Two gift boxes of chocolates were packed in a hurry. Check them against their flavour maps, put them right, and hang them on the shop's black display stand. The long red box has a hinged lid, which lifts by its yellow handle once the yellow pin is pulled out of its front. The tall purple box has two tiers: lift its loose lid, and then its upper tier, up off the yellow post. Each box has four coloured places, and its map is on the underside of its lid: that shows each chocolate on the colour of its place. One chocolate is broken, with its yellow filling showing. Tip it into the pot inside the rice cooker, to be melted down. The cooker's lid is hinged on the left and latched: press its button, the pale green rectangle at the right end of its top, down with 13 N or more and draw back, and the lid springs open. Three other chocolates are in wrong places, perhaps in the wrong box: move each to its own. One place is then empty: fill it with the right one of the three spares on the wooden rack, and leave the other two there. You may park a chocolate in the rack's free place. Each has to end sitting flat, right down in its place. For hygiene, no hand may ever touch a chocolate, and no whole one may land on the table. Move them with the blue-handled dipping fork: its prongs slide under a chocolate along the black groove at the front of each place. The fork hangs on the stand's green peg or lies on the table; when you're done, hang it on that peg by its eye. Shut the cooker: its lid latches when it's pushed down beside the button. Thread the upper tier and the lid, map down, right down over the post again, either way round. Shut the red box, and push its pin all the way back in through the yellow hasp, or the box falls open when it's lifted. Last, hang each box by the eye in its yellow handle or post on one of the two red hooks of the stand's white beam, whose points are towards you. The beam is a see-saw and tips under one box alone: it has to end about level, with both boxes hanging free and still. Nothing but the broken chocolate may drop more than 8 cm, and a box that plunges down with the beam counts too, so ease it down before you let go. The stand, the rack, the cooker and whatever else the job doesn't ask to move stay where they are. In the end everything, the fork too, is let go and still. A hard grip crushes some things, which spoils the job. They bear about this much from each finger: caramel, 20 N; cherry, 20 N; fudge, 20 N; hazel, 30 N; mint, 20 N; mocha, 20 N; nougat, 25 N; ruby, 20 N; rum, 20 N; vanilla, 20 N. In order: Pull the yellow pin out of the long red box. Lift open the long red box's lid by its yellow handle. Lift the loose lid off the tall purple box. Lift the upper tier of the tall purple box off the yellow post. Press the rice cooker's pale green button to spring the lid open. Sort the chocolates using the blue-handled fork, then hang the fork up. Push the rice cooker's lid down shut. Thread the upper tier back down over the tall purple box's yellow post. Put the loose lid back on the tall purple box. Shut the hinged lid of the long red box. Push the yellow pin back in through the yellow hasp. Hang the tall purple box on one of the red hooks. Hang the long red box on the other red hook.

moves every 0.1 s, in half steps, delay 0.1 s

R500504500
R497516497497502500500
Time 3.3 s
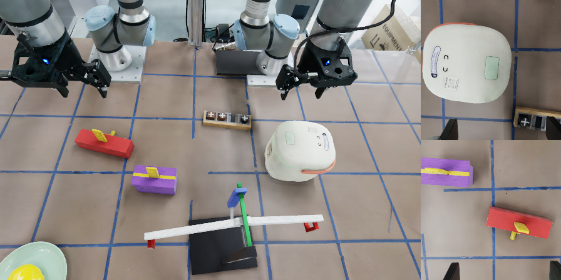C560 R432614343502600504400502498088 L568618350507600497400507495089

R493534496493504502500
R490556497487508503500
R484576497483510504500
R482596500478514505500
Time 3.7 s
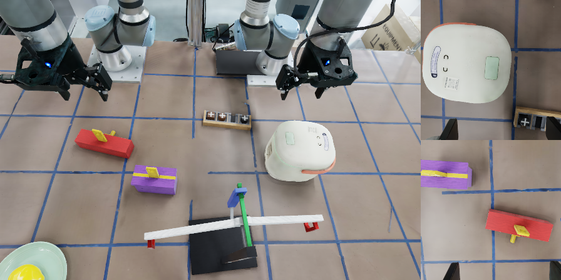C560 R432619342501600501400501500088 L568618350507600497400507495089

R478612505474516507500
R476626513471518507500
R474632525468518507500
R475636536466520506500
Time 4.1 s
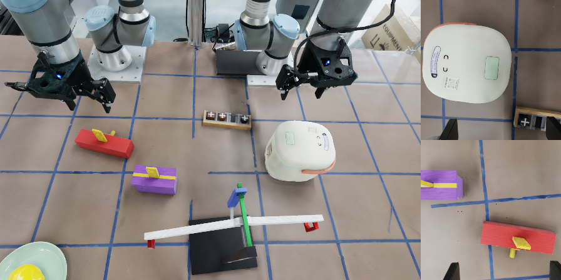C560 R429633343498599490400499507088 L568618350507600497400507495089

R474634549466520506500
R475630558466520506500
R476622566468520504500
R478610570469518503500
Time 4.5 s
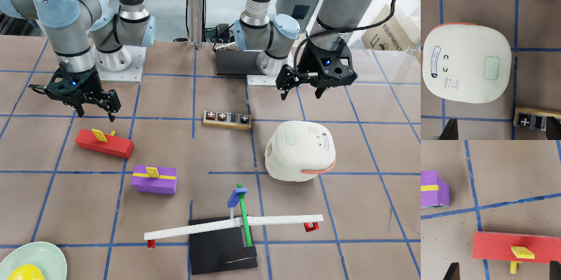C560 R426649349494597476401498515088 L568618350507600497400507495089

R482596571472518502500
R485580568475514502500
R488564558480512502500
R491544545486510501500
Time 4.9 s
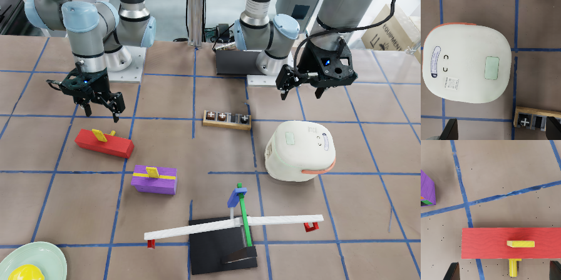C560 R424661357492594466402499522088 L568618350507600497400507495089

R494528529490506502500
R496516517494504500500
R498508509
R499504504
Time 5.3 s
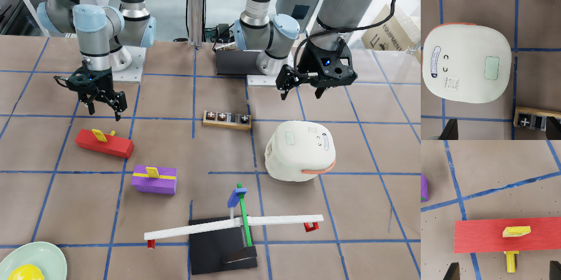C560 R423664360490592463403500524088 L568618350507600497400507495089

hold
hold
hold
hold
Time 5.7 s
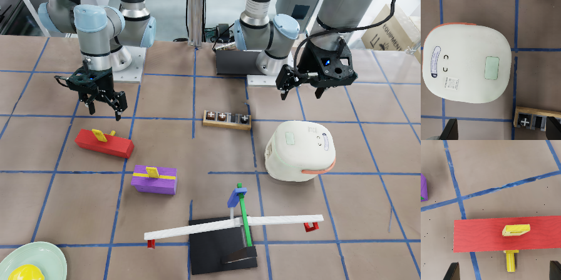C560 R423664361490592462403500525088 L568618350507600497400507495089

hold
R499510502
R493534505499498502500
R487568515497498500500
R482596527496496502500
R479612540494496500500
R480608546494496500500
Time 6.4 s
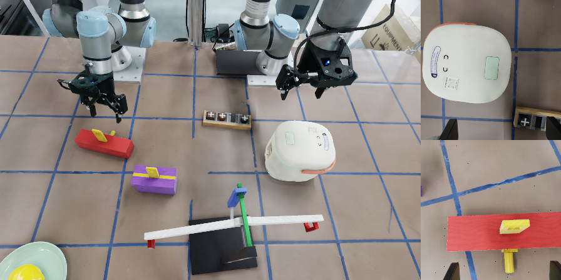C560 R422673363490591461403500524088 L568618350507600497400507495089

R485586542494496500500
R491558532
R495534522
R498518512
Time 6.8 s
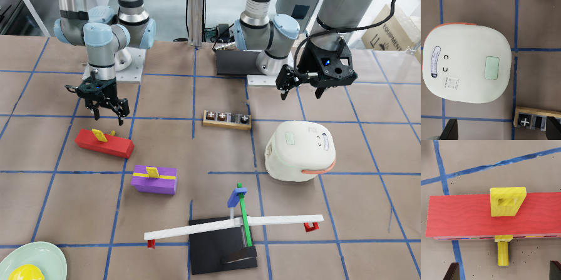C560 R420682367491591459403500523088 L568618350507600497400507495089

R498508506
R500504503
hold
hold
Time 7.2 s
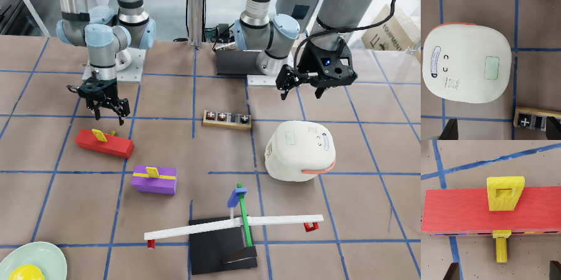C560 R420683368491590458403500522088 L568618350507600497400507495089

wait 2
R498514490
R494544476
R491574464
R490582463
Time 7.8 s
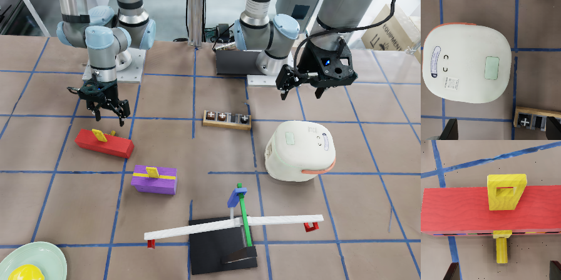C560 R419687367491591459402500522088 L568618350507600497400507495089

R492566469
R494544479
R496524489
R498512493
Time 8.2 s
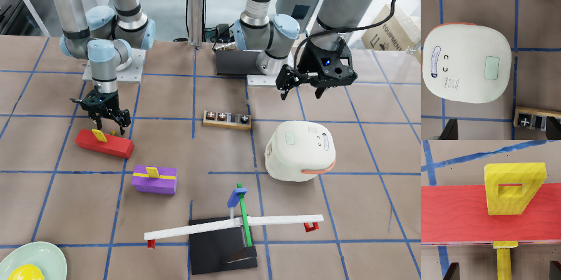C560 R419695363491591459402500522088 L568618350507600497400507495089

R498504496
R498500496
hold
hold
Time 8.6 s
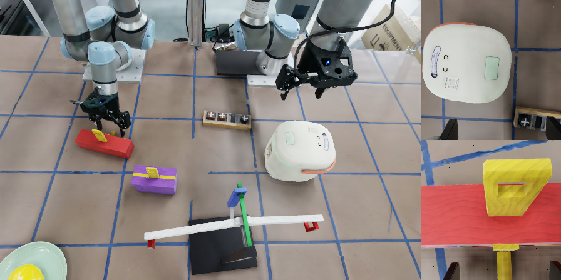C560 R418695363491591458402500522088 L568618350507600497400507495089

hold
hold
hold
hold
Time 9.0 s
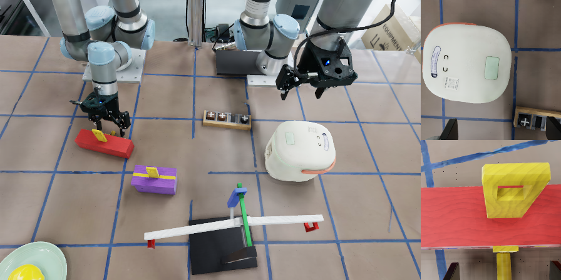C560 R418695363491590458402500522088 L568618350507600497400507495089

hold
hold
hold
R502502501500500500460
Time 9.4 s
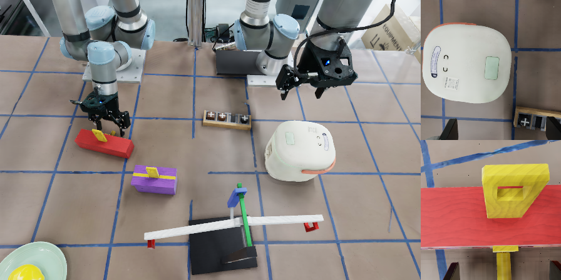C560 R418695363491590458402500522088 L568618350507600497400507495089

R502502501500500500460
R500502500500500500460
hold
R502502501502500501460
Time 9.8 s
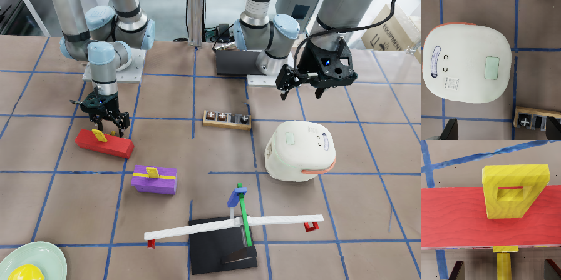C560 R418695363491590458402500522063 L568618350507600497400507495089

R502500501502500501460
R500500500502500501460
R500500500500500500460
R498498499500500500460
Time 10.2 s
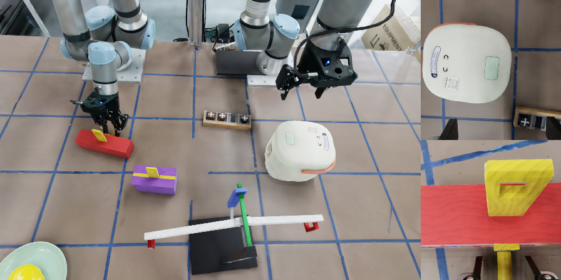C560 R419695363490591459402500522032 L568618350507600497400507495089

R498498499500500500467
R498498499500500500484
R498498499500500500486
R498500499500500500486
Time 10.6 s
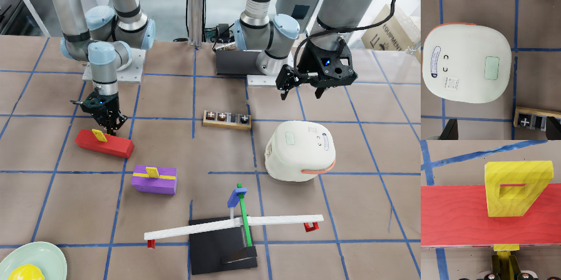C560 R418695363490591459402500522013 L568618350507600497400507495089

R498500499498500499486
hold
hold
hold
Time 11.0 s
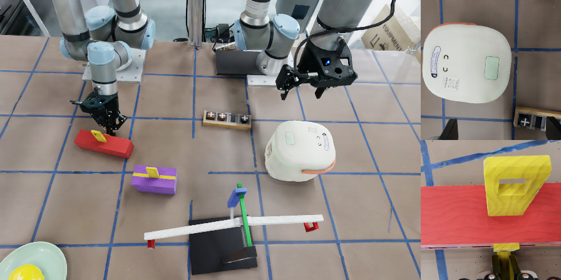C560 R418695362491590458402500522013 L568618350507600497400507495089

hold
R502500504
R502498507
R504498511
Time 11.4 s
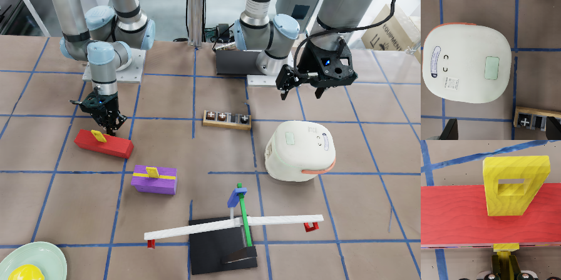C560 R418695363491590458402500522013 L568618350507600497400507495089

R504498514
R506498521
R506500524
R507498526
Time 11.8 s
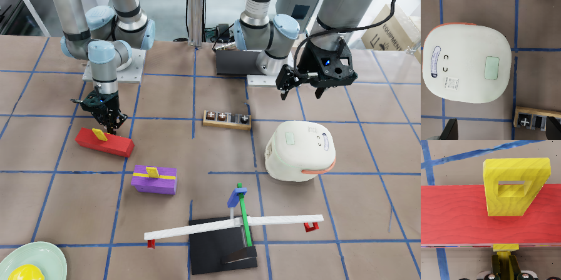C560 R419695365491591459402500522013 L568618350507600497400507495089

R505498525
R506498524
R505498522
R505498519
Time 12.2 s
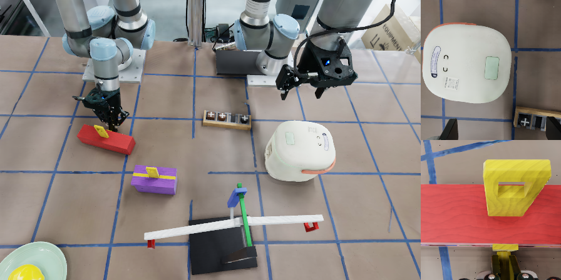C560 R420695368491591459402500522013 L568618350507600497400507495089

R503498518
R504498517
R504498514
R503498513
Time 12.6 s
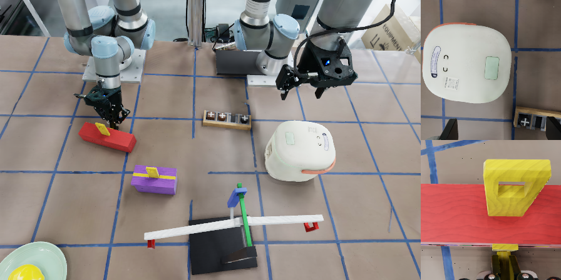C560 R420695370491591459402500522013 L568618350507600497400507495089

R504498511
R502498510
R502498510
R501498508
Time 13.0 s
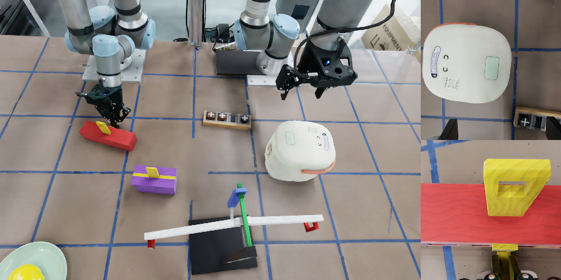C560 R420695372491591459402500522013 L568618350507600497400507495089

R501498508
R502498507
R502500507
R502500507
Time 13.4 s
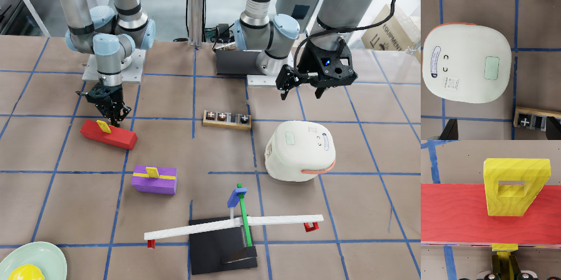C560 R421695373491591459402500522013 L568618350507600497400507495089

R502500507
R502498507
R502498507
R502498507
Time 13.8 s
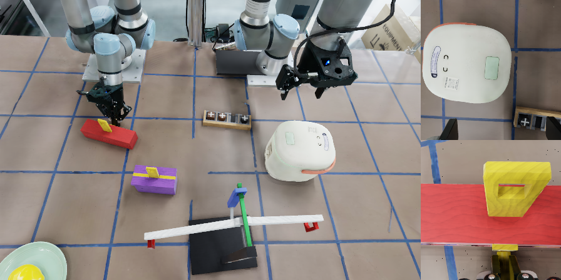C560 R421695374491591459402500522013 L568618350507600497400507495089

R502498507
R500500506
hold
hold
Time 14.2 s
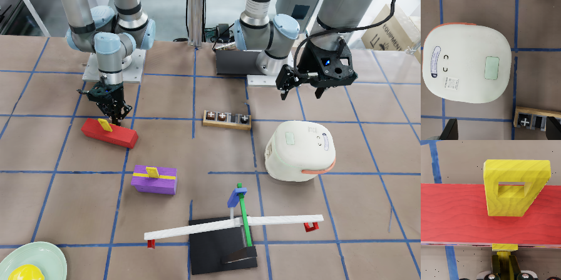C560 R421695374491591459402500522013 L568618350507600497400507495089

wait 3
R498498496500502500490
R499498492500504500490
R499498489500508500490
R499498486500508500490
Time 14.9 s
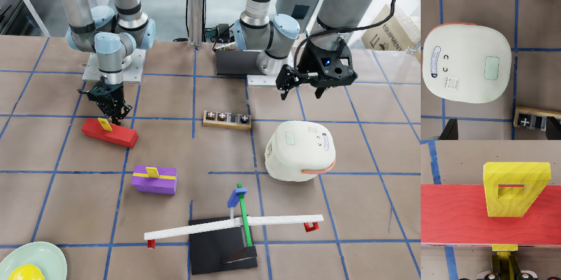C560 R421695374490591459403500523013 L568618350507600497400507495089

R496500476500506500490
R494500469
R491500461
R493500465
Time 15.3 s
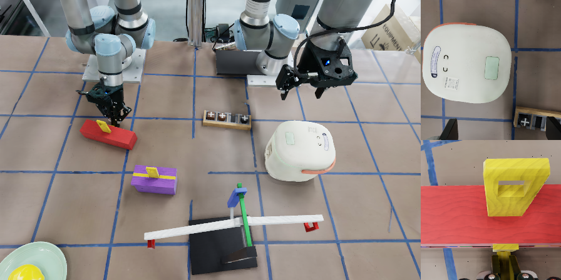C560 R420695371489591459403500526013 L568618350507600497400507495089

R491500464
R490500463
R490500463
R491500464
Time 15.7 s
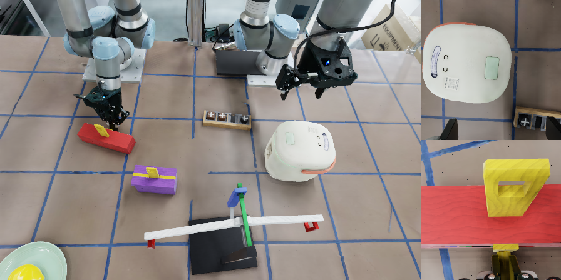C560 R419695367489591459403500526013 L568618350507600497400507495089

R491500464
R491500467
R493500468
R493500471
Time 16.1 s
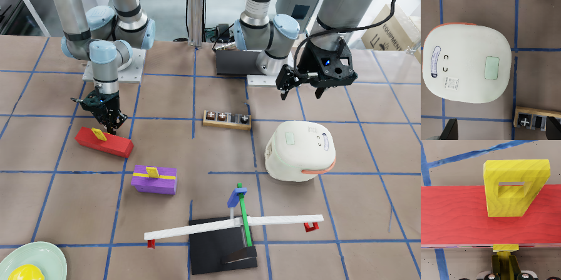C560 R418695363489591459403500526013 L568618350507600497400507495089

R493500474
R494500476
R495500481
R496500483
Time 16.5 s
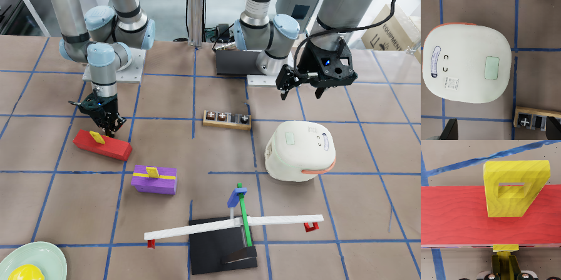C560 R417695360489591459403500526013 L568618350507600497400507495089

R496500483
R496500483
R497500485
R497500487
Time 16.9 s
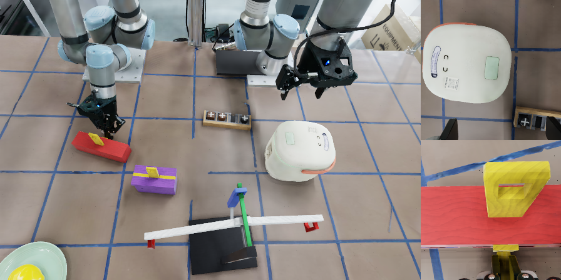C560 R417695359489591459403500526013 L568618350507600497400507495089

R499500492
R501500496
R500500500
R502500504
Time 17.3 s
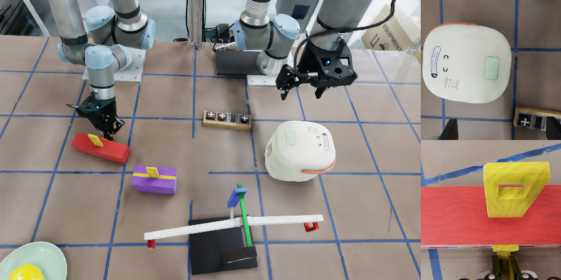C560 R417695358489591459403500526013 L568618350507600497400507495089

R502500504
R502500507
R504498508
R504498508
R504498508
R504500508
R504500508
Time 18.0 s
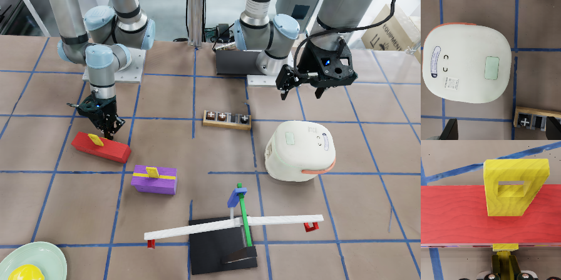C560 R417695359489591459403500526013 L568618350507600497400507495089

R504500508
R504500508
R502500510
R502500507
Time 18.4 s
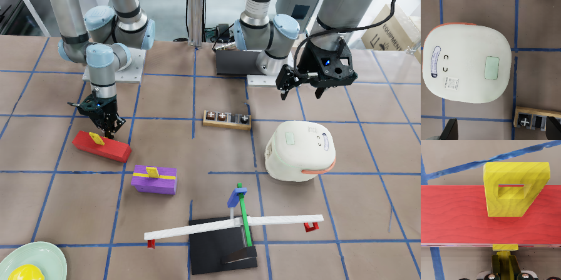C560 R417695360489591459403500526013 L568618350507600497400507495089

R500500506
R502498504
hold
hold
hold
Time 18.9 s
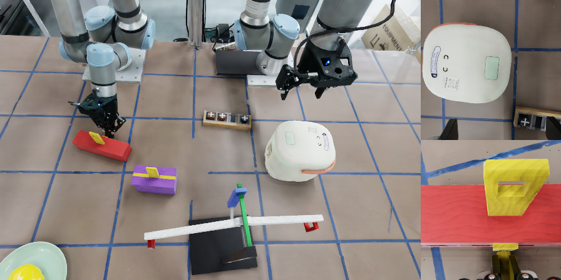C560 R417695361489590459403500526013 L568618350507600497400507495089

hold
hold
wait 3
R498502499 L489502501499504502485
L476506501497510503485
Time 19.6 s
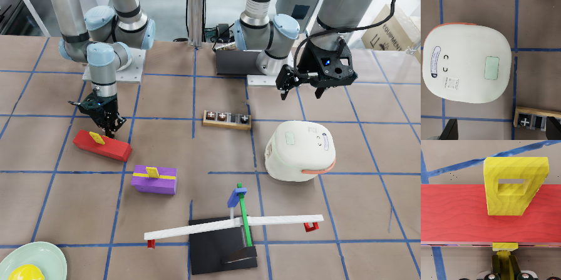C560 R418694361489591459403500526013 L568618350507600497400507495089

R498502499500502500490 L465508502496514505485
L457510501496518507490
L452512501496520507500
R501500498 L452512501496520507500
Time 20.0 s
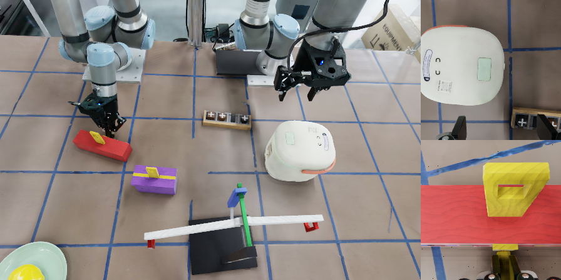C560 R418695361489591459404500526013 L564619350505600496400505501074

L459510502496516505500
R501500498500502500490 L459510502496516505500
L459510502495516506500
L455510501495518506500
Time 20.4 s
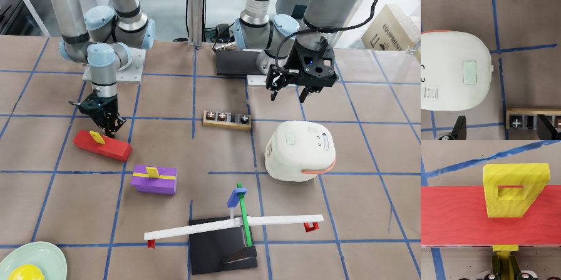C560 R418695361489591459404500527013 L559620350502600494400503508074

L452510501496520507500
R502502501500502500490 L452512501496520507500
L451512503496520507500
L460510501498516506500
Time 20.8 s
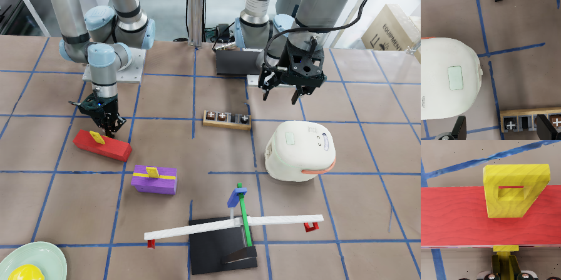C560 R418695361489591459404500528013 L553621350499600492401500516074

L459510502495516506500
L459510502495518506500
L456512502495518506500
L453512503495520506500
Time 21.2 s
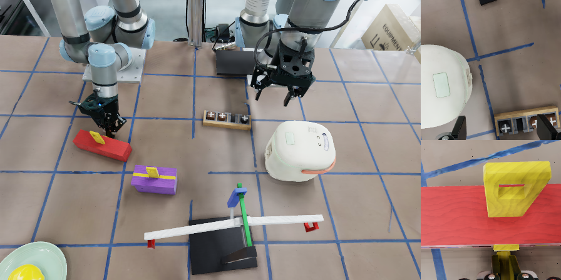C560 R418695361488590459404500528013 L548623350495599491403498523074

L452512501496520507500
L449512502496520507500
L459510502498516506500
L459512502498518506500
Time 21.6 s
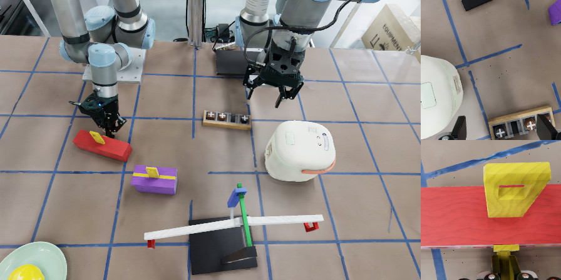C560 R418695361488590459404500528013 L543624350492599489405495531074

L459512502498518506500
L455512501495518506500
L452512501495520506500
L452512501495520506500
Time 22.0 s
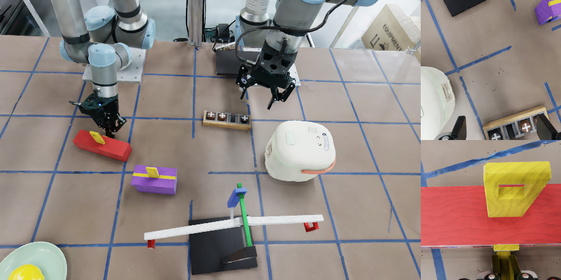C560 R418695361488590459404500528013 L538625351489599488408494538074

L451514503496520507500
L459512502498516506500
L459512502498516506500
L459512502498518506500
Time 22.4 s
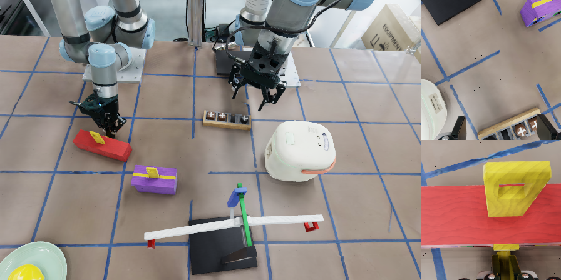C560 R418695361488590459404500528013 L533626351485598488411492545074

L455512501496518507500
L452512501496520507500
L452514501496520507500
L451514503495520506500
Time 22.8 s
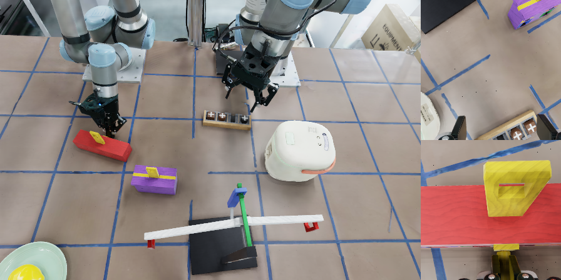C560 R418695361488591459404500528013 L527628351481597488415490552074

L459512502496516505500
L459512502495516506500
L459512502496518507500
L456512502496518507500
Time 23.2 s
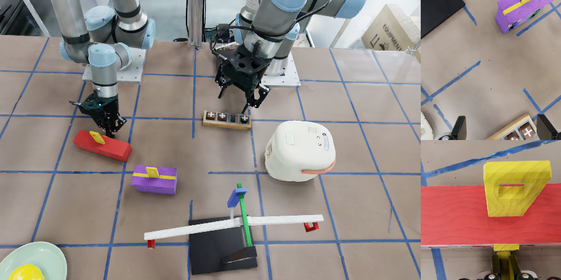C560 R418695361488591459404500528013 L522629351478597487419489558074

L453514503496520507500
L452514501496520507500
L451514503496520507500
L459512502496516505500
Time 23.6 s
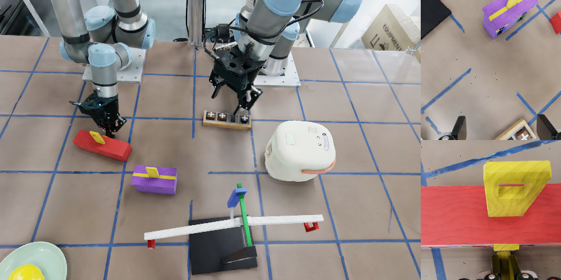C560 R418695361488591459404500528013 L517630351474596488424488564074

L459512502496516505500
L459514502496516505500
L456514500498518506500
L453516500496520507500
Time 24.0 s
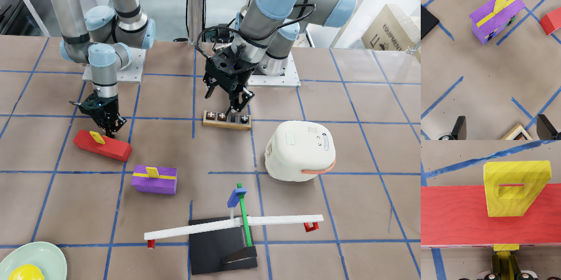C560 R418695361488591459404500528013 L512632351471595488429488569074

L453516500496520507500
L450516500496520507500
L459514502495516506500
L459516502496516505500
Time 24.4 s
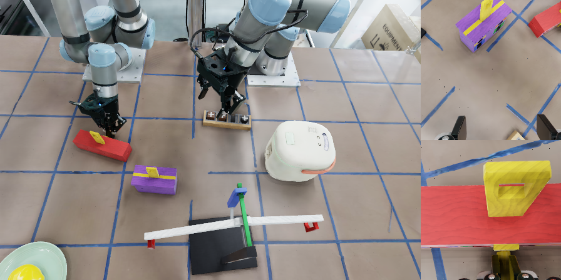C560 R418695361488591459404500528013 L506633351468594489435487575074

L460518501496518505500
L456520500498518506500
L454520498496520507500
L453520500496520507500
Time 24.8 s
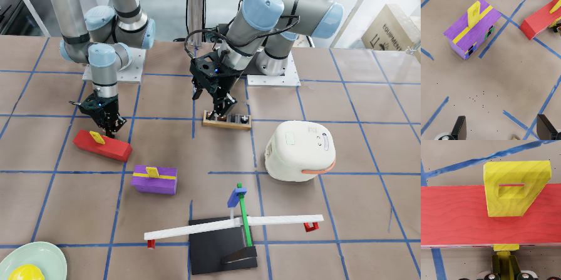C560 R418695361488591459404500528013 L501636351465593490441487580074

L452520499496520507500
L457518498495518506500
L457518498495516506500
L459518497495516506500
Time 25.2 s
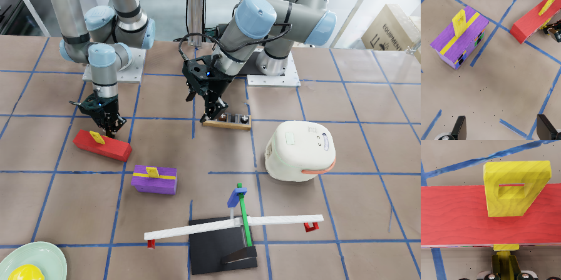C560 R418695361488591459404500528013 L496638351461592491448486584074

L457520498496518507500
L457522498498518506500
L454524498498518506500
L456524497496518507500
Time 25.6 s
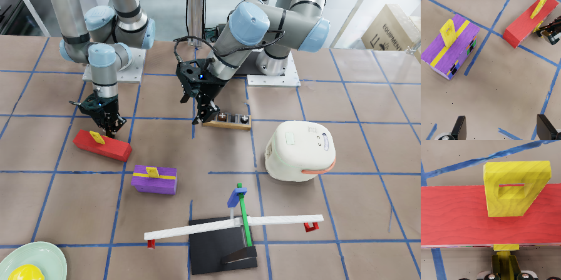C560 R418695361488590459404500528013 L491641351459591493455486588074

L456522497495518506500
L457522495495518506500
L457524495495518506500
L457524495495518506500
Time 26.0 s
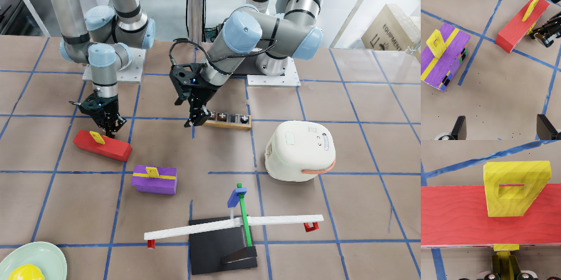C560 R418695361488590459404500528013 L486643350456590494462487591074

L457526495496518507500
L457526495496518507500
L455526494496518507500
L455526494495518506500
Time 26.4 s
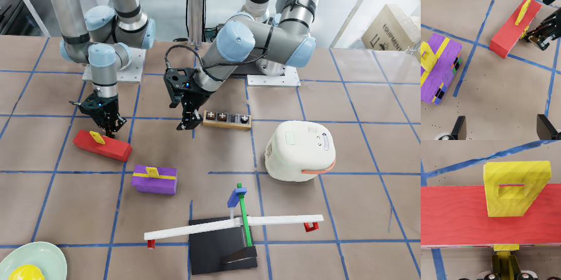C560 R418695361488590459404500528013 L481647350453588496469487594074

L464520496496514505500
L465522495496514505500
L465524495496514505500
L463526495496514505500
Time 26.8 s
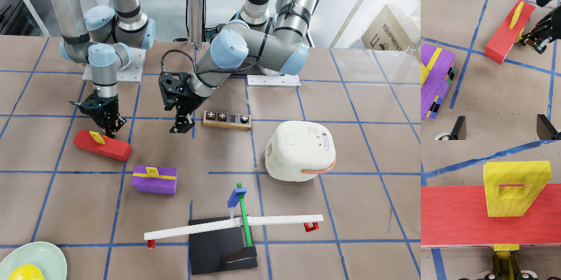C560 R418695361488590459404500528013 L477649349451587498475488596074

L461528493498516506500
L461528493498516506500
L460530492498516506500
L460530492496516505500
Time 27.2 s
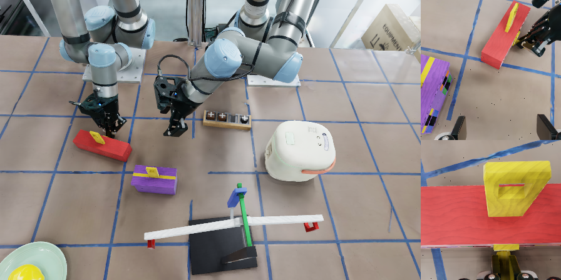C560 R418695361488590459404500528013 L472653348449586500481489598074

L461528493496516505500
L461528493496516505500
L461528493495516506500
L461530493496516507500
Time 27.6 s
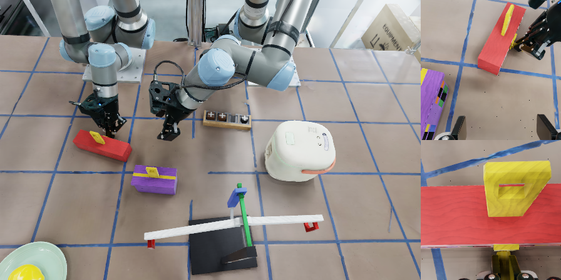C560 R418695361488590459404500528013 L468656348447585502488490599074

L461530493496516507500
L461530493498516506500
L461530493496516505500
L461532493496516505500
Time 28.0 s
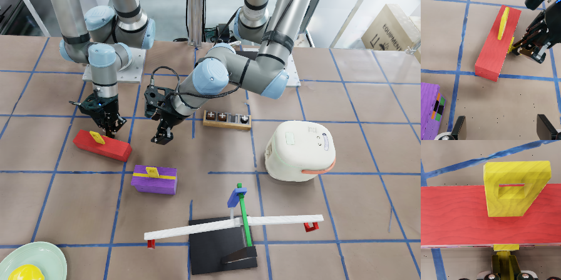C560 R418695361488590459404500528013 L463660347445584505495491599074

L461532493496516505500
L461532493495516506500
L461530493496516507500
L460530492496516507500
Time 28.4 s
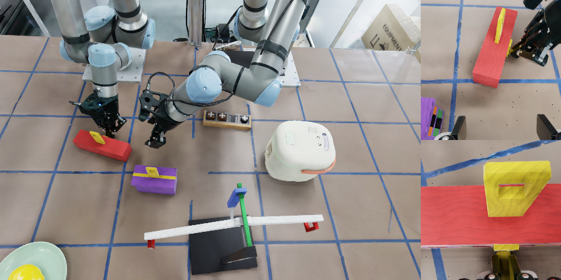C560 R418695361488590459404500528013 L459664346444583507502493600074

L460530492498516506500
L460532492498516506500
L461532493496516505500
L461532493496516505500
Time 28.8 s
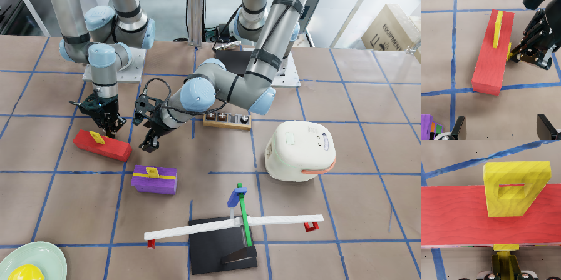C560 R418695361488590459404500528013 L454668345443581510508494599074

L461530493496516505500
L470522496496512505500
L473522495496510505500
L473520495498510506500
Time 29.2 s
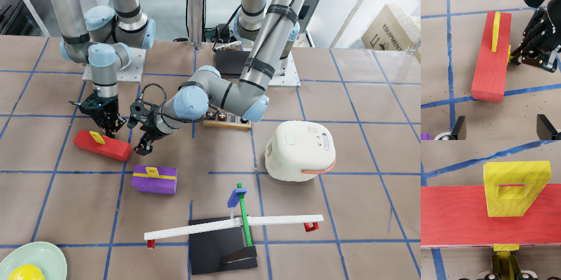C560 R418695361488590459404500528013 L450671345442580512514496599074

L473520495499510504500
L474520497499510504500
L475520495497510503500
L477518496497510503500
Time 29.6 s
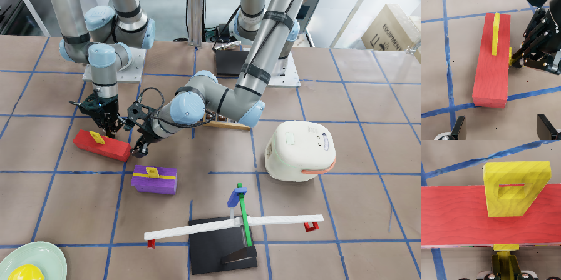C560 R418695361488590459404500528013 L447674344441579514518497598074

L480516496497508503500
L481516497497508503500
L483514499499508502500
L484512497499506502500
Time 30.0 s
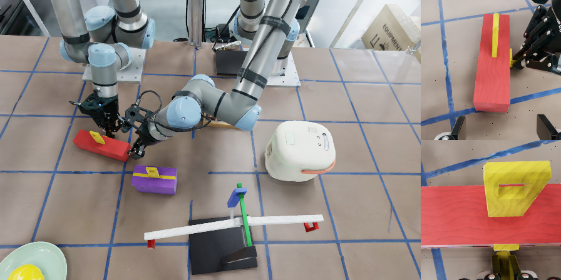C560 R418695361488590459404500528013 L445676344440579515522498598074

L486510498499506502500
L486510498
L487510500499504502500
L488508498
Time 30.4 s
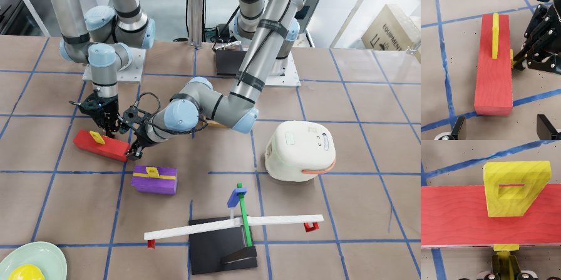C560 R418695361488590459404500528013 L444677343440579516524499597074

L490508499500504503500
L491506498
L491506498
L493506499499504502500
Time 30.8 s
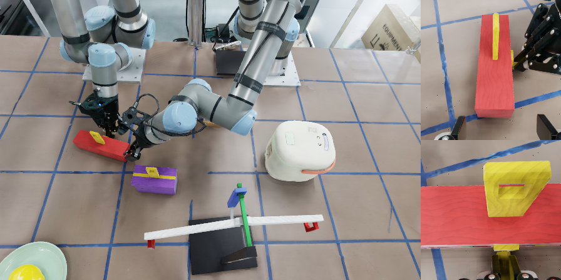C560 R418695361488590459404500528013 L443678343440578516525499597074

L493506499
L493506499
L492506501
L490506499499504502500
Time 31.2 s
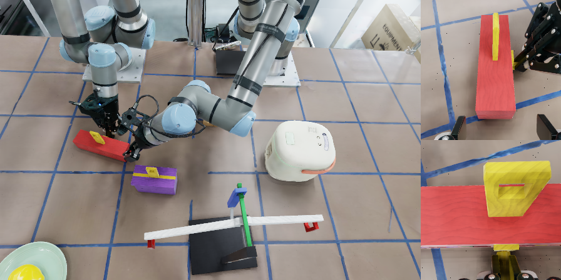C560 R418695361488590459404500528013 L442678343440578517526499597074

L491506498
L491506498
L493504499
L494504500
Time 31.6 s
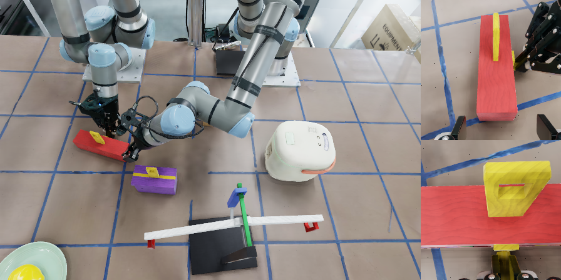C560 R418695361488590459404500528013 L441679343440578517527500596074

L494502500
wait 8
L482524503
L448568512
L430590515
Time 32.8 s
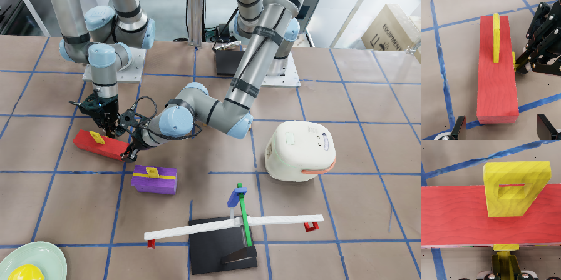C560 R418695361488590459404500528013 L439681343440578517528500596074

L439578514
L458556509
L476532506
L490516502
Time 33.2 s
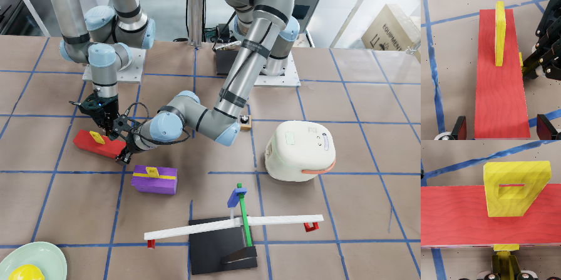C560 R418695361488590459404500528013 L432690345440578518528500596074

L494508500
L498504499
hold
hold
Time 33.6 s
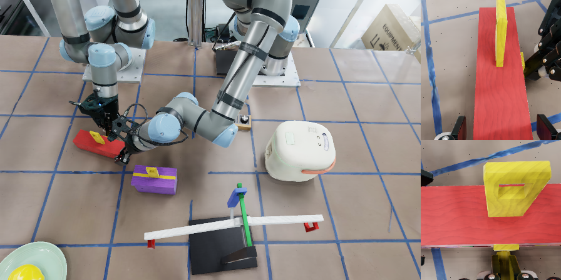C560 R418695361488590459404500528013 L431691345440578517528500596074

hold
hold
L502498501500500500460
L500498500500500500460
L500498500500500500460
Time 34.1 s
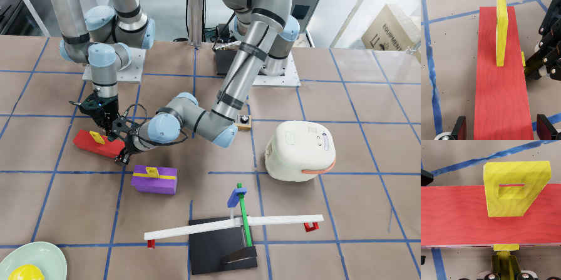C560 R418695361488590459404500528013 L431691345440578517528500596073

hold
L500498500500500500460
L500500500500500500460
L500500500500500500460
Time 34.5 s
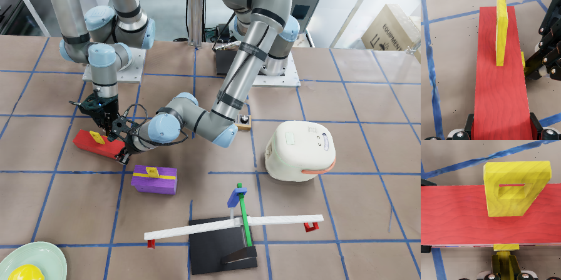C560 R418695361488590459404500528013 L431691345440578517528500596055

L500500500500500500460
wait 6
R499500502
R500500503
R499500504
R500500506
R502498507
R502498507
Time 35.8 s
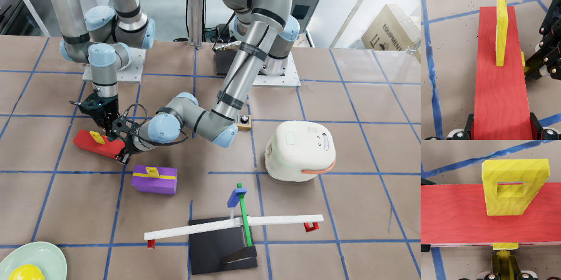C560 R418695361488591459404500528013 L431691345440578517528500596055

R502498507
R504500508
R504500508
R504500508
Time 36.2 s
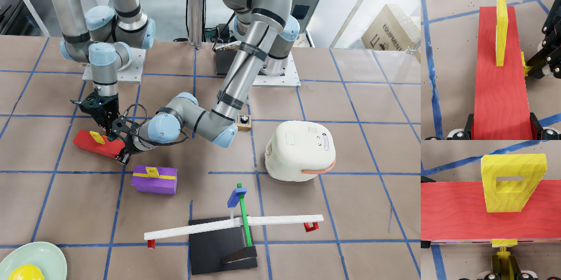C560 R418695362488591459404500528013 L431691345440578517528500596055

R502500507
R502500507
R502500507
R504500508
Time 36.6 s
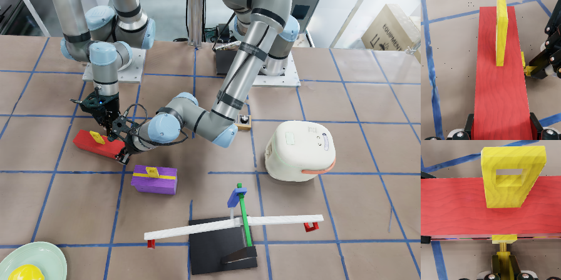C560 R418695363488591459404500528013 L431691345440578517528500596055

R504500508
R504500508
R502498507
R502498504
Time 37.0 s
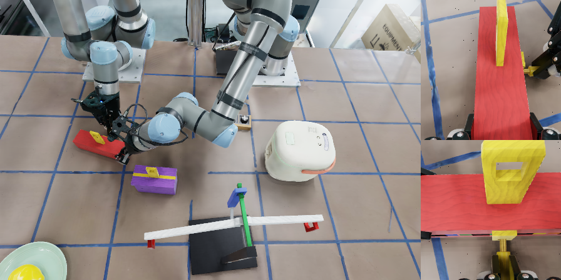C560 R418695364488591459404500528013 L431691345440578517528500596055

hold
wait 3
R502500507
R503502513
R504502517
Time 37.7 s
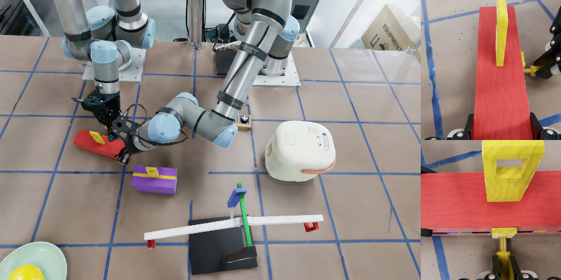C560 R419695365488591459404500528013 L431691345440578517528500596055

R504500517
R506500515
R506500515
R504500514
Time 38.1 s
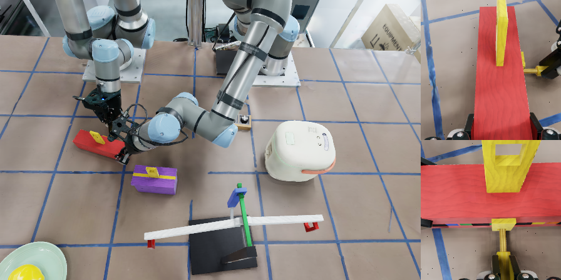C560 R419695367488591459404500528013 L431691345440578517528500596055

R504500514
R504498514
R502498510
R502498510
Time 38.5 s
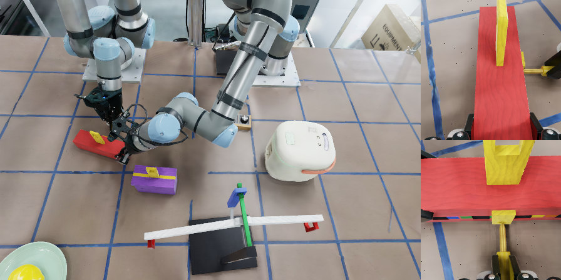C560 R420695369488591459404500528013 L431691345440578517528500596055

R502500510
R502500510
R502500507
R502500507
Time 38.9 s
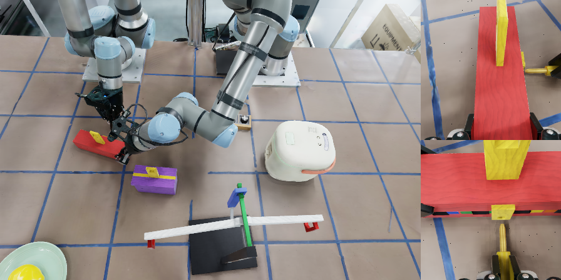C560 R420695370488591459404500528013 L431691345440578517528500596055

R502500507
R502500507
R502498507
R502498507
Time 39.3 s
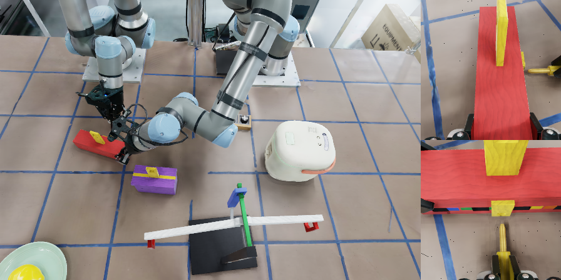C560 R420695371488591459404500528013 L431691345440578517528500596055

R502498507
R502500507
R502500507
R502500507
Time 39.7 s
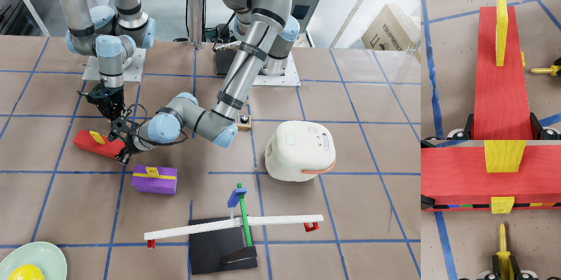C560 R421695372488591459404500528013 L431691345440578517528500596055

R502500504
hold
hold
hold
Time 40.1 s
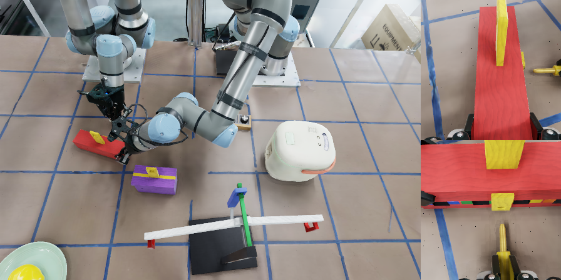C560 R421695372488591459404500528013 L431691345440578517528500596055

hold
L500498500500500500529
L500498500500500500529
L500498500500500500529
L500498500500500500529
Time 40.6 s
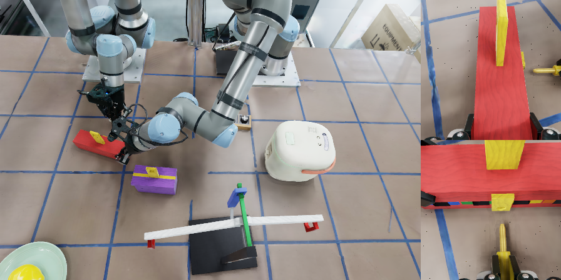C560 R421695372488590459404500528013 L431691345440578517528500596063

L500498500500500500522
L500498500500500500506
hold
hold
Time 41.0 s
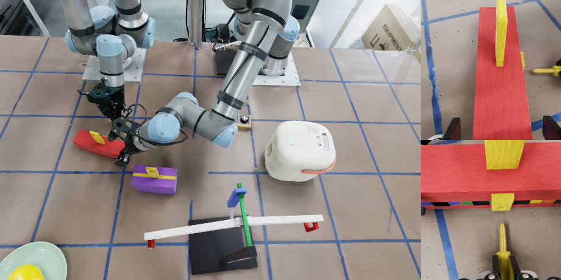C560 R421695372488590459404500528013 L432690345440578517528500596085

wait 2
L515478494
L555422481498498496500
L613348472496494489500
L671282477496492483500
L652312484496492486500
L676294504496492483500
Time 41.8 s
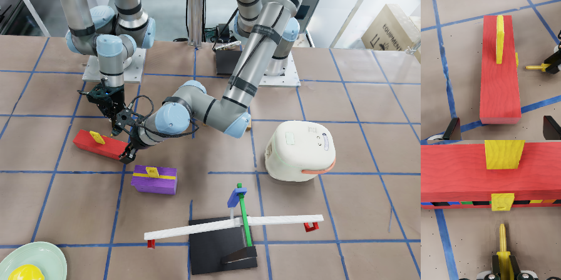C560 R421695372488590459404500528013 L445671341443581515525500597084

L675306524497494485500
L638354525497494487500
L615382528498496490500
L574428520500498494500
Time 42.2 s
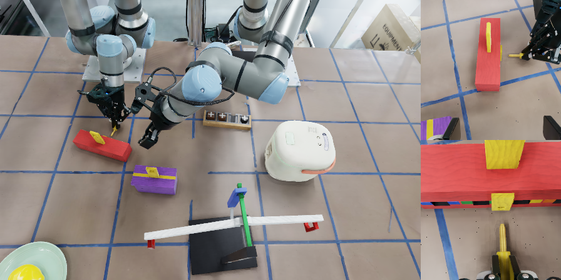C560 R421695372488591459404500528013 L463650343447584512523500597084

L545460514
L525480508
L515492504
L509498502
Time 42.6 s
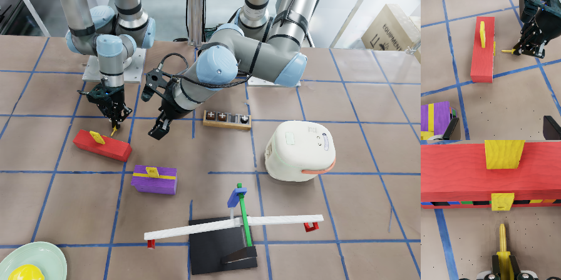C560 R421695372488591459404500528013 L469645345448585512523500597084

L504502501
hold
hold
hold
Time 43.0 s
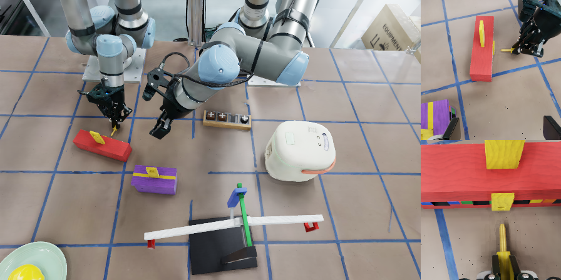C560 R421695372488591459404500528013 L469645345448585512523500597084

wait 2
L511524459499494492500
L541578373496482476500
L574632291494472461500
L568618309494474464500
L571618319494474464500
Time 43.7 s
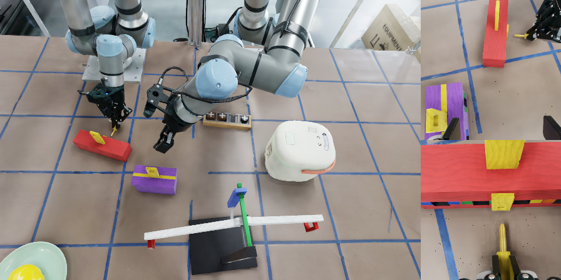C560 R421695372488591459404500528013 L474655330457590507515499599084

L550580378496482476500
L533552423497488485500
L519528456499494492500
L508514478
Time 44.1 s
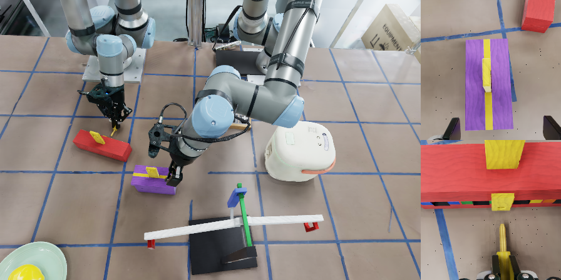C560 R421695372488591459404500528013 L480664316465594503508500600085

L505506488
L502502494
hold
hold
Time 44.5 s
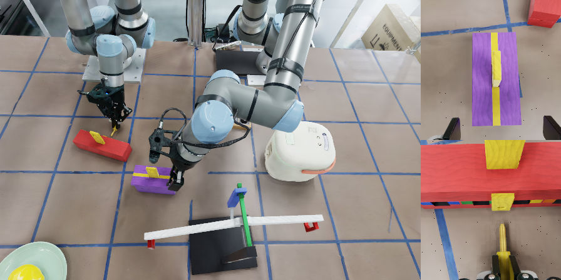C560 R421695372488591459404500528013 L481665314466594503508500600085

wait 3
R510494498
R519486495
R529482493
R531480492
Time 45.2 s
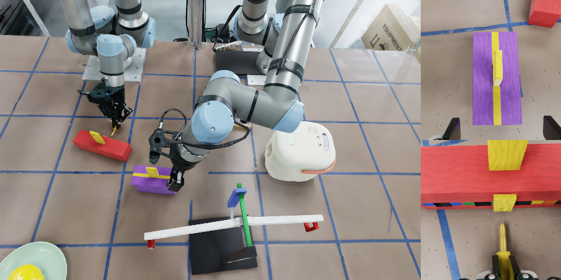C560 R422694372488590459404500528013 L481665314466594503508499600085

R535484490
R537486490
R537490490
R540494489
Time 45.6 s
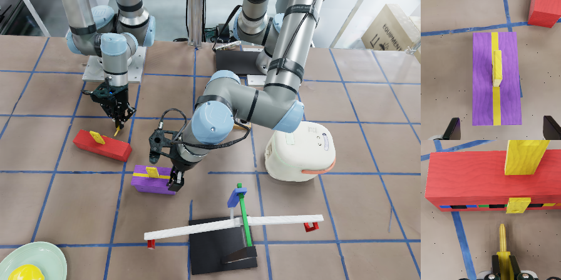C560 R426692370488590459404500528013 L481665314466594503508499600085

R543496489
R546500489
R547500487
R547502487
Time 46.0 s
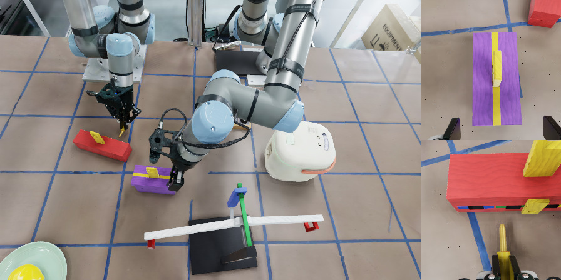C560 R432691369488590459404501528013 L481665314466594503508500600085

R547502487
R539502491
R539502491
R536502491
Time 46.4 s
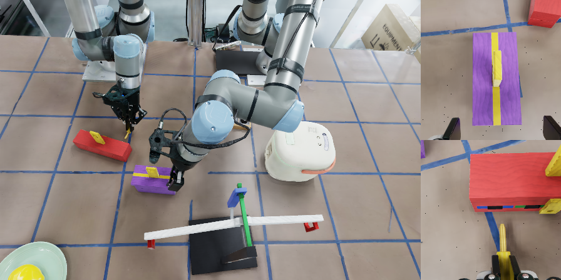C560 R437691367488590459404501528013 L481665314466594503508500600085

R536502491
R536502491
R533502491
R532502493
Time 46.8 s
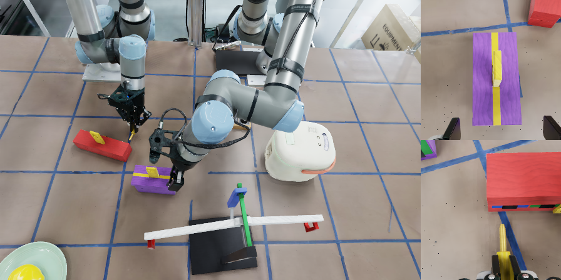C560 R441691366489590459404501528013 L481665314466594503508500600085

R524502494
R522502495
R519504495
R519506495
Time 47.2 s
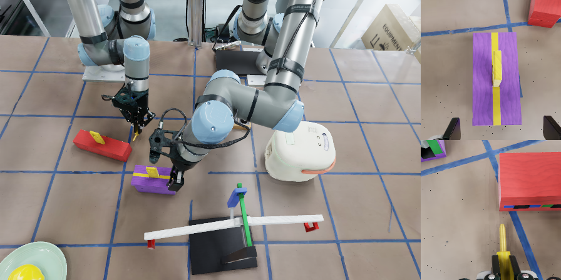C560 R444691365489590459404501528013 L481665314466594503508500600085

R515506497
R515508497
R513508497
R513510497
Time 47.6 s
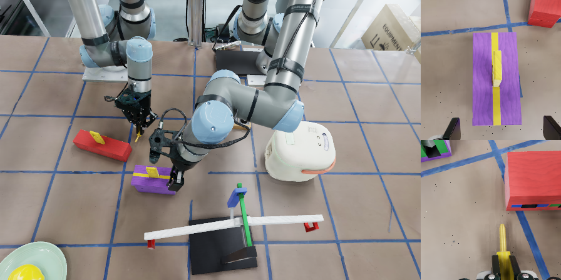C560 R446692365488590459404500528013 L481665314466594503508500600085

R511508499
R510508498
R508508499
R507508498
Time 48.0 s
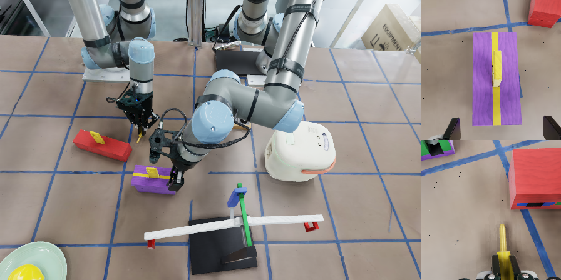C560 R447693364488590459404500528013 L481665314466594503508499600085

R506508500
R506508500
R506508500
R506508500
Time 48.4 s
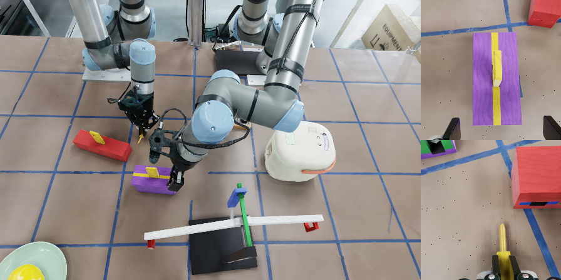C560 R448694364488590459404500528013 L481665314466594503508500600085

R506508500
R506508500
R506508500
R506508500
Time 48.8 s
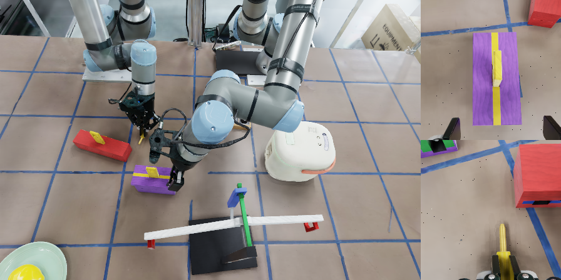C560 R449695364488590459404500528013 L481665314466594503508500600085

R506508500
R506508500
R503506500
R503504500
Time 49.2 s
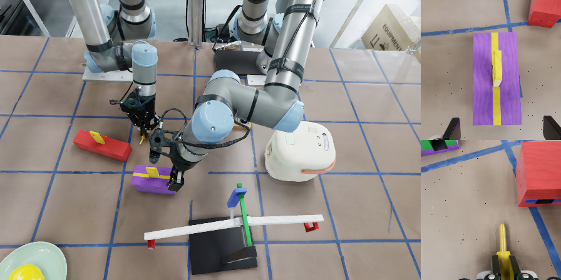C560 R449695364488590459404500528013 L481665314466594503508500600085

hold
hold
hold
hold
R499500502500500500540
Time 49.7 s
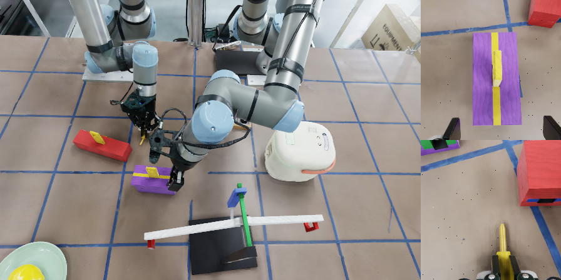C560 R450696364488590459404500528013 L481665314466594503508500600085

R499500502500500500540
R499500502500500500540
R499500502500500500540
R499500502500500500538
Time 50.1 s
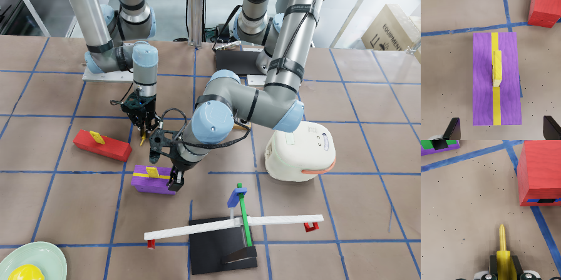C560 R450696364488590459404500528034 L481665314466594503508500600085

R499500502500500500521
R500500500500500500505
hold
hold
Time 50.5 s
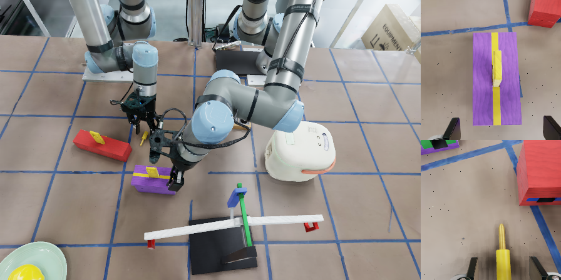C560 R450696364488590459404500528056 L481665314466594503508500600085

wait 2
R493486489494500500500
R478462471482498500500
R470448461476498501500
R472454468479498500500
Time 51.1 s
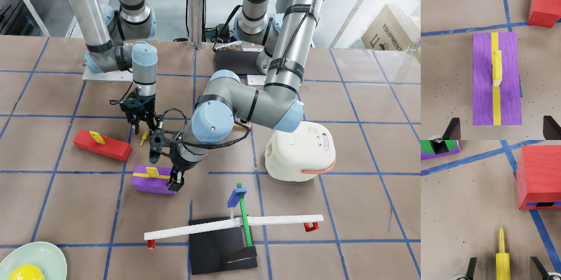C560 R448693362489589455404502528055 L481665314466594503508500600085

R480466478484498500500
R489480488492498501500
R494490495
R498496499
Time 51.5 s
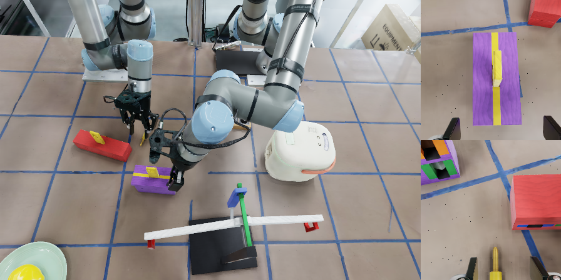C560 R446689359489586450404503527055 L481665314466594503508500600085

hold
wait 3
R484488494494502500500
R439456483483502501500
R383414472468502507500
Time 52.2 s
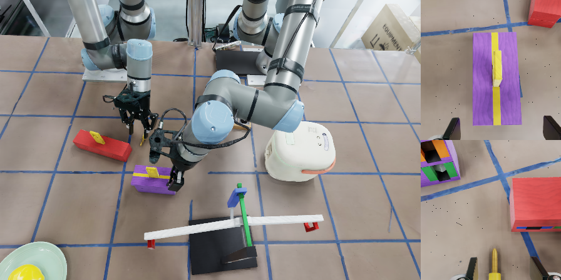C560 R445688359489585448404503527055 L481665314466594503508500600085

R334374473453504515500
R314356482448506522500
R335370495452506523500
R382406503466504519500
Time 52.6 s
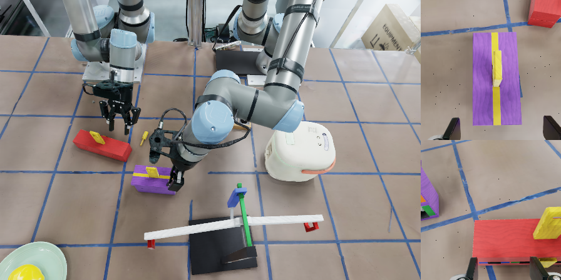C560 R425674355483573434404503528055 L481665314466594503508500600085

R427442506478502513500
R462470505489502507500
R482486503495502503500
R492494501
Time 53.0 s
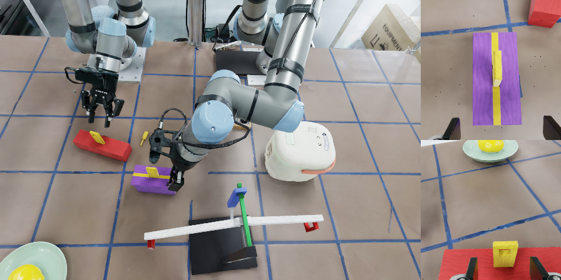C560 R417667356479566428404500528055 L481665314466594503508500600085

R497498500
hold
hold
hold
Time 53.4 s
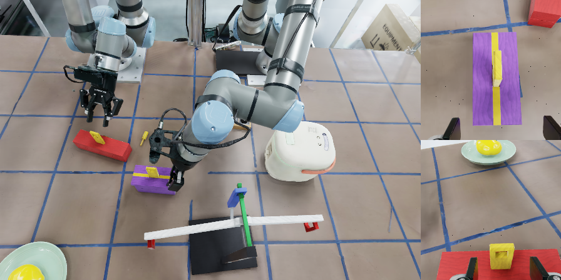C560 R416666356478565427404500529055 L481665314466594503508500600085

hold
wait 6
R496512483
R488538456
R482552443500498500500
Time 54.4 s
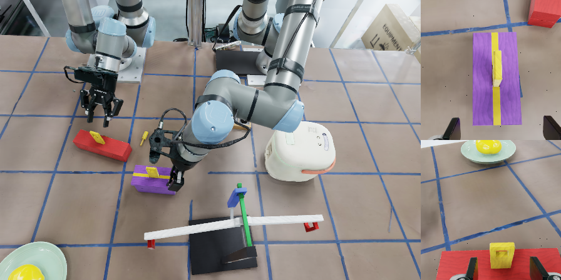C560 R416667355478566428404500529055 L481665314466594503508500600085

R483546449
R488534464
R491520479
R495510491
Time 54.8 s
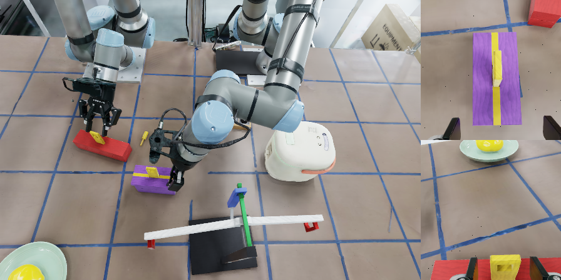C560 R415673349479566428404500528055 L481665314466594503508500600085

R497504495
hold
hold
hold
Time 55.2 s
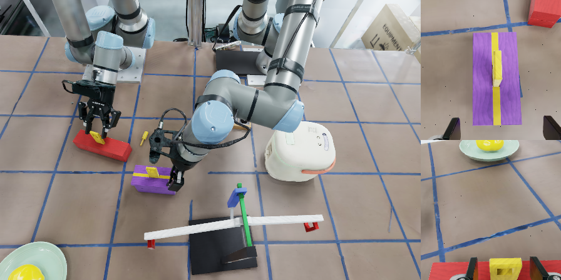C560 R414673349479566428404500528055 L481665314466594503508500600085

hold
hold
R502500501500500500460
R502500501500500500460
R502500501500500500460
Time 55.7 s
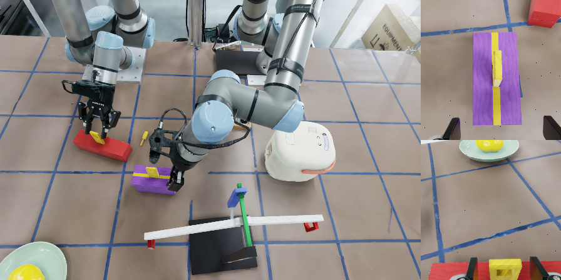C560 R414673349479566428404500528055 L481665314466594503508500600085

hold
R502500501500500500460
R502500501500500500469
R500500500500500500469
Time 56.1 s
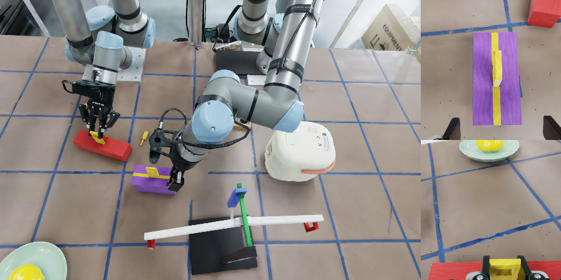C560 R414673349479566428404500528030 L481665314466594503508500600085

R499500502500500500469
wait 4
R498496496503500500490
R500492494507500498490
R497490485524500494490
R493488474537500490490
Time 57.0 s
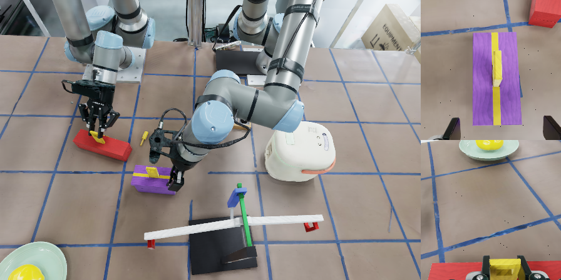C560 R414673349479567429404500528030 L481665314466594503508500600085

R491490467548500486490
R490490463555500484490
R490494463561500483490
R490496463562500482490
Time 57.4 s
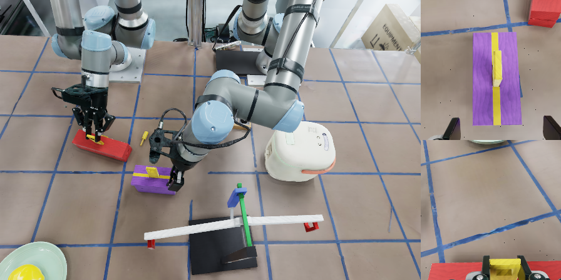C560 R413673344484582444404500528030 L481665314466594503508500600085

R490500463565500482490
R490502463566500480490
R490506463566500480490
R490510463566500480490
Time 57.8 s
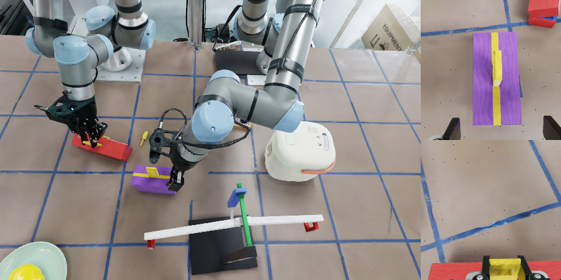C560 R411673339491595469404500528031 L481665314466594503508500600085

R488512464565500482490
R490516465565500482490
R490520465565500482490
R491522467565500482490
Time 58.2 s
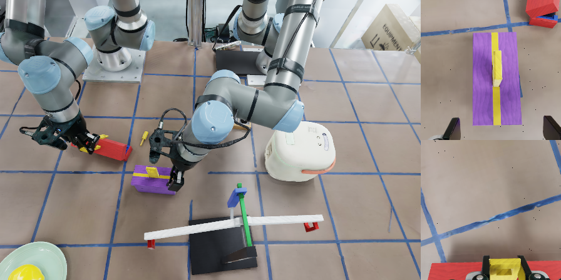C560 R410675335498600496404500528031 L481665314466594503508500600085

R491524467564500480490
R492526469564500480490
R494522476550500484490
R495522481546500486490
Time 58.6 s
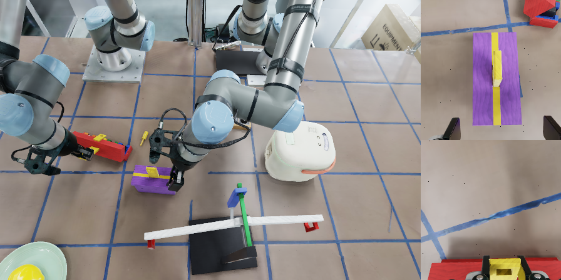C560 R409678331506597522404500528031 L481665314466594503508500600085

R496522483543500486490
R497522485542500488490
R496522486540500489490
R497522487539500488490
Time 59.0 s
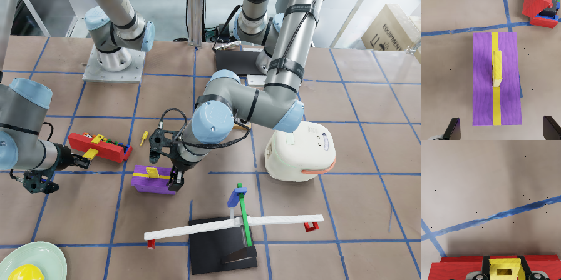C560 R408681329511592539404500528031 L481665314466594503508500600085

R499520489536500488490
R498520490533500491490
R499518492531500492490
R498518493526500493490
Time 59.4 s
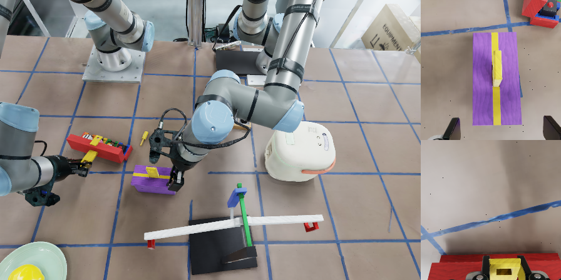C560 R408683328515584552404500528031 L481665314466594503508500600085

R500516494524500494490
R500514494521500494490
R501514496518500494490
R500512497515500494490
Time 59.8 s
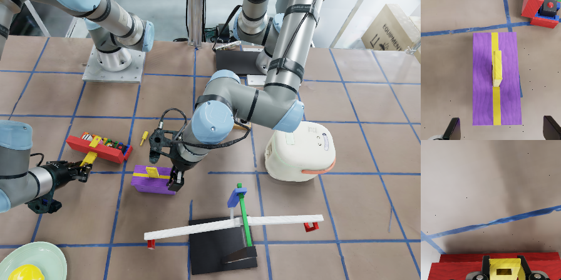C560 R408685327517579559404500528031 L481665314466594503508500600085

R500512497514500496490
R500510497514500496490
R500508497511500496490
R500508497511500496490
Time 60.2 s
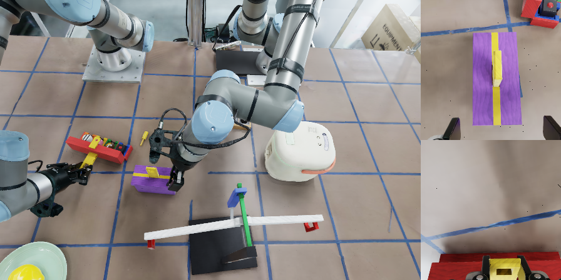C560 R408686327519575564404500528031 L481665314466594503508500600085

R500508497510500498490
R501508498510500498490
R501508498510500498490
R501508498510500498490
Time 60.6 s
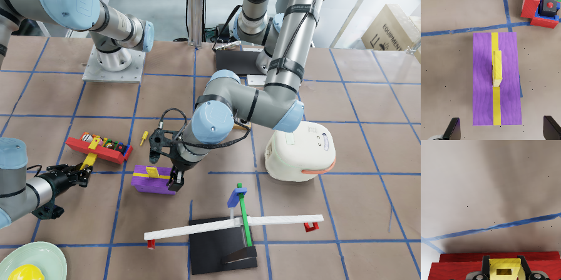C560 R408687327520572567404500528031 L481665314466594503508500600085

R501508498510500498490
R501508498510500498490
R501508498510500498490
R501508498511500496490
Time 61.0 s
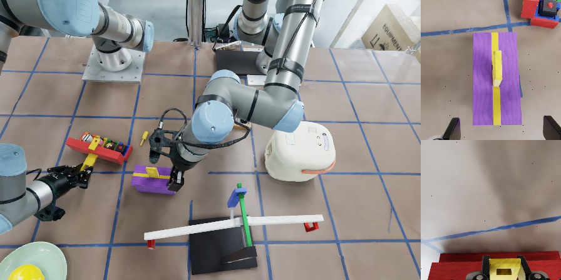C560 R408688327520569569404500528031 L481665314466594503508500600085

R501508498508500496490
R501506498507500498490
hold
hold
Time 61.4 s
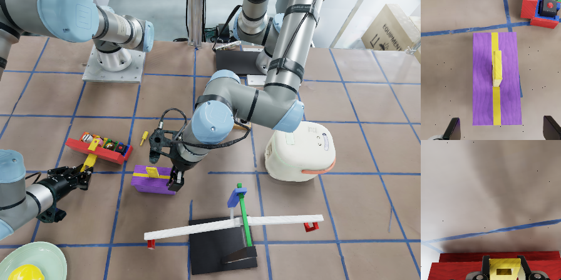C560 R408689327521567572404500529031 L481665314466594503508500600085

hold
hold
hold
R500500500500500500525
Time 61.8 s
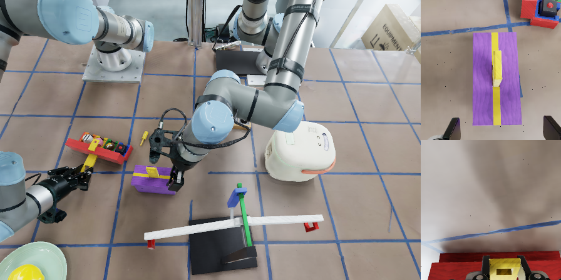C560 R408689327521566572404500529031 L481665314466594503508500600085

R500500500499500502525
R500498500499500502525
R500498500499500502525
R500498500500498500525
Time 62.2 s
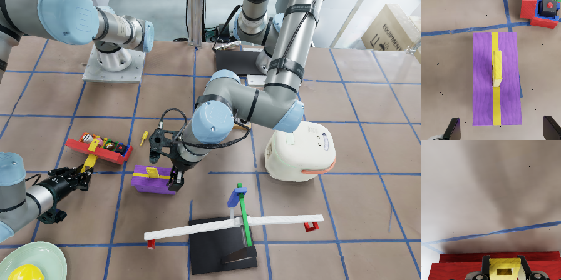C560 R408689326521566572404500529047 L481665314466594503508500600085

R500498503500498500508
hold
hold
hold
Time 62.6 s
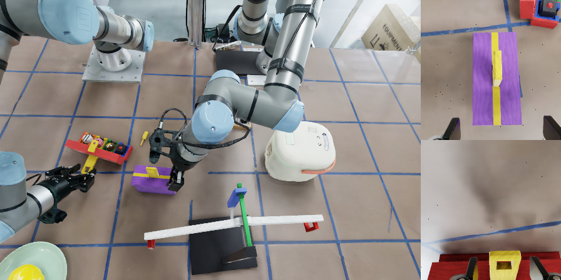C560 R408689327521566572404500527055 L481665314466594503508500600085

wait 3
R500484506500490497500
R503452515498472496500
R503436521500462494500
R501442517498466496500
R501458511500476497500
R499476504498486499500
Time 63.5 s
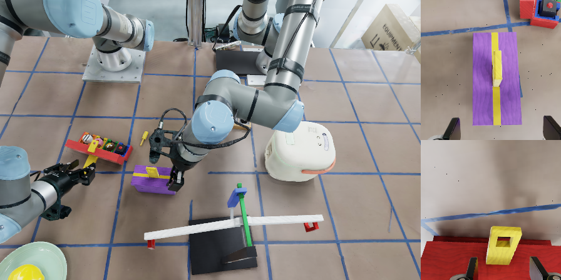C560 R408682329512566574401502514055 L481665314466594503508500600085

R499486502500494500500
R500494500
R500496500
hold
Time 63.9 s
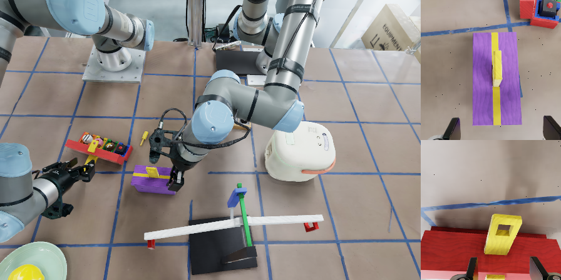C560 R408681330510566575401502511055 L481665314466594503508500600085

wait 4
R495496503500502497500
R483478514500508487500
R465450533498516472500
R446420559496526455500
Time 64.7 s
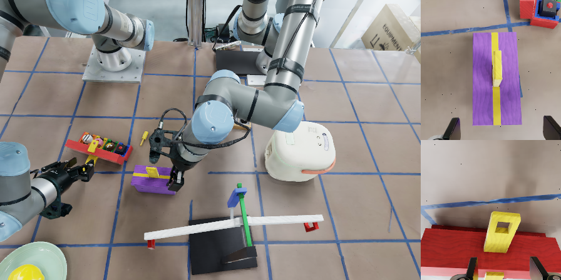C560 R407679330513566574401505513055 L481665314466594503508500600085

R430388580489538439500
R422362596481548426500
R418342607469556416500
R422328609455564413500
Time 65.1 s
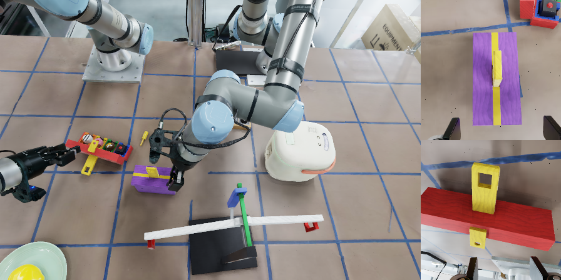C560 R398665340541562567409531528055 L481665314466594503508500600085

R430324606440572416500
R436326595429576422500
R442334582420578433500
R448350566417578446500
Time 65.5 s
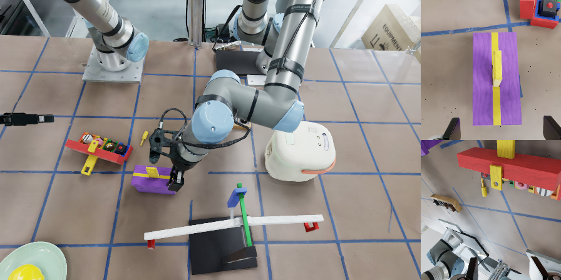C560 R389643352578553534437567539055 L481665314466594503508500600085

R452368551420576459500
R455390538427568472500
R461414528437558481500
R470440517454544490500
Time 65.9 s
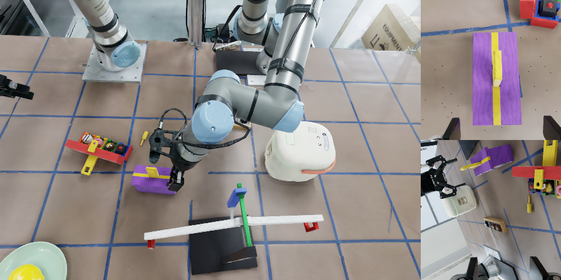C560 R384627358590543492461587529055 L481665314466594503508500600085

R481464510471530494500
R488480505483518496500
R495492503491510498500
R496498502496504499500
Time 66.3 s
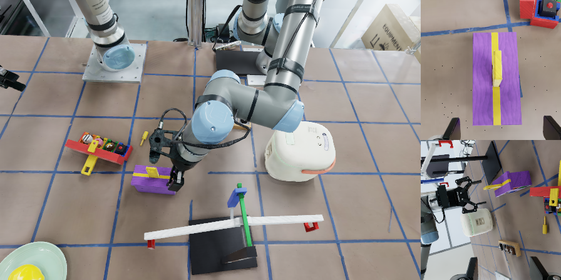C560 R381623360589539476466591522055 L481665314466594503508500600085

hold
hold
hold
hold
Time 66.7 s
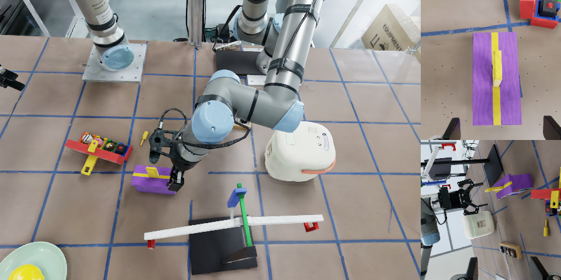C560 R381623360589539475466592522055 L481665314466594503508500600085

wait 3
L498502499
L494502495
L492504494
L492504494
L495502496
L497500497
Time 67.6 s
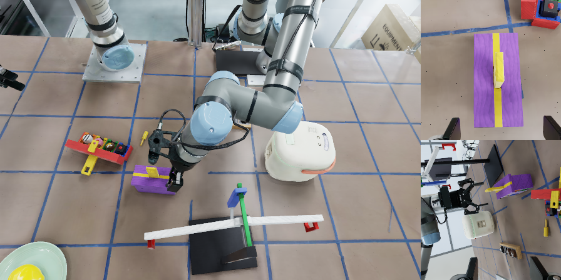C560 R381623360589539475466592522055 L480665314466594503508499600085

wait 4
L492526501
L475570502
L466594503
L471584504
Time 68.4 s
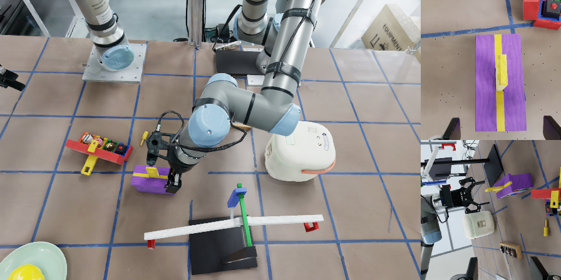C560 R381623360589539475466592522055 L478669313466594503508500600085

L481562505
L489536504
L495520503
L499510502
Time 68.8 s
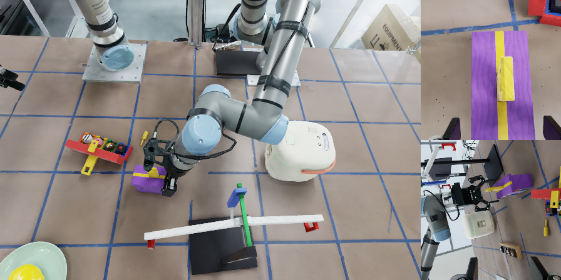C560 R381623360589539475466592522055 L476676314466594503508500600085

L500506503
hold
hold
hold
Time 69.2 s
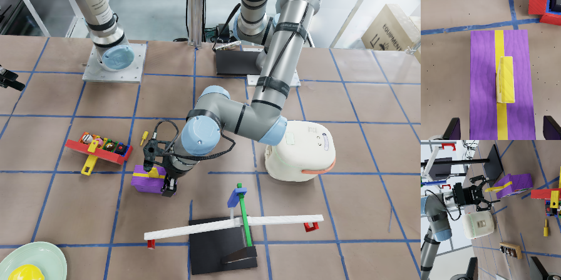C560 R381623360589539475466592522055 L475677314466594503508500600085

hold
hold
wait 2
L500496497499500502460
L501498498499500502460
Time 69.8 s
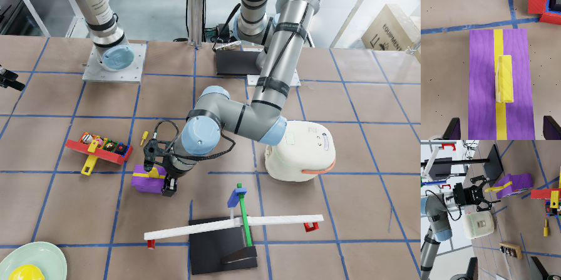C560 R381623360589539475466592522055 L476677314466594503508499600085

L501498498499500502460
L500498500
L500498500500500500460
L500498500500500500460
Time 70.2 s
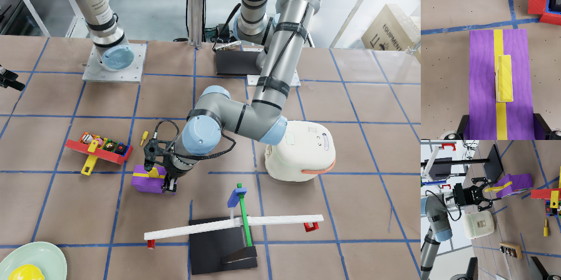C560 R381623360589539475466592522055 L476677314466594503508500600066

L500500500500500500460
L500500500500500500460
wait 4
L500494500
L500488500
L500476500
L498466499
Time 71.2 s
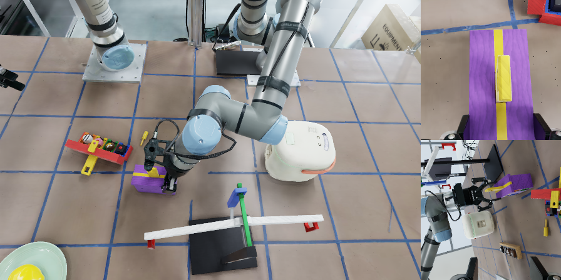C560 R381623360589539475466592522055 L476676314466594503508500600066

L498458499
L498452499
L498450499
L498448499
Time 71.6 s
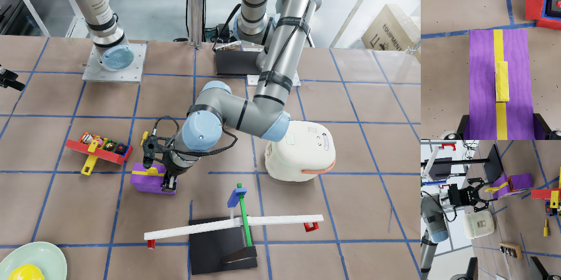C560 R381623360589539475466592522055 L476671314466594503508500600066

L498450499
L498450499
L498450499
L498450499
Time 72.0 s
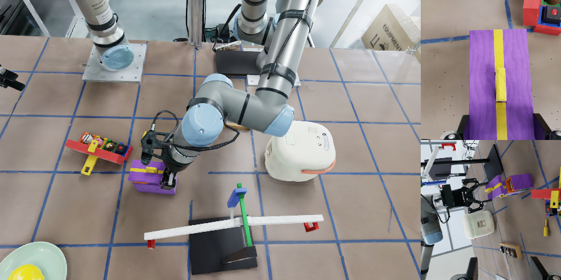C560 R381623360589539475466592522055 L476666314466594503508500600066

L498450499
L500448500
L500448500
L500450500
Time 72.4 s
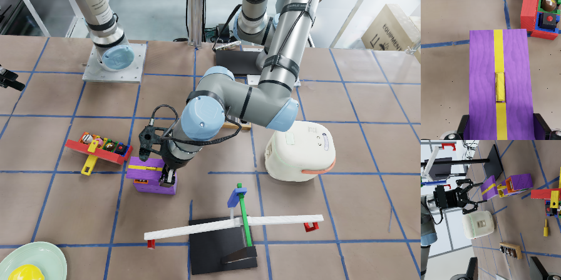C560 R381623360589539475466592522055 L476660314466594503508500600066

L498462499
L498474499
L498484499
L498492499
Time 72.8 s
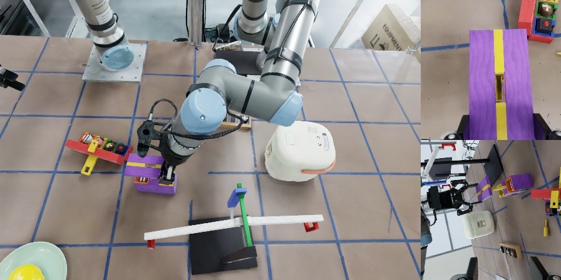C560 R381623360589539475466592522055 L476656314466594503508500600066

L498494499
hold
hold
hold
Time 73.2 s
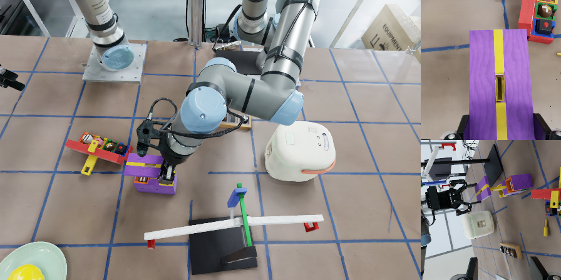C560 R381623360589539475466592522055 L476655314466594503508500600066

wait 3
L496500502500498503490
L482494500500496513490
L463482500501492527490
L443468502501490545490
L429446503501488561490
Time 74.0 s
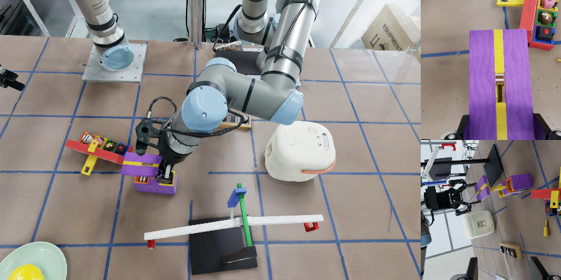C560 R381623360589539475466592522055 L472653314459591502506501600066

L420424508501488574490
L421400517503490583490
L427380528504492589490
L442366538504498589490
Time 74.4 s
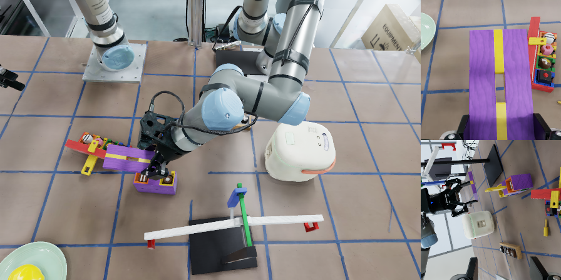C560 R381623360589539475466592522055 L462644315433574500501501600066

L457360548502502585490
L473366553502504575490
L488384552501506564490
L497412544501506548490
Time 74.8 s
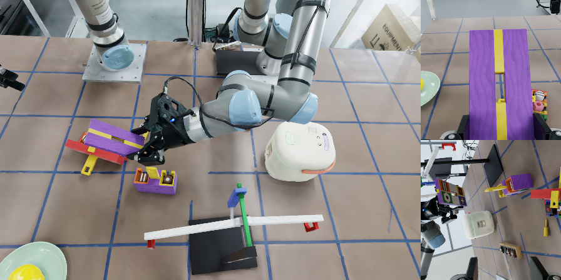C560 R381623360589539475466592522055 L457627320412547501501500600066

L503442531501504530490
L503468518500504518490
L504484508501502508490
L503494503
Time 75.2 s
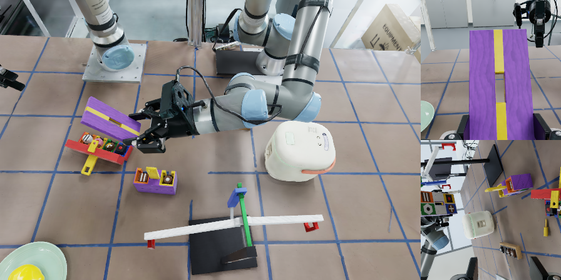C560 R381623360589539475466592522055 L457620324406535503503500600066

hold
hold
hold
hold
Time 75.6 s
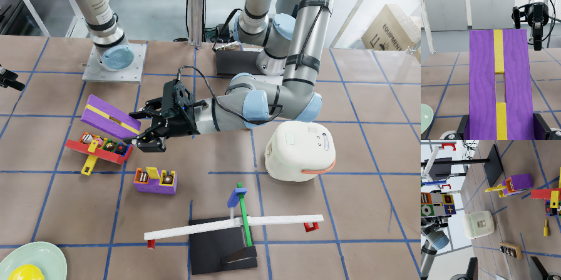C560 R381623360589539475466592522055 L457620324406534503503500600066

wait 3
L503512503500498497490
L510548506499496489490
L524598512498494475490
L542658525496492458490
L565712541496492442490
L591754563495494428490
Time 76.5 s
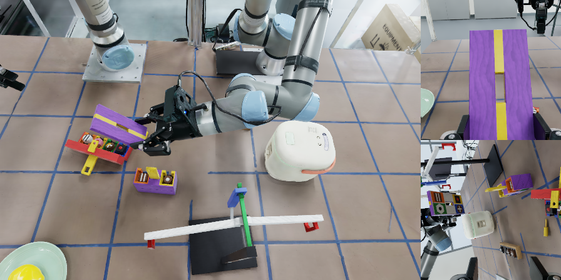C560 R381623360589539475466592522055 L461634326411545500500501600066

L579706556496498442490
L600720574497500435490
L622724592498506431490
L602676578499506442490
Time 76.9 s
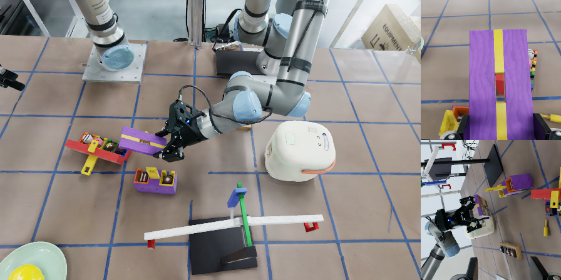C560 R381623360589539475466592522055 L472661333427568498499502600066

L622682594500510438490
L633674603501512436490
L642668611503514434490
L637646607502516439490
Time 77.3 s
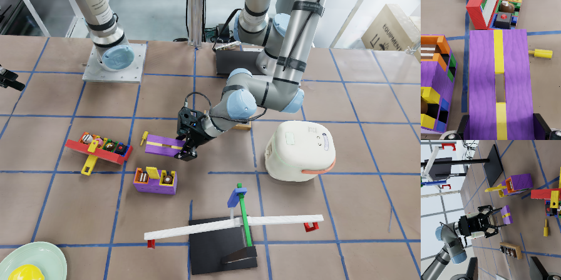C560 R381623360589539475466592522055 L487684345447585500503502600066

L610610587501514452490
L575570560501510467490
L543540536501506480490
L523520519501504490490
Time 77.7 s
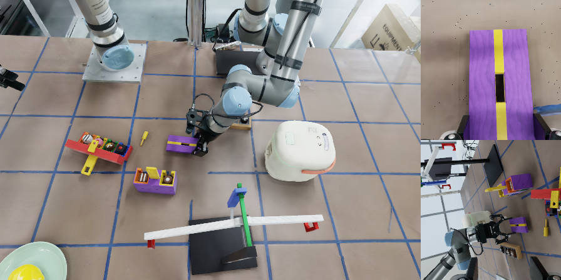C560 R381623360589539475466592522055 L499696354464593503509500600066

L511510509
L505504504
hold
hold
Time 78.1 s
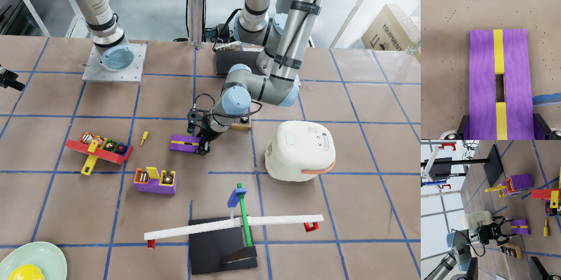C560 R381623360589539475466592522055 L501697355466594504510499600066

hold
hold
L497500500500500500522
L498498499500500500522
L498498499500498500522
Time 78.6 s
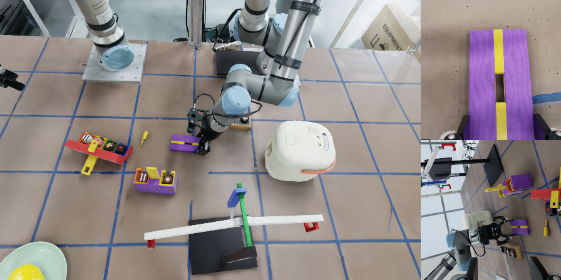C560 R381623360589539475466592522055 L500697356466594504510499600066

L500498500500498500522
L500498500500498500515
L501500498
L501500498
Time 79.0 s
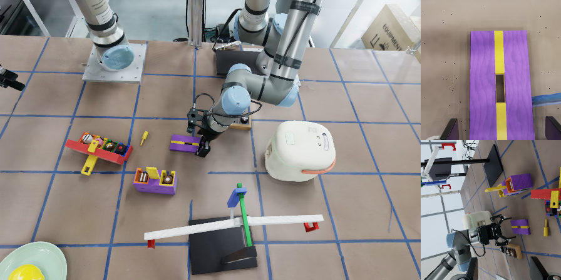C560 R381623360589539475466592522055 L500697356466594504509499600088

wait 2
L490474487500496506500
L473420464501488514500
L465392452500484518500
L468402457501486517500
L478430471500490513500
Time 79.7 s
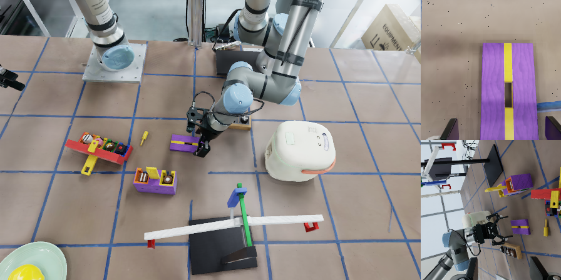C560 R381623360589539475466592522055 L498689352461592502504499600088

L486458483499494507500
L492478491
L497490495
L497494497
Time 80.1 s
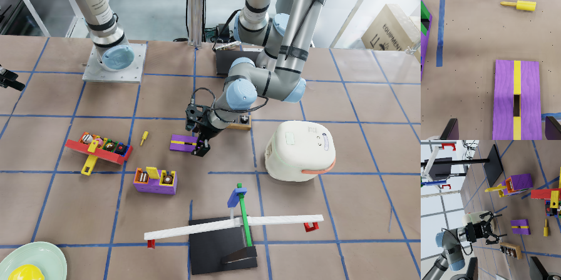C560 R381623360589539475466592522055 L496684350459591501502500600088

hold
hold
hold
hold
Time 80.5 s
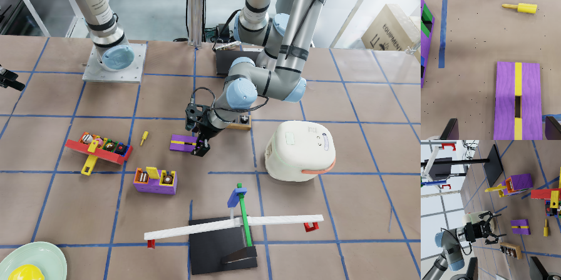C560 R381623360589539475466592522055 L496683349458591501502500600088

hold
L492496485500502503500
L466480440502504510500
L436460384503506521500
L409442332503508531500
L394430299502508538500
L396428300502508538500
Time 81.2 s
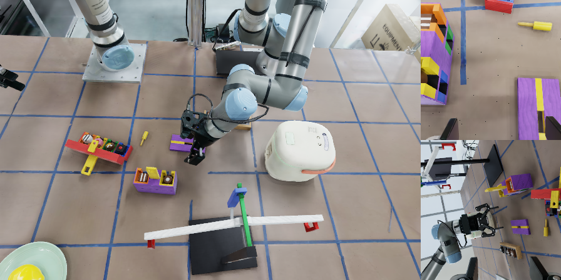C560 R381623360589539475466592522055 L487678335450587503504499600088

L415440334501508533500
L442458386500506521500
L466476432500504513500
L483490465499502507500
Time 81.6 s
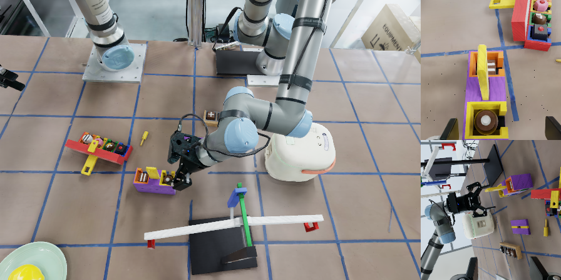C560 R381623360589539475466592522055 L477671316440580505507500600088

L493496484
L498500493
L501502496
L501504498
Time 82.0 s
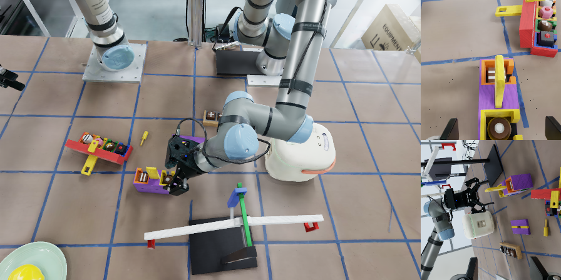C560 R381623360589539475466592522055 L476670314439579505508500600088

hold
hold
hold
hold
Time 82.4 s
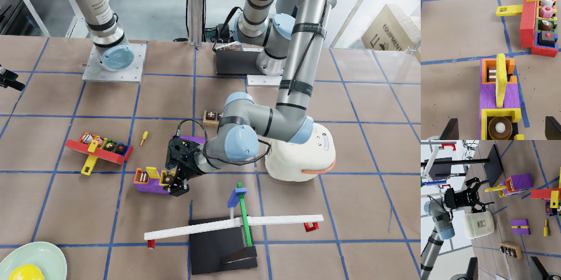C560 R381623360589539475466592522055 L477670314438579505508500600088

hold
L482524503
L446570505
L428594508
L435582508
L454558505
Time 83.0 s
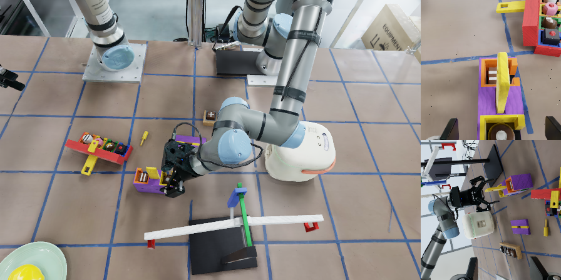C560 R381623360589539475466592522055 L471678314438579505508500600088

L472532502
L486514501
L493506499
L496502499
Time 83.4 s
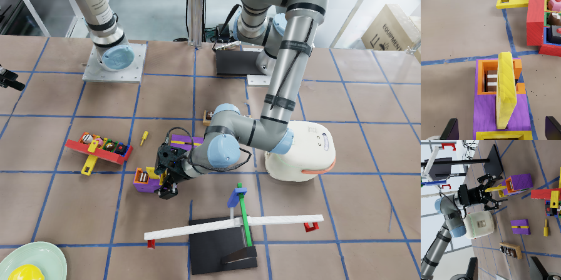C560 R381623360589539475466592522055 L468682315438579505508500600088

hold
hold
hold
hold
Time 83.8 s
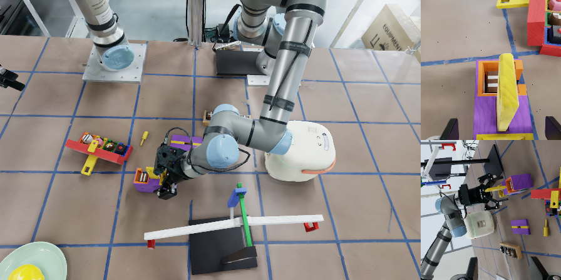C560 R381623360589539475466592522055 L468682315439579505508500600088

hold
L502498501501500498460
L502498501501500498460
L502498501501500498460
hold
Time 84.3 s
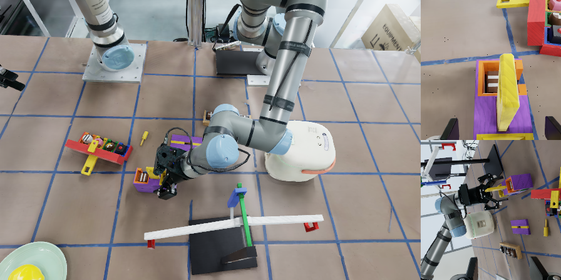C560 R381623360589539475466592522055 L468682315439579505508500600071

L500498500500500500460
L498498499500500500460
L498498499500500500460
L498498499499500502460
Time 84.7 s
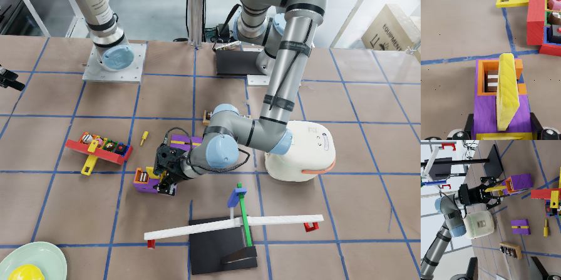C560 R381623360589539475466592522055 L468682315439579505508499600055

hold
hold
hold
hold
L502496501
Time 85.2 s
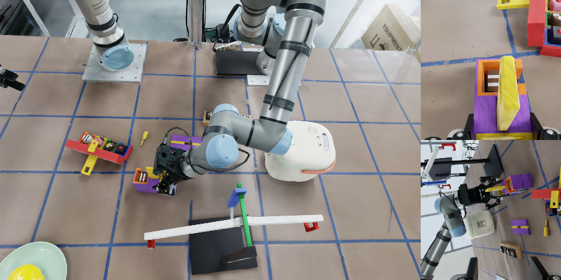C560 R381623360589539475466592522055 L467682315439579505508500600055

L502490501
L502478501
L503468500
L503460500
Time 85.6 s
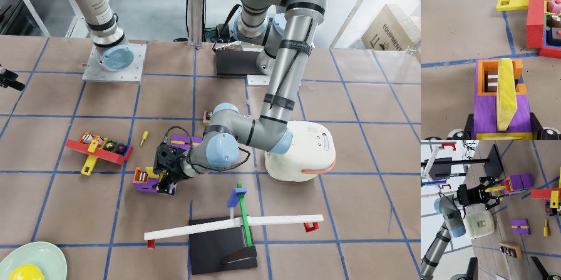C560 R381623360589539475466592522055 L468680315439579505508500600055

L501454498
L500450497
L500448497
L500448497
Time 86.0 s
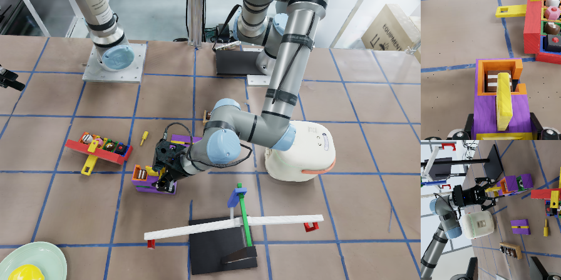C560 R381623360589539475466592522055 L468675315439579505508500600055

L500460497
L501460498
L500460500
L500456500
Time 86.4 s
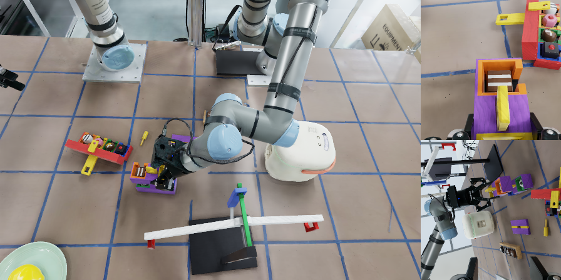C560 R381623360589539475466592522055 L468670315439579505508500600055

L501452498
L500450497
L500448497
L500448497
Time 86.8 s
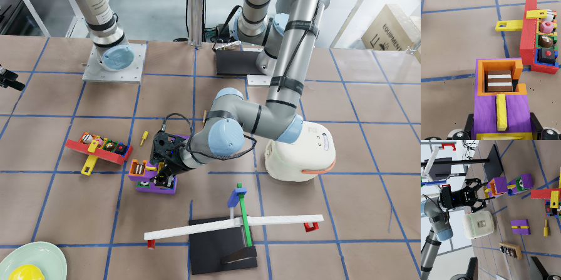C560 R381623360589539475466592522055 L468665315439579505508500600055

L500460500
L500460500
L500458500
L500454500
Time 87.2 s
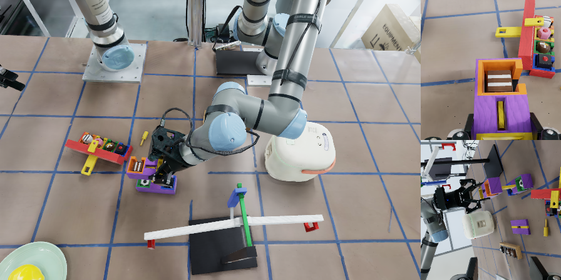C560 R381623360589539475466592522055 L468660315439579505508500600055

L500452497
L500450497
L500448497
L500448500
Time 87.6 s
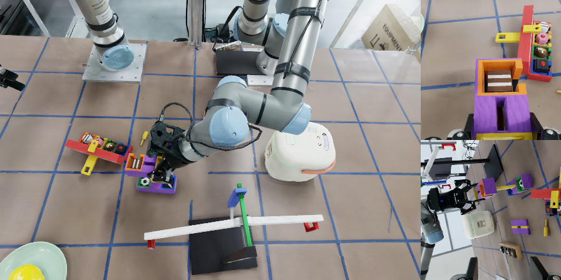C560 R381623360589539475466592522055 L468654315439579505508500600055

L500460500
L500472500
L500482500
L498490499
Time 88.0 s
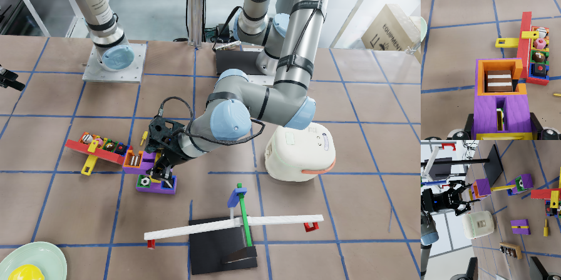C560 R381623360589539475466592522055 L468650315439579505508500600055

L498494499
hold
hold
hold
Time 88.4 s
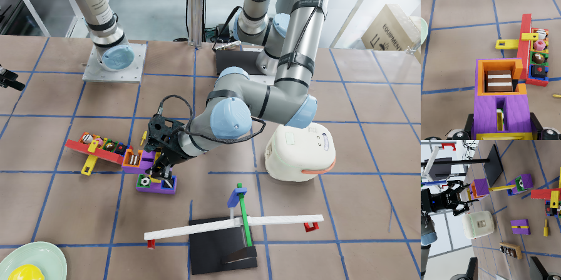C560 R381623360589539475466592522055 L468648315439579505508500600055

L500504500
L502504501
L500504500
L500504500
L502504501
L502504501
L530502499501502498490
L592498499501506498490
L652492499500512500490
L665486503499512502490
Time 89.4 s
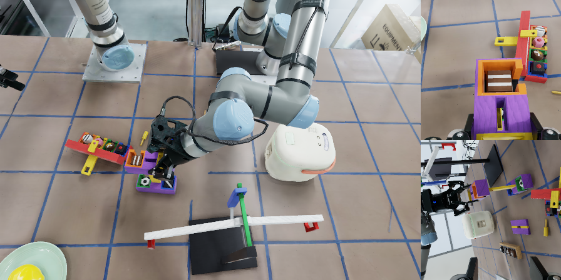C560 R381623360589539475466592522055 L474649314439579506509500600055

L631486506499510502490
L587488505499506502490
L547492503
L523492501
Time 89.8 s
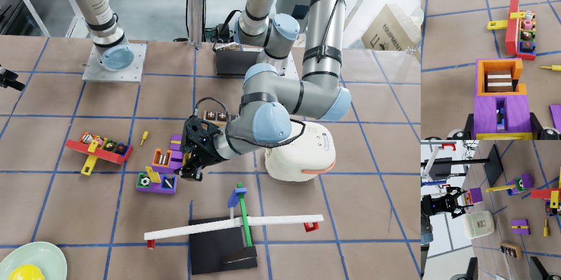C560 R381623360589539475466592522055 L489648315439579508513500599055

L510494501
L506494500
L503494500
L500496500
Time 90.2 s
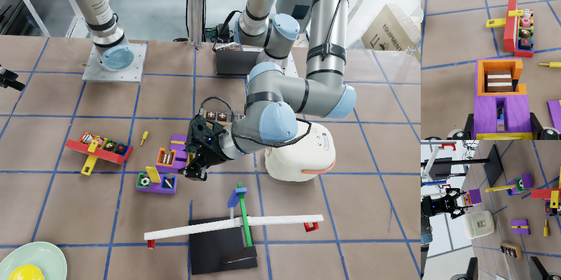C560 R381623360589539475466592522055 L490648315439579508514500599055

hold
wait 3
L511528493500504500490
L543596483498512499490
L582682477500522497490
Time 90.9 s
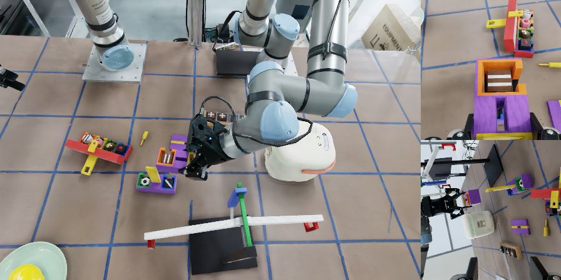C560 R381623360589539475466592522055 L491649315439579508514501599055

L619758480500532497490
L604722488501528498490
L608730499502528501490
L590688508502524501490
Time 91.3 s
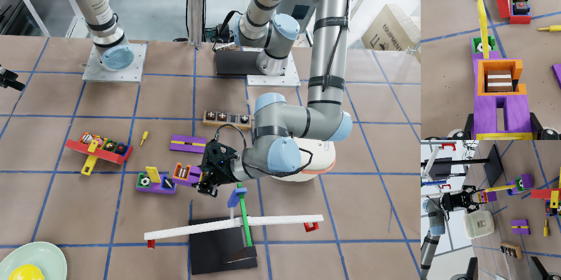C560 R381623360589539475466592522055 L503675312441579515526501597055

L566638508502516501490
L543590508502510501490
L523550506500506500490
L512526505
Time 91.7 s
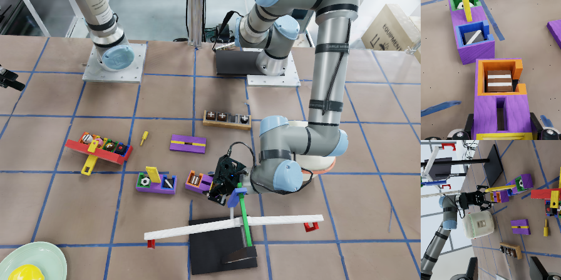C560 R381623360589539475466592522055 L510690313442579519532501595055

L507514504
L506510502
L504506501
L502504501
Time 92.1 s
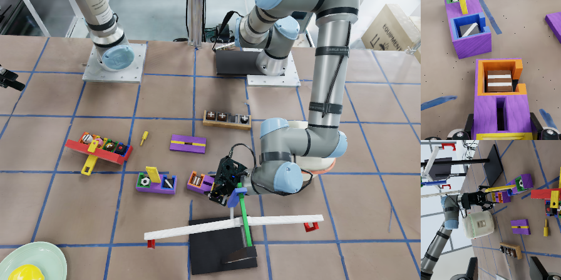C560 R381623360589539475466592522055 L511692313442579519533501595055

hold
hold
hold
hold
L498498499500500500529
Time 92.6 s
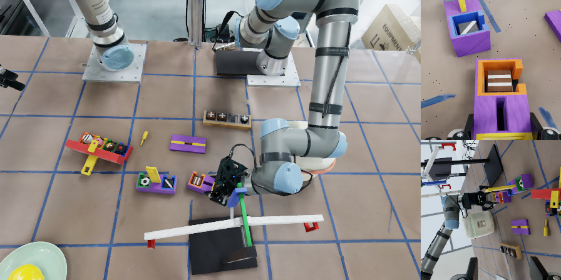C560 R381623360589539475466592522055 L511692313442579520533501594055

L498498499500500500529
L500498500500500500529
L500498500500500500529
L500498500500500500522
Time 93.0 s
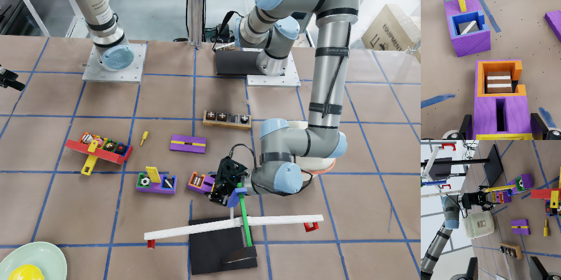C560 R381623360589539475466592522055 L511692313442579520533500595079

L498498499500500500506
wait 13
L515486494504496495500
L551444486513484482500
L603384477522466464500
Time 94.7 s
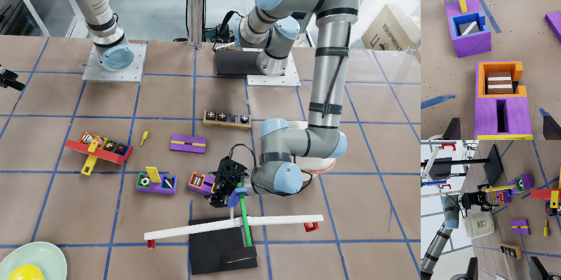C560 R381623360589539475466592522055 L511692313443579520532499595084

L654322475531448448500
L635342483526454454500
L653314495528446448500
L652310512525446448500
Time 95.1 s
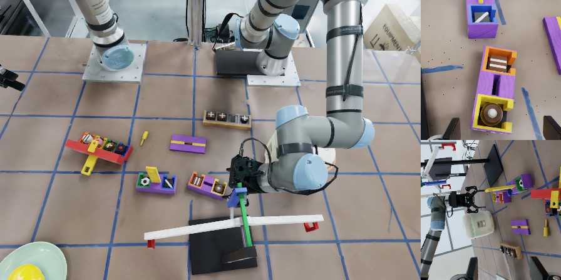C560 R381623360589539475466592522055 L527673310455587520512484598085

L634330518523452454500
L598374517515466466500
L562418513510478479500
L536456507505488488500
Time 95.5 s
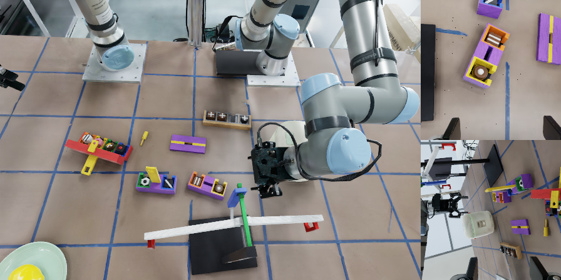C560 R381623360589539475466592522055 L542655312467592521491475596085

L519476503502494494500
L510488501
L506494500
L504496501
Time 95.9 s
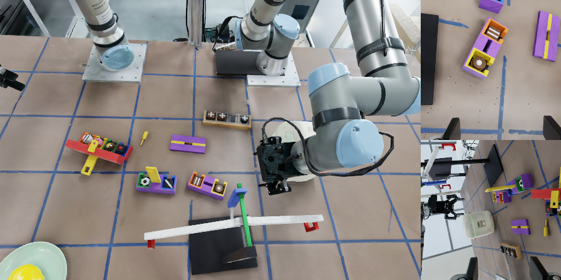C560 R381623360589539475466592522055 L544652312469593521488474596085

hold
hold
hold
hold
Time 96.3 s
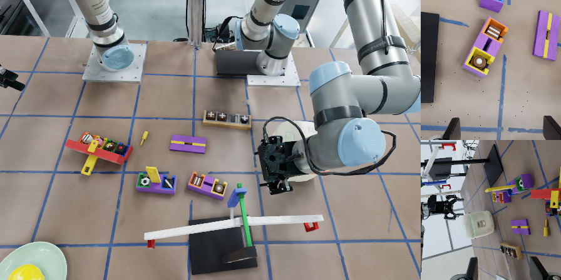C560 R381623360589539475466592522055 L544652312469593521487474596085

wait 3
L505500504501494496500
L512496510502484491500
L523490516503472487500
L532484524504460483500
L542480530505450478500
L550478537508440475500
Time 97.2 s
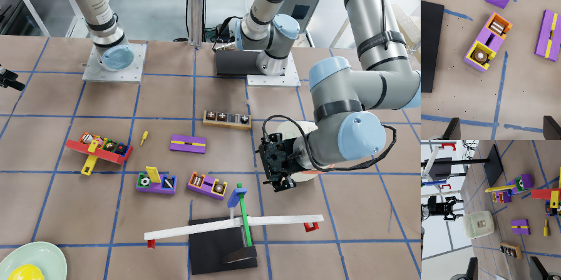C560 R381623360589539475466592522055 L547651315472594519474474593085

L556476542508430472500
L561474549507422470500
L566474552506416468500
L567474557503412469500
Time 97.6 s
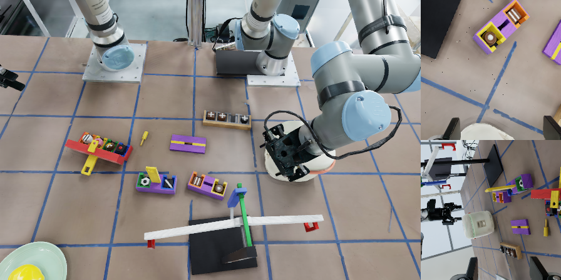C560 R381623360589539475466592522055 L554648320478597514445476580085

L569474561503408469500
L568476562500406469500
L568476562499406470500
L564478561496410473500
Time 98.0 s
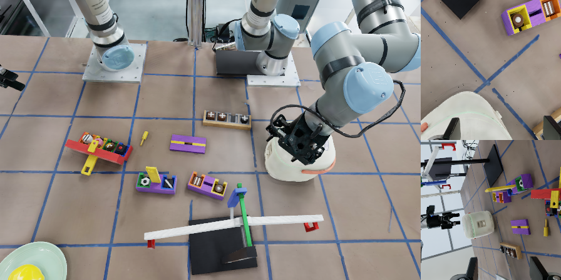C560 R381623360589539475466592522055 L562645327487599508417484553085

L560480559496414476500
L554482553494420479500
L550486550494428482500
L542488543494438485500
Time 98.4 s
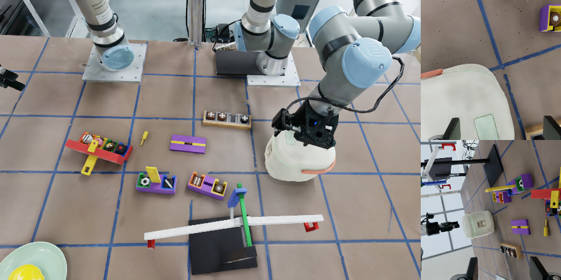C560 R381623360589539475466592522055 L569643334495600503402494521085

L533490535495450488500
L525494526495462491500
L516496516497476495500
L509498511498486496500
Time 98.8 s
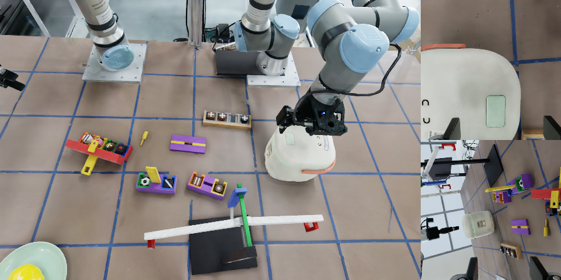C560 R381623360589539475466592522055 L572642338499600500400499501085

L505498504500492497500
hold
hold
hold
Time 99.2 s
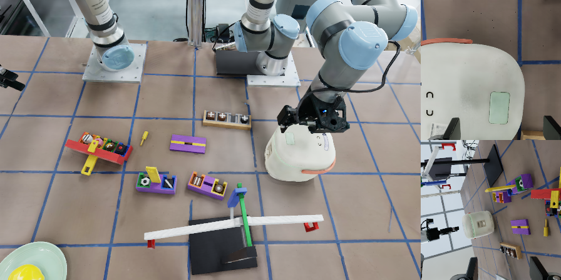C560 R381623360589539475466592522055 L573642339500600500400500498085

hold
hold
hold
hold
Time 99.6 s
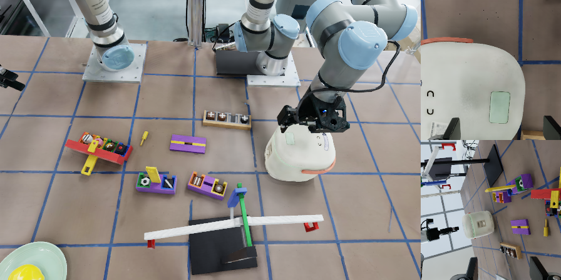C560 R381623360589539475466592522055 L573641339500600500400500498085

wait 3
L500510500499500502460
L500518500499500502460
L500518500499500502460
L500522503
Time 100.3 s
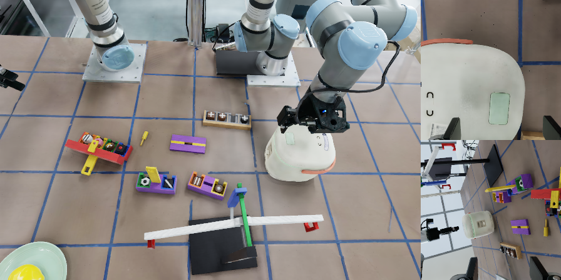C560 R381623360589539475466592522055 L573642338500600500400500498068

L500524503500500500460
L500522503500500500460
L502524501500500500460
L502522501500500500460
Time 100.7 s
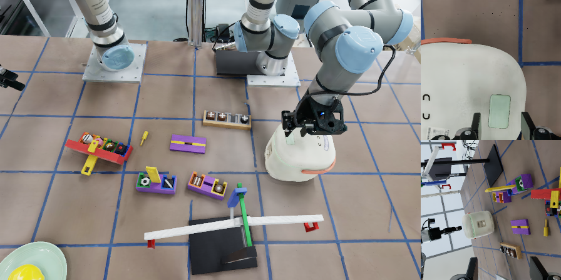C560 R381623360589539475466592522055 L573645338500600500400500498029

L502522501500500500471
L502520501500500500487
L502518501502500501495
L502516501
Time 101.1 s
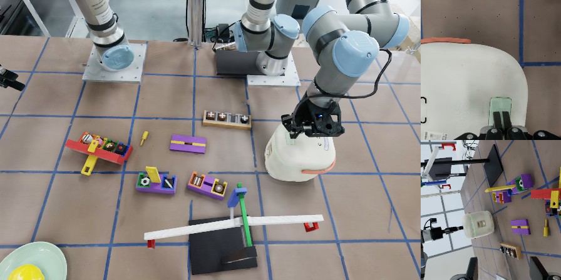C560 R381623360589539475466592522055 L573647338500600500400500498000

L502516501
L499516502
L499514502
L499512502
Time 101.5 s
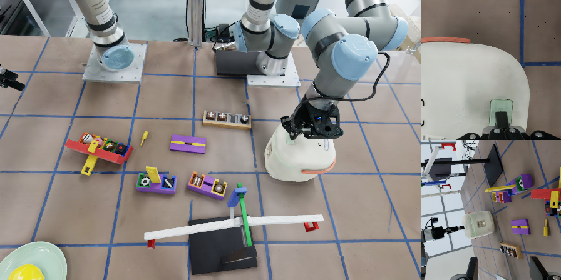C560 R381623360589539475466592522055 L573649338500600500400500498000

L500512503
L500510503
L500510503
L502510501
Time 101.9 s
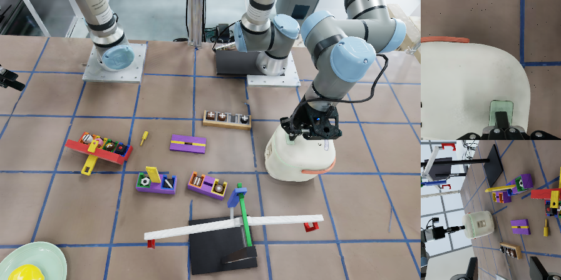C560 R381623360589539475466592522055 L573650339500600500400500498000

L500510500
L500510500
L500510500
L500510503
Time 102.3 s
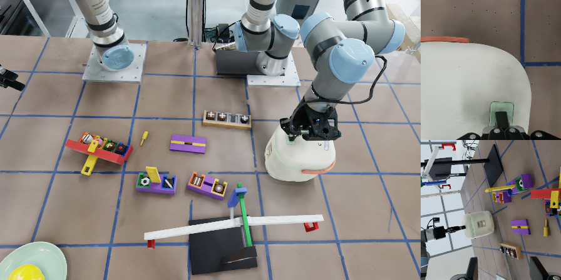C560 R381623360589539475466592522055 L573651338500600500400500498000

L500510503
L500510503
L500510503
L500510503
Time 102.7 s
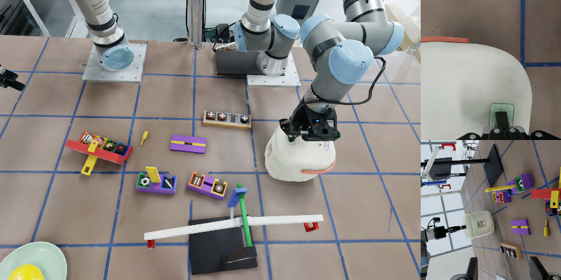C560 R381623360589539475466592522055 L573651338500600500400500498000

L500508503
L502504501
L502504501
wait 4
L499488502
L499476502
L499464502
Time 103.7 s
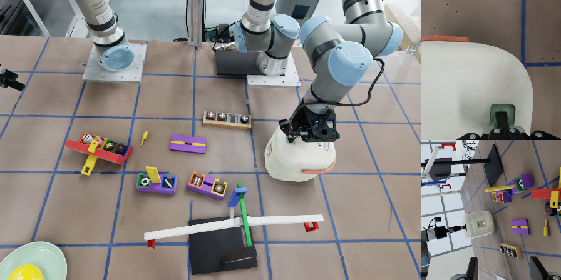C560 R381623360589539475466592522055 L573652339499600501400499498000

L498454499
L500460497
L500470497
L500480497
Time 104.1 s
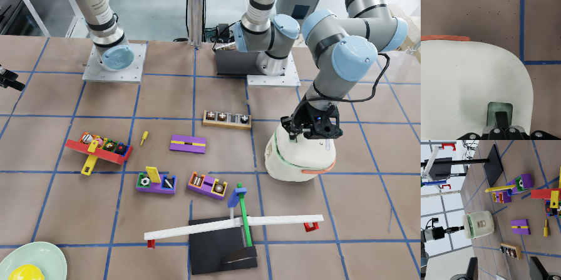C560 R381623360589539475466592522055 L573648339499600501400499498000

L498486499
L498492499
L500496500
hold
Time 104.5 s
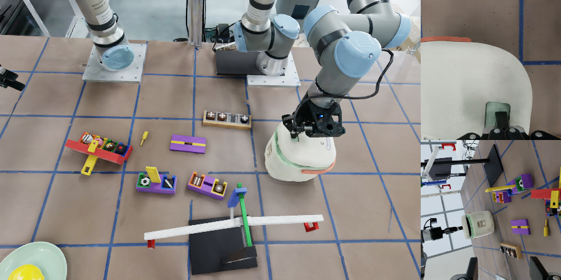C560 R381623360589539475466592522055 L573646339499600500400499498000

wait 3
L493502499500504500500
L478498495499516502500
L455494491495534503500
L426486485492554506500
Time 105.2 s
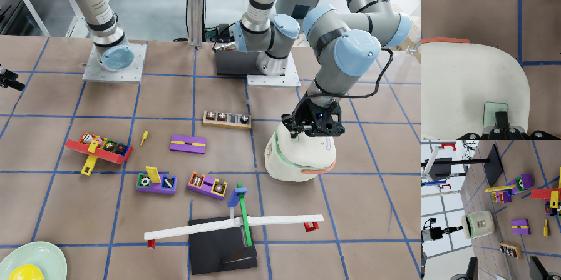C560 R381623360589539475466592522055 L572646338499600500400499502000

L400480479489574509500
L375474478485590511500
L356468479483602511500
L345464482481608513500
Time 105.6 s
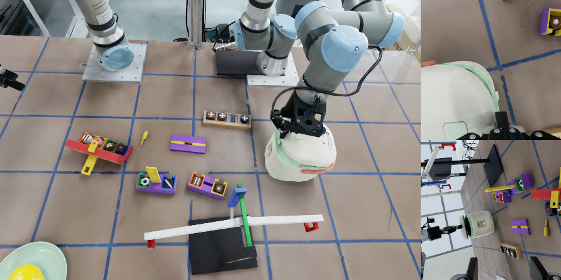C560 R381623360589539475466592522055 L559643336495600496406496533000

L341462487480610512500
L346464494480606512500
L358466498479596509500
L379470501484582507500
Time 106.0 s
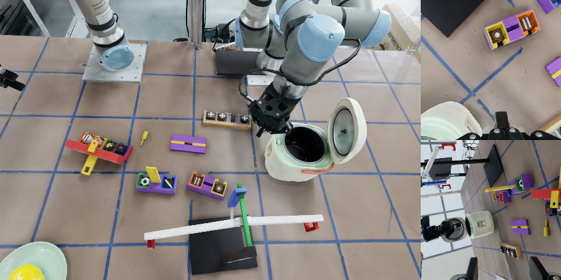C560 R381623360589539475466592522055 L540639335487599492430497571000

L409478502488562505500
L441486502492540504500
L466492500495524503500
L482496500496512502500
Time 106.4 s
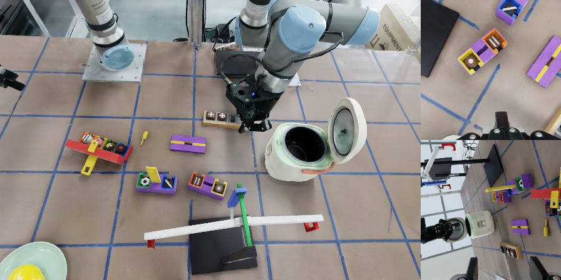C560 R381623360589539475466592522055 L530636335482598490449499586000

L491498498
L496498499
hold
hold
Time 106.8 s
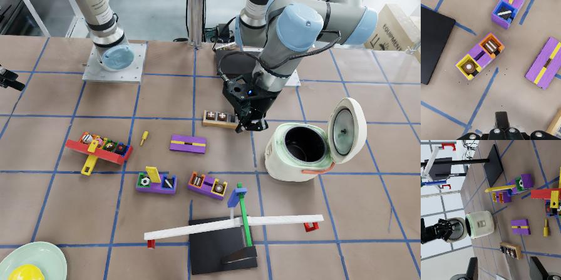C560 R381623360589539475466592522055 L529636335482598490451500587000

hold
hold
L500500500501500498540
L500500500501500498540
L500500500501500498540
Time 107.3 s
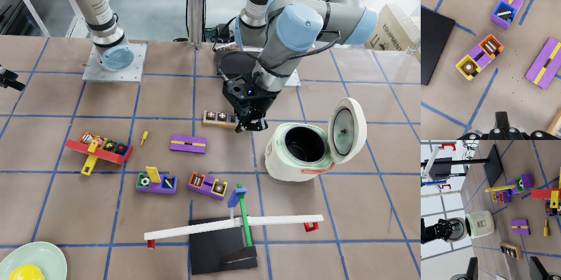C560 R381623360589539475466592522055 L529636335482598490452500588001

L501500498500500500540
L501502498500500500540
L501502498500500500534
L501502498500500500526
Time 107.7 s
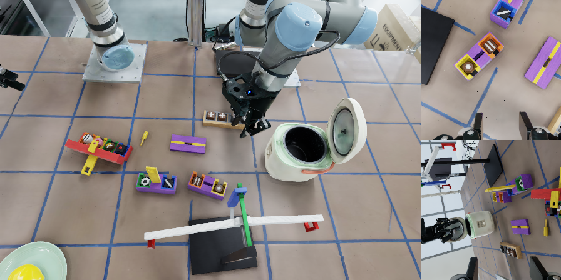C560 R381623360589539475466592522055 L529636335482598490452500588041

L501500498500500500525
L501500498500500500510
hold
hold
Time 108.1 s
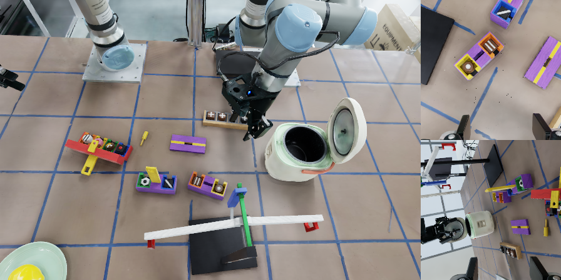C560 R381623360589539475466592522055 L529636335482598490452500588066

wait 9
L498500499
L498504493494506498500
L497508485488514495500
L495512475478524492500
L494520466470536486500
L491522458461546481500
L489520451455554476500
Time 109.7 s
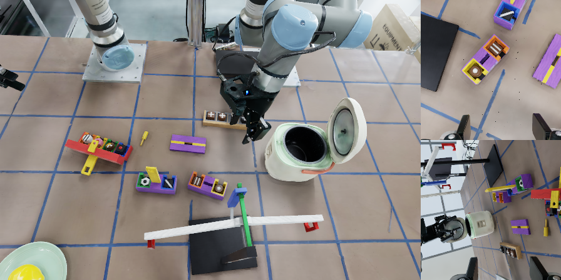C560 R381623360589539475466592522055 L528637331485597482462511592066

L487518447449560470500
L484512447443564465500
L483506449440568460500
L480498455436570454500
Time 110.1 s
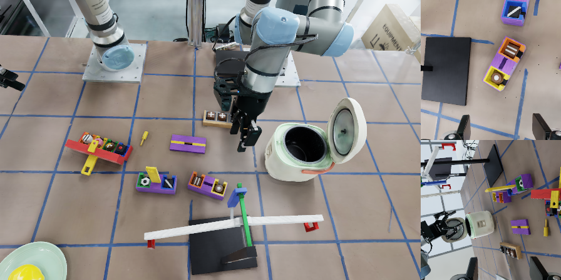C560 R381623360589539475466592522055 L527639325490593464489535593066

L480488462435570450500
L479480472433566446500
L481472482434564442500
L484464494435558440500
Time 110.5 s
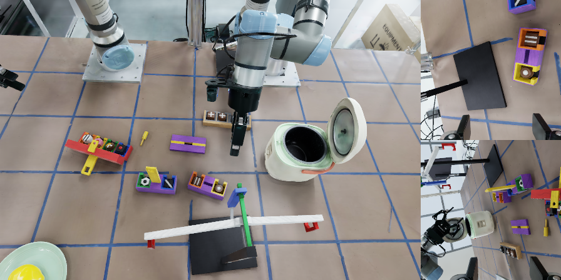C560 R381623360589539475466592522055 L524637320494581442524558578066

L486458507438552440500
L490452518440546441500
L494450529444540442500
L497450534448534446500
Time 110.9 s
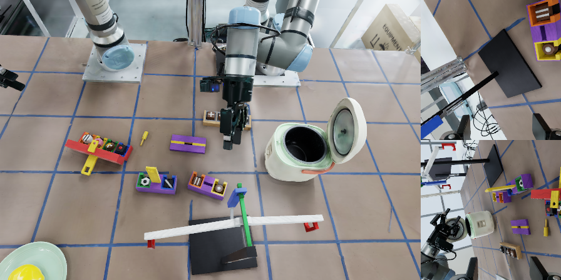C560 R381623360589539475466592522055 L523632320498564423554565553066

L501452540453528450500
L502456541459522455500
L505462541467518462500
L504468535473512470500
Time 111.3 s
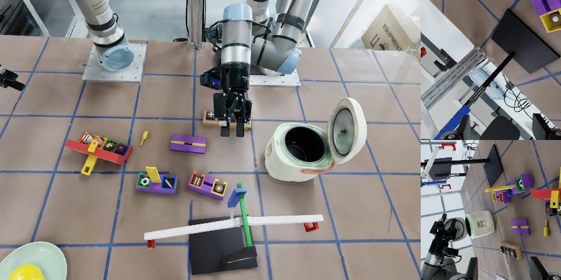C560 R381623360589539475466592522055 L523626325499548412572561533066

L505478528481508479500
L503486518487506487500
L503494513494502492500
L501498508497502495500
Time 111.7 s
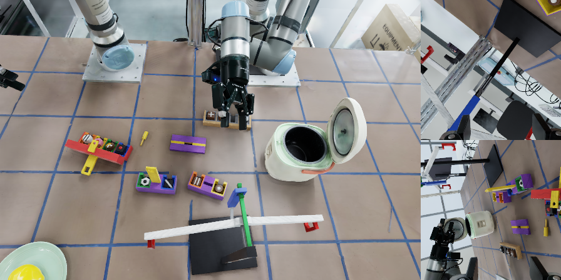C560 R381623360589539475466592522055 L523623328500541409578557526066

L500502506
hold
hold
hold
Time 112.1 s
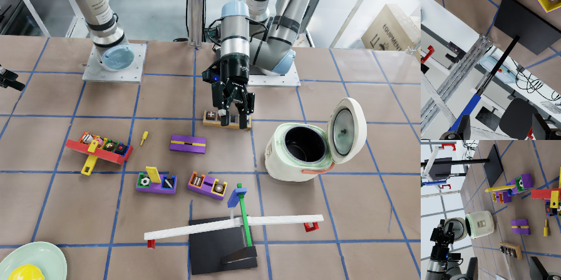C560 R381623360589539475466592522055 L523623328500541409579556525066

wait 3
L498496496497500497500
L496486489487500487500
L494474482477498475500
L491464479467496465500
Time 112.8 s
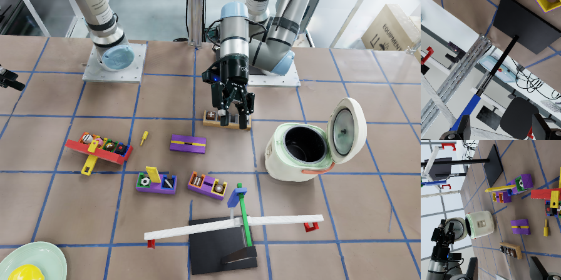C560 R381623360589539475466592522055 L523623328502539408581554524066

L490464484462494461500
L492470491469492466500
L494480495477494475500
L497488497486496486500
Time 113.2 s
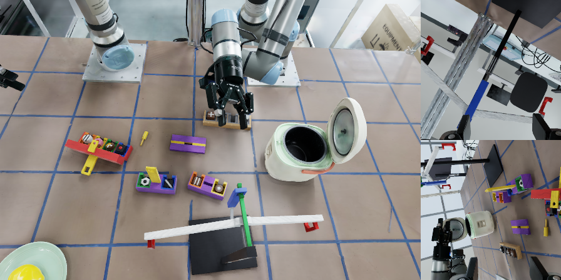C560 R381623360589539475466592522055 L522619326509524403588544519066

L498492499494498492500
L498494499
L498496499
hold
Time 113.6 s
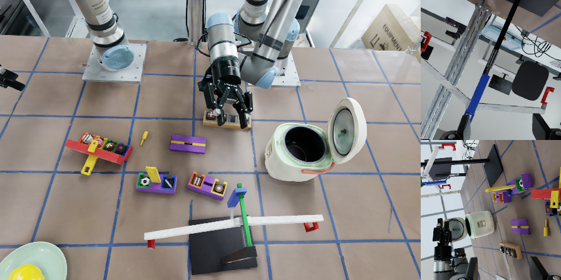C560 R381623360589539475466592522055 L522619326510521403589541519066

hold
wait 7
L500498484500500494500
L492500441501504480500
L486500383504508461500
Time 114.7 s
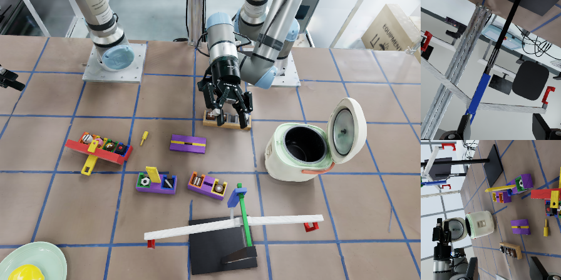C560 R381623360589539475466592522055 L522618325510521403590540518066

L481506327505514444500
L483508293507516433500
L489512289507516430500
L496512324505514441500
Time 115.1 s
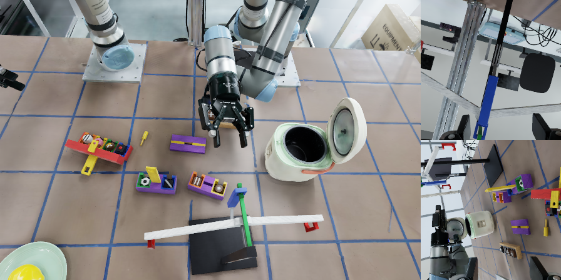C560 R381623360589539475466592522055 L520618304510521403597518514066

L499510377503510459500
L501508425502506476500
L501506462502502486500
L500506482501502493500
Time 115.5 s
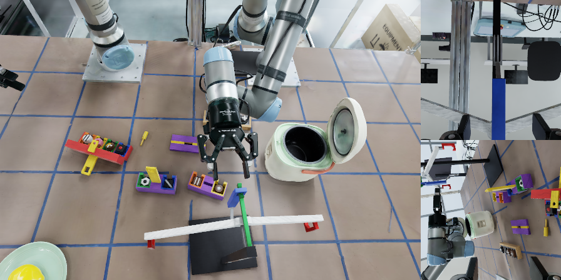C560 R381623360589539475466592522055 L519619290509521403599501510066

L499504492
L500504494
L500502497
hold
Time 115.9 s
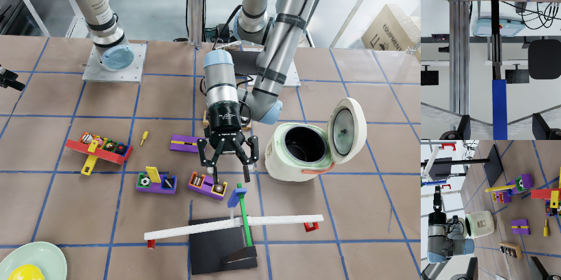C560 R381623360589539475466592522055 L519620289509521403600500509066

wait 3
L501504480
L506514443
L507518423
L507516433
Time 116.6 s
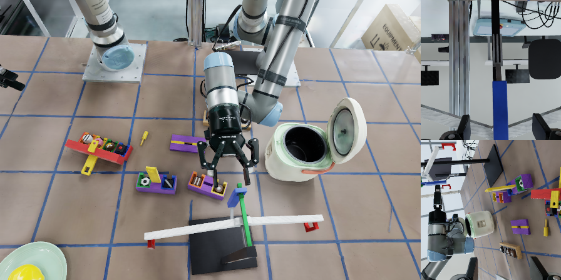C560 R381623360589539475466592522055 L520620285509521403600500509066

L506512453
L503506471
L502504486
L501502493
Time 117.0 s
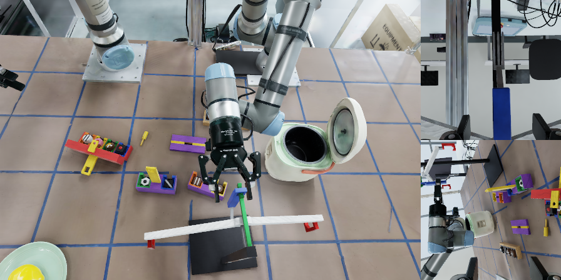C560 R381623360589539475466592522055 L520622279509521403600500509066

hold
hold
hold
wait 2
L499500502500500500460
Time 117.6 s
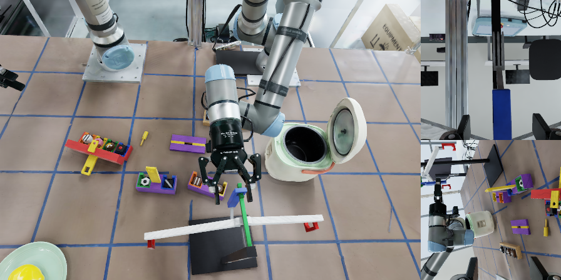C560 R381623360589539475466592522055 L520622279509521403600500509066

L499500502500500500460
L499500502500500500460
hold
L500500500500500500460
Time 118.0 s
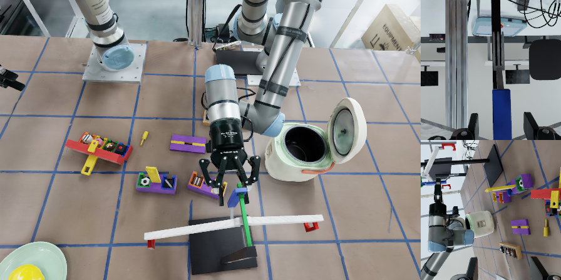C560 R381623360589539475466592522055 L520622279509521403600500509034

L500500500500500500467
L500500500500500500474
L502500501500500500474
L502500501500500500482
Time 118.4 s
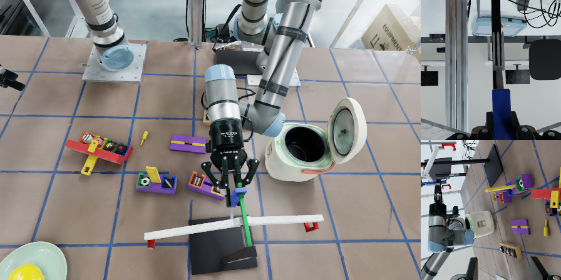C560 R381623360589539475466592522055 L520622279509521403600500509019

L502500501500500500482
L500500500500500500482
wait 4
L500496500
L500492500
L500488500
L500484500
L500484503
L499486504
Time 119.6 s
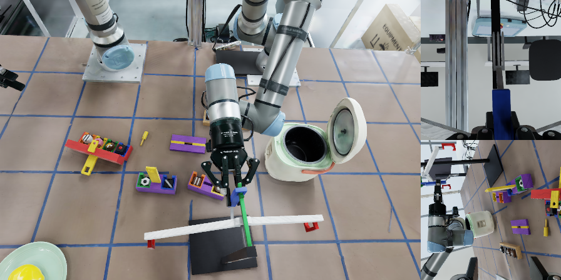C560 R381623360589539475466592522055 L520621279509521403600499509019

L499490504
L499494507
L497496513
L499496517
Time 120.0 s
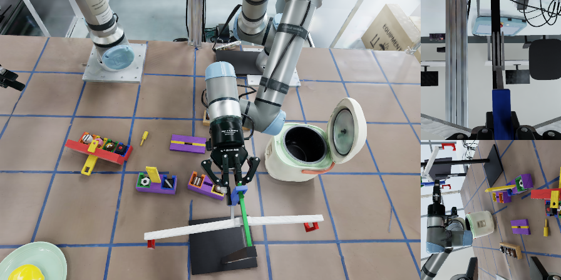C560 R381623360589539475466592522055 L520620280509521403600499509019

L498496522
L498496522
L498496522
L498496522
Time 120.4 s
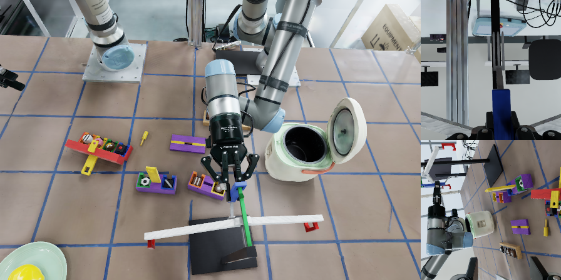C560 R381623360589539475466592522055 L520620282509521403600499509019

L497496519
L499496517
L498496514
L497488519
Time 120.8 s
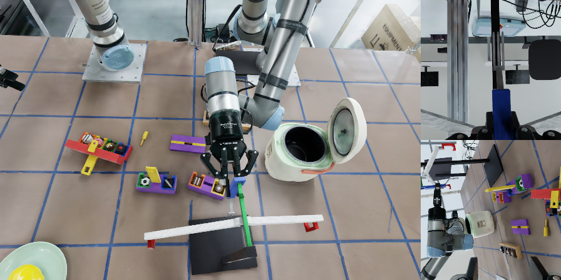C560 R381623360589539475466592522055 L520620284509521403600499509019

L496478523
L498478522
L497482516
L499488510
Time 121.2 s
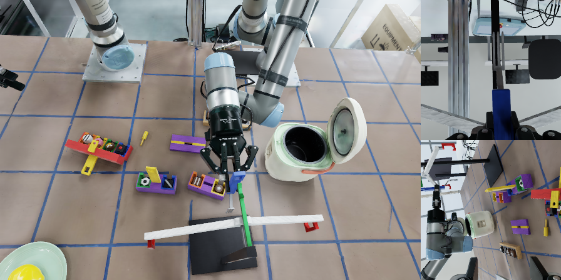C560 R381623360589539475466592522055 L520618286509521403600499509019

L499492504
L500496503
hold
hold
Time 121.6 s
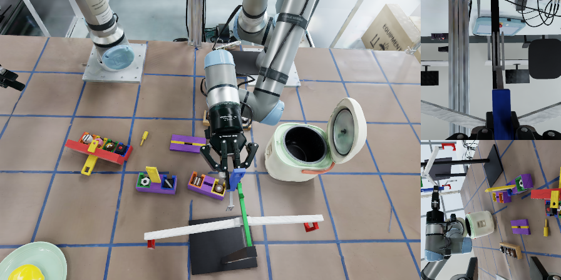C560 R381623360589539475466592522055 L520618287509521403600500509019

hold
L499498502500500503490
L493502502502500507490
L485506506503500513490
L475512511506500521490
L463518516508500528490
L454524521512498536490
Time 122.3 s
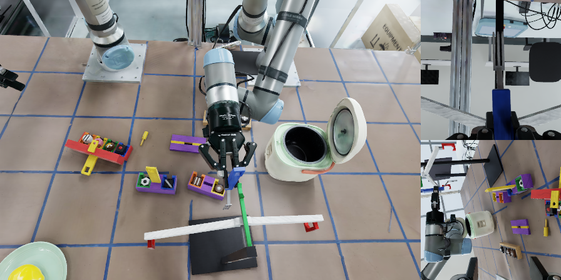C560 R381623360589539475466592522055 L518618288508523403599506510019

L444528529512498544490
L438534534514496551490
L431538542518496557490
L426542548521494562490
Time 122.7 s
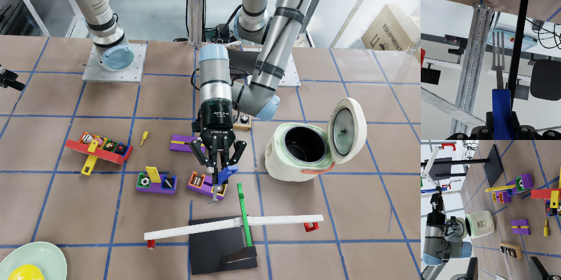C560 R381623360589539475466592522055 L511621292504529404596524512019

L421544554523492566490
L419548560526488569490
L416550566529486571490
L417552571530482573490
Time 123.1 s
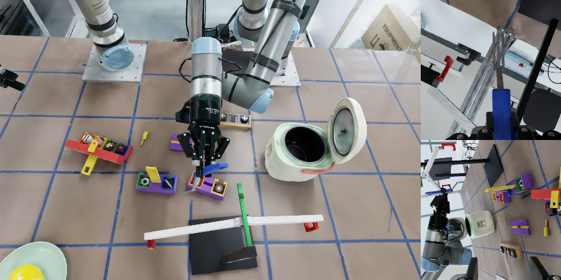C560 R381623360589539475466592522055 L502627298498538408585549519019

L419554575533480572490
L422556581533476572490
L424556585535474571490
L428556586536472566490
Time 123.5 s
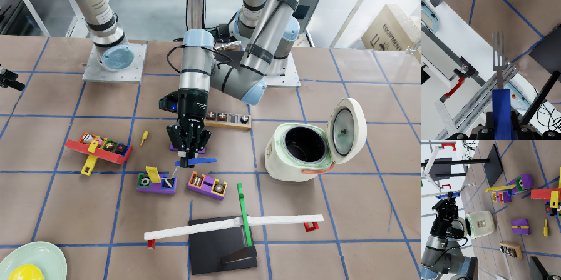C560 R381623360589539475466592522055 L492633307493549413565568533019

L434554588535470564490
L437552588536470559490
L444550586535468555490
L448548584533468551490
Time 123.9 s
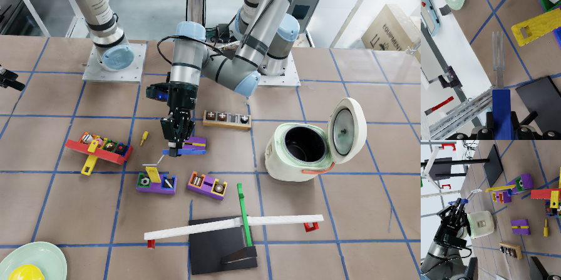C560 R381623360589539475466592522055 L484639318488559420540576551019

L454544579531470544490
L461540574528472539490
L469534565524474533490
L474530556521478528490
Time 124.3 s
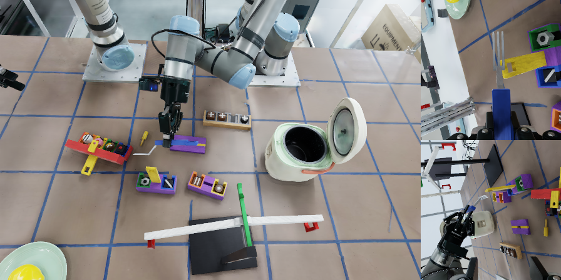C560 R381623360589539475466592522055 L478644327487566426519575564019

L480524546518482523490
L486518532513488516490
L490512521508492509490
L495508512506496505490
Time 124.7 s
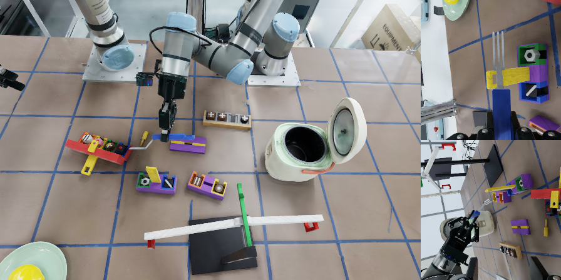C560 R381623360589539475466592522055 L476647332486570430507572569019

L498504506
L497504503
hold
hold
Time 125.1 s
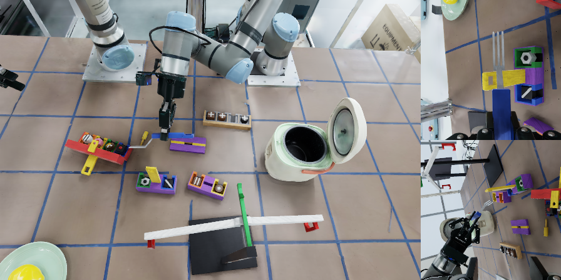C560 R381623360589539475466592522055 L476647333486571431506571571019

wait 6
L500502500
L495504503502496504490
L485508508505492507490
L474516512508488512490
L463522519514484517490
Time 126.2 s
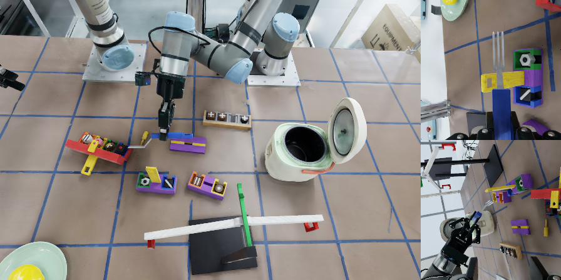C560 R381623360589539475466592522055 L475648334485571431503570572019

L453530525518478523490
L443536533522474526490
L434542541527470530490
L426546548531464531490
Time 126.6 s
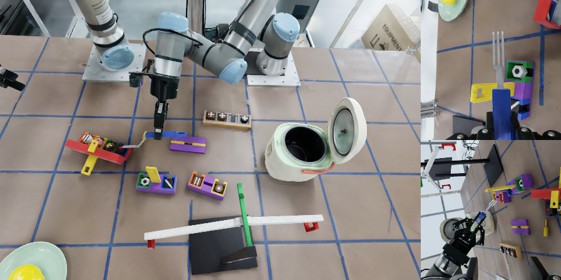C560 R381623360589539475466592522055 L469652337484575436490564576019

L421550554533460533490
L417554561535454532490
L415556567537450534490
L414558574538448532490
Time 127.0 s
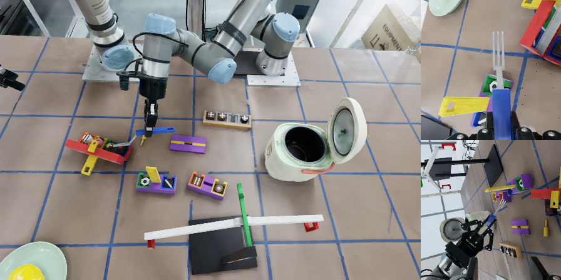C560 R381623360589539475466592522055 L459658343484581444469550581019

L413558581540444531490
L415558586541442529490
L417558590541440526490
L422558593539438525490
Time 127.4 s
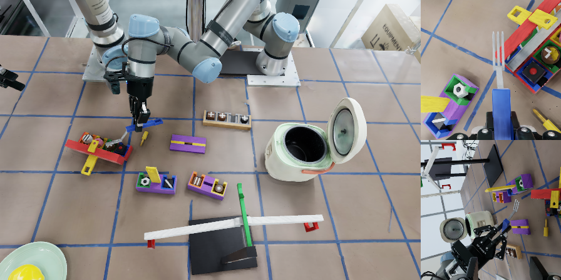C560 R381623360589539475466592522055 L449665353485588454445531577019

L425556596537436521490
L429552597536436517490
L435550597534438515490
L440546593532440511490
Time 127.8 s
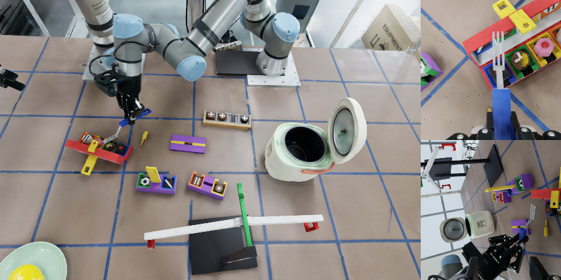C560 R381623360589539475466592522055 L439671364488593465424514563019

L448542590529444509490
L453538584526446506490
L461532577523452504490
L466528568519456503490
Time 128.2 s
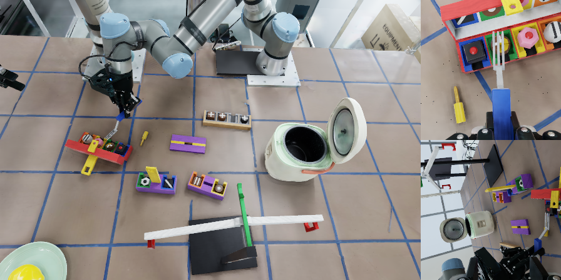C560 R381623360589539475466592522055 L433676375491596474411504545019

L472524558516464503490
L479518547513470500490
L485514534510478501490
L491508524506486500490
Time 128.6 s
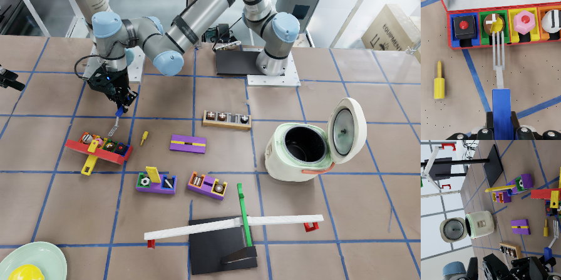C560 R381623360589539475466592522055 L430679381494598479405501532019

L496506515503492500490
L498502509
L499502504
hold
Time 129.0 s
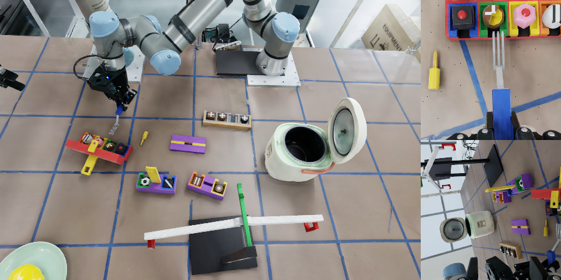C560 R381623360589539475466592522055 L429679383495598480404501529019

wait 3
L503512500
L504524498
L506534500503500500490
L508544499
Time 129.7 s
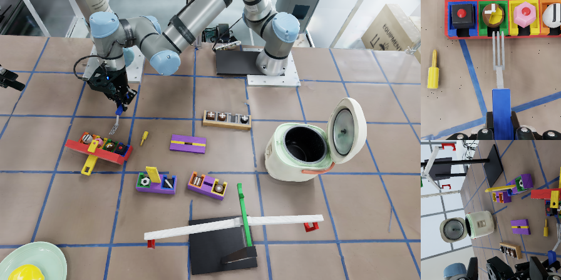C560 R381623360589539475466592522055 L429681383495598480404501528019

L508548499
L508548499
L507538498
L505530497
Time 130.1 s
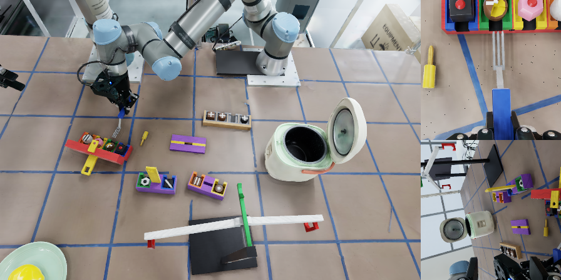C560 R381623360589539475466592522055 L430686383495598481404501528019

L502520494
L501514490
L497508479
L493506468
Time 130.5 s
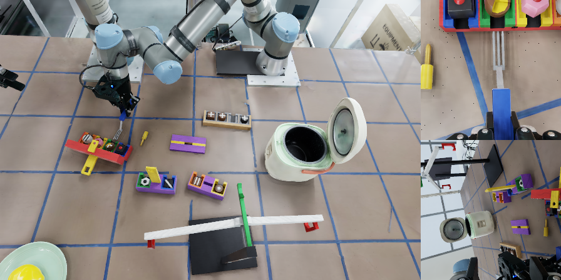C560 R381623360589539475466592522055 L430689382495598481404501528019

L489502460
L488502456
L487500453
L486500452
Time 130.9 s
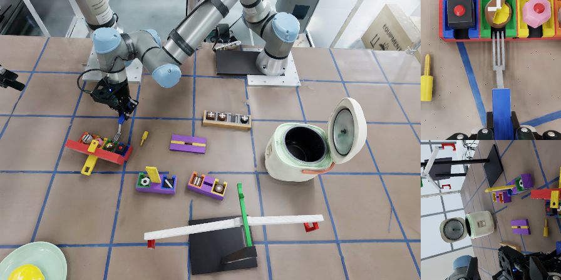C560 R381623360589539475466592522055 L429689378495598481404501528019

L487500453
L490500463
L492500469
L494498476
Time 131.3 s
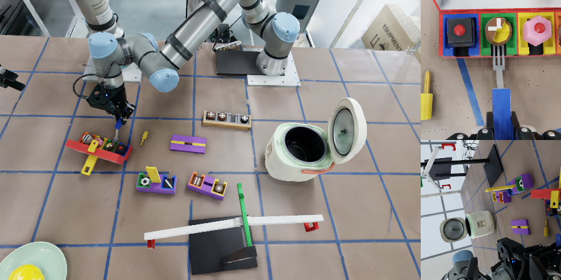C560 R381623360589539475466592522055 L427689373495598481404501528019

L496494483
L497490487
L500482494
L500476497
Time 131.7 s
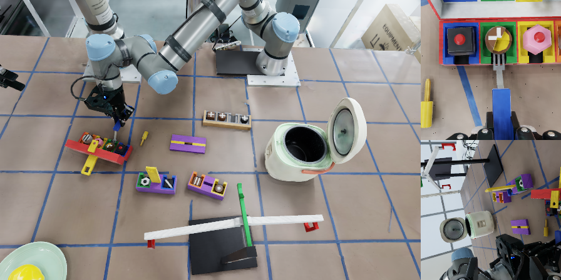C560 R381623360589539475466592522055 L427688371495598481404501528019

L503468503
L502458507
L504454511
L504450514
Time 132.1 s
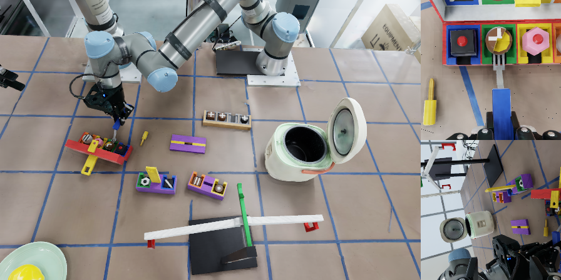C560 R381623360589539475466592522055 L427685371495598481404501528019

L504450517
L503460513
L502472510
L502484507
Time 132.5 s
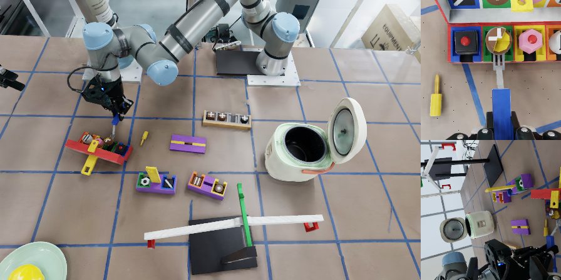C560 R381623360589539475466592522055 L428680373495598481404501528019

L502490504
L502494501
L502496501
hold
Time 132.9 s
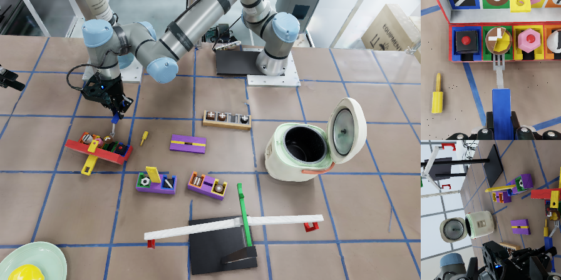C560 R381623360589539475466592522055 L428679373495598481404501528019

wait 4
L539486481500488500490
L618460453500462500490
L659446441500450500490
L643454448500454500490
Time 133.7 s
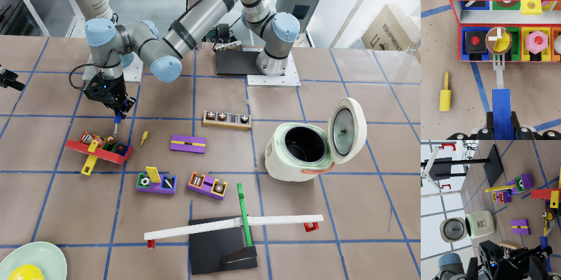C560 R381623360589539475466592522055 L435676370496598481402500521019

L603468464500468500490
L559482479500482500490
L530492489500490500490
L515496494
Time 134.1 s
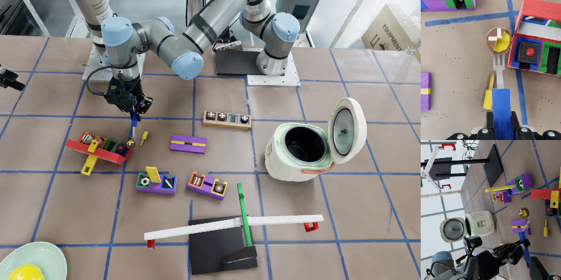C560 R381623360589539475466592522055 L447672366499598480400500508019

L507498498
hold
hold
hold
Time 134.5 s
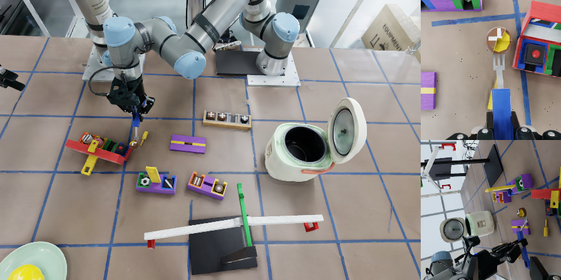C560 R381623360589539475466592522055 L448672366499598480400500506019

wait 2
L511494491
L548478465501496498490
L609452429501490498490
L681422396501484498490
L756398375500476500490
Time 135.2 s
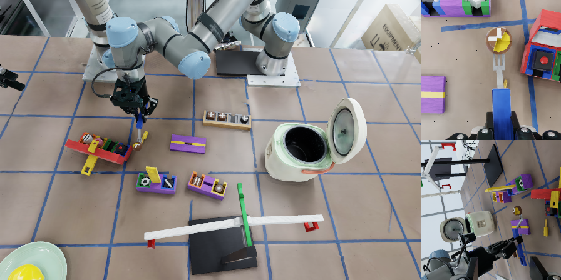C560 R381623360589539475466592522055 L456668361500598481400501504019

L718414399500480500490
L766402404502476501490
L700430436502482501490
L755418442502476501490
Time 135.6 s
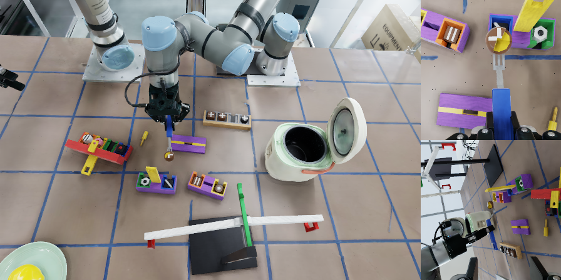C560 R381623360589539475466592522055 L485657347502598481400501494019

L694438462500482500490
L752426471500476500490
L693444485500482500490
L743436500500476500490
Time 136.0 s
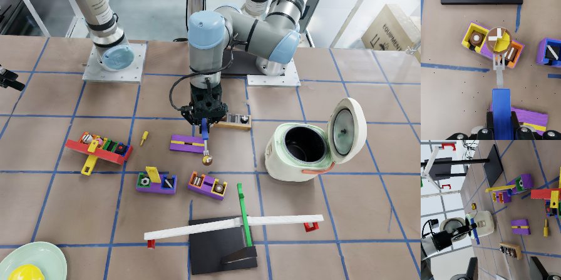C560 R381623360589539475466592522055 L513648342504598481401501485019

L776432523500472500490
L727446526500478500490
L740448547500476500490
L730456562500474500490
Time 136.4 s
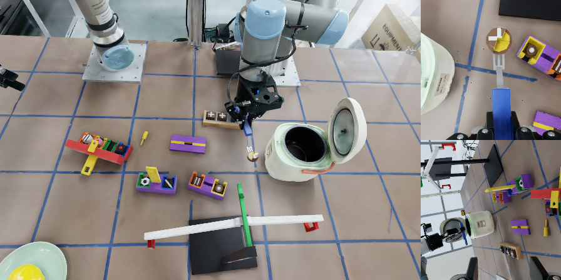C560 R381623360589539475466592522055 L542640344506598482403501475019

L719462574500474500490
L691470577500476500490
L643480566500482500490
L592488546499488502490
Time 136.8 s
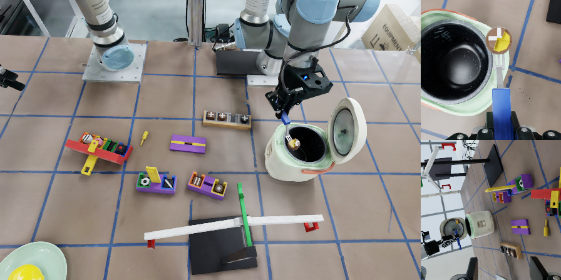C560 R381623360589539475466592522055 L567636352508598482406501465019

L552494528499494502490
L527498515
L512500507
L505500504
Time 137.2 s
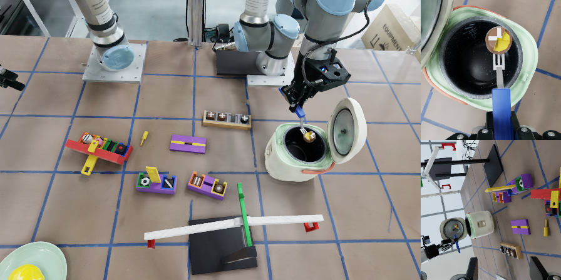C560 R381623360589539475466592522055 L574635355508598482407501463019

hold
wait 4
L509504505506500490490
L516506509513500482490
L524508512516500474490
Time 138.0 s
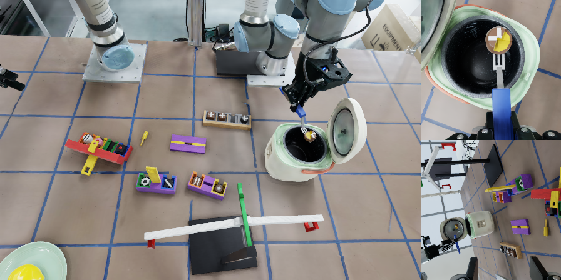C560 R381623360589539475466592522055 L575635356509598483407502463019

L527506512519500471490
L527504512520500470490
L525504511519500471490
L522504508516500474490
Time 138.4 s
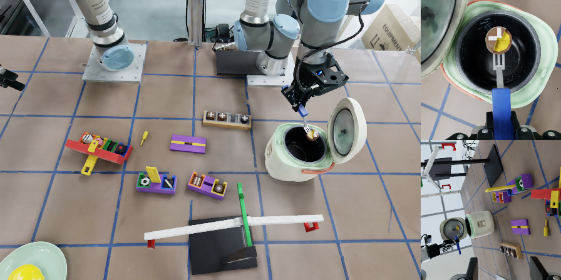C560 R381623360589539475466592522055 L578636358521597491408516464019

L518502507516500474490
L516502506516500474490
L510500503516500474490
L507500501516500474490
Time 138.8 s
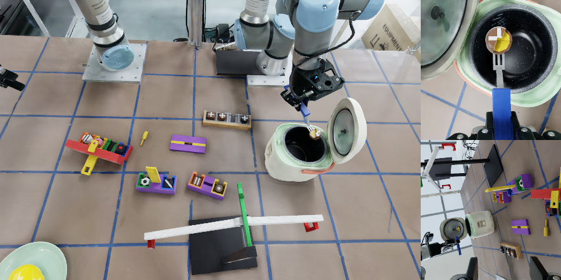C560 R381623360589539475466592522055 L580637359531595498411528465019

L500498497519500471490
L497498495521500468490
L494498492521500468490
L494498492520500467490
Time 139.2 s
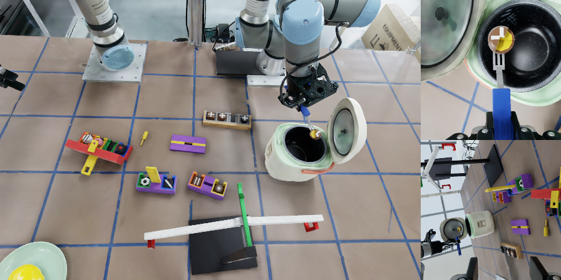C560 R381623360589539475466592522055 L580637359542591506415542468019

L494496492519502469490
L494496492517502470490
L494496492516502474490
L494498492515500476490
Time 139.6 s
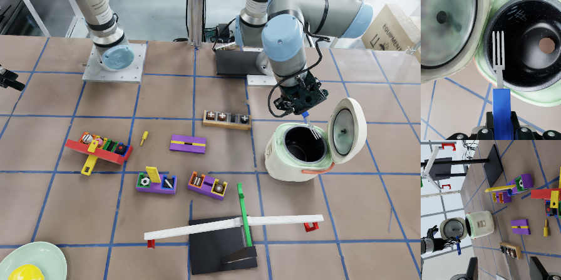C560 R381623360589539475466592522055 L579637358553584513421555472019

L492498494514500478490
L492498494514500478490
L492500494514500478490
L494500492512500479490
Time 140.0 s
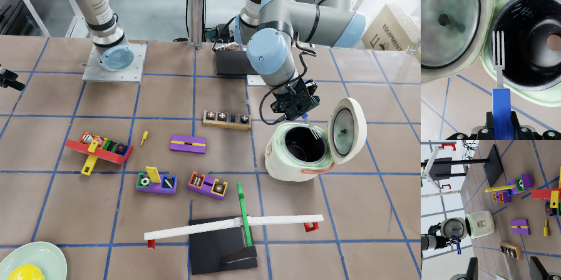C560 R381623360589539475466592522055 L578637358561577518426563476019

L495500493514500480490
L495500493514500480490
L495500493514500480490
L492500494512500479490
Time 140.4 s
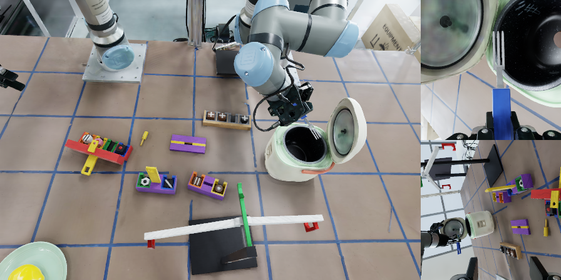C560 R381623360589539475466592522055 L578637357567571522432570480019

L492498494512502479490
L494498495510502482490
L497498495507502488490
L498498496504500493490
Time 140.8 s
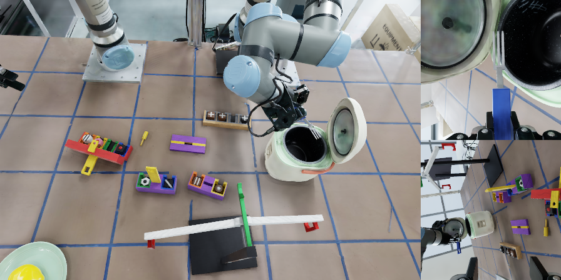C560 R381623360589539475466592522055 L577637357572564526438576484019

L498500496
hold
hold
hold
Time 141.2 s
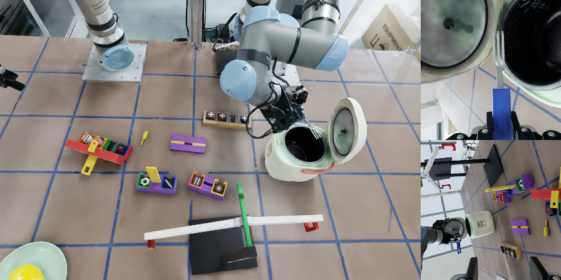C560 R381623360589539475466592522055 L577637357573563526439578484019

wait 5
L499502504499500507490
L494510516495496522490
L484522528488492542490
L472530534479490566490
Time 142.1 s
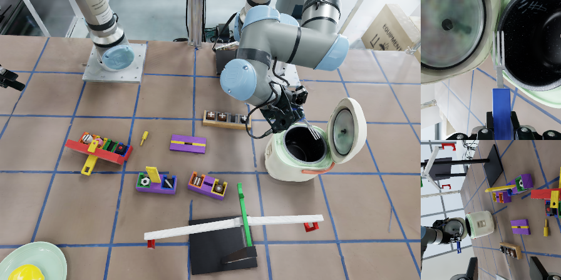C560 R381623360589539475466592522055 L576638357570567526435574483019

L453532528465494585490
L434522513455504598490
L421504494442514600490
L417484477437524594490
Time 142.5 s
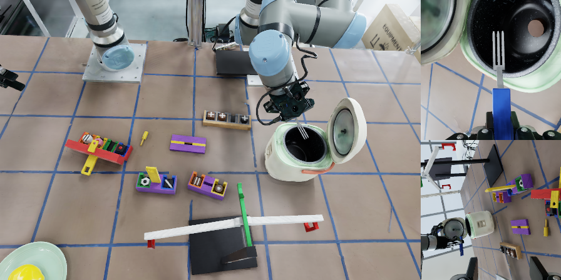C560 R381623360589539475466592522055 L571641361541590516414544472019

L424468470436528579490
L439464473447526557490
L460470479464520537490
L476480488478512520490
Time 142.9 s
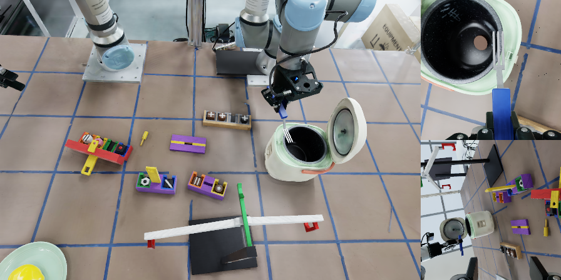C560 R381623360589539475466592522055 L562638357511599489403508476019

L488490495488506511490
L494496498495502506490
hold
hold
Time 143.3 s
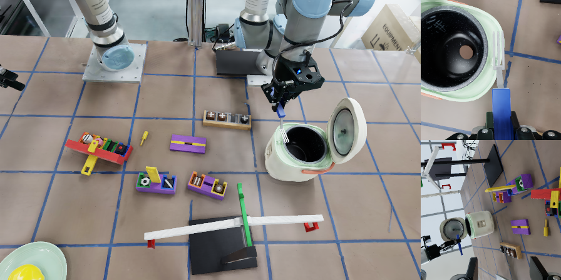C560 R381623360589539475466592522055 L561637356506599484402502478019

hold
hold
hold
hold
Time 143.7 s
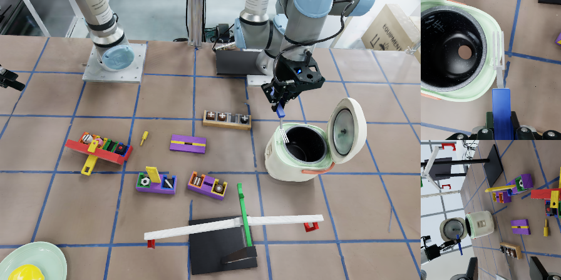C560 R381623360589539475466592522055 L560637356505599484402502478019

L494510495500506500490
L474540475500516500490
L443584452498534499490
L409632434497552500490
L379674427496566502490
L358700433496576502490
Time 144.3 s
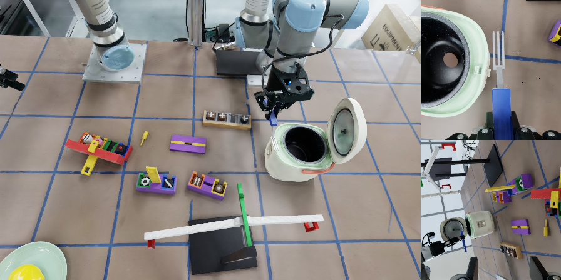C560 R381623360589539475466592522055 L553648350503598483400502493019

L385660453497560503490
L385660469497558500490
L396644484497552500490
L413620492497544500490
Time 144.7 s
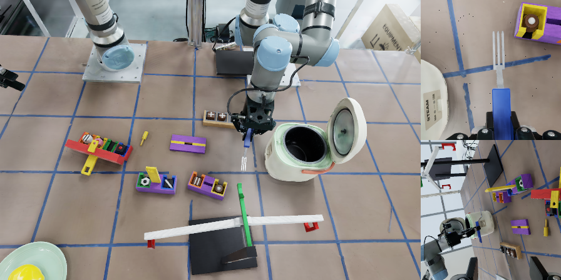C560 R381623360589539475466592522055 L539668344497598481402501520019

L437586497499532502490
L460554501499520502490
L477530502500510500490
L489516501
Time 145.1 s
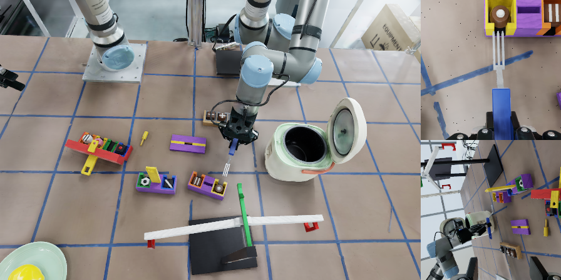C560 R381623360589539475466592522055 L532678344494598481405501532019

L493508502
L497504500
hold
hold
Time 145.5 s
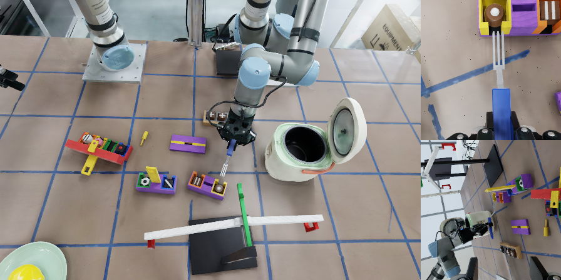C560 R381623360589539475466592522055 L531679344494598481405501533019

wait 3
L501510498
L501522498
L501534498
L503544500
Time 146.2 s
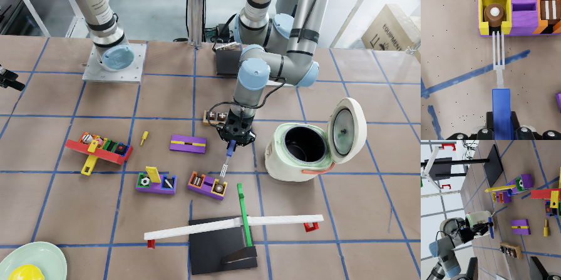C560 R381623360589539475466592522055 L531681344495598481405501533019

L504548501
L504550501
L504546501
L503538500
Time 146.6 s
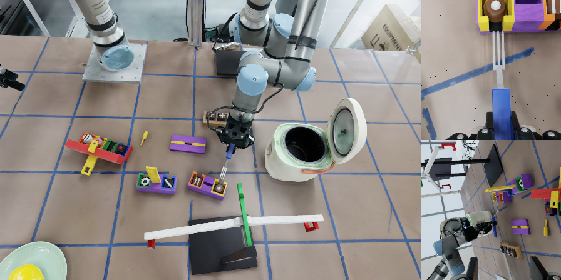C560 R381623360589539475466592522055 L531686343495598481406501533019

L503528500
L503520497
L501514496
L497510485
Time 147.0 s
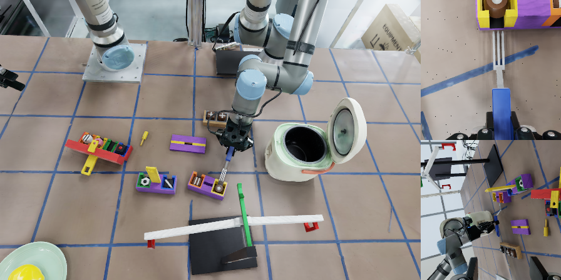C560 R381623360589539475466592522055 L531689343495598481406501533019

L492506475
L488502464
L487502460
L485502456
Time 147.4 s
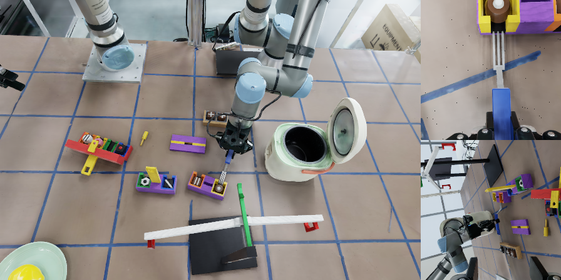C560 R381623360589539475466592522055 L530690340495598481405501533019

L485502456
L485502456
L487502460
L489500467
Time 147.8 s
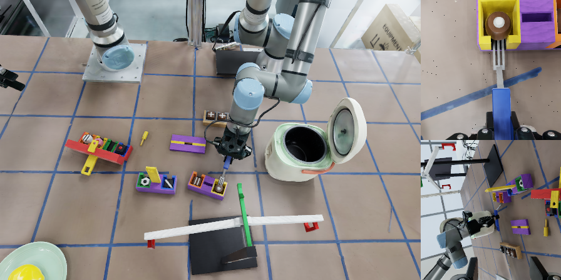C560 R381623360589539475466592522055 L528690335495598481405501533019

L491500474
L494494482
L496490489
L497478495
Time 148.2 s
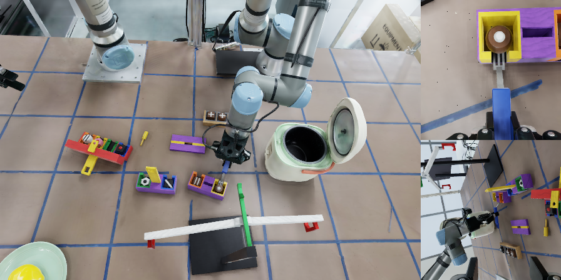C560 R381623360589539475466592522055 L527690332495598481405501533019

L498470499
L498460499
L500452500
L500450500
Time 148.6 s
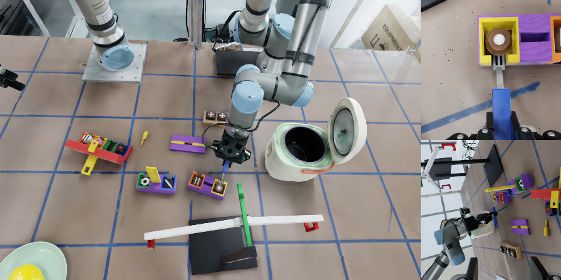C560 R381623360589539475466592522055 L527686331495598482405501533019

L500448500
L500454500
L500466500
L500478500
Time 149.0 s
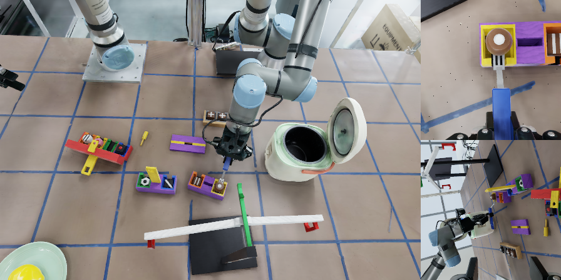C560 R381623360589539475466592522055 L527681331495598482405501533019

L500486500
L500492500
L500496500
hold
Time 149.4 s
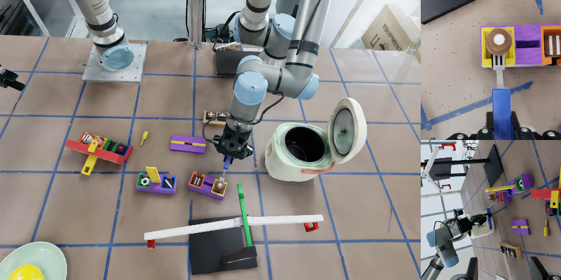C560 R381623360589539475466592522055 L527679331495598481405501533019

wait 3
L480500502
L427492512
L351482534
L271472564
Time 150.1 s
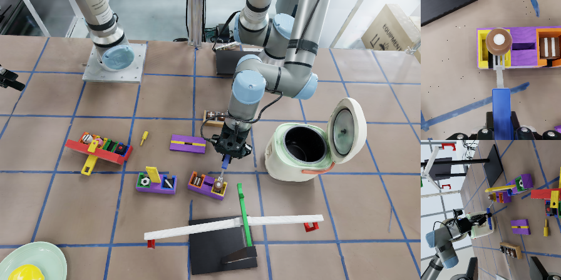C560 R381623360589539475466592522055 L522678332494598481405501532019

L300476562
L255470592
L230464626
L279472607
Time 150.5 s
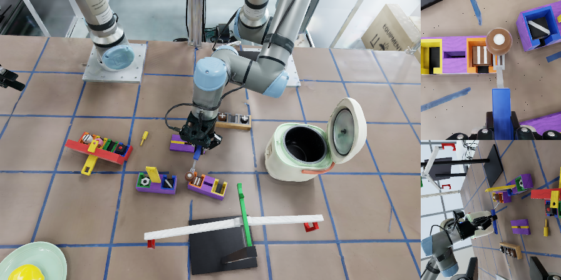C560 R381623360589539475466592522055 L495674341494598481405501532019

L269468632
L288470638
L322474625
L375482593
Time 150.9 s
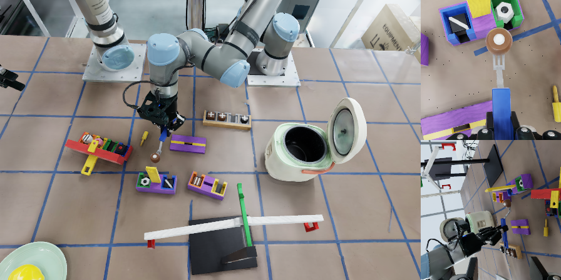C560 R381623360589539475466592522055 L467670356494598481405501533019

L424490559
L460496532
L482500516
L492502506
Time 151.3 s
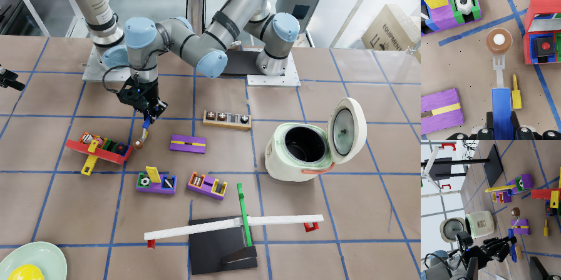C560 R381623360589539475466592522055 L457669364494598481405501533019

hold
L505502497
L508502494
L508502494
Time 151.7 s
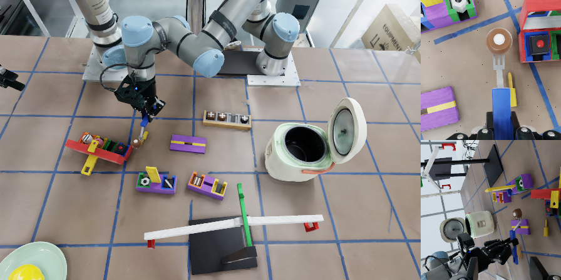C560 R381623360589539475466592522055 L457669364495598481405501533019

L508500494
L505500497
hold
hold
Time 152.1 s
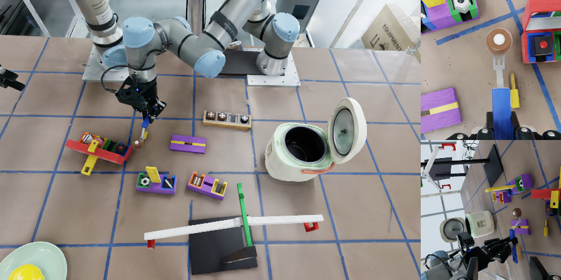C560 R381623360589539475466592522055 L458669363495598481405501533019

hold
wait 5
L461512509
L379538532500496500490
L301570563500492500490
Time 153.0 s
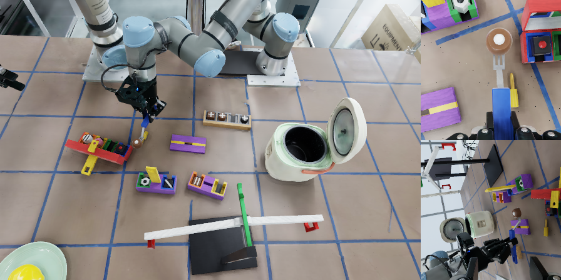C560 R381623360589539475466592522055 L455669364494598481405501532019

L319566557500492500490
L325568565498492499490
L382550547
L426534532
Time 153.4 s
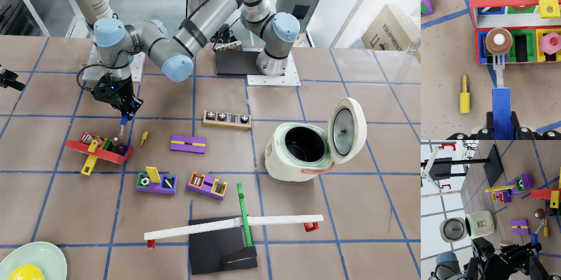C560 R381623360589539475466592522055 L433677372495598481404501529019

L461522519
L482512509
L493508502
L497506500
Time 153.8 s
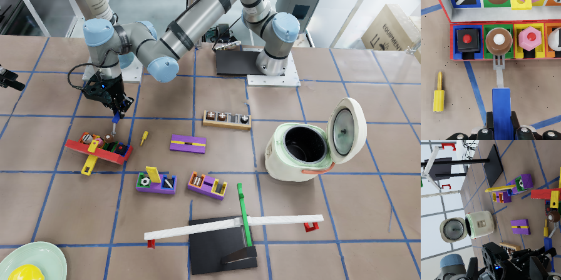C560 R381623360589539475466592522055 L428679374495598480404501529019

L498504499
hold
hold
hold
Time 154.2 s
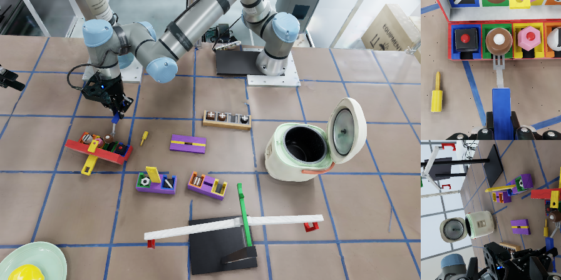C560 R381623360589539475466592522055 L428680374496598480404502528019

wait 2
L500510494
L499520489
L497532485
L497538482
L495542481
L496536486
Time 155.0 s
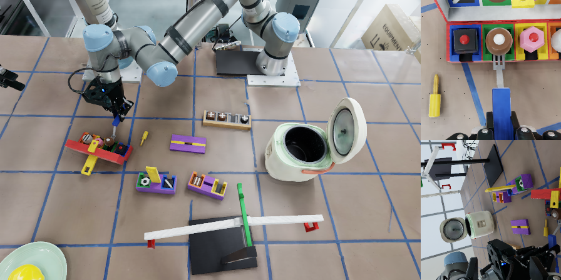C560 R381623360589539475466592522055 L427684372496598480404502529019

L496532489
L497520495
L498512496
L498508499
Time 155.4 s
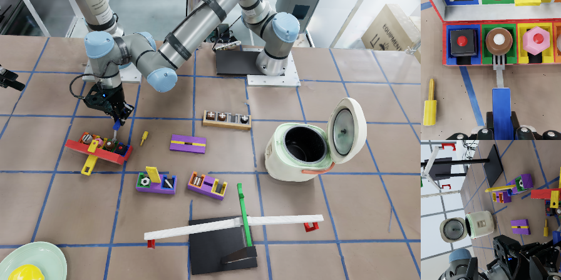C560 R381623360589539475466592522055 L427687371496598480404502529019

L498508499
L500510500
L500512500
L502510504
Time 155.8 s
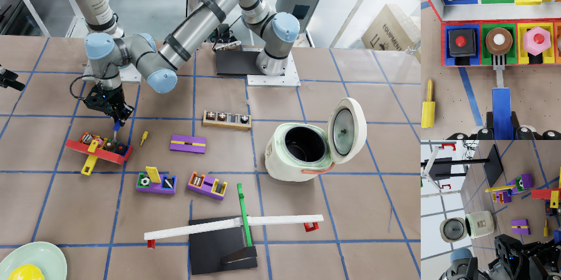C560 R381623360589539475466592522055 L427688371496598480404502528019

L504508511
L508506522
L510502532
L512500542
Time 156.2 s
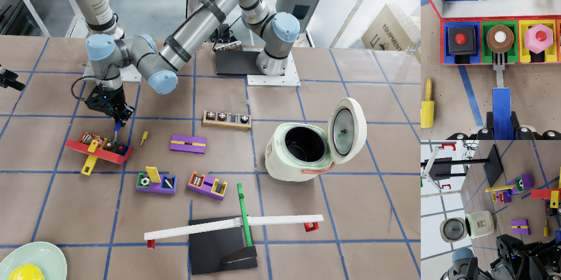C560 R381623360589539475466592522055 L428689372496598481404502528019

L511496546
L513496547
L513496547
L512496544
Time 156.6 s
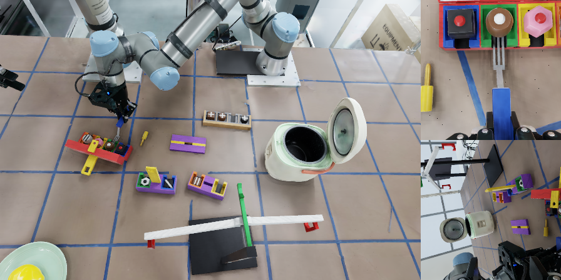C560 R381623360589539475466592522055 L429689377496598481404502528019

L510496535
L508494528
L506494524
L506492518
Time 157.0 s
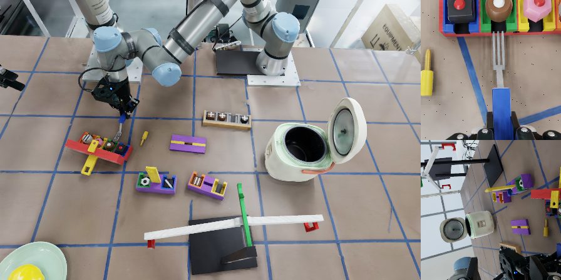C560 R381623360589539475466592522055 L430689381496598481404502528019

L504490514
L504478511
L502468510
L502458507
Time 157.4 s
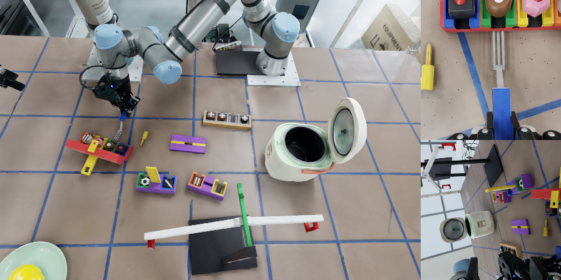C560 R381623360589539475466592522055 L430688383496598481404502528019

L502454507
L500448506
L499452504
L500464503
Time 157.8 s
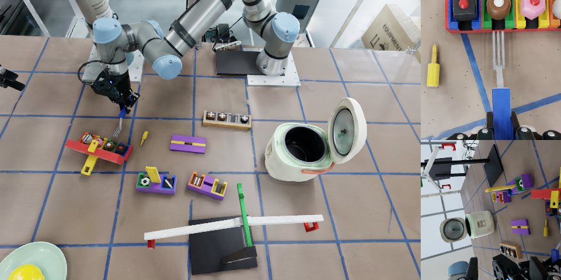C560 R381623360589539475466592522055 L431683383496598481404502528019

L499474502
L499484502
L499490502
L499492502
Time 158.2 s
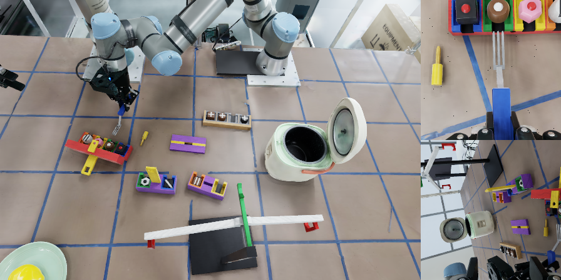C560 R381623360589539475466592522055 L431681384496598481404502528019

L499494502
L499494502
L500496500
hold
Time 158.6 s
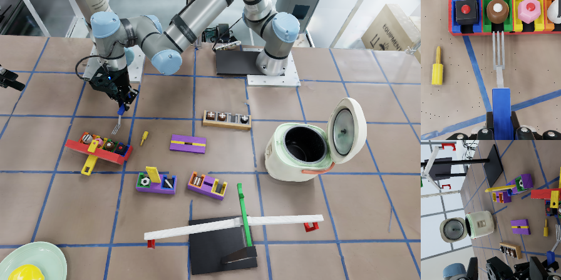C560 R381623360589539475466592522055 L431680384496598480404502528019

hold
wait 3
L522502492
L565502479
L587502474
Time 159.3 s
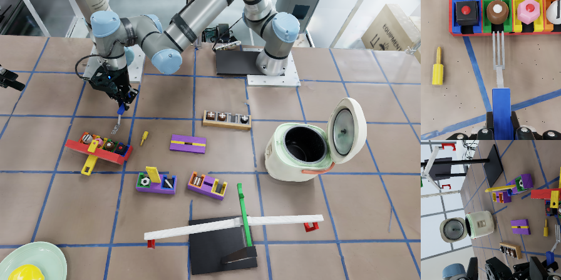C560 R381623360589539475466592522055 L432680383496598480404502529019

L579502477
L557502485
L532502493
L517502496
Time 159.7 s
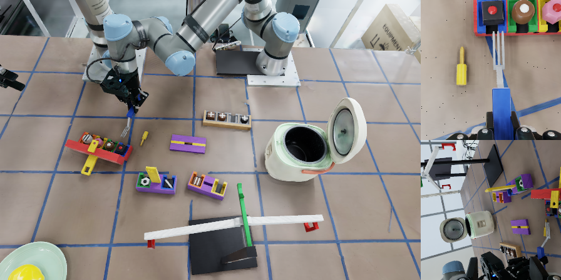C560 R381623360589539475466592522055 L441680381496598480404502528019

L507502498
hold
hold
hold
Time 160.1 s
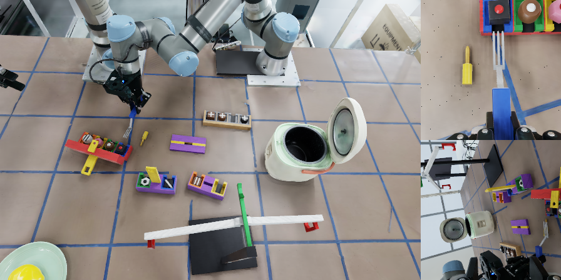C560 R381623360589539475466592522055 L442680380496598480404502528019

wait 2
L497512500
L497524500
L498536499
L498544499
L500550500
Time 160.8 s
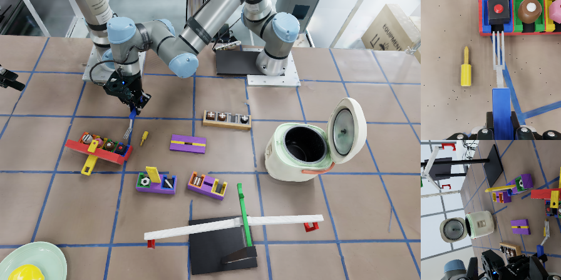C560 R381623360589539475466592522055 L442682380496598480404501528019

L501546498
L500538497
L501530496
L501522493
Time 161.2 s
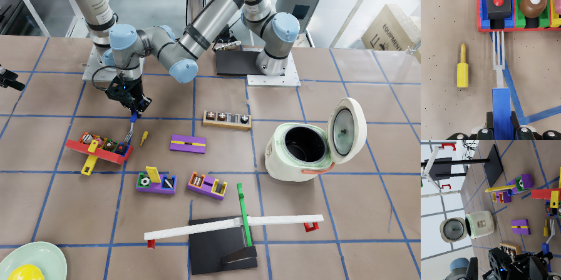C560 R381623360589539475466592522055 L441687380495598480404501528019

L499516489
L497510479
L492506469
L488504461
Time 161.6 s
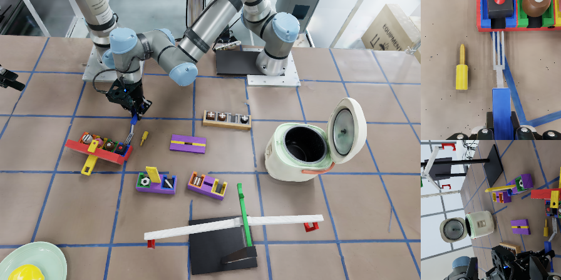C560 R381623360589539475466592522055 L441689378496598480404501528019

L489504457
L487502453
L487502453
L487502453
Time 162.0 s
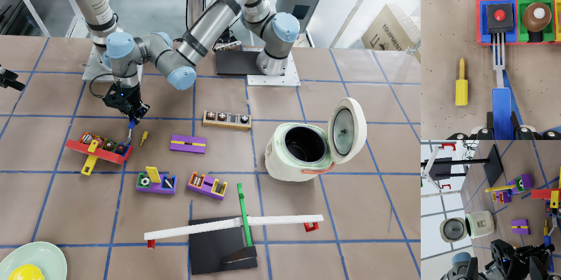C560 R381623360589539475466592522055 L439689373496598480404501528019

L490502465
L492502472
L495500478
L497496485
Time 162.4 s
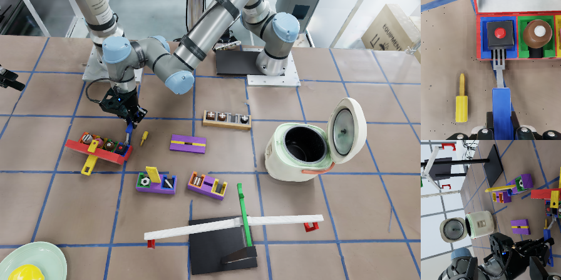C560 R381623360589539475466592522055 L438689369496598480404501528019

L499492489
L500484494
L500478497
L502470504
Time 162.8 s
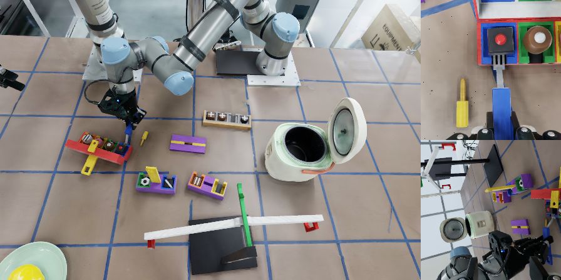C560 R381623360589539475466592522055 L438688368496598481404502528019

L502460507
L504456511
L503454515
L503452518
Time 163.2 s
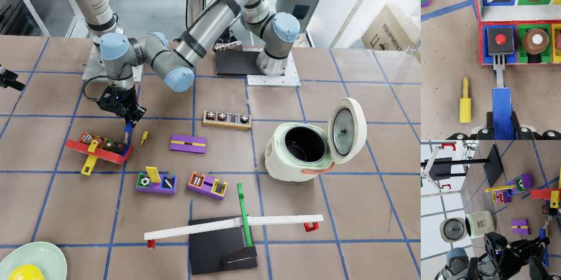C560 R381623360589539475466592522055 L438683369496598481404502528019

L504462514
L502474510
L502484507
L502492504
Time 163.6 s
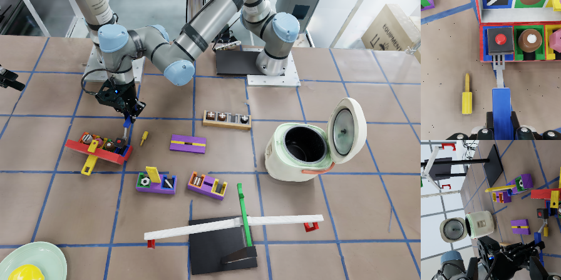C560 R381623360589539475466592522055 L439679370496598481404501528019

L502496504
hold
hold
hold
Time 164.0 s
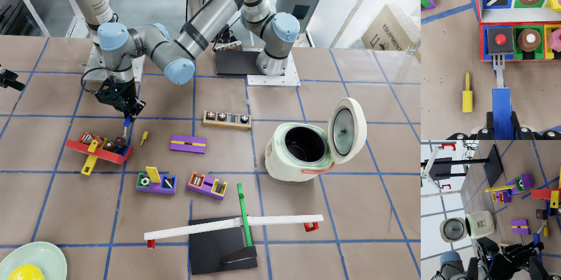C560 R381623360589539475466592522055 L439679371496598480404502528019

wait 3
L545494475499502502490
L646480435500504500490
L746468406499508502490
L726472418500506500490
L718476433
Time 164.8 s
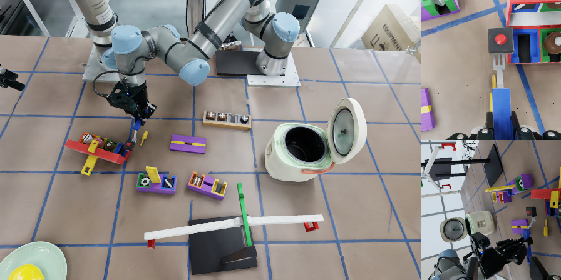C560 R381623360589539475466592522055 L457676363495598480405502530019

L648484460
L595490478
L552494488
L524498494
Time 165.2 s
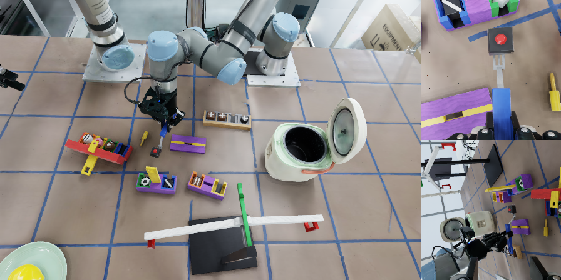C560 R381623360589539475466592522055 L474674358495598480405502531019

L511500496
L504500498
hold
hold
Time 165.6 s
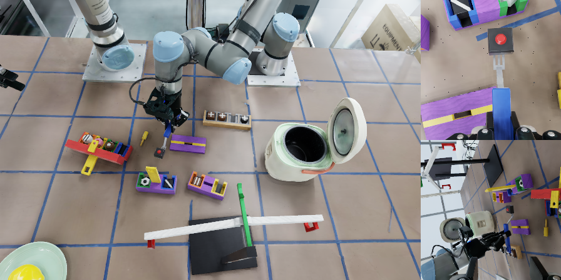C560 R381623360589539475466592522055 L476674358495598480405502531019

L494500500
L494500500
L496500499
L496500499
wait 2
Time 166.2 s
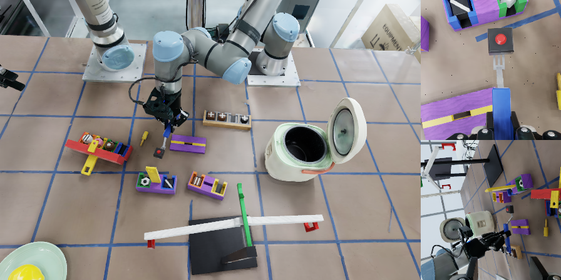C560 R381623360589539475466592522055 L476674358495598480405501531019

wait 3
L523502485
L579508446
L657516397
L733522362500502500490
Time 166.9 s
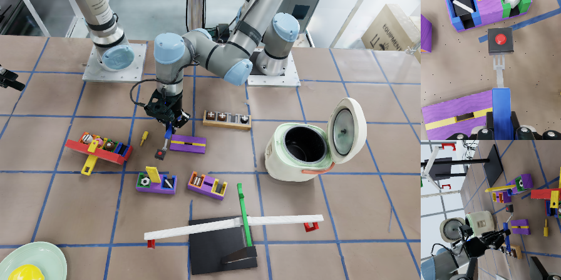C560 R381623360589539475466592522055 L481675354495598481405502531019

L706518383
L738522384
L737520401
L687516427
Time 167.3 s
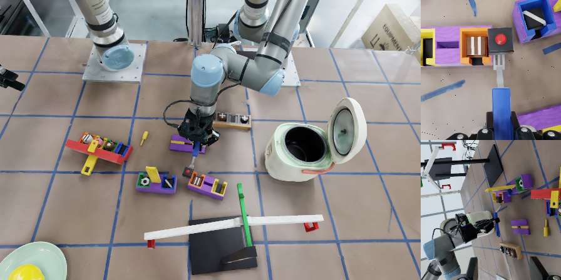C560 R381623360589539475466592522055 L508678338495598481405502532019

L656512445
L599506469
L559502482
L532500490
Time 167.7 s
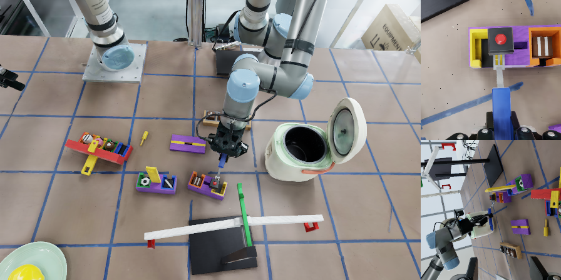C560 R381623360589539475466592522055 L525679332495598481405502532019

L515500497
L507500498
L504498501
hold
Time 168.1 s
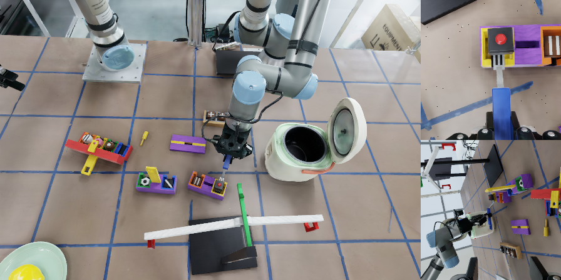C560 R381623360589539475466592522055 L527679332495598481405502532019

hold
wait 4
L498514499
L501526498
L501532498
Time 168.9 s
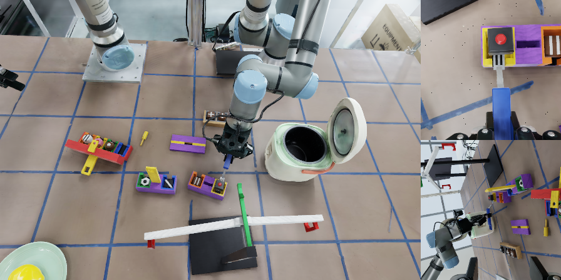C560 R381623360589539475466592522055 L527679331495598480405502532019

L500542500
L500544500
L500548500
L502546501
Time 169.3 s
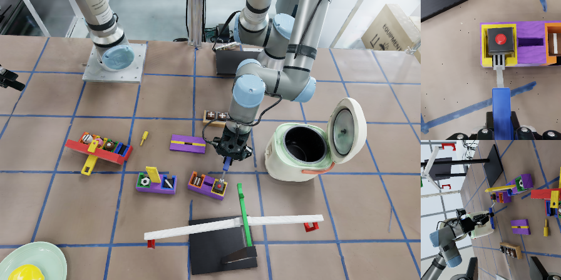C560 R381623360589539475466592522055 L527684331495598480405502532019

L502538501
L502530501
L502524501
L500520500
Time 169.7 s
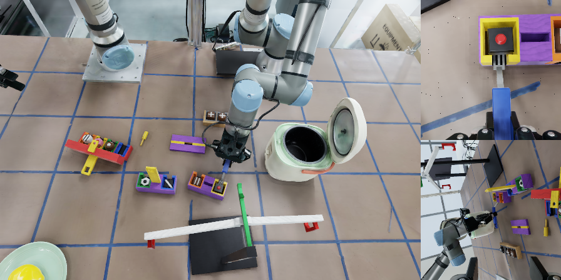C560 R381623360589539475466592522055 L527688332495598480405502532019

L502516504
L504512508
L509508521
L511506530
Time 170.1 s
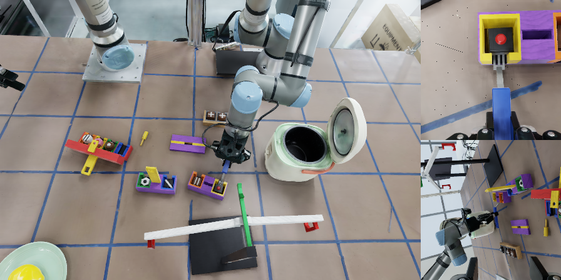C560 R381623360589539475466592522055 L528690332495598480405502532019

L513502537
L514500543
L514498546
L514498546
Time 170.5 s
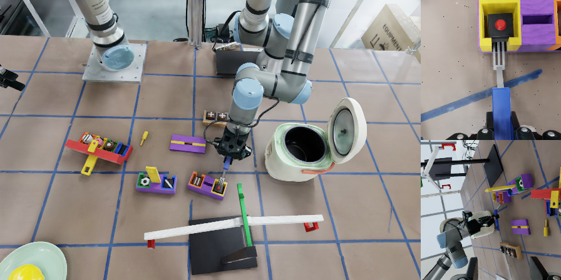C560 R381623360589539475466592522055 L529690337495598481405502532019

L515498544
L512500539
L510498529
L508498522
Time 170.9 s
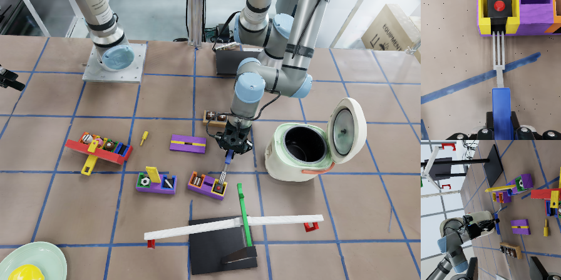C560 R381623360589539475466592522055 L531690342495598481405502532019

L504496514
L504494508
L503482505
L502472504
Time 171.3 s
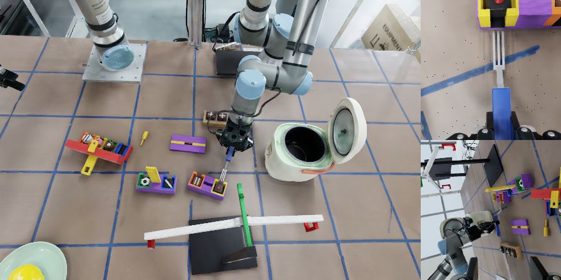C560 R381623360589539475466592522055 L531689343495598480405502532019

L502462504
L500456503
L502452501
L502450501
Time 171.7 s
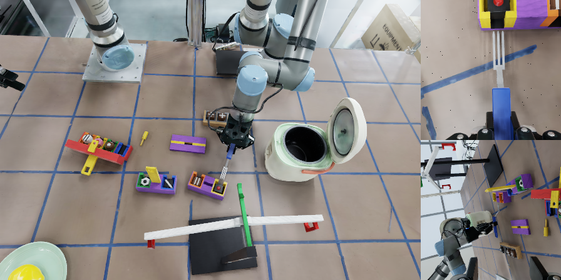C560 R381623360589539475466592522055 L531685344495598481405502532019

L500456500
L501468498
L501480498
L501488498
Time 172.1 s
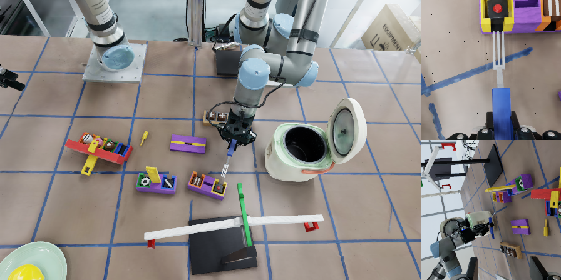C560 R381623360589539475466592522055 L532680344495598481405502532019

L500494497
L500496497
hold
hold
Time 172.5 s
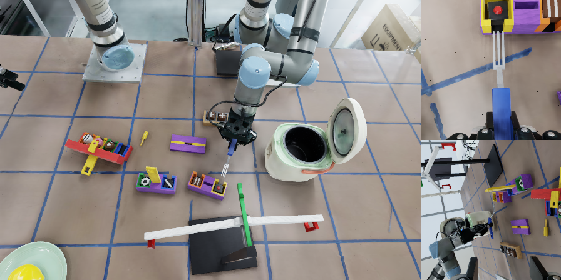C560 R381623360589539475466592522055 L531679344495598480405502532019

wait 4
L468496504500498500490
L402484514502496501490
L370480521502494501490
L384484520
L416488516
L453494510
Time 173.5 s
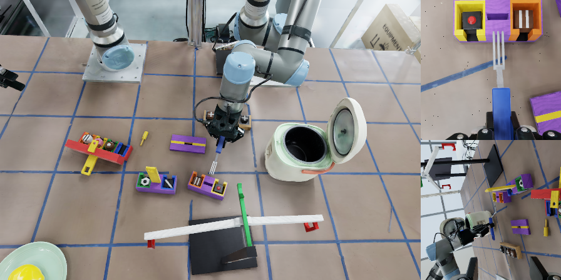C560 R381623360589539475466592522055 L518677346495598481405501530019

L476498506
L489500504
L495502503
hold
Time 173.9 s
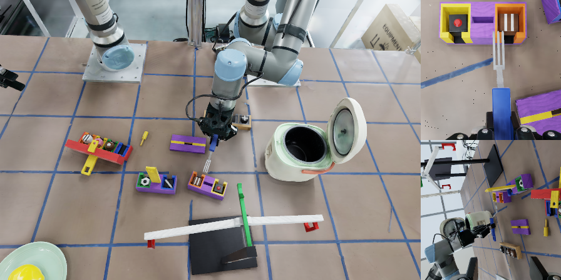C560 R381623360589539475466592522055 L515676347495598481405501530019

hold
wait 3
L488502498500498500490
L449504496501490498490
L393506497500480500490
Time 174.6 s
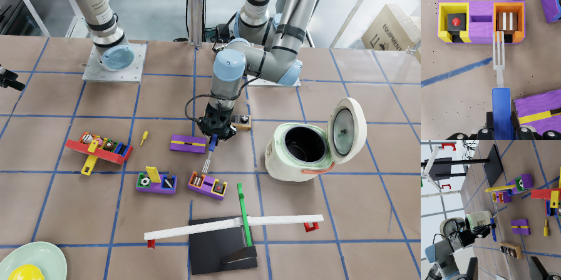C560 R381623360589539475466592522055 L514677347495598481404501529019

L338510503500470500490
L299514512498464499490
L292516521497464500490
L323516524497470500490
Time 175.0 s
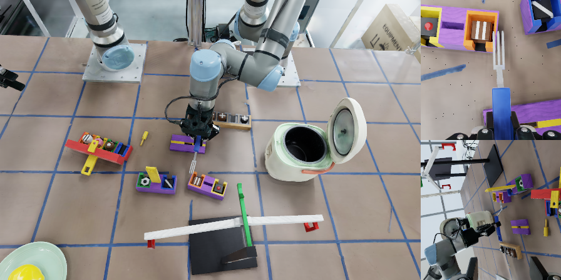C560 R381623360589539475466592522055 L495678347498598481401501517019

L375510521497478500490
L423506514499486502490
L460504508500492500490
L481502505
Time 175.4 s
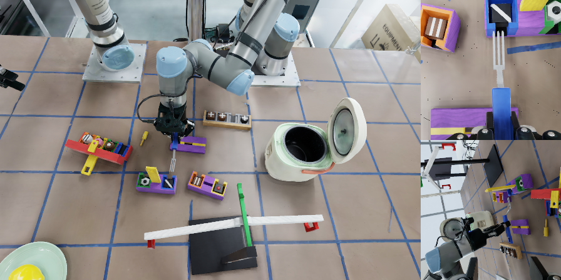C560 R381623360589539475466592522055 L480679349500598480400501508019

L490500502
L496500502
hold
hold
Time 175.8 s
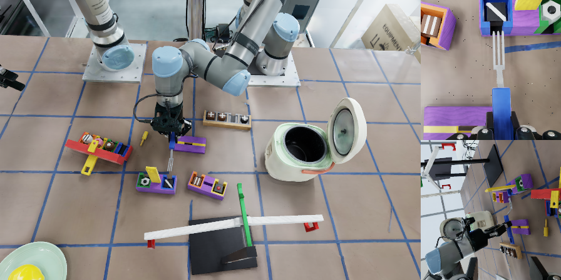C560 R381623360589539475466592522055 L479679350500598480400501507019

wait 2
L501512498
L501524498
L501534498
L503544500
L503548500
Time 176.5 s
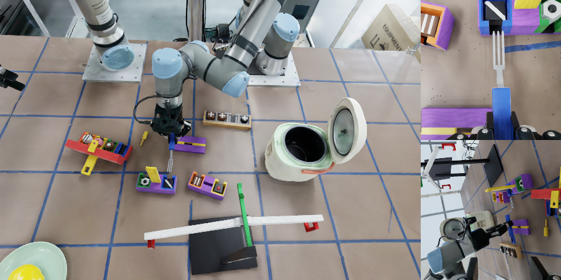C560 R381623360589539475466592522055 L479682349500598480400501507019

L504550501
L506548500
L504538498
L504530498
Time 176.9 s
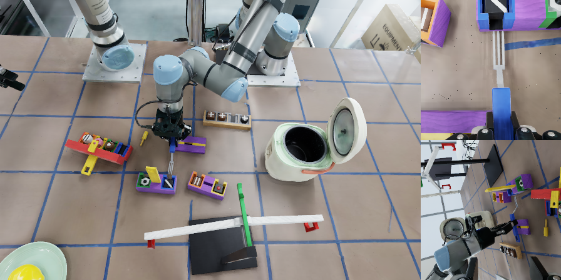C560 R381623360589539475466592522055 L479687349500598480400501507019

L503520497
L501514496
L500510484
L501506474
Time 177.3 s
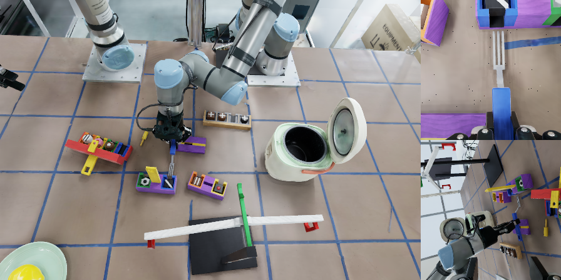C560 R381623360589539475466592522055 L479690349500598480400502507019

L498504462
L499502455
L499502452
L497502451
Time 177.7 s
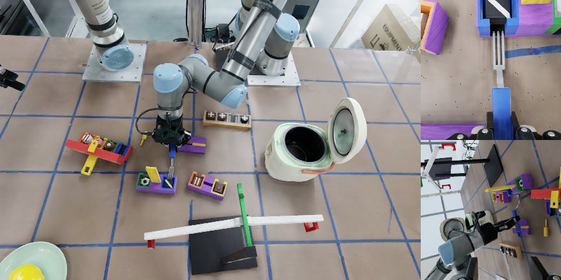C560 R381623360589539475466592522055 L479690344500598480400502507019

L497500451
L498500456
L500500463
L499500470
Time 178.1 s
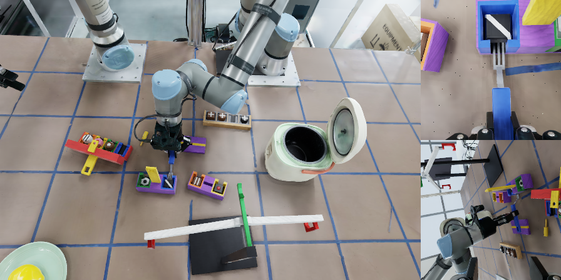C560 R381623360589539475466592522055 L479690339500598480400502507019

L501496480
L500490487
L501480493
L501468496
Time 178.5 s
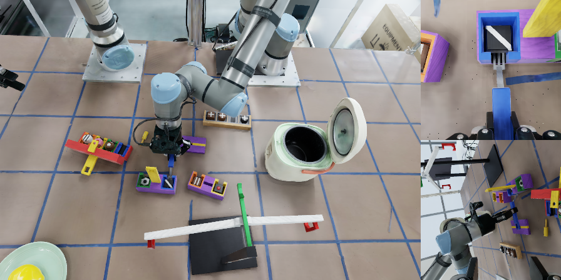C560 R381623360589539475466592522055 L479690337500598480400502507019

L500458497
L500450497
L500452500
L500460500
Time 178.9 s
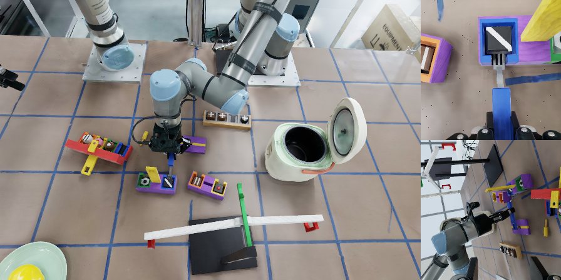C560 R381623360589539475466592522055 L479685337500598480400502507019

L500470503
L501472511
L500472521
L501470530
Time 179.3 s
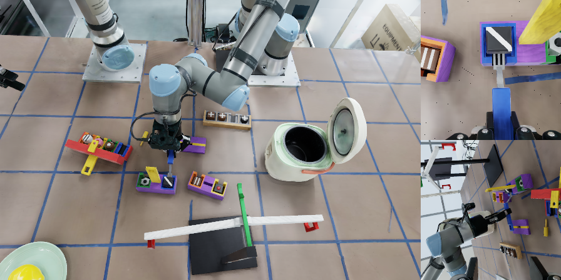C560 R381623360589539475466592522055 L479681337500598480400502507019

L502472538
L503476531
L502484523
L501490514
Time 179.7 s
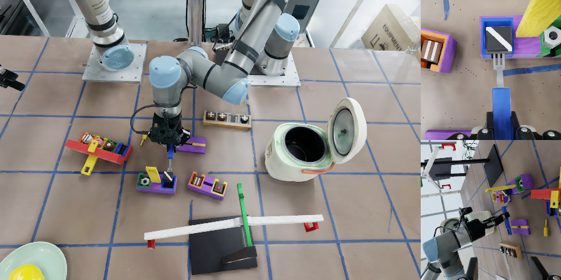C560 R381623360589539475466592522055 L479679341500598480400502507019

L501494508
L502496504
L502498504
hold
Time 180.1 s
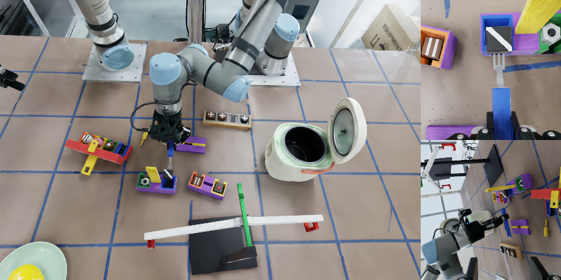C560 R381623360589539475466592522055 L479678342500598480400501507019

hold
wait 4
L487494531
L467482595
L459478627
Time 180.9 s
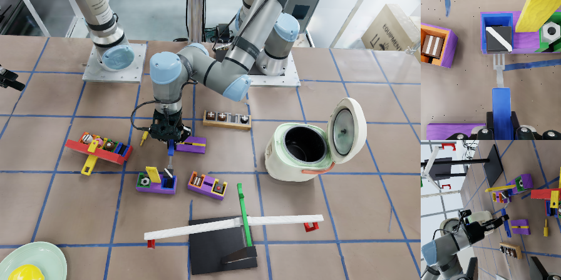C560 R381623360589539475466592522055 L478677344500598480400501507019

L465480614
L476486582
L487492547
L495496525
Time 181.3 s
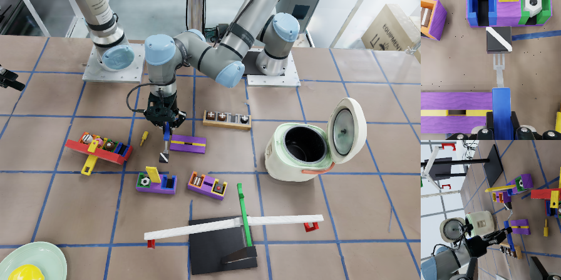C560 R381623360589539475466592522055 L474675357500598480400501507019

L498500512
L499500507
hold
hold
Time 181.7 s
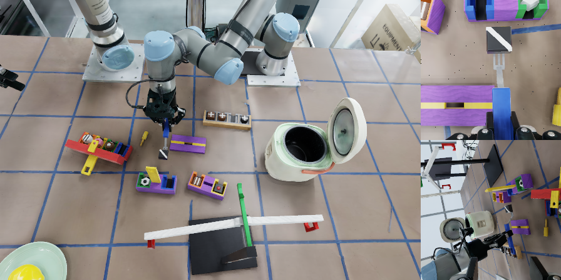C560 R381623360589539475466592522055 L474675358500598480400501507019

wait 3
L456504505498508499490
L361516535498526499490
L266530573497542500490
L286530571500538500490
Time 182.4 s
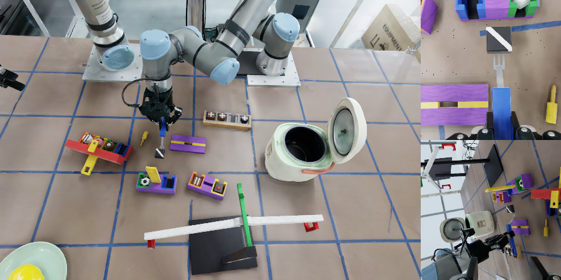C560 R381623360589539475466592522055 L465676361499598479401502513019

L294532580500536500490
L359524559500526500490
L408516541500516500490
L449510523500510500490
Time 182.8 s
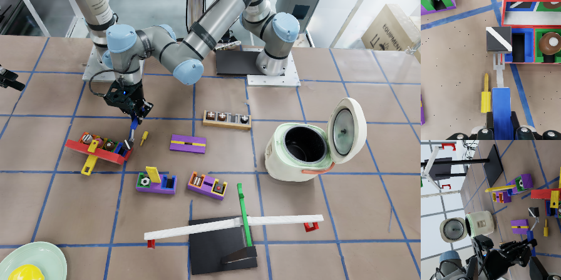C560 R381623360589539475466592522055 L442679369496598479404502527019

L474506512
L488504505
L493502502
L497502500
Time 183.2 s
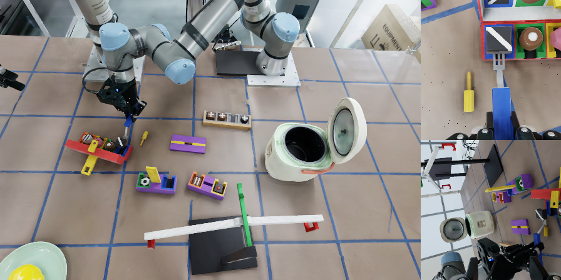C560 R381623360589539475466592522055 L439680371496598479404502529019

hold
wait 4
L500510494
L499522492
L497534487
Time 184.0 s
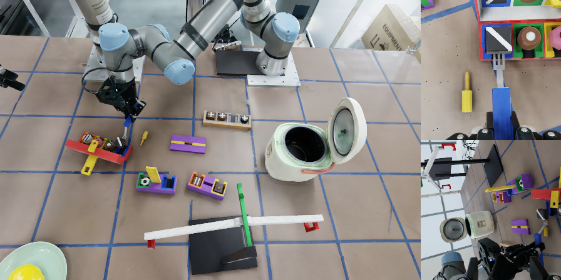C560 R381623360589539475466592522055 L439680370496598480404502529019

L496540486
L496544483
L497538487
L498532490
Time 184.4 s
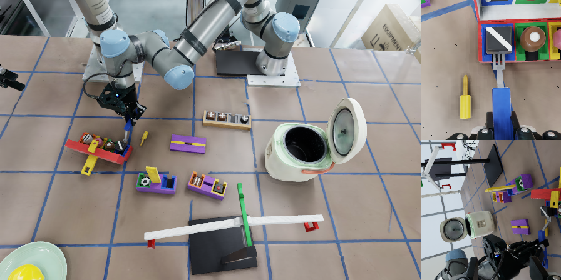C560 R381623360589539475466592522055 L438685369496598480404502529019

L497520495
L498512496
L498510499
L500508500
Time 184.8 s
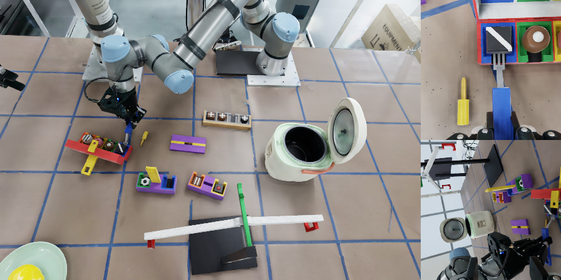C560 R381623360589539475466592522055 L438687368496598480404502529019

L500510500
L500512500
L502510504
L505508509
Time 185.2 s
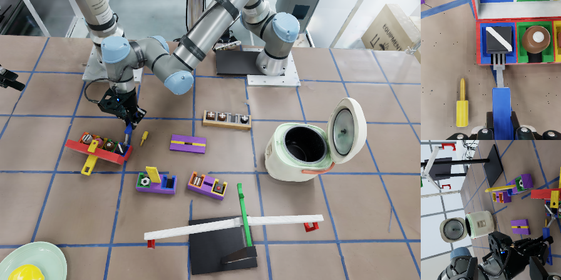C560 R381623360589539475466592522055 L438688368496598480404502529019

L508506522
L510504532
L511500540
L512496544
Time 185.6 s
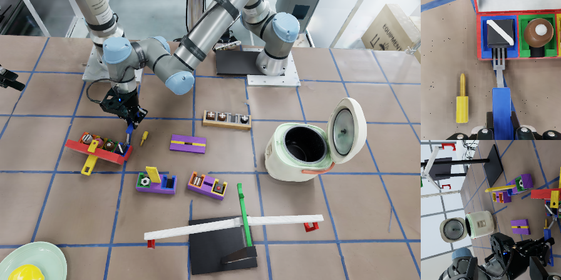C560 R381623360589539475466592522055 L439689371496598480404502529019

L513496547
L512496544
L511496543
L509496533
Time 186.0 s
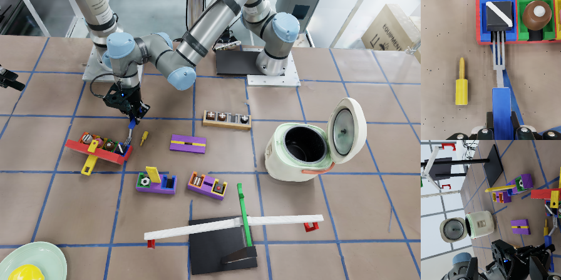C560 R381623360589539475466592522055 L440689376496598480404502529019

L507496526
L506496521
L506492515
L505490512
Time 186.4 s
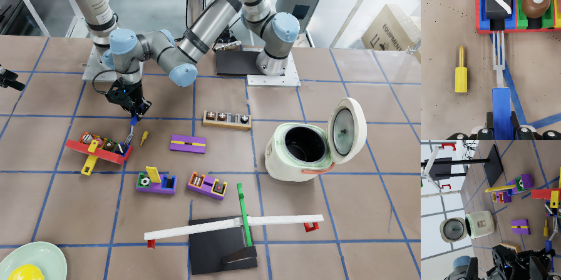C560 R381623360589539475466592522055 L441689379496598480404502529019

L502478510
L502468507
L502460507
L502454504
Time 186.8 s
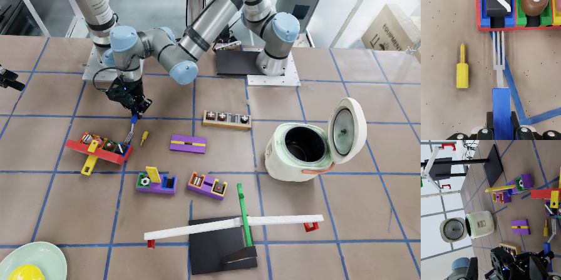C560 R381623360589539475466592522055 L442687380496598480404502529019

L500448503
L500454503
L499466502
L499478502
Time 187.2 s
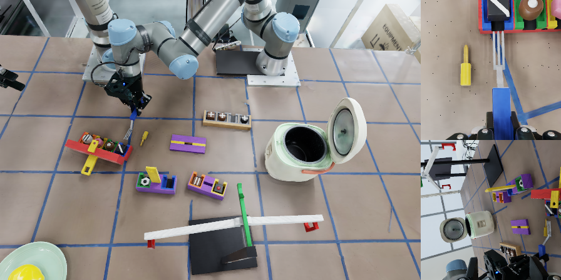C560 R381623360589539475466592522055 L442682380496598480404502529019

L499486502
L499490502
L499492502
L500494500
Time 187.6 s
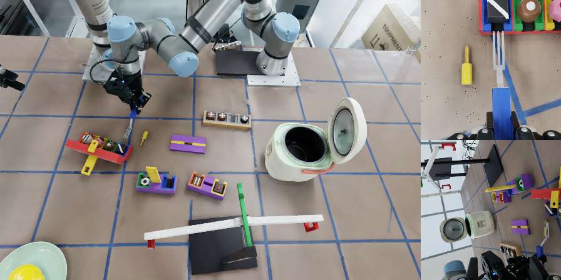C560 R381623360589539475466592522055 L442680381496598480404502529019

hold
hold
hold
hold
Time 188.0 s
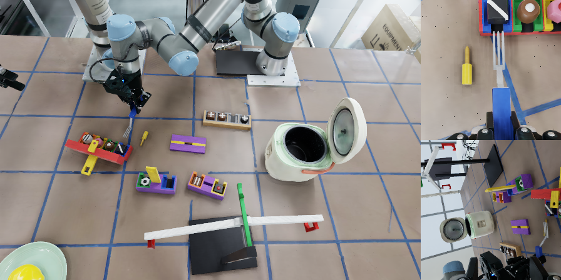C560 R381623360589539475466592522055 L442680380496598480404502529019

hold
L508498499500498500490
L536486501502496501490
L576468503502494501490
L627450510503492503490
L675436522503490503490
L718430539505488504490
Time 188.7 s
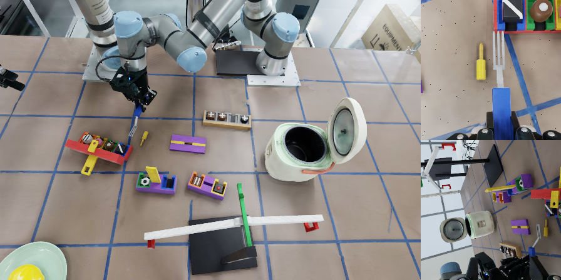C560 R381623360589539475466592522055 L452675381496598480404501527019

L751436562503486505490
L701456556503488505490
L711470575503488505490
L717488596503486505490
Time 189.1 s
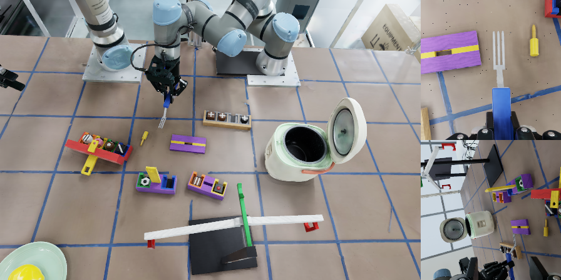C560 R381623360589539475466592522055 L479667387495598481402499521019

L732506619503486505490
L682512600502488504490
L676532614502488504490
L662548621502488504490
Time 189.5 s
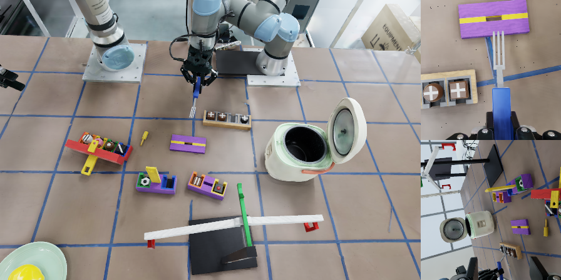C560 R381623360589539475466592522055 L504667399494598482401497516019

L656564628503488505490
L640572625502488504490
L615572609502490504490
L581560584502492504490
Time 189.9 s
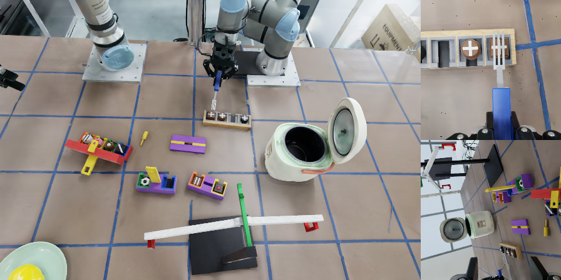C560 R381623360589539475466592522055 L522674414493598482401495511019

L552542554
L530526533
L514514517
L508508509
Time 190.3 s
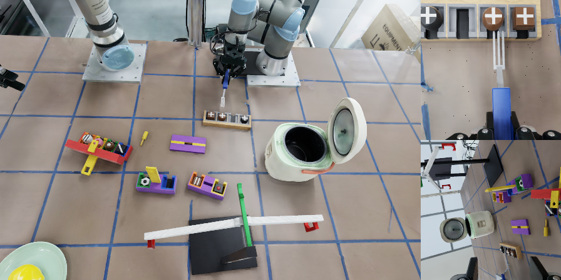C560 R381623360589539475466592522055 L528678420492598482401493509019

L503506505
L502504504
L500504503
hold
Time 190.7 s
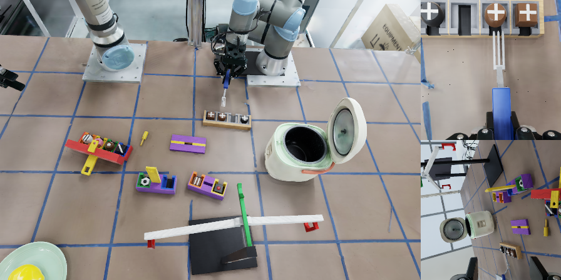C560 R381623360589539475466592522055 L529679421492598482401493509019

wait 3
L500512500498500496490
L500522500498500493490
L499534502496500492490
L500542503495500491490
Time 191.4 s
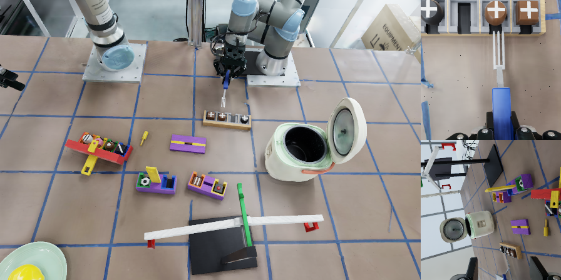C560 R381623360589539475466592522055 L529681421493598482401495509019

L500546503493500489490
L500546503495500488490
L500538500495500491490
L500530500496500492490
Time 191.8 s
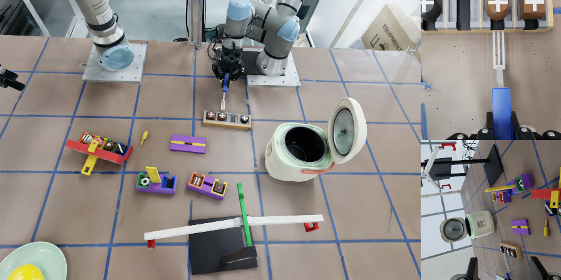C560 R381623360589539475466592522055 L529686421498598480400499509019

L500520494
L499514492
L498508480
L499504470
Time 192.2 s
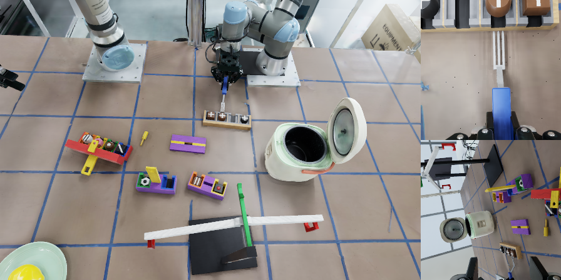C560 R381623360589539475466592522055 L529689421500598479400502509019

L497502461
L496498452
L494498451
L494498451
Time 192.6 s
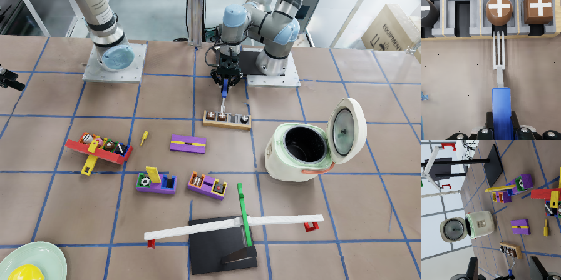C560 R381623360589539475466592522055 L528689416500598479400502509019

L494498451
L496498458
L496496465
L496496471
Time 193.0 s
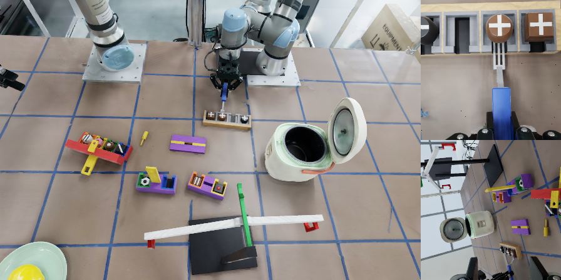C560 R381623360589539475466592522055 L528689411500598479400502509019

L497492479
L499488486
L499476492
L500466494
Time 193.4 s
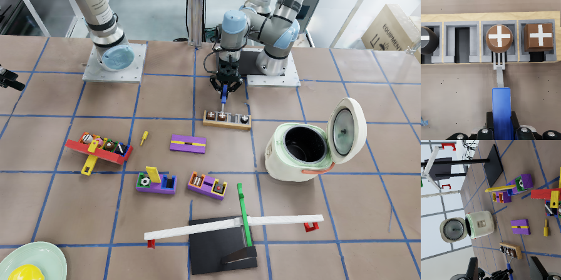C560 R381623360589539475466592522055 L528688409500598479400502509019

L500456494
L498452496
L500450497
L500456497
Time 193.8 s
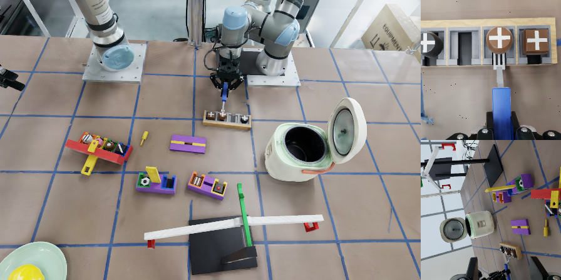C560 R381623360589539475466592522055 L528684409500598479400502509019

L500466497
L500478497
L500486497
L500492497
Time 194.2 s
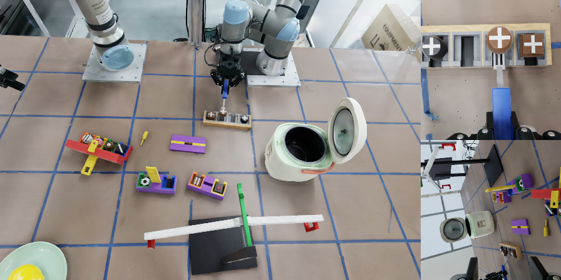C560 R381623360589539475466592522055 L528680409500598479400502509019

L500494497
L498496499
L498496499
hold
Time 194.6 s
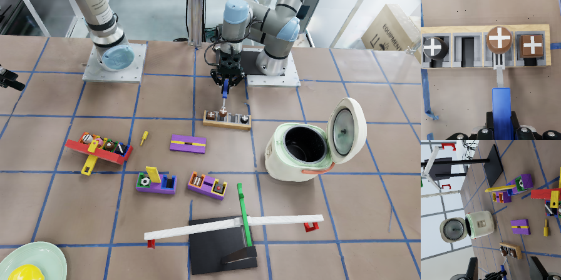C560 R381623360589539475466592522055 L528680409500598479400502509019

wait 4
L495498491
L480486465
L455472426
L424460379
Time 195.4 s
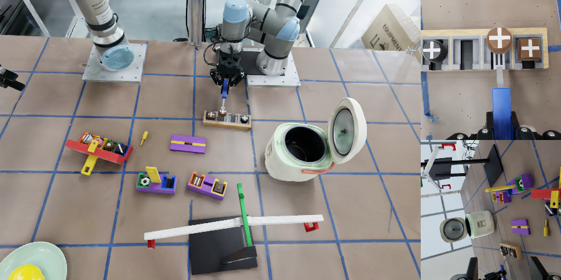C560 R381623360589539475466592522055 L526678406500598479400502509019

L395456333
L367460297
L390472335
L375484319
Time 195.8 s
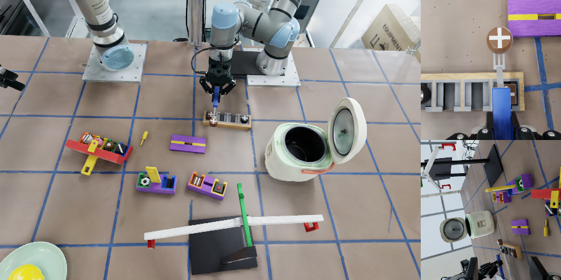C560 R381623360589539475466592522055 L513673386500598479400502509019

L363500309
L346516295500498500490
L378520337
L377532342
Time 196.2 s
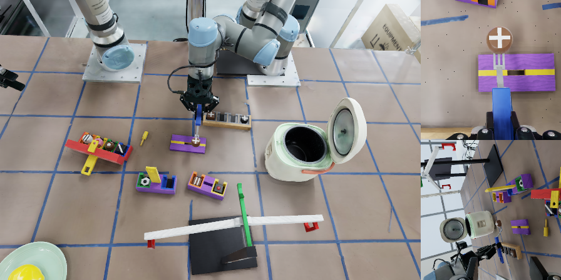C560 R381623360589539475466592522055 L497672364500598479400502508019

L384542358
L394546372
L413542398
L442532433
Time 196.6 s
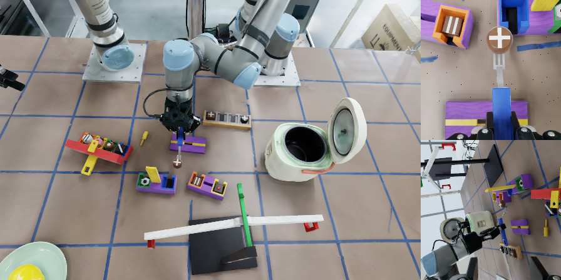C560 R381623360589539475466592522055 L483677347500598479400502508019

L465522460
L483512480
L493508489
L498506496
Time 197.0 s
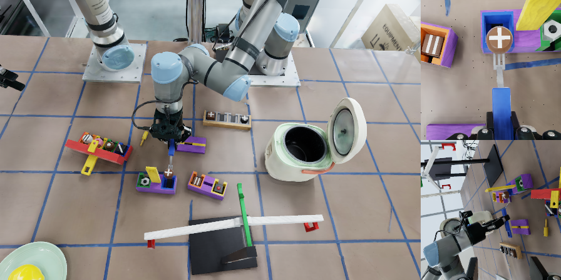C560 R381623360589539475466592522055 L479679342500598479400502508019

L500504497
hold
hold
hold
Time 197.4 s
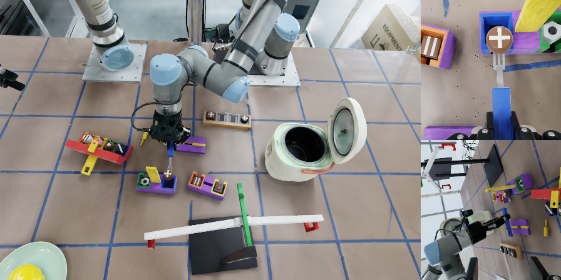C560 R381623360589539475466592522055 L479680342500598479400502508019

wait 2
L501504490
L501508480
L500512469
L499512467
L499510473
L498508480
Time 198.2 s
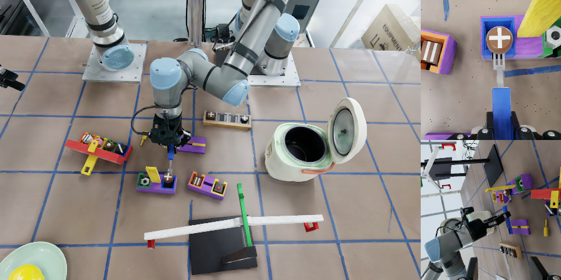C560 R381623360589539475466592522055 L479681339500598479400502508019

L499508486
L498508490
L498510493
L498512496
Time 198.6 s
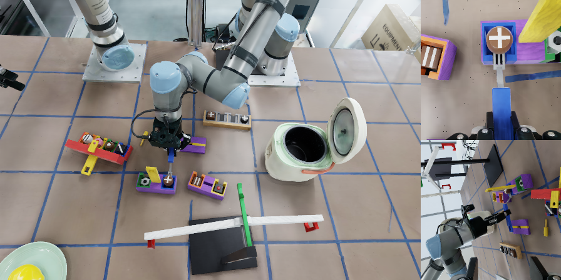C560 R381623360589539475466592522055 L479682337500598479400502508019

L498522496
L497532497
L498542499
L500544500
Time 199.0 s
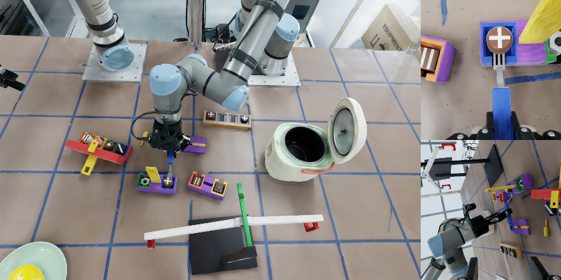C560 R381623360589539475466592522055 L479684337500598479400502508019

L500538500
L500530500
L500522500
L499518502
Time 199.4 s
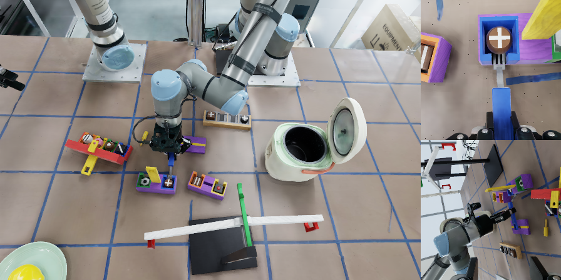C560 R381623360589539475466592522055 L479689337500598479400502508019

L500512506
L501510511
L502506523
L501504533
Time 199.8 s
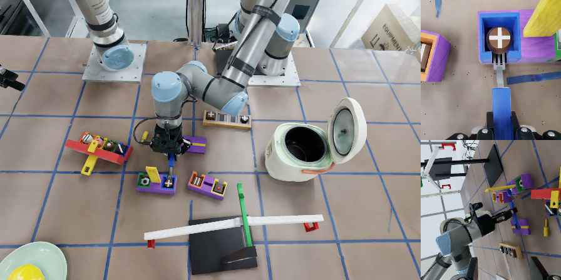C560 R381623360589539475466592522055 L479690338500598479400502508019

L499500541
L498496546
L500496550
L501496548
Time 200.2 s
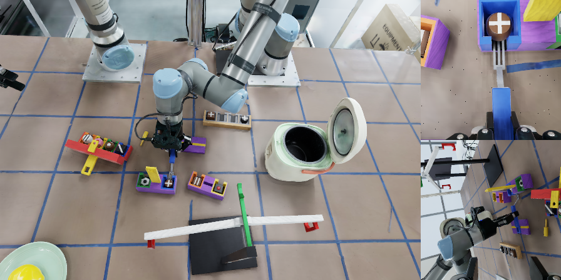C560 R381623360589539475466592522055 L479690342500598479400502508019

L500496547
L501498540
L501494530
L500490521
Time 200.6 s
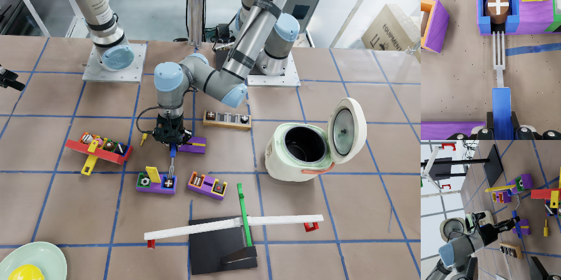C560 R381623360589539475466592522055 L480690348500598479400502508019

L498478514
L499468510
L499460507
L499454504
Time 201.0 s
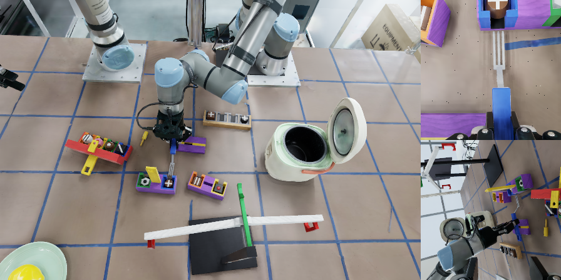C560 R381623360589539475466592522055 L480688349500598479400502508019

L497450503
L499448502
L499454502
L497466500
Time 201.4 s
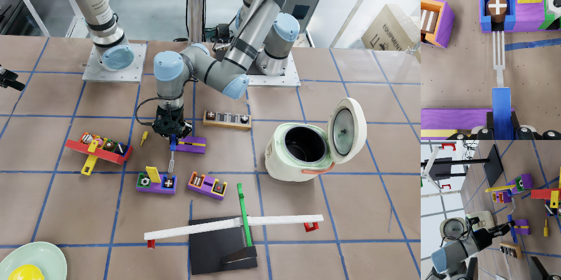C560 R381623360589539475466592522055 L480682350500598479400502508019

L497478500
L497486500
L497492500
L497494500
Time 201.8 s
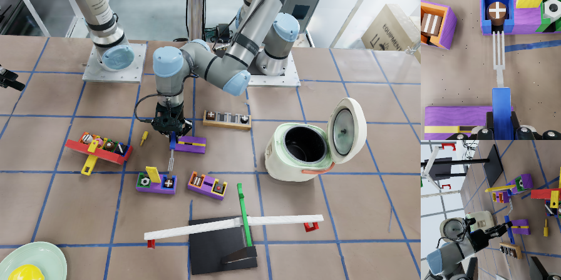C560 R381623360589539475466592522055 L480680350500598479400502508019

L497496500
L498496499
hold
hold
hold
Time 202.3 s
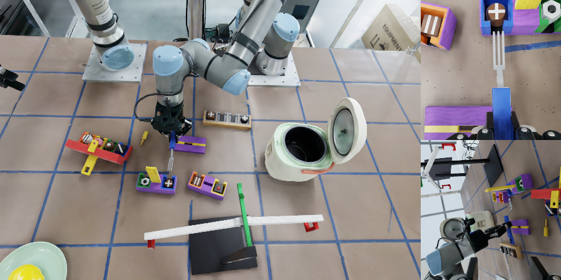C560 R381623360589539475466592522055 L480679350500598479400502508019

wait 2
L501500498
L504496495498504499490
L508490491494512498490
L513482485488524495490
L518474479484534494490
L525468477479544490490
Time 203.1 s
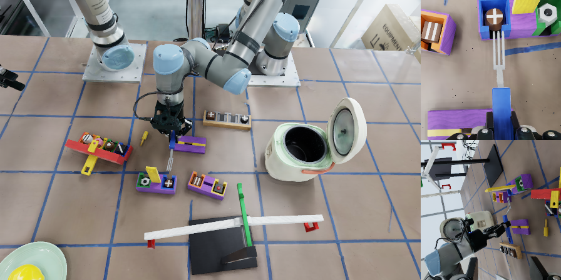C560 R381623360589539475466592522055 L480678348500597476401503514019

L530460470476552488490
L534454469473558482490
L540448465470562480490
L544442466468566476490
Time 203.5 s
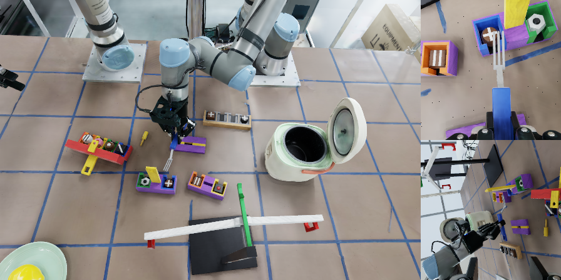C560 R381623360589539475466592522055 L484672345498594466407511535019

L548436467466568472490
L551432467463570469490
L553430471463568466490
L554428473463566464490
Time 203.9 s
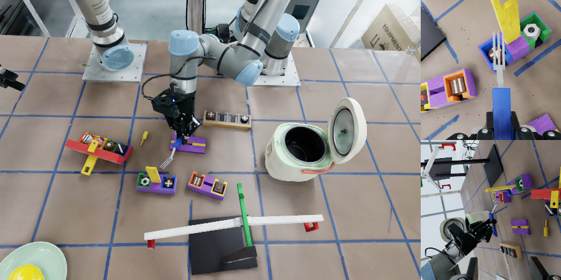C560 R381623360589539475466592522055 L489664341497588453423528557019

L555430478465562460490
L554432480467558459490
L551434486468554460490
L549440489470548461490
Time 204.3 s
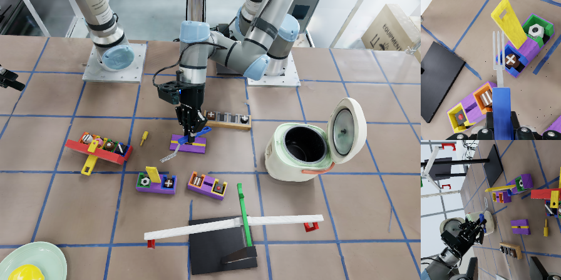C560 R381623360589539475466592522055 L495656338497581441446548569019

L545446490473542464490
L539454494477536468490
L532462496482528475490
L524472499487520481490
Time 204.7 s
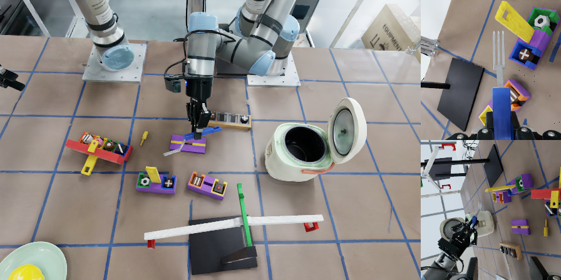C560 R381623360589539475466592522055 L500649337497574433466562571019

L516484500492512488490
L510492501495506493490
L507498501
L504500501
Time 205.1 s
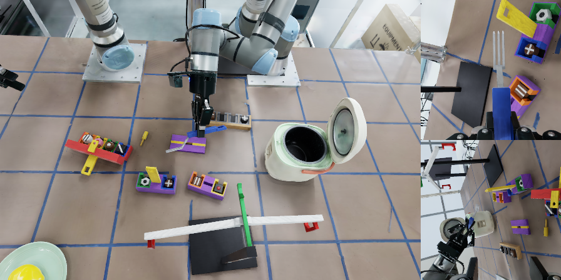C560 R381623360589539475466592522055 L502647337497572431472566570019

hold
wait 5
L500498497500502497490
L501496496498504496490
L503492490495510491490
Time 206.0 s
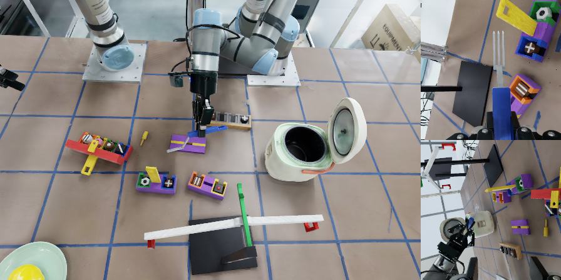C560 R381623360589539475466592522055 L502647337497572431473566570019

L506486484490514484490
L510478479485520477490
L512474476482526472490
L516470472478532464490
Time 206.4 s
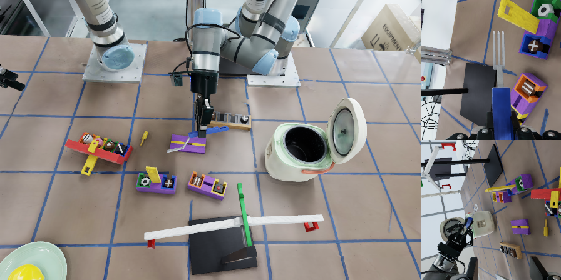C560 R381623360589539475466592522055 L503645335498569428482571568019

L519466469475536458490
L523460467473538451490
L525456467470538446490
L529452469469538440490
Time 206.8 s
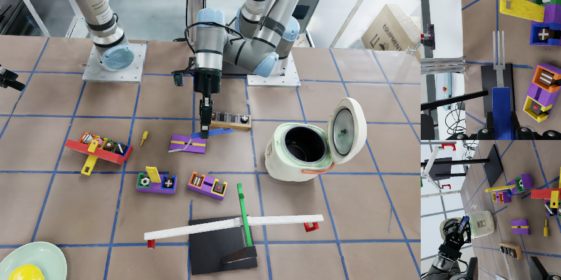C560 R381623360589539475466592522055 L506640331498561421506579561019

L533450470467538436490
L535448474468536432490
L538446477468534429490
L538446480467530428490
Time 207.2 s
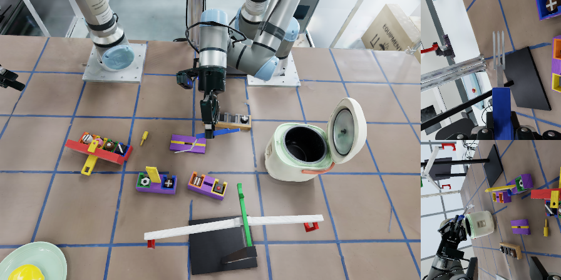C560 R381623360589539475466592522055 L510634327500550413536581546019

L540446484470528427490
L542448488470524427490
L542450491473520430490
L541454495476516433490
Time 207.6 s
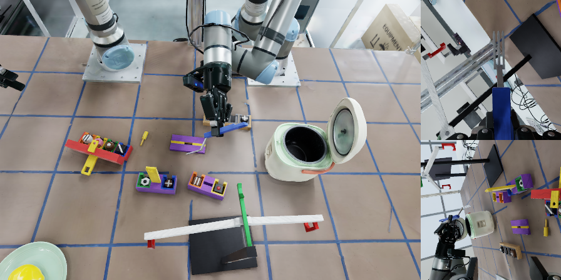C560 R381623360589539475466592522055 L514627326503538407564571530019

L539458497477514437490
L537462500481510442490
L533466501483508449490
L527472502485506456490
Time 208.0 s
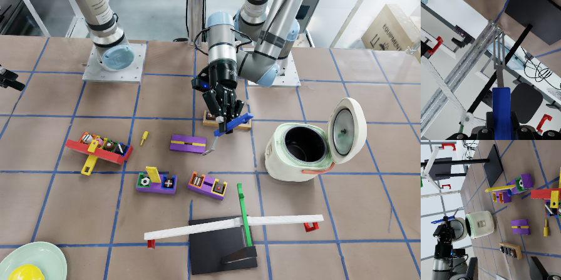C560 R381623360589539475466592522055 L519622325506528404582554520019

L522478502488504464490
L516486503492502472490
L510492501496502483490
L506498500498500490490
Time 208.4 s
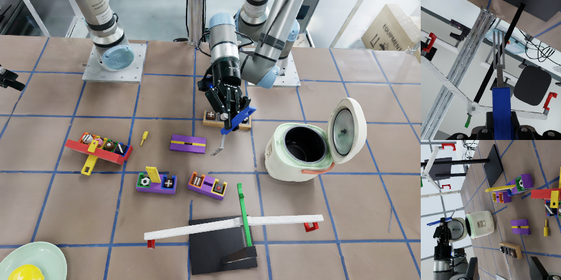C560 R381623360589539475466592522055 L522619326508522403589543517019

hold
hold
hold
hold
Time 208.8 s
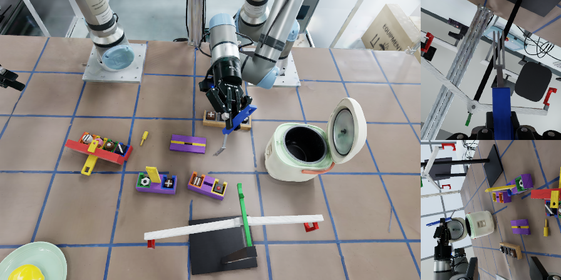C560 R381623360589539475466592522055 L522619326508521403590541517019

hold
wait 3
L496498483500502494490
L489498439501506480490
L484498377502510463490
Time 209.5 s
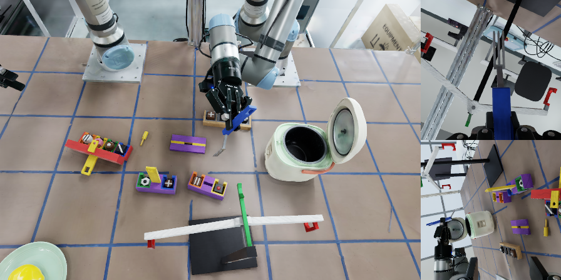C560 R381623360589539475466592522055 L522619324508521403590540516019

L483500318505512444490
L487504283507514433490
L492506279505514431490
L498508316505512441490
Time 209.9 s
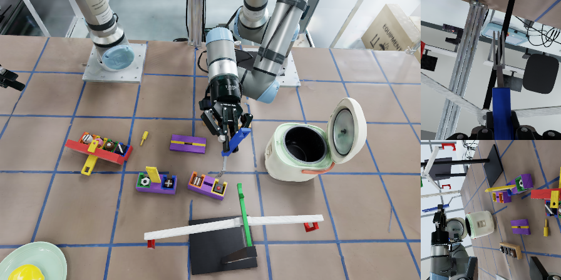C560 R381623360589539475466592522055 L519619303508521403598518512019

L503506372503508459490
L503506422502506476490
L503504459500504487490
L504502480501502493490
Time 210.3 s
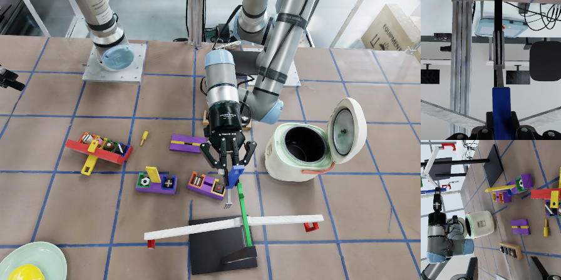C560 R381623360589539475466592522055 L519619288508521403600501509019

L502502491
L501502496
L501502498
hold
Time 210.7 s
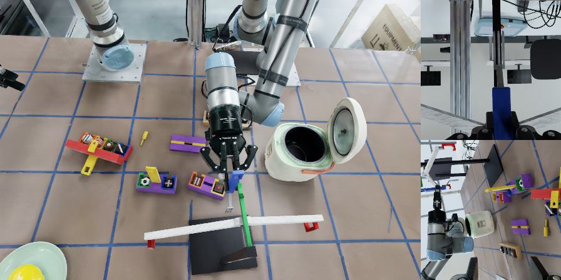C560 R381623360589539475466592522055 L519620287508521403600499508019

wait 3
L502500494
L502500488
L502500488
L502498486
L500498487
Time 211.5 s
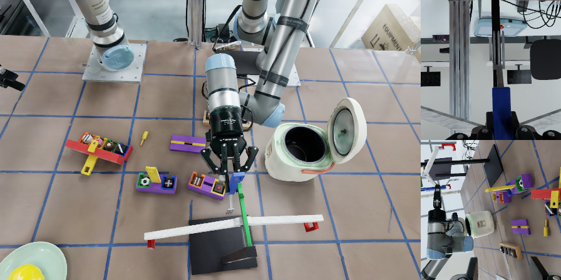C560 R381623360589539475466592522055 L520620285508521403600499508019

L500498487
L500500487
L500500487
L502500486
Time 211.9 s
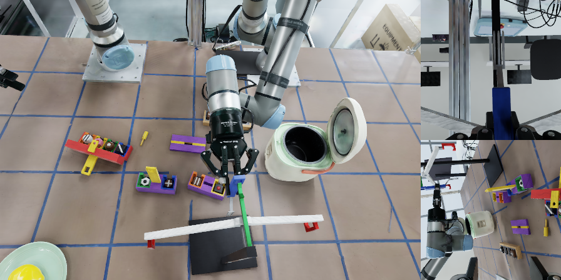C560 R381623360589539475466592522055 L520620284508521403600499508019

L502500486
L502500486
L502498486
L502498486
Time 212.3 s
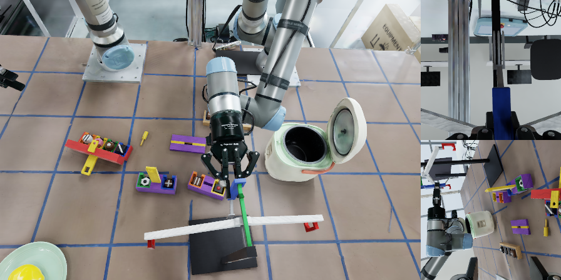C560 R381623360589539475466592522055 L520620282508521403600499508019

L500498487
L500498487
L499500489
L501500490
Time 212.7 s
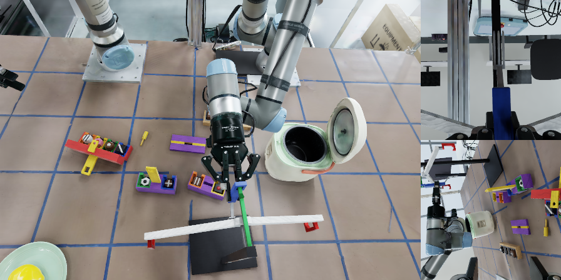C560 R381623360589539475466592522055 L520620281508521403600499508019

L501500490
L501500490
L501500493
L501502493
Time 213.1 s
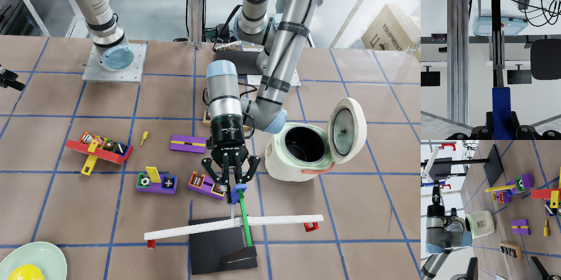C560 R381623360589539475466592522055 L520620280508521403600499508019

L500504494
L500504497
L500504497
L500504497
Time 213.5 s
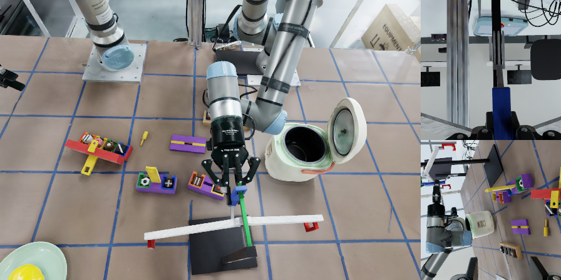C560 R381623360589539475466592522055 L520620279508521403600499508019

L500506500
L500506500
hold
hold
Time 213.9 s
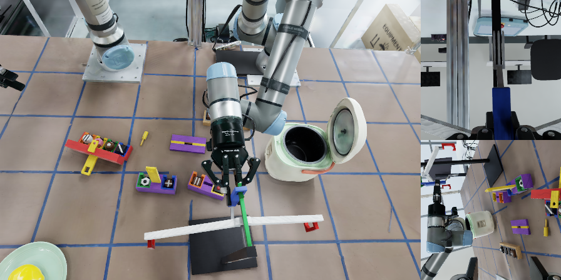C560 R381623360589539475466592522055 L520621279508521403600499508019

hold
hold
hold
hold
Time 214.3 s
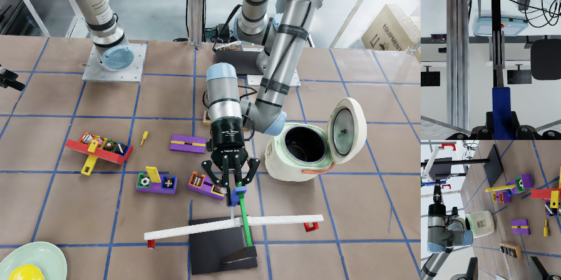C560 R381623360589539475466592522055 L520621279508521403600499508019

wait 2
L500498500500500500540
L498498499500500500540
L498498499500500500540
L498498499500500500540
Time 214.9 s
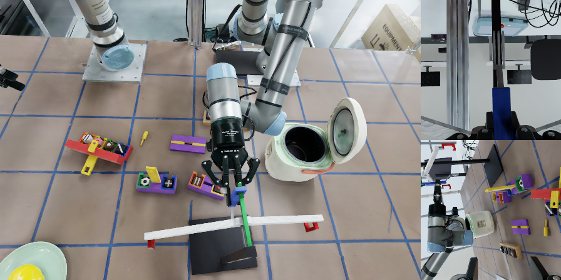C560 R381623360589539475466592522055 L520621279508521403600499508030

L500498500499500502540
L500498500499500502536
L500498500499500502523
L500498500500500500523
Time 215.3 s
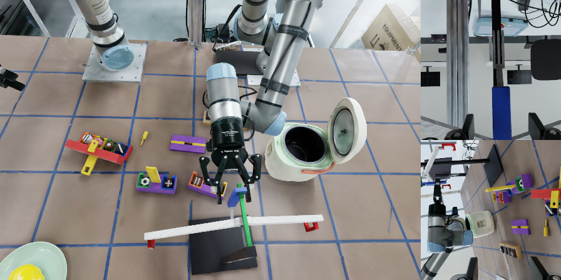C560 R381623360589539475466592522055 L520621279508521403600500508070

L500500500500500500512
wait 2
L498496522
L494486563
L493482586
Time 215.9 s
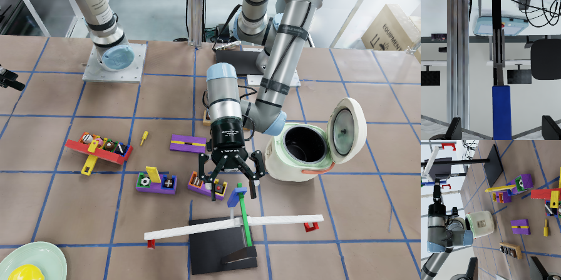C560 R381623360589539475466592522055 L520621280508521403600500508082

L494482579
L496486557
L497492534
L500496518
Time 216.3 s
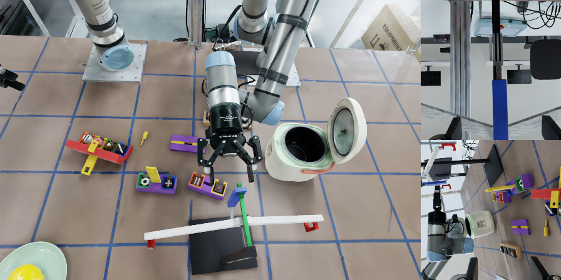C560 R381623360589539475466592522055 L519619289508521403600500508082

L499496510
L500498506
L500498503
hold
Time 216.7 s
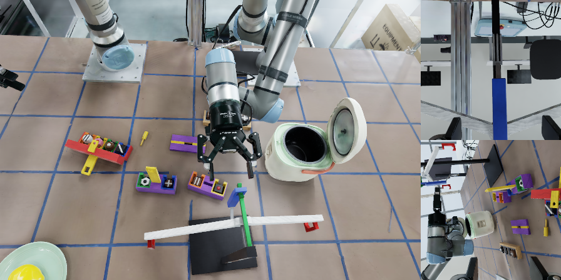C560 R381623360589539475466592522055 L519619290508521403600500508082

hold
hold
hold
L500500500500500500460
L500500500500500500460
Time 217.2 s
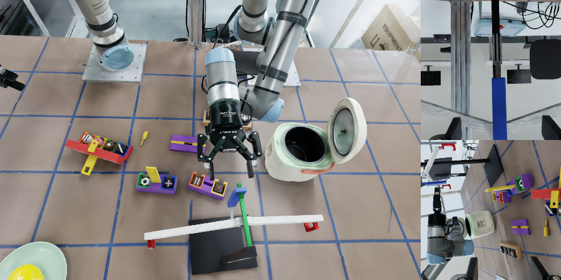C560 R381623360589539475466592522055 L519619290508521403600500508082

L500500500500500500460
hold
L500500500500500500460
L500500500500500500460
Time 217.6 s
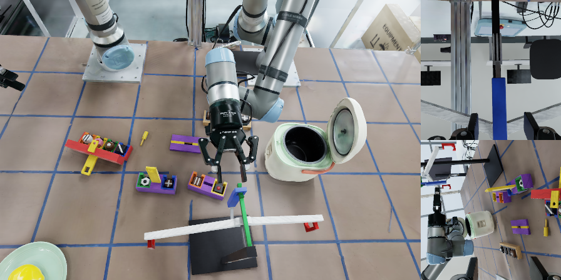C560 R381623360589539475466592522055 L519619290508521403600500508042

L500500500500500500460
L500500500500500500460
L500500500500500500473
L500500500500500500489
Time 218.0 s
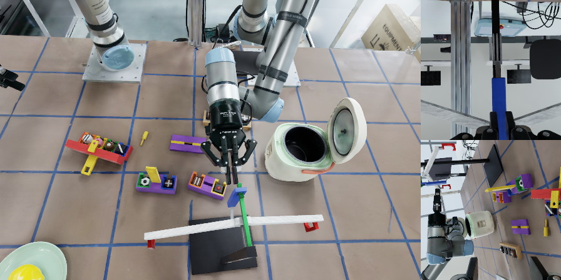C560 R381623360589539475466592522055 L519619290508521403600500508002

hold
hold
hold
hold
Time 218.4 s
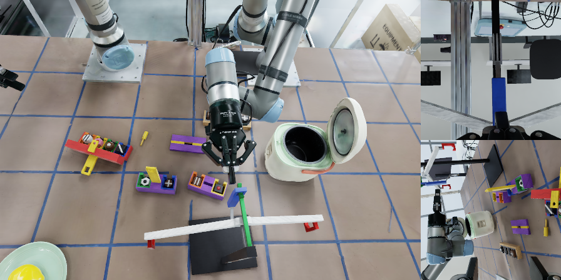C560 R381623360589539475466592522055 L519619290508521403600500508000

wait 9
L504498498502498501500
L519494495504496508500
L542488493507490516500
L572478492512482526500
L602474494516476537500
L631468500520468545500
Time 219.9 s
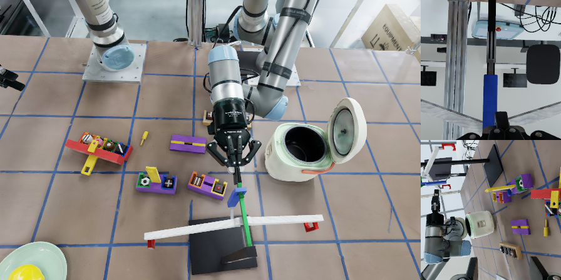C560 R381623360589539475466592522055 L525617289511525404599507513000

L657464509520460554500
L675464522522452561500
L689464539523444566500
L698468556523438569500
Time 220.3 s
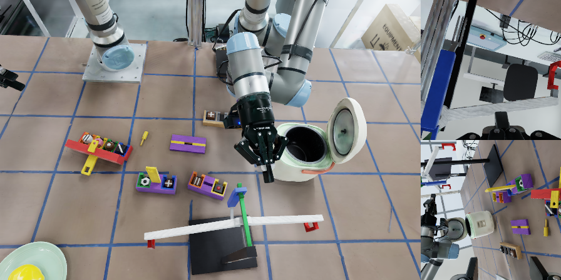C560 R381623360589539475466592522055 L544612290520537409591527531000

L700472576522432570500
L696476594519428571500
L686482609516426568500
L672486618514426564500
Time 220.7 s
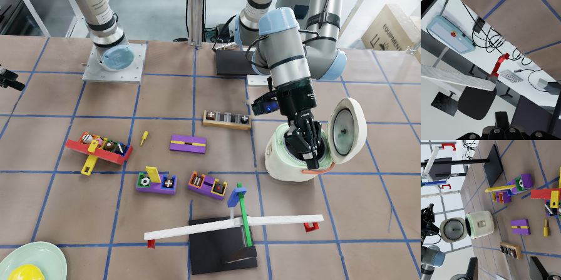C560 R381623360589539475466592522055 L568609299531552421567547557000

L653492623511428559500
L634496620509434552500
L611500611508440543500
L586502596507450535500
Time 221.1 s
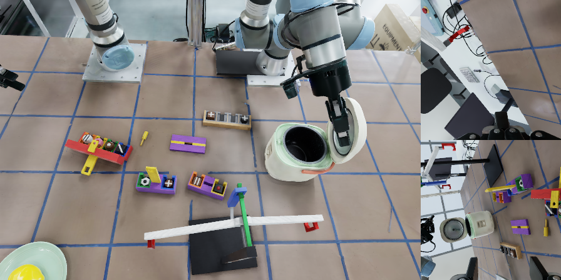C560 R381623360589539475466592522055 L586607313539564434535556575000

L560502571505464525500
L538504548503476515500
L521502528501486508500
L511502515500494506500
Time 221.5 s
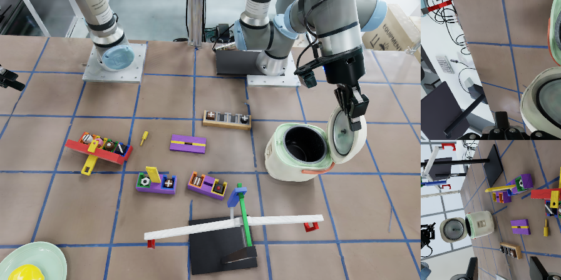C560 R381623360589539475466592522055 L593607321541569441518558580000

L506502508
L505502504
hold
hold
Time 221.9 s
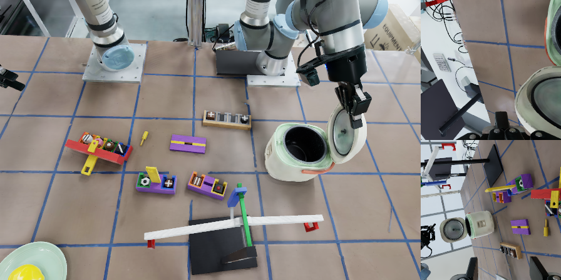C560 R381623360589539475466592522055 L594607322541570441516558580000

hold
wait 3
L501500498500496503500
L510502498501490508500
L523502498503478521500
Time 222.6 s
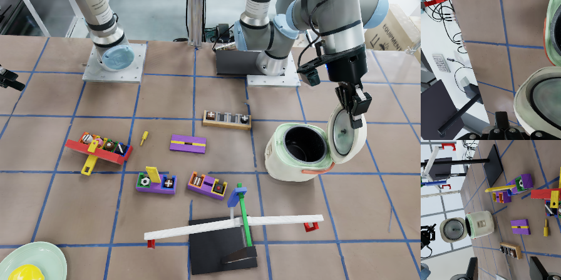C560 R381623360589539475466592522055 L594608323541570442515558580000

L538502498503464534500
L553502502505450546500
L563500509506436558500
L568498518508424565500
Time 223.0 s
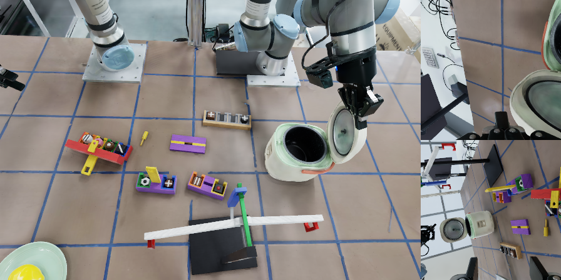C560 R381623360589539475466592522055 L599608323538577449494557582000

L571494528509416567500
L567490538510410566500
L562484544511410561500
L552482547511416556500
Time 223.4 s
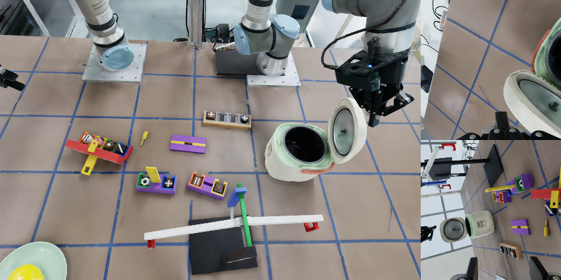C560 R381623360589539475466592522055 L607608326530589465451546574000

L542482543510428545500
L529484534507446535500
L518488523505464522500
L510492513503478513500
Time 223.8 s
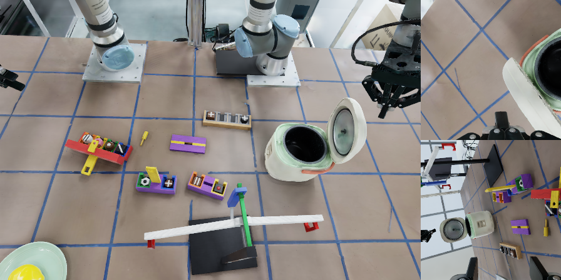C560 R381623360589539475466592522055 L612606331522595476425532558000

L505496507500488506500
L503498503
hold
hold
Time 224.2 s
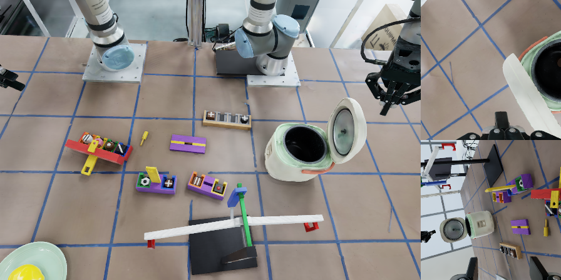C560 R381623360589539475466592522055 L613606332520595478421530554000

hold
hold
L505506504502494504500
L514528517507474514500
L525554539514448527500
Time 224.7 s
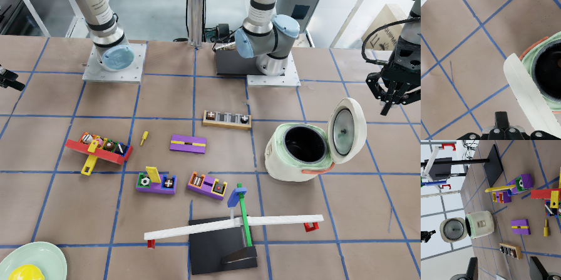C560 R381623360589539475466592522055 L613606332520595478420529552000

L535580558520420538500
L536592572525402545500
L534588575526398543500
L526572566524412536500
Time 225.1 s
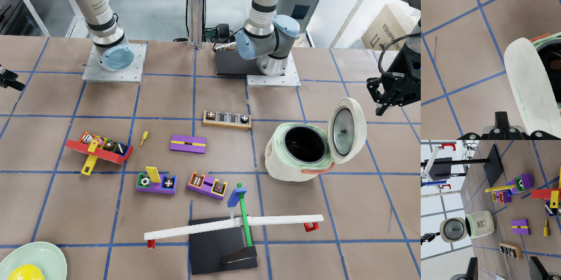C560 R381623360589539475466592522055 L617615339510599491404512524000

L515550547518438525500
L507532529511462515500
L503520515506480508500
L501512508505492504500
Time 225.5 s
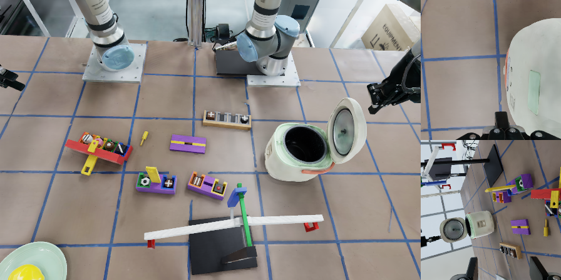C560 R381623360589539475466592522055 L619620344501600499400501500000

L499508504
L500506503
L499504502
hold
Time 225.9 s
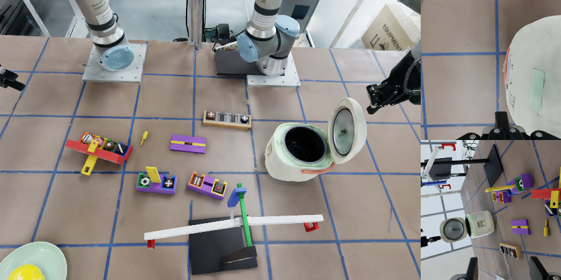C560 R381623360589539475466592522055 L619621345500600501400500498000

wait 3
L487498500
L476498501
L465498502
L458498504
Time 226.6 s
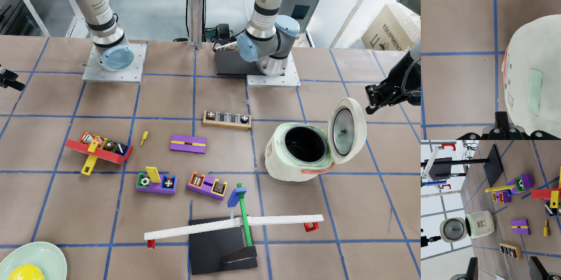C560 R381623360589539475466592522055 L618621345500600501400500499000

L452498504
L452496504
L449496504
L452496504
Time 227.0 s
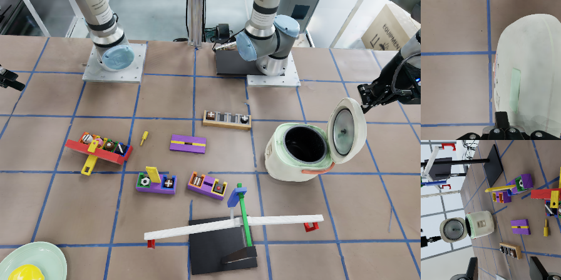C560 R381623360589539475466592522055 L612621345500600501400500499000

L451500506
L451502506
L451504506
L452506504
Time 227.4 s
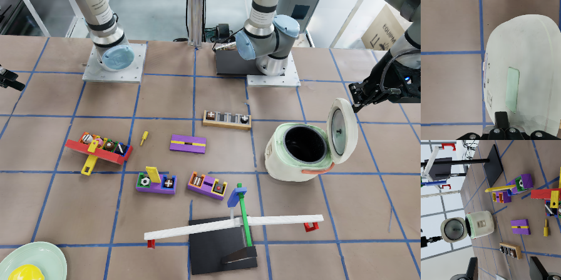C560 R381623360589539475466592522055 L606621346500600501400500499000

L452508504
L452510504
L452512504
L452514504
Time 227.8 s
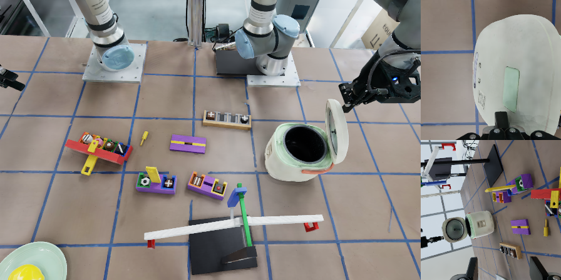C560 R381623360589539475466592522055 L601622346500600501400500499000

L463510503
L463512503
L463514503
L461516503
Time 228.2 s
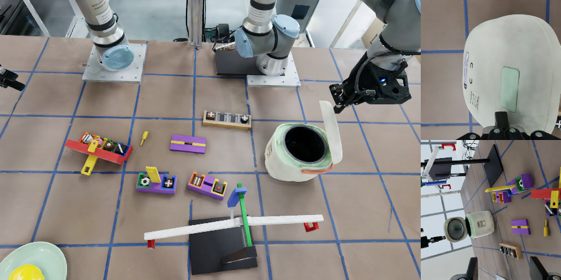C560 R381623360589539475466592522055 L596624347500600501400500499000

L461518503
L461520503
L461522503
L461524503
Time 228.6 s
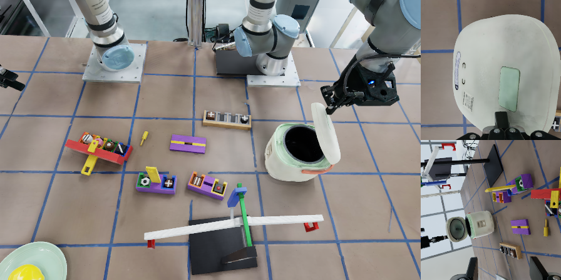C560 R381623360589539475466592522055 L591626347500600501400500499000

L461526503
L469522503
L469524503
L469526503
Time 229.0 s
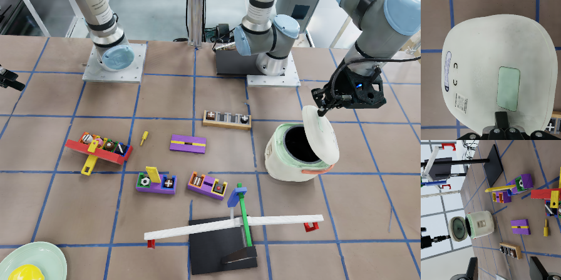C560 R381623360589539475466592522055 L587629347500600501400500499000

L466528503
L466532503
L472526502
L472530502
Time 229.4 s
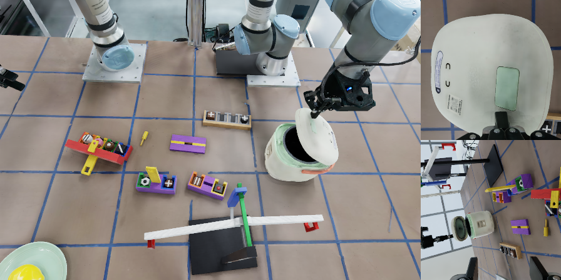C560 R381623360589539475466592522055 L583633347500600501400500499000

L473532504
L472536502
L475534502
L475536502
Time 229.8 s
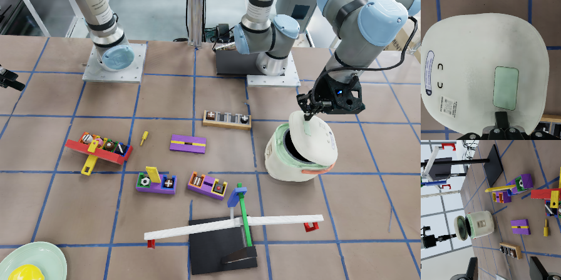C560 R381623360589539475466592522055 L580636348500600501400500499000

L475536502
L477536502
L477534502
L482530503
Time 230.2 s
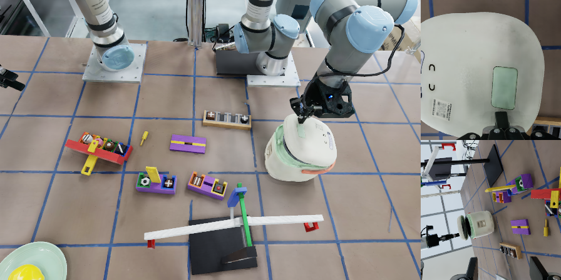C560 R381623360589539475466592522055 L577640348500600501400500499000

L485528503
L487526503
L489526501
L489524501
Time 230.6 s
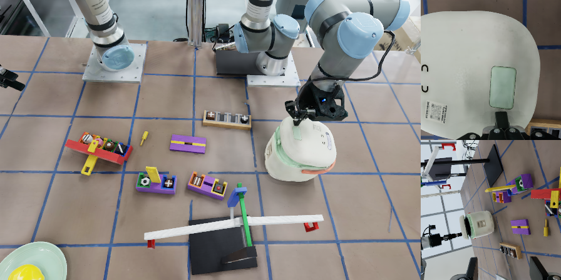C560 R381623360589539475466592522055 L575644348500600500400500499000

L492522501
L492520501
L492518501
L493516502
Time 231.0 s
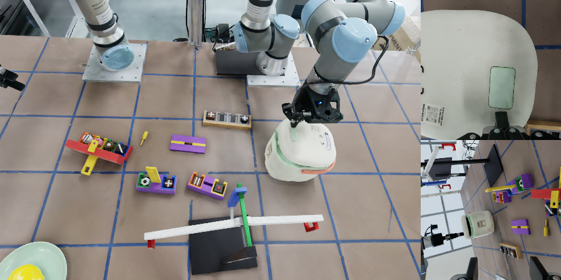C560 R381623360589539475466592522055 L574646348500600501400500499000

L494514500
L494514500
L496512502
L496512502
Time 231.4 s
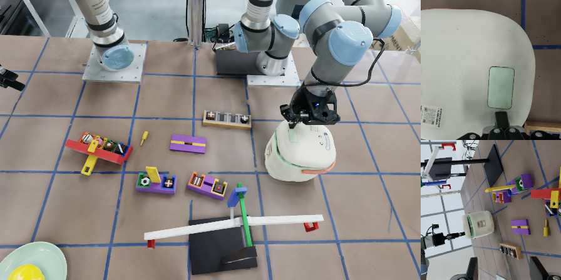C560 R381623360589539475466592522055 L574648348500600501400500499000

L497510500
L497510500
L497510500
L497510500
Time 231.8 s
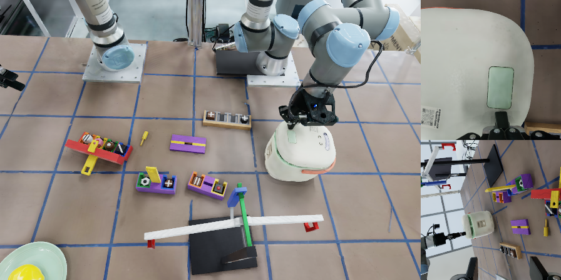C560 R381623360589539475466592522055 L573649348500600501400500499000

L497510500
L497508500
L497508500
L497508500
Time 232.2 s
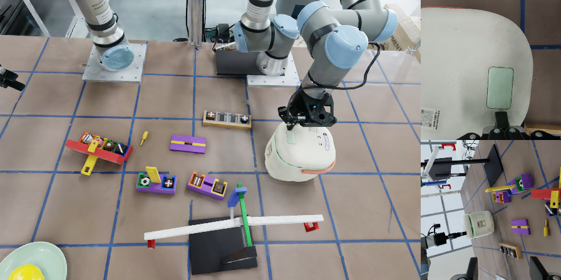C560 R381623360589539475466592522055 L573650348500600501400500499000

L499508502
L499508502
L499508502
L499506502
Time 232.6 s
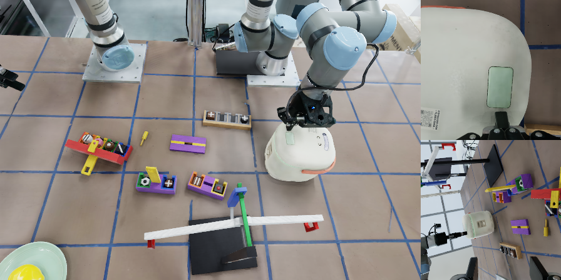C560 R381623360589539475466592522055 L573651348500600501400500499000

L499504502
hold
hold
hold
L500490500500498500540
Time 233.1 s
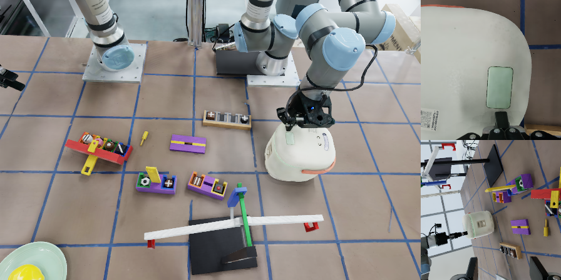C560 R381623360589539475466592522055 L573651348500600500400500499000

L500478500500498500540
L500466500500500500540
L498454499498500499540
L500450497497500500540
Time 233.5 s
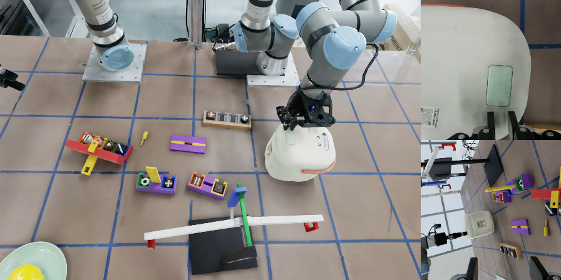C560 R381623360589539475466592522055 L572649348500600501400500498033

L500460500497500500540
L501472498500500500540
L501482498500500500540
L501488498500500500528
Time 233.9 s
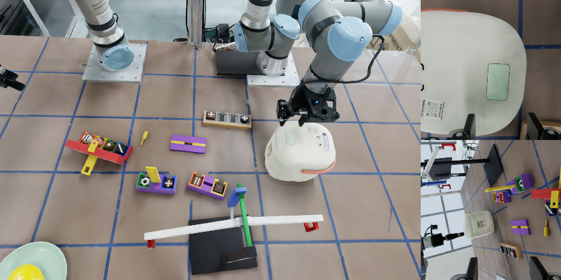C560 R381623360589539475466592522055 L572645348500600501400500498072

L501492498500500500513
L501494498
L501496498
hold
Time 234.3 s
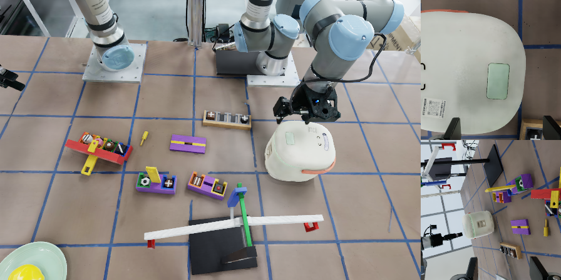C560 R381623360589539475466592522055 L572644348500600501400500498084

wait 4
L497500500500502500500
L491502498500510503500
L482502493500522506500
L473504488502536510500
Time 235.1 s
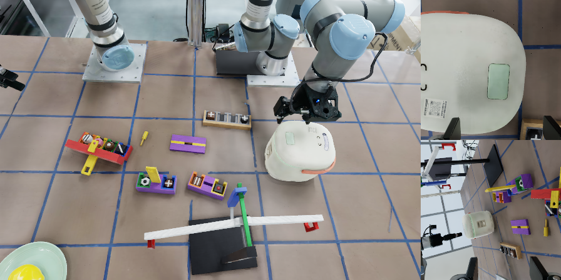C560 R381623360589539475466592522055 L572644348500600500400500500084

L462506483505552512500
L451508480506564515500
L444510477506576518500
L440510475505582522500
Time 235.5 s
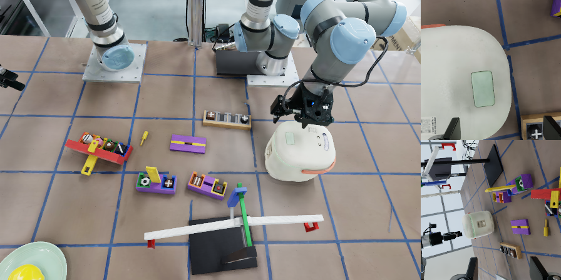C560 R381623360589539475466592522055 L568645346495600503403494523084

L435510474504588524500
L432510475502588525500
L432510475501588527500
L434510476501584527500
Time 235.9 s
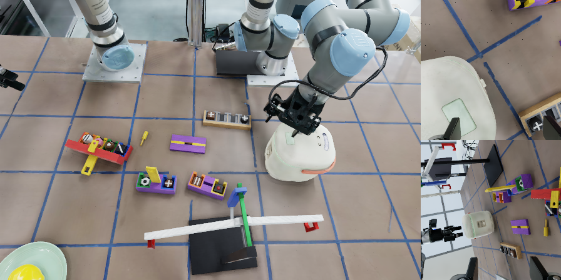C560 R381623360589539475466592522055 L560646343487599507418485555084

L439508480499578526500
L444508482498568524500
L455506486496556520500
L466506490497540516500
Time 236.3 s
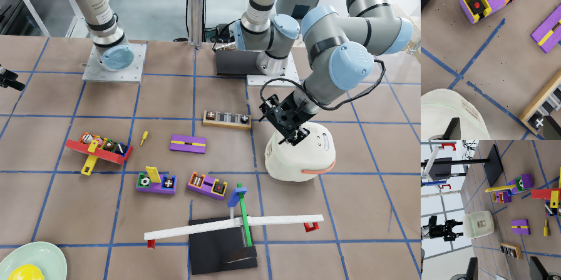C560 R381623360589539475466592522055 L553646340480597512442478578084

L477504494499526510500
L487504497500514506500
L491502498500508503500
L496502499
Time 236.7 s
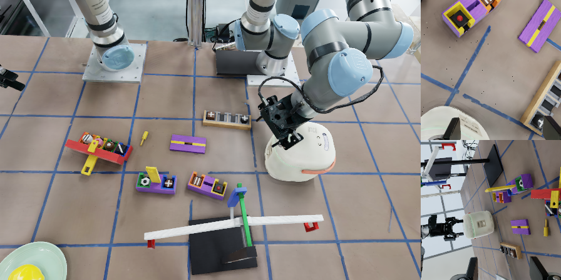C560 R381623360589539475466592522055 L551647340477596514451476584084

hold
hold
hold
hold
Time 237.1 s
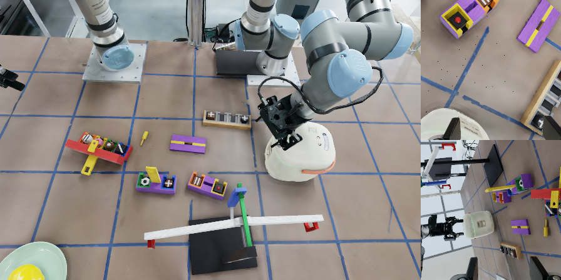C560 R381623360589539475466592522055 L550647339477596514452476584084

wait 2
L497504495499502502500
L484516482499512507500
L467534462494524516500
L446556439491540526500
L426578420486554535500
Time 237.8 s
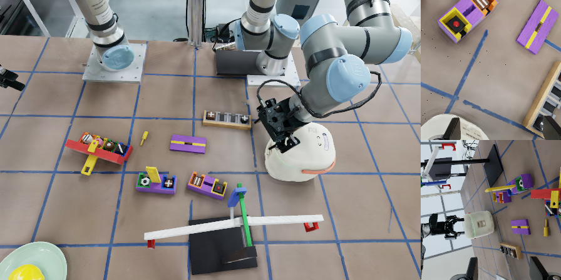C560 R381623360589539475466592522055 L548649337474595515458475587084

L409598406481566544500
L396614397476574550500
L389624396472578552500
L386630399469576555500
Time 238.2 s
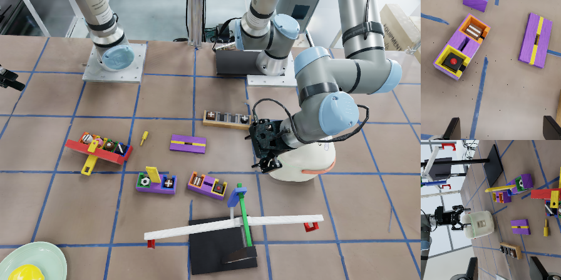C560 R381623360589539475466592522055 L537661325461590517489477597084

L391628409466572553500
L401618422467564548500
L416602438471552541500
L438578456479538532500
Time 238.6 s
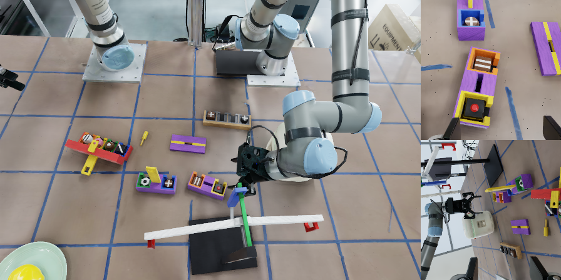C560 R381623360589539475466592522055 L524676315447583519521491597084

L459550471485524521500
L477530484491514514500
L488516493495508506500
L494508495
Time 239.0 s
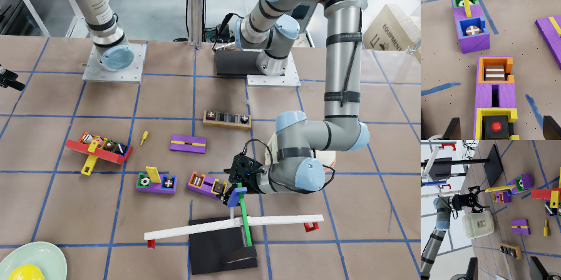C560 R381623360589539475466592522055 L519682311442579520531499595084

L497504497
hold
hold
hold
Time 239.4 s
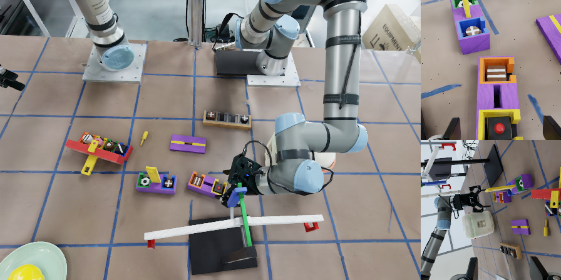C560 R381623360589539475466592522055 L519683311442579520532500595084

hold
L483520504
L453558513
L438576518
L445570519
L462550515
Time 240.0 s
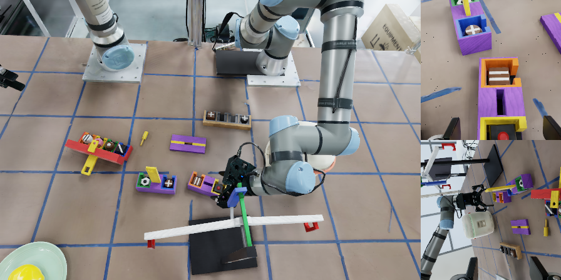C560 R381623360589539475466592522055 L514689312442579520532500595084

L478530510
L489516507
L496508505
L499504504
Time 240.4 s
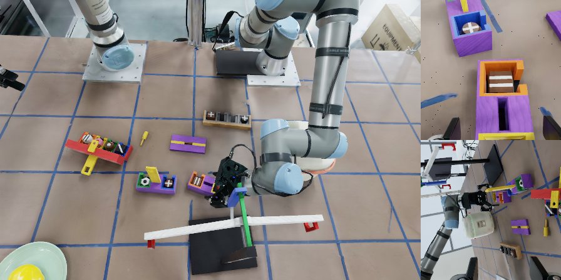C560 R381623360589539475466592522055 L511693313442579520532500595084

hold
hold
hold
L501496498
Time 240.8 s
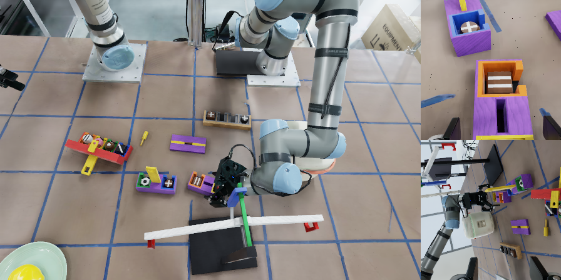C560 R381623360589539475466592522055 L511693314442579520532500595084

L501496498
L503496497
L503496497
L501496496
L501496496
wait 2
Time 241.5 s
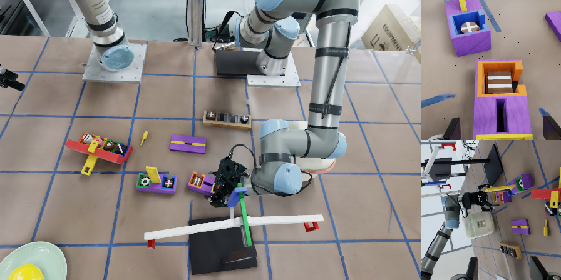C560 R381623360589539475466592522055 L511693313442579520532500595084

hold
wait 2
L499502502500500500460
L499502502500500500460
L499502502500500500460
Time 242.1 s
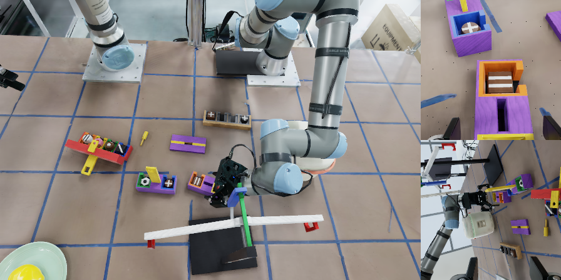C560 R381623360589539475466592522055 L511692313442579520532500595084

hold
L500502503500500500460
L500502503500500500460
L500502503500500500460
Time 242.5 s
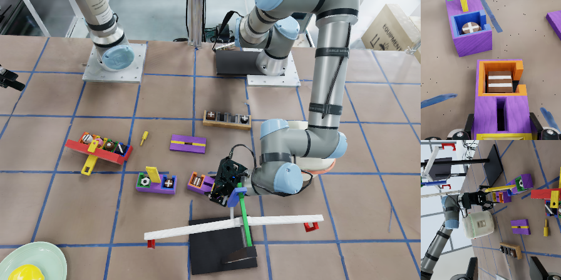C560 R381623360589539475466592522055 L511692313442579519532501595055

L500502503502500501460
hold
hold
hold
hold
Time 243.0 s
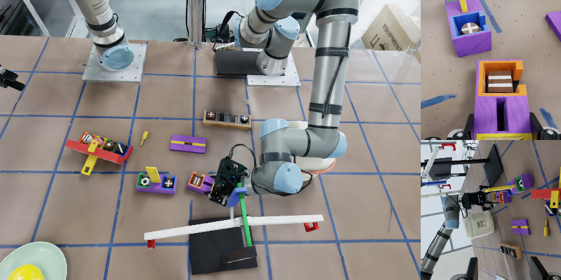C560 R381623360589539475466592522055 L511692313442579520532500595055

L500490500
L500478500
L500474500
L500474497
L501478496
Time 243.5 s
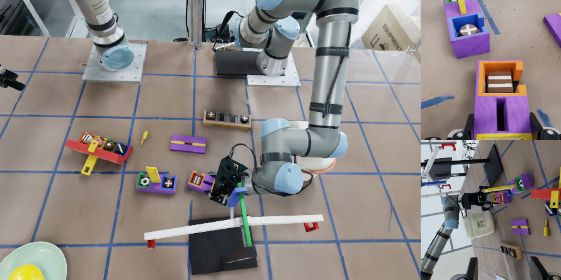C560 R381623360589539475466592522055 L511691314441578520532499595055

L501484496
L501490496
L501492496
L501492496
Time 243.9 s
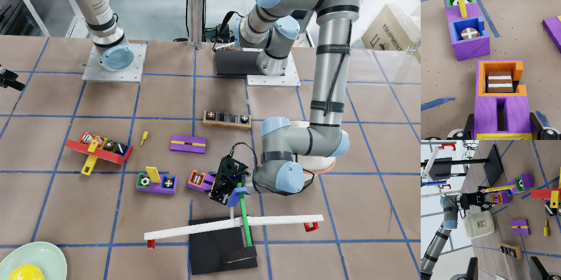C560 R381623360589539475466592522055 L511690314441578520532499595055

L500494497
L500494497
hold
hold
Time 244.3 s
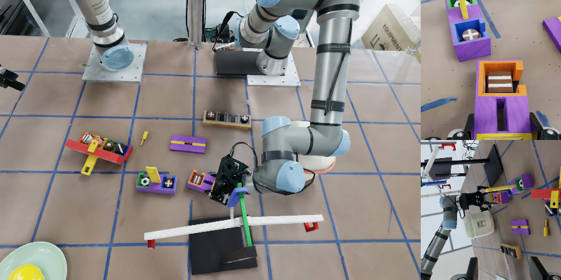C560 R381623360589539475466592522055 L511689313441578520532500595055

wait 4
L479476509501498498490
L434418528500492500490
L392360551500486500490
L382346560502484501490
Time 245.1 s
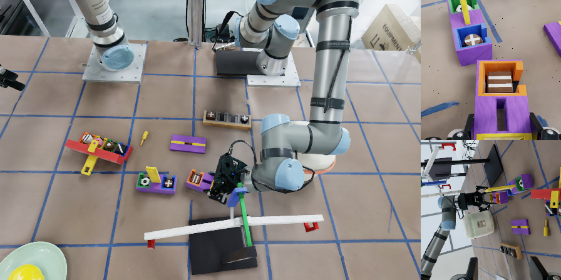C560 R381623360589539475466592522055 L507683315441579519530500595055

L404376552502488501490
L437418538502492501490
L465456523
L481478513
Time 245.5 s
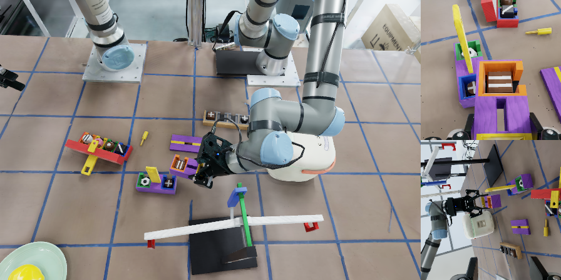C560 R381623360589539475466592522055 L496669320440579516526500597055

L491490508
L496496505
hold
hold
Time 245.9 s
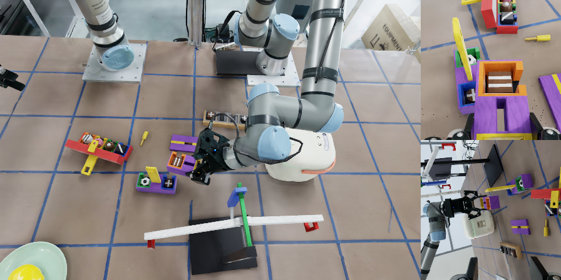C560 R381623360589539475466592522055 L495668321440579516525500597055

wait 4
L490490502498496499490
L466462513498488499490
L433424527498478499490
L405388545498470499490
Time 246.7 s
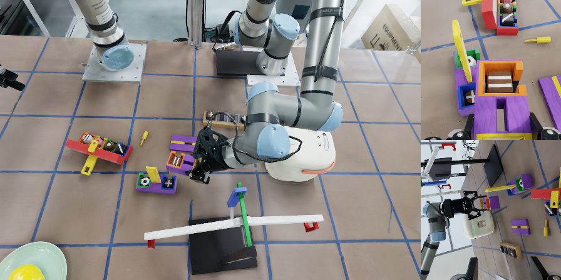C560 R381623360589539475466592522055 L493665322440579514522500597055

L394372555500466500490
L404384552499470502490
L431416539500478503490
L458448525499486502490
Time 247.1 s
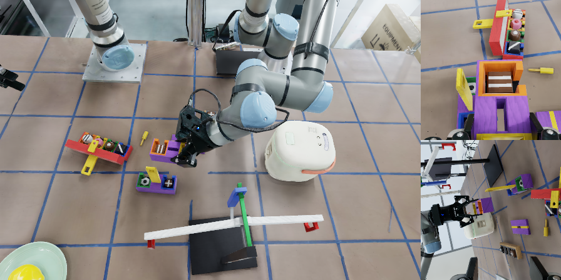C560 R381623360589539475466592522055 L481651328439579506510500600055

L477472515500492500490
L489486507
L495492503
L497496500
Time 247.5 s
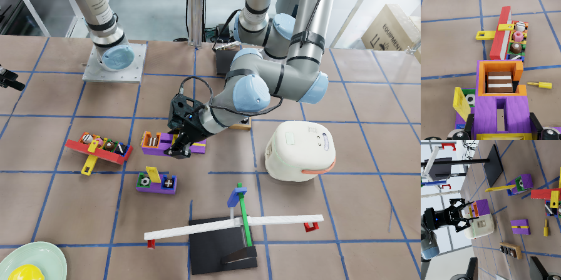C560 R381623360589539475466592522055 L478648329438579504506500600055

hold
hold
hold
hold
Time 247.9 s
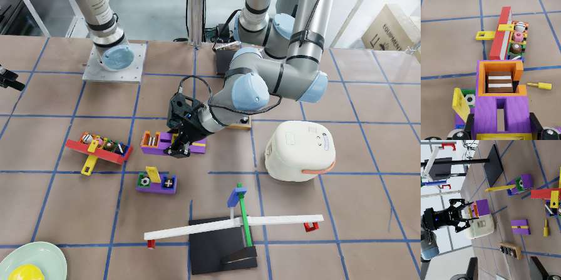C560 R381623360589539475466592522055 L478648329439579504506500600055

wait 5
L494502492
L487502481
L481504473
L474504468
L473504464
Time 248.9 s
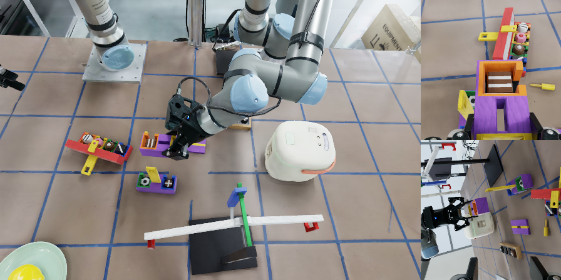C560 R381623360589539475466592522055 L477648327438579503506500600055

L471504463
L470504461
L474504468
L474504468
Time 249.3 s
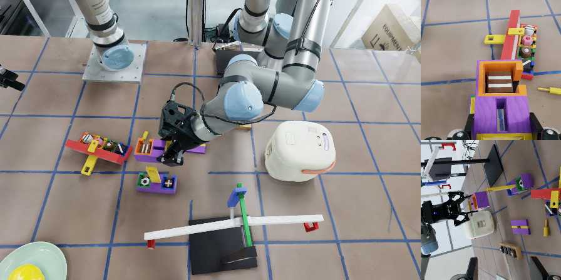C560 R381623360589539475466592522055 L473648322438579504506500600055

L473504467
L473504464
L471504463
L474504468
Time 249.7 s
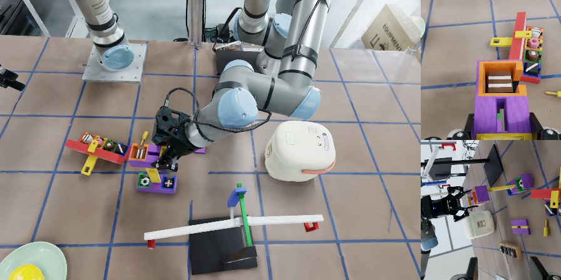C560 R381623360589539475466592522055 L470648318438579504506500600055

L481506476
L486506483
L491508489
L492508494
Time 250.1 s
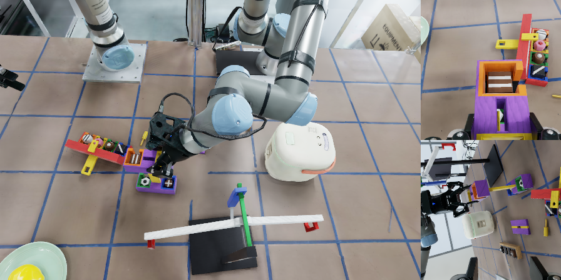C560 R381623360589539475466592522055 L468648315438579504506500600055

L495510496
L497512497
L498514499
L498516499
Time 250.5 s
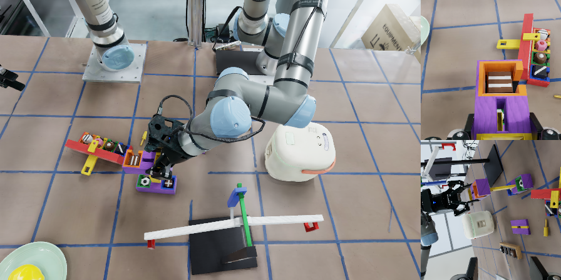C560 R381623360589539475466592522055 L468649315438579504506500600055

L499518502
L499520502
L500522503
L500520503
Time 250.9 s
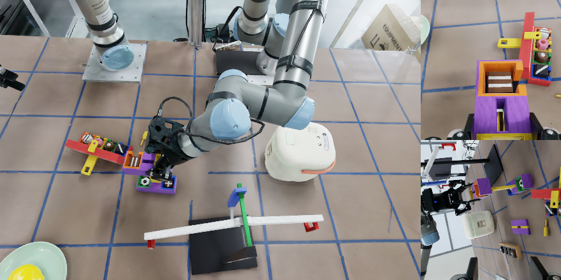C560 R381623360589539475466592522055 L467651314438579503506501600055

L500530503
L500538503
L500546503
L500550503
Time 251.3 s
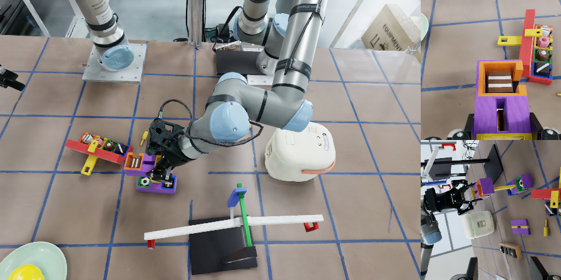C560 R381623360589539475466592522055 L467654314438579503506500600055

L500552503
L499554502
L499544502
L499544502
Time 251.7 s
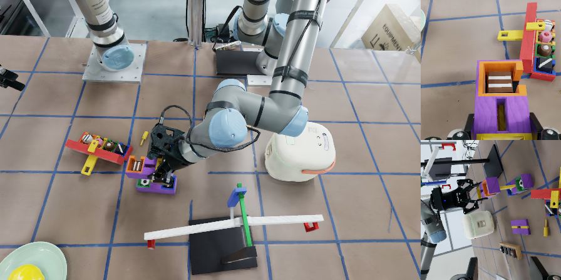C560 R381623360589539475466592522055 L467659314438579503506500600055

L500544503
L500548503
L500550503
L500552503
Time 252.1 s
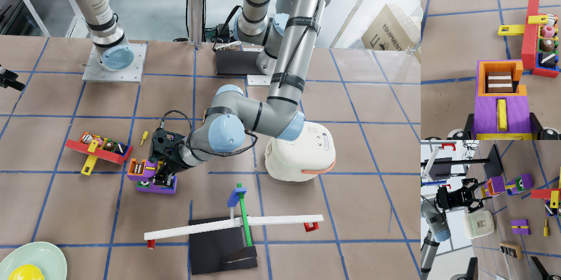C560 R381623360589539475466592522055 L467664314438579503506500600055

L500552503
L500544503
L500542503
L500538503
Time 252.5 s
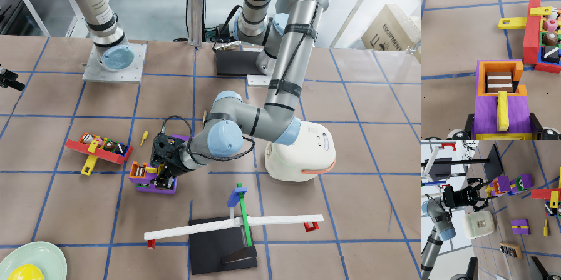C560 R381623360589539475466592522055 L467669314438579503506500600055

L500536503
L500534503
L500532503
L500530503
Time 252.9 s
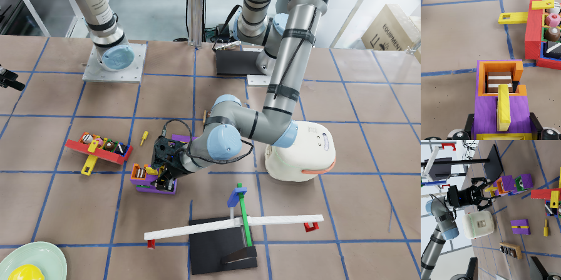C560 R381623360589539475466592522055 L467673314438579503506500600055

L500528503
L500526503
L500524503
L500522503
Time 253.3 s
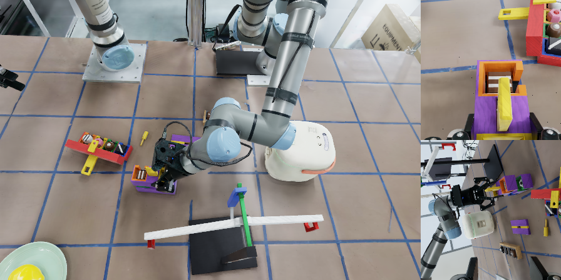C560 R381623360589539475466592522055 L467676314438579503506500600055

L500520503
L500520503
L500518503
L500516503
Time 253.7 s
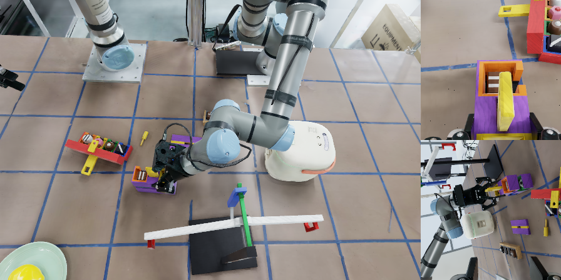C560 R381623360589539475466592522055 L467678314438579503506500600055

L500516503
L500514503
L500514503
L500512503
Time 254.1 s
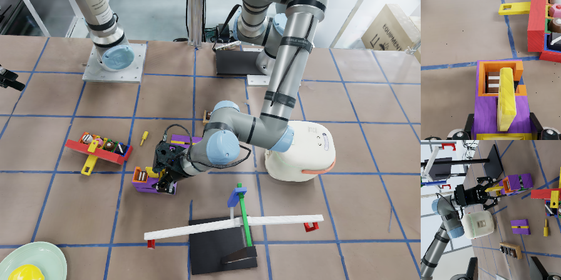C560 R381623360589539475466592522055 L467679314438579503506500600055

L500512503
L500512503
L500514503
L500512503
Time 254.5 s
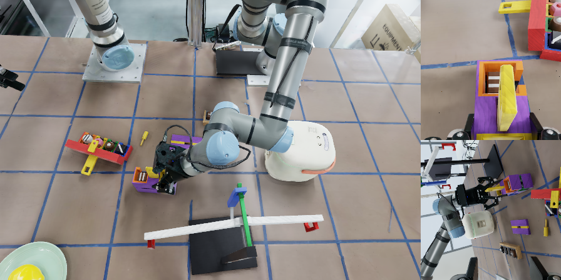C560 R381623360589539475466592522055 L467680314438579503506500600055

L500512503
L500512503
L500512503
L500512503
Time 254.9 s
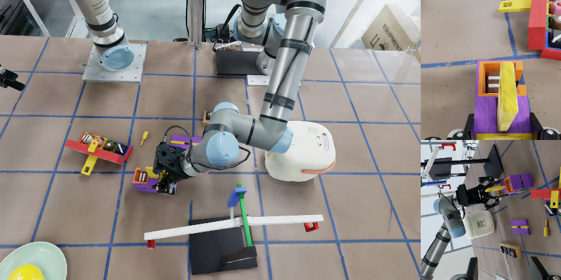C560 R381623360589539475466592522055 L467681314438579503506500600055

L500510503
L500508503
L500506503
L500506503
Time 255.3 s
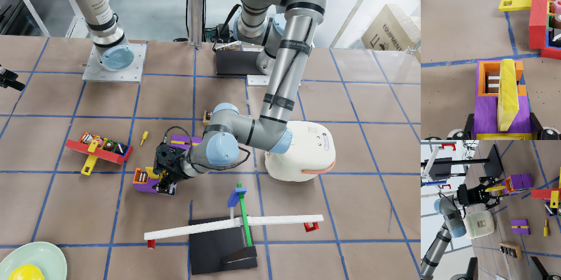C560 R381623360589539475466592522055 L467681314438579504506500600055

L500504503
L500504503
hold
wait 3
L500500500500500500532
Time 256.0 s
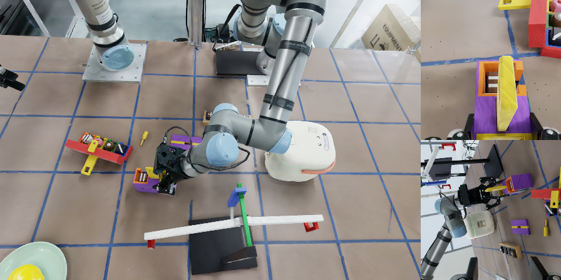C560 R381623360589539475466592522055 L467682315438579504506500600055

L500500500500500500532
L500500500500500500532
L500500500500500500532
L501498498500500500523
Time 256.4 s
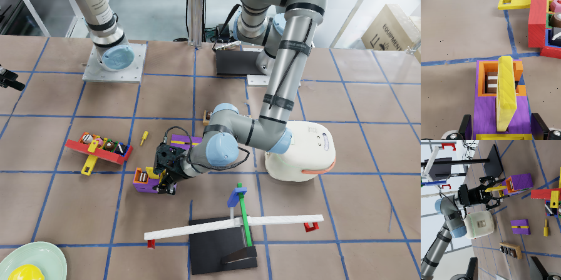C560 R381623360589539475466592522055 L467682315438579504506500600080

L501498498500500500507
hold
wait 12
L527486496500490503500
L575462492500474503500
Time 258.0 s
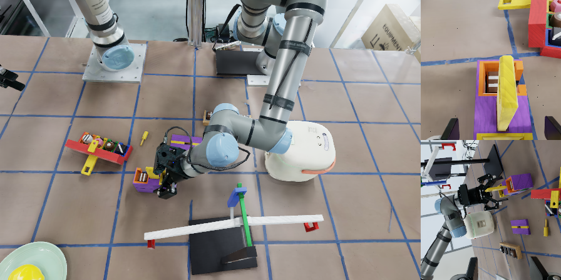C560 R381623360589539475466592522055 L468682315438579504506500600087

L599452494502466504500
L588460495500470503500
L564472499500478503500
L536486501500488503500
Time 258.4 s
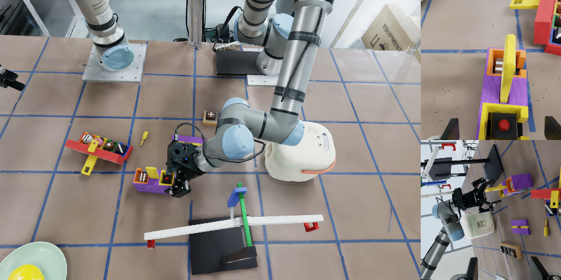C560 R381623360589539475466592522055 L478676313437578496494500600087

L519494503500494500500
L509498502
L504500501
hold
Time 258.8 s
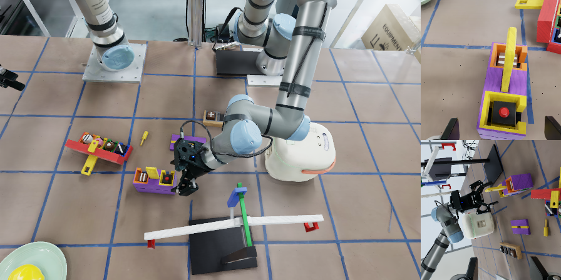C560 R381623360589539475466592522055 L480675314437578494491500600087

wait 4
L507506516500502497500
L531520560499506486500
L567538622499514470500
L603554685500522456500
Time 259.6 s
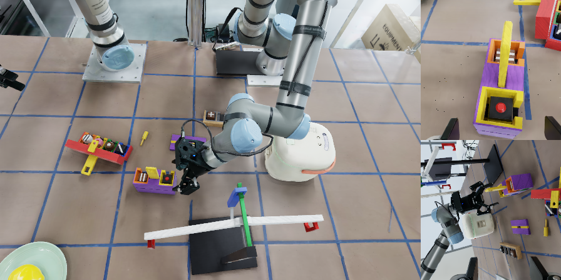C560 R381623360589539475466592522055 L483677317440580495492501600087

L631566730501528446500
L607552689500524456500
L607550687501524459500
L586540650501520467500
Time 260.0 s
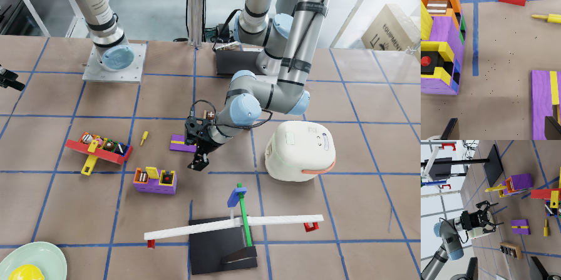C560 R381623360589539475466592522055 L496684341457590500503501600087

L562528607501514477500
L539518569502510486500
L522510539501506493500
L510504519
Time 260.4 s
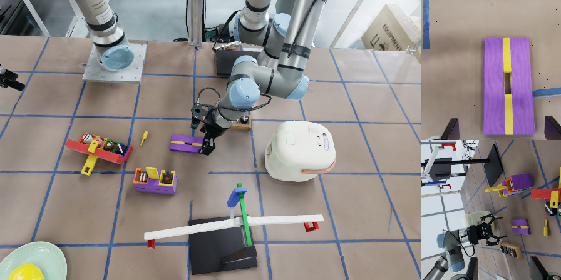C560 R381623360589539475466592522055 L504687354465594503508500600087

L504502511
L500500506
hold
hold
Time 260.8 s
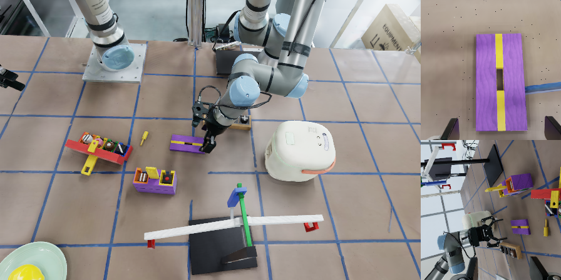C560 R381623360589539475466592522055 L504687355466594503509500600087

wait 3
L493522499
L477564502
L471586504
L475576505
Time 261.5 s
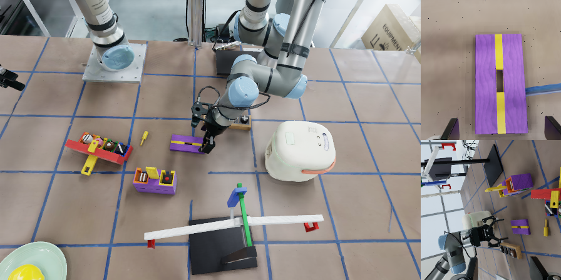C560 R381623360589539475466592522055 L503691355466594503509500600087

L482556506
L491532505
L496518502
L499510502
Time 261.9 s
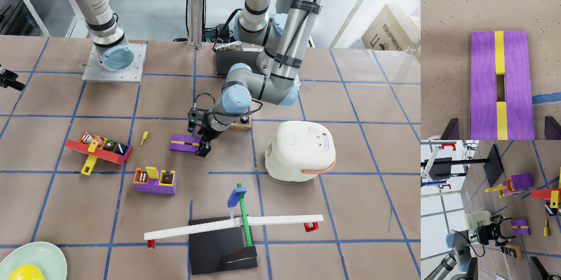C560 R381623360589539475466592522055 L500697356466594503509500600087

L500506500
hold
hold
hold
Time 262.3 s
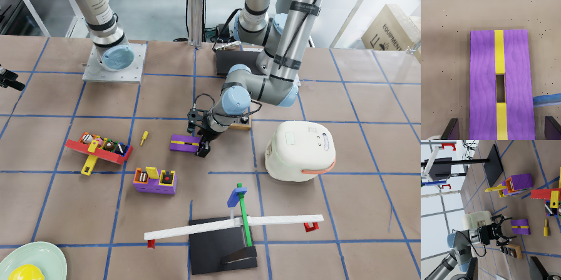C560 R381623360589539475466592522055 L500698356466594503509500600087

hold
hold
L500498500500500500460
L500498500500500500460
L500498500500500500460
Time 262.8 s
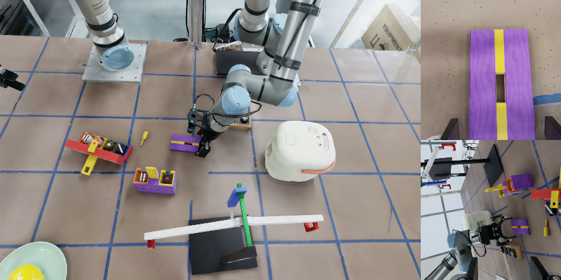C560 R381623360589539475466592522055 L500698356466594503509500600086

hold
L500498500500500500460
L500498500500500500460
L500498500500500500460
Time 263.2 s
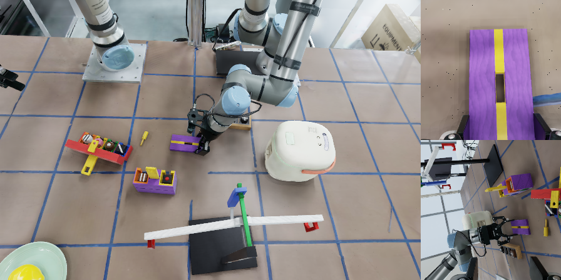C560 R381623360589539475466592522055 L500698356466594503509500600066

L500500500500500500460
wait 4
L500488497
L498476499
L500472500
L500476500
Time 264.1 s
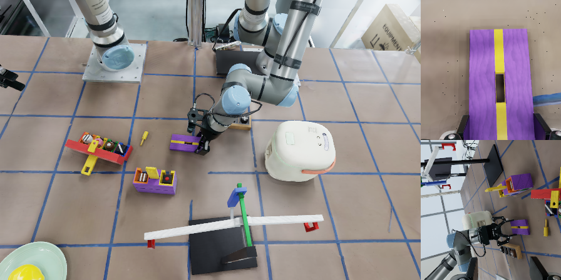C560 R381623360589539475466592522055 L500697356466594503509500600066

L500484500
L500490500
L500494500
L500498500
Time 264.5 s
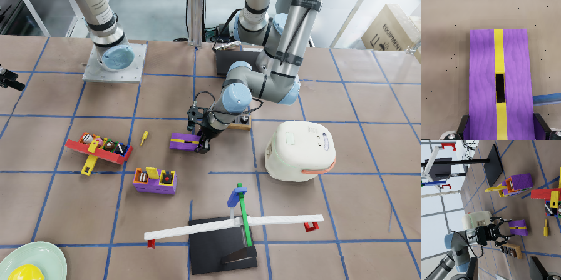C560 R381623360589539475466592522055 L500695356466594503509500600066

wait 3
L496494489
L488474464500502500490
L477444428500506500490
L465408395500510500490
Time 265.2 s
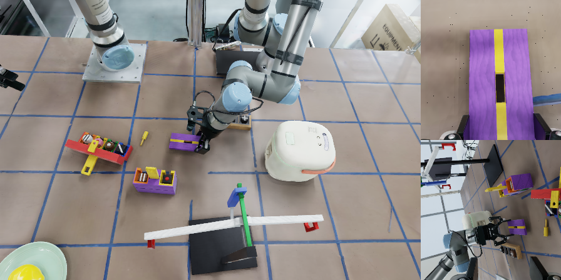C560 R381623360589539475466592522055 L500692353466594503509500600066

L456372369500514500490
L451340357500518500490
L451320360500518500490
L454316375500518500490
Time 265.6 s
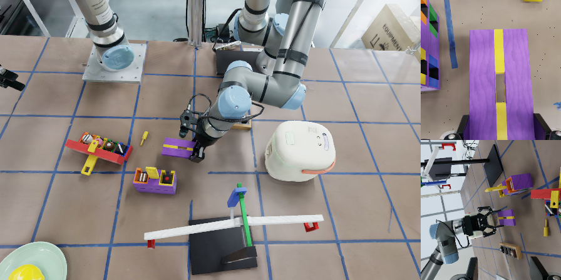C560 R381623360589539475466592522055 L494676337466594505515500599066

L461330400500516500490
L471366429500512500490
L481410458500508500490
L488448477
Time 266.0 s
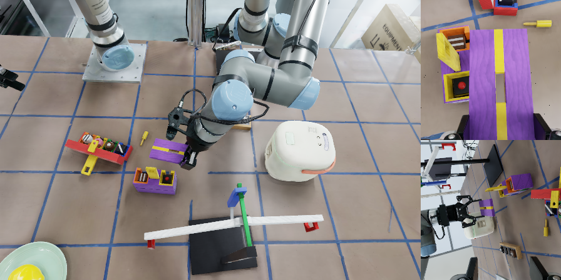C560 R381623360589539475466592522055 L490657325467594507521501598066

L493474489
L497490495
hold
hold
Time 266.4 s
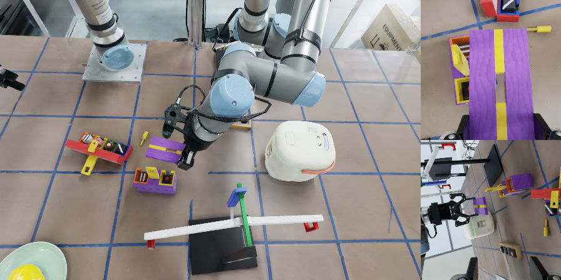C560 R381623360589539475466592522055 L490654324467594507522501597066

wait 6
L493498484500498500490
L479496441500492500490
L459494387500482500490
L442496345500476500490
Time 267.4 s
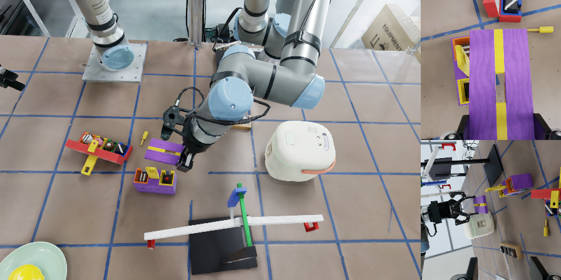C560 R381623360589539475466592522055 L488654320467594507521500598066

L436500331500472500490
L443504353500474500490
L461504397500482500490
L476504438501488498490
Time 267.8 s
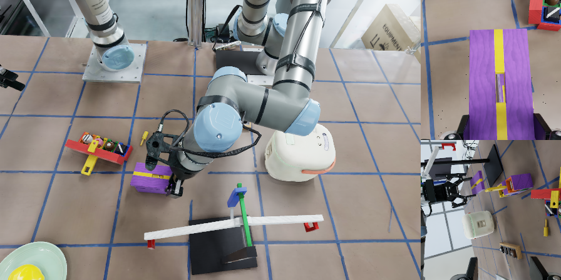C560 R381623360589539475466592522055 L481654301466594503510500599066

L489502467501494498490
L494502485
L498500493
hold
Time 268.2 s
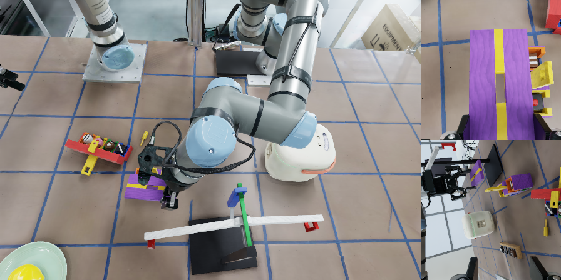C560 R381623360589539475466592522055 L479654297466594503508500600066

hold
hold
hold
hold
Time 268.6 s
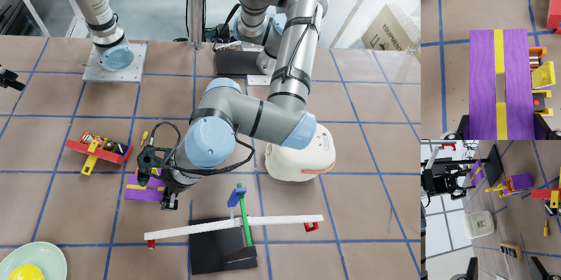C560 R381623360589539475466592522055 L479654297467594503507500600066

L498500512
L495500525
L493500536
L491498542
L490498546
L489498548
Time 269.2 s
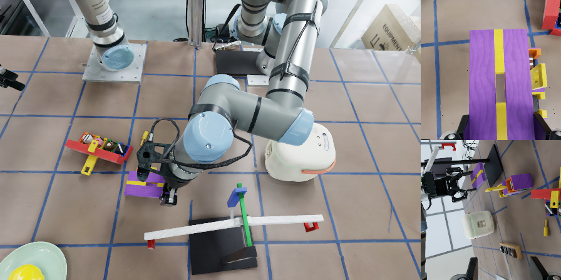C560 R381623360589539475466592522055 L478654301467594503507499600066

L489498548
L491498542
L491498542
L491498542
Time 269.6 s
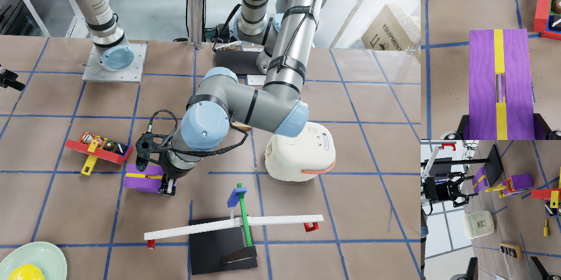C560 R381623360589539475466592522055 L477655306467594503507499600066

L491500545
L490500546
L492500538
L494500529
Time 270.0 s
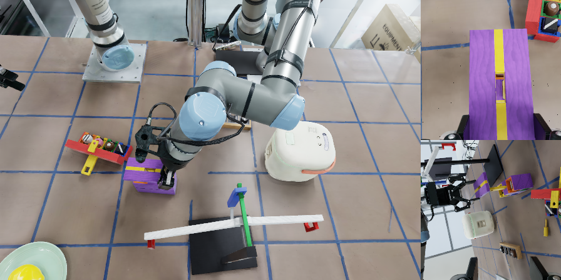C560 R381623360589539475466592522055 L476655312467594503507500600066

L496502520
L497502513
L498504509
L499508504
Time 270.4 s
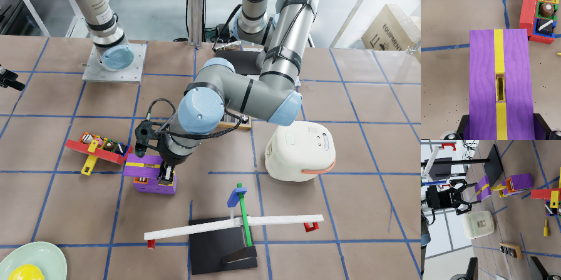C560 R381623360589539475466592522055 L475655314467594503507500600066

L500510503
L500512503
L500512503
L499514502
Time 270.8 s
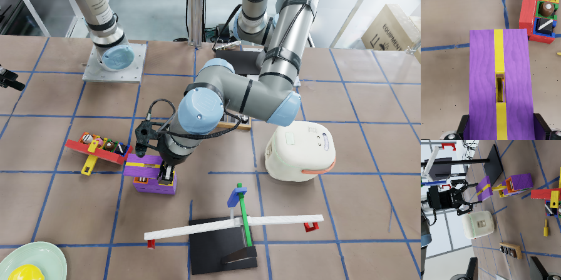C560 R381623360589539475466592522055 L475656314467594503507500600066

L499516502
L500516500
L500526500
L502534501
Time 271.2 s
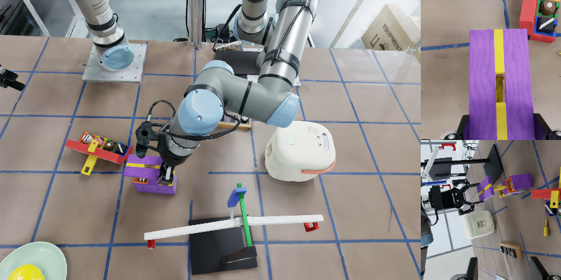C560 R381623360589539475466592522055 L475658314467594503507500600066

L502542501
L502546501
L502548501
L500546500
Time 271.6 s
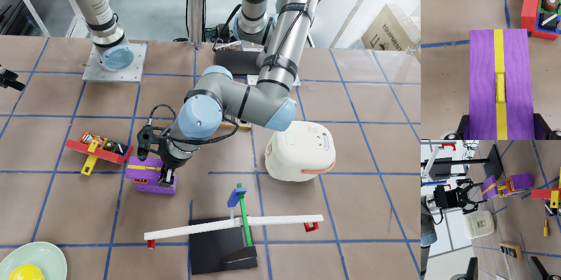C560 R381623360589539475466592522055 L475663314467594503507500600066

L500536500
L500534500
L502530501
L502530501
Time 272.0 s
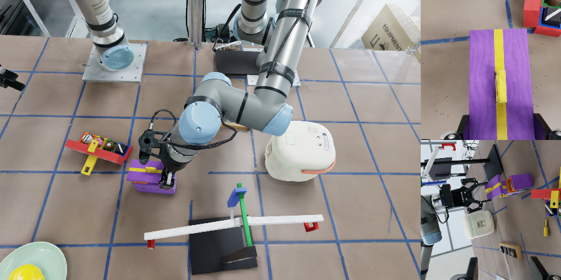C560 R381623360589539475466592522055 L475667314467594503507500600066

L502530501
L502528501
L502526501
L502524501
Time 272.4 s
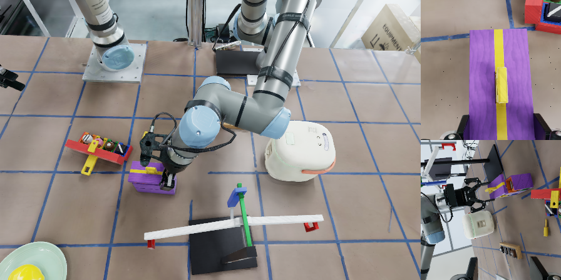C560 R381623360589539475466592522055 L475670314467594503507500600066

L500522500
L500520500
L500518500
L502516501
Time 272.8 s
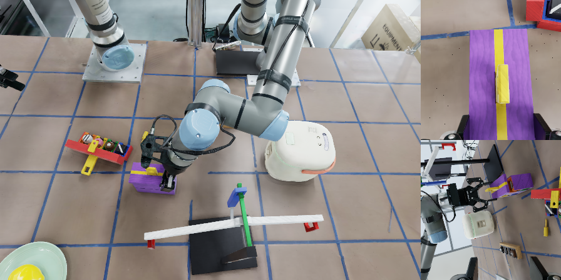C560 R381623360589539475466592522055 L475672314467594503507500600066

L502516501
L502514501
L502514501
L502512501
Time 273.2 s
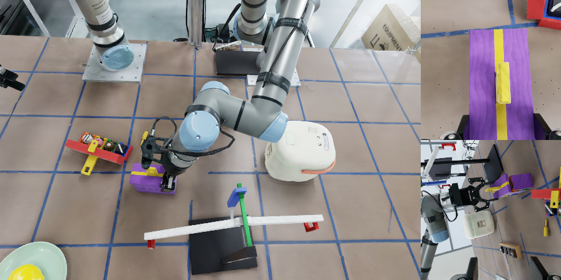C560 R381623360589539475466592522055 L475674314467594503507500600066

L502512501
L502510501
L502510501
L502510501
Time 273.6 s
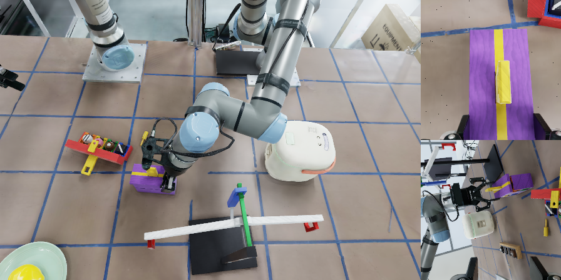C560 R381623360589539475466592522055 L475675314467594503507500600066

L500510500
L500510500
L500510500
L502510501
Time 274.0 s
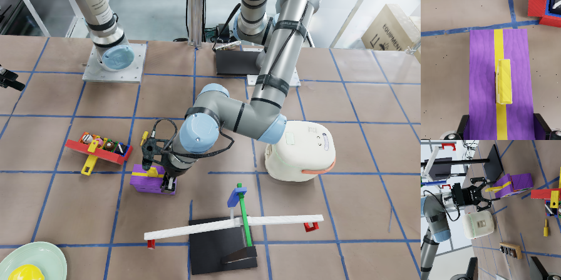C560 R381623360589539475466592522055 L475676314467594503507500600066

L502510501
L502508501
L502506501
L502504501
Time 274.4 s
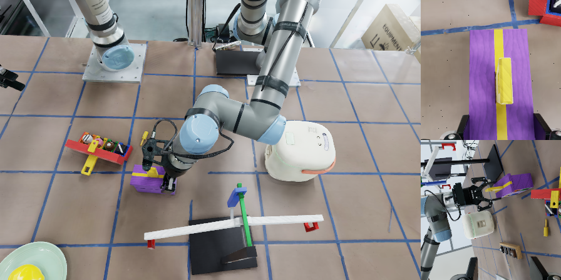C560 R381623360589539475466592522055 L475677314467594503507500600066

hold
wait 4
L500500500500500503520
L500500500500500503520
L500500500502500501520
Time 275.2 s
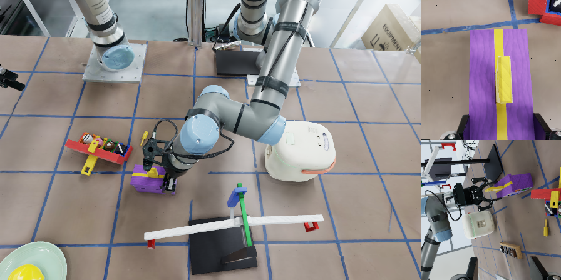C560 R381623360589539475466592522055 L475677314466594503507500600066

L500500500500500500520
L500498500500500500514
hold
hold
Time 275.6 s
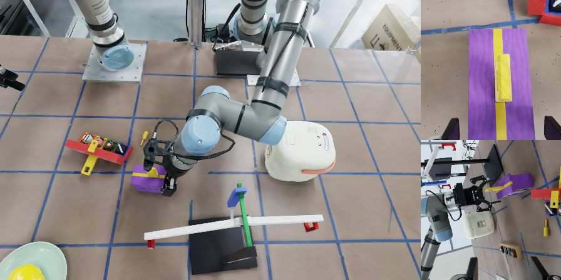C560 R381623360589539475466592522055 L475677314466594503507500600086

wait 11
R501502498503498500500
R502508494510492501500
R506518487520484501500
R508532478534474503500
R511548465547464506500
R514568452561456512500
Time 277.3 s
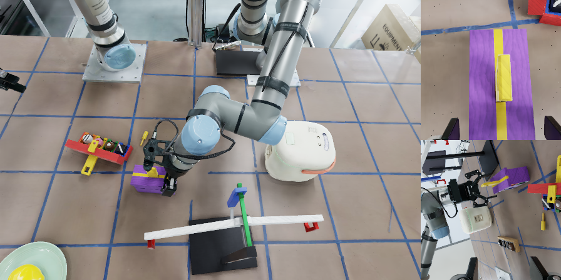C560 R382625358590541486464589528055 L475677314466594503507500600086

R519588437570448519500
R526608422578444529500
R535628409580440541500
R545646397580440551500
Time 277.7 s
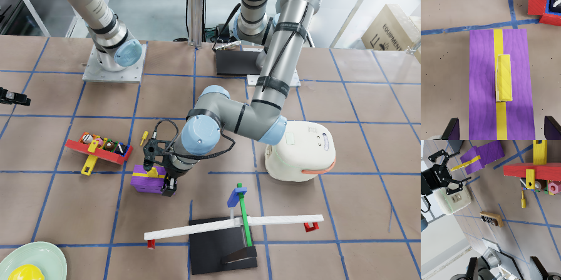C560 R384636350586547519449574543055 L475677314466594503507500600086

R558662387576440561500
R571672382568442568500
R581676382559444573500
R588674386548450574500
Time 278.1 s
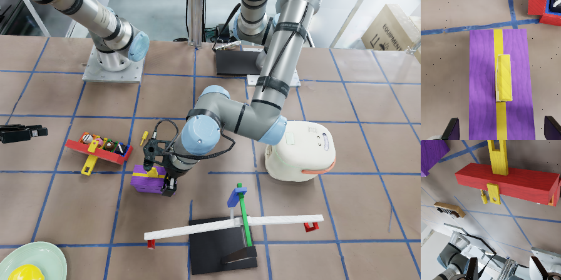C560 R391655337563554555423543546055 L475677314466594503507500600086

R590664396536454572500
R587646409526462566500
R577622427519468555500
R559590448512478542500
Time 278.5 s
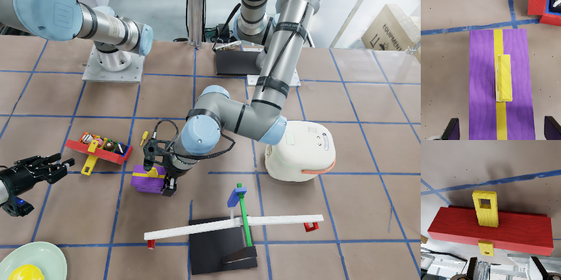C560 R402674325535559573407512534055 L475677314466594503507500600086

R541560467507486526500
R524534481503492515500
R512518489501496508500
R505510494
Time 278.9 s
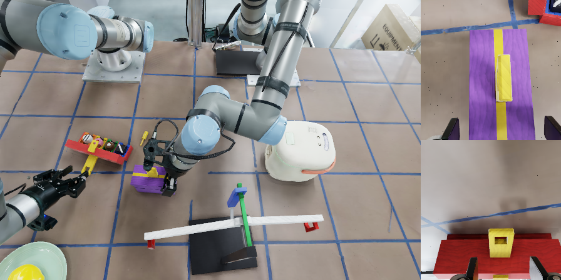C560 R406681321524560576404501529055 L475677314466594503507500600086

R503504497
hold
hold
hold
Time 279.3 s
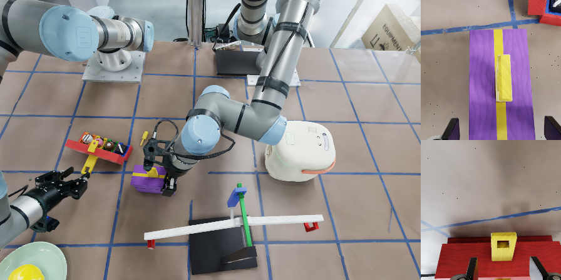C560 R407682321523560576404500529055 L475677314466594503507500600086

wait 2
R501518511
R506550534
R510566547
R508556543
R506538531
R502520520
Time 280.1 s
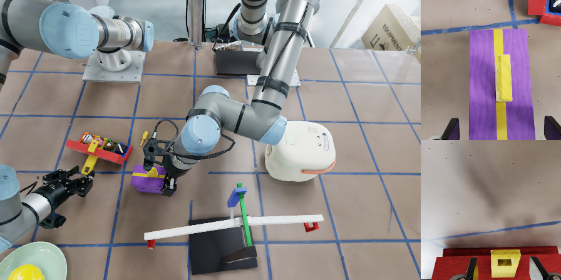C560 R408689325523560577404500529055 L475677314466594503507500600086

R501508511
R500502506
hold
hold
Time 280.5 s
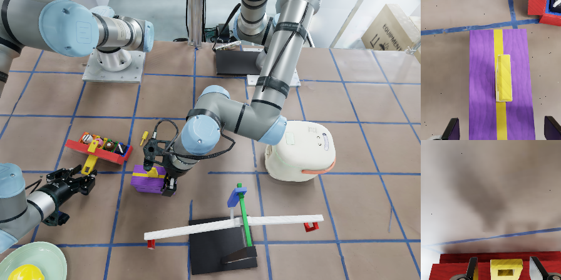C560 R408690326523560577404500529055 L475677314466594503507500600086

hold
hold
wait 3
R500500500500500500460
R500500500500500500460
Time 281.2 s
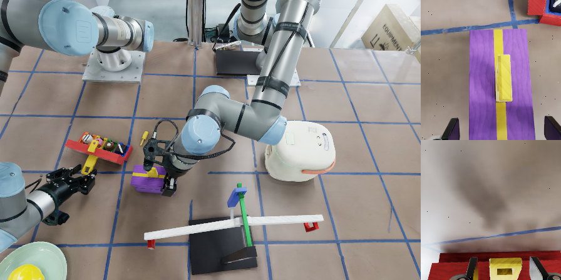C560 R408690327523560577404500529055 L475677314466594503507500600086

R500500500500500500460
hold
R498500499500500500460
R498500499500500500469
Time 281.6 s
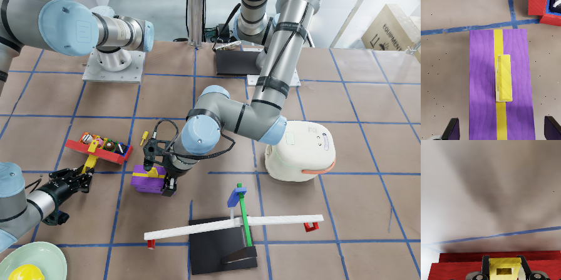C560 R408690327523560577404500529030 L475677314466594503507500600086

R498500499500500500469
R500500500500500500469
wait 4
R502490501489500504490
R500480503476500506490
R502470504463500510490
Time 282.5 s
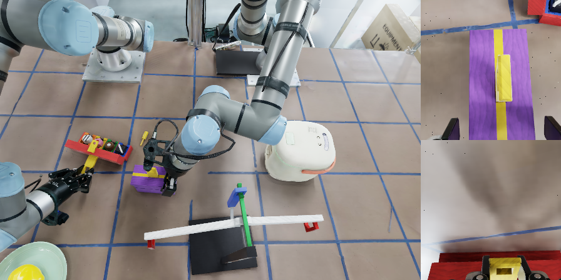C560 R408690327522562575404500529030 L475677314466594503507500600086

R502464507452500514490
R504460508445500516490
R504460511441500518490
R506460515439500520490
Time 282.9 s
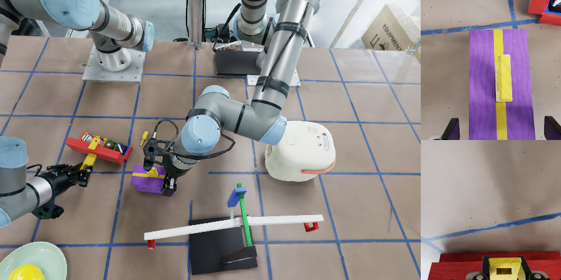C560 R408686327518577561404500529030 L475677314466594503507500600086

R506460518439500520490
R507462519439500520490
R508462522438500518490
R508464525438500518490
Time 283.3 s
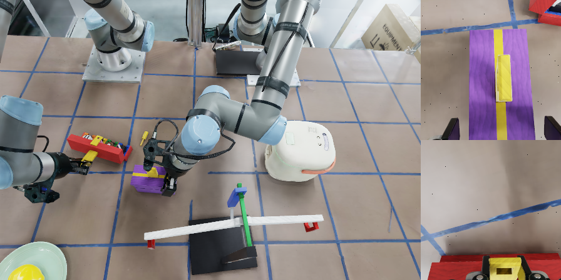C560 R408681329512591539404500529030 L475677314466594503507500600086

R509466526438500518490
R510468529438500518490
R510470529438500518490
R510472532438500518490
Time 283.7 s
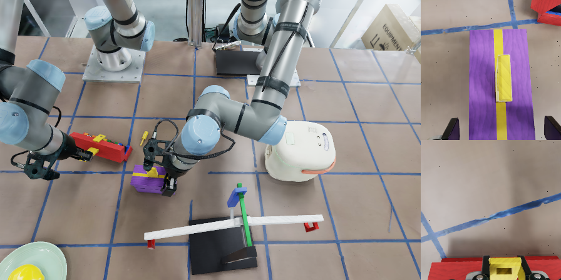C560 R409677332504599514404500529030 L475677314466594503507500600086

R511474533438500518490
R512476536438500518490
R512478536439500520490
R510484529453500515490
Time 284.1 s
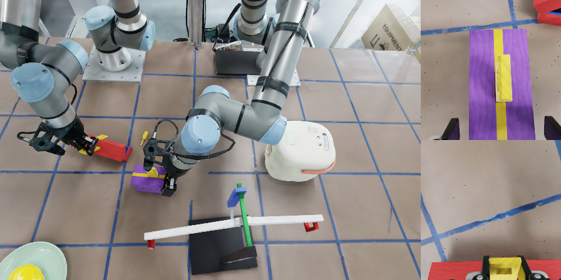C560 R411674336497599488404500528030 L475677314466594503507500600086

R510486529454500514490
R508488528457500514490
R508490525461500512490
R508492525461502512490
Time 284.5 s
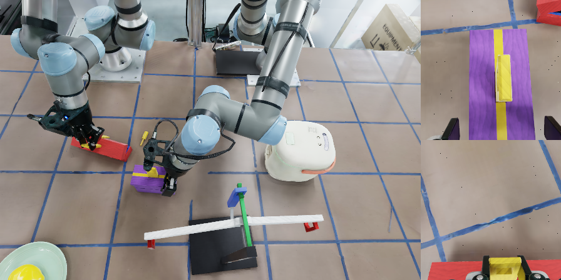C560 R412673339491595470404500528030 L475677314466594503507500600086

R508494525463502510490
R508496525463500510490
R506496521468500510490
R507498519471500510490
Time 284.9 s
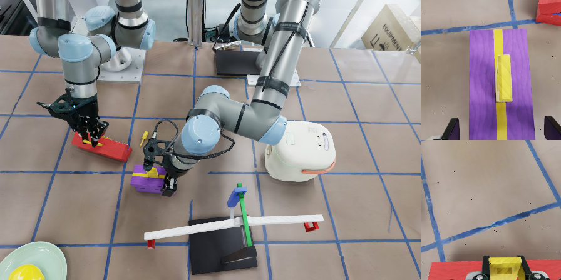C560 R412673342487589456404500529030 L475677314466594503507500600086

R506498518472500508490
R506500518475500508490
R504500517476500506490
R506500515479500506490
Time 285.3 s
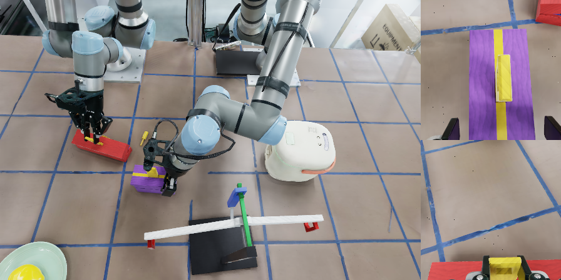C560 R413672344484583446404500529030 L475677314466594503507500600086

R504502514482500506490
R504502511483500504490
R504502511483500504490
R504502511486500504490
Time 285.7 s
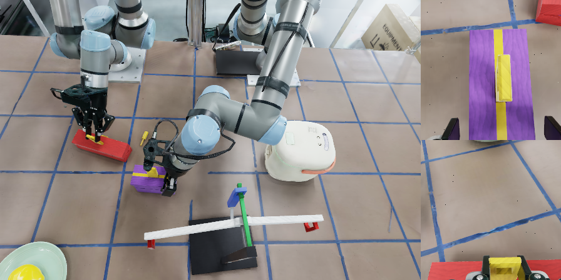C560 R413673346482578440404500529030 L475677314466594503507500600086

R502502510486500504490
R504502508487500503490
R504502508489500504490
R504502508489500504490
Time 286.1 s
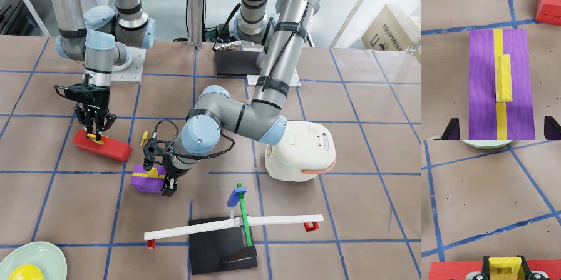C560 R414673347481574436404500529030 L475677314466594503507500600086

R504502508489500504490
R504502508489500504490
R504502508489500504490
R504502508489500504490
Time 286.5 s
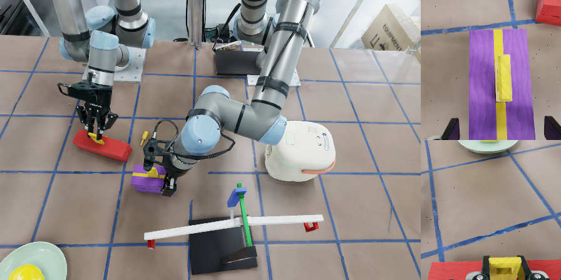C560 R414673347480571432404500529030 L475677314466594503507500600086

R504502508489500504490
R504502508489500501490
R502502507490500502490
R502500504493500502490
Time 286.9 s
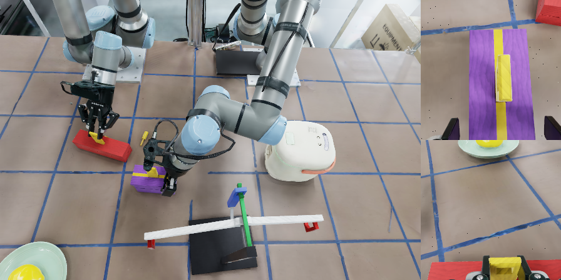C560 R414673348479567429404500529030 L475677314466594503507500600086

R502500504
hold
hold
hold
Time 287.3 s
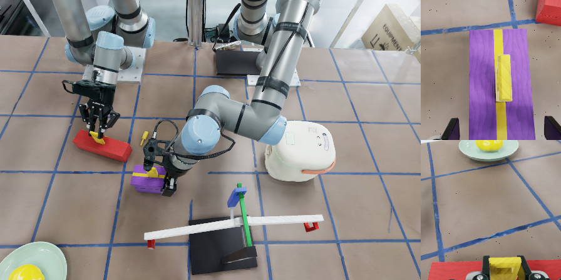C560 R414673349478566428404500529030 L475677314466594503507500600086

hold
hold
R500500500501500498525
R500500500501500498525
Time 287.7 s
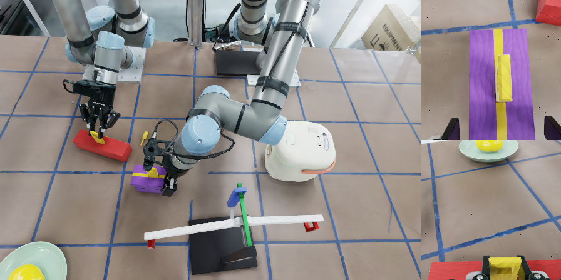C560 R414673349478566428404499529030 L475677314466594503507500600086

R500500500501500498525
R498500499500500500525
R498500499500500500525
R498500499500500500509
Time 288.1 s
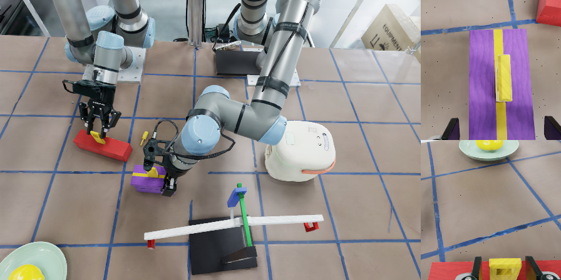C560 R414673349478566428404500529055 L475677314466594503507500600086

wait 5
R502500501501504498500
R505506509506512492500
R509508521513522487500
R513508532518530484500
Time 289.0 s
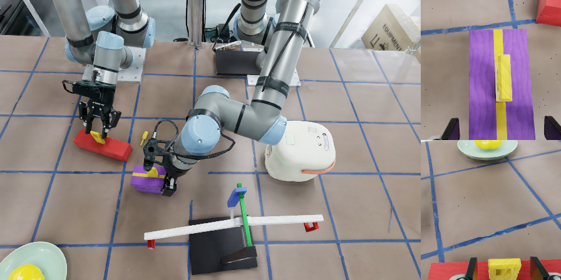C560 R415674349478568430405501531056 L475677314466594503507500600086

R515506538520534485500
R512502536517530489500
R508500528514522493500
R506500518508514496500
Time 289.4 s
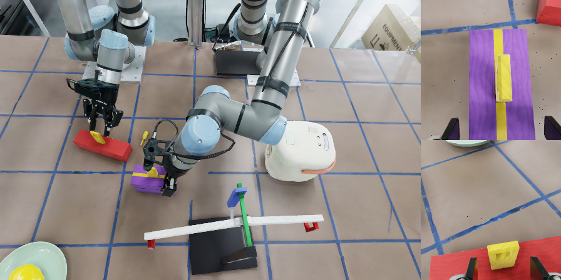C560 R416675353473574439410503544056 L475677314466594503507500600086

R502500510504506498500
R502500504
hold
hold
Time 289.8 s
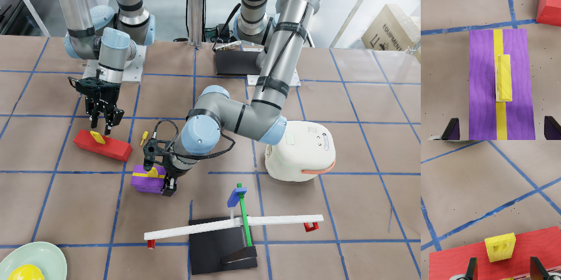C560 R416675355472576441411503546056 L475677314466594503507500600086

hold
R508504499503498500500
R531514500508494496500
R561528502519488493500
R594542509532482487500
R624550520543478483500
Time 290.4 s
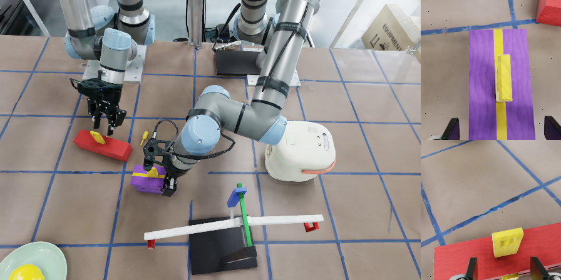C560 R421677355475579444410503544056 L475677314466594503507500600086

R644554537549474481500
R652550552554474483500
R646540562553476484500
R628530565547480487500
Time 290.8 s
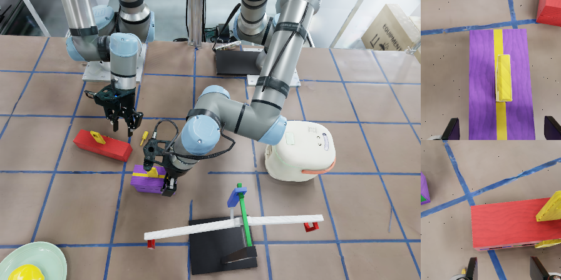C560 R438683359487591460406501534056 L475677314466594503507500600086

R596518557536484491500
R563510540525490495500
R536506525514494499500
R518502513507496498500
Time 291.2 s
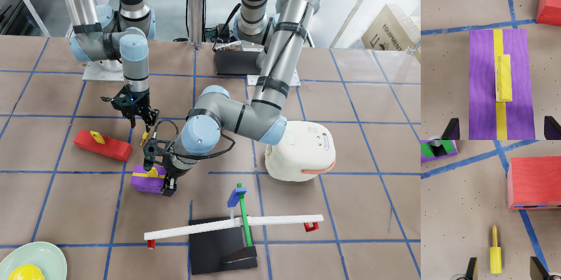C560 R449685365492596473404500529056 L475677314466594503507500600086

R509502505
R504500501
hold
hold
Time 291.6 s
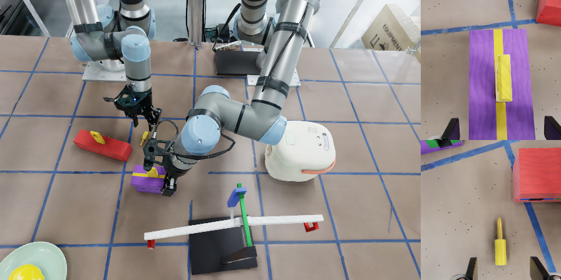C560 R450686366493596474404500528056 L475677314466594503507500600086

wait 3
R498522493
R496560483
R494582479502502501500
R494574485
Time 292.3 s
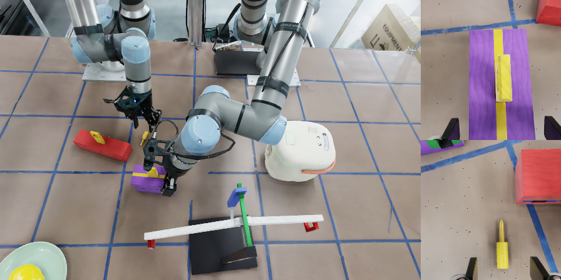C560 R450689364493596474404501527056 L475677314466594503507500600086

R496554492
R497532497
R497518500
R497510503
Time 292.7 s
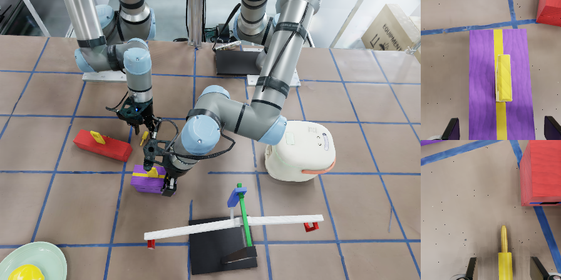C560 R450695363493596474404500528056 L475677314466594503507500600086

R497506503
R497504503
hold
hold
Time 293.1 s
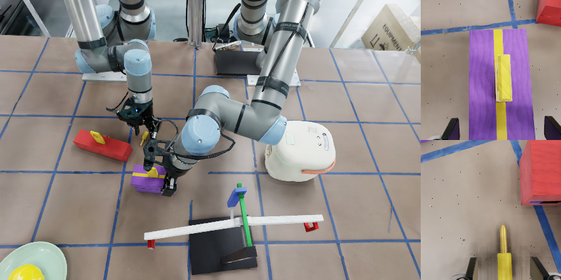C560 R450696363492596474404500528056 L475677314466594503507500600086

hold
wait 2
R500498500498500499460
R500498500498500499460
R500498500498500499460
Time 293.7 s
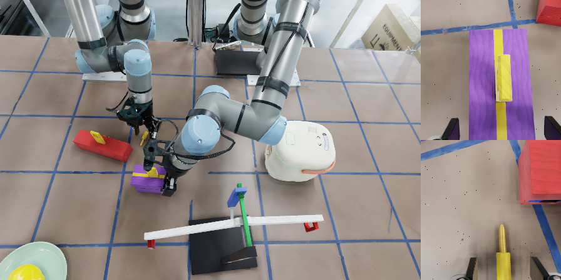C560 R449696363492596475404500528056 L475677314466594503507500600086

hold
R503500500500500500460
R503500500500500500469
R501500498500500500484
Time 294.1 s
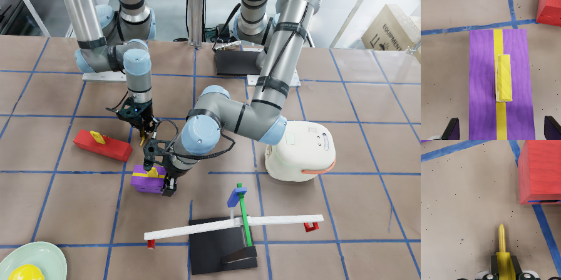C560 R449696363493596474404500528016 L475677314466594503507500600086

R501500498500500500484
R500500500500500500486
R500500500500500500487
R500500500500500500487
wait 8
R500496500
R500490500
R497488500
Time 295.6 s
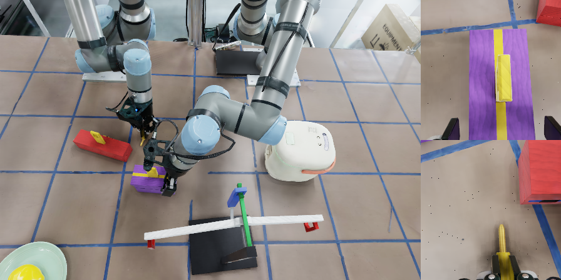C560 R449696364493596474404500528013 L475677314466594503507500600086

R494486500
R485488503496500502490
R474492507
R463496510493500502490
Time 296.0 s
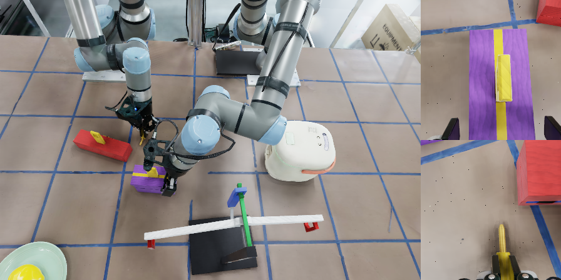C560 R449694364493596474404500528013 L475677314466594503507500600086

R456496512493500502490
R453496513492500504490
R458496512493500502490
R458498512493500502490
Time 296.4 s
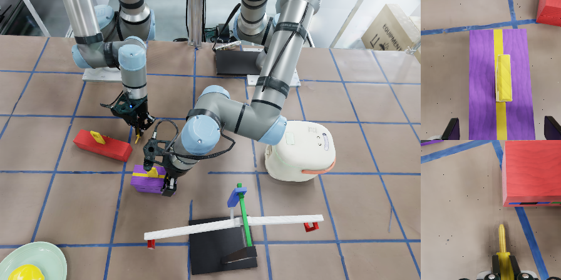C560 R444694365492595471404500528013 L475677314466594503507500600086

R457498514493500502490
R454498514493500502490
R454498514493500502490
R452498514493500502490
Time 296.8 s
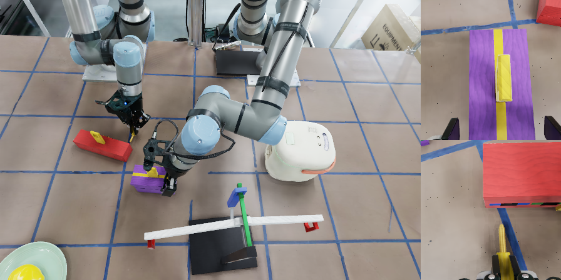C560 R438694366491594468404500528013 L475677314466594503507500600086

R454498514493500502490
R456498512493500502490
R465498510493500502490
R468498510494500500490
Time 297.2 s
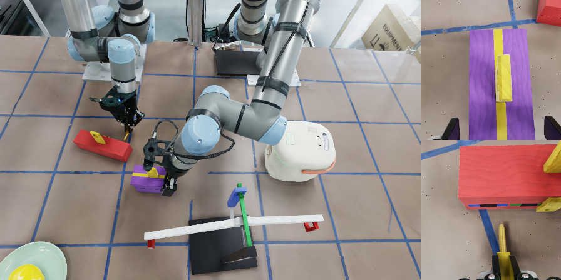C560 R433694368490593466404500528013 L475677314466594503507500600086

R471498510494500500490
R471498510
R472498508496502502490
R475498508
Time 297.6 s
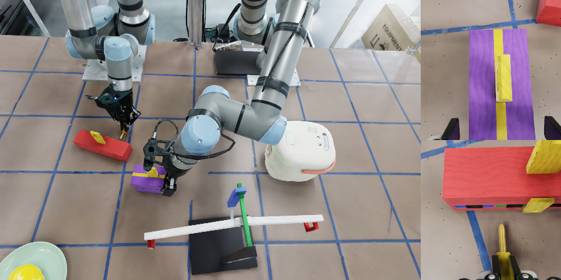C560 R430693369490593464404500528013 L475677314466594503507500600086

R476498506496500502490
R478498508
R479498506
R482498506496500502490
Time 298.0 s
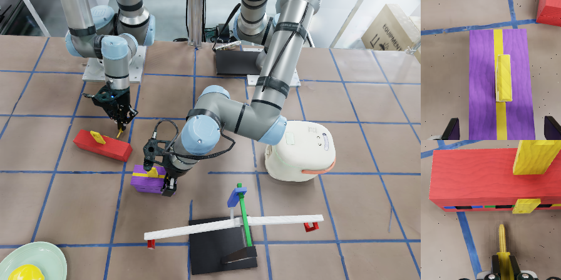C560 R427693370489592463404500529013 L475677314466594503507500600086

R483498504
R486500504
R486500504
R489500504
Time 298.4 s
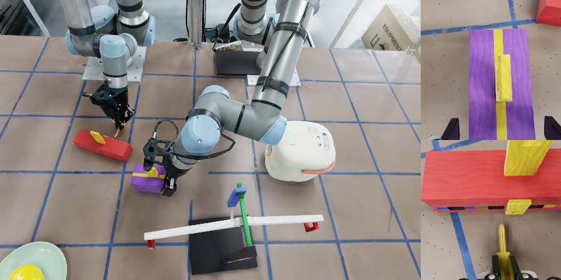C560 R425693370488592461404500529013 L475677314466594503507500600086

R489500504
R491500505497500500490
R492498504
R492498504
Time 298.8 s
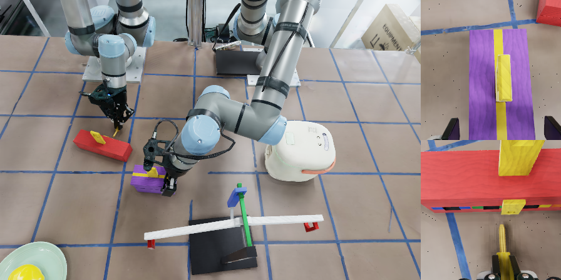C560 R424693371488591461404500529013 L475677314466594503507500600086

R492498504
R492500504
R492500504
R490500502
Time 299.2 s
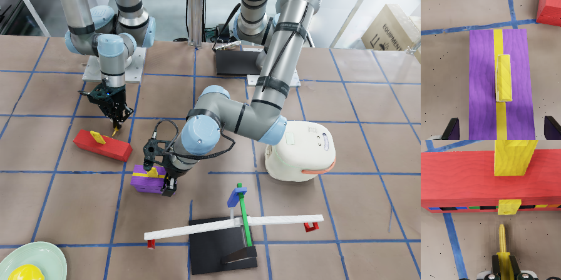C560 R423693371488591460404500529013 L475677314466594503507500600086

R490498502
R490498502497500500490
R493498502
R495500503
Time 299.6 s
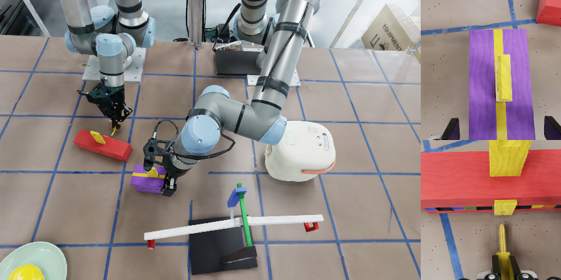C560 R422693371488591460404500529013 L475677314466594503507500600086

R497500503
hold
hold
hold
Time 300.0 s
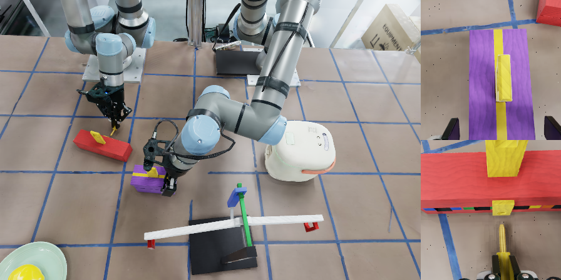C560 R421693371488591459404500529013 L475677314466594503507500600086

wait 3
L453460510500498513500
L367380537502494535500
L324336554503494547500
L345350548502496541500
L391390537502498528500
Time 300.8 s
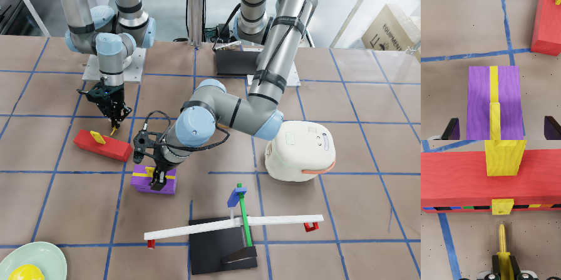C560 R421693372488591459404500529013 L461665318454589503505500600086

L439434522501500517500
L470464511501500508500
L485480506
L493488502
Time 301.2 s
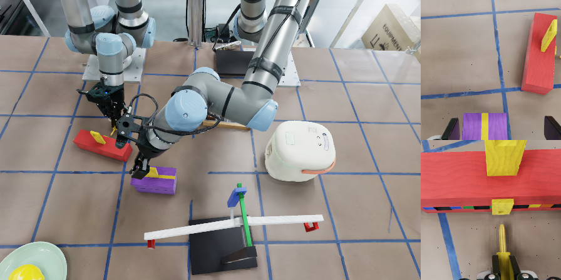C560 R421693372488591459404500529013 L454657321448585503505499600086

L496492502
hold
hold
hold
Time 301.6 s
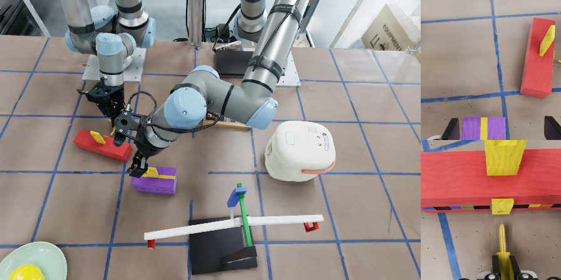C560 R421693372488591459404500529013 L453656321447585503505499600086

L503502500
L503504500
L503504500
L503504500
L503504500
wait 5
L468552541502514507500
L419644625503542521500
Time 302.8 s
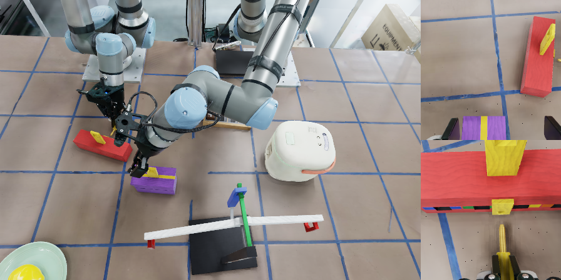C560 R421693372488591459404500529013 L453657321447585503505499600086

L419640625503542521500
L409664658504548524500
L435620621503536518500
L458582585503524513500
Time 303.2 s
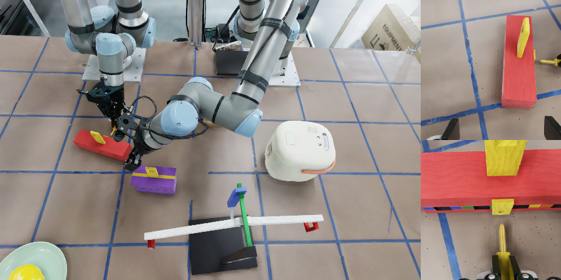C560 R421693372488591459404500529013 L443674337442580514523500597086

L476548550501514508500
L487524528502508504500
L493512515
L495506509
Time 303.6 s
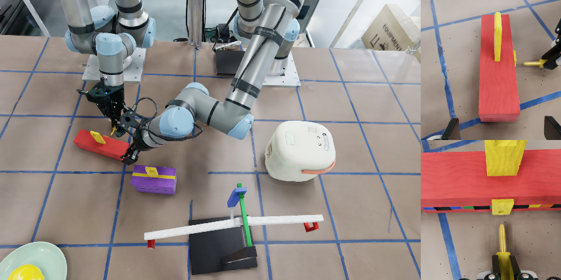C560 R421693372488591459404500529013 L441680343440578518529500596086

L496504505
hold
hold
hold
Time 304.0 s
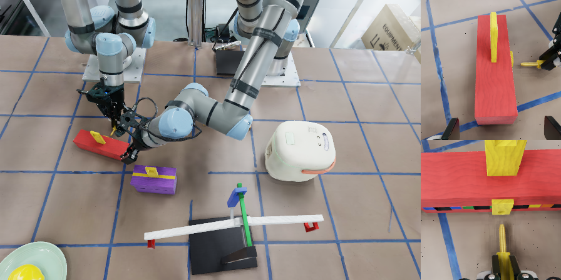C560 R421693372488591459404500529013 L440681344440578519530499595086

L500496497
L501496496
L501496496
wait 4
L485520503
L451562509500498500500
L434582513
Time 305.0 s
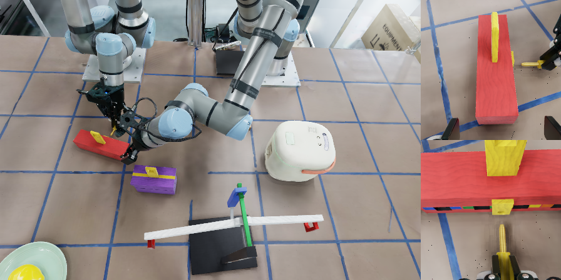C560 R421693372488591459404500529013 L439681343440578519529500596086

L440578515
L457556511
L475534508
L486520507
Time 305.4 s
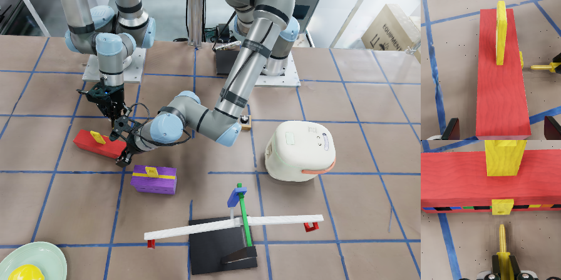C560 R421693372488591459404500529013 L433689344440578518529500596086

L493512505
L496508505
L497504503
hold
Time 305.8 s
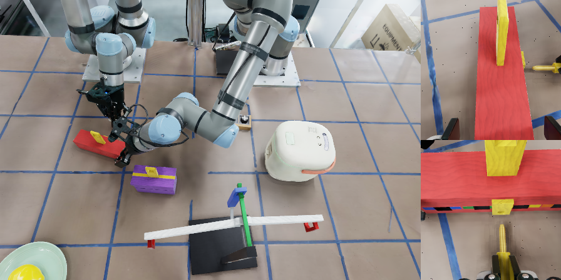C560 R421693372488591459404500529013 L432691345440578518529499596086

hold
hold
hold
L500498500500500500460
L500498500500500500460
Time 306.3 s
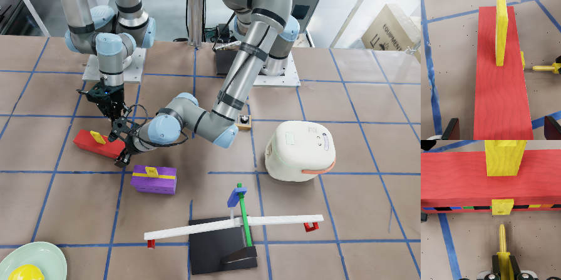C560 R421693372488591459404500529013 L432691345440578519529499596086

L500498500500500500460
hold
L500498500499500502460
L500498500499500502460
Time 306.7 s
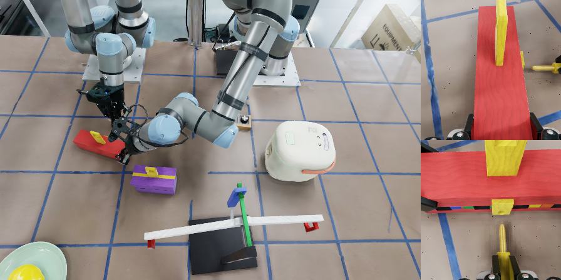C560 R421693372488591459404500529013 L432691345440578519529499596055

L500498500499500502460
L500500500500500500460
hold
hold
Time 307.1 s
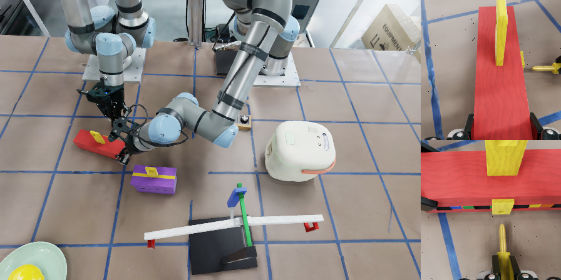C560 R421693372488591459404500529013 L432691345440578518529500596055

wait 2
R498504496
R498508493
R498510490500502500490
R496510489
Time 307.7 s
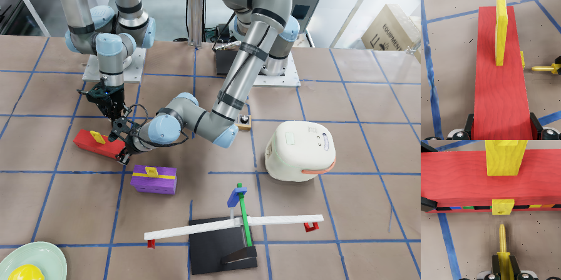C560 R421694371488591459404500529013 L432691345440578519529499596055

R496510489
R496508489
R496506489
R495504488
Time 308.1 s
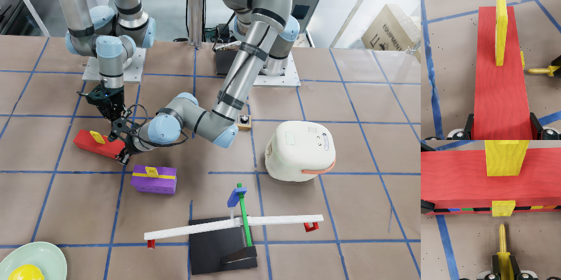C560 R421695370488591460404500529013 L432691345440578518529499596055

R495502488
R495500488
R496500489
R498500490
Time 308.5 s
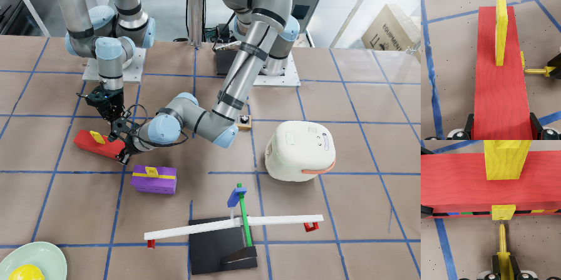C560 R421695369488591459404500530013 L432691345440578518529500596055

R498500490
R496500492
R496500492
R496500492
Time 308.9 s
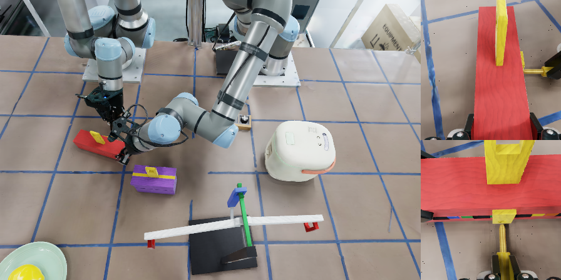C560 R420695368488591459404500530013 L432691345440578518529500596055

R498502493
R498502493
R496502492
R496500492
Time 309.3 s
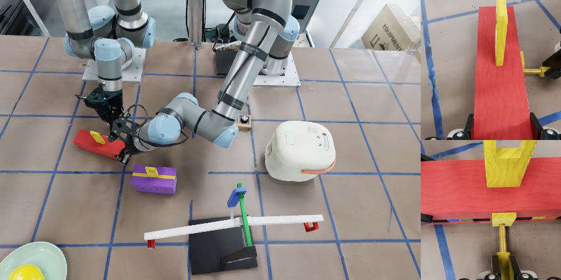C560 R420695367488591460404500530013 L432691345440578518529500596055

R498500490
R498500490
R498500493
R497500495
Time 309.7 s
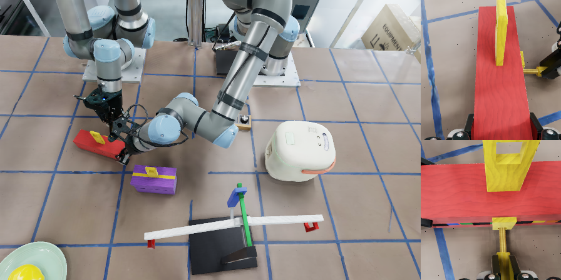C560 R420695366488591459404500530013 L432691345440578518529499596055

R498500496
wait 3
R497502495
R496502492
R496500489
R496500486
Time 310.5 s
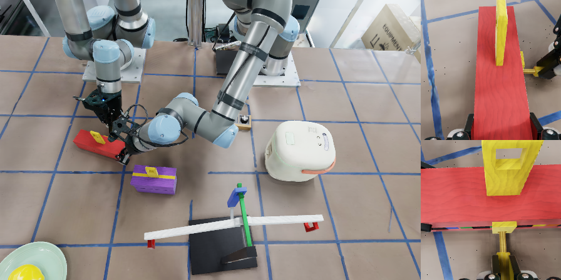C560 R419695365488591459404500530013 L432691345440578519529499596055

R496500486
R497500487
R496500489
R498500493
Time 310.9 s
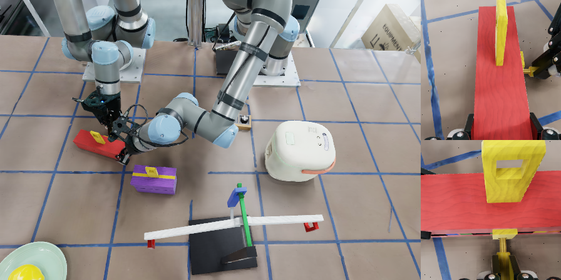C560 R419695364488591459404500530013 L432691345440578519529499596055

R498500493
R498500493
R498500493
R498500493
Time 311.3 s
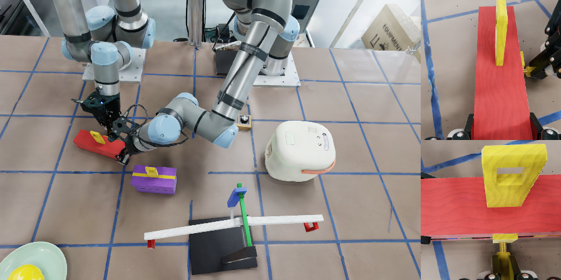C560 R419695363488591459404500530013 L432691345440578519529499596055

R498500493
R498500493
R498500493
R498500493
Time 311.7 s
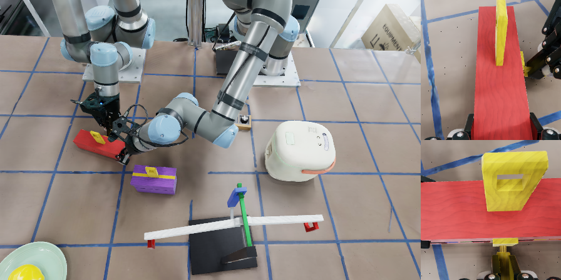C560 R418695362488591459404500530013 L432691345440578519529499596055

R498500493
R498500493
R498500493
R498500493
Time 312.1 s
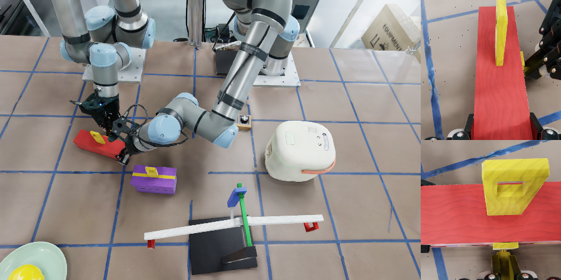C560 R418695361488591459404500530013 L432691345440578518529499596055

R500500494
R498500496
hold
hold
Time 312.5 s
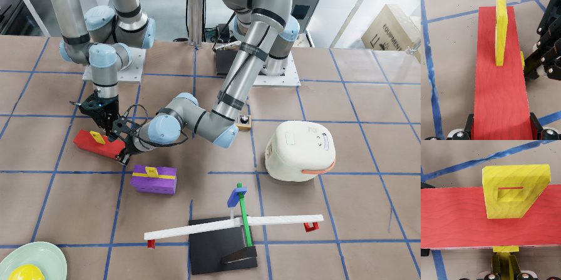C560 R418695360488591459404500530013 L432691345440578518529500596055

hold
R500502500500502500540 L500500500500500500521
R500500500500502500540 L500500500500500500521
R500500500500502500540 L500500500500500500521
R500500500500500500540 L500500500500500500521
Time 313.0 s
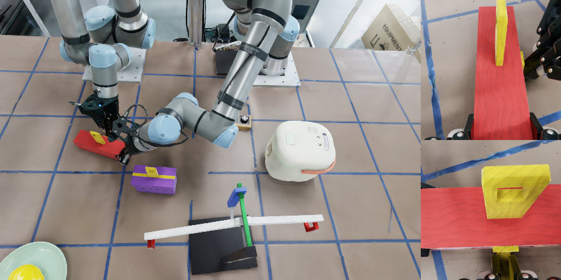C560 R418695360488591460405501530018 L432691345440578518529500596062

R502496504500500500538 L500500500500500500515
R502492507500500500521
R502488510500500500505
R504486511
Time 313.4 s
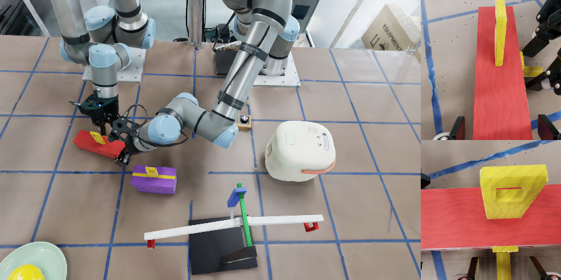C560 R418694360488591460405501530054 L432691345440578518529500596076

R505486512
R504486511
R504488511
R504490511
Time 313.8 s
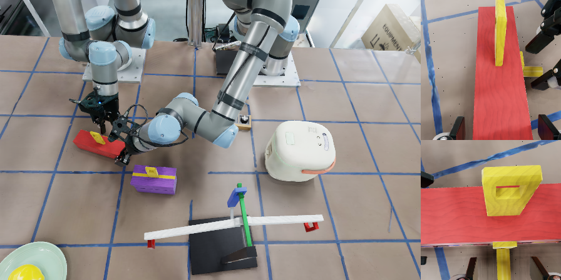C560 R418693361488591460405501530056 L432691345440578518529500596076

R502490510
R502492510
R502492510
R501492508
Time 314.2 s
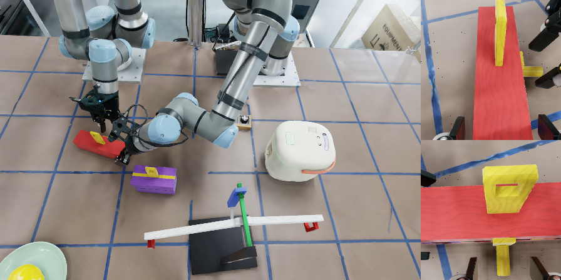C560 R419692362488591460405501530056 L432691345440578518529500596076

R502492507
R502494507
R502494507
R502494507
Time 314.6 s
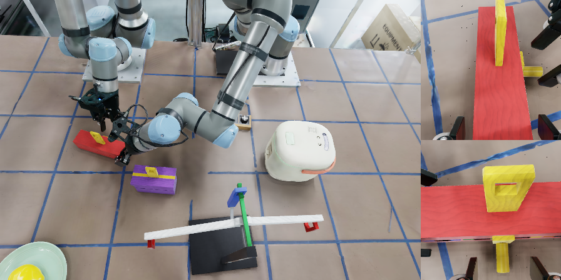C560 R419691363488591460405501530056 L432691345440578518529500596076

R502494507
R502494507
R502494507
R504494508
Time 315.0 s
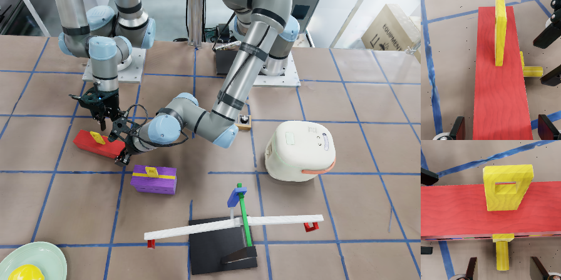C560 R419690363488591460405501530056 L432691345440578518529500596076

R502496507
R502496507
R500498506
R500498503
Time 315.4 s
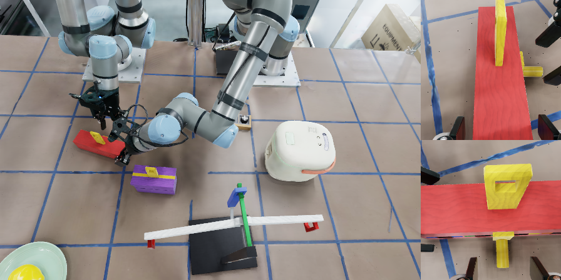C560 R419689364488591460405501530056 L432691345440578518529500596076

R500500503
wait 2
L503496500498496499500
L514486496496486492500
L527470489490470484500
L543450483485454477500
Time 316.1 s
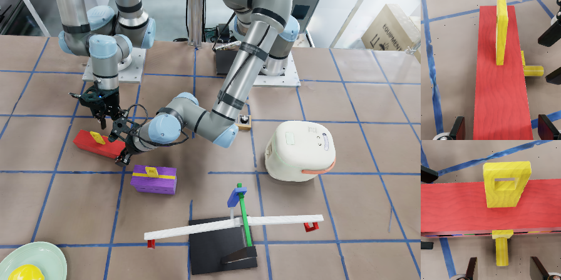C560 R419689364488591460405500530056 L433690344441579516525500597076

L556428477481436473500
L568412471478424476500
L573402470477420481500
L570402473478424486500
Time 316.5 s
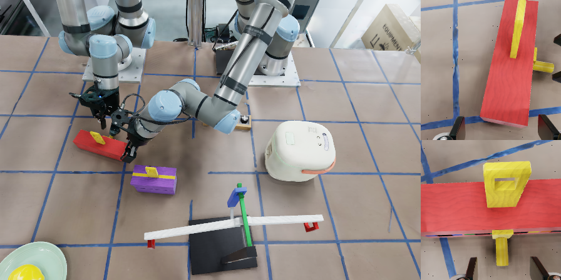C560 R419689364488591460405501530056 L440682341449586494499506600076

L556418479481438492500
L540442487487458497500
L524464494491476498500
L513480497496488499500
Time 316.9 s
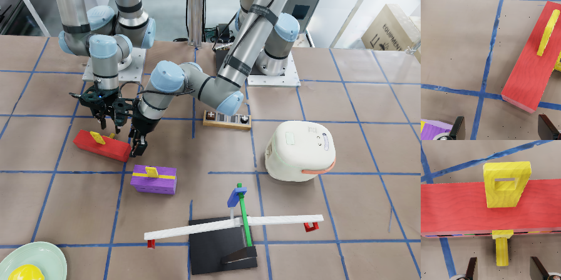C560 R419689364488591460405501530056 L446673339455586476476514596076

L506490500497494500500
L503496500
hold
hold
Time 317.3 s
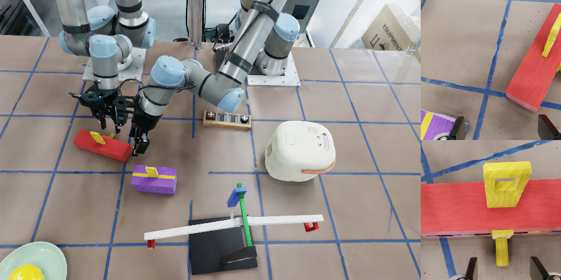C560 R419689364488591460405501530056 L447672338456586474474515595076

hold
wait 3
L501500498500498500500
L505502494500492500500
L510504485498480499500
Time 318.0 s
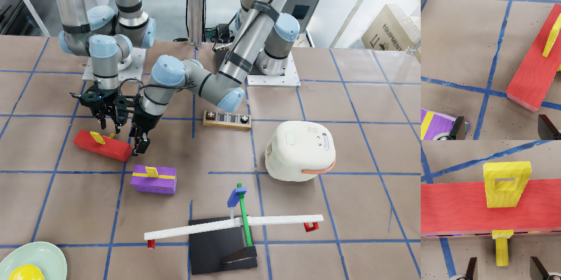C560 R419689364488591460405501530056 L447672338456586474473515595076

L515506476497468500500
L523506467494454500500
L529508459493440502500
L537506453489430507500
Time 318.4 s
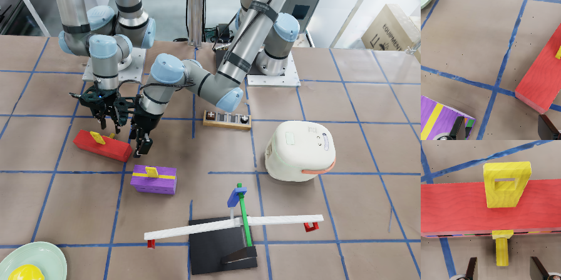C560 R419689364488591460405501530056 L449672335460585466459517590076

L542500449487420510500
L548494446484414516500
L552486447482410521500
L555480453478408526500
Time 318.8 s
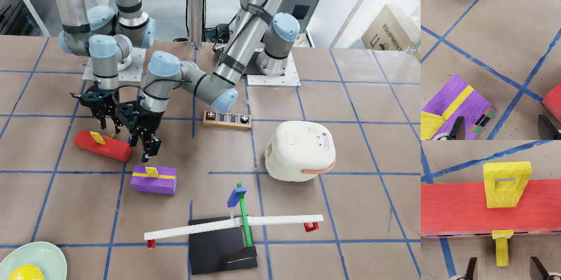C560 R419689364488591460405501530056 L454671329471581450431519570076

L557474457476410532500
L556470464475414533500
L554468470475420536500
L552468476475428536500
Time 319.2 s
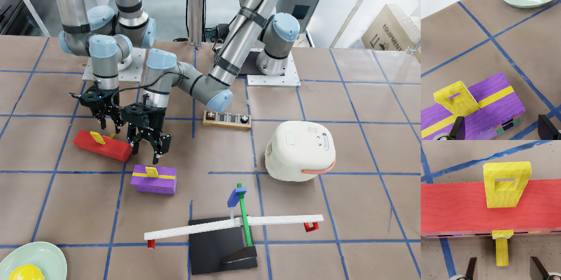C560 R419689364488591460405501530056 L461667324483572433409514538076

L545470483477438533500
L539476488481448529500
L529482493486462522500
L519490495491476514500
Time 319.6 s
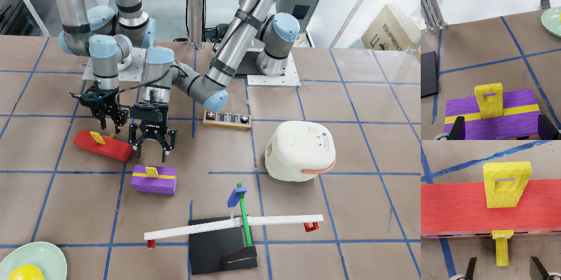C560 R419689364488591460405501530056 L466664322492564423401503513076

L511496499495486509500
L506500500497494503500
L503504500
L500504500
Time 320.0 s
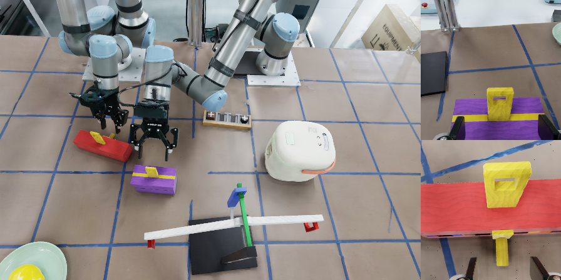C560 R419689364488591460405501530056 L467662321494562422400500507076

L500506500
L500504500
hold
hold
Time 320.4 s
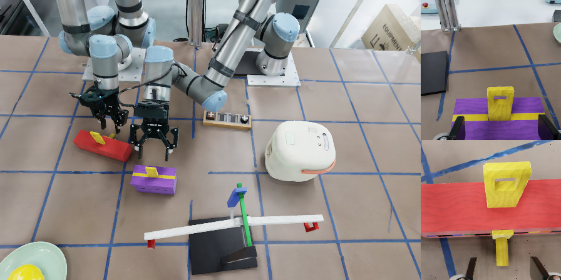C560 R419689364488591460405501530056 L467663321495562422400500507076

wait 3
L498514480
L495540446
L494554430
L496548436
L496534455
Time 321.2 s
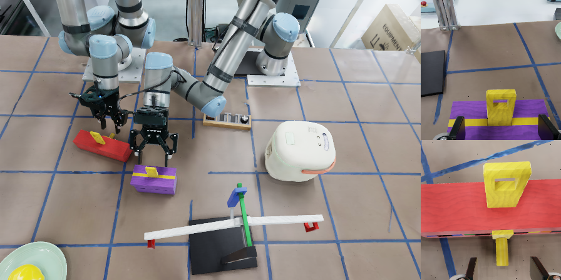C560 R419689364488591460405501530056 L467668316495562422400500507076

L499518473
L499508486
L501502493
L501500496
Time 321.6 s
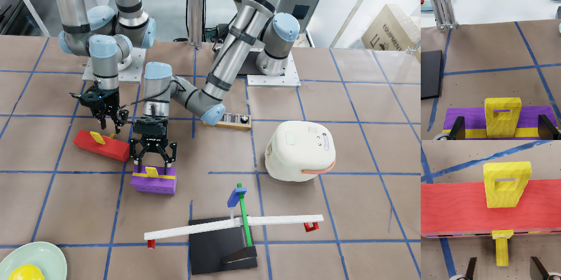C560 R419689364488591460405501530056 L466670313495562422400500507076

hold
hold
hold
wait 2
L499500502500500500460
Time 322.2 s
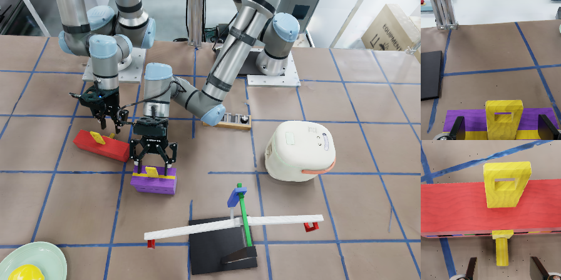C560 R419689364488591460405501530056 L467670312494562422400500507076

L499500502500500500460
L499500502500500500460
hold
L500500500500500500460
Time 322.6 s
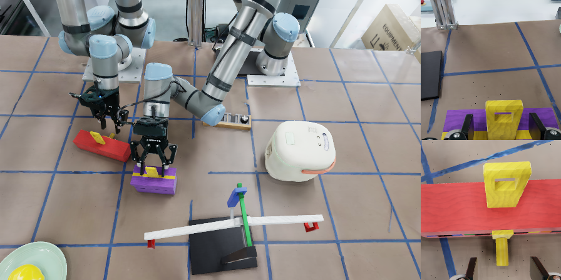C560 R419689364488591460405501530056 L467670312494562422400500507044

L500500500500500500460
L500500500500500500464
L500500500500500500464
L500500500500500500470
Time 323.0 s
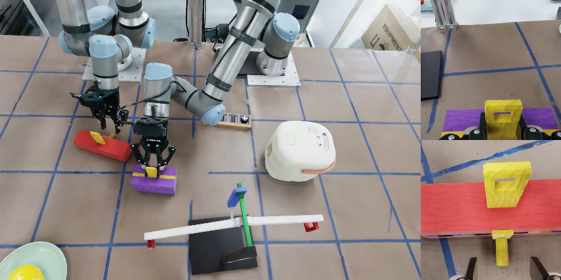C560 R419689364488591460405501530056 L467670312494562422400500507031

L500500500500500500470
L500500500500500500470
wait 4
L500488500
L500476500
L500472500
L500472500
L500480500
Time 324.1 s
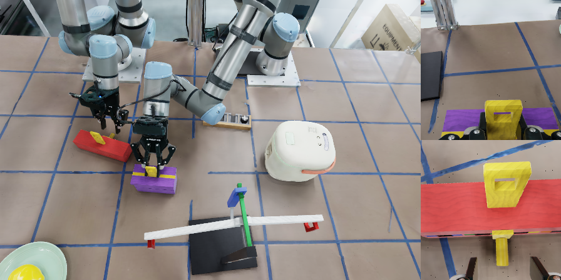C560 R419689364488591460405501530056 L467669313495562422400501507031

L498486499
L498490499
L498492499
L498492499
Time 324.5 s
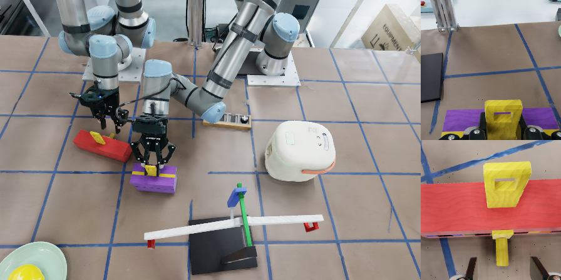C560 R419689364488591460405501530056 L467668313495562422400500507031

L498494499
L501496498
hold
hold
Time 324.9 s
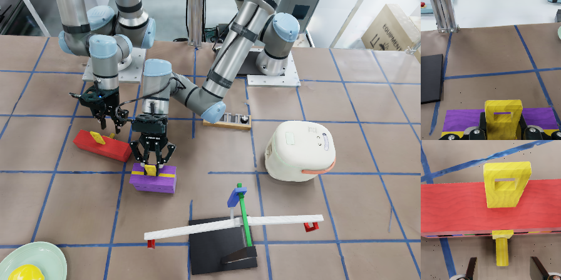C560 R419689364488591460405501530056 L466667313494562422400500507031

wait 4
L522498487
L576488449503496500490
L659472404503492500490
L756452360504486501490
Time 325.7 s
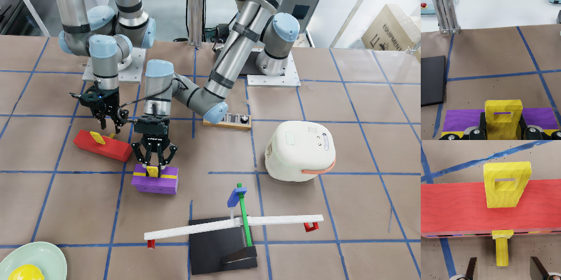C560 R419689364488591460405501530056 L472666309495562422400500506031

L727458379503488500490
L791444371502484501490
L722458410502488501490
L781446407500486500490
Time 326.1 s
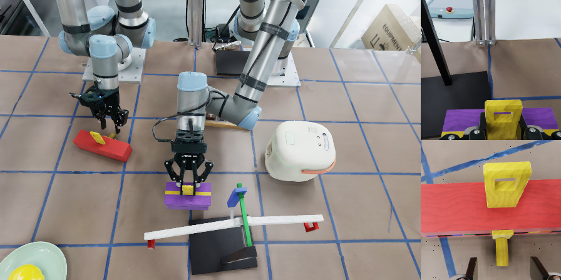C560 R419689364488591460405501530056 L503660293500563422400500500031

L716460436500490500490
L771448438497488500490
L706460456497490500490
L742454463497488500490
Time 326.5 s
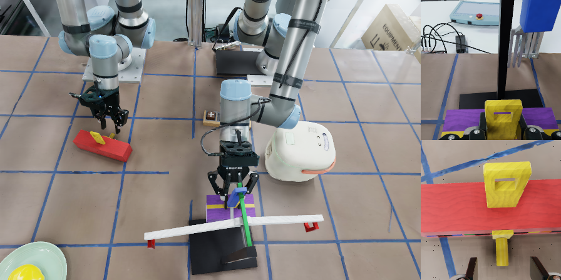C560 R419689364488591460405501530056 L533654284504563422400500495031

L741454475496488499490
L712458484497490497490
L655470492498494499490
L596480497
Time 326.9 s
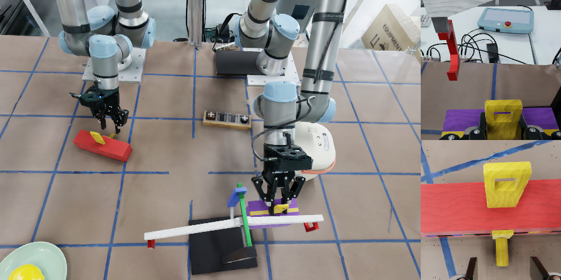C560 R419689364488591460405501530056 L559649281508562422400500491031

L550490500
L523496501
L510500501
hold
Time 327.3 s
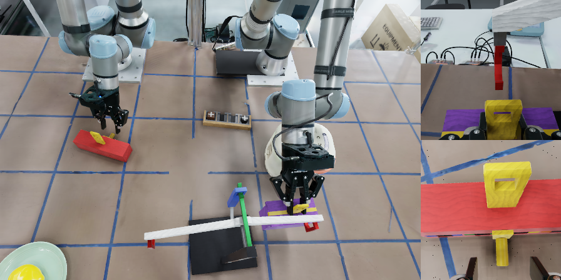C560 R419689364488591460405501530056 L566648281508561421400500490031

hold
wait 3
R498486490493498502500
R495452472477496509500
R491416458460492513500
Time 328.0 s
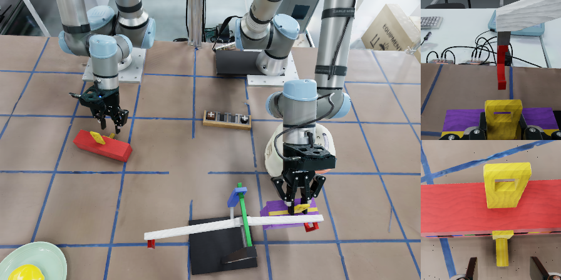C560 R419688364487590458405501530056 L566648281508562422400500490031

R492406457456492515500
R493424468464494512500
R495448481478496508500
R498472490488498505500
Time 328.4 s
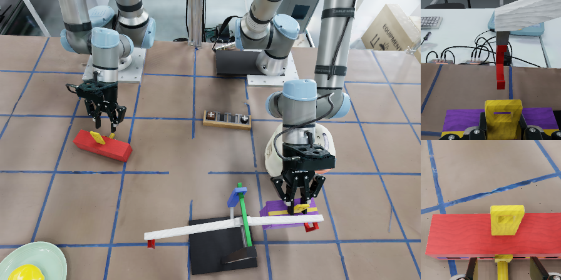C560 R418679359484581444404500527056 L566648281508562422400500490031

R500486497493500502500
R501494498
hold
hold
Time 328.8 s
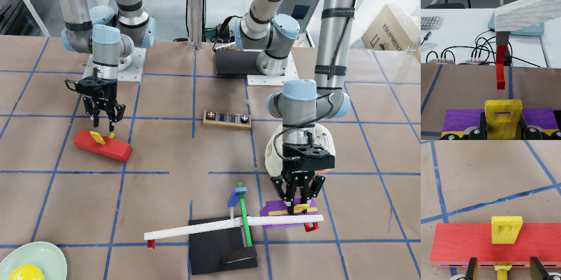C560 R418677358483579441404500527056 L566648281508562422400500490031

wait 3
R498500499
R498500496496500502500
R496498492489500504500
R495494488482500506500
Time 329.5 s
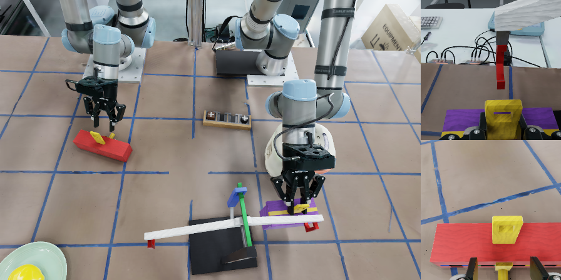C560 R418677358483578440404500527056 L566648281508562422400500490031

R493490486475502508500
R495486488471502510500
R495482491468502510500
R495478496469502508500
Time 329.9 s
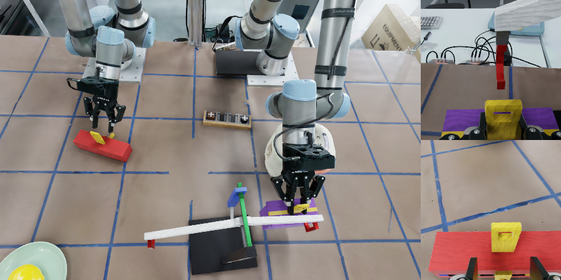C560 R417676356480571433404500528056 L566648281508562422400500490031

R496478499472502508500
R496482502479502506500
R499486502486502504500
R499492502492500501500
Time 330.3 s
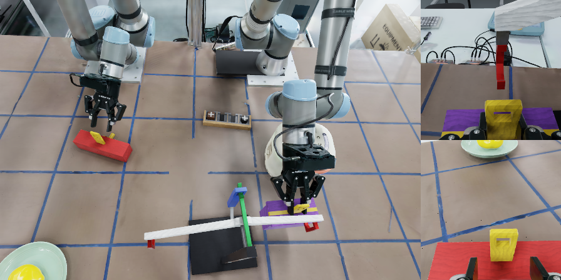C560 R417673356478563426404500529056 L566648281508562422400500490031

R499496502
R500498500
hold
hold
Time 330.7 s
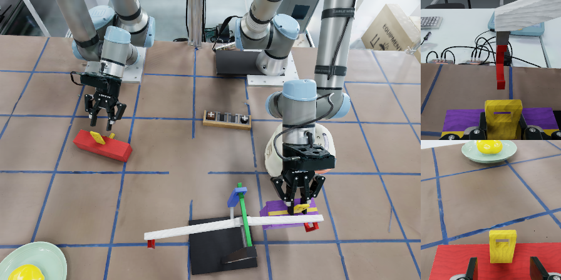C560 R417673356478562424404500529056 L566648281508562422400500490031

hold
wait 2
R494512482
R486540452
R480554436
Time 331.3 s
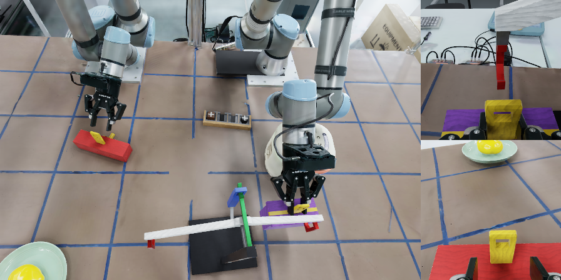C560 R416674355478562424404500528056 L566648281508562422400500490031

R482548443
R488536458
R494520476
R497510487
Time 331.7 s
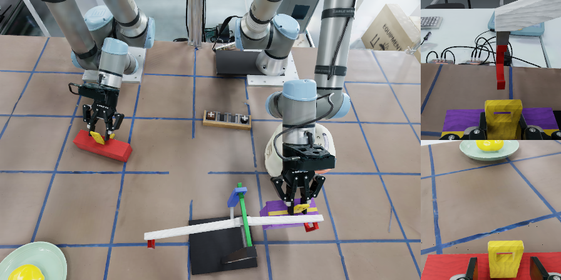C560 R415679349478562425404500528056 L566648281508562422400500490031

R498504493
R498502496
hold
hold
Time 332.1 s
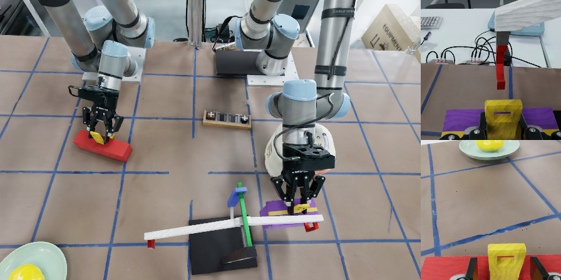C560 R414680348478562424404500528056 L566648281508562422400500490031

hold
hold
hold
R502498501500500500460
R502498501500500500460
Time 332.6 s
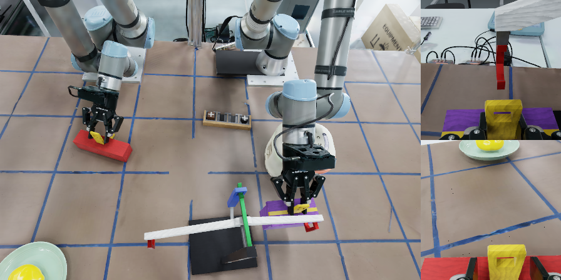C560 R414680348478562424404500528056 L566648281508562422400500490031

R502498501500500500460
hold
R502500501500500500460
R500500500500500500469
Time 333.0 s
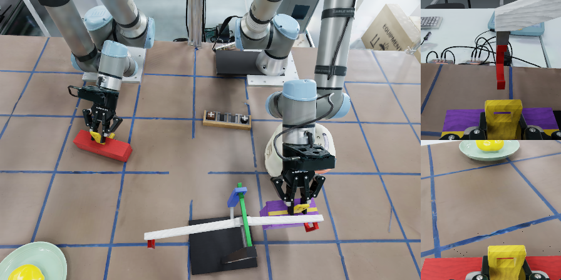C560 R414680348478562424404500528031 L566648281508562422400500490031

R500500500500500500469
R500500500500500500469
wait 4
R500488500
R500476500
R500474500
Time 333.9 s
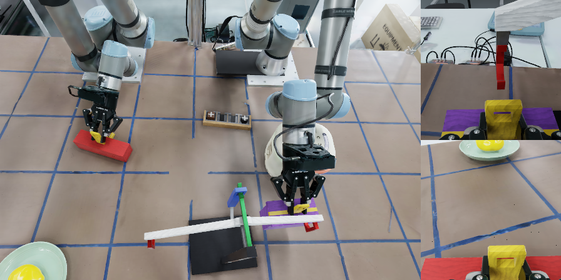C560 R414679348478562424404500528031 L566648281508562422400500490031

R500478500
R500486500
R500492500
R500496500
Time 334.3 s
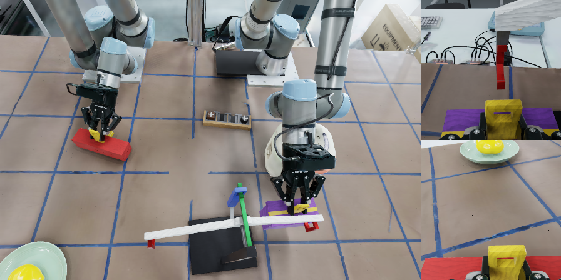C560 R414677348478562424404500528031 L566648281508562422400500490031

hold
hold
hold
hold
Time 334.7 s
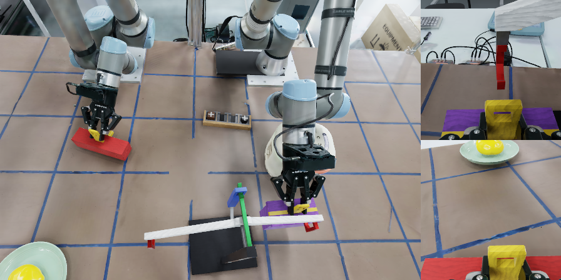C560 R414676348478562424404500528031 L566648281508562422400500490031

R506500487
R523498451500494500490
R548492399500488500490
R582478347500482500490
R619460302500476500490
R655436278500472500490
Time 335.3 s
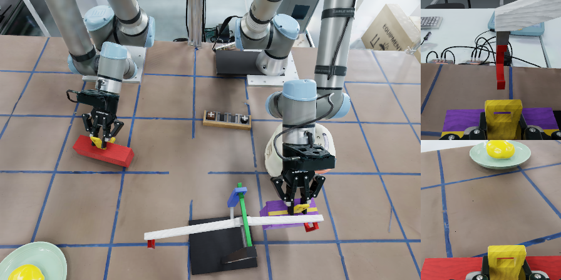C560 R421675335482562423403500523031 L566648281508562422400500490031

R631442325500476500490
R648424329500476500490
R654412347500476500490
R655406361500478500490
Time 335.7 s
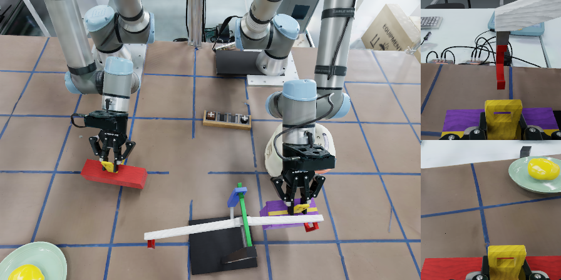C560 R438667312490562422401500512031 L566648281508562422400500490031

R632418392500482500490
R594440428500488500490
R557464457500492500490
R529480478
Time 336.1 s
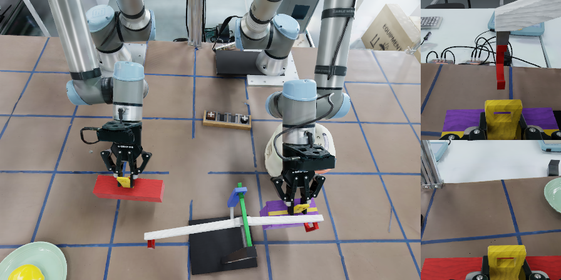C560 R453658300496562421400501505031 L566648281508562422400500490031

R515490489
R507496495
R504498495
hold
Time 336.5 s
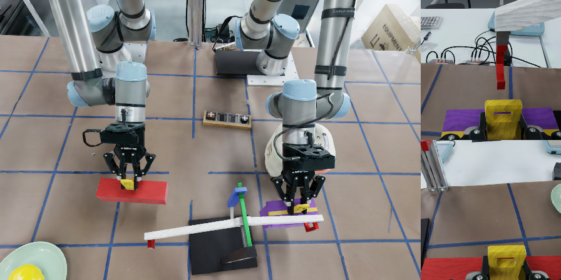C560 R455657299497562421400501504031 L566648281508562422400500490031

hold
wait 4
R511496483
R542482441500492500490
R583462389500484500490
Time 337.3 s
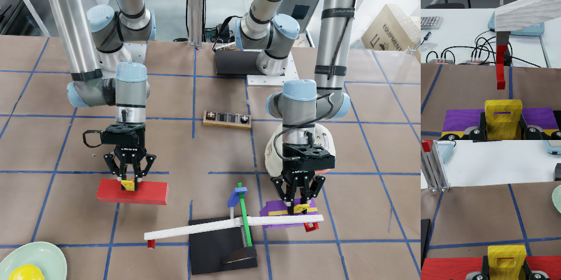C560 R456657297497562421400500504031 L566648281508562422400500490031

R620442348500476500490
R639432335500472500490
R625438357500476500490
R591454401500482500490
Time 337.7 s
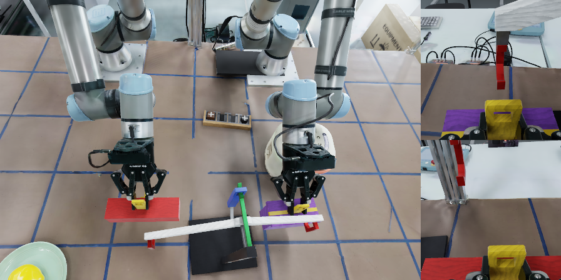C560 R469650280505562421400500494031 L566648281508562422400500490031

R557472441500490500490
R530486470
R514492486
R508496494
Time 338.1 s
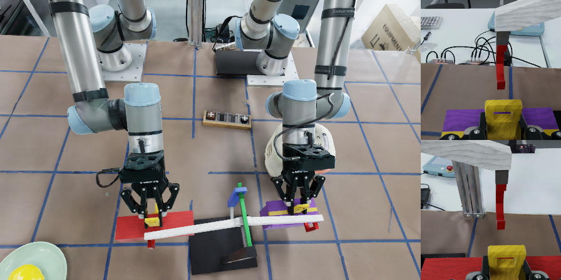C560 R476647272508562422400500490031 L566648281508562422400500490031

R503498497
hold
hold
hold
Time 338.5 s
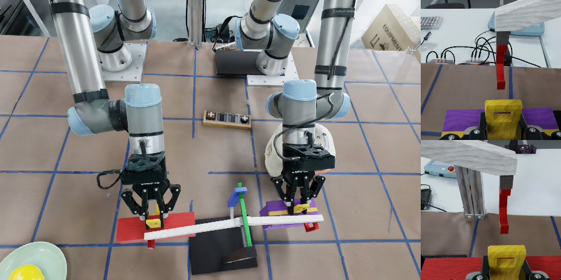C560 R477647272508562422401500490031 L566648281508562422400500490031

hold
R500500494 L500500494
R501500490 L501498490
R500500487 L502498486
R500498484 L501500483
R499498483 L501502483
R499498483 L501502483
R499498483 L501502483
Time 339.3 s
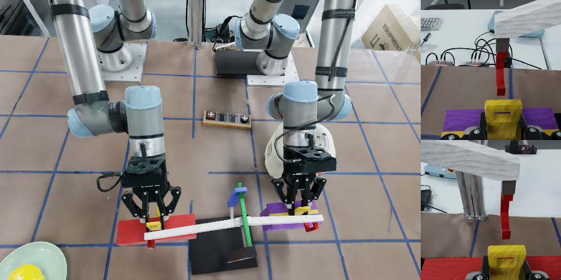C560 R477646270508562422401500490031 L566647279508561422400500490031

R499500483 L502502486
R499500486 L502502486
R499500486 L500502487
R499500489 L502502488
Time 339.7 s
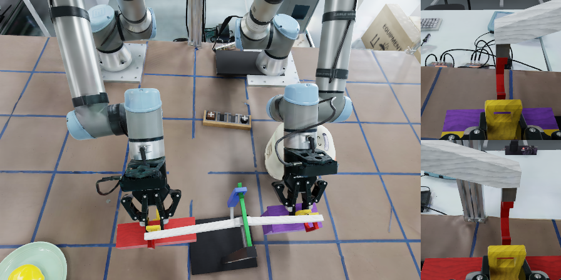C560 R477646268508562422401500490031 L566647277508561422400500490031

R499500492 L502502491
R498500493 L502502491
R498500493 L502502491
R498500493 L501502493
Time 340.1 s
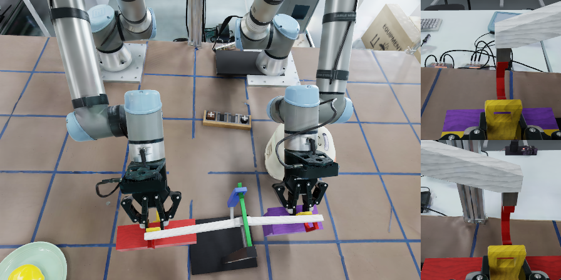C560 R477646267508562422401500490031 L566647276508561422400500490031

R498500493 L501502493
R499500492 L501502493
R498500493 L501502493
R498500493 L501502493
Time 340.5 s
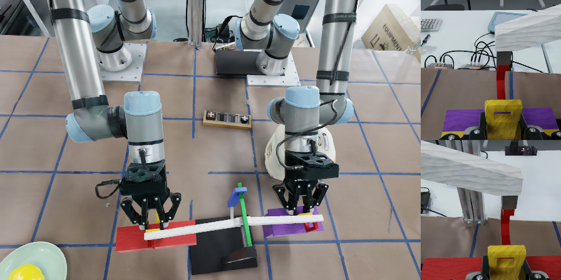C560 R477646266508562422401500490031 L566647275508561422400500490031

R498500493 L501502493
R500500494 L501502493
R500500494 L501502493
R501500493 L501500493
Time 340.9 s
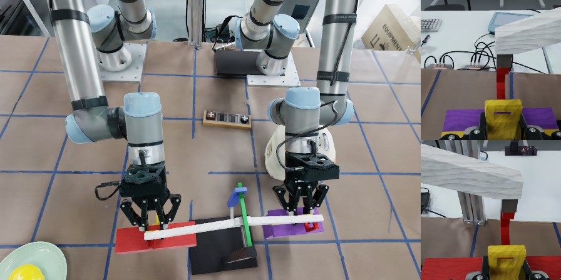C560 R477646266508562422401500490031 L566647275508561422400500490031

R501498493 L501500493
R500498494 L501500493
R498500496 L501502496
hold
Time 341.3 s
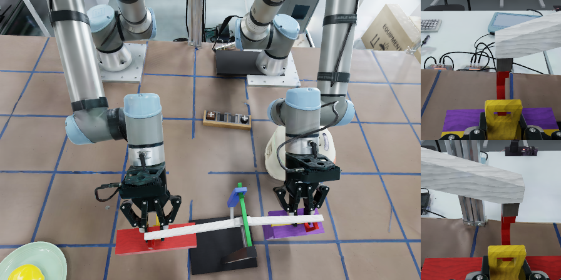C560 R477646265508562422401500490031 L566647274508561422400500490031

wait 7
R501498498 L500498497
R501498496 L500498494
R501498493 L501498493
R502500494 L501500493
R501502493 L501500493
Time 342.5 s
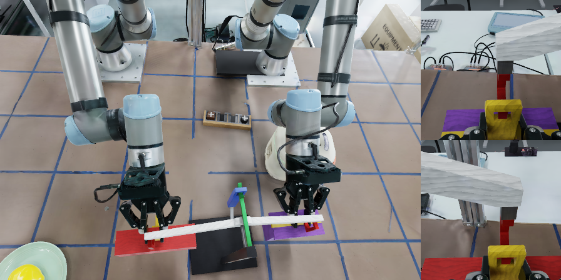C560 R477646264508561422401500490031 L566647273508562422400500490031

R501502493 L501500493
R501502493 L501500493
R501500493 L501500493
R501502493 L500500494
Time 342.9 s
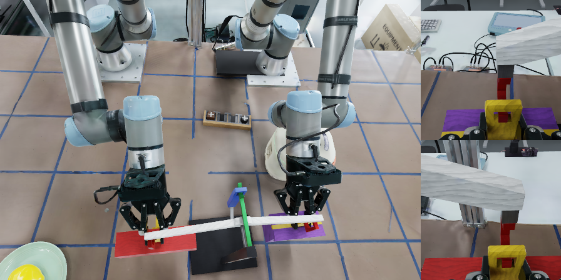C560 R477646263508561422401500490031 L566647272508562422400500490031

R501502493 L500502494
R501504496 L501502496
R500506497 L500504497
R501504498 L500504497
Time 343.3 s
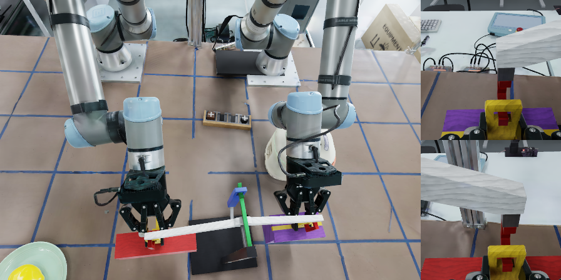C560 R477646263508562422401500490031 L567648272508562422400500490031

R500506500 L500506500
R501506498 L500506500
R501506498 L500506500
R500506500 L500506500
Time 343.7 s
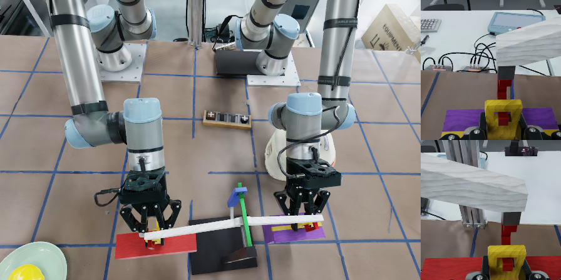C560 R477647263508562422401500490031 L567648271508562422400500490031

R500504500 L500504500
hold
hold
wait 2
R500502500500498500531 L500502500500500500531
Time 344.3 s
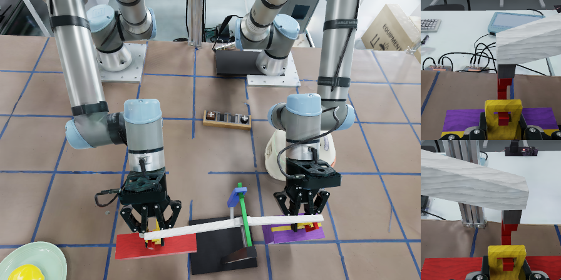C560 R477647263508561422401500490031 L567649271508562422400500490031

R500502500500498500531 L500500500500500500531
R500502500501498498531 L500500500500500500531
R500502500501500498531 L500500500500500500531
R500502500501500498530 L500500500500500500522
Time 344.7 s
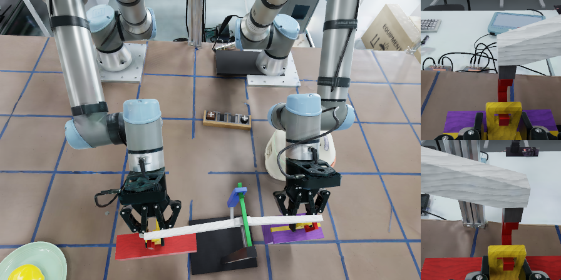C560 R477648262509561422401501489047 L567649271508561422400500490055

R499502502500500500514 L500500500500500500507
hold
hold
hold
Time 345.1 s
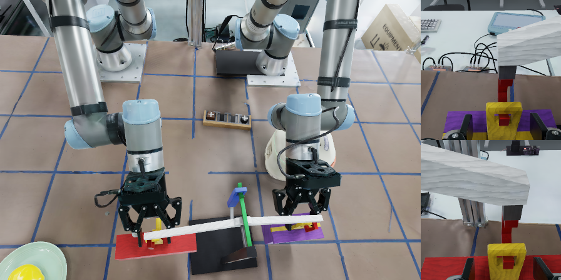C560 R477648263509562422401501489061 L567649271508561422400500490062

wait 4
R501490508 L499494510
R499484517 L499486520
R498476527 L497478529
R497472534 L497470534
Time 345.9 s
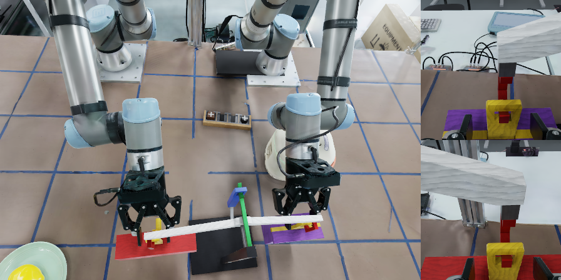C560 R477647264509561421401501489061 L566648273508562422400500490062

R498472537 L495468537
R498472537 L495470537
R499472538 L495470537
R499472538 L495468537
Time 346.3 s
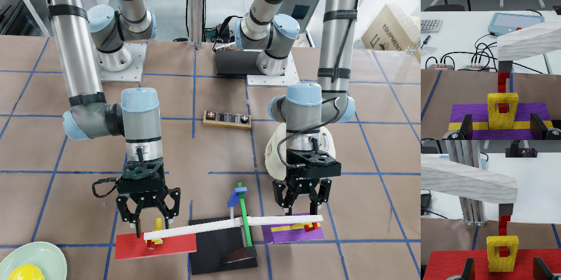C560 R476643268509561421401501489061 L566645277508562422400500490062

R498470540 L495468540
R498470540 L495468540
R498470540 L495468540
R496472539 L495468537
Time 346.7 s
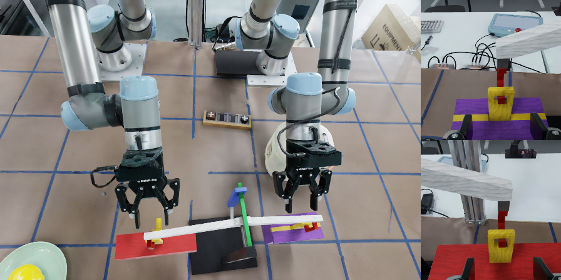C560 R476640273509561421401501489061 L566641281508562422400500490062

R498478530 L497476529
R499486520 L496482520
R501492511 L498490512
R502496507 L498494506
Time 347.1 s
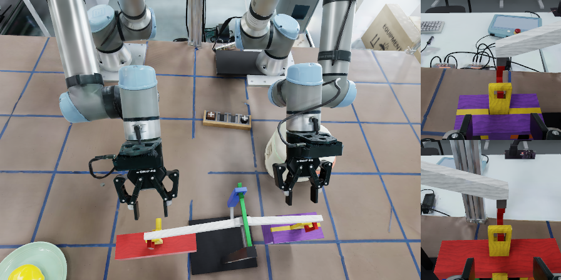C560 R475637276509561421401501489061 L565639285508562422400500490062

R502500504 L497496503
L497498503
hold
hold
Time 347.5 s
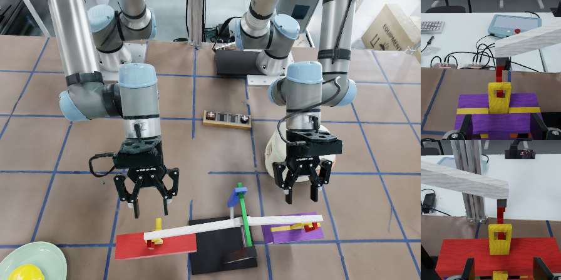C560 R476637276509561422401501489061 L565638285508562422400500490062

hold
hold
hold
hold
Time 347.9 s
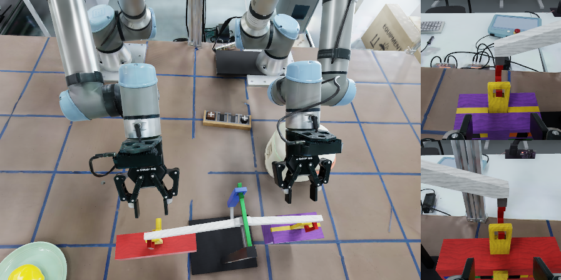C560 R476637276509561422401501489061 L565638285508562422400500490062

hold
hold
hold
hold
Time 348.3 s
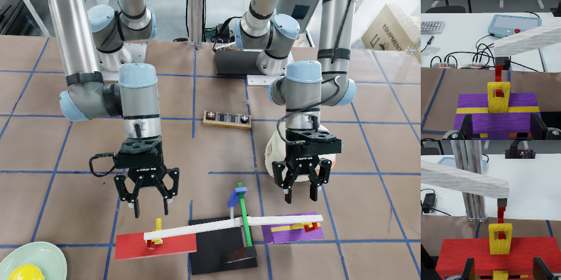C560 R476637276509561422401501489061 L565638285508561421400500490062

hold
hold
hold
hold
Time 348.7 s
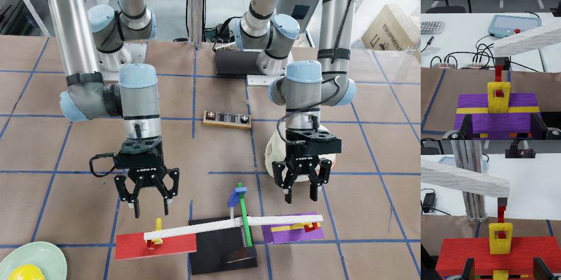C560 R476637276509561422401501489061 L565638285508561421400500490062

done
